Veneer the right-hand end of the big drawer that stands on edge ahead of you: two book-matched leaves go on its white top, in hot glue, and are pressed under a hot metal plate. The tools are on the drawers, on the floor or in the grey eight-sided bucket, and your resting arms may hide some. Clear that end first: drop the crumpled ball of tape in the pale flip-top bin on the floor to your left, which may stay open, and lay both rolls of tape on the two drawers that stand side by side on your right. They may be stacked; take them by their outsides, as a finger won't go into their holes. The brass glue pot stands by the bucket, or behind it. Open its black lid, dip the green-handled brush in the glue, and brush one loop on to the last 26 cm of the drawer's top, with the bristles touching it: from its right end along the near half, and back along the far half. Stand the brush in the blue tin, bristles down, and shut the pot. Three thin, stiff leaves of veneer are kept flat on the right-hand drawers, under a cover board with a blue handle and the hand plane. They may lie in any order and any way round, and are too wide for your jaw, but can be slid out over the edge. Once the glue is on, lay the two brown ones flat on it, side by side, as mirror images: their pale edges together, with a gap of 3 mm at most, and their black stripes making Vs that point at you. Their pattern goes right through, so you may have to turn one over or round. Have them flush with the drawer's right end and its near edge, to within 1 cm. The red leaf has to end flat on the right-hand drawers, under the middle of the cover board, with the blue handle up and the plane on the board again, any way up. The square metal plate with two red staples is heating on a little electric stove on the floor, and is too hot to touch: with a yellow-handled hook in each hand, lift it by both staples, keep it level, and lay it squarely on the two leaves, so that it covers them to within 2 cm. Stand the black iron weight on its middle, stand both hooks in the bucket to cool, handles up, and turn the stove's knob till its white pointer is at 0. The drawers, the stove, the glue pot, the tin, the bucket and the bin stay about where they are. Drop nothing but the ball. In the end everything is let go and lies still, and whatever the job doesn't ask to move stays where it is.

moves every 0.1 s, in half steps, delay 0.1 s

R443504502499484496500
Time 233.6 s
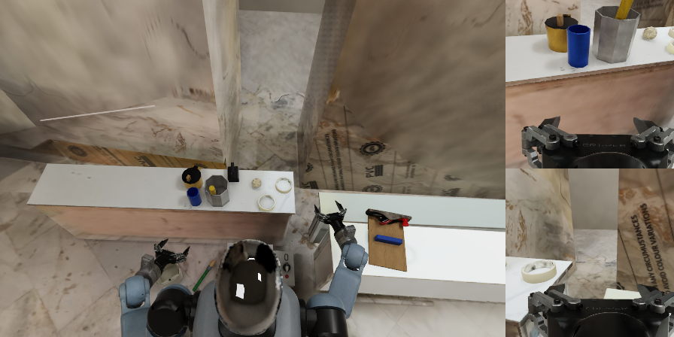C557 R588801407479527594598503521104e568796255 L424803356528558576595496468104e427766212

R384510505498468492500
R355512504498454490500e566486506
R354510502496450491500e582484522
R361518497492444492500
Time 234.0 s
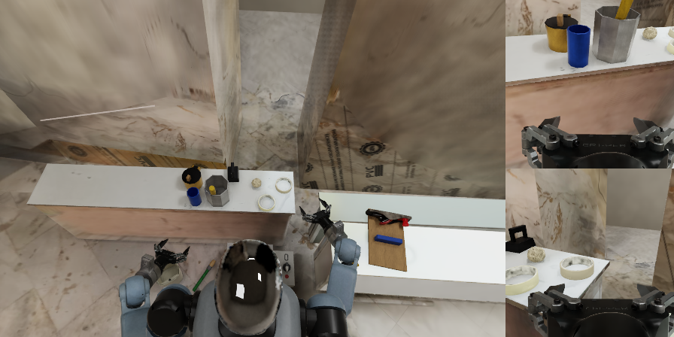C557 R563803407455531584588498548104e576794259 L424803356528558576595496468104e427766212

R353520492490436492500
R370520486489432490500
R377522480488430493500
R433516490493460496500
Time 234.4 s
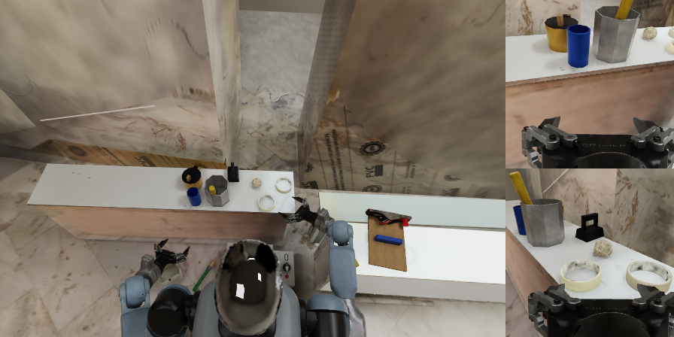C557 R537806404427539556560499580104e589791271 L424803356528558576595496468104e427766212

R482508503498490499500
R502504500
hold
hold
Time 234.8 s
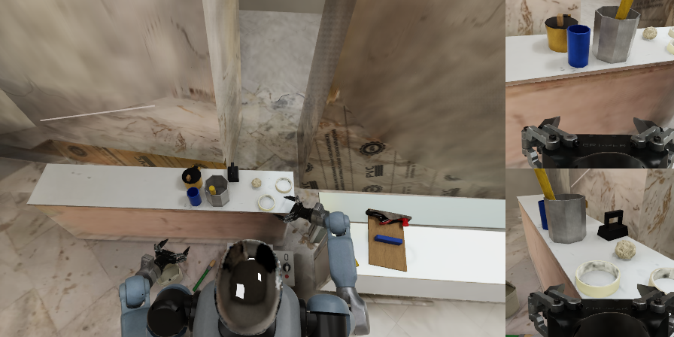C557 R532807403422541547551500586104e591789280 L424803356528558576595496468104e427766212

R473514515
R445526529
R434530531
R443528529
R455522526
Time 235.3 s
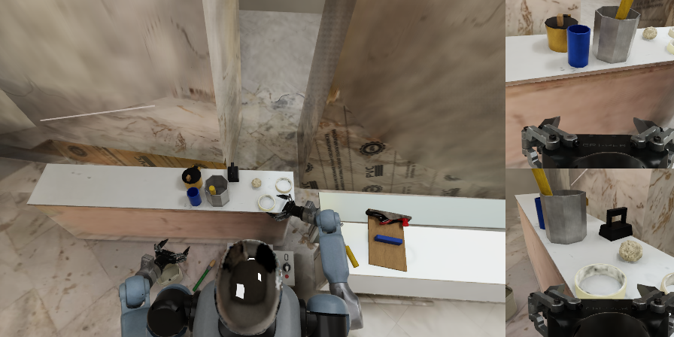C557 R522813409422541547551500586104e586791284 L424803356528558576595496468104e427766212

R460518521
R481510513500498498460
R493504506500498498460
R500500502500500500460
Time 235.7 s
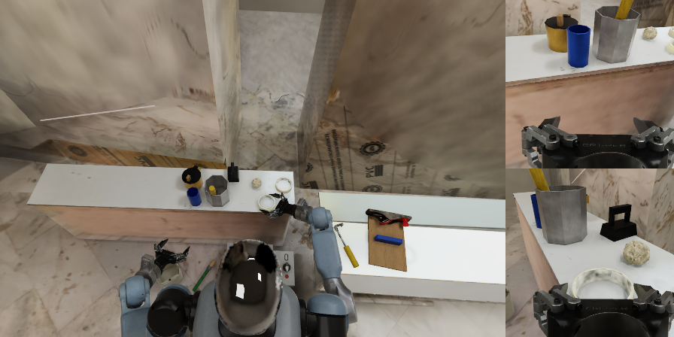C557 R517815412421541546550500586082e583792287 L424803356528558576595496468104e427766212

R500504500498500500460
R500502500500500500460
R500502500500500500460
hold
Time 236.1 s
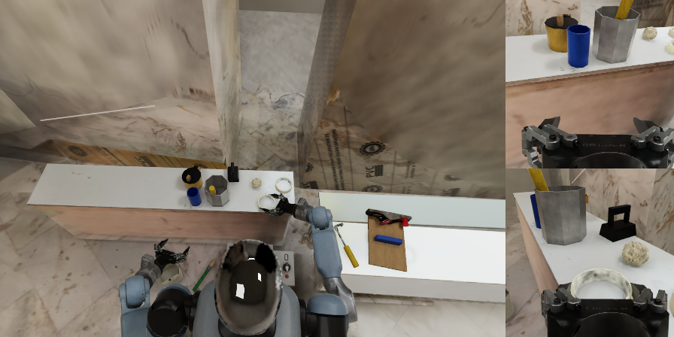C557 R517815412421541546550500586082e584791287 L424803356528558576595496468104e428767214

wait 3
R539474498500506500490 L540504535501498489475
R578446499500514500490 L579506573505496478475
R621450504502520500490 L605504589506496476481e493560562
R633472505502522500490 L604506585505496478495e489552561
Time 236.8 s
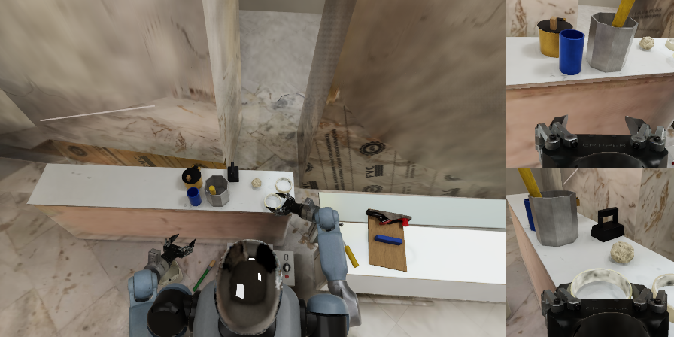C557 R527809412424541551556500583082e587791284 L434804365531554578595488471081e428773219

R642496507500526500490 L615508576502500483500
R641498511500526500490 L615506576502502485500
R640502516500526500490 L621502570501504489500
R646504520500528500490 L620506564499504494500e412524599
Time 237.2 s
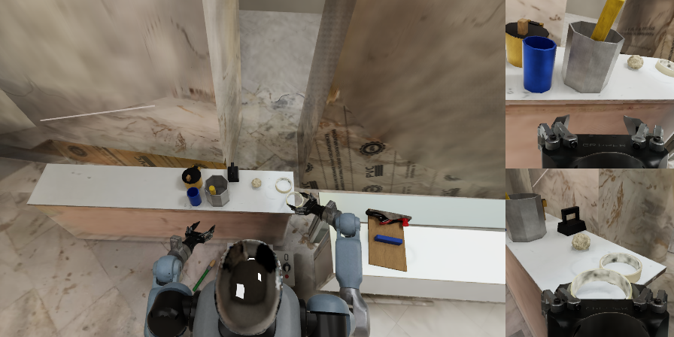C557 R555807413434541563569500573082e593789278 L455805380535549580593478472079e424782233

R643506517500528500490 L626506556496506499500e413524619
R644504515500528500490 L626506554497508503500
R645502510500526500490 L626502563503510505500
R646502506500524500490 L619502571506510507500e513536629
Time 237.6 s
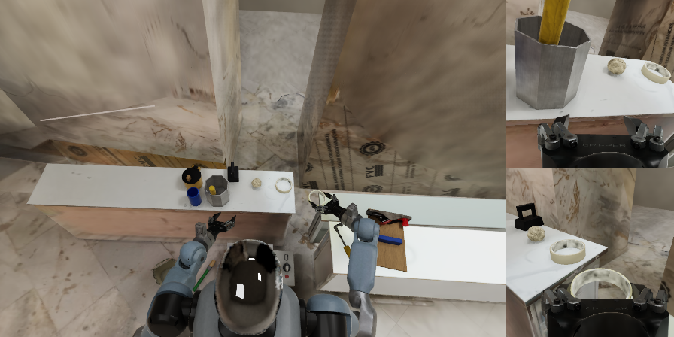C557 R586808417449541575582500557082e597787275 L481806394538550578593478469079e412788258

R596526502500514500490 L602504585517512508500e497520627
R544550501500506500490 L589500599529516509500
R509540502498502500522 L558512611542520512500
R500516502498502500522 L540512622552524511500
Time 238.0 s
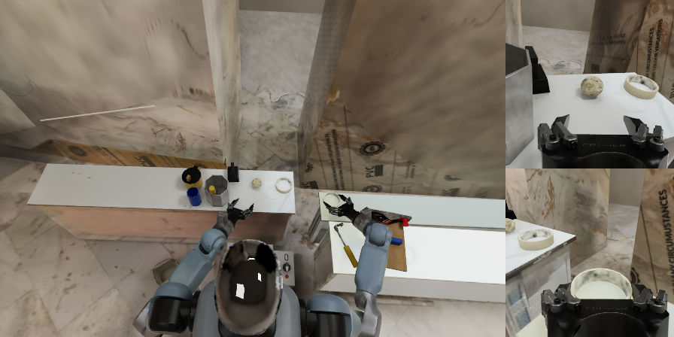C557 R599814417454541578586500551083e599785275 L500804413545534583589490456079e413792279

R500504500500500500520 L507522575530514511500
R498500500500500500508 L496522526505504505500
hold
hold
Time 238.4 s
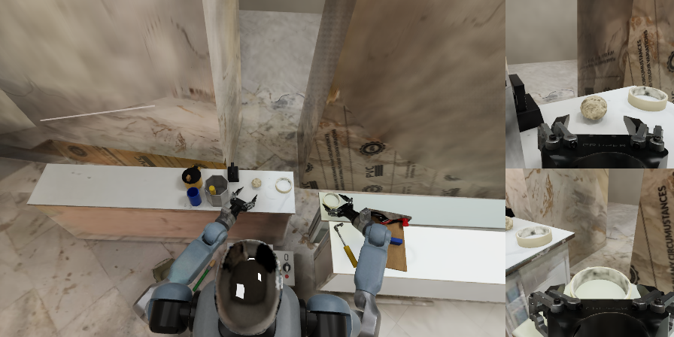C557 R599815417454542578586500551103e599785275 L501807423548525584587500450079e411791288

hold
hold
R508468473496490501500 L523510540
R515436447492482502500 L547522579
R477448498487468499500 L548520583
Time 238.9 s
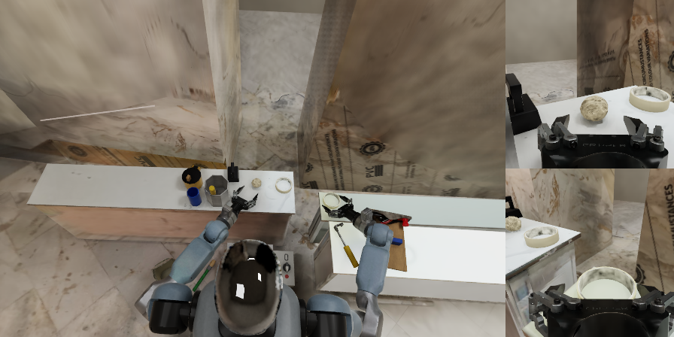C557 R600809412448544574583503556103e602782279 L505809430549525584586499450079e414791293

R419482556481454499500 L535522565
R379492566479452491500 L515516533500498502460
R383482551483458482500 L505506511500498502460
R374472541487458474500e509440609 L500502500500498500460
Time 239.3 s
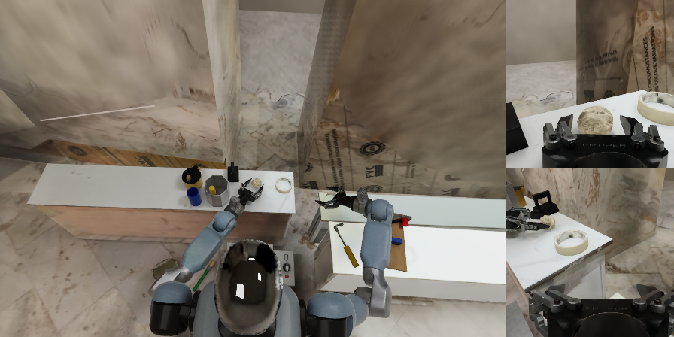C557 R580806421432556547561507579103e608772299 L510812438548525584587500450049e422792301

R370470542488460470500e500432614 L500500500500500500460
R375476544490462461500 L500500500500500500460
R378480554493462456500 L500502500500500500460
R425486536497478474500 L500502500500500500460
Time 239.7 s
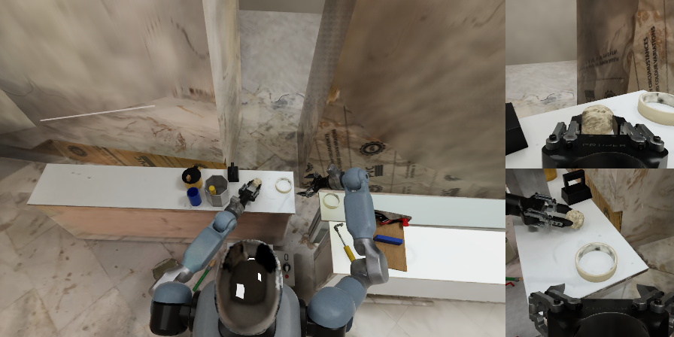C557 R554803430440577524538501592103e606761319 L510812438548525584587500450041e422792301

R477490514500494492500e497474528
R514504498e512488499
R506500500
hold
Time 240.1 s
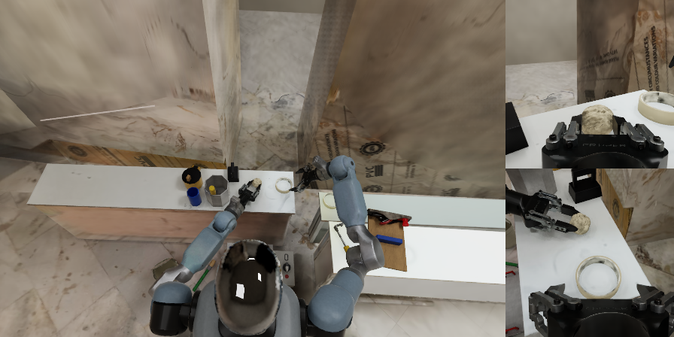C557 R551802432443579522536499593103e603757327 L510812438548525584587500450041e422792301

hold
hold
R470534510 L492462475501498496490
R439570520 L483424451503496489490
R437576512 L471442412509496479490
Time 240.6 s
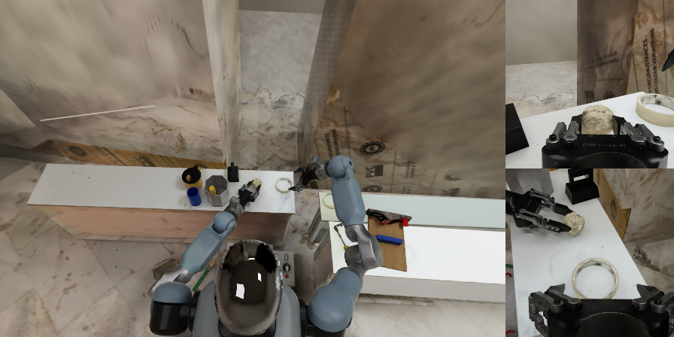C557 R545807435443578523536498593103e601758328 L508805434548523585587497451041e419792295

R459562509 L462486386511494472490
R486530508498502500460e496494507 L453526372506492474490
R494512501499500502460e509486504 L451526372504492476490e481488354
R509502502500500500460 L437526384501488481490e487478361
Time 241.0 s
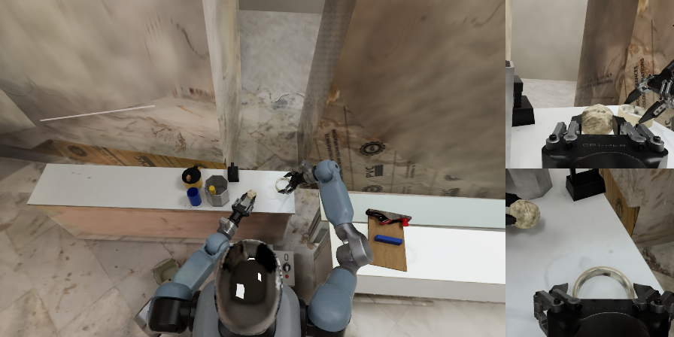C557 R539815436441578522535500594083e596760330 L500804411547506588588485455041e413791272

R509500502500500498460 L428536390498484484490
R502500500500500498460 L417540402493482489490
R502500500500500500460 L410550407488480495490
L403548420487478499490
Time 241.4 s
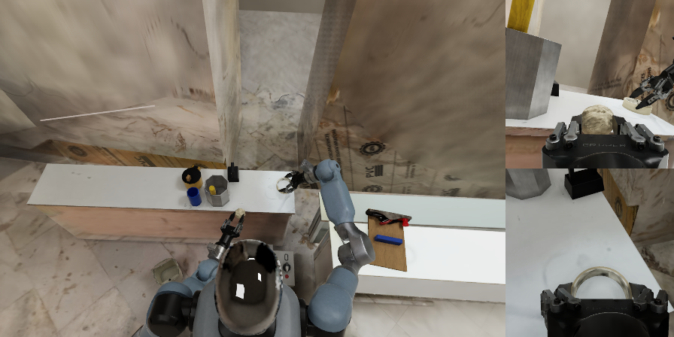C557 R540815436442579522536500593083e597759330 L486810393538505593590476465041e410785251

Re512490499 L400552425484476502490
Re513488501 L394554434483476504490e500452419
R504500501 L395554438481476505490e506454426
L392556443479472507490
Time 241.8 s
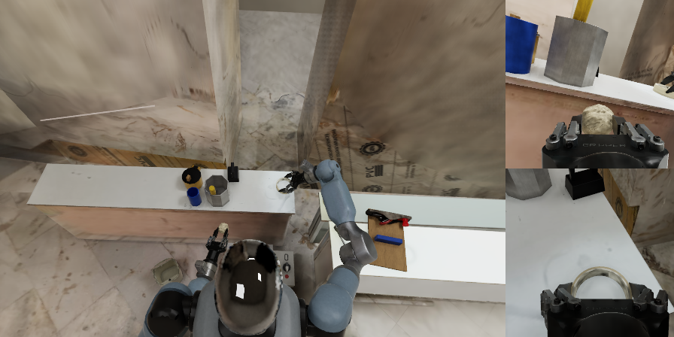C557 R540815436442578522535500594083e598757330 L464822377520518596596476485041e407775233

L391558445477472508490
L393560445477472506490
L391562445477470508490
Re510488499 L395564446477468506490e535484460
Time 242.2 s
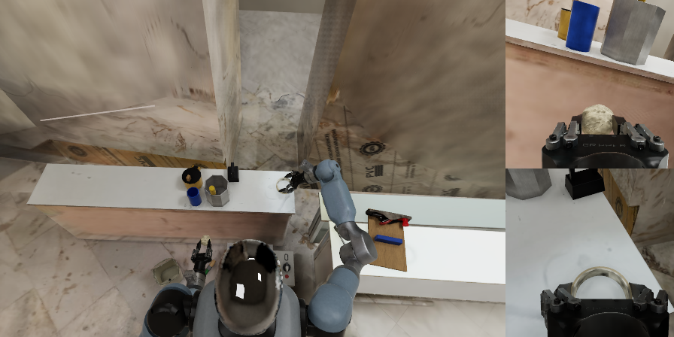C557 R540815436442578522535500594083e598757330 L442834367498533594598481509041e409768224

Re513488501 L397566446478466504490e542492464
R504502499 L395572446478462504490
L395576446476460504490
L402578447478456502490
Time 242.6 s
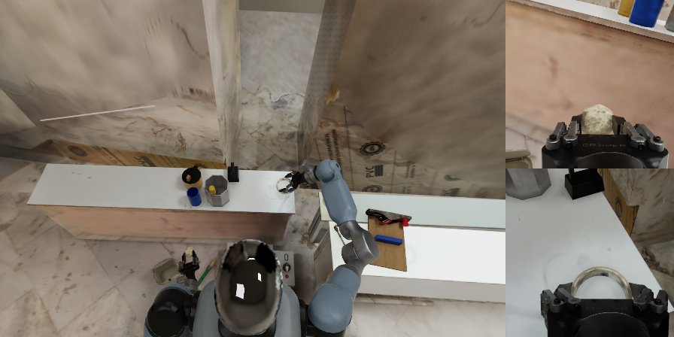C557 R540815436442578522536500593083e600756330 L421848356474548584592487536041e417769219

L405578452479452499490
L409586453479448497490
L408586456481446499490e530552546
L413590460481448499490e512556561
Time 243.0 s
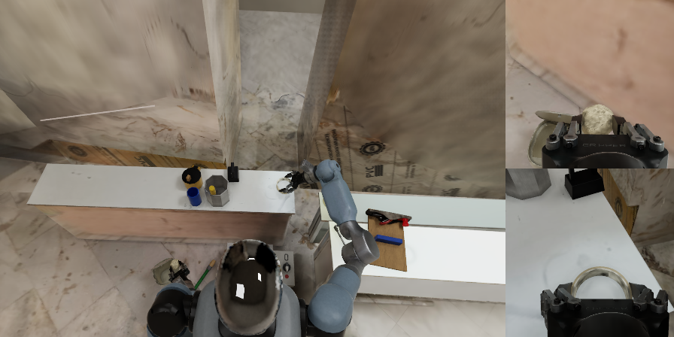C557 R540815436442578522536500593083e600755330 L402865345447559561572494569041e427776223

Re509488502 L417592468481452499490
Re511488501 L436602500489470499490
L453612527496486499490e490552591
L463606532496494501490e477542588
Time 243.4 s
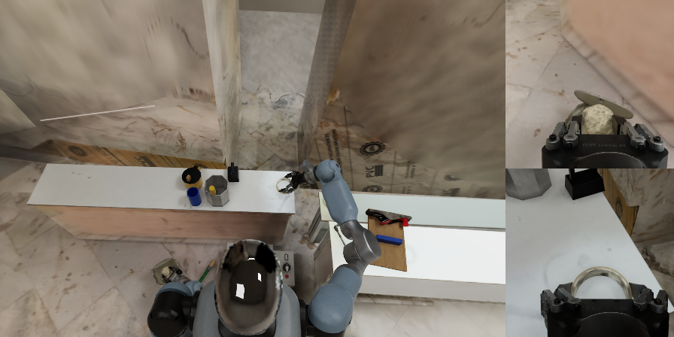C557 R540815436442578522536500593083e601754331 L389885345436564542554498584041e429786237

L468590537
L485552522498500500526
L493518504498500500527
L500504498500500498523
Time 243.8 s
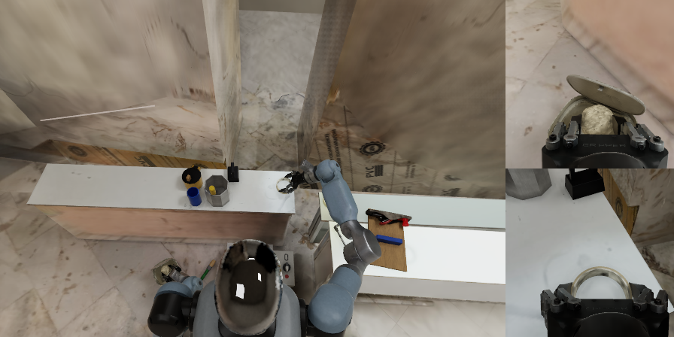C557 R540815436442578522536500593083e601754331 L385896349435564542554500584050e428791248

L500502500500500498508
hold
hold
hold
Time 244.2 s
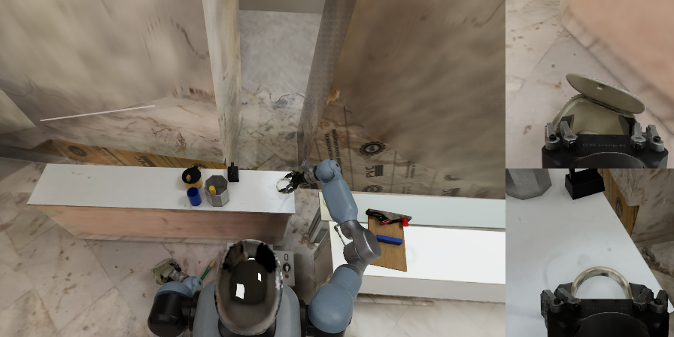C557 R540815436442578522536500593083e601754331 L386897349436564542554500584066e428791248

hold
hold
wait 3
R537474499500506500490 L513450478
R573448496500512500490 L528402456
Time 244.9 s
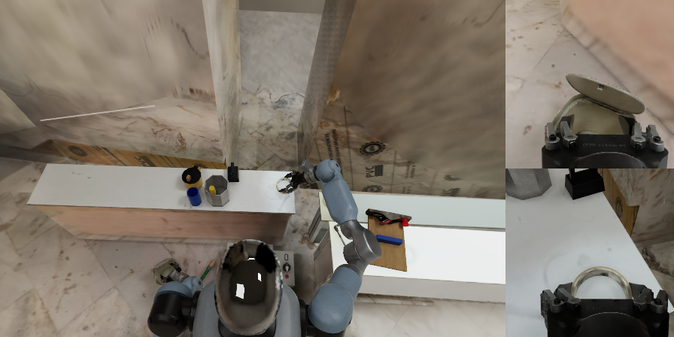C557 R541815435442578522536500593083e602754330 L386895348436565541554500584066e427790246

R610454494502518500490 L543376473508508506468
R618474492502520501490 L549372498516516513468e467452434
R625492487500520502490 L561384538524530521477e460464465
R626490484500520500490 L569396567528540528493
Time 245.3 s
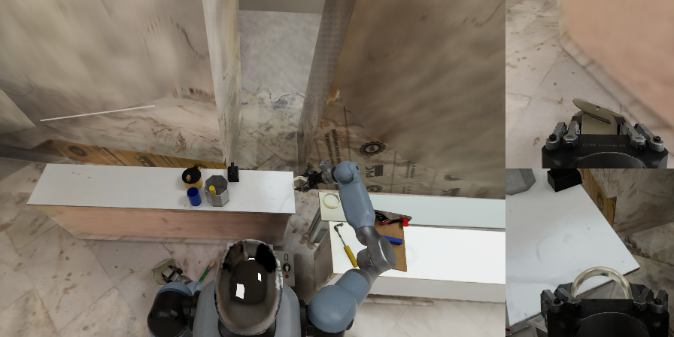C557 R566808433446579530549500587083e613750321 L394869347435553554563499578035e422782233

R626484482500520500490 L573408576528544530500
R625484480500518502490 L571410575531544531500
R626488476500516502490 L570410573531544533500
R626492470500516500490 L570412571531546533500
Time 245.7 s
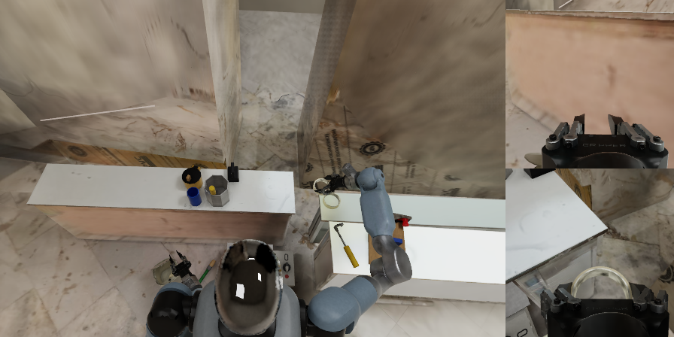C557 R592806429450579537559499580083e621747312 L408849362447524581584502554035e416780234

R624498460498512500490 L571412568532548535500
R618506453499506502490 L571416558532550537500
R614520446 L570428546530552538500
R612530438 L565434537528552538500e458494531
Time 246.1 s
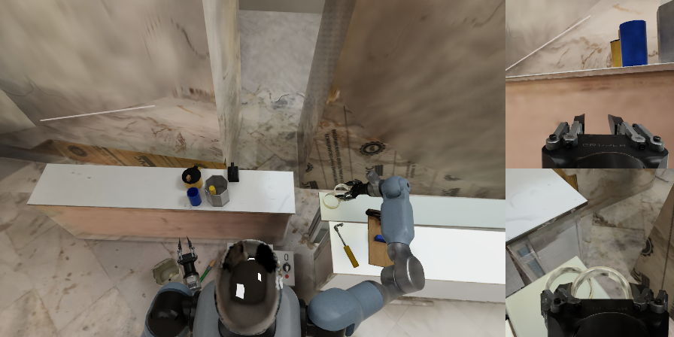C557 R616807420452579539563500578083e626744305 L423830374478491597596516523035e407779240

R568546460 L561442528528552538500e456492536
R527554485 L553444521528552536500
R496536499500498502521 L550452516528552538500
R498512499500498500521 L557456512528556538500
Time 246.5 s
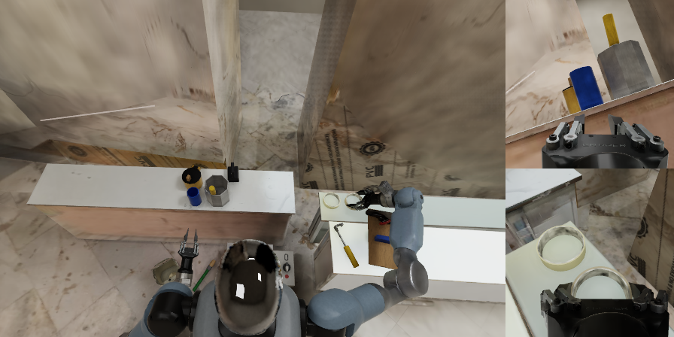C557 R624815415452578540563500577084e627744302 L433818379517471594592539496035e392772257

R501506498498500500519e504488501 L565462504527562543500e390404722
R498502500500500500507e506486500 L556460500531564548500e430402695
L542460502531562548500e458406666
L542466504530560544500
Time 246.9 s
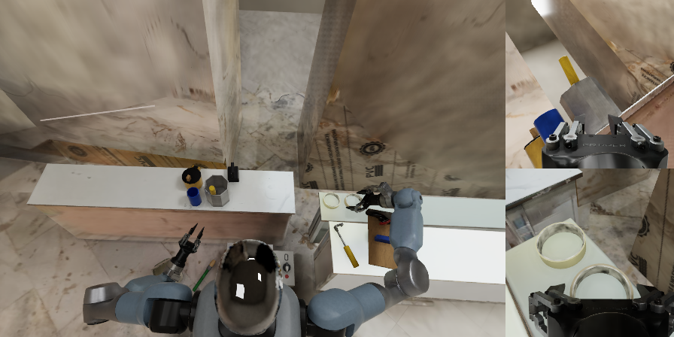C557 R625816415452579539563500577103e627743303 L445811378562466571569566472035e374756292

R496498501 L542470502527556543500
R496498501 L540470502527554543500
L533468502529552542500
L532468502529552542500
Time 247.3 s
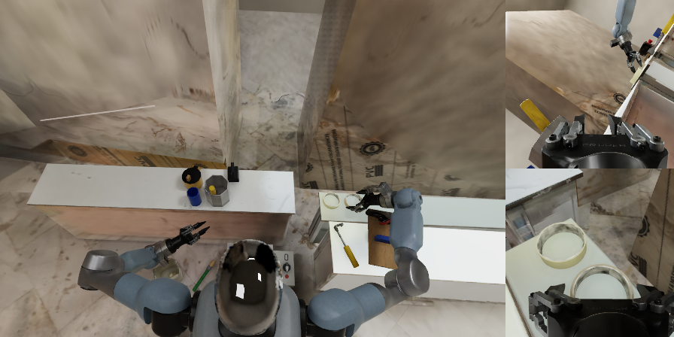C557 R625816415452579539563500578103e628743303 L453806377589476539538586466035e373742312

L527466510528548544500
L528466511528548546500
Re504488501 L520462515531544550500
Re504486501 L515462519534540551500
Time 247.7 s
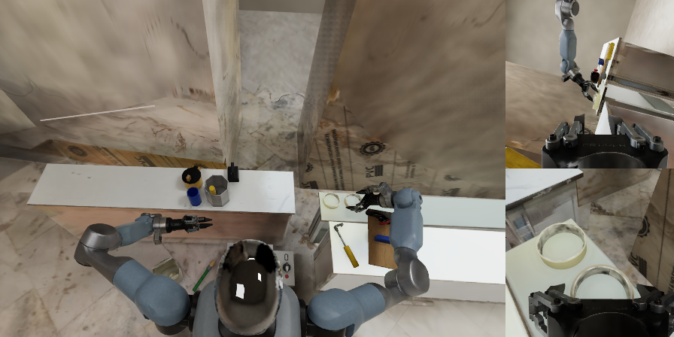C557 R624816415452578539563500578103e628743303 L458800378600503503497598478035e375723325

L503458528536534553500
L498460532537530555500
L484458543541520556500
L473462548543516555500
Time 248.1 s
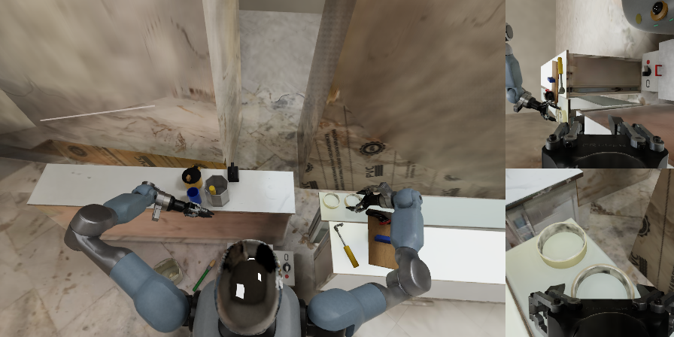C557 R625816415452579539563500577103e628742302 L457793386587548488453587511035e377697328

L459460558544506553500e502402458
L450462564546498552500e502408452
L439466567548492552500
L434468571550490549500
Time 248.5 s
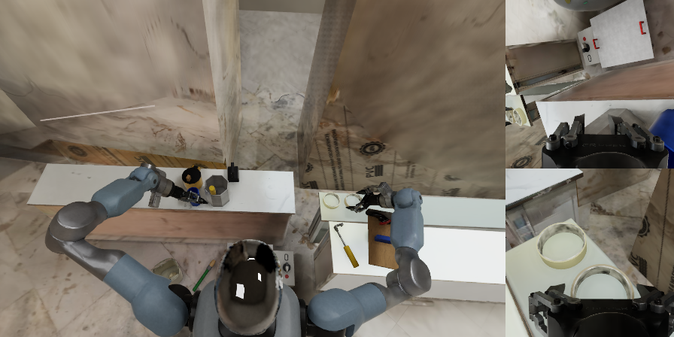C557 R625816415452579539563500578103e628741302 L446787399561579510424554535035e377681319

L424472575550484543500
Re503488503 L419474577552480540500e491470451
Re505488503 L413478578552478540500e492482463
R503500497 L408480577552478540500
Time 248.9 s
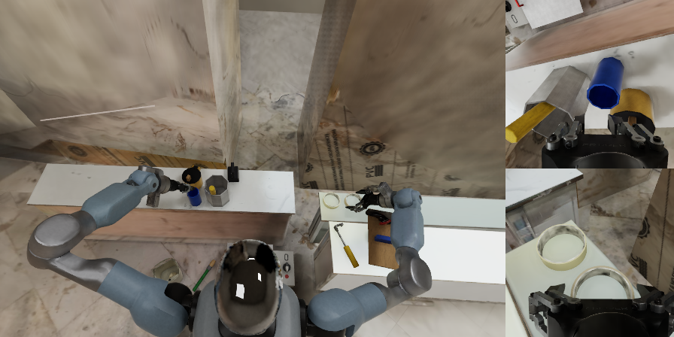C557 R624816415452578539563500578103e629741303 L428782417530582549407513535035e374676309

L449488544530488521500
L489502505505496505500
hold
hold
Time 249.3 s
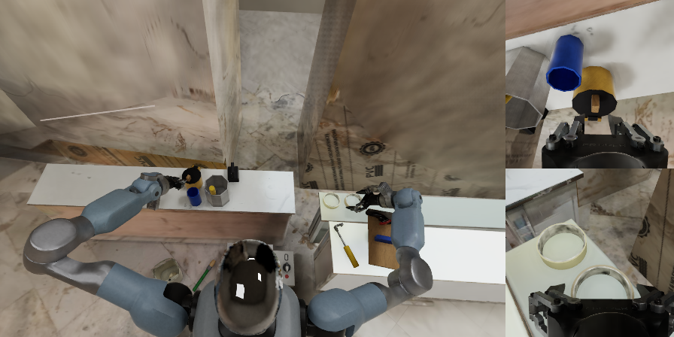C557 R624816415452579539563500578103e630739302 L421781422520577560405501530035e373677308

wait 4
R520452491500504500500 L504526515500504500500
R540404479500506502500 L510554532500506500500
R525400535506524500460 L506566538499506502500
R491428593509540502460 L505562536
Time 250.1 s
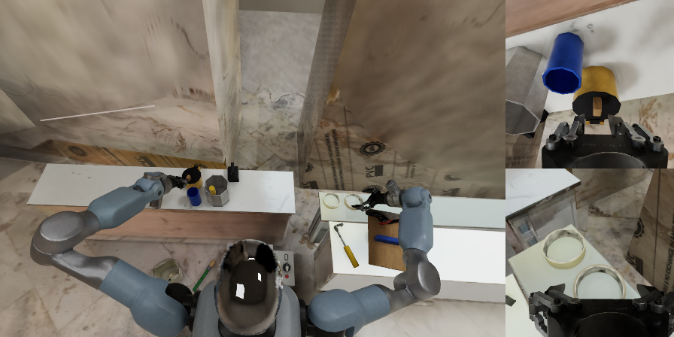C557 R632802415457578545571499570095e631737300 L424788427522577559406501534035e376678315

R452454620509542504460 L505548534
R456462625509546504469 L507540527
R462462619506552500481 L504520515500500500475e505516519
R469460613506558499490 L500506506500502500475e497510503
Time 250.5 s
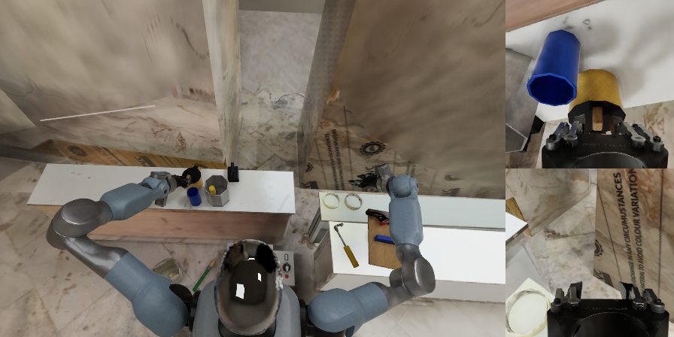C557 R625795440476576561592497540048e629735304 L425796432522578559406500534027e380680324

R483458579502560493500 L497500503500500500483
R523468548492572484500e511328551 L500500500500500498495
R553472505482586478500e495332553 L500500500
R573474471475594473500e480356559
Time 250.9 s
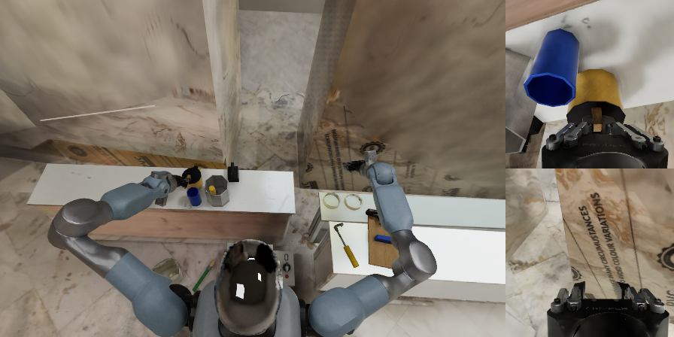C557 R621787454497574568600495509045e628723312 L425796432522578559406500534014e380681324

R591472429469596469500e474390552 L500500500500500500505
R600470400465596468500e468420552
R594474368468596471500e473448540
R578478354473596476500e477466533
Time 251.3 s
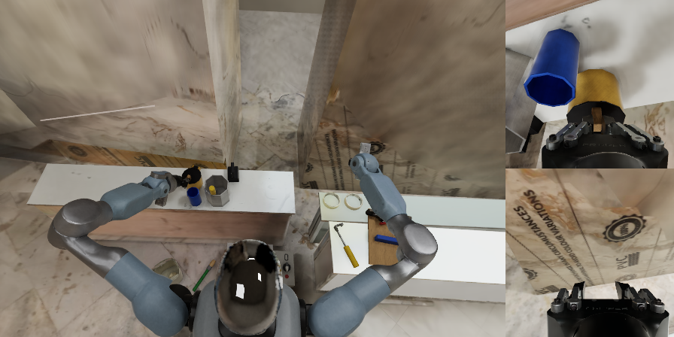C557 R635783444538579548590481461045e626710319 L425796432522578559406500534014e380681324

R559494336483594482500e491482513
R539504337493586487500
R518518361505566495500
R513524373512560499500
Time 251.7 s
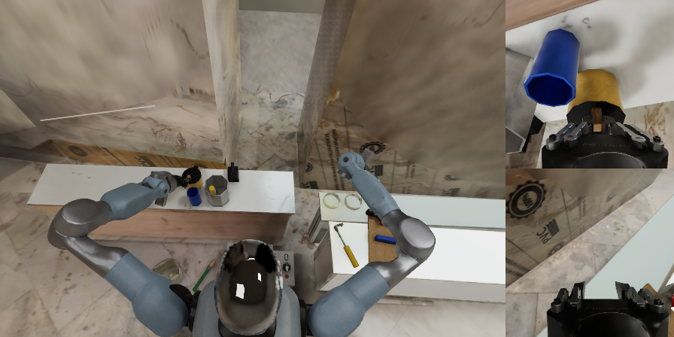C557 R645783413563577513550472418045e625704320 L425796432522578559406500534014e380681324

R507528368516558498500e505422478
R507520374519554495500
R500528372520552497500
R496534371520552499500
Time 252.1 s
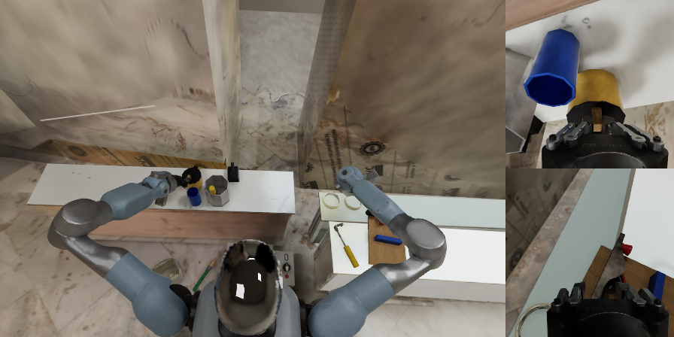C557 R646789387565576496510485402045e627695313 L425796432522578559406500534014e380681324

R492534372522548498500
R490536372523548500500
R491522424513526501500
R494506477
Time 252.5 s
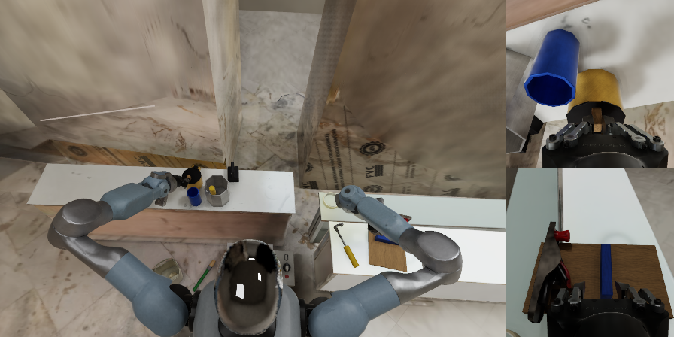C557 R645795365562577487481499402045e631692305 L425796432522578559406500534014e380681324

R497498505
hold
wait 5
R526520497 L501484506496500501500
R549544491 L502468510492500502500
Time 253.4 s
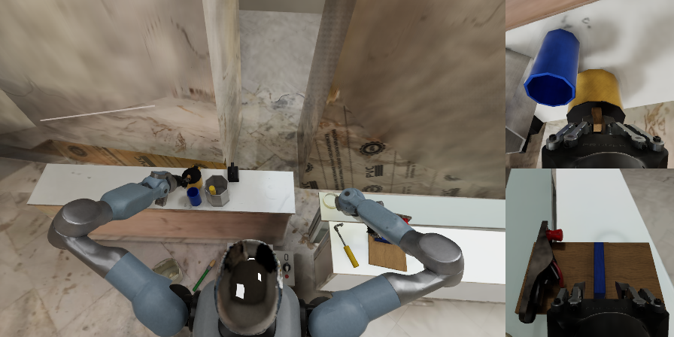C557 R646797365563577488481500402045e632694303 L425796432521579558406500534014e380680325

R557554479 L506456517491500504500
R551550481e515546480 L508448525493500504500
R540544486e514544482 L511446534495502503500
R532540488 L512450538495500503500
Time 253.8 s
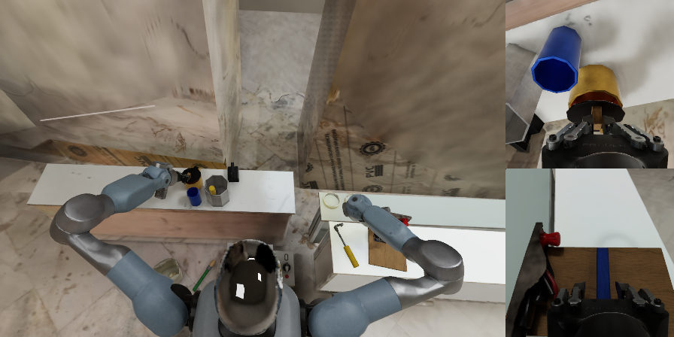C557 R655806362563577488481500402045e634699301 L425791433519584551406500534014e384676326

R517520496500502500460 L512452540495500503500
R507506496500502500460 L512454540495500503500
R500500500500500500466e504512493 L507468529498500500515
R499500502500500500481e504512493 L503482520502500500515
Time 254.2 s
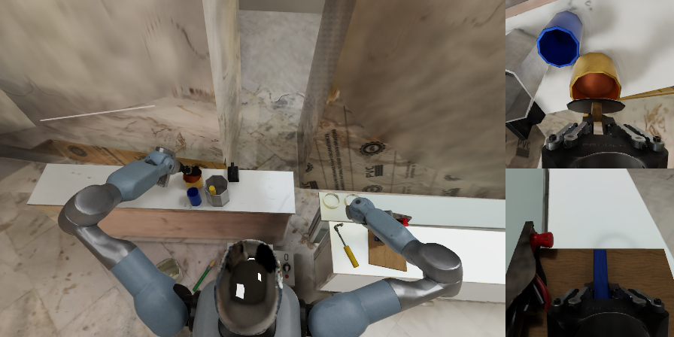C557 R658809361563577487480500402020e635702299 L428782440518587547406500535016e389672330

R499500502500500500481 L497496505500500500511
R500500500500500500481
hold
hold
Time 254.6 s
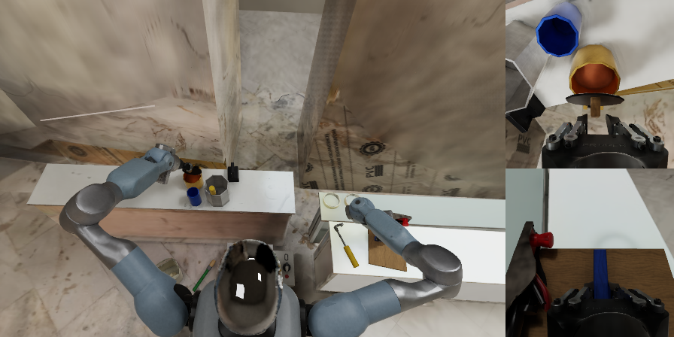C557 R658809361563577487479500402020e635703298 L428782441518587547406501534027e389671329

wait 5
R500482502 L497478488
R500464502 L492456475
R532458502 L486480446519500516478
R569458511 L482520420537502530478
R603472507506500499490e513514453 L510566409535502524486
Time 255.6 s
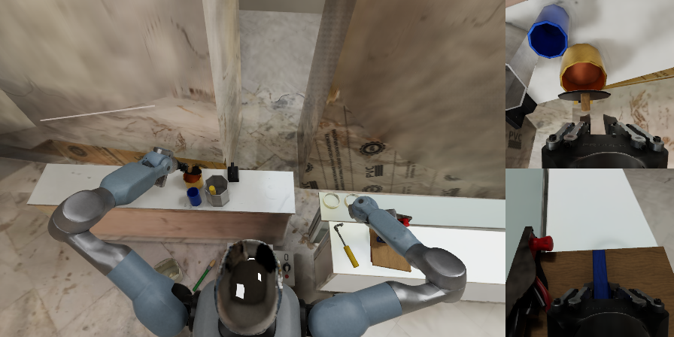C557 R663804360562577486481497402022e636703294 L422778433507580559407483533006e385671324

R618486503e512520458 L518574435537498515500
R623492504 L515576486520498507500
R623490505503500497490 L509582520
R623488505 L501536537
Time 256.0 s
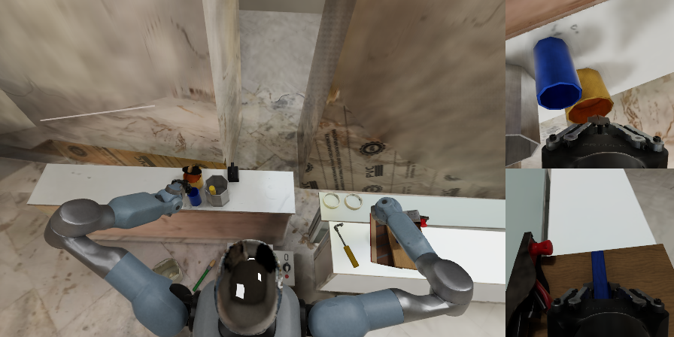C557 R686805359562577487483497402022e638706288 L425793429501570571408472528002e382676324

R625488503505502497490 L498510515
R626488499505502497490e500520502 L503482514
R626488499e500524508 L510462524
R626490499 L513448536
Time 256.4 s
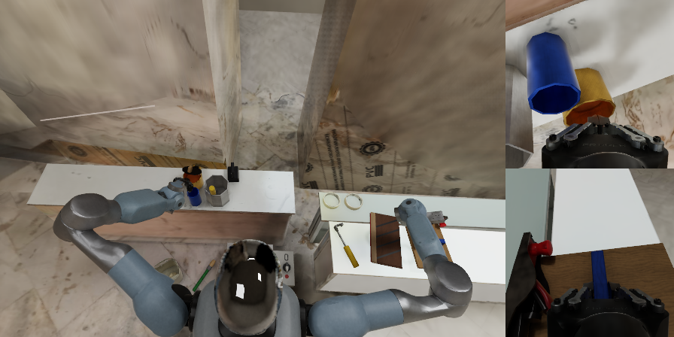C557 R709805358562578489485498401022e638708289 L425791432500571571408472528002e385677328

R627490496 L513450536
R627490494503502497490 L512456540
R630488491e483546554 L516454545
R618498486501504496490e475564564 L516460547e511498512
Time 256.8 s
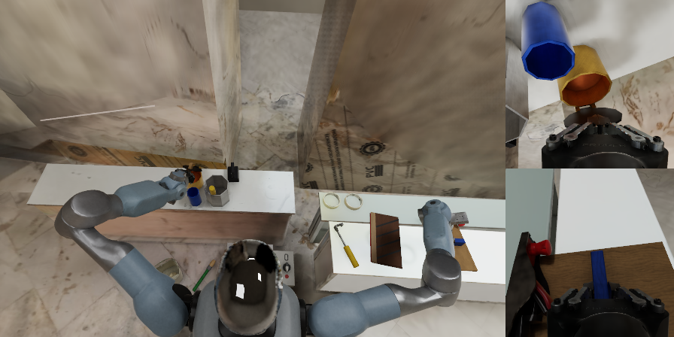C557 R729806359562578490487498401022e636712297 L427785438500571571408472528002e387674329

R601516482503506497490 L517464549e512502515
R561526482501506498490 L510480532
R531528477501508496490 L503490514
R500500500500500500490 L500500500
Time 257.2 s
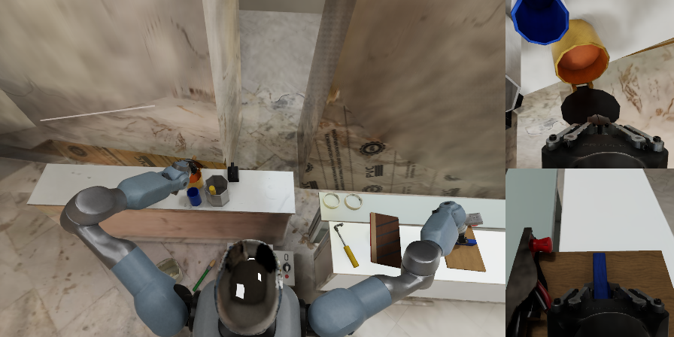C557 R743809360563578492487501401021e630723309 L430779445500570571408472528002e389674331

R500500500500500500490 L500500500
R508508500
R505504497
R501494498
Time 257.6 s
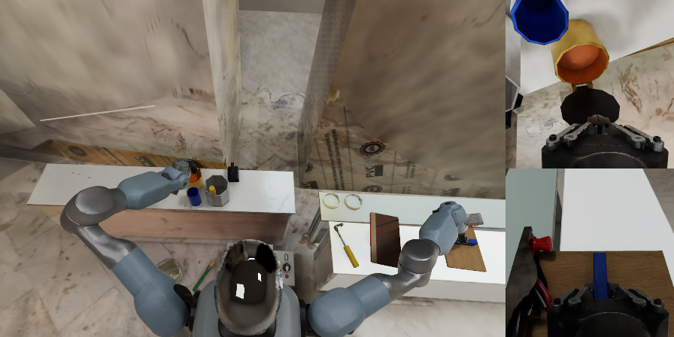C557 R743809361563577492487500401020e630724310 L430779445500570571408472528002e389674331

R500494498
R500494498
R501496498
R502496500
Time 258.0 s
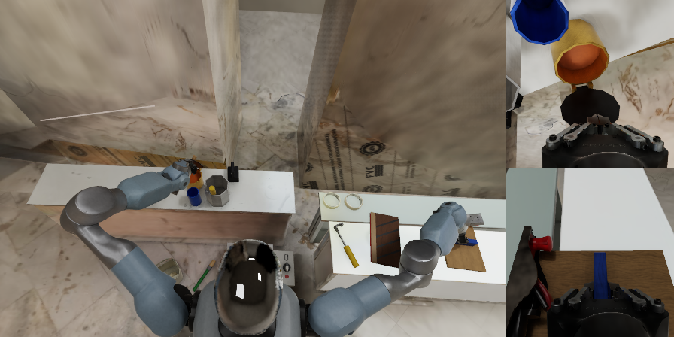C557 R743809360562578492487500401020e630724310 L430779445500570571408472528002e389674331

R502496500
R502498500 L488482454497498505540
R502502500 L476464405496498507540
R502502500500502500523 L458496391491496515530
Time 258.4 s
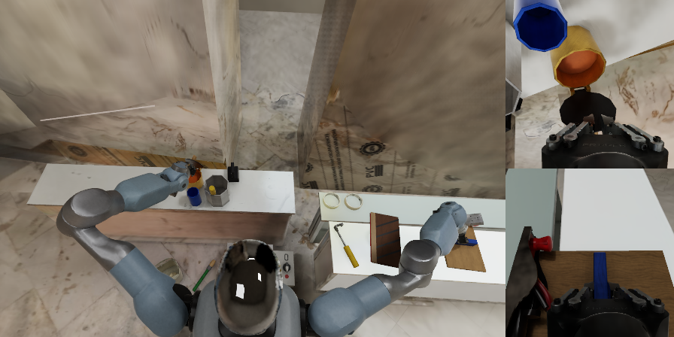C557 R743809360562578492487500401020e630723309 L427776437497571570408470527031e386673327

R501500498500500500523 L443540397487492520511
R482472501502500500520e528478447 L437570399481492523500e477518481
R460442504502500500507e541458417 L438574402481492523500e479524489
R444418525505498503500 L455588404478496520500
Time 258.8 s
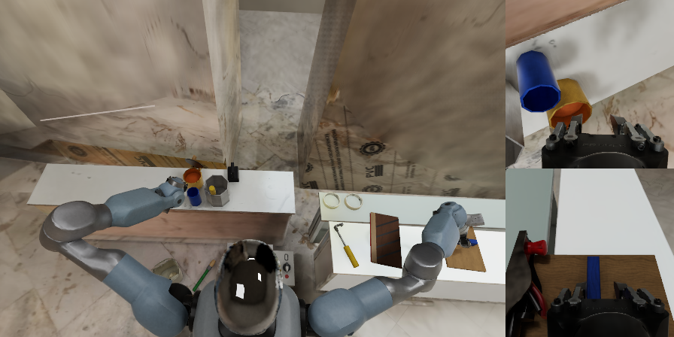C557 R742805358564577490486499401041e632722305 L416784420484576563412460525041e381672320

R447408528 L467600405475500517500
R469440524 L479608410472504513500
R489480513 L489612416472506511500
R494500501 L500614421471508509500
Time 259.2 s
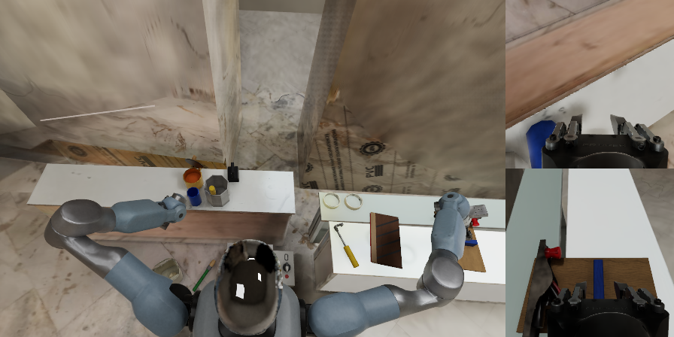C557 R735791361563577492487501401041e637714294 L410807400475584548417456534041e382678326

R498502499 L506616426469510508500e518550555
R498500500 L511618431468510504500e521558557
L514620434469510502500
L517618436471510501500
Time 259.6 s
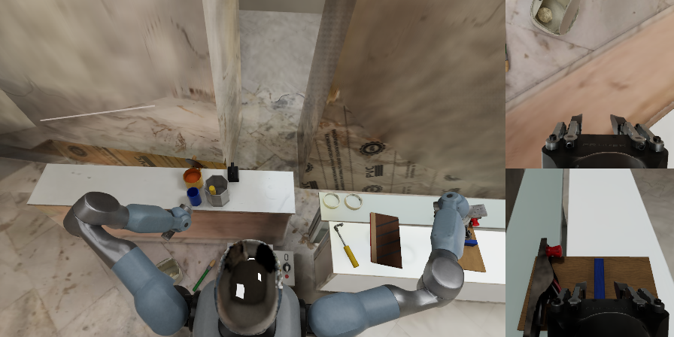C557 R735792361563577492487500401041e637714294 L412831385476592530421463548041e388688337

L517618438471510501500
L517620438473508501500
L516620440477506500500
L517620438479504497500e526594530
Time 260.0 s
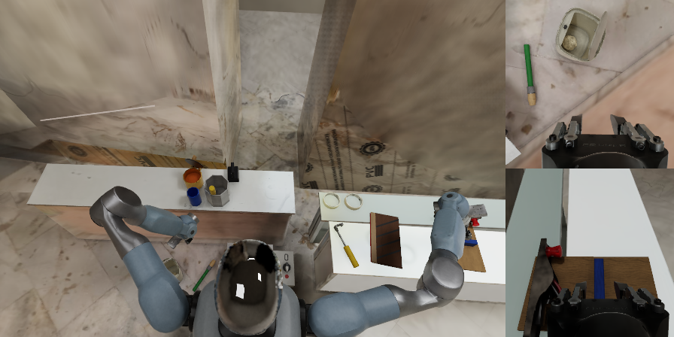C557 R735791361563577492487500401041e637714294 L416855373477597513423474559041e395702347

L517620438480502495500e521598519
L515620438484498494500
L514620441488498493500
L513620439490496492500
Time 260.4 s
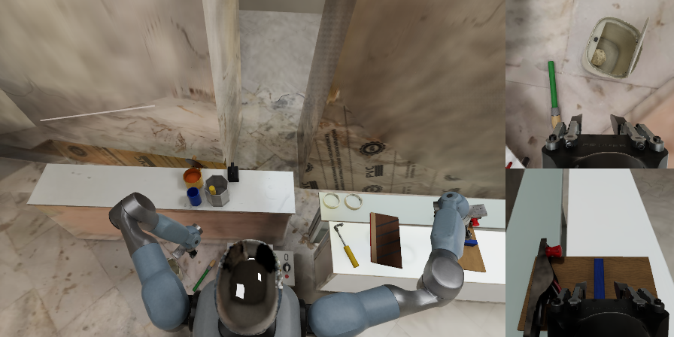C557 R735791361563577492487500401041e637714294 L421879360483599502422485561041e400722351

L513622439490494492500
L513622439493492489500e512608476
L514622441495490489500e509610465
L508622436497486488500
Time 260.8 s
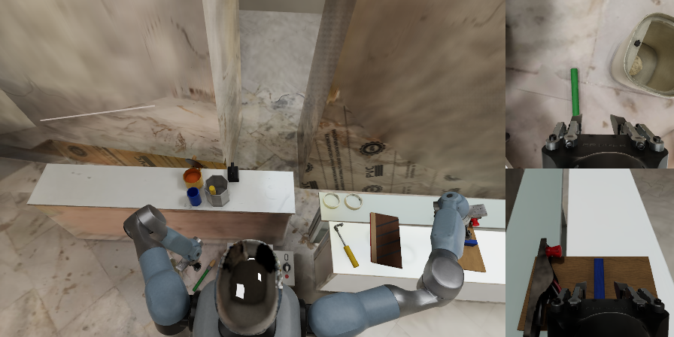C557 R735791361563577492487500401041e637714294 L424903347491599495418495556041e405742348

L512622441499486488500
L503574464500492494500
L495524489
L499500511
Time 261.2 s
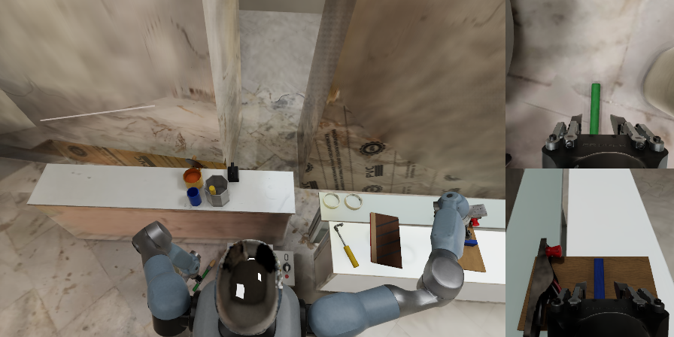C557 R735791361563577492487500401041e637714294 L425918339497600495414500551041e407756342

L500498508
L500498506
L500498506
L500500506
L500500506
L500498506
L500498506
L501500504
L500500506
L501498504
L499498504
Re500528494 L499500504
Re498556490 L500500506
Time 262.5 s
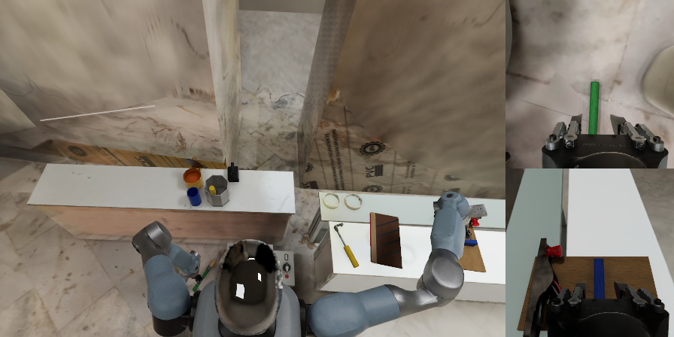C557 R735791361564577491487500401041e636717294 L425918339497600495414500551041e407756342

R496508501e494572491 L501498504
R494510501e489574499 L501498504
R494510501e485572504 L501500504
R496508501e480570511 L501500504
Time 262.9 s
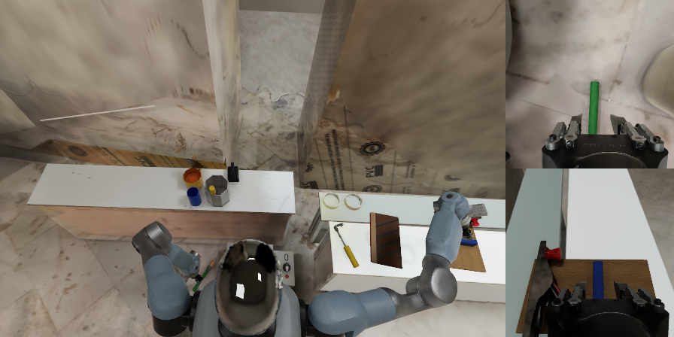C557 R735791361564577491487499401041e634730294 L425918340497600495414500551041e407756342

R495508503e474568519 L501498504
R494508501e472562526 L501498504
R496506501505502503500e475544523 L501500504
R498504500 L501500504
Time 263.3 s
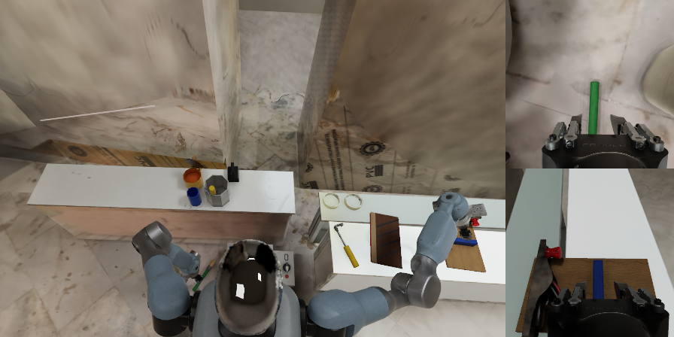C557 R735792361563577492487500401041e630741297 L425918340497600495414500551041e407756342

L501500504
L501498504
L501498504
L501500504
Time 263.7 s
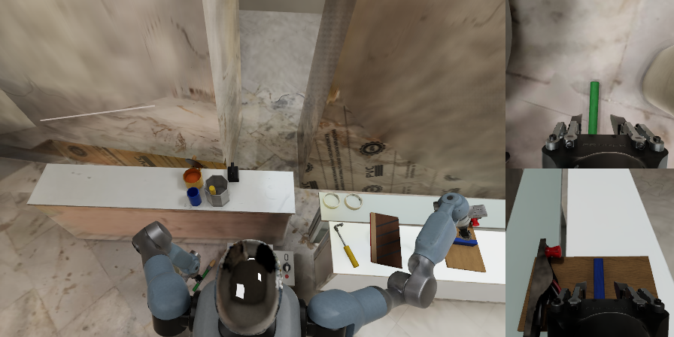C557 R735792361563577492486501401041e630744295 L425918340497600495414500551041e408757342

L501500504
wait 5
R470484487525486492528 L498532499
R437470473549472481528 L497564495500504500500
R421456467555460471521e492544219 L494574485
R424452486545462476506e478536285 L491542490
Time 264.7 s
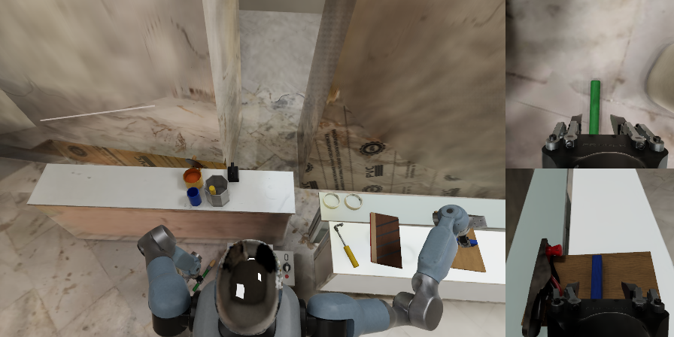C557 R730792358567574511495520402068e628750274 L426928339497600495415500553041e412763339

R410446478553456472500e434562284 L491540496
R406448481556450467500e401576298 L495546497
R403472477551448466500e383570328 L498550490
R410494494540448469500 L494528493498500500460
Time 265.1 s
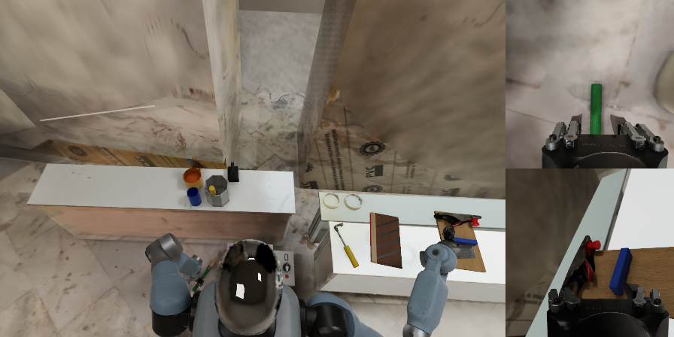C557 R713785357567547557533550420069e617761241 L425936339497600495415500553041e416770335

R417508513532448471500 L493510498500500500460
R422526526525446469500 L496502501500500500470
R428544533520446466500 L499500496500500500485
R432560542512444466500 L499500494498500500485
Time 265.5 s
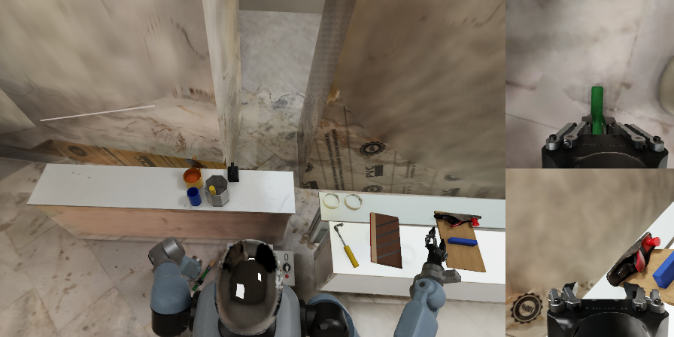C557 R695785364544515588574550455069e607764229 L425937339497600496415500553016e418773334

R438568547507444463500 L499500494498500500485
R442564556503446462500 L499500496
R443570560498446461500 L499500496
R440562565494444460500 L499500496
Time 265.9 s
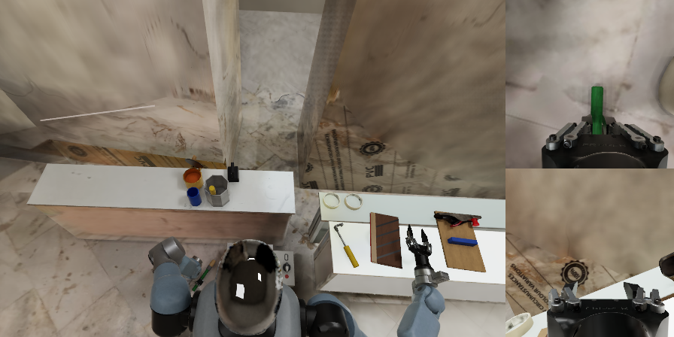C557 R679797376505504600596526494069e615762240 L425937339497600495415500553016e418773334

R440560565488446462500 L499500496
R436550566476450463500
R432542565466456463500
R432518557452466467500
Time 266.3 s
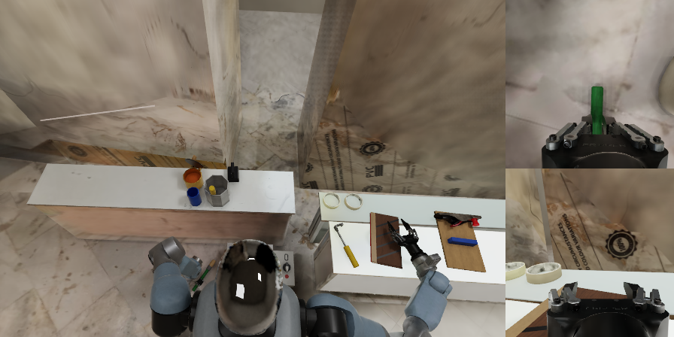C557 R667807387475520595597504525069e625758258 L425937339497600495415500553016e418773334

R431506547443476471500
R428494539439482472500
R425496536437486473500
R444520525458490482500
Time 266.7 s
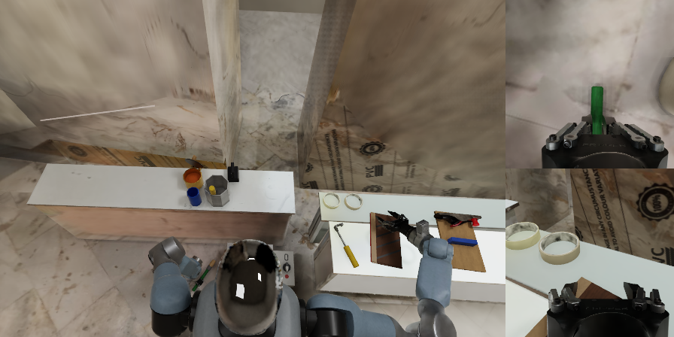C557 R656810395471563572592499538069e634743264 L425937339497600495415500553016e418773334

R466538521482492492500
R484558502489498499500
R495536503
R504514501
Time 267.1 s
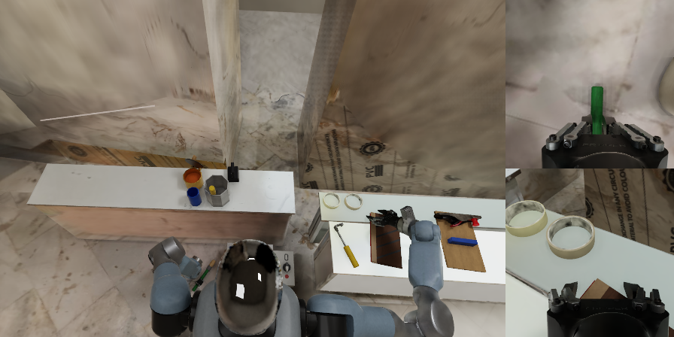C557 R649817398473574561591499542069e634742271 L425937339497600495415500553016e418773334

R501512498
R500512494
R500512494
R500512494
R500512494
R500512494
R501510496
R501510496
R500510494
R500510494
R500510494
R500510494
R495508472 L514448505502494485490
R492506453 L527396508504490468490
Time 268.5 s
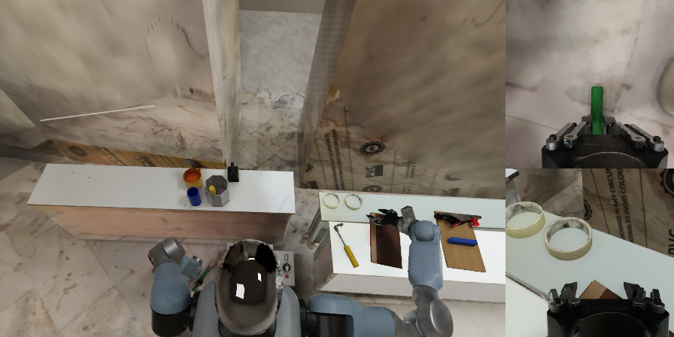C557 R650817397473574562591499541069e635740269 L426934338501600495415503552016e413769334

R486508439 L536382520505482449490
R483508440 L556396519506478436490
R483508440499498496500 L553406515508476434490
R483508440 L546406519508476434490e426484438
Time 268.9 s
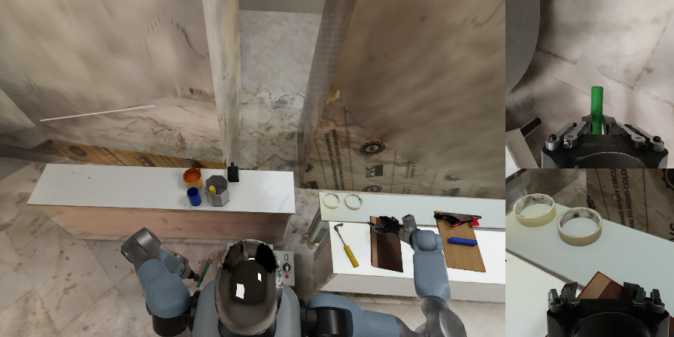C557 R648817387474574563591497541070e636732260 L435912341542591503417538540016e395756332

R480508439499498496500 L535402524508474436490
R480506439e489490443 L524398531509470438490
R480506437499498496500e481514435 L512392538507468440490
R482506439 L506388538505466441490
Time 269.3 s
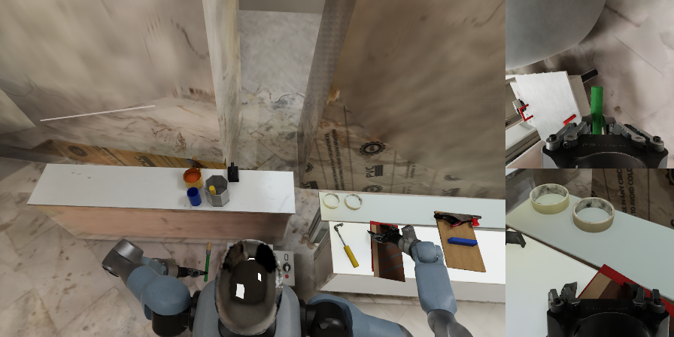C557 R646816376477574563591493542070e635728249 L443890346577560519437572527016e385755321

R480506439500500498500 L492384541503464441490
R480506439500500498500 L488384540502462442490
R483492449500498498500 L482384544502460444490e482520439
R485478458 L482386542502460444490e484518438
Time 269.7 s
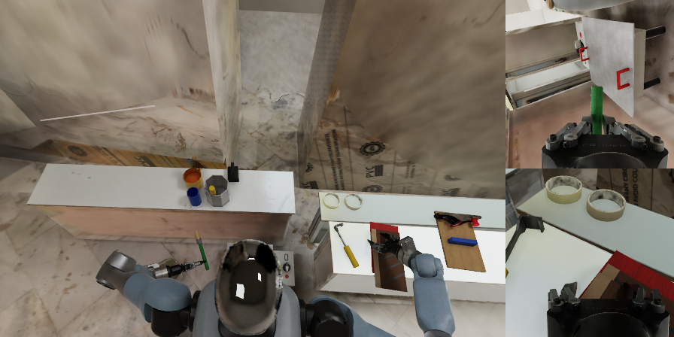C557 R643816365478574563590491542070e629733236 L442865355587523542467593516016e381758311

R505450464511510512461 L476384543500458442490
R525424467524520523461 L476386541498458443490
R538438441526532537471 L475388539498458443490
R542454421527540547489 L477388541498458443490
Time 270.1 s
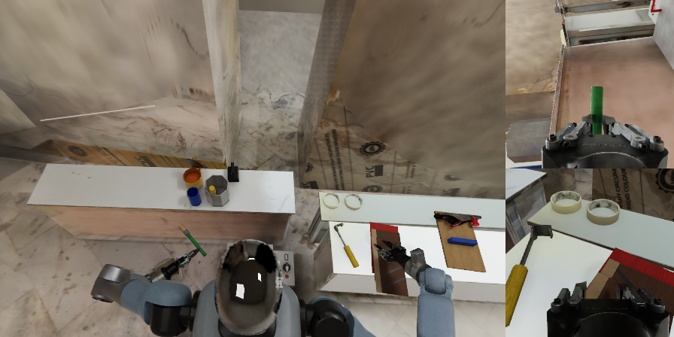C557 R646805356476563574595502530034e620737224 L438843364573490567504599510016e378760299

R532474401512542555500 L472386542498456443490
R519478396498538558500 L470384543497456441490
R508474401490532558500 L474384542497458441490e494500436
R501480399484530560500 L476384541497458441490
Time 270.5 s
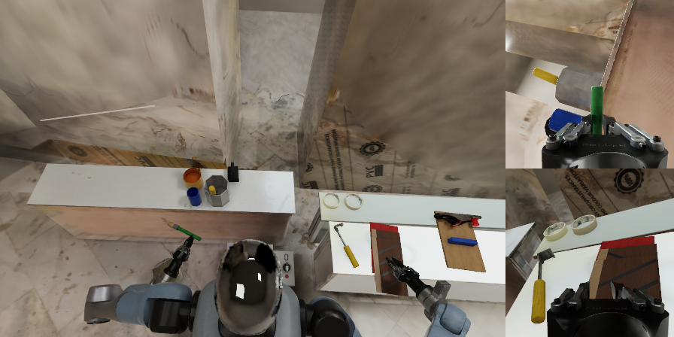C557 R649802334474552581591542502032e608740211 L431821373539469586540590515016e376761285

R497482402482530560500e481438457 L475380548499460438490
R495486402482530560500e486426462 L480378551499462438490
R494506403488532559500 L481374556499464438490e510514450
R494510411500536558500 L484370560501468438490e522528443
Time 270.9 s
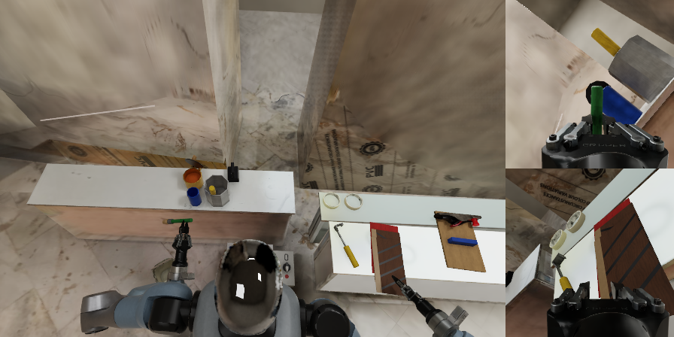C557 R648799315470547583561576479032e603731203 L426798384498464593568568528016e376762278

R489530418510540555500e473468474 L479372563501470440490
R490538430517544551500e458506474 L483372570504474443490
R488550447528548544500 L494372582507482447490e559566495
R491550463537550538500 L500374589509488448490e579584502
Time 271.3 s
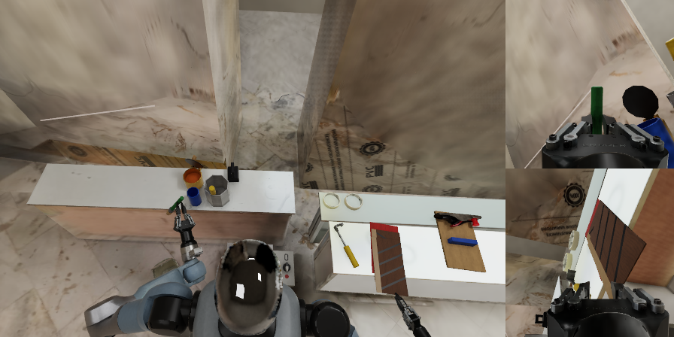C557 R646805301484527595522595477032e594731198 L423775399467472590583537542016e383770276

R488552478541552533500e430586493 L495390594512494449490
R492554486544552528500e437584506 L504398604517500452490
R490536494525528516500 L517412615522510457490e574552580
R497516503507510504500 L526428624525516461490e577544581
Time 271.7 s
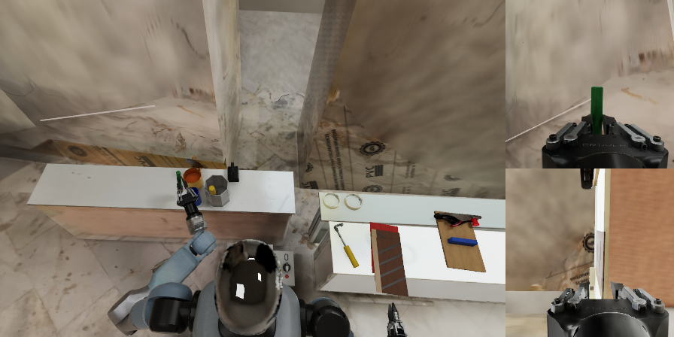C557 R643816296512502599498600499032e583743196 L425757420460477589591502542017e396782283

R510490506e523486502 L509464574513508480490
R505492505e523486502 L498484525505500497490
R499498504
R501496504
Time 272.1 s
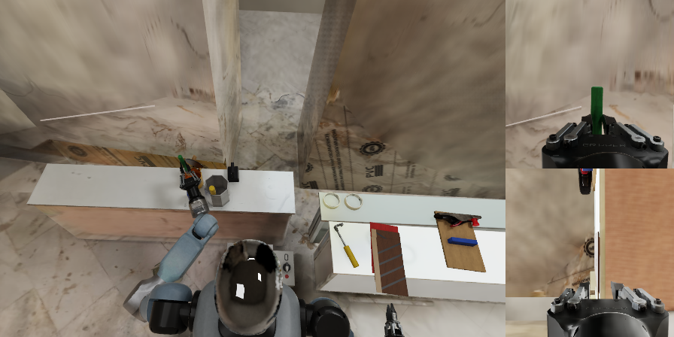C557 R644815297513501599499600499032e584744196 L426753429460476589592492539017e403786291

R503494503 L500494500
R503494503 L500494500
R503494503 L500496500
R503494503
R503494505 L500496502
R501496504
R501498504
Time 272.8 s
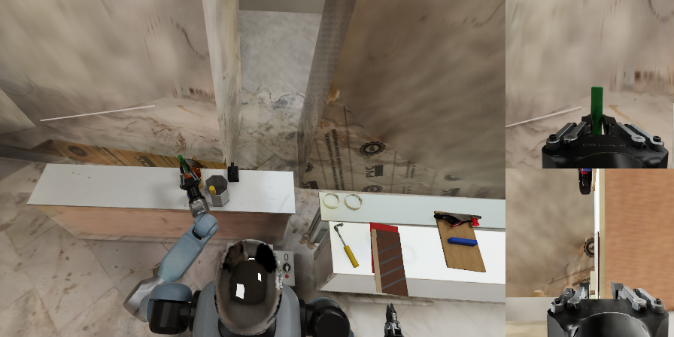C557 R644815297513501599499600499032e584744196 L427753429460475588592492539017e403786291

hold
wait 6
R522500529500490500500 L499532504
R542500557502482500500 L501566510
R536498567501488498500 L499586513
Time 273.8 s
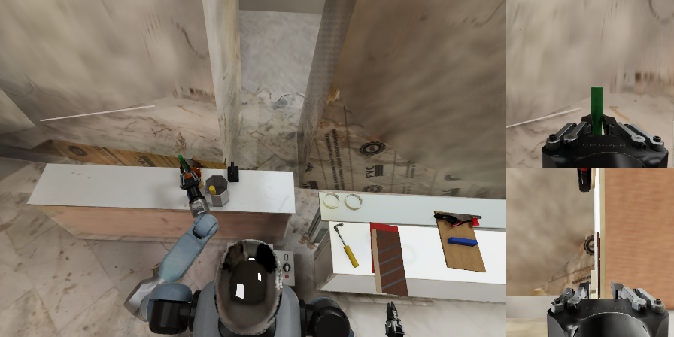C557 R648814303506499600500600501032e589745199 L426757430460474588592491539017e405787291

R516506556e555490529 L499582513
R501506529499500502469e548474517 L498560509e520512489
R491504513498496500469 L501544506e520512489
R495506495498500500480 L498524500
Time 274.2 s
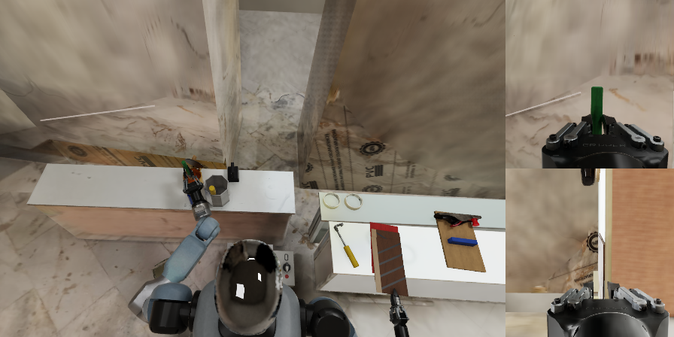C557 R650814311505500600500600500003e599744205 L427769432461475588592491539017e407789290

R499504496e507494502 L496510501
Re507494502 L498508499
L498508499
L498508499
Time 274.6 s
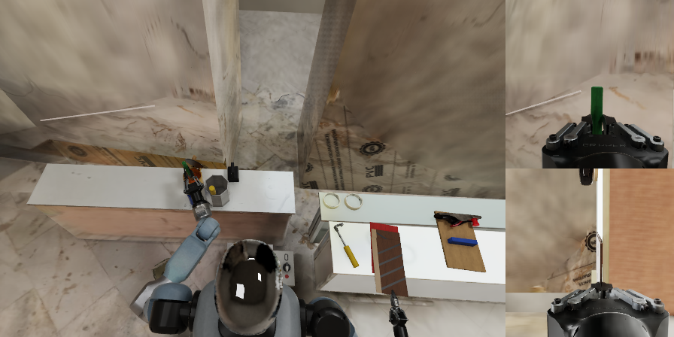C557 R650815310505500600500600500003e599743205 L427769432461474588592491538017e408789289

L498508499
L498508499
L498508499
L498506500
L498506500
L498506500
L498506500
L498506500
L498506500
L498506500
L500506500
L500506500
L498504500
L498504500
L498462490
L497418482
L514382484499504502490
L531368492498508507490
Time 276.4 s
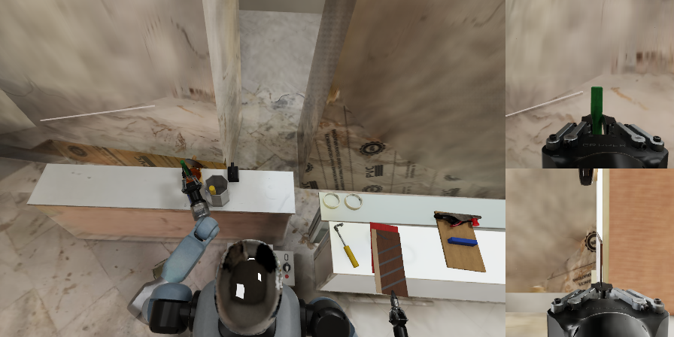C557 R650815310505500600500600500003e599743205 L427761430461479590592495539016e406788290

L569382513485516522490e500492541
L601400532474522534490e507488568
L617410538472524534490
L621410537474526536490
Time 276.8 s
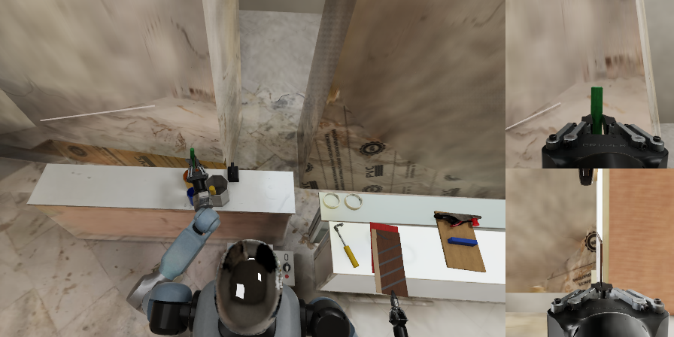C557 R650815310505500600500600500003e599743205 L443746436476493597594522525016e404783301

L629432529482528527490
L636448523490530519490
L633476513501530512490e458410593
L630492506507530504490e492454556
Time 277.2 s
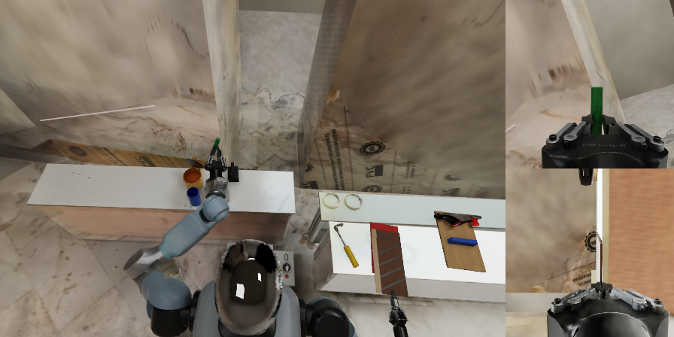C557 R650815310505500600500600500003e599743205 L469739441496501600593537503016e401773320

L631528495511530493490
L628536490517530485490
L624554483513530480490
L621560479509530477490
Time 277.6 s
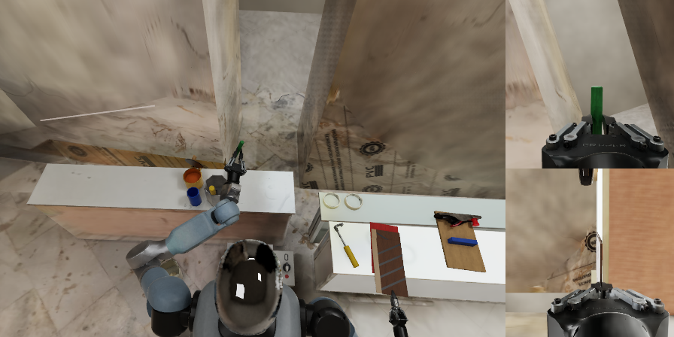C557 R650815310505500600500600500003e599743205 L494748440517492598595529486016e404772324

L619556473501532473490
L619556472496532470490
L613554467487534464490e549546473
L614558462477536460490e551548466
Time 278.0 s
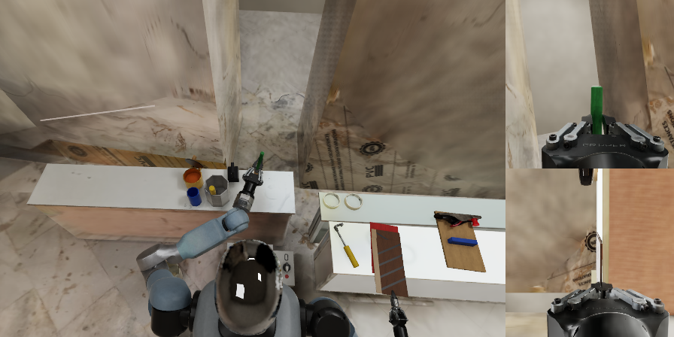C557 R650815310505500600500600500003e599743205 L515759435535490593593511466016e410777322

L602552461468536457490
L599546460464536458490
L582538466472530464490
L569538472477524469490e538526478
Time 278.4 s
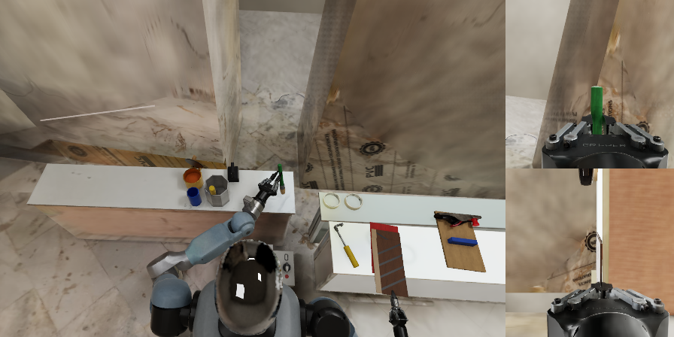C557 R650815310505500600500600500003e599743205 L539773426559498581577470443016e419785317

L534538487487512483490e526520479
L508530498499502494490
L499508502
hold
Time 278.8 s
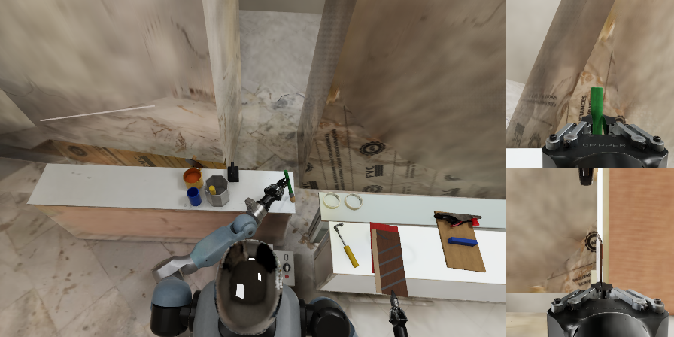C557 R650815310505500600500600500003e599743205 L543780424563497578571460441016e423788314

hold
hold
L467500500499492502490
L435500502495484505490
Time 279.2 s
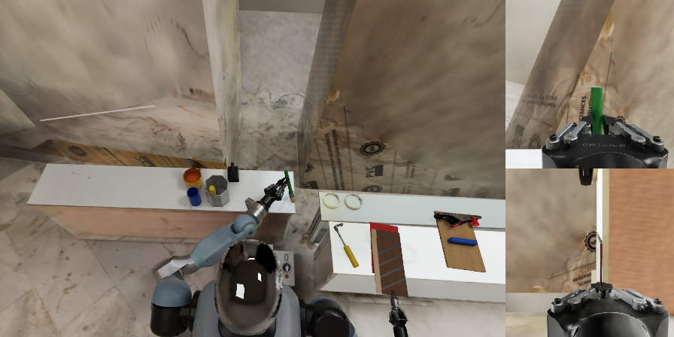C557 R650815310505500600500600500003e599743205 L542780424561498579572461443016e421788313

L416500503496482507490
L416496501496482507490
L418496501495482505490e475506459
L419494500495482505490e481508457
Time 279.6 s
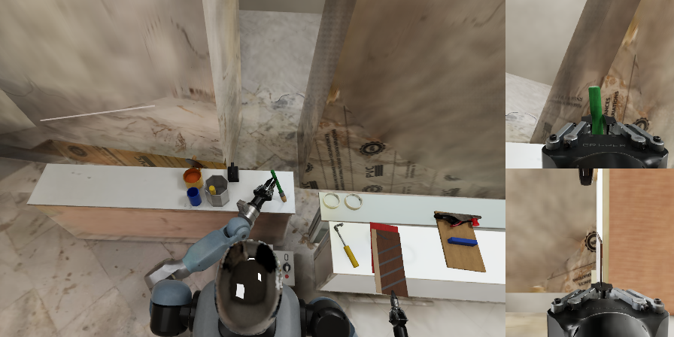C557 R650815310505500600500600500003e599743205 L525781425550505586581463455017e415788307

L418494501495480505490
L416490503497480505490
L420490502497482505490
L418490502497482505490
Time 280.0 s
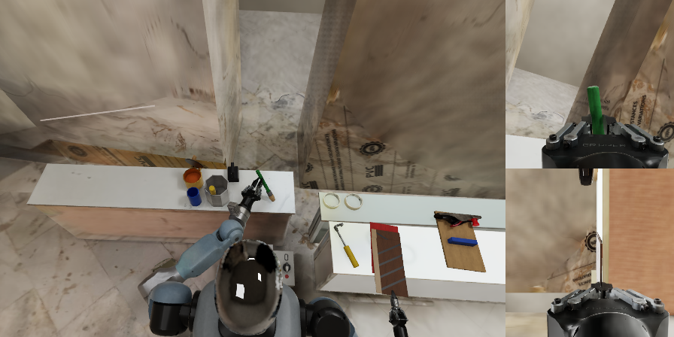C557 R650815310505500600500600500003e599743205 L509781426538510592588465468018e411788301

L418490502497482505490
L420490502497482505490e490504468
L424490503495482505490e497506472
L427490506495482505490
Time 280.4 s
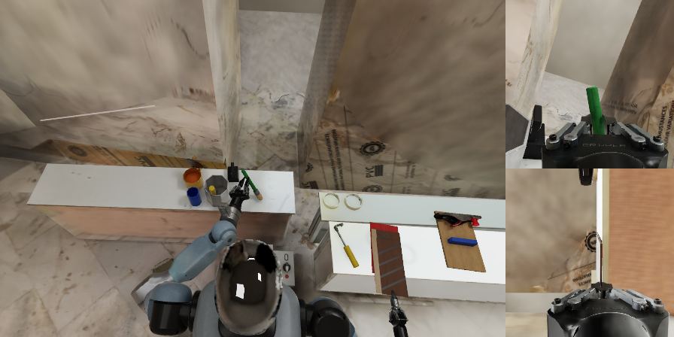C557 R650815310505500600500600500003e599743205 L492782426525515596593468481018e408787297

L455490526492490510490
L478490543491494513490
L496490555492496517490
L514490554494500516490
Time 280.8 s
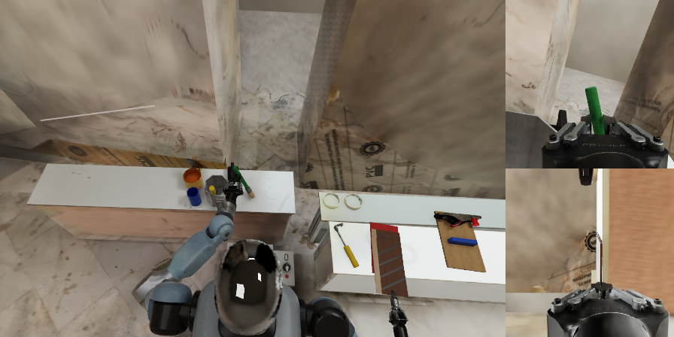C557 R650815310505500600500600500003e599743205 L487782433518524596596476488018e410787302

L522490552496504517490
L526490551496504517490
L527490549497504519490e530486560
L531490548499504519490
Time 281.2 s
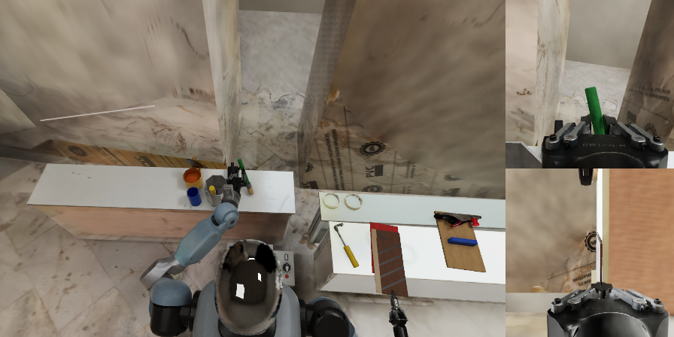C557 R650815310505500600500600500003e599743205 L492782443517530594598489486019e415785313

L533488547503504520490
L533488547505504521490
L536490544508504523490e512464563
L540490543510506524490e510460563
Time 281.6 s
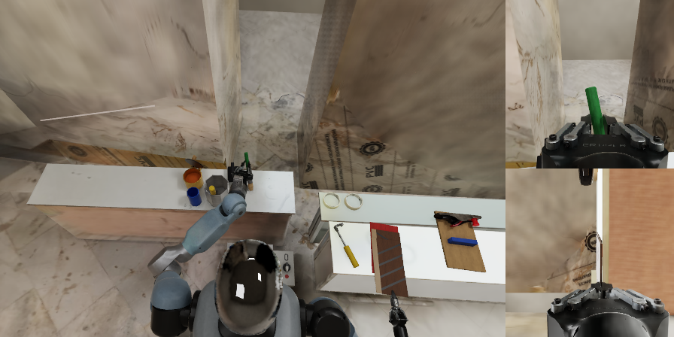C557 R650815310505500600500600500003e599743205 L498782451515531594598505483018e420781324

L542490541512508524490
L543490539514508521490
L552492526512510515490
L556492517510512508490
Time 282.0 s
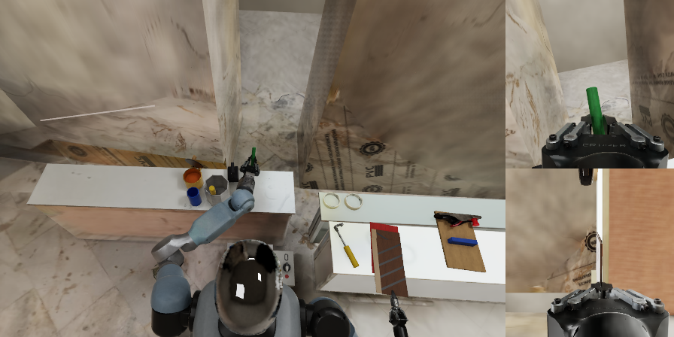C557 R650815310505500600500600500003e599743205 L506783458515526595595521479018e423776333

L566492508504514501490e514478531
L577490503499516496490e516476531
L589486500497520495490
L588484498496520493490
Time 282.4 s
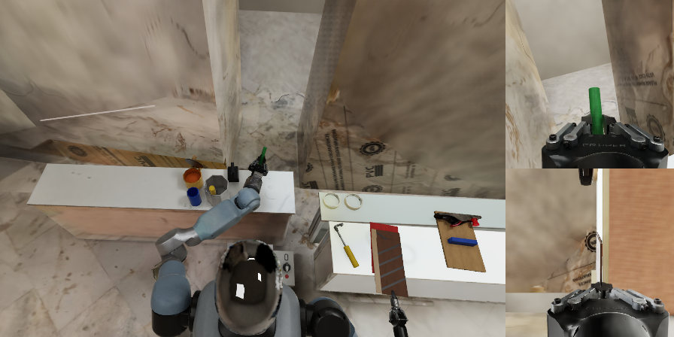C557 R650815310505500600500600500003e599743205 L520784459526526593593521469017e427772338

L584484499496520493490
L586484498496520493490
L586484498498520492490
L586484498498520492490
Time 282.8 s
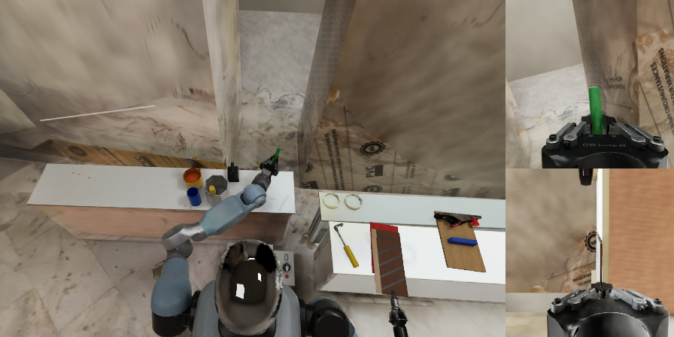C557 R650815310505500600500600500003e599743205 L537784458539529587588516455017e433770342

L584488499496518493490
L584484499496518493490e533468533
L586484498496520493490e533466533
L585482501497520495490
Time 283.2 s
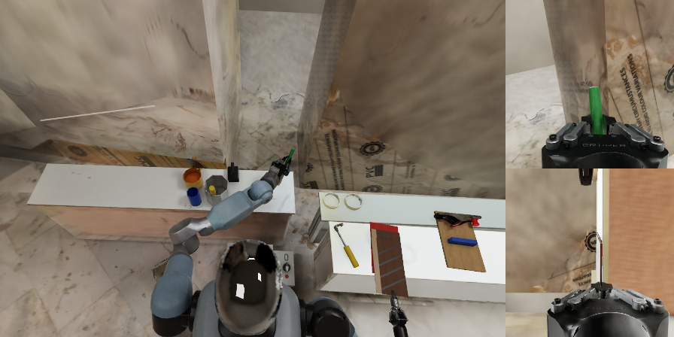C557 R650815310505500600500600500003e599743205 L553784457552531580582510443017e440766347

L584484499497518495490
L586484498496518493490
L560442499499514494490
L532396502499508496490
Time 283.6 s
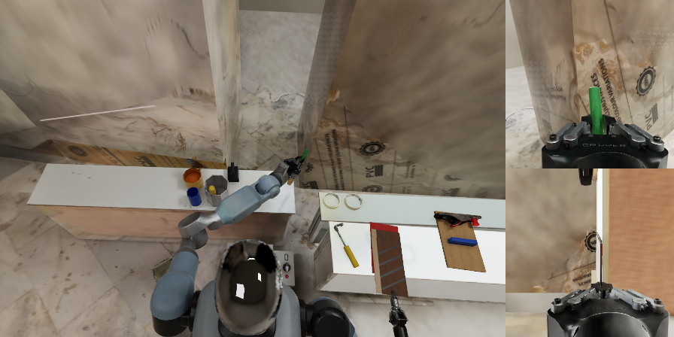C557 R650815310505500600500600500003e599743205 L567783457561533572575505434017e447761351

L517406504503504495490
L515446500505502497490e497478513
L509488496e498490507
L506484499
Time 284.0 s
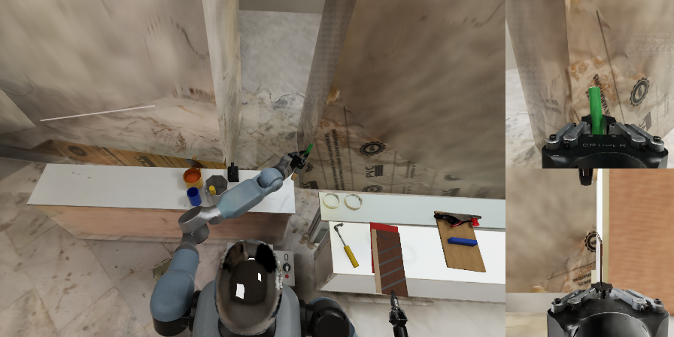C557 R650815310505500600500600500003e599743205 L569774457562532571574505433017e448757353

L502482501
L502482500
L502482500
L502486500
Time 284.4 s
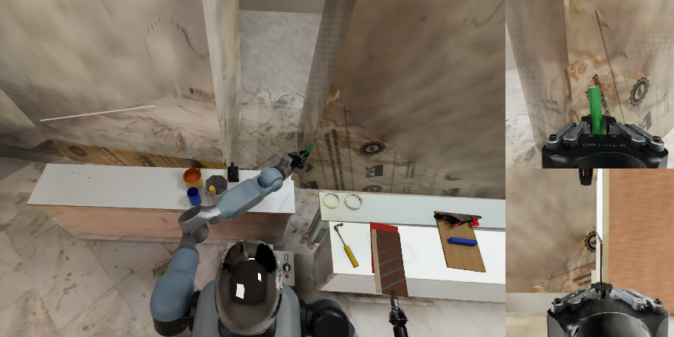C557 R650815310505500600500600500003e599743205 L569773457562532571574505433017e448756354

L504488499
L504488499
L504490499
L504490499
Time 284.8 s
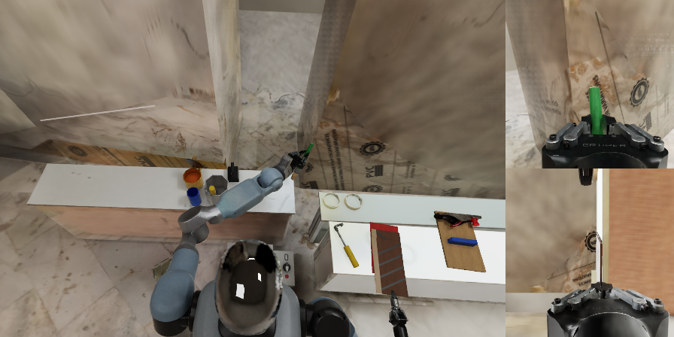C557 R650815310505500600500600500003e599743205 L569773457562532571574505433017e448756354

L504490499
L502494500
hold
hold
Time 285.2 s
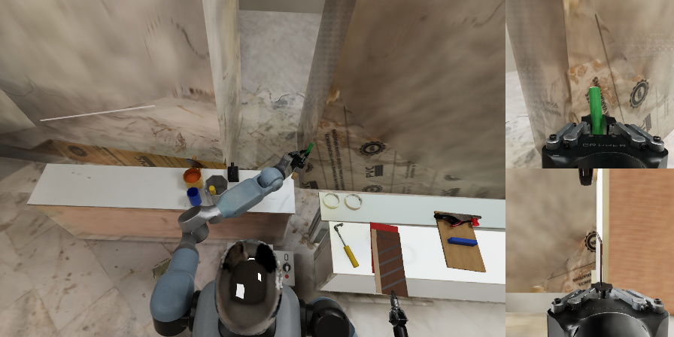C557 R650815310505500600500600500003e599743205 L569772457563531572574505433017e446757353

hold
R486462510504496499499 L468456488487498472490
R473426517508494498499 L436414475476496446490
R441418542521488493499 L410398471473494437490
R408432561530480490499e507512511 L413402460473496437490
R394444571533478492499e509532520 L413408452477496442490e432548445
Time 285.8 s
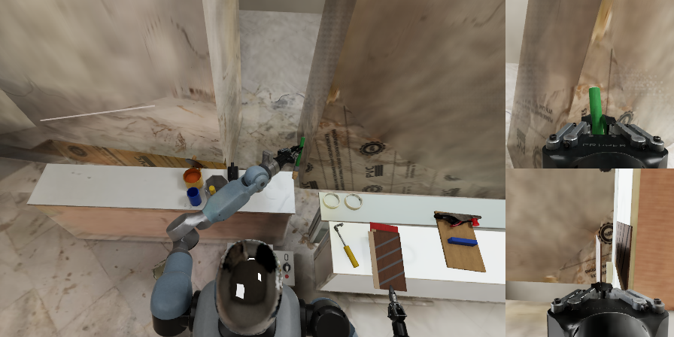C557 R642803315499491600504600509003e599740203 L557756453570519569571468437017e436764347

R396446570530478490499 L405412452478494446490e436544444
R396452570524480496499 L403424444480496456490
R395458572517482502499 L400428439484496461490
R391470575503486512499 L395440436488496470490
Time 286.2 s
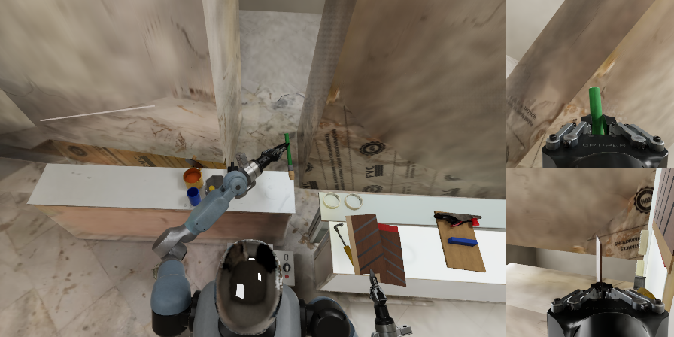C557 R618793330483473595505596528003e600746207 L535737442571503570553433449017e421774334

R389478576493488520499e486510495 L395450430492496477490
R387490574479490532499e489496488 L392464425497496488490e435526417
R389500574469492539499 L393474420e430518413
R386506573462492539499 L394488416503498503490
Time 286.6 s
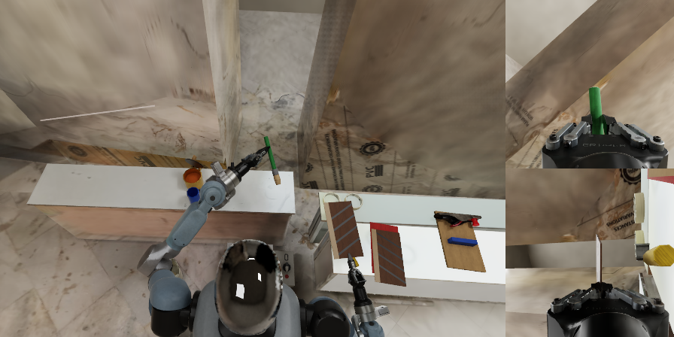C557 R598794346483485597484598512003e599747206 L513729427570498572547426453017e407777318

R389510574459494540499 L392496416505496511490
R392508579468498527499 L395508413508496516490
R391506584477498514499 L394512416513498519490
R397506590486502503499 L390522425516498523490
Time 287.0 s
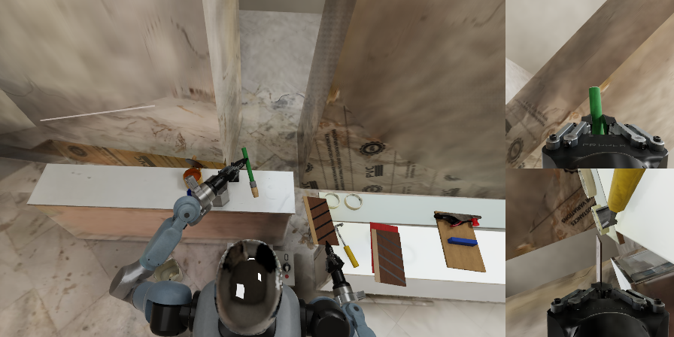C557 R581799359483506598466593488003e599748208 L493729413568500574554432450017e390773300

R400504594493502496499e470602553 L383526437521496524490
R400504594499504490499e459612564 L380534450524496521490
R407502596504506483499 L375542462528496520490
R407506596508504475499 L368550484533496516490
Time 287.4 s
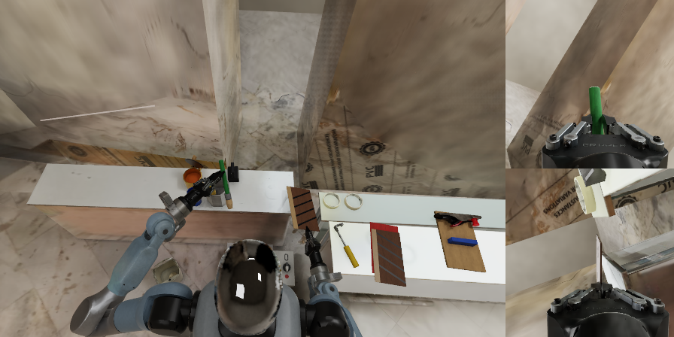C557 R560803380488513598473595484003e593770222 L468732400567495574564455438017e376761271

R409508598511504470499 L362552502537496515490
R410512600512506468499 L359560524542496512490
R410512600514506465499 L362558540548496508490
R445510560509502479499 L368562557547498506490
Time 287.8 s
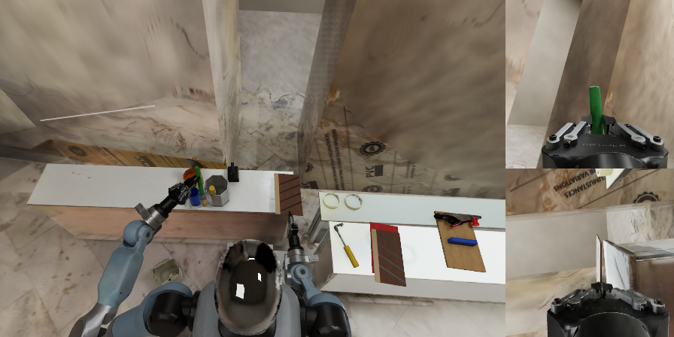C557 R544805397494508600494600492003e585785237 L446739401568478570567480428017e378762261

R481506521 L374560565551498505490
L420540550528496503490e531546573
R500496502 L466524527
R500494502
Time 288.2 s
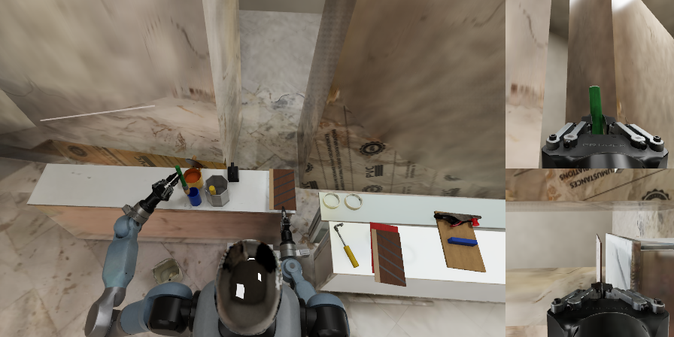C557 R540806402495506600500600494003e581790245 L426748410569463563568502427017e383770274

R500494502
R500496500
R500496500
R500496500
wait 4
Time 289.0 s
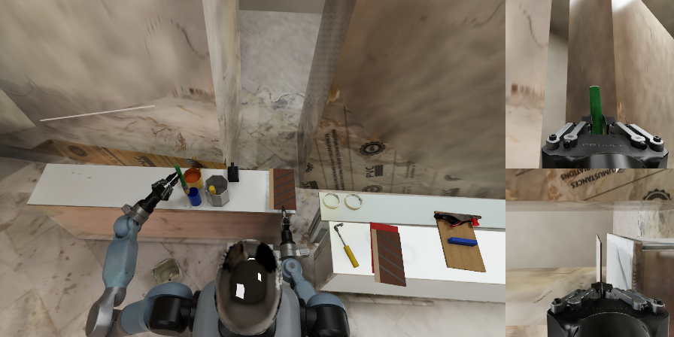C557 R540806402495506600500600494003e581790245 L427748410569463563568502427017e384772274

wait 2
R501518504 L497502497510500491490
R500538508 L494502493518498483490
R500546506 L498540500511498485490
R499536502 L506566507503500495490
R498520500478500502514 L506580509
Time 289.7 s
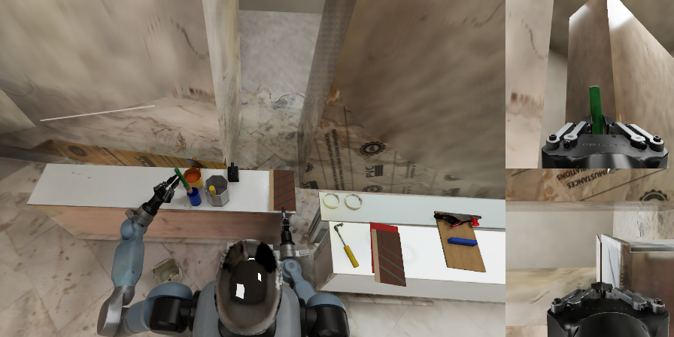C557 R540812403495505600500600495003e581790247 L427754409566453559568503427017e391778277

R496512501459500502513 L506580509
R497486503457498503509 L508582508e540532519
R497486503457498503500e529502548 L508582508e545532522
R499486480476500502500 L502558508
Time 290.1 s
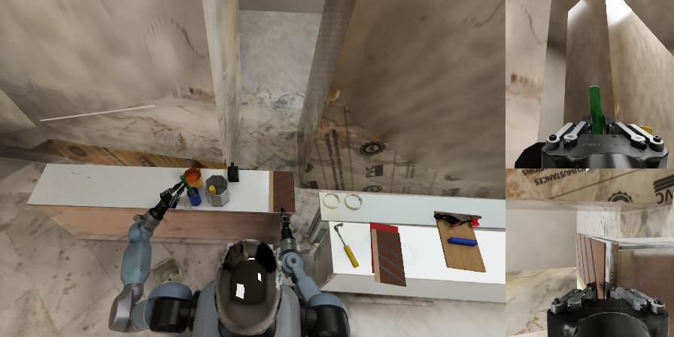C557 R540815402495537593499593463013e584789248 L430770410566453559568503426017e396783280

R499486457 L498538507
R499486430 L499516502500498500524
R501464423 L500508502500498500524
R498470453 L500502500500500500520
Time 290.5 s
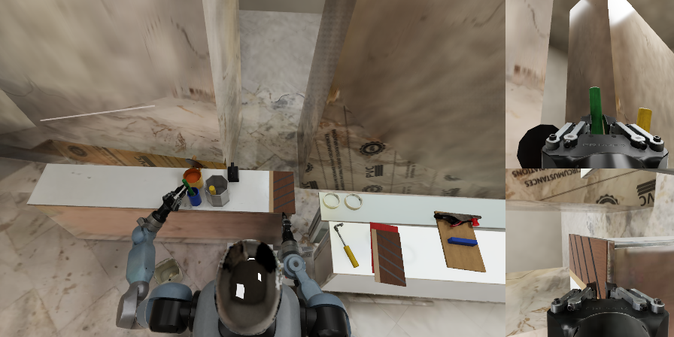C557 R540810391495539592499592461014e587787245 L429775411565453559568503427034e400785282

R500488484e493496479 L500502500500500500506
Re487502491
R502504500
R502504500
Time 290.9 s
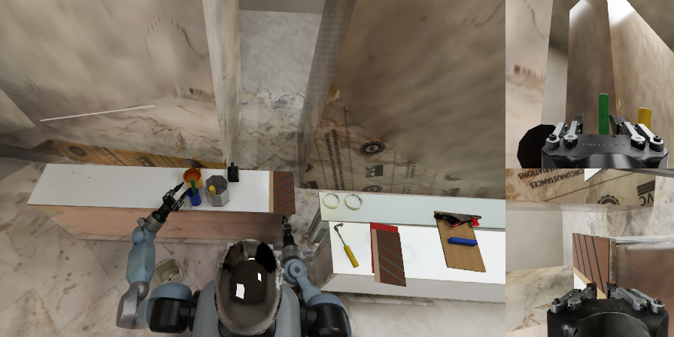C557 R540808389495539592499592461014e588785240 L429775410565453559568503427039e400785282

hold
hold
hold
hold
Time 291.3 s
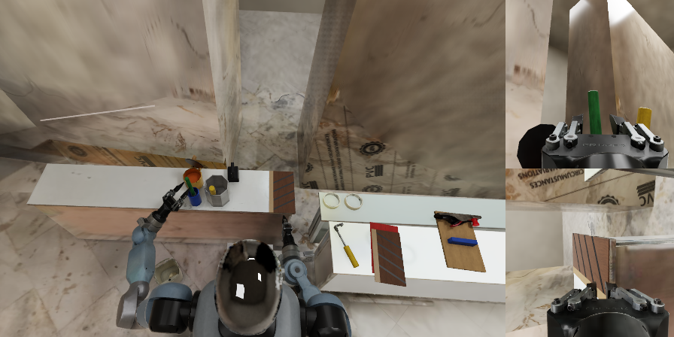C557 R540808389495539592499592461014e588785240 L429775410565453559568503427039e400785283

hold
hold
hold
hold
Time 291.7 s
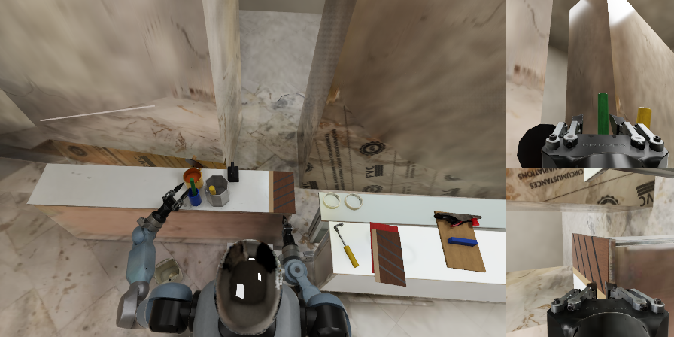C557 R540808389495539592499592461014e588785240 L429775410565453559568503427039e400785283

hold
hold
hold
hold
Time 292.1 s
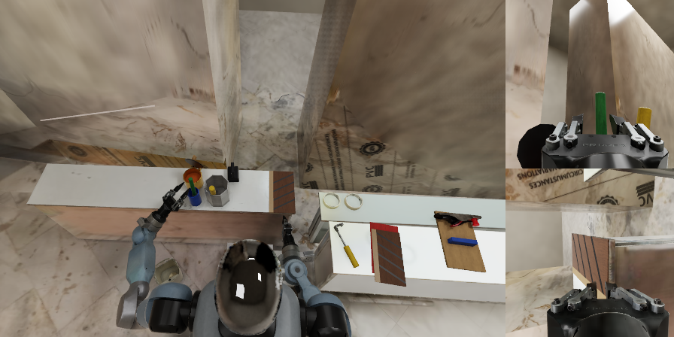C557 R540808389495539592499592461014e587785240 L429775410565453559568503427039e400785283

hold
hold
hold
hold
hold
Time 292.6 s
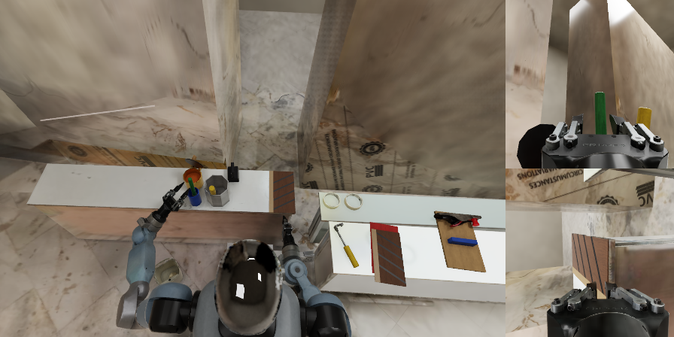C557 R540808389495539592499592461014e587785240 L429775410565453559568503427039e400785283

hold
hold
hold
hold
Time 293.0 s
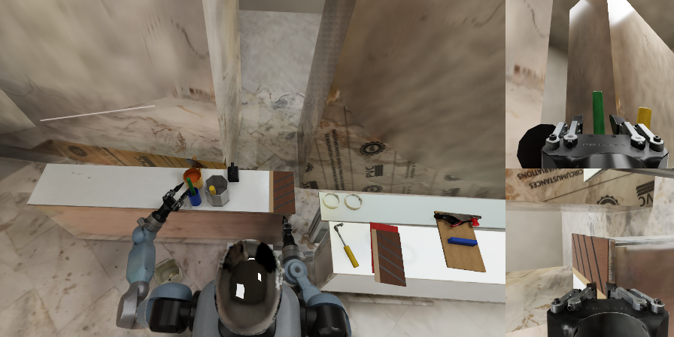C557 R540808389495539592499592461014e590783238 L429775410565453559568503427039e399784282

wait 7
R545488476505492503517 L470528495489498507493
R591476452511484503517 L440556491479498516493
R622472438513486501512 L458536544465498534494
R615474431511488501500 L497498602458500546500
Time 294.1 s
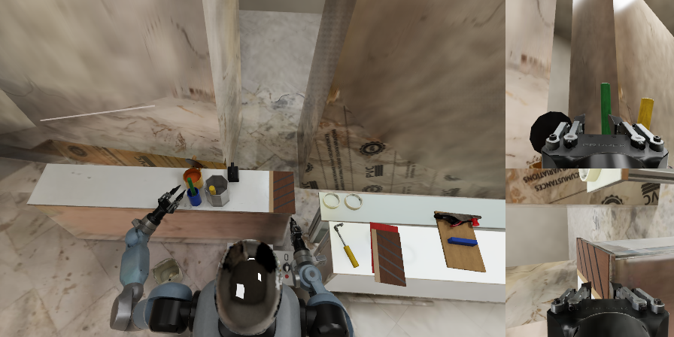C557 R554805381485533593499594467029e599770228 L421784414568471567570499428033e392778284

R612480428511494501500 L524436616469508556500
R611488424511496501500 L526416609476514560500
R606500415509502504500 L523420614471508555500e465418621
R608502412509508504500 L523432620465498548500e494426638
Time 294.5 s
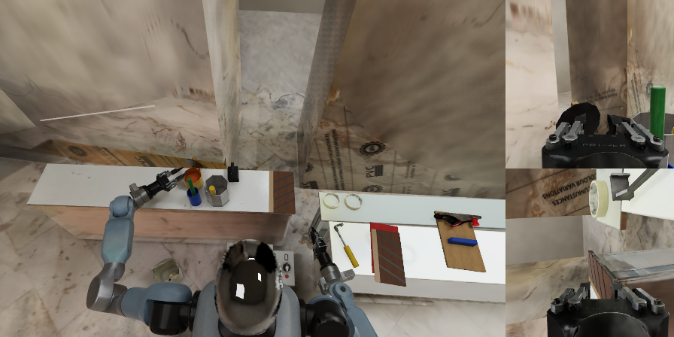C557 R575800367481523595497597476030e605749213 L425772437575518564564507424032e381763299

R600508406507512504500 L535472611467486525500
R599510402507518504500 L537508604471476507500
R593516398508524506500e426466438 L541544556480488501500
R587520395508528506500e420478444 L535534516
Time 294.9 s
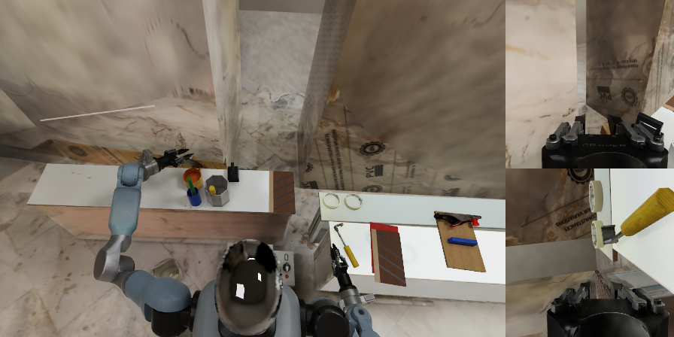C557 R594801347491515598490598484030e596737200 L433772456565539565571499429032e383758315

R587524397507530504500 L496528468499502502500
R586526401509528504500 L481524435499504502500
R593530406508526500500 L468528424497508505500
R599534411505526497500 L472536425497510505500
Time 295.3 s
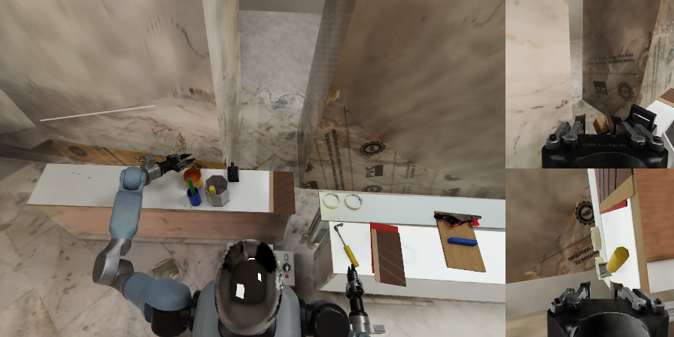C557 R612805328510508599485599493030e584735193 L430776446566540563569500428032e381758311

R606536421506524490500 L476550432497510503500
R608538431505520486500e477542506 L478562438495510503500
R616542445503516481500e492556518 L483574451495510503500
R622546452503514479500 L484580461495512505500
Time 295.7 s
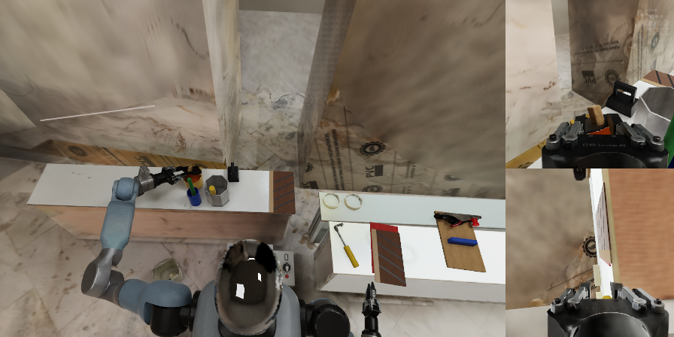C557 R633812313525503597494600499030e579740193 L426786435570542557563500422032e377757303

R574530475503508487500 L487572474495508505500
R527512491500504494500 L493558487497504503500
L482512480
L463476470
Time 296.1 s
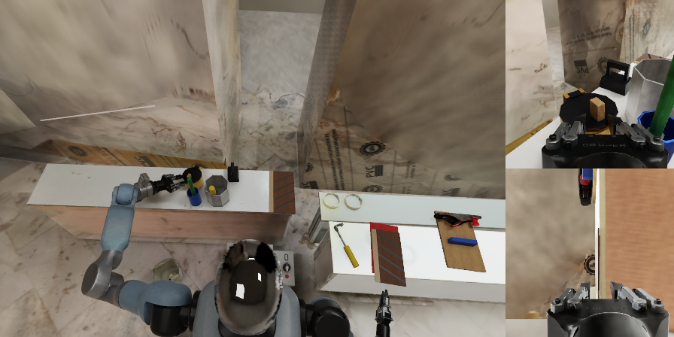C557 R642816310529500596500600499030e580746196 L424796430572545553559500420032e376756301

L450450467
L454448466
L476474477
L492494492
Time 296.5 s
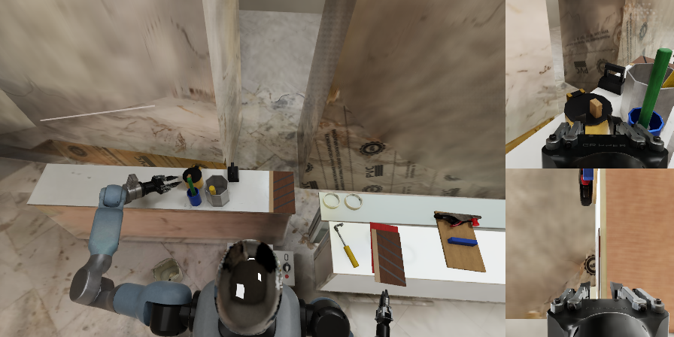C557 R642816310529500596500600500030e580746196 L415787425571545554560501420032e372752297

L505504495
L505504495
L503504497
hold
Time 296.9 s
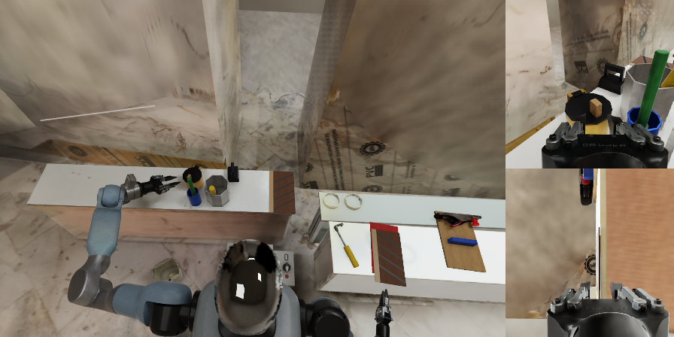C557 R642816310529500596500600500030e581747196 L415787425571545554560501420032e371751296

hold
R509502527
R515502552
R517498560
R515496550
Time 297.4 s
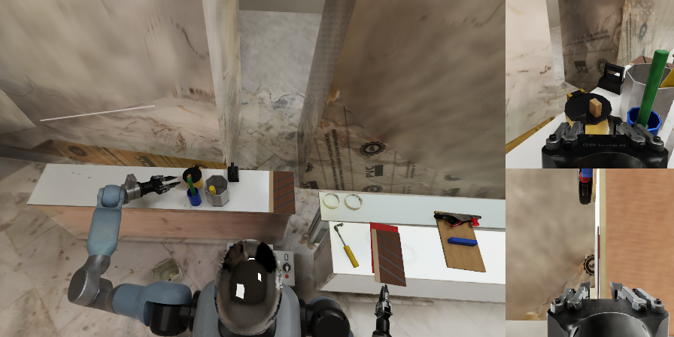C557 R644816316529500596500600500030e582749198 L415787425572545554560500420032e371751296

R509498527500500502471
R504498509500500502471
R502502500498500500480
hold
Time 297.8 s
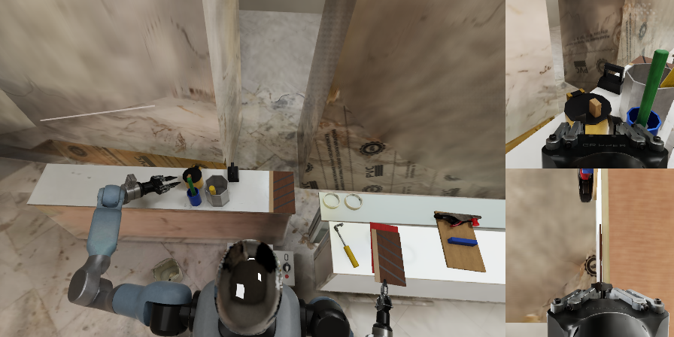C557 R645815321529500596500600500003e584751200 L415787425572545553560500420032e372751296

hold
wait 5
R490462509502498491499 L525514518
R478422518506494484499 L551530537
R445402543517486463499 L552538534
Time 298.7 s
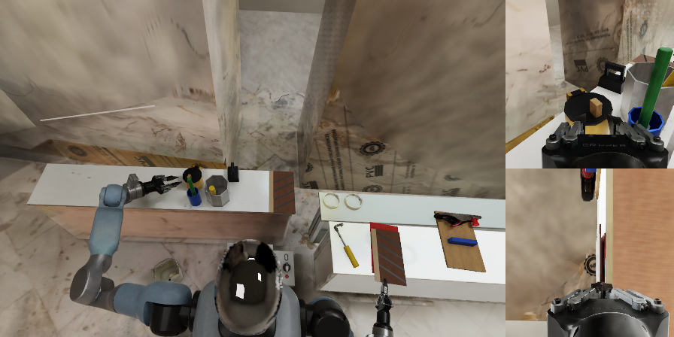C557 R643810323527498596505600500003e584750200 L421791428572545553559500420032e373754298

R421410562522480443499 L532536527
R408420569526480440499 L508532516
R410422569526480440499 L502526508
R406420568526478442499 L495514503
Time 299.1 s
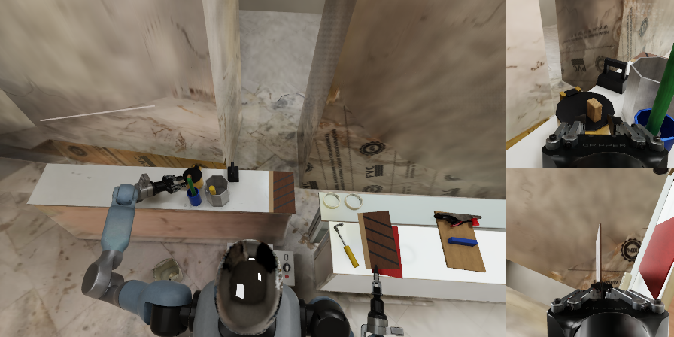C557 R626793335507476597546587518003e585754202 L425797431572545553559500419032e377758302

R403418564527478444499 L497504503
R399420559528478447499e515536535 L471470483
R397420556528476449499e520536538 L445438463
R398418553531476451499 L459424438521502484508
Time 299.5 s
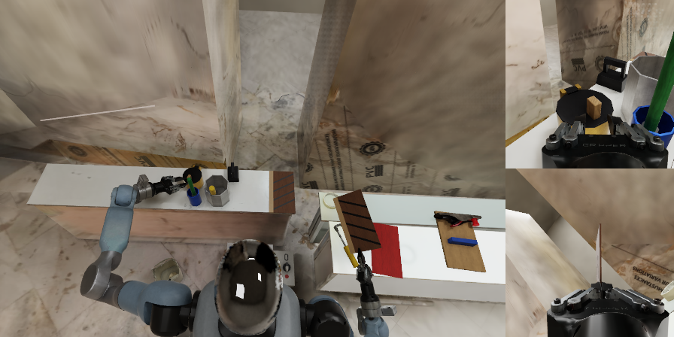C557 R609781346483463591569562538003e589760209 L422794429572545553559499420032e376758299

R395416550531476453499 L495432423537506468508e492518403
R390422545531476453499 L524472407541508460506e523560405
R387424543533474452499 L535470412549506457500
R393426540534474448499 L554462412552514462500
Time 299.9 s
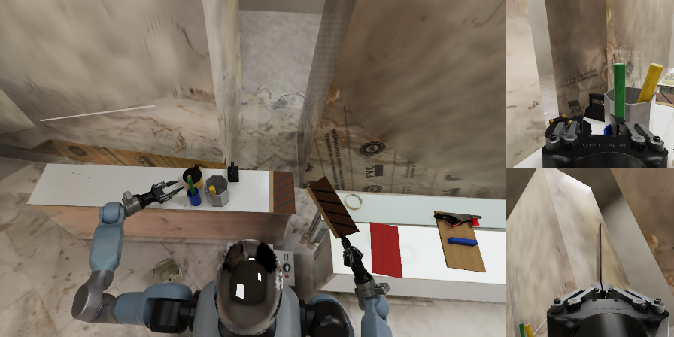C557 R585765357451457576576520561003e598765220 L423780411582506557556511418039e377762284

R398430537536476445499 L566450413555520471500
R409438532535478443499 L575430429552526495500
R414444528535478443499 L585424439547530513500
R424450526535478442499e539514579 L595406451547534529500
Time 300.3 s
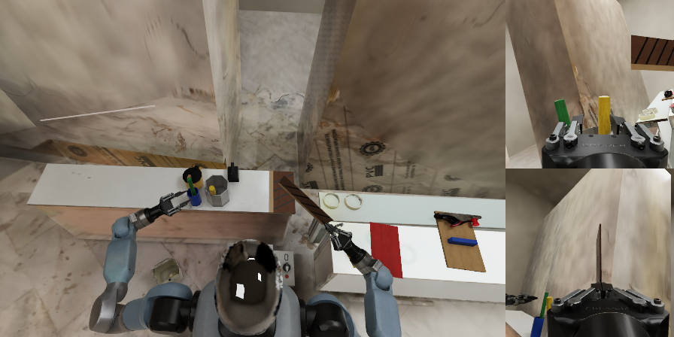C557 R566754364424468556564474572003e608766234 L439769395591482537541537417039e383771281

R427454523535480442499e534512582 L599406458543536540500
R436454523536482441499 L602404463543536539500
R437456520536482439499 L606406464544538534500e475454581
R437460518535482442499 L611414465545540523500e493464595
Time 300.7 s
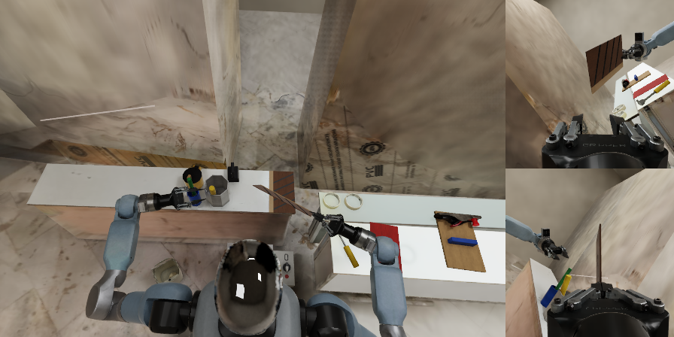C557 R553746369409494541534435568003e617765249 L459752388599501510507567426039e381766292

R438464516535482442499e543470588 L612418469546540517500
R460476506520488466499e522486554 L570452484527524508500
R485486498508496490499 L524476496511508501500
R495504497
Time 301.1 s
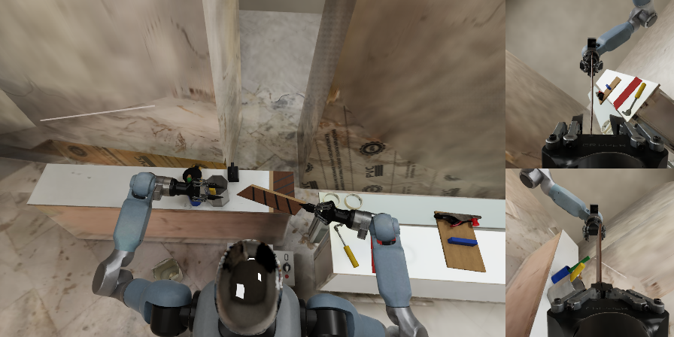C557 R546741372407512535511420559003e624761260 L474742384599508493490580441039e382763306

hold
hold
hold
L529504499
L560510499500502498500
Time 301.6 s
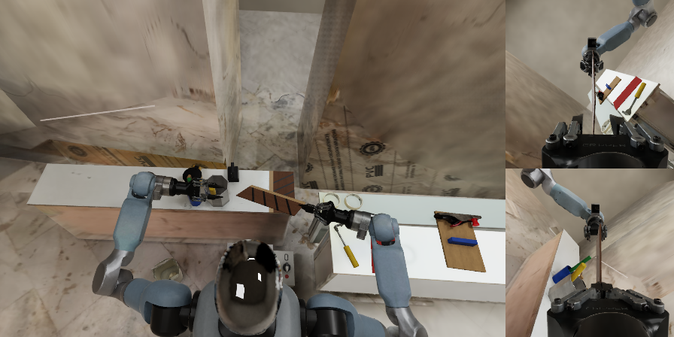C557 R546742371407512535511420559003e623761260 L475743385599509494489580441039e383764306

L572506492
L566504493e505500513
L556498494e499492511
L549502491
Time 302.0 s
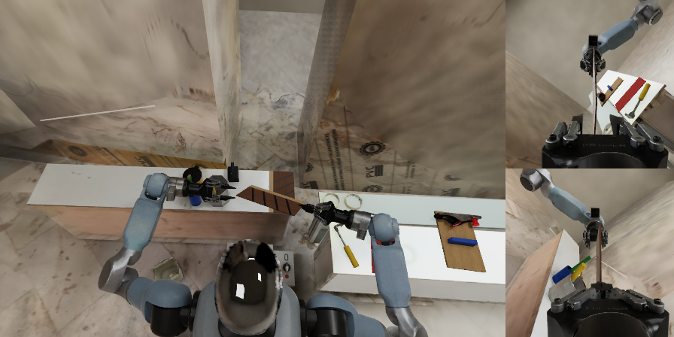C557 R546742371407513534511420559003e623761260 L488745384599507493490580441039e386766309

L528498495500500500460
L512496497500500500460
L502498500500500500472
L500498500500500498492
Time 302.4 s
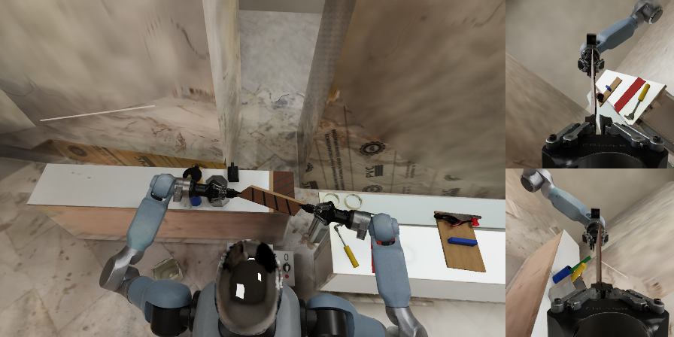C557 R546742371407513534511420559003e623761260 L491745384599508493489580441002e386766309

hold
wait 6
R500498500500500500523
R500498500500500500523
R502500500500498500518
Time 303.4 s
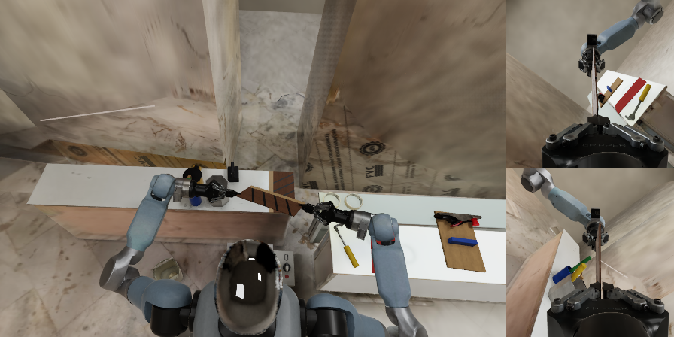C557 R546742371407513534511420559019e623761261 L491745383599507493490580441002e386766309

R502502500500498500506
R500504500
R500504498
R500504498
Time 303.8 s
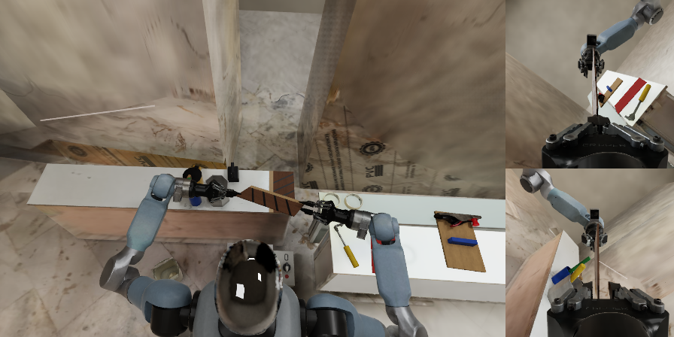C557 R546741372407512534511420558024e624760260 L491745383599507493490580441002e386766309

R550496479
R602490461
R581494479
R530504496
R501506498
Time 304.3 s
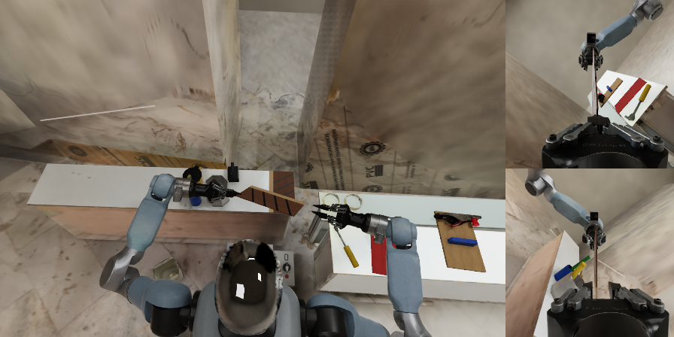C557 R558740367407512534511420558024e624758256 L491745383599507493490580441002e386766309

hold
hold
hold
hold
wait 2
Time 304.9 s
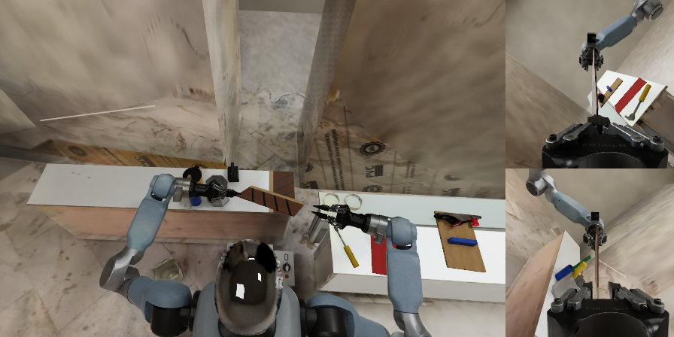C557 R558740367407512534511420558024e623759255 L491745383599507493490580441002e386766309

hold
R555498515493518522520 L501506506475494490499
R609498532488536542521 L503514512451488478499
R640506540486548551515 L502532514440484474499
R641504536488548549505 L502536514438486475499
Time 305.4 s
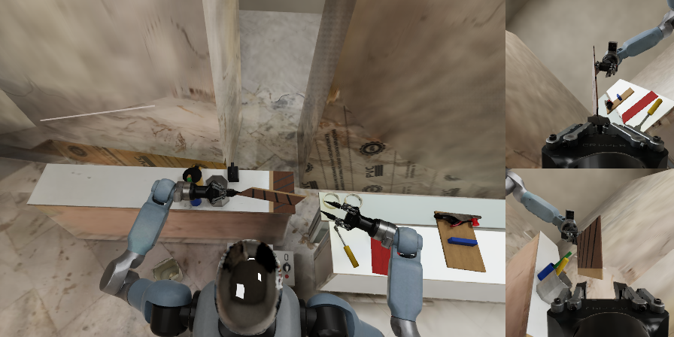C557 R575739372415494552540429558043e617765249 L492746386600493500504561421002e387769304

R642510532489548546500 L501538512440486474499
R642512530491548544500 L502538514441486472499
R638518522492548539500 L503544512441486472499
R639520518492548535500 L503546512441486470499
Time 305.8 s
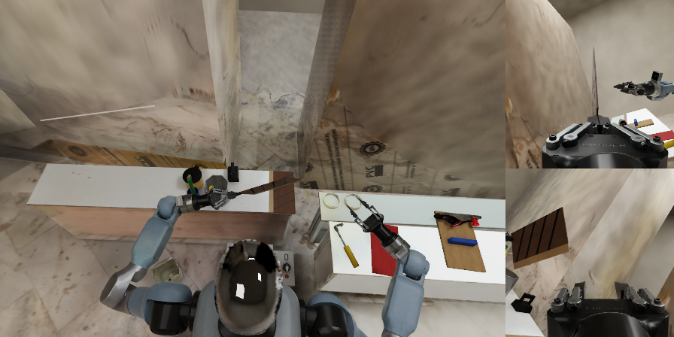C557 R604742378442475578577452542044e606773241 L492752389595476517522520405002e389775293

R638526514493550531500 L503552512443486469499e533540434
R637530512493550529500 L503556512443486469499e541542434
R635534504494548524500 L502558514443486465499
R635536502495548520500 L503562514445486464499
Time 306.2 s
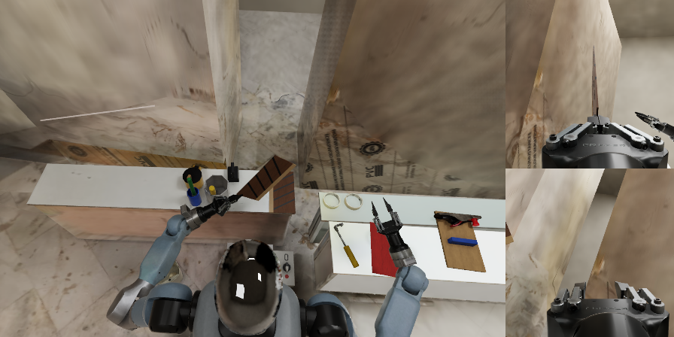C557 R628747380474471592594469516044e598777237 L492761392587466536531479407002e395781282

R634542499494550516500e473512492 L504570515445486464499
R631544495495550514500e479512497 L503574514444486467499
R626550490494550510500 L503578514442486467499
R623558489492552510500 L507576511444486469499
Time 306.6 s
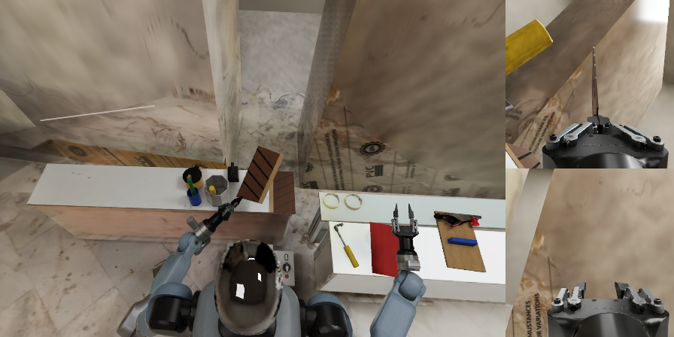C557 R660757380517475595595480478044e592781237 L492776397570467563528432432002e406788268

R623558487493554512500 L508576508443486469499
R621558488493554514500 L506574509443486469499e563516440
R616564485494558518500e484528550 L506574507443488471499e565514446
R613568483495560520500e488528565 L502574510443488471499
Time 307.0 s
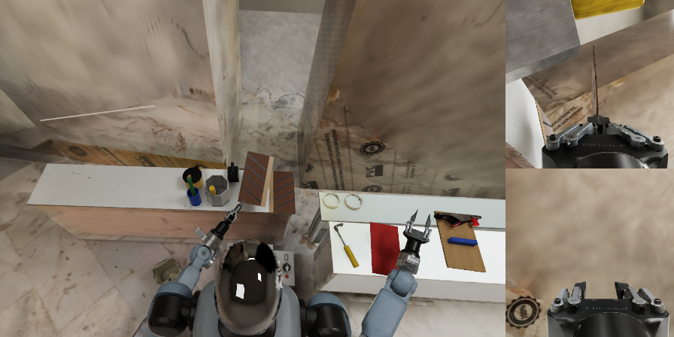C557 R683767376552482584583485446044e587786243 L493791400558481579518408465002e415791259

R601574484494560524500 L502574510444488473499
R601574482494564526500 L505572511442488474499
R586572482497564528500 L503538505467492486499
R580574482500562531500 L502502500495498495499e477496508
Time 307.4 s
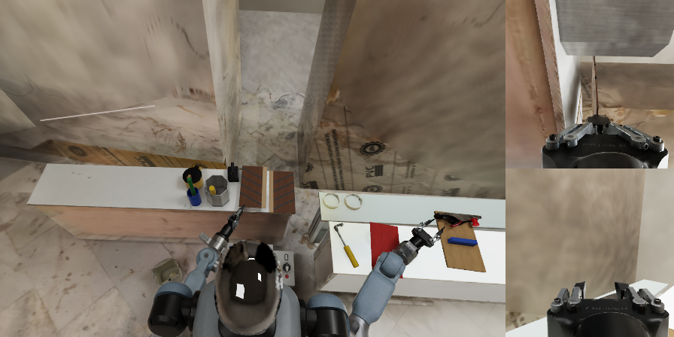C557 R706782371586497551551493414044e584792262 L494806402550505587501400505002e425792253

R570576482500562533500 Le458492515
R563574480500562533500e516474657
R555578482501562535500e529450660 L504498501
R555578480501562537500
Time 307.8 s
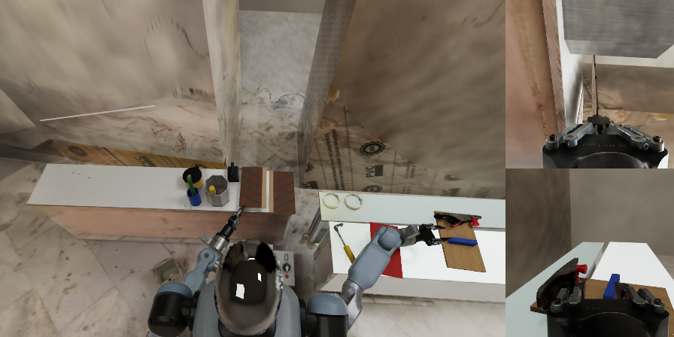C557 R720797364598518508508500400044e584790291 L494806402549505587499400506002e422792254

R531550494500536523500 Le482496509
R509522502500510508500 Le483496506
R497514497
R500504498
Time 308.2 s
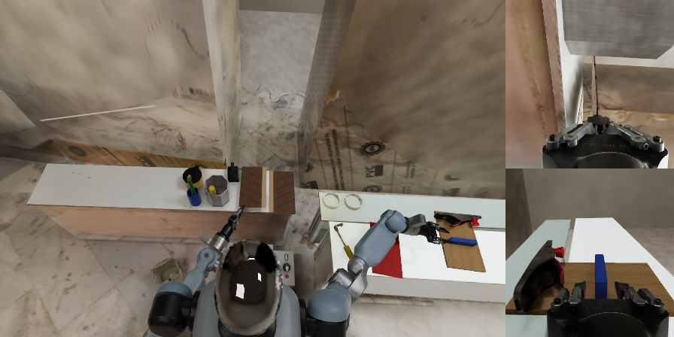C557 R725805363594530487487500401044e589781309 L493806402549505587499400506002e420792255

hold
hold
hold
hold
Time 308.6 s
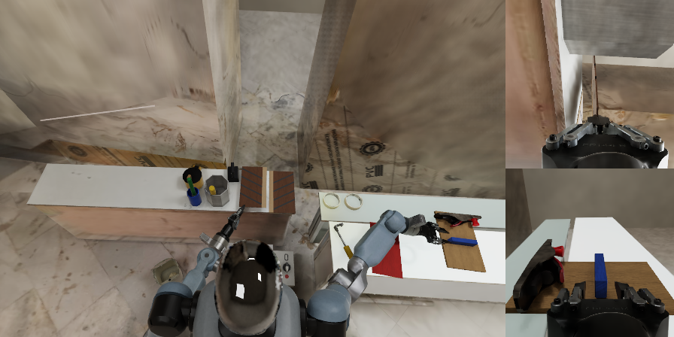C557 R725805363594531487487500401044e590781309 L494806402549505587499400506002e420792255

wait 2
R531506494 L503518495
R565514487 L506538492
R576516483 L505544495
R567524487 L501536498
R552526493 L500518500480498501514
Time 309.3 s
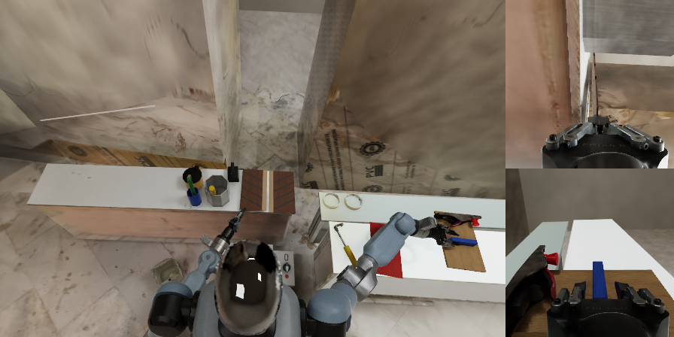C557 R739807360595530487486501401044e599774311 L494813401549505587500400506002e420792256

R542522495 L502508500459498502513e487498505
R521516501499498502460 L502484500456498499509e486500516
R504510501499498502460 L502488500457502501500
R499504502498498500467 L496488478477502500500
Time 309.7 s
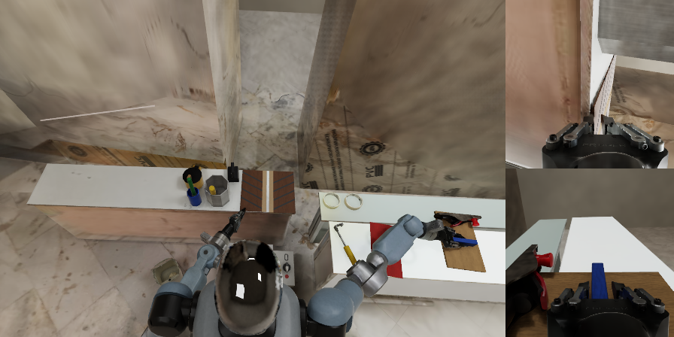C557 R745809360594531488487501401020e604768313 L495815401549533581501407537013e418791256

R498502500498500500481 L487488458
R498502500498500500481 L475486434
R498502500498500500481 L465466428
L476470457
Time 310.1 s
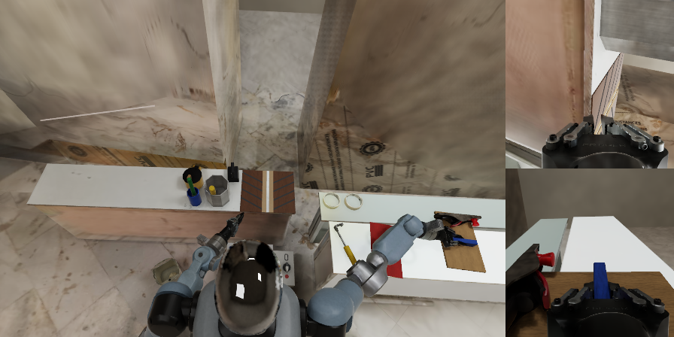C557 R745809360594531487487500401020e604768313 L491811392549534580501408539013e416789252

L494490483
hold
L499502496
hold
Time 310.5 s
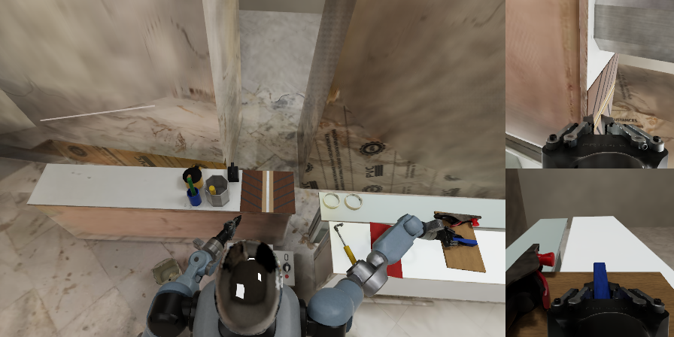C557 R745809360594531487487500401020e604768313 L489809389549534580501408538013e413786247

hold
hold
hold
R500484500 L510484524472510495487
R500466500 L523468550445520487487
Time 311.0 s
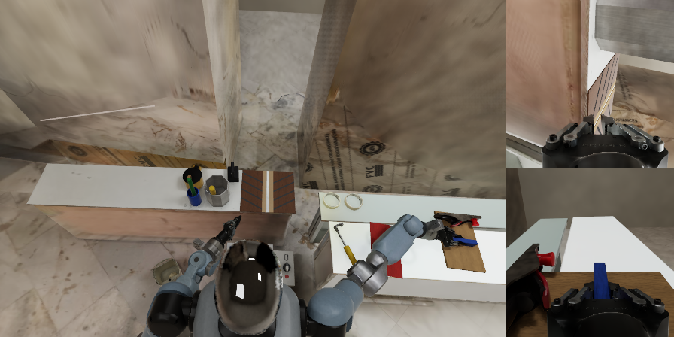C557 R745809360594531487487499401020e603769313 L490811388551539577501410544010e413787252

R470454497 L523436591455520511493
R445448496505498497490 L524456603467520540500
R420454496507496494490 L531478587488518557500
R409458492506496492490 L525496572507514566500
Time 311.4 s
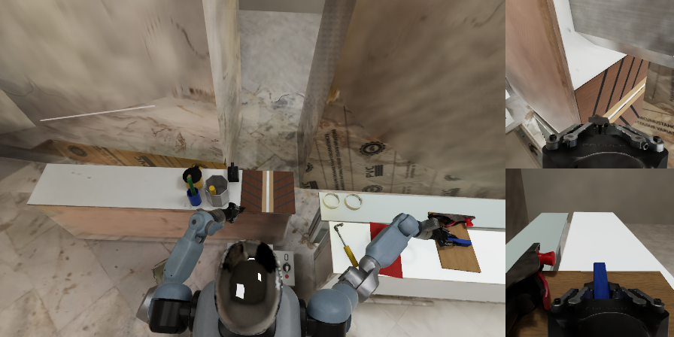C557 R732808359593534488489497401020e594779307 L494805405546571553525432569000e416791293

R404460489506498492490 L527514549514514569500
R402462490506496492490e438550444 L525514547517512568500
R402462490506496492490e445544438 L508516556521504567500e532460601
R401464492504496493490 L496518565527500565500e536462586
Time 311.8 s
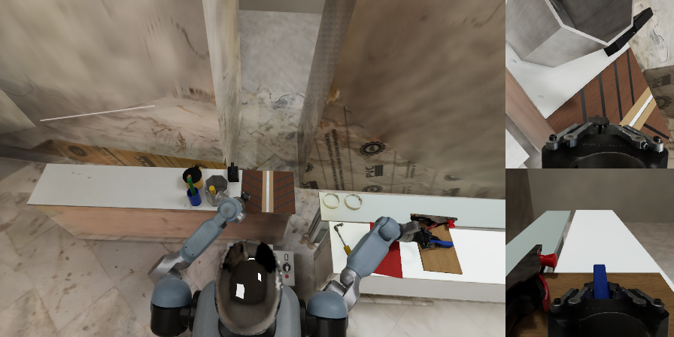C557 R711807356594534491491498400020e579790297 L497808415512579560559446560000e421785317

R400468497504496493490 L450508577533482539500
R398470497505496495490 L418502581537468509500
R397472493503496495490e466520439 L424528557527476499500
R400474495505498495490e479514435 L460562523510490499500e500524459
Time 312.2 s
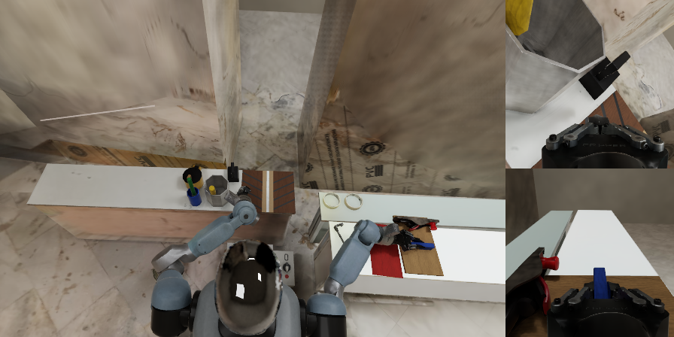C557 R689806354594534492493498400020e567796288 L486809430490563577558441556000e422783322

R406476497502498493490 L487556505e510522466
R411482498503500497490 L496544499
R413486498505504497490 L500516500
R415486497505506497490e475504482 L498508500
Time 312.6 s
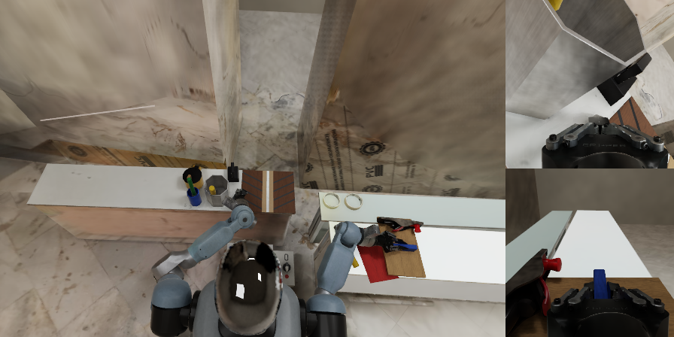C557 R670805352594532491491498400020e560798280 L484816431489561578557440556000e422786318

R423498499504504499490e487502481 L498508499
R434506500501502498490 L498508499
R461506502 L498508499
R485504504 L500508498
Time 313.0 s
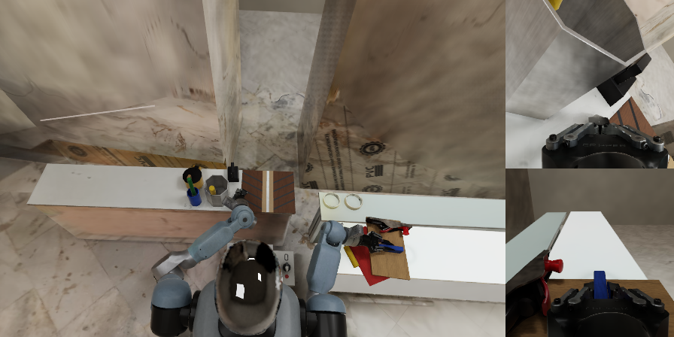C557 R658805352595530488488499401020e556799277 L484816431489561578557440556000e422786318

R499502502 L499508496
R499502502 L499506496
R499504502 L499506496
R499504502 L499506496
R499502502 L499506496
R499502502 L499506496
R499502502 L500506498
R499502502 L500506498
R499504502 L500506498
R499502502 L500506498
R499502502 L500506498
R499508502 L512506497
R500514500 L524504496
R500514500500500502514 L533504493
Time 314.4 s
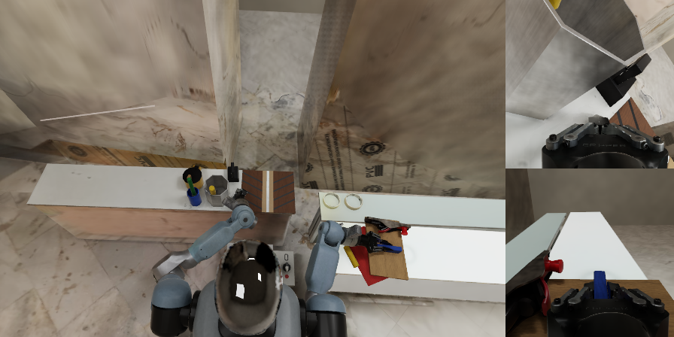C557 R658805352595530488488500401020e555799277 L485816431488561578557440556000e424786318

R500512500500500502509 L537504492
R500522500500500502507 L526504495
R503518497e516500492 L514504497
R503512497500500498472e518500491 L501478498
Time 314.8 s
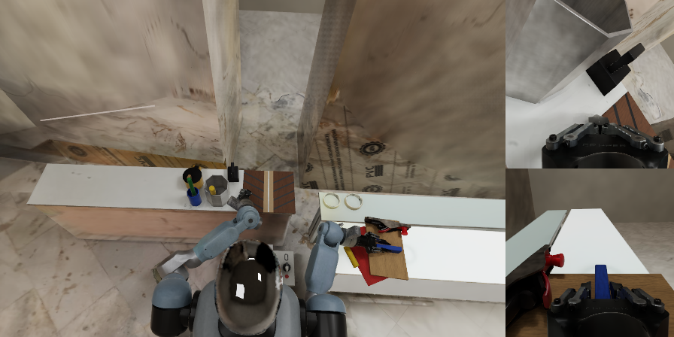C557 R657809352594532489488501401028e555799276 L490816430488561578557440556000e427786319

R505500497498500499472 L495454497
R502496500500500498481 L491432504
R502496500500500498481 L488416511
R515488500500500500481 L497442511
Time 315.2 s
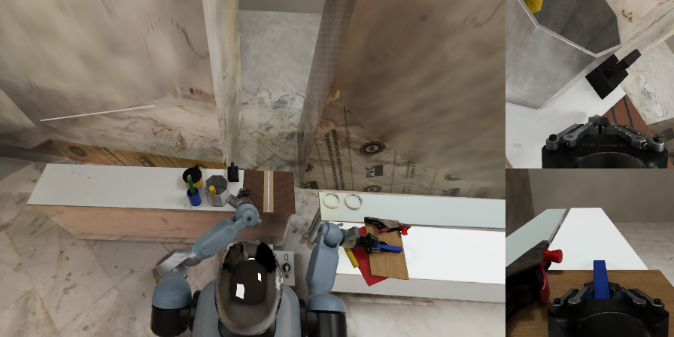C557 R657810352594531489488500401020e557799275 L488809429488564576558442558000e426785321

R525482502 L502468510
R555484504 L501486506
R580486504 L501488506
R593484499501504496490 L501488506
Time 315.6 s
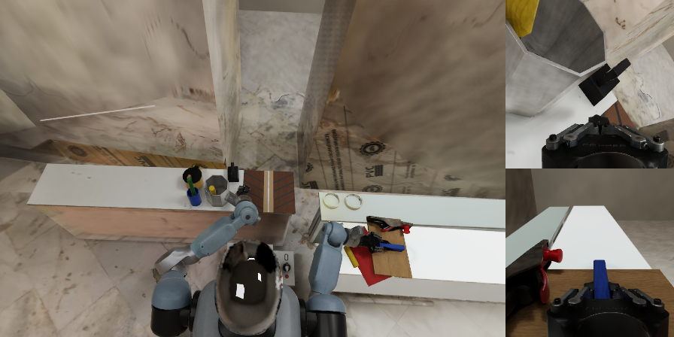C557 R665810354594533491490499400020e561798277 L488806429488563577557441557000e425784322

R592486495501504496490 L501488506
R597488498 L501486506
R605488498 L501486506
R608488495 L501488506
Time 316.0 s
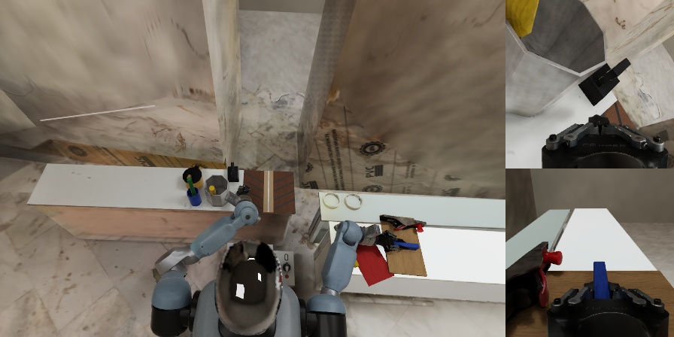C557 R680809355594532491490500400020e570796281 L488806429488563577557441557000e425784322

R608488493 L501490506
R610488492 L501490506
R610490494 L501490506
R610490492 L501490504
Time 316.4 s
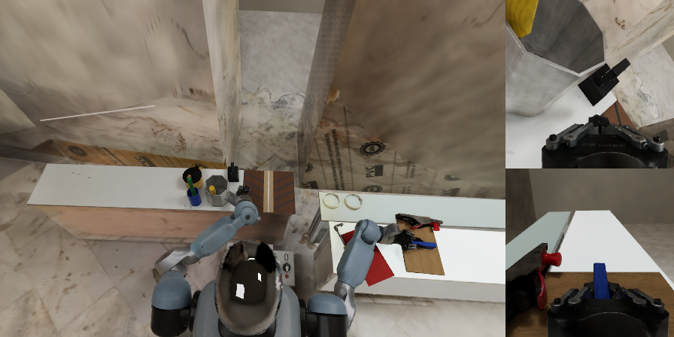C557 R703809356594532491490500400020e583792287 L488806429488563577557441557000e425784322

R608492493 L501490504
R608492493 L501492504
R608494493 L501492504
R599496493 L501492504
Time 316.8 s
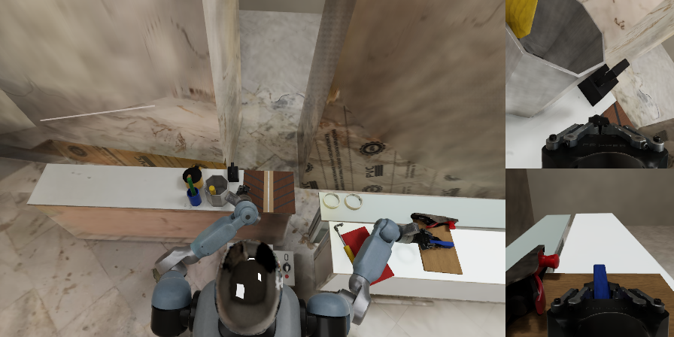C557 R723808357595531491490500400020e594785293 L488806429488563577557441557000e425784322

R591498491 L501494504
R566506493e546458525 L501494504
R546512492e534468518 L500494502
R521510495498502500523 L500494502
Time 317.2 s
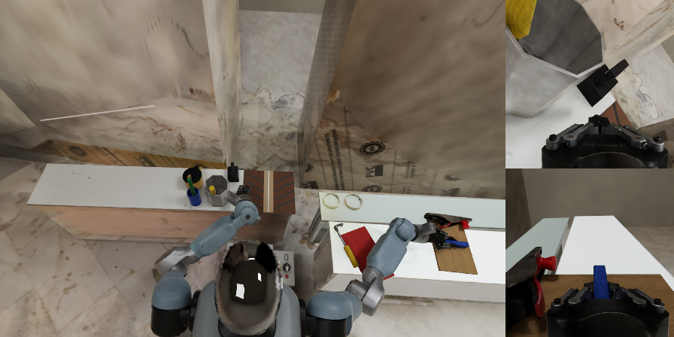C557 R736808357595530490489501401020e603778298 L488806429488562577557441557000e425784322

R507508494498502500523 L500496502
R502506493498502500520 L500496502
R501496498500500500507 L500496502
R503494497 L500496502
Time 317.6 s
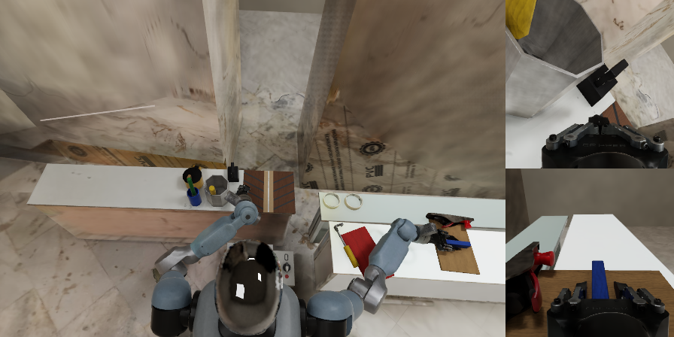C557 R737810357594531489489499401041e604776299 L488806429488562577557441557000e425784322

R503494497 L500496502
R503496497 L500496502
R503494497
R503494497
R503496495
R503494497
R503494497
R503496497
R503496497
R503494497
R503494497
R503494497
R503496497
R503496497
R503496497
R503496497
R481464499 L498538500
R457432501500498498500 L496574501
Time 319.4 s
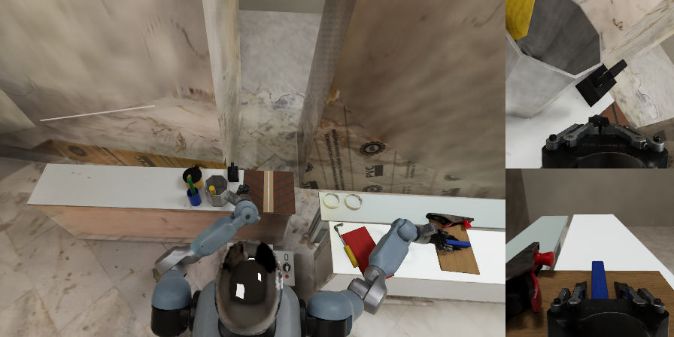C557 R736809356594532488488499401041e603778294 L489805431489561579557439555000e425785321

R439422487491478482489 L492582494
R433434466482460470489 L494560491
R432460445472450464492 L509526496
R438462444472448462500 L517514496
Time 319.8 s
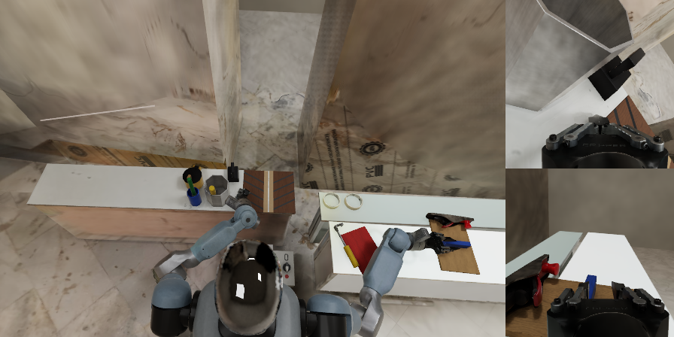C557 R723797351598515509511488401032e599783269 L487816430488561578558440556000e425786319

R436468442469448460500 L526508495
R428474444467450459500e507424312 L524508496
R418486445465452459500e508410337 L515508496
R412496448463452460500 L509508494
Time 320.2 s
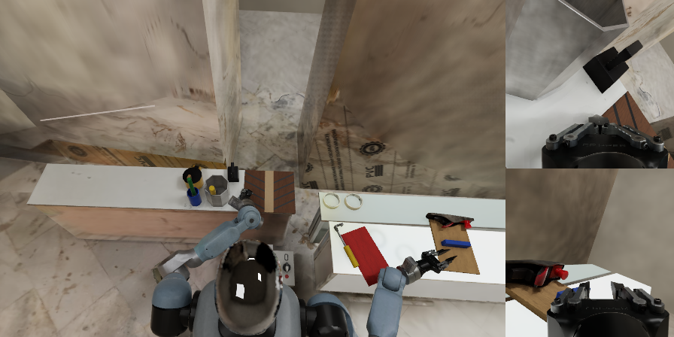C557 R709791340590493543537460416032e599773233 L492816430489561578558440555000e428786320

R406508448462456458500 L497482495
R402510449462458456500 L491456496
R394526451460460459500 L490436501
R388536448460462459500 L488434501
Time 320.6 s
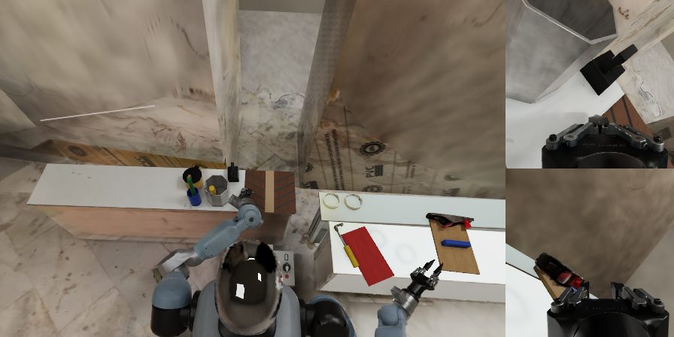C557 R689792331567483572541428444032e599756213 L490810430488562578558441556000e427785321

R383544447465462459500 L494462500
R385552445468464463500e502440468 L498486500
R387558444470466464500e507450478 L501504498
R383558447473464466500 L499506496
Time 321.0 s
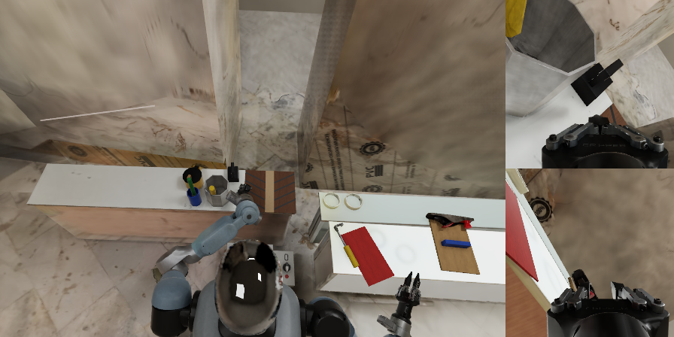C557 R664800321540485590527408473032e598745205 L489804430488562578557440556000e426784323

R388560448475466467500 L500504498
R390560448476466469500 L500504498
R390562448477468469500 L501504498
R388562448477468469500 L501504498
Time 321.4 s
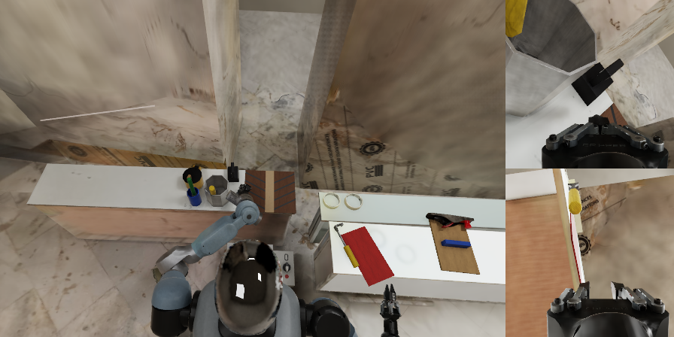C557 R640812312513495599507400494032e598739202 L489804430488562578557440556000e426784323

R436538469488482485500e510482499 L501504498
R482512488495496497500e509490502 L501504498
L501504498
hold
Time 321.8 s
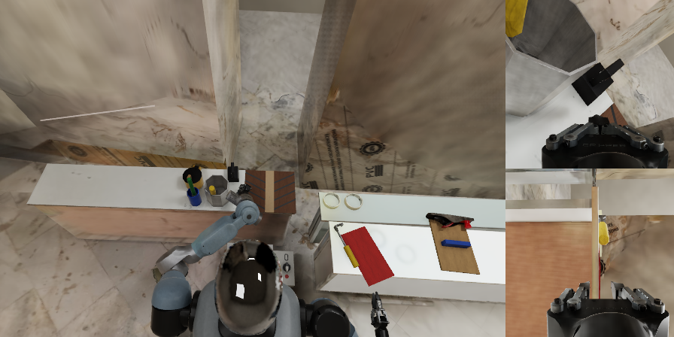C557 R632817308505500600500400500032e599737202 L489804430488562578557440556000e426784323

hold
hold
R499500529 L519474493510522516540
R498500556 L536446487521542534540
R496494565 L541430483527552541540
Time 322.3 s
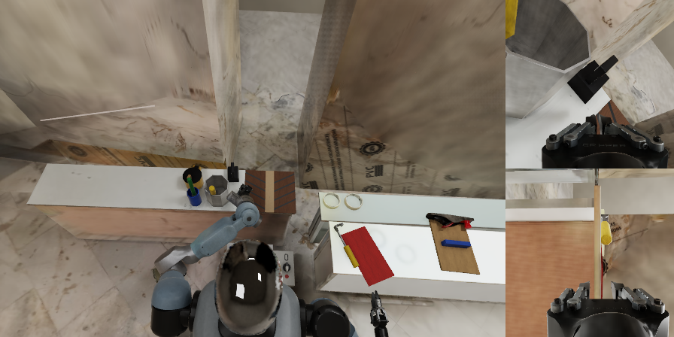C557 R632817313506501600500400501032e600737203 L492801428493556583572445543027e422783323

R500492558 L543430483527554541521e442480492
R500496531502500500469 L535436483527552541508e439478489
R499496513502500500469 L534444479525552539500
R499500502500500500479 L528450478523552542500
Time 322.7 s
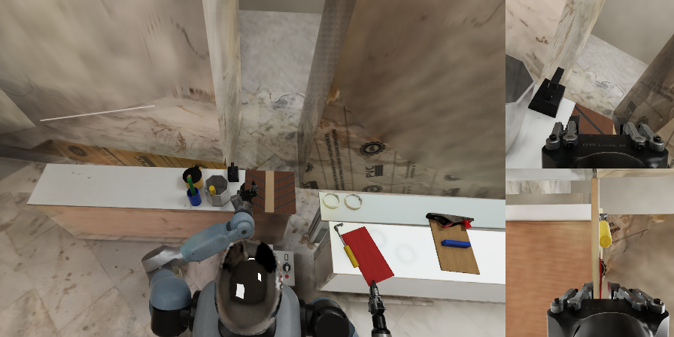C557 R632816320505500600500400500003e601740204 L500790424513541590594466502047e409776323

L526446481525552541500
L522452480524552543500
L517458479522550544500e433436505
L512460481520550546500e437430504
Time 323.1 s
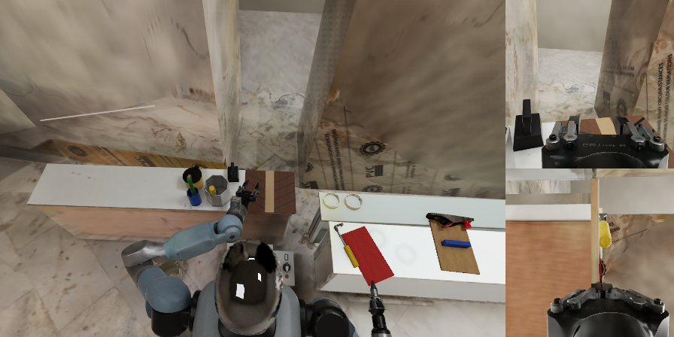C557 R632816320506500600500400500003e601740204 L505781420535534587593499463047e394763324

L509468479520548546500
L501472481520548546500
L499480480519548549500
L489486482519546551500
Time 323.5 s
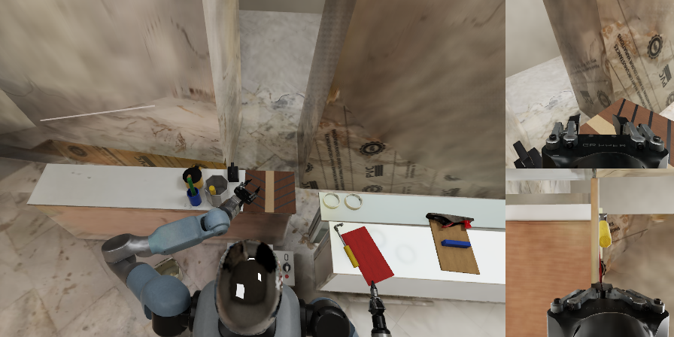C557 R632816320506500600500400500003e601740204 L506777415552539576568534435047e384748326

L489490480517544551500
L482498480516542554500e475406515
L481500482518542553500e484408517
L473504482516542554500
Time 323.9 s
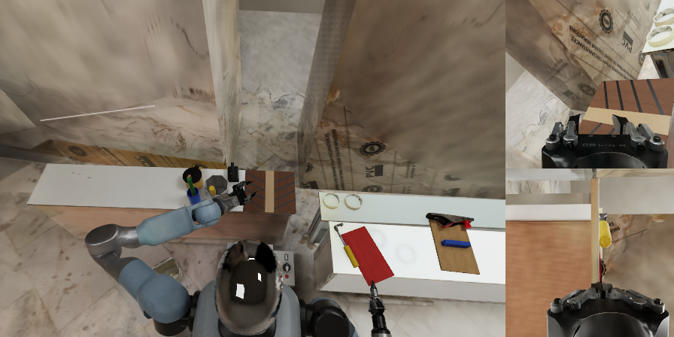C557 R632816320506500600500400500003e601740204 L504778410558552563526561425047e379731328

L469506483514540554500
L465500486516538556500
L465500484517538558500
L462496481517538558500
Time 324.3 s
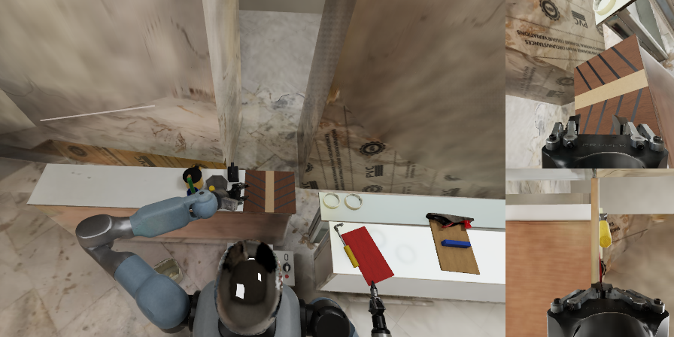C557 R632816320506500600500400500003e601740204 L497780406550569553478569431047e378716331

L458494480517536558500
L451488478517534560500
L446484477517532560500
L441478480517530560500e515454509
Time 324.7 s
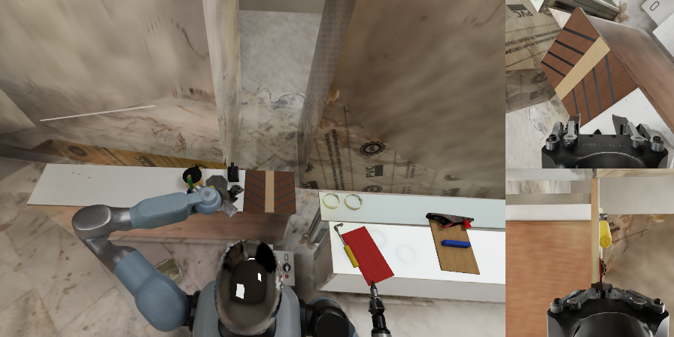C557 R632816320506500600500400500003e601740204 L488779403533579551439559447047e381704334

L433476480518528561500e515460509
L429468479518526563500
L422464479520524563500
L416458480522524562500
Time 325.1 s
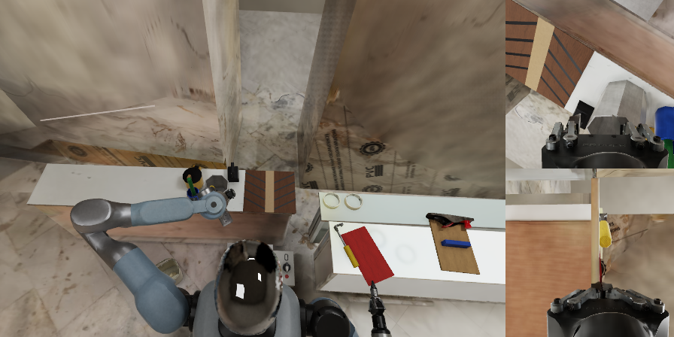C557 R632816320506500600500400500003e601740204 L471773399502580560408525470047e384693335

L410458478521522565500
L448472484512512538500
L488490493505504511500
hold
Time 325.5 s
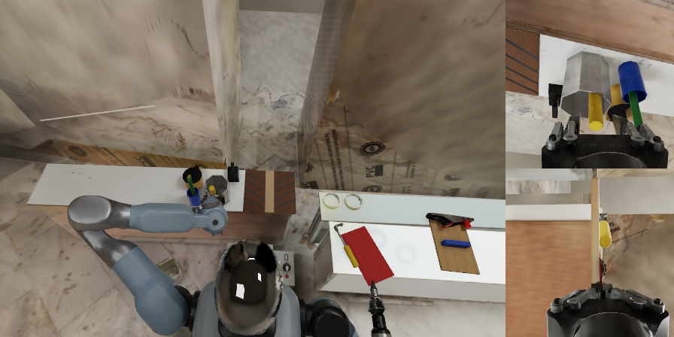C557 R632816320506500600500400500003e601740204 L460768396487573567402501480047e386686334

hold
hold
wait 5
R516498504 L496526517502500501500
R532494510 L493552537507500502500
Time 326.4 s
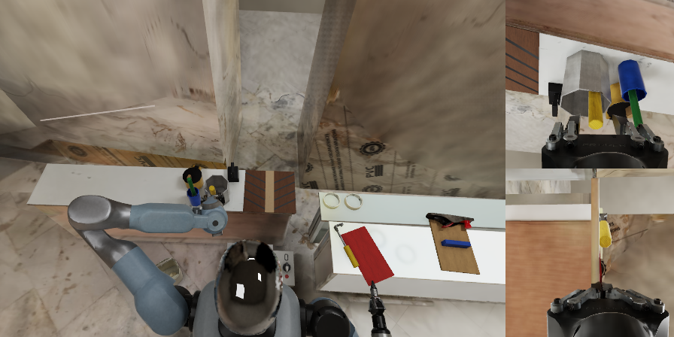C557 R632816320505500600500400500003e602739205 L460769398487571569402501481047e386686335

R547470515500504500499 L487566538504500501500
R554448517500506500499 L487562536502500501500e518510520
R580452523500522498499 L488548534e517502518
R610466527498536499499 L490536532
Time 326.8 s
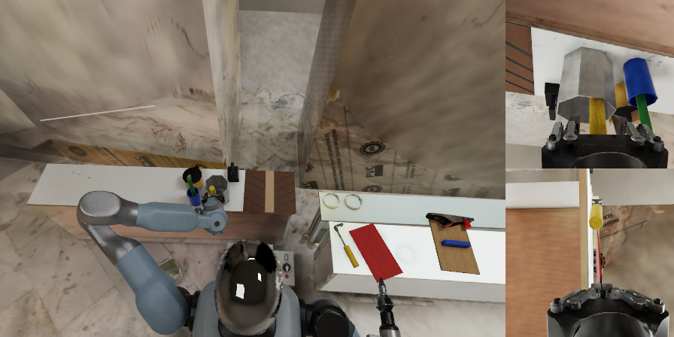C557 R645811324513502599500400502003e604737205 L458780405486569571402500481047e389689339

R619474527498544499499e500506502 L492520518500498500460
R621476531497546497499e506514509 L497510505500498500460
R597492531500538498499 L500502500500500500463
R584502528501532498499 L500502500500500500478
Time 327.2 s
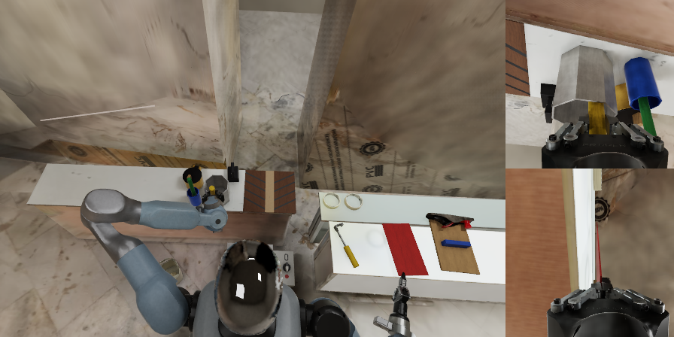C557 R669809329543505590500400506003e604739206 L457782407486569571402500480024e390689340

R547520515500518500499 L500502500500500500477e506488500
R516532504 L500502500500500500477e506486500
R501526498482500503514
R501508498464500503513
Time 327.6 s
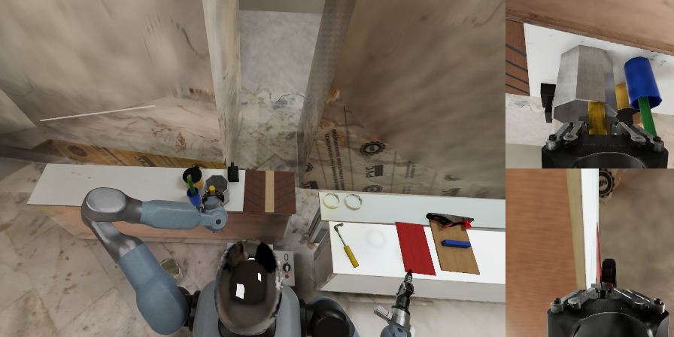C557 R675814331550510586502401510004e606741209 L457782408486568572402500480024e391688341

R498500499453500504510e547390496
R493502498452498506500e547390506
R484498479474496505500
R480494456
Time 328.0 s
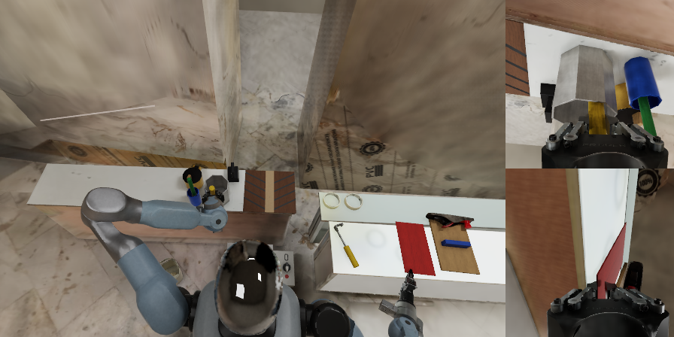C557 R675814330549535580504408538013e610725207 L457782407486568572402500480024e391688341

R474482432
R466460432
R478464462
R491484490 Le504490501
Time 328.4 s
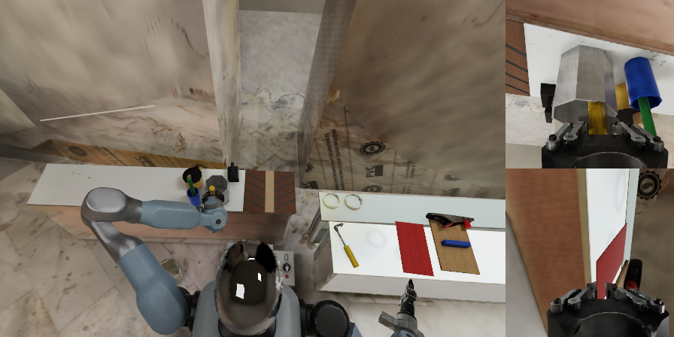C557 R670811317549536579505408539014e605718202 L457782407486568572402500480024e391687341

R500490506 Le504490501
R500494502
R500494502
R500494502
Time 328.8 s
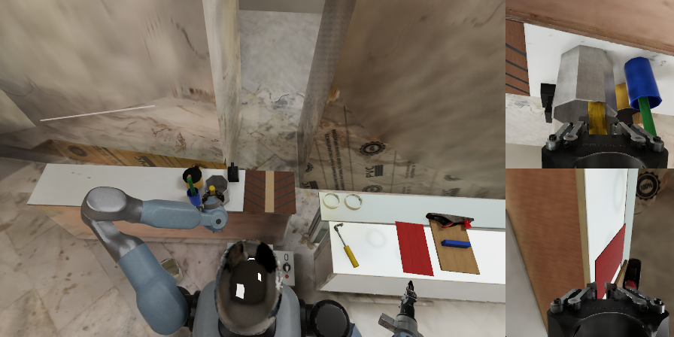C557 R669810317549536579505408539014e604717201 L457782408486568572402500480024e392687341

R500494502
R500494502
R500496502
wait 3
R545462505485506481531 L510478506496504499490
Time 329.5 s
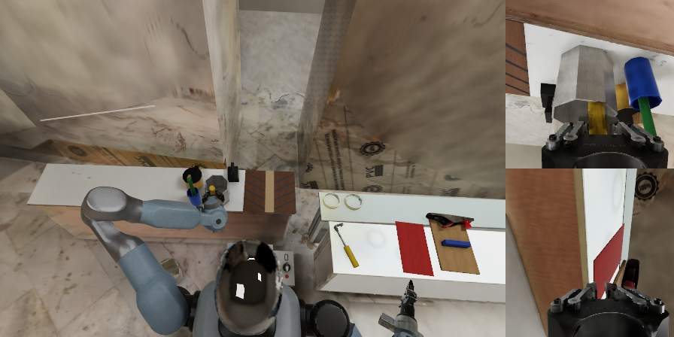C557 R669809318549535580505408538014e605716202 L457782408486568572402500480024e391686340

R587426511472512462531 L519454510491510498490
R603404529466510457522 L522434515493510498490
R601414532461510462507 L520424522497508497490
R603424548454506473500 L518424514495508497490
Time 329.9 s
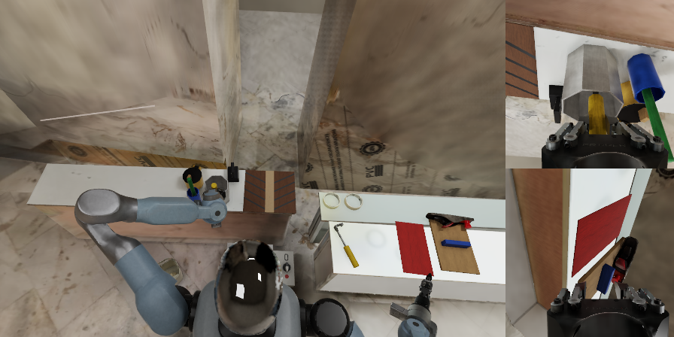C557 R690794320566538565485422560043e612708209 L461774408491574566401499487024e389682336

R603436562448504482500 L511422510495508497490
R596460583443500502500e570492589 L510420508498508499490
R586486594437500520500e578528612 L508422506498506499490
R588494608440510524500 L504422507
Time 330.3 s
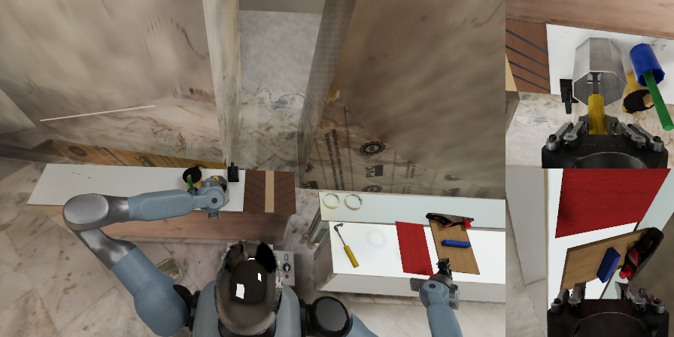C557 R705789332565560546485450585044e625702226 L464763407495578562400500493024e387678332

R587508612442520523500 L499420511
R579532608443530519500 L498422509
R582542601444538514500 L498422509
R553528553467526507500 L496422509
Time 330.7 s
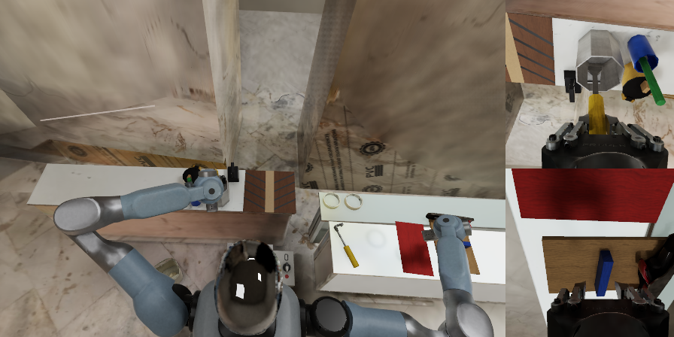C557 R719795359556583503504494600044e639711269 L464749407496579562400500494024e386674327

R535506508486516502500e488498592 L496422509
R519498487498508500500e496484524 L498448509
R513496486 L498474507
R503500497 L497490503
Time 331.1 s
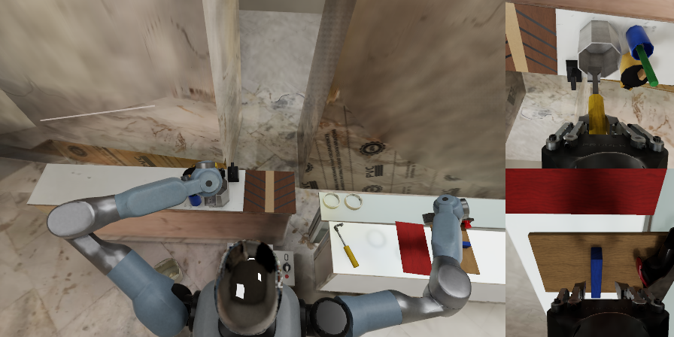C557 R724796359556583494511500599044e638712288 L464740408496578562400500494024e386671325

L497492503
L497492503
L497492503
L499492502
L500494502
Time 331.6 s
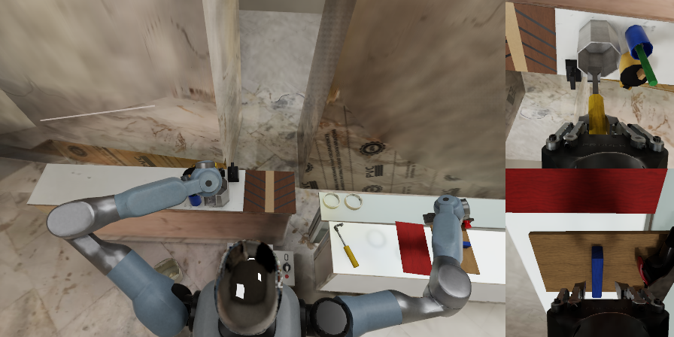C557 R724796359555583494511500599044e638712288 L464739408496578563400500493024e385672325

L500496502
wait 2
R518526497 L546506472489518482490
R537554492 L595514443477536467490
R547564482 L584552433473544474490
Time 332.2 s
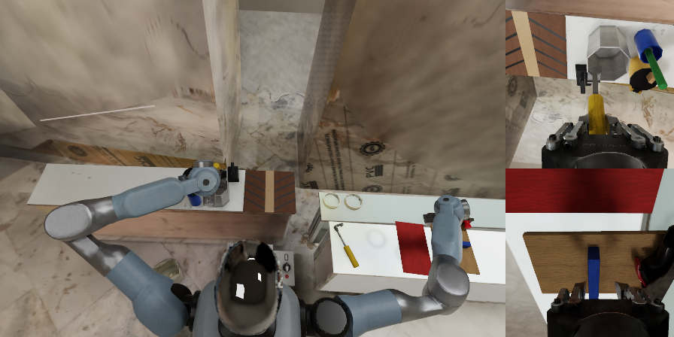C557 R727801361555583496510498599044e637714291 L473740403513582556401512506024e383675324

R548558477496500499500 L559588433476546486490e470568506
R537548482 L524620440479540499490e474574513
R531540484e486510543 L506632445484538508490
R520520489500502498460e491498529 L491636451489536515490
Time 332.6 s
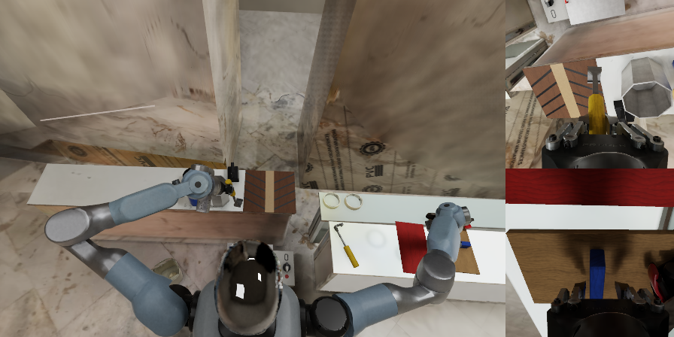C557 R733812359554584496510499600044e635718298 L480760393529588538407516534024e378686325

R516498490497500497460 L480638454490532517490
R504498493498500499467 L474638455492530518490
R500500500500500500481 L473636457494530518490
R500500500500500500481 L472636454493534514490
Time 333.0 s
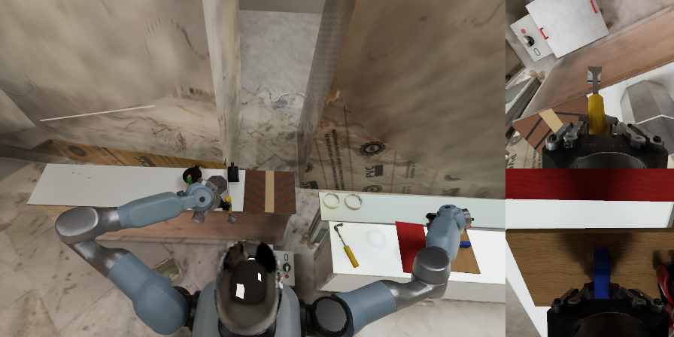C557 R735812358556583494510500600020e634717301 L475786386525592530416505554024e377695327

R500500500500500500481 L471636452495534512490
L467636453496534509490
L469634450495538505490
Re498490509 L464636449497540503490
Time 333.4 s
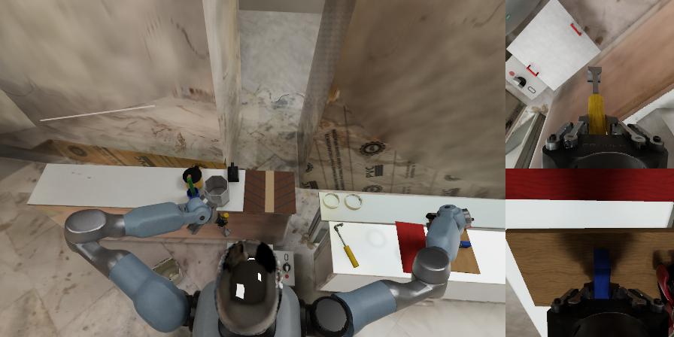C557 R735812358556583494510500600020e634717301 L471808380525594525432499573024e376704328

Re498488509 L465634451498542500490
L464634447497544497490e507518511
L460632450497544495490e513520517
L456634449499548494490
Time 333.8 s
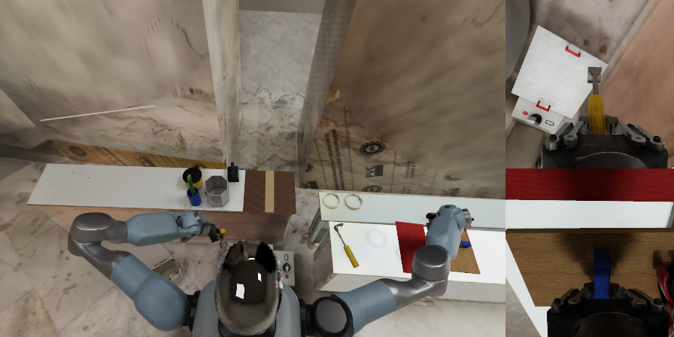C557 R735812358556583495510500599020e634716302 L464837371535592515463499593024e376711329

L458634449498550492490
L456634447498550490490
L457632451499552488490
L465584470499530494490e519548516
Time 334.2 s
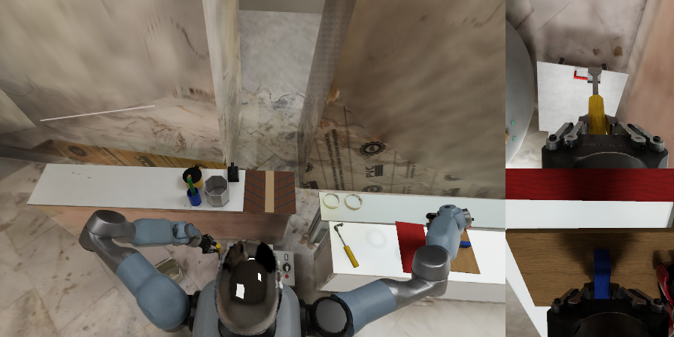C557 R735812358556583495510500599020e634716302 L459862362547588500501499600024e381718334

L478534487498506500490e501522498
hold
L503500495
L501500496
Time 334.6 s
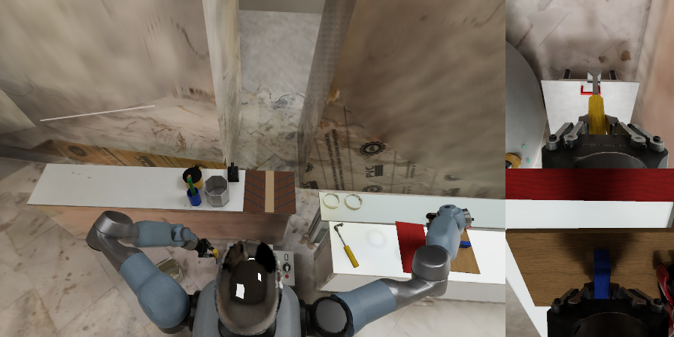C557 R735812358556583495510500599020e634715301 L456866361547588499504500600024e382723336

L501500496
L503500495
L502500493
L501500496
L501500496
L503500495
L502500493
L503500495
R500482500 L505508488497498497490
R500464500 L508518483498494490490
R484446500 L504516484499496494490
R471432501 L498508490
R435454504506502500490
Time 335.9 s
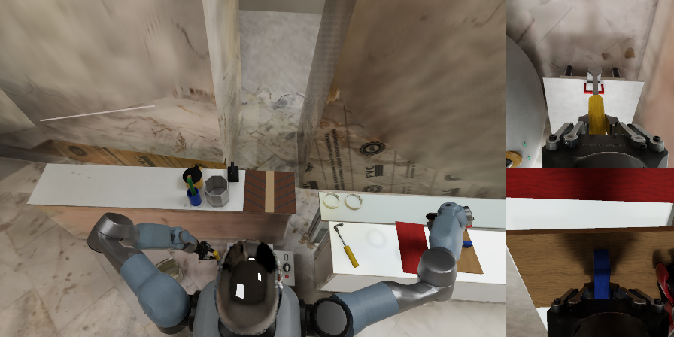C557 R732804355556583492510503599021e636711295 L456868359550587499502500600024e382725335

R404480510
R384494513
R384492515504498501490e507488447
R388488514e505490455
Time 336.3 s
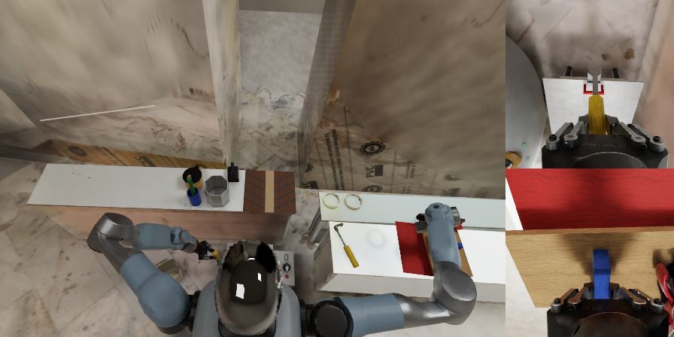C557 R715803352555583491512503599021e639708282 L456868359550587499502500600024e382725335

R389486512
R397496510
R406506512
R446524514
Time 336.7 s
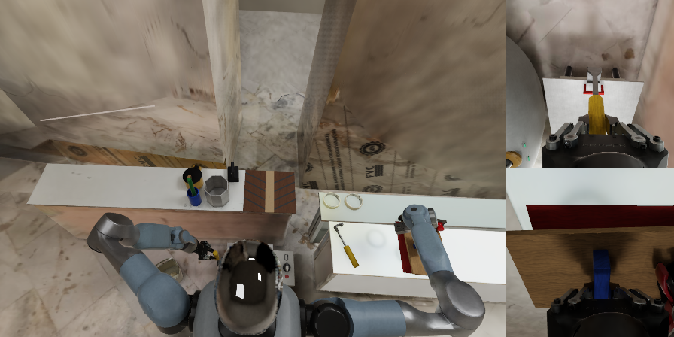C557 R691804351555583491512502599021e640708276 L456868359550587499502500600024e382725335

R483536515
R504532509
R506520509
R505504511504502499523
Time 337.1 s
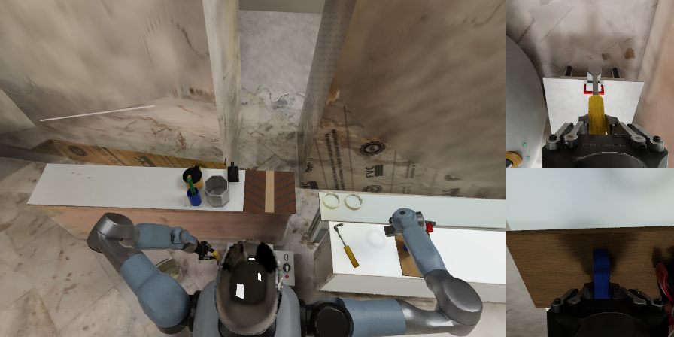C557 R689811352555583493511501599020e639708277 L456868359550587499502500600024e382725335

R503500505502502500523
R503498503502502500520
R499498502502502501507
hold
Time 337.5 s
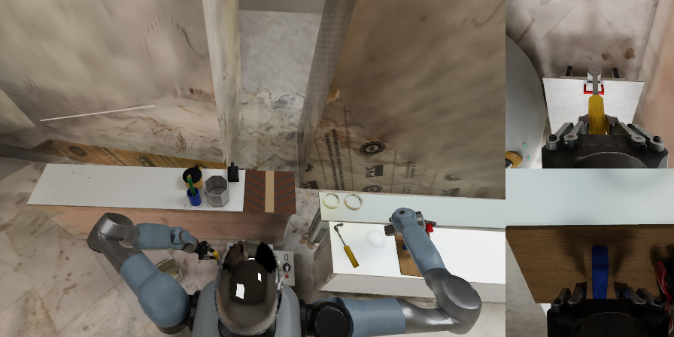C557 R690811353556583493512500599041e639708278 L456868359550587499502500600024e382725335

hold
hold
hold
hold
hold
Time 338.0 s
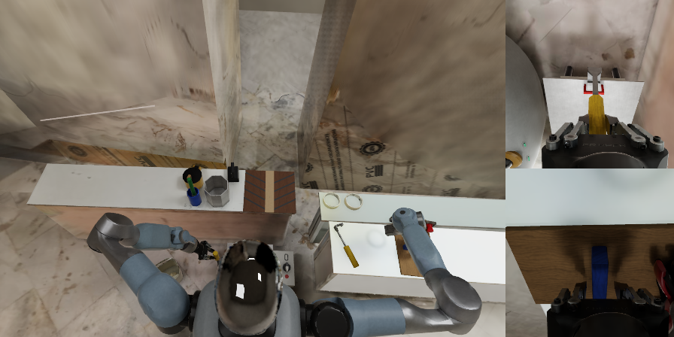C557 R690810353555583493512500599042e639708276 L456868359550587499502500600024e382725335

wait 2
R474462503500498500506
R447422503502498500506
R439428462528488513505
R448456412553478528500
R448482379559486538500
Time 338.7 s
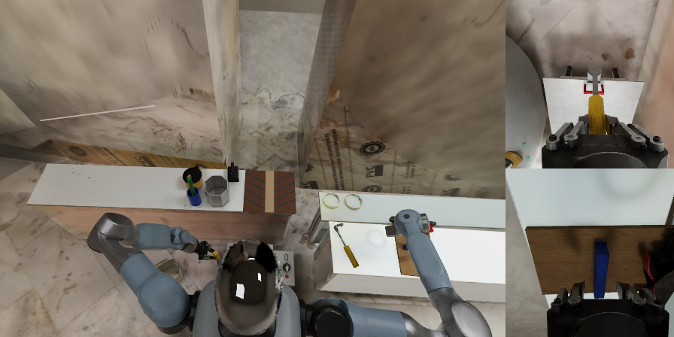C557 R682799342547587511506484598047e634718252 L456868359550587499502500600024e382725335

R440472412560488540500e367628295
R442474443553498546500e390592376
R446488458544508553500
R451494479537512557500
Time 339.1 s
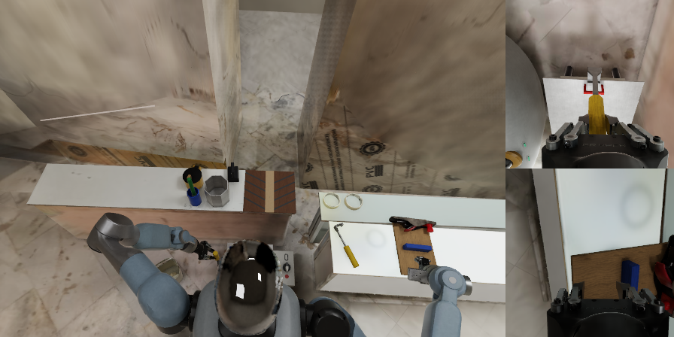C557 R668795329515587547515451586047e615739217 L456868359550587499502500600024e382725335

R455504485530514560500
R455510495525516564500
R454516499523518564500
R449524501518520563500e492500494
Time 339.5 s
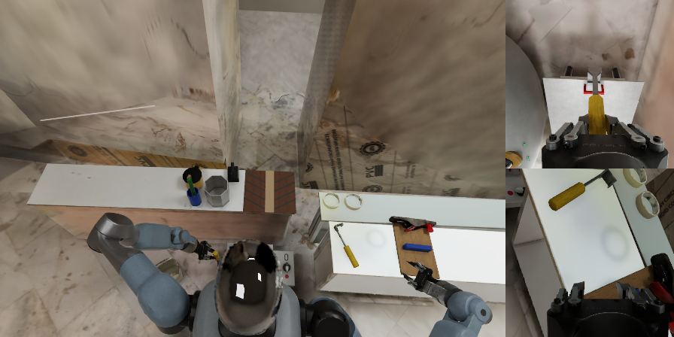C557 R656796329483574565548448571047e609744213 L456868359550587499502500600024e382725335

R442526500517522566500e491496488
R435532496511522565500
R428536494509524566500
R415536497506526564500
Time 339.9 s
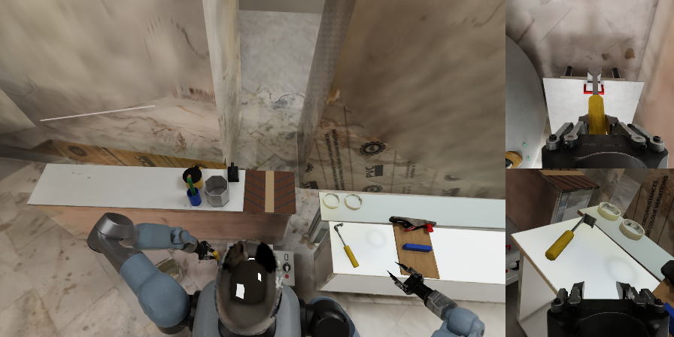C557 R643799330464553577578472556047e604747211 L456868359550587499502500600024e382725335

R404538496502528565500e447518470
R392540497498528565500e439508462
R386546490491528562500
R426528494493516537500
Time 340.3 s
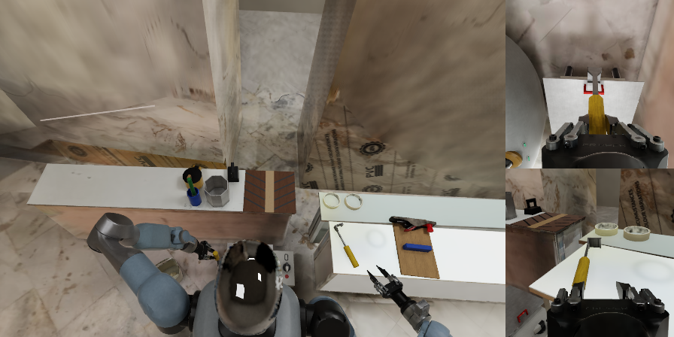C557 R624807329463536586593513535047e594752206 L456868359550587499502500600024e382725335

R471508499499502511500
R499498502
hold
hold
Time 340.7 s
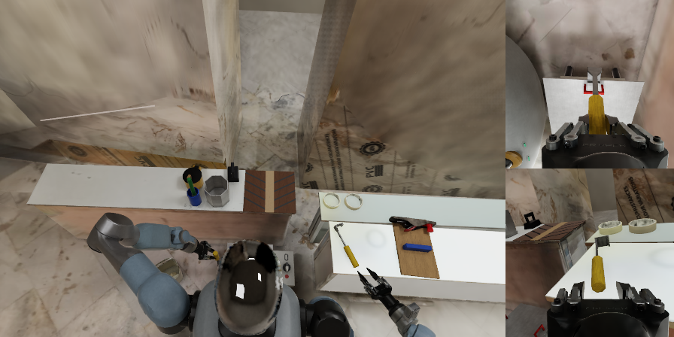C557 R620808329462534586592517534047e589753204 L456868359550587499502500600024e382725335

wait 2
R485510529
R471518555
R463520565
R467520558
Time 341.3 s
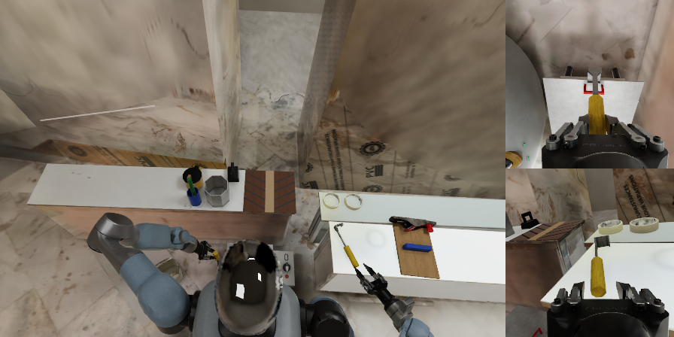C557 R616811337462534586592517534047e590756206 L456868359550587499502500600024e382725335

R473518548
R477516541
R488508524500500500460
R494502508500500500460
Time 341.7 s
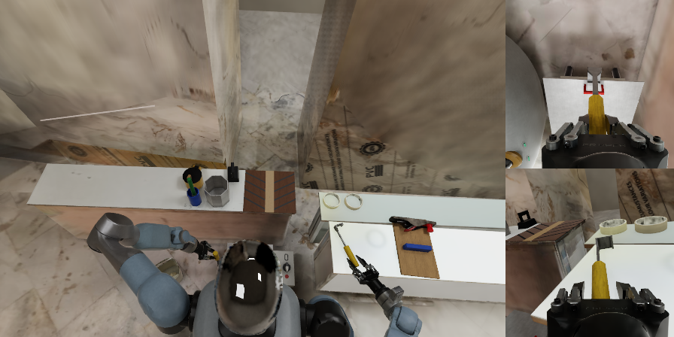C557 R613814345462534586592517534042e591760210 L456868359550587499502500600024e382725335

R498502500498500500463
R498502499498500500476
R500502498500500500476
R500504498500500498476
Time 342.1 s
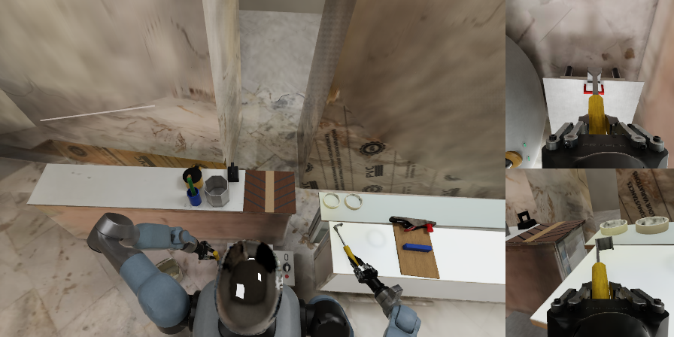C557 R612814345462534586592518534025e592760210 L456868359550587499502500600024e382725335

hold
hold
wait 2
R484456500501492498490
R467408500503486495490
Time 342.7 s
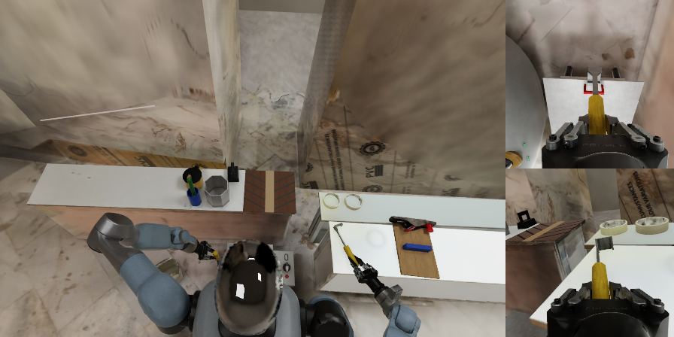C557 R611813344461535585592517535025e592759210 L456868359550587499502500600024e382725335

R420426510514466482490
R377480513522450474490
R358514510520444474490
R361512513520442474490e552500540
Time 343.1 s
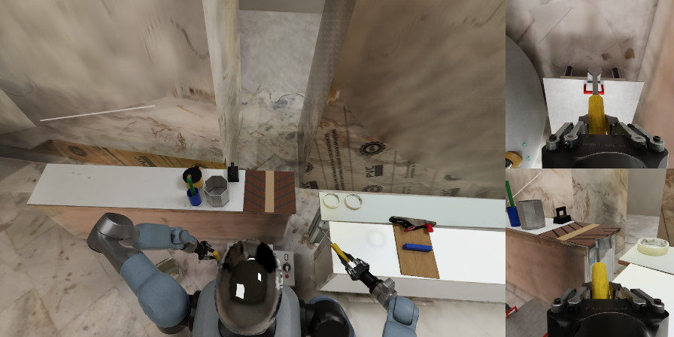C557 R591806346442534574578497562025e598756212 L456868359550587499502500600024e382725335

R369516513517440471490e570494556
R377526511512440468490
R396532512507440463490
R408536513505440462490
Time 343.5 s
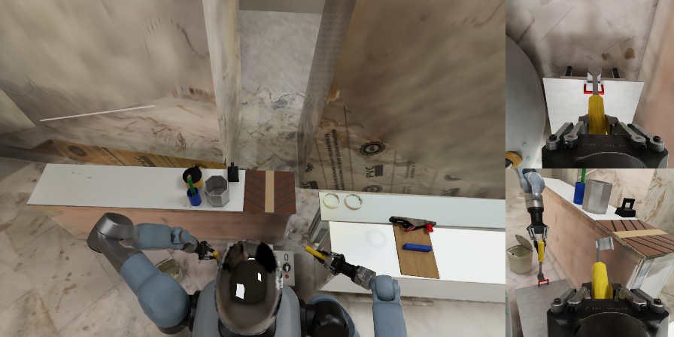C557 R567813347425546548542477588025e611756226 L456868359550587499502500600024e382725335

R427538513500444459490
R437544510493446456490
R451544511492448454490e565482642
R462546512490448453490e540498649
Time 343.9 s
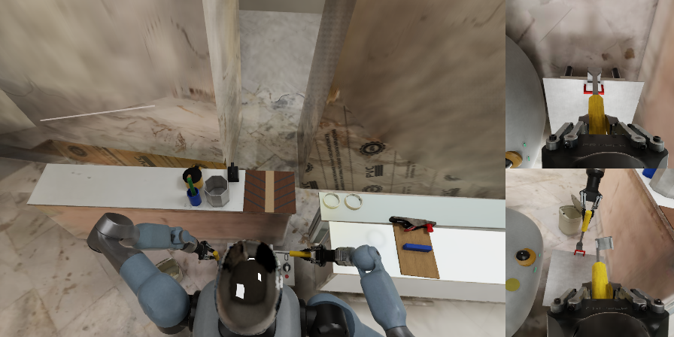C557 R555823349432571517497474597025e623756250 L456868359550587499502500600024e382725335

R470550510489450451490
R473548517492452453490
R471552518496452453490e474534639
R471556518501450454490e471520636
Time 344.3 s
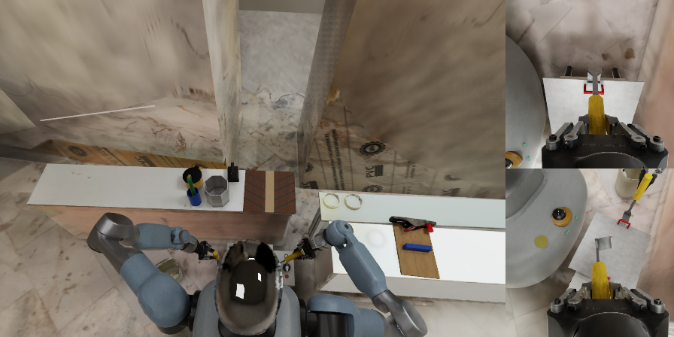C557 R551836351461592492457490590025e623762277 L456868359550587499502500600024e382725335

R479560514509448454490
R476564512514448457490
R477566506522446463490e473504571
R477566506527446468490e486490557
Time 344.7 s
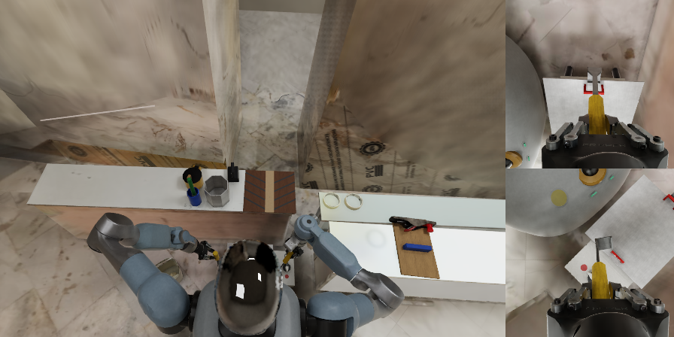C557 R547849354495600495425500567025e616766295 L456868359550587499502500600024e382725335

R487562505534446473490
R480562503538446480490
R484562496539448484490
R483562492540448488490e512494482
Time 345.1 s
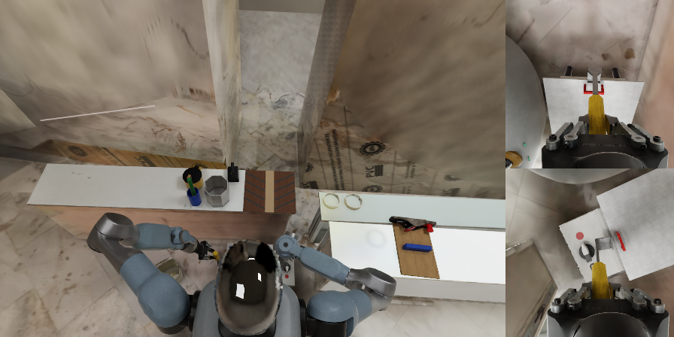C557 R545860358509597522408500538025e615766299 L456868359550587499502500600024e382725335

R492538486521470495490e511490493
R502516483503492497490
R503496505
R501498504
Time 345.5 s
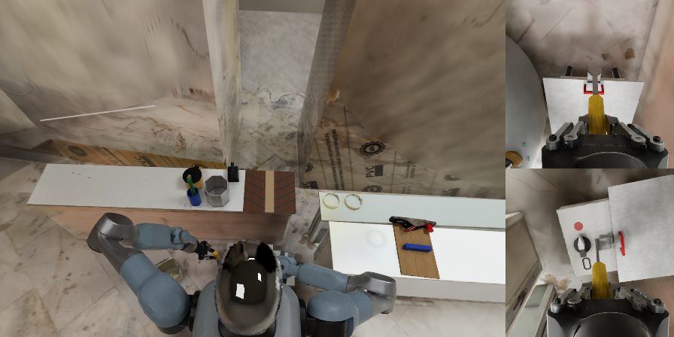C557 R544867356508593536402500521025e616766297 L456868359550587499502500600024e382725335

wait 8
R486502503499500502490 L514504498
R474504505 L527508499
R469502506 L539506498
R468500504 L539502498
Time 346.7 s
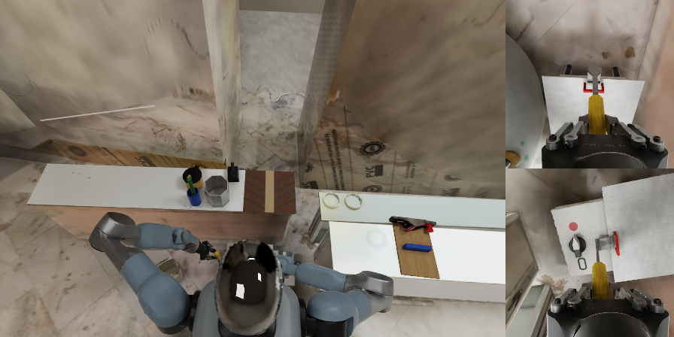C557 R539867357507593536402499521025e613768298 L460869359549587499501500600024e384726337

R468500504 L538500496
R466502503 L538500496
R482502503 L526500497
R494500500 L512500499
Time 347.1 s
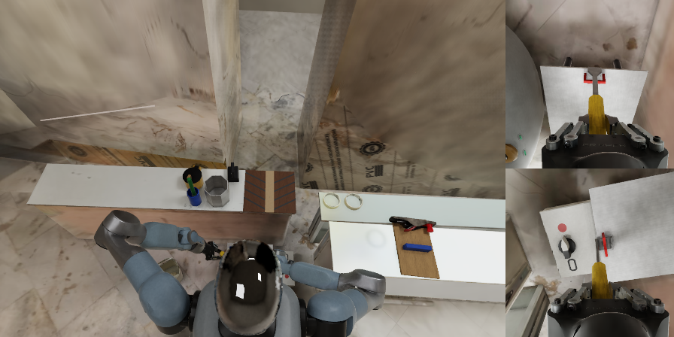C557 R533867357506593536402499521025e610771300 L466869359550587499502501600024e386727339

R504500501
hold
hold
hold
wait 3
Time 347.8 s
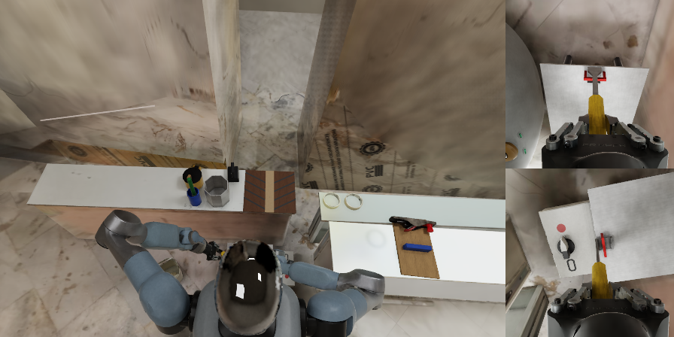C557 R534867357507593536402499521025e609771301 L467869359550587499502500600024e386727339

hold
R500486500 L500488500
R498474500 L498474500
R496462501 L499460502
R496458501 L498458500
R499442502 L502444500
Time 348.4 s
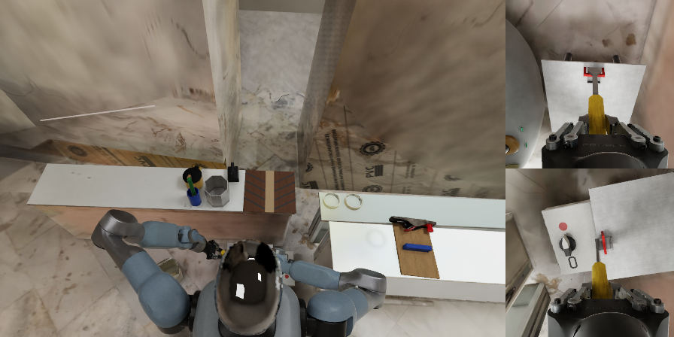C557 R534862357507593535402499521025e611769301 L467864359549587499501500600024e384724337

R501428506e520470520 L505430503
R506412515e523458525 L513412511
R508406516 L518406512
R510404514 L521402511e470462462
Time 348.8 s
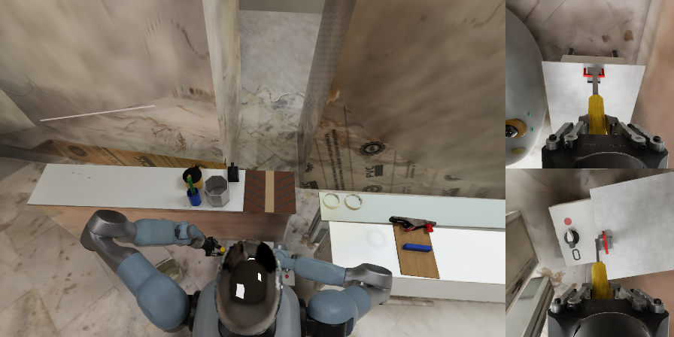C557 R535849357507593535402500522025e614763304 L467851359549587498501501600024e380716333

R508402516 L522402513e469468460
R510400516e526444528 L522400513
R510402514e525434533 L522402513
R512402514 L523402511
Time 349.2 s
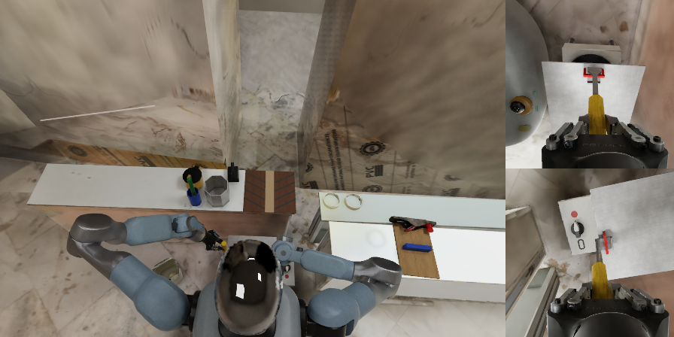C557 R539828359507594535402500522025e619753309 L470831361549587498501501600024e374708326

R511406510 L525402508
R511406510 L522404507
R514404513 L524404504
R513406509 L524404504e484488469
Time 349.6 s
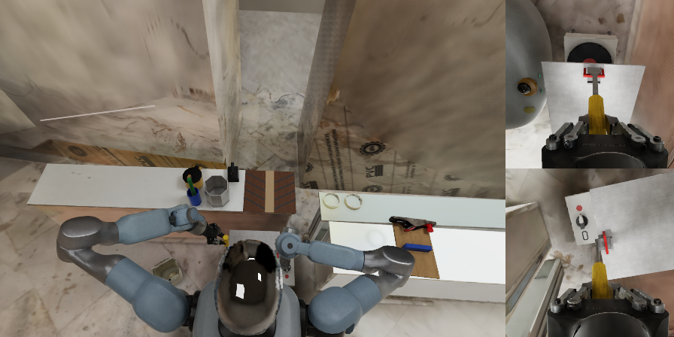C557 R542811360507594534402500522025e624737314 L473813362548587498501502600024e371703321

R515408509 L524406504e487490472
R514408507 L524406504
R514408507 L523406502
R514408507 L521406503
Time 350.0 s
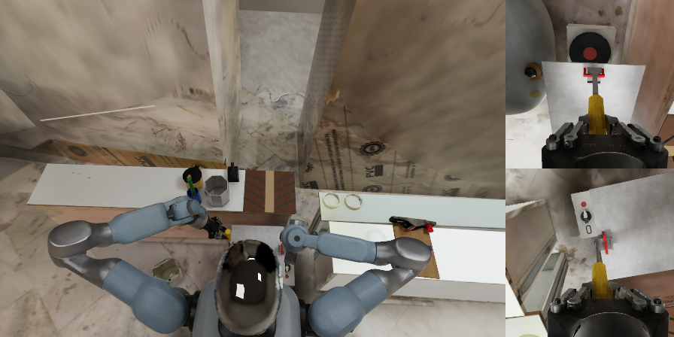C557 R545793359507594534402499522025e627719315 L477796362549587498501502600024e370700316

R515408509 L521406503
R515408509 L519406503
R515408509 L520406505
R515410511 L520408505
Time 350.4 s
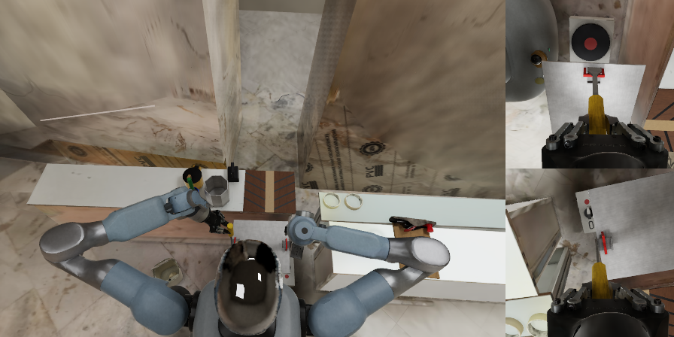C557 R548776359507594534402499521025e630704312 L480779362549587498501502600024e370695315

R517410510 L520408505
R518424539 L519422532
R517438566 L518436561e532444527
R515466589e486462510 L514466594e542442543
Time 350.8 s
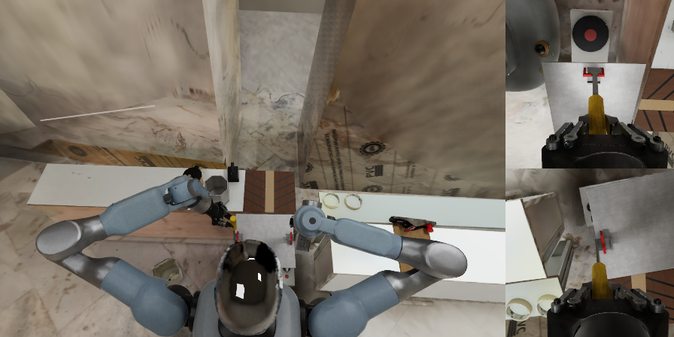C557 R551762365507593535402500520025e630693308 L484764366549587497502502600024e373689318

R513488600e480462520 L510486605
R517498605 L508498610
R517500607 L507500608
R515500606 L505500608
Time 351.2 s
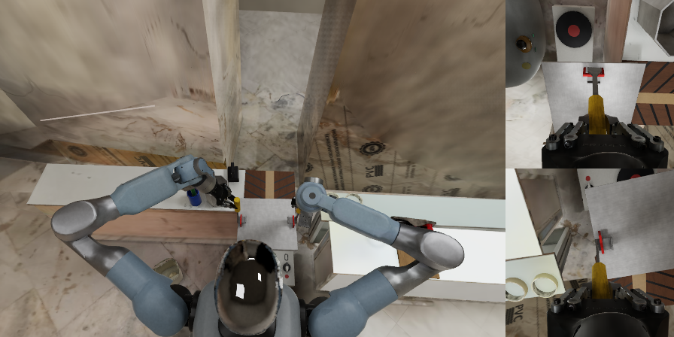C557 R553761382507593536402499520025e626688312 L487763383550587498502501600024e382682328

R516502603e468466535 L508500610
R517500605e463460534 L508498610e560488555
R519496607 L509496609e563492554
R520496609 L508496610
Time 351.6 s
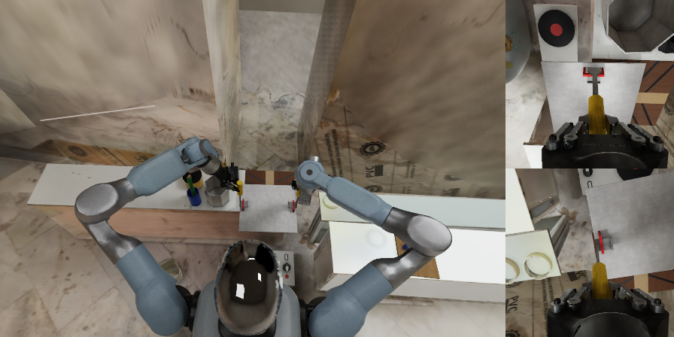C557 R555762405507593535402499520025e619684321 L489764406549587498503501600024e395681341

R517500605 L506500610
R517500605e454488547 L506500610
R517498607e450488546 L506498612
R515494566 L502494572
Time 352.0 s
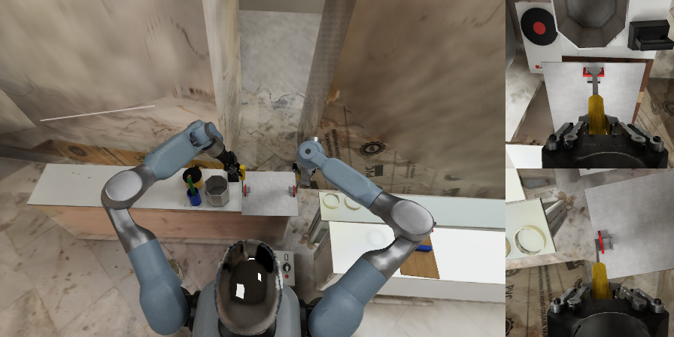C557 R557763425506593535402499520025e612683329 L492765426549587497503502600024e407683350

R509494527 L498492532
R501498504 L495492505
L498494500
L499492502
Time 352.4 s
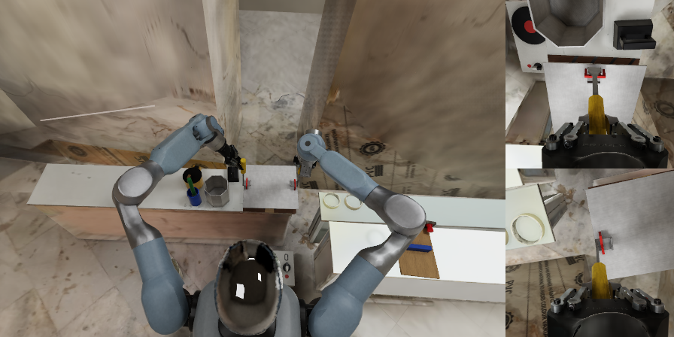C557 R558762428507593536402499521025e609682332 L491765430549587498502501600024e411684353

L499492502
L499492502
L499494502
L499494502
L499494502
L499494502
L499494502
L499494502
L499496502
L500496502
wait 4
R499522494 L497520497
R496542491 L496542493
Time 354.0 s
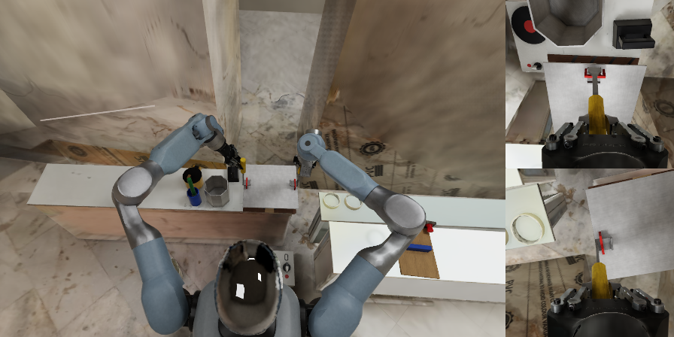C557 R558763429507593536402499521025e609683332 L491765430550587499502500600024e411685353

R497554486 L496554491
R499552488 L497554488
R500544492 L500544494
R499538494 L499538496
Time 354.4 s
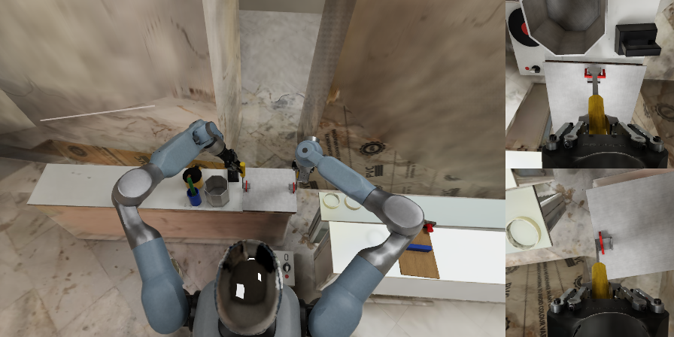C557 R558771427507593536402499521025e610686332 L491773429550587499502500600024e410688353

R501536496 L499536496
R501536496 L499536496
R502530493 L499530494
R504520493 L499520494
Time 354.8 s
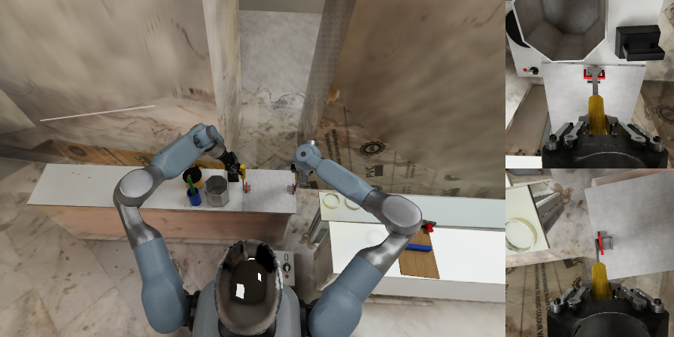C557 R557776428507593537402499521025e610688333 L491778429550587499502500600024e410690354

R502512493 L497512495
R502512493 L497512495
R502512493 L497512497
R502512493 L499512496
R502512493 L499512494
R503508495 L499512494
R501504498 L499512494
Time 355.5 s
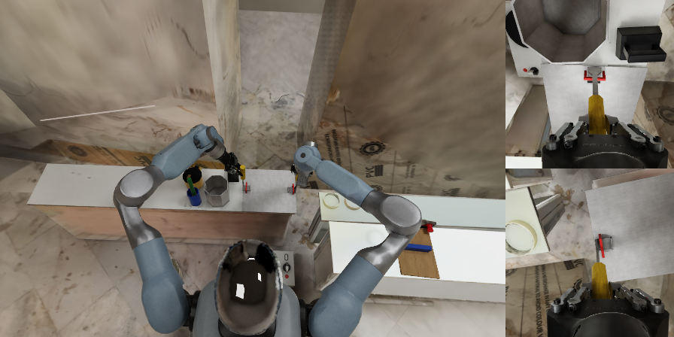C557 R558777427507593536402499521025e610688333 L491778429550587499501500600024e410690354

L497512495
L497512497
L497510497
L499508496
L499508496
L497508497
L497508497
L497508497
L500506498
L500504498
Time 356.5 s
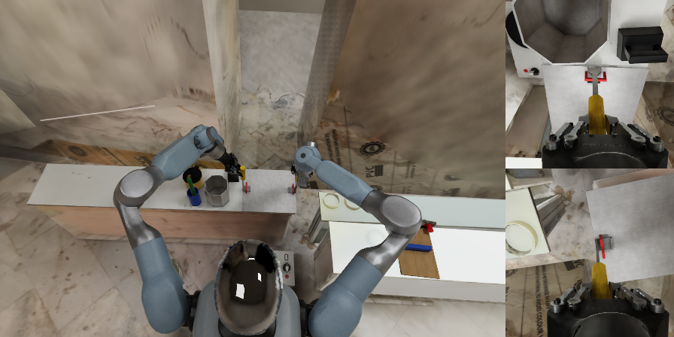C557 R558777427507593536402499521025e610688333 L491779429550587499502500600024e409690354

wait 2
R514502505498500500490 L484506502500500498490
R527502510 L470510504
R546500509 L452506504
R552498503 L447498503
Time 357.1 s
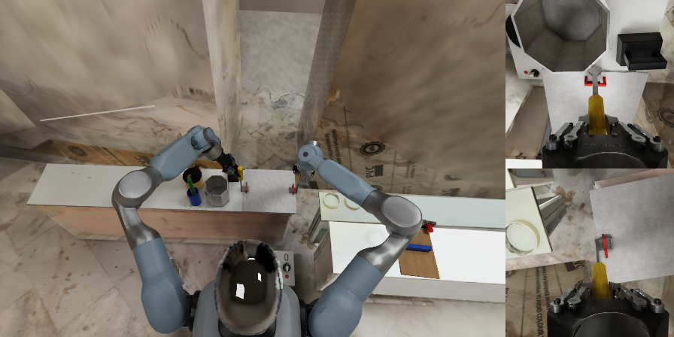C557 R562777428506593535402499521025e612688332 L486780429551586499502500600024e407690353

R548476500 L464452503502492500490
R538452503 L484408508503484497490
R538428478 L512396514506460492490
R542422448 L522416515506438490490
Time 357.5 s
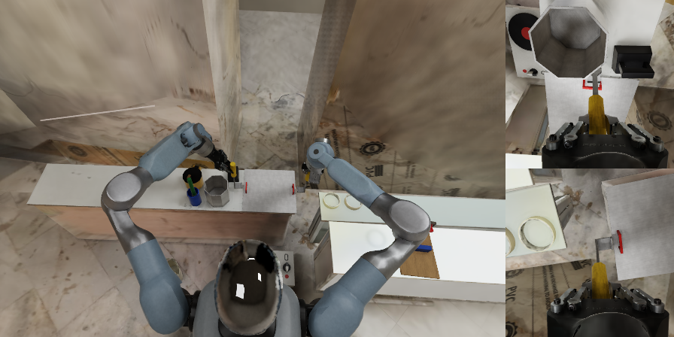C557 R571771425507594534402499521025e617687324 L481767432552585510484498599024e399687347

R549434417e554474412 L510434498500436485490
R549450401e558486398 L502436493500440477490
R534476433 L481436497499438471490
R505492480 L473442492494440470490e438512437
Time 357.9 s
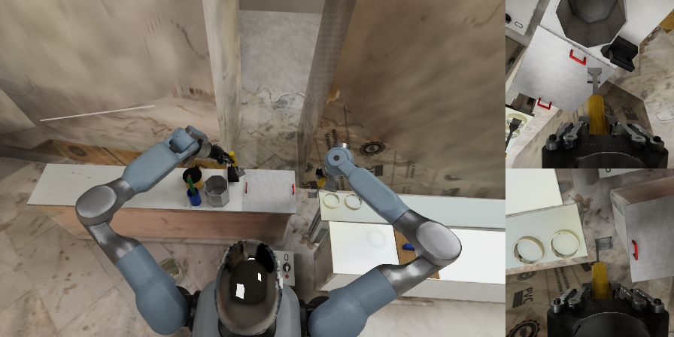C557 R581761410507593535402499522025e625684311 L479754434553577535439505579024e386687336

R496498499 L464446482492438477490e451494436
L453444477494436485490
L449446455489438499490
Re496484499 L448452441484438510490
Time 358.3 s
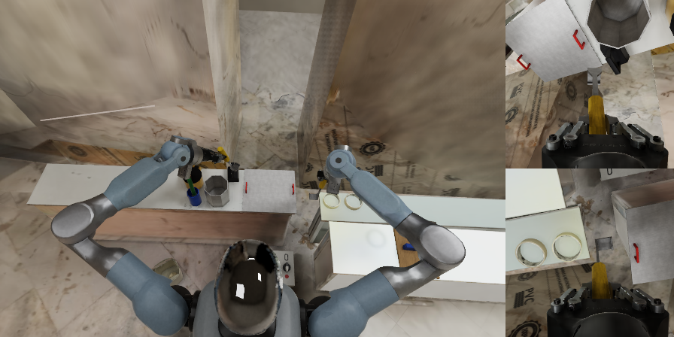C557 R580761410507593535402499521025e626683309 L468745429539576553410518541024e379685326

Re494482500 L451456430480442526490e530414490
L449464422476446537490e555400504
L474474457488472524490
L496484491500494506490
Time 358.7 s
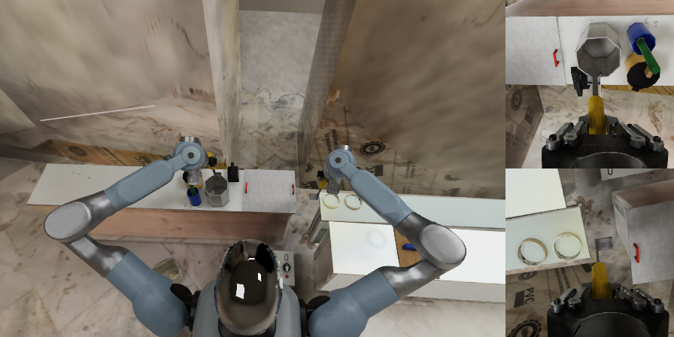C557 R580760410507593535402499521025e626682309 L460738416506587550400504506024e383674324

L497498503
hold
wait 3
L500526500
L500554500
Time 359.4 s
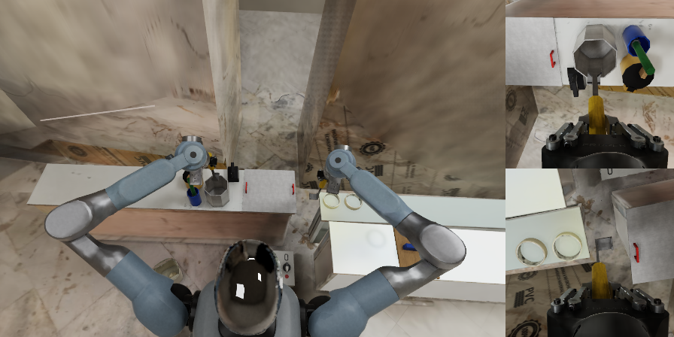C557 R580760410507593535402499521025e626682309 L459739417506586551400504505024e384673324

L500578494
L500578494
L500576492
L499576490e489542513
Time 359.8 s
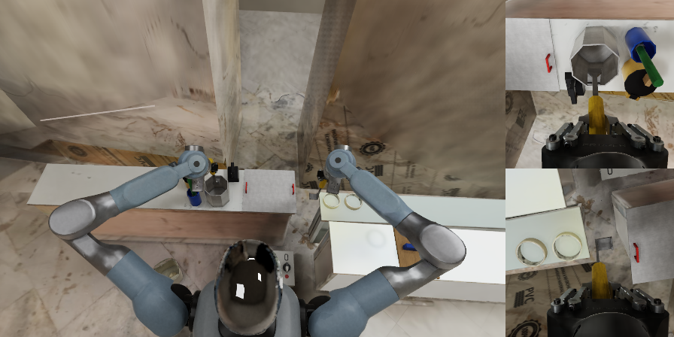C557 R580760410507593535402499521025e626682309 L459753417506586551400504505024e383678326

L497574480e484546508
L495572472
L492570477
L488572485
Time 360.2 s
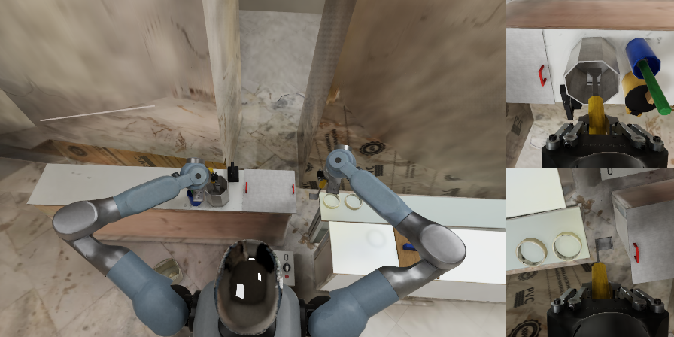C557 R580760410507593535402499521025e626682309 L457767414506586551400504505024e380685327

L477568500
L473562509
L474548513e490534501
L478538512e492530500
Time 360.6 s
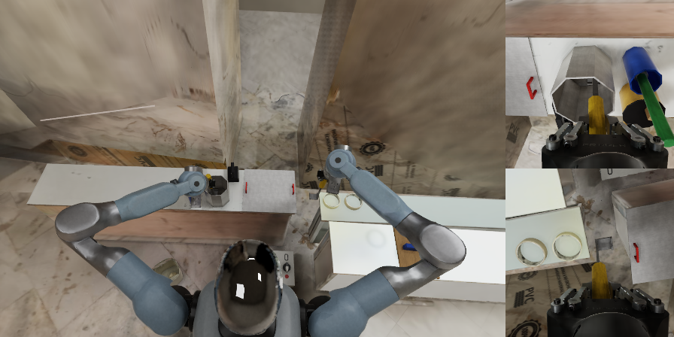C557 R580760410507593535402499521025e626682309 L453778415506586550400504506024e378690327

L491522506500500500523
L498508500500500500523
L500502500500500500520
L500502498498500500507
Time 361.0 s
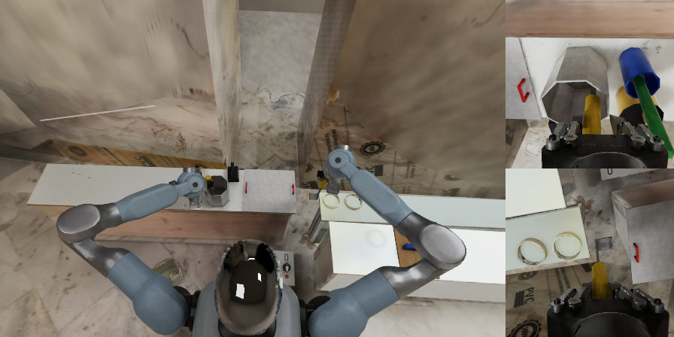C557 R580760410507593535402499521025e625682309 L451781416506586550400504505045e378693327

hold
hold
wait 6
L498464478
L497426457
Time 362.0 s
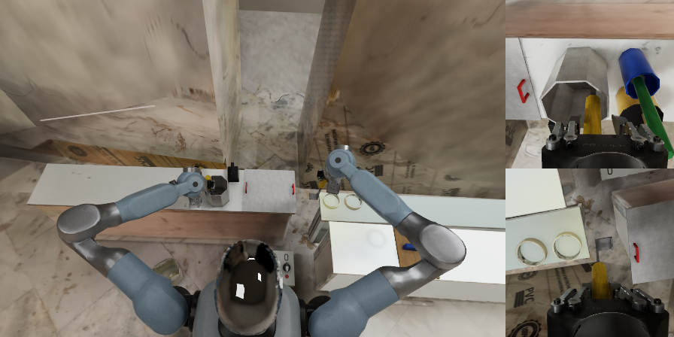C557 R580760410507593535402499521025e625682309 L451780415505587549400503505045e378692327

L506398474505502505493
L509398496505504511493e506474499
L528426546508504514495e540472543
L542450592512502515500
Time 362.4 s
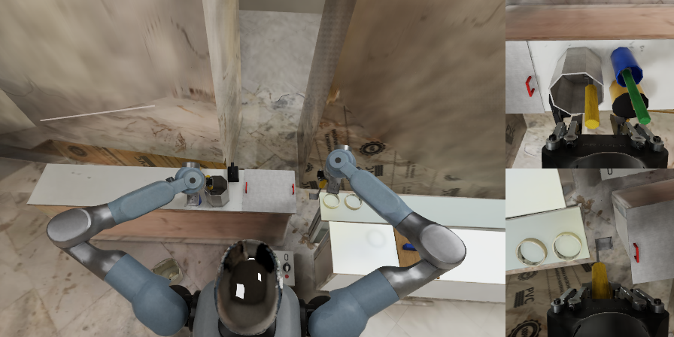C557 R580760410507593535402499521025e625682309 L453761414500586551400496507040e379688327

L556510597513500501500
L564552587513498484500
L563588568504494483500
L564592564499492488500e557558570
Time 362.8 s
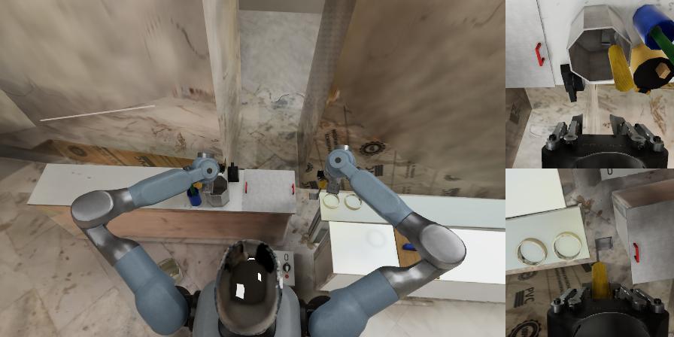C557 R580760410507593535402499521025e625682309 L466768431504582558400501505040e391689340

L562596563491490498500e581558580
L561600561486488503500
L537558538493492504500
L504520515
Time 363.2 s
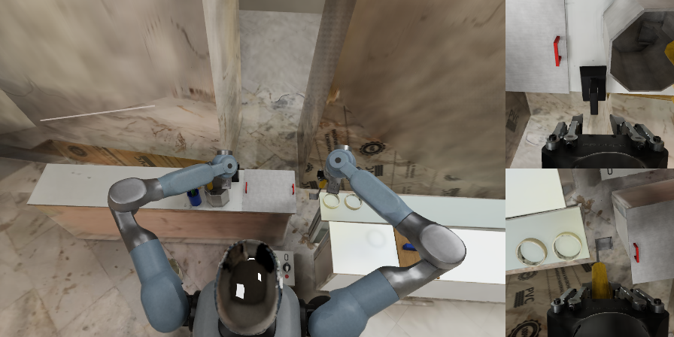C557 R580760410507593535402499521025e625682309 L478783441501585553400501501040e404697352

L489500507
L495500503
L496500501
hold
L496500501
L496500501
L496500501
L496500501
L496500501
hold
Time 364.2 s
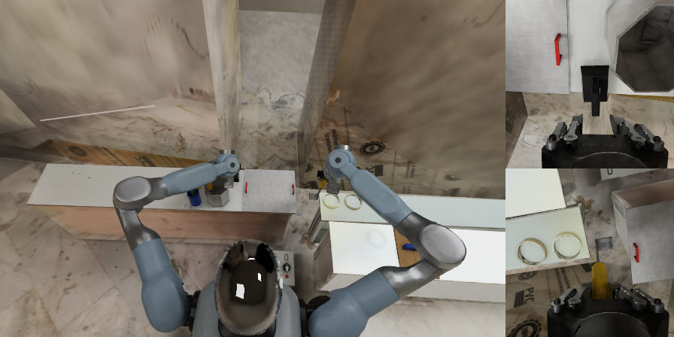C557 R580760410507593535402499521025e625682309 L477785442500585553400501499040e407699355

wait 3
L501544518500496500500
L501588535500492500500
L498596533496494501500
L496572532
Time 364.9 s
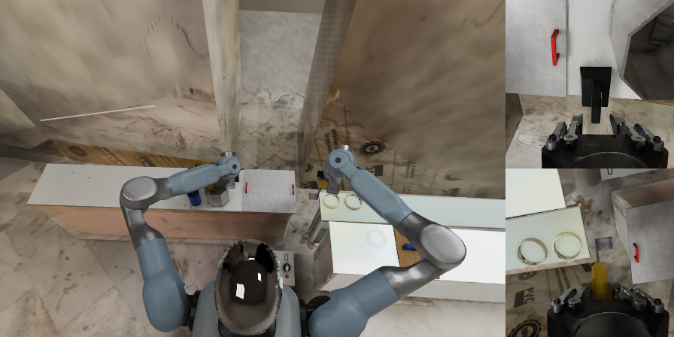C557 R580760410507593535402499521025e625682309 L477797447498585552400500496040e410703357

L498530523500498500461e512530507
L500512506500498500461e502520501
L504502499500500500473
L500500500500500500486
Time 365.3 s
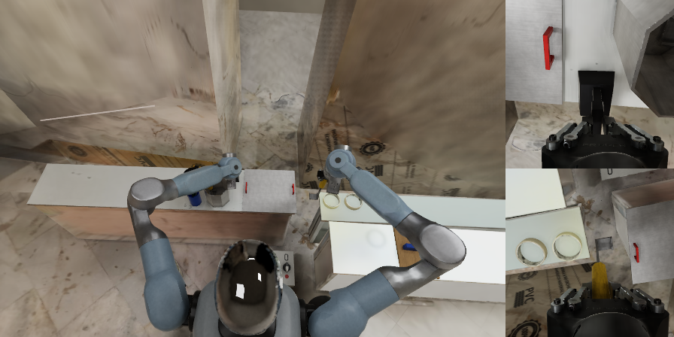C557 R580760410507593535402499521025e625682309 L477801450498585553400500495016e412708358

L500500500500500500485
L500500500500500500485
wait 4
L500490502
L500482502
L500470502
L501456504
L506438509
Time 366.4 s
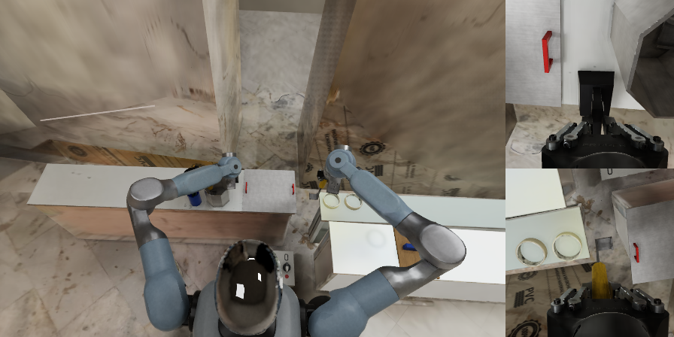C557 R580760410507593535402499521025e625682309 L476801448497586551400499495016e412707358

L512422514506502499490
L545416505508514498490
L572420492507522496490
L598434479505526497490e514490505
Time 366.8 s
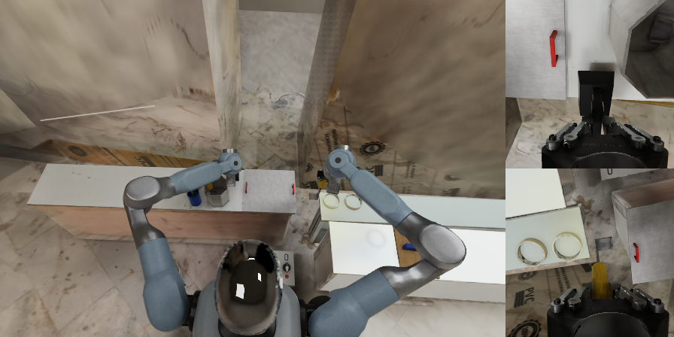C557 R580760410507593535402499521025e625682309 L481791445500586550400499502016e412703358

L611444474505528497490e523498511
L615460473505524497490
L612476469503522497490
L609486468503522497490
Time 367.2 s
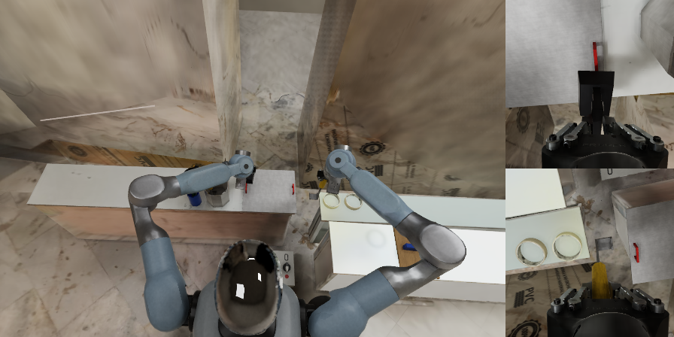C557 R580760410507593535402499521025e625682309 L502787438509586550402500519016e417703360

L607492468505524497490
L606502469506528499490e539522515
L605508465504532499490e540528512
L567498481501518496490
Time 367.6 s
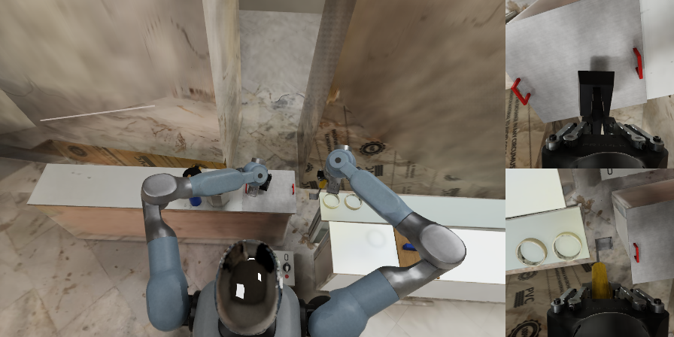C557 R580760410507593535402499521025e625682309 L521791429519586547408499538016e424705362

L527484501503504495490
L503474520506498499490
L503474518506498499490
L507476513
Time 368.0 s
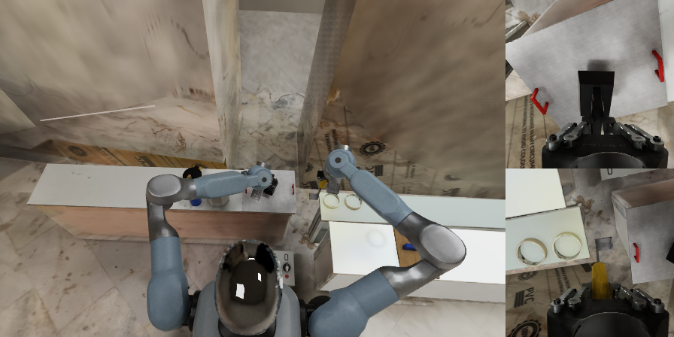C557 R580760410507593535402499521025e625682309 L523792428520586546408500540016e426707363

L509476512
L509476512
L509476512
L509476512
L509476512
L509478510
L506486507
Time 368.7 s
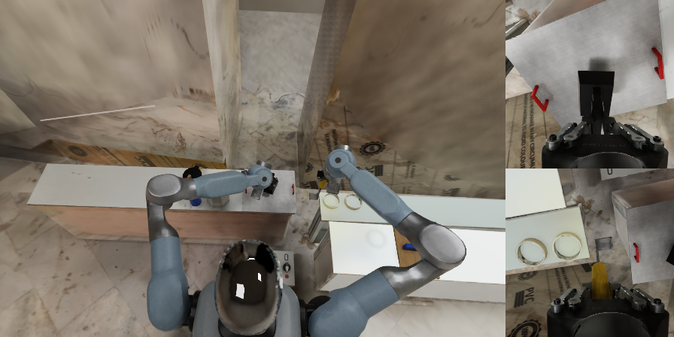C557 R580760410507593535402499521025e625682309 L524790429521585548408500540016e426707363

L501494504
L501496504
L501496504
L500496502
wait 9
L496524493
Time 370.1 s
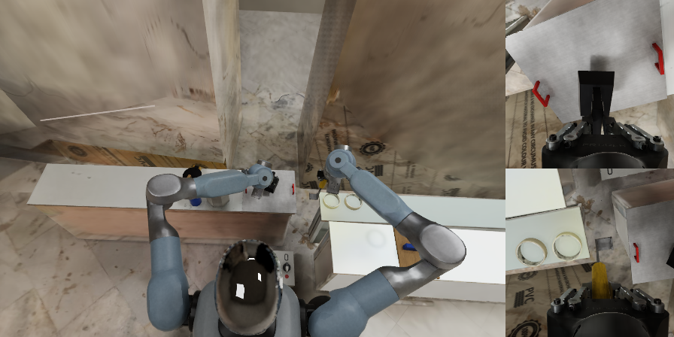C557 R580760410507593535402499521025e625682309 L525789429521585548408500540016e426707363

L492550486
L489564480
L491562480
L497544486
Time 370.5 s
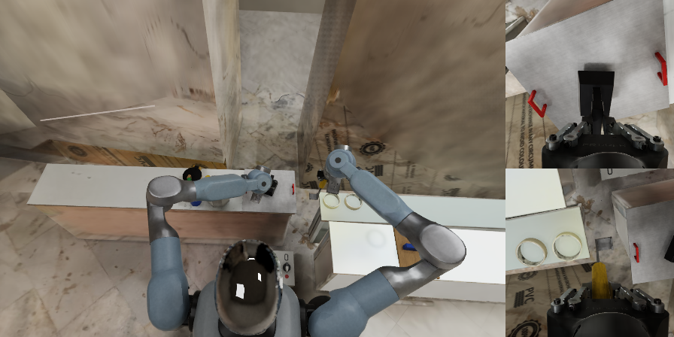C557 R580760410507593535402499521025e625682309 L524797427521585548408500540016e426710363

L496536491
L496526491
L496518491e496516499
L496518491e496516499
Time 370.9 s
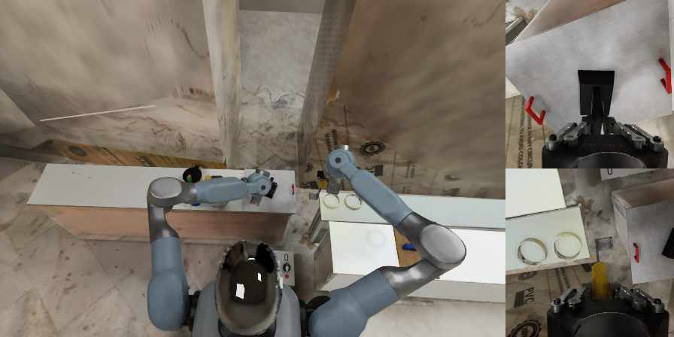C557 R580760410507593535402499521025e625682309 L524799428521584550408500540016e426712363

L497518488
L497518488
L495518489
L495518489
L495518489
L495518489
L495518489
L496518491
L496516491
L498514490
L498514490
L498514490
L498514490
L498514490
L498514492
L498512492
L496512493
L496512493
L498512492
L498512492
L498512492
L498512492
L498512492
L498512492
L499512494498500500525
L499510494498500500525
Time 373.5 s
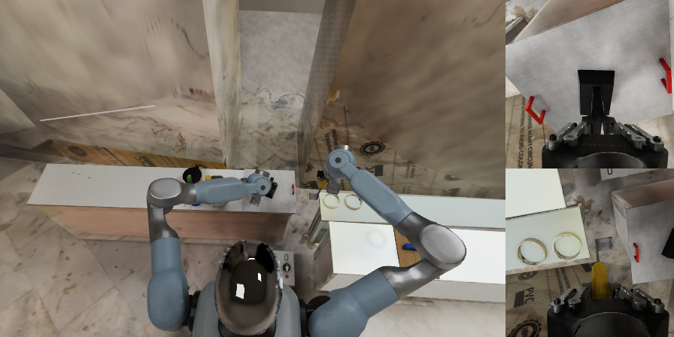C557 R580760410507593535402499521025e625682309 L523800428521584550408500540017e425713363

L491482480498500500521
L487444472500500500507
L463422483500496506500
L443418494499492513500
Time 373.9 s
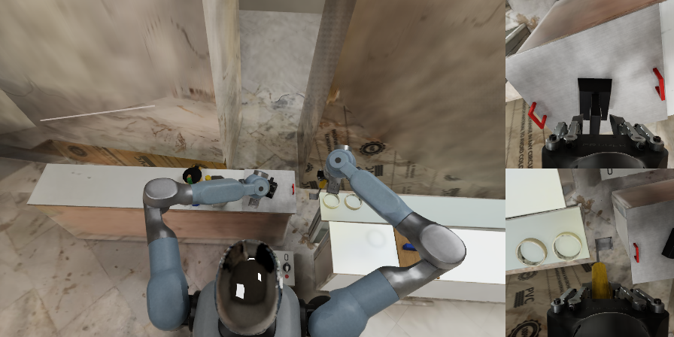C557 R580760410507593535402499521025e625682309 L520796422520586547408500539039e422711362

R446488514511480503490 L415420522499486521500
R392474528524460506490e497498505 L398426537498482525500e490450492
R362468525529450507490e498500507 L386430546500478525500e491448490
R363468523530448505490 L382432547500476525500
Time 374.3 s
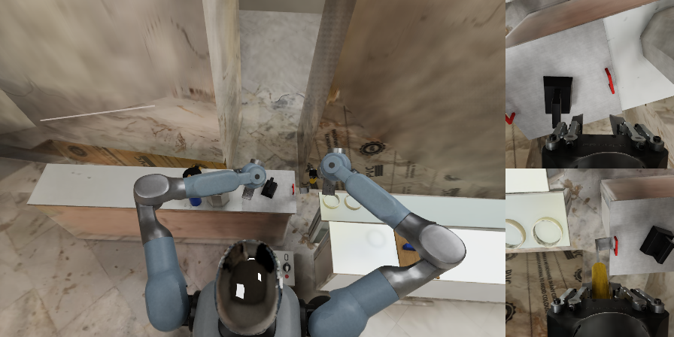C557 R563756415495587548400495498025e625682310 L499781425498589545405484528039e418700360

R362468519529446507490 L379434543504474524500
R361470513525444510490 L378438540507474521500
R364468508525442510490 L374444532508474516500e473444476
R365468506525440510490e487500522 L374448530510474514500e472442472
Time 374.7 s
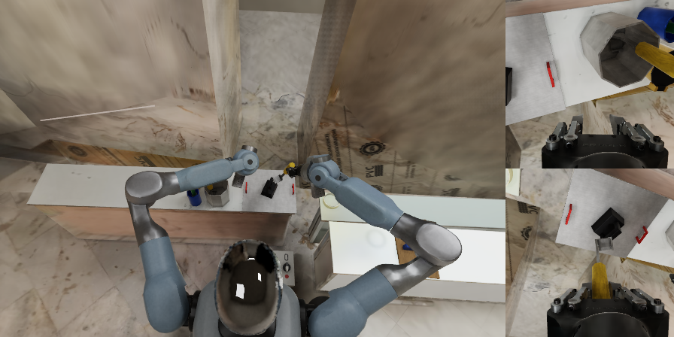C557 R535749419468575558410494457025e624684314 L475771432477586545405469510039e414692356

R364470500521440509490e475486533 L369446529513474511500
R370468500518440506490 L368452526512472507500
R375470503514440497490 L369460519512470499500
R373470504512440489490 L370466517512470491500e436478452
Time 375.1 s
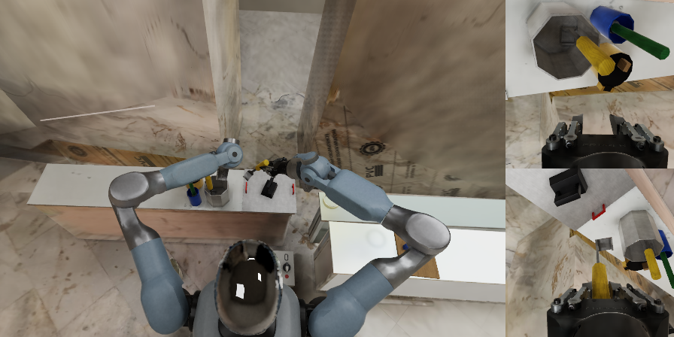C557 R509744418443567548434498425025e617682321 L452764436465582546407465492039e406686351

R369466503509440477490e381424576 L364474510511468479500e420482438
R371468504509442469490e349406572 L365478506511466470500
R380468508508446461490 L366488501510464458500
R388472508506450457490 L371496498512464449500
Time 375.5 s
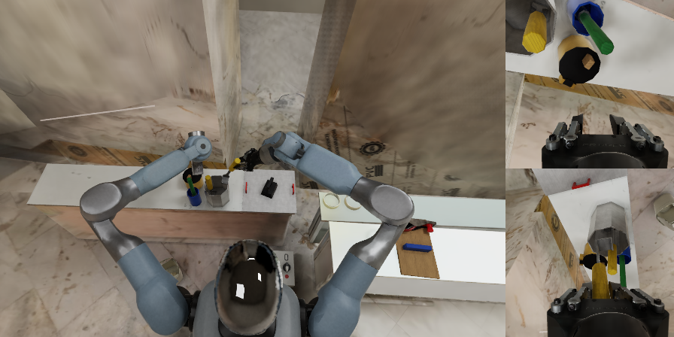C557 R478739415441578520481511402025e591669337 L423761437471586543407486467039e389686338

R436478514504472476490 L418492501509478469500
R483484521505496495490 L471492501504492491500
R515496519 L512490505
R505500505 L505490505
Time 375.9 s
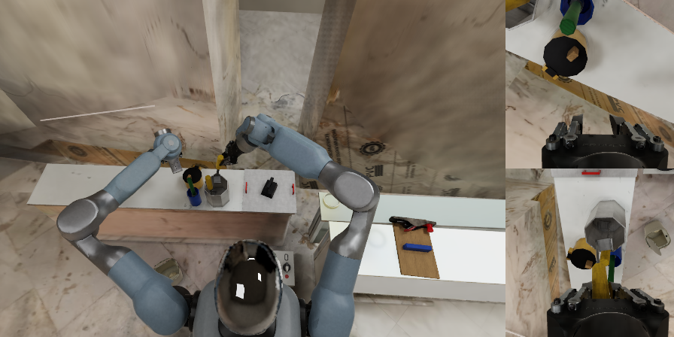C557 R470736416448584516495515401025e573663342 L412761436479588543410499457039e380690329

L503490505
L503492503
L503492503
L501492504
L501492504
L501492504
L501492504
L503494503
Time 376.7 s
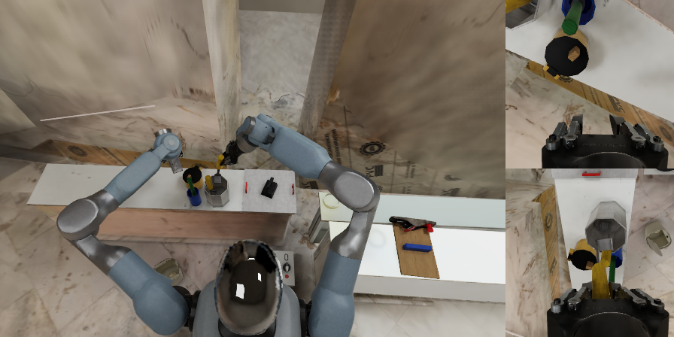C557 R470736416448584515495515401025e574663342 L412761437479587544410500457039e380690329

L502498501
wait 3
R500530502
R503558503500498500490
R504580499
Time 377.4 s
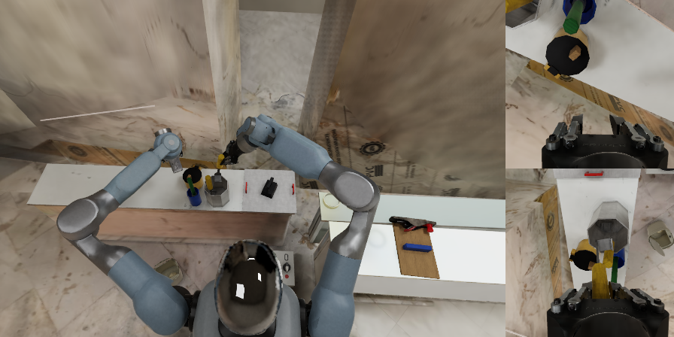C557 R470739417448584516494516401025e574664342 L412760437479587544410500457039e380690329

R501580498
R499578496
R498578492
R496578493
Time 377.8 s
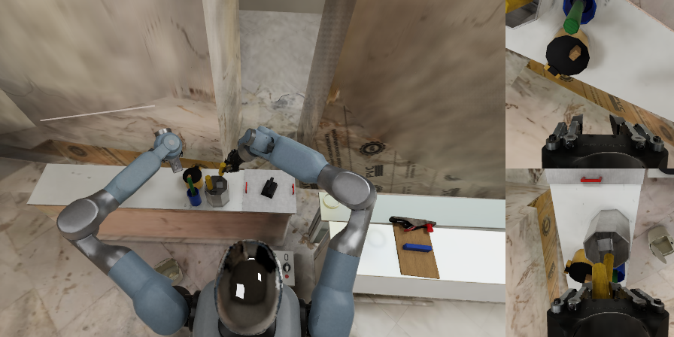C557 R471756418448584516495516401025e575671346 L412760437479587544410500457039e380690329

R494578491
R497578488
R498578484
R499568482
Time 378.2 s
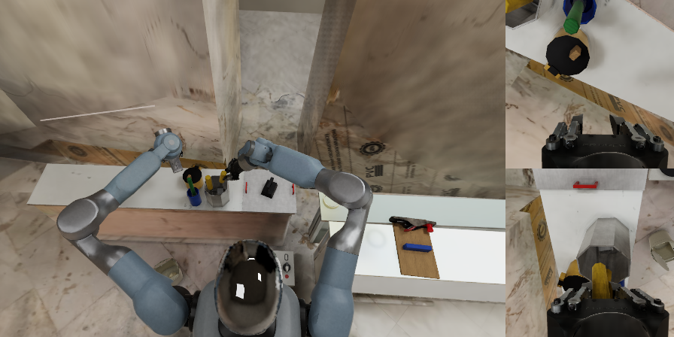C557 R470770417448584516495516401025e575677349 L412760437479587544410500457039e380690329

R504558483
R501532487500498500522
R500512492500498498522
R497500497500500500520
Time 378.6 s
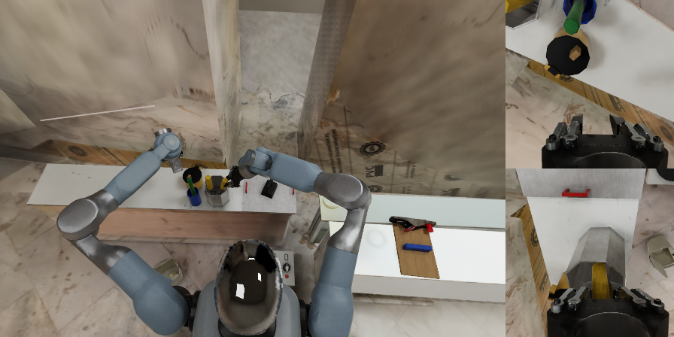C557 R471778415448584516495515401039e576681350 L412760437479587544410500457039e380690329

R497502497500500500507e502508501
R497502497
R497502495
R497502495
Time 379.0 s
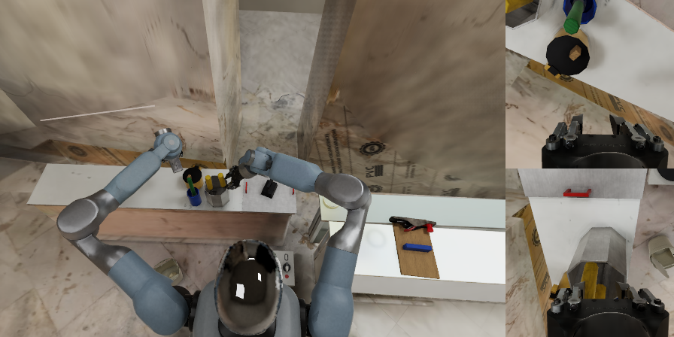C557 R471777415449584516495516401045e576681350 L412760437479587544410500457039e380690329

R497502495
R497502495
R497502495
R499502496
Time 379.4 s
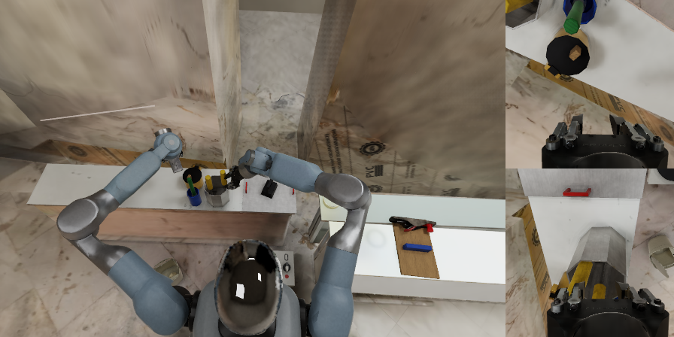C557 R471777415448584516495516401045e576681350 L412760437479587544410500457039e380690329

hold
hold
hold
R523462492
R545424484
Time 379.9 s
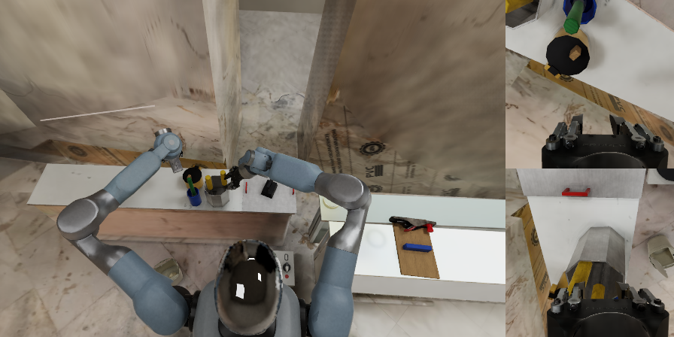C557 R472776413449585514496514401045e579681349 L412760437479587544410500457039e380690329

R555440482486518510494
R550486471468534519494
R547538467458542521495
R536552470455546524500e553542488
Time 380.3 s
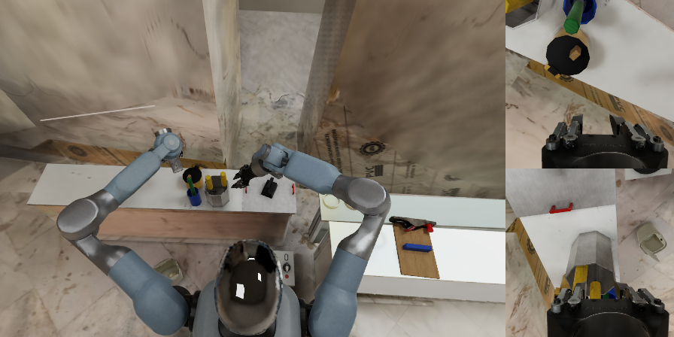C557 R483770409442581511474495404040e591681344 L412760437479587544410500457039e380690329

R529560468453546525500e545540489
R536562472454546522500
R538566472454548522500
R538568470453548525500
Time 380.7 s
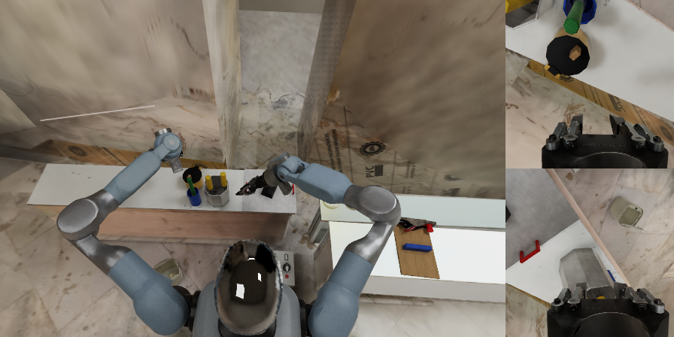C557 R489781404431572507448458426040e601690341 L412760437479587544410500457039e380690329

R535568466453548525500e543542476
R535568468454548522500e539538475
R539572467454548520500
R539574467452548521500
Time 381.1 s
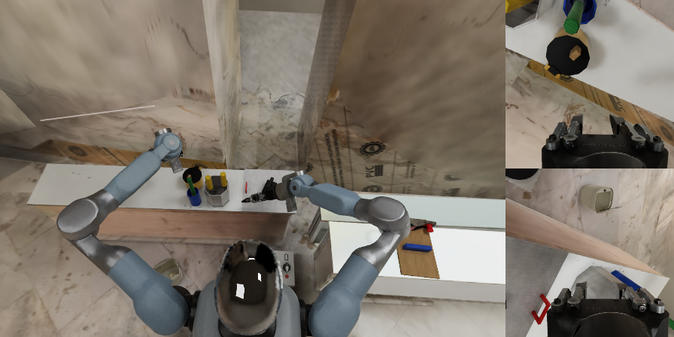C557 R496793398422561511439428466040e611701336 L412760437479587544410500457039e380690329

R537574466452548521500
R535570468454548520500
R535568468452548521500
R533568469452548521500
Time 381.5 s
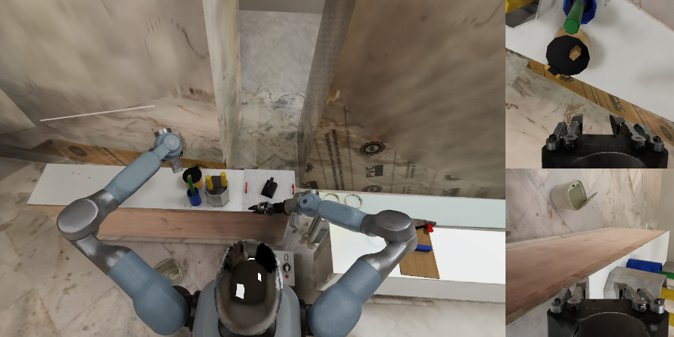C557 R503806393418553520449415514040e618711329 L412760437479587544410500457039e380690329

R532568471451548519500
R531566469451548519500
R530562472451548519500
R531564469451548519500
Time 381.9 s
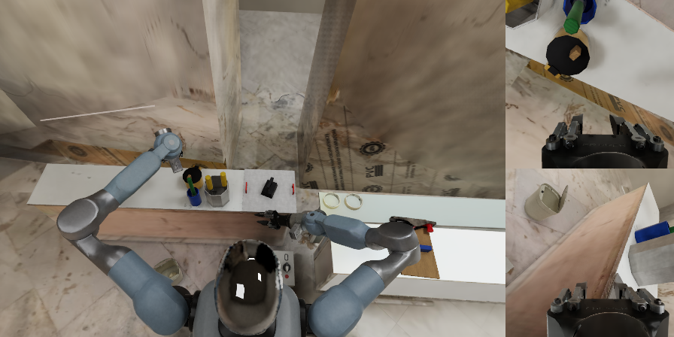C557 R510818389419550532475422558040e622719323 L412760437479587544410500457039e380690329

R530562472453548518500
R530560472454548520500
R528558472453550518500
R530560474453550516500
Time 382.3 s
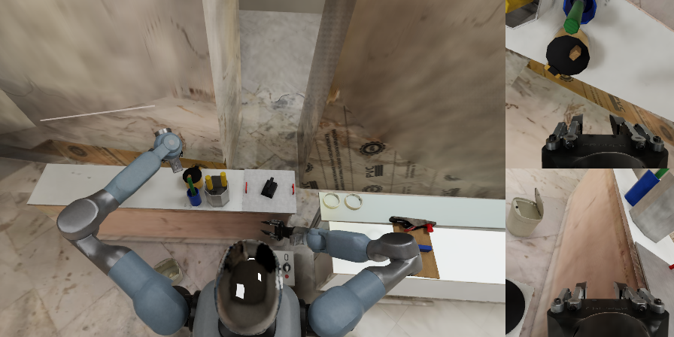C557 R516831384427552543511446584040e625726318 L412760437479587544410500457039e380690329

R527558470455550516500
R532562471454552514500
R535566466453550510500
R537568468453550508500e506532474
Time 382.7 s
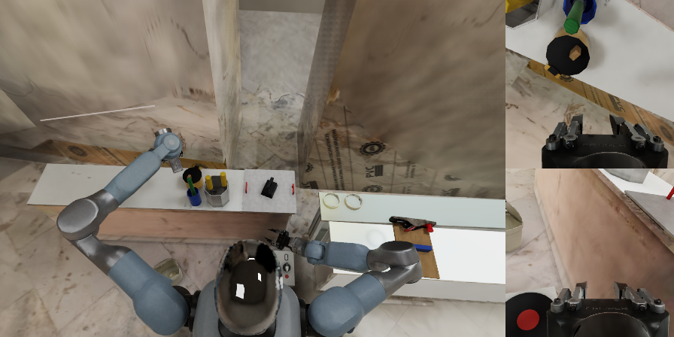C557 R522842379437560550544475586040e626731314 L412760437479587544410500457039e380690329

R539568465453552504500e502534477
R540570463453554502500
R540572461454552497500
R542574462455550495500
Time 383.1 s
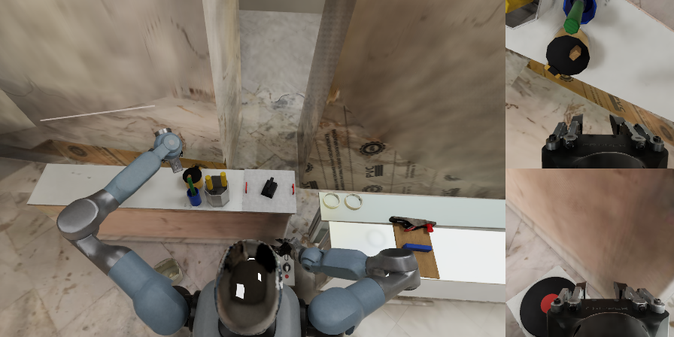C557 R533859371458578546579505562040e626738311 L412760437479587544410500457039e380690329

R542572462454550491500
R549574465453550485500
R547572465454546481500
R551572466453544479500
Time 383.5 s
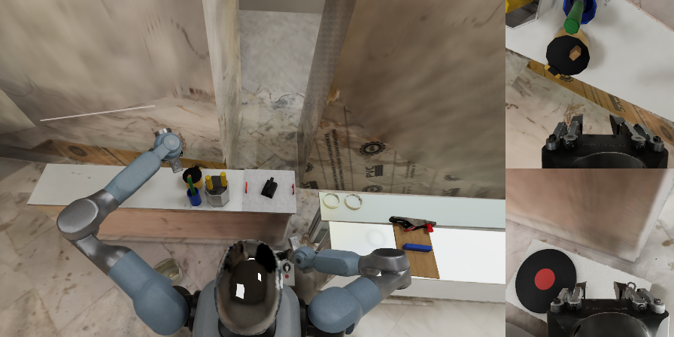C557 R542874362481594527596512526040e621745314 L412760437479587544410500457039e380690329

R553572466453544477500
R558572469452544473500e444554531
R536544487473524484500e465536517
R514516505495508495500
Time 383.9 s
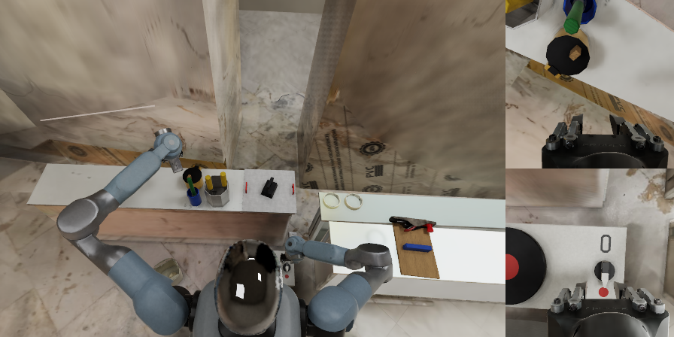C557 R551885355498600502600502499040e614752319 L412760437479587544410500457039e380690329

R504502501
hold
hold
R504534501
R507566502
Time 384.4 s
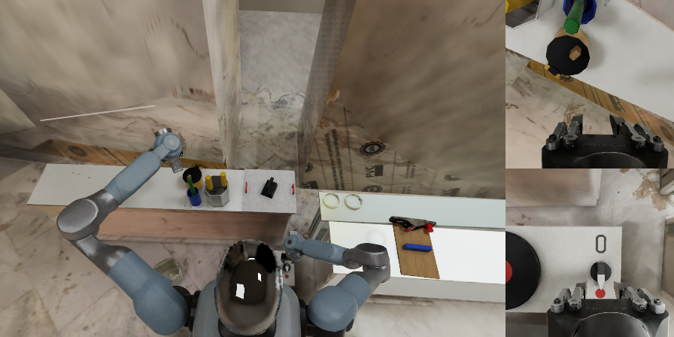C557 R552888357499600501600501497040e611755320 L412760437479587544410500457039e380690329

R510576498
R514572497
R510558499
R508550498
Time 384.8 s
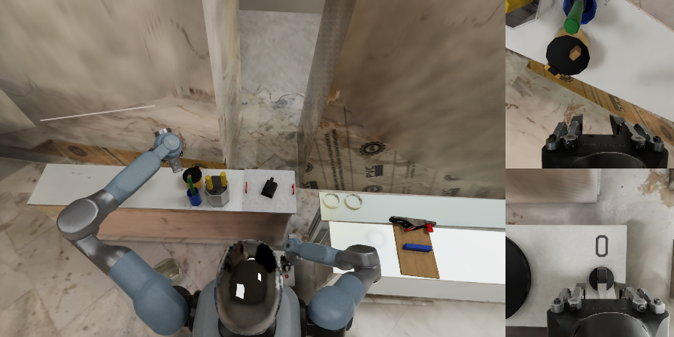C557 R552902356499600500600501497040e606760320 L412760437479587544410500457039e380690329

R506528499500502498461
R503512497500502498460
R502502500500500500472
R500500500500500500487
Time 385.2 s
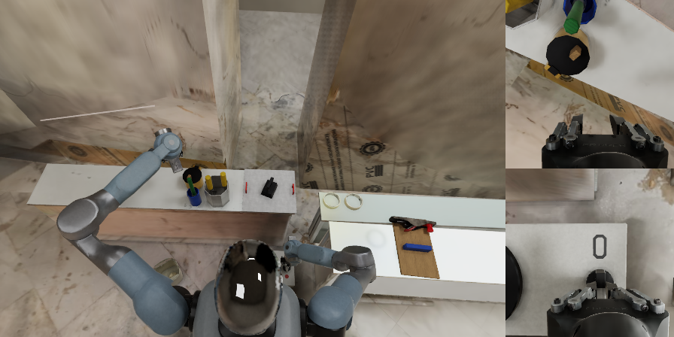C557 R553905356500600501600500496014e603762321 L412760437479587544410500457039e380690329

R500500500500500500487
R500502500500500500487
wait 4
R500500498500460500490
R500500498500418500490
R501502498500406500490
R502502500500404498490
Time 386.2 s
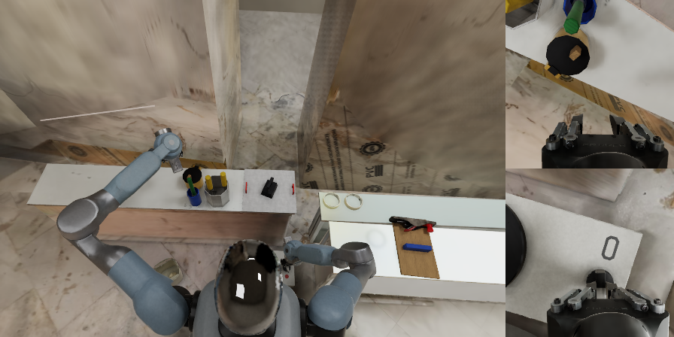C557 R553905356499600501594500533014e602759325 L412760437479587544410500457039e380690329

R502502500500404498490e460454568
R504500501500404498490e450450571
R506500500500404498490
R504502501501404498490
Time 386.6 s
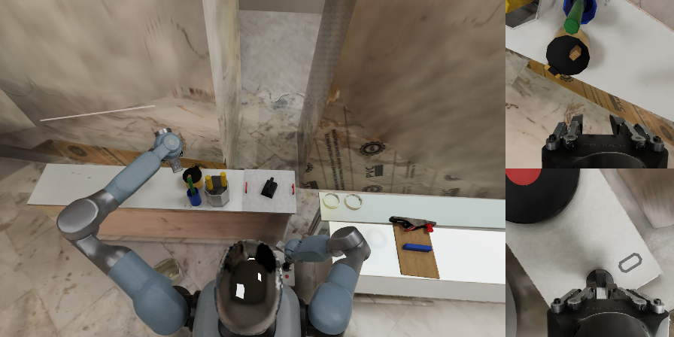C557 R553905356499600500542500591014e593750338 L412760437479587544410500457039e380690329

R505502503501404498490
R507500502502404500490
R507500504502404500490
R507502504501404498490
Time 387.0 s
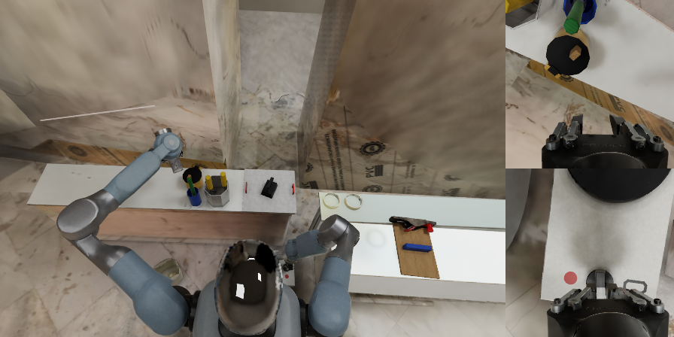C557 R553905356498600500473499596014e582744347 L412760437479587544410500457039e380690329

R507502504501404498490
R506500507501404498490e463490516
R506500507501404498490e471494509
R504502507502408500490
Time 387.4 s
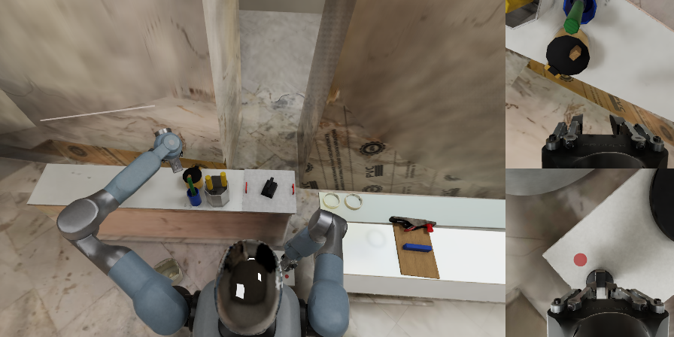C557 R553905356499600499416500555014e572741352 L412760437479587544410500457039e380690329

R504502507502406500490
R504500509504406499490e465494509
R502500510504446499527e492500502
R502500508502488500527
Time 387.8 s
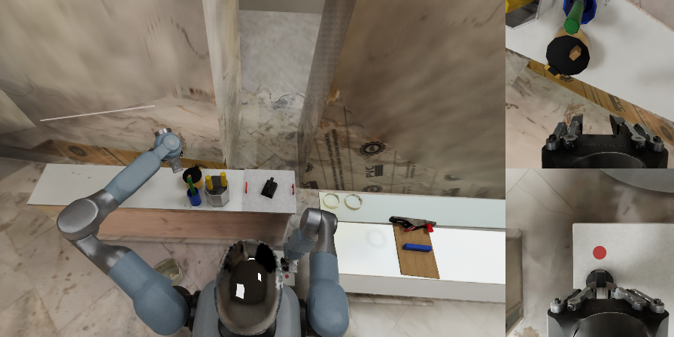C557 R553905356499600500400499499017e565740354 L412760437479587544410500457039e380690329

R501500506500500500523
R501500504500500500508
R501500504
hold
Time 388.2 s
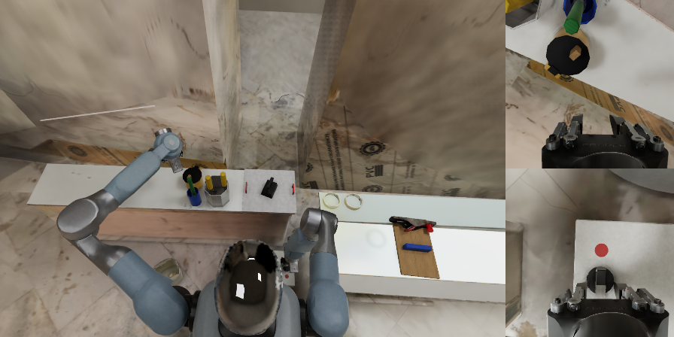C557 R553905357499600500400499499040e566738354 L412760437479587544410500457039e380690329

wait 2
R500460502
R500420502
R501398504e554408511
R501398496e566412501
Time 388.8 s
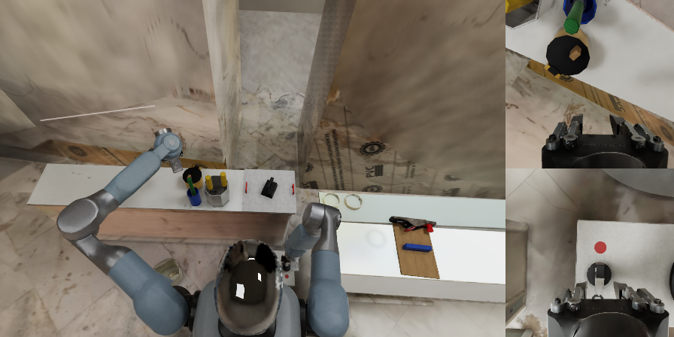C557 R554893358500600501400500498040e569730355 L412760437479587544410500457039e380690329

R494440493
R491480496
R499498494
hold
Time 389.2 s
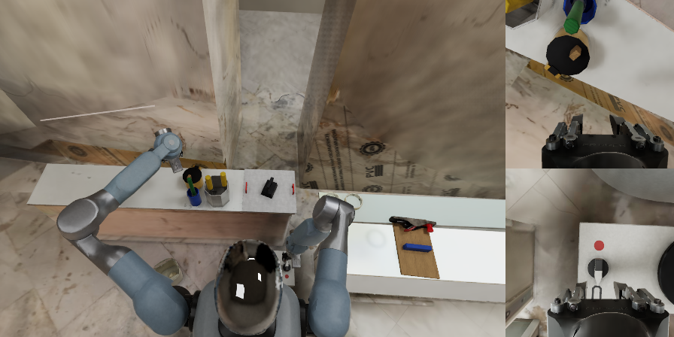C557 R553885357499600500400499499040e575722356 L412760437479587544410500457039e380690329

hold
hold
hold
hold
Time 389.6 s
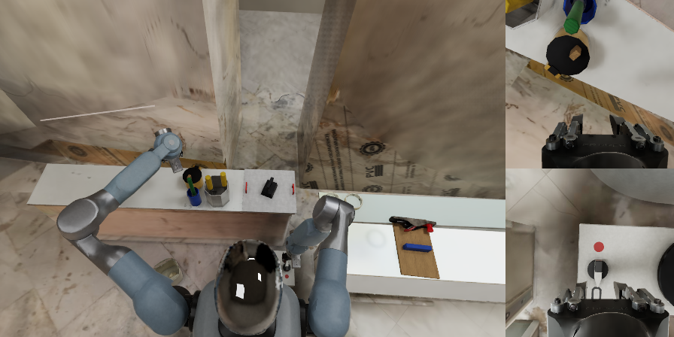C557 R553885357499600500400499499040e575722356 L412760437479587544410500457039e380690329

hold
hold
hold
hold
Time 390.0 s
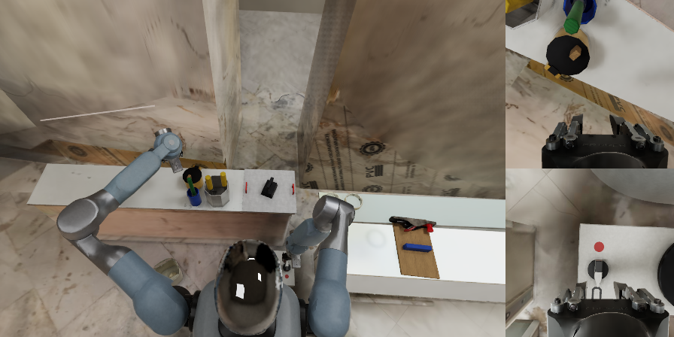C557 R553885357499600500400499499040e575721356 L412760437479587544410500457039e380690329

hold
hold
hold
hold
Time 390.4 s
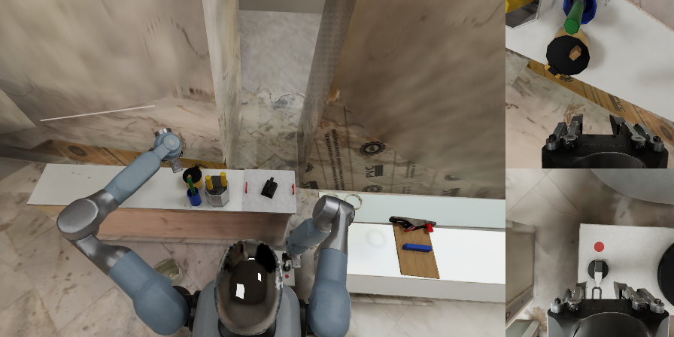C557 R553885357499600500400499499040e575721356 L412760437479587544410500457039e380690329

hold
hold
hold
hold
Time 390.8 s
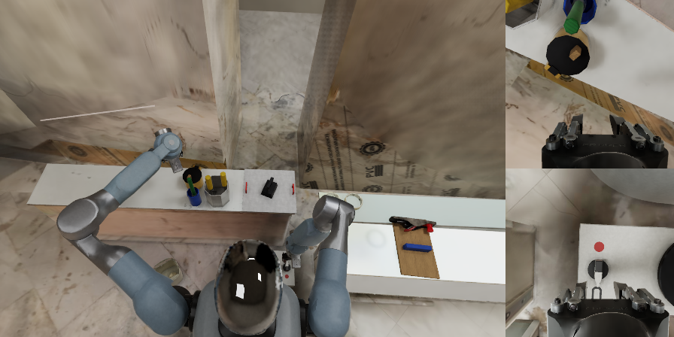C557 R553885357499600500400499499040e575721356 L412760437479587544410500457039e380690329

done
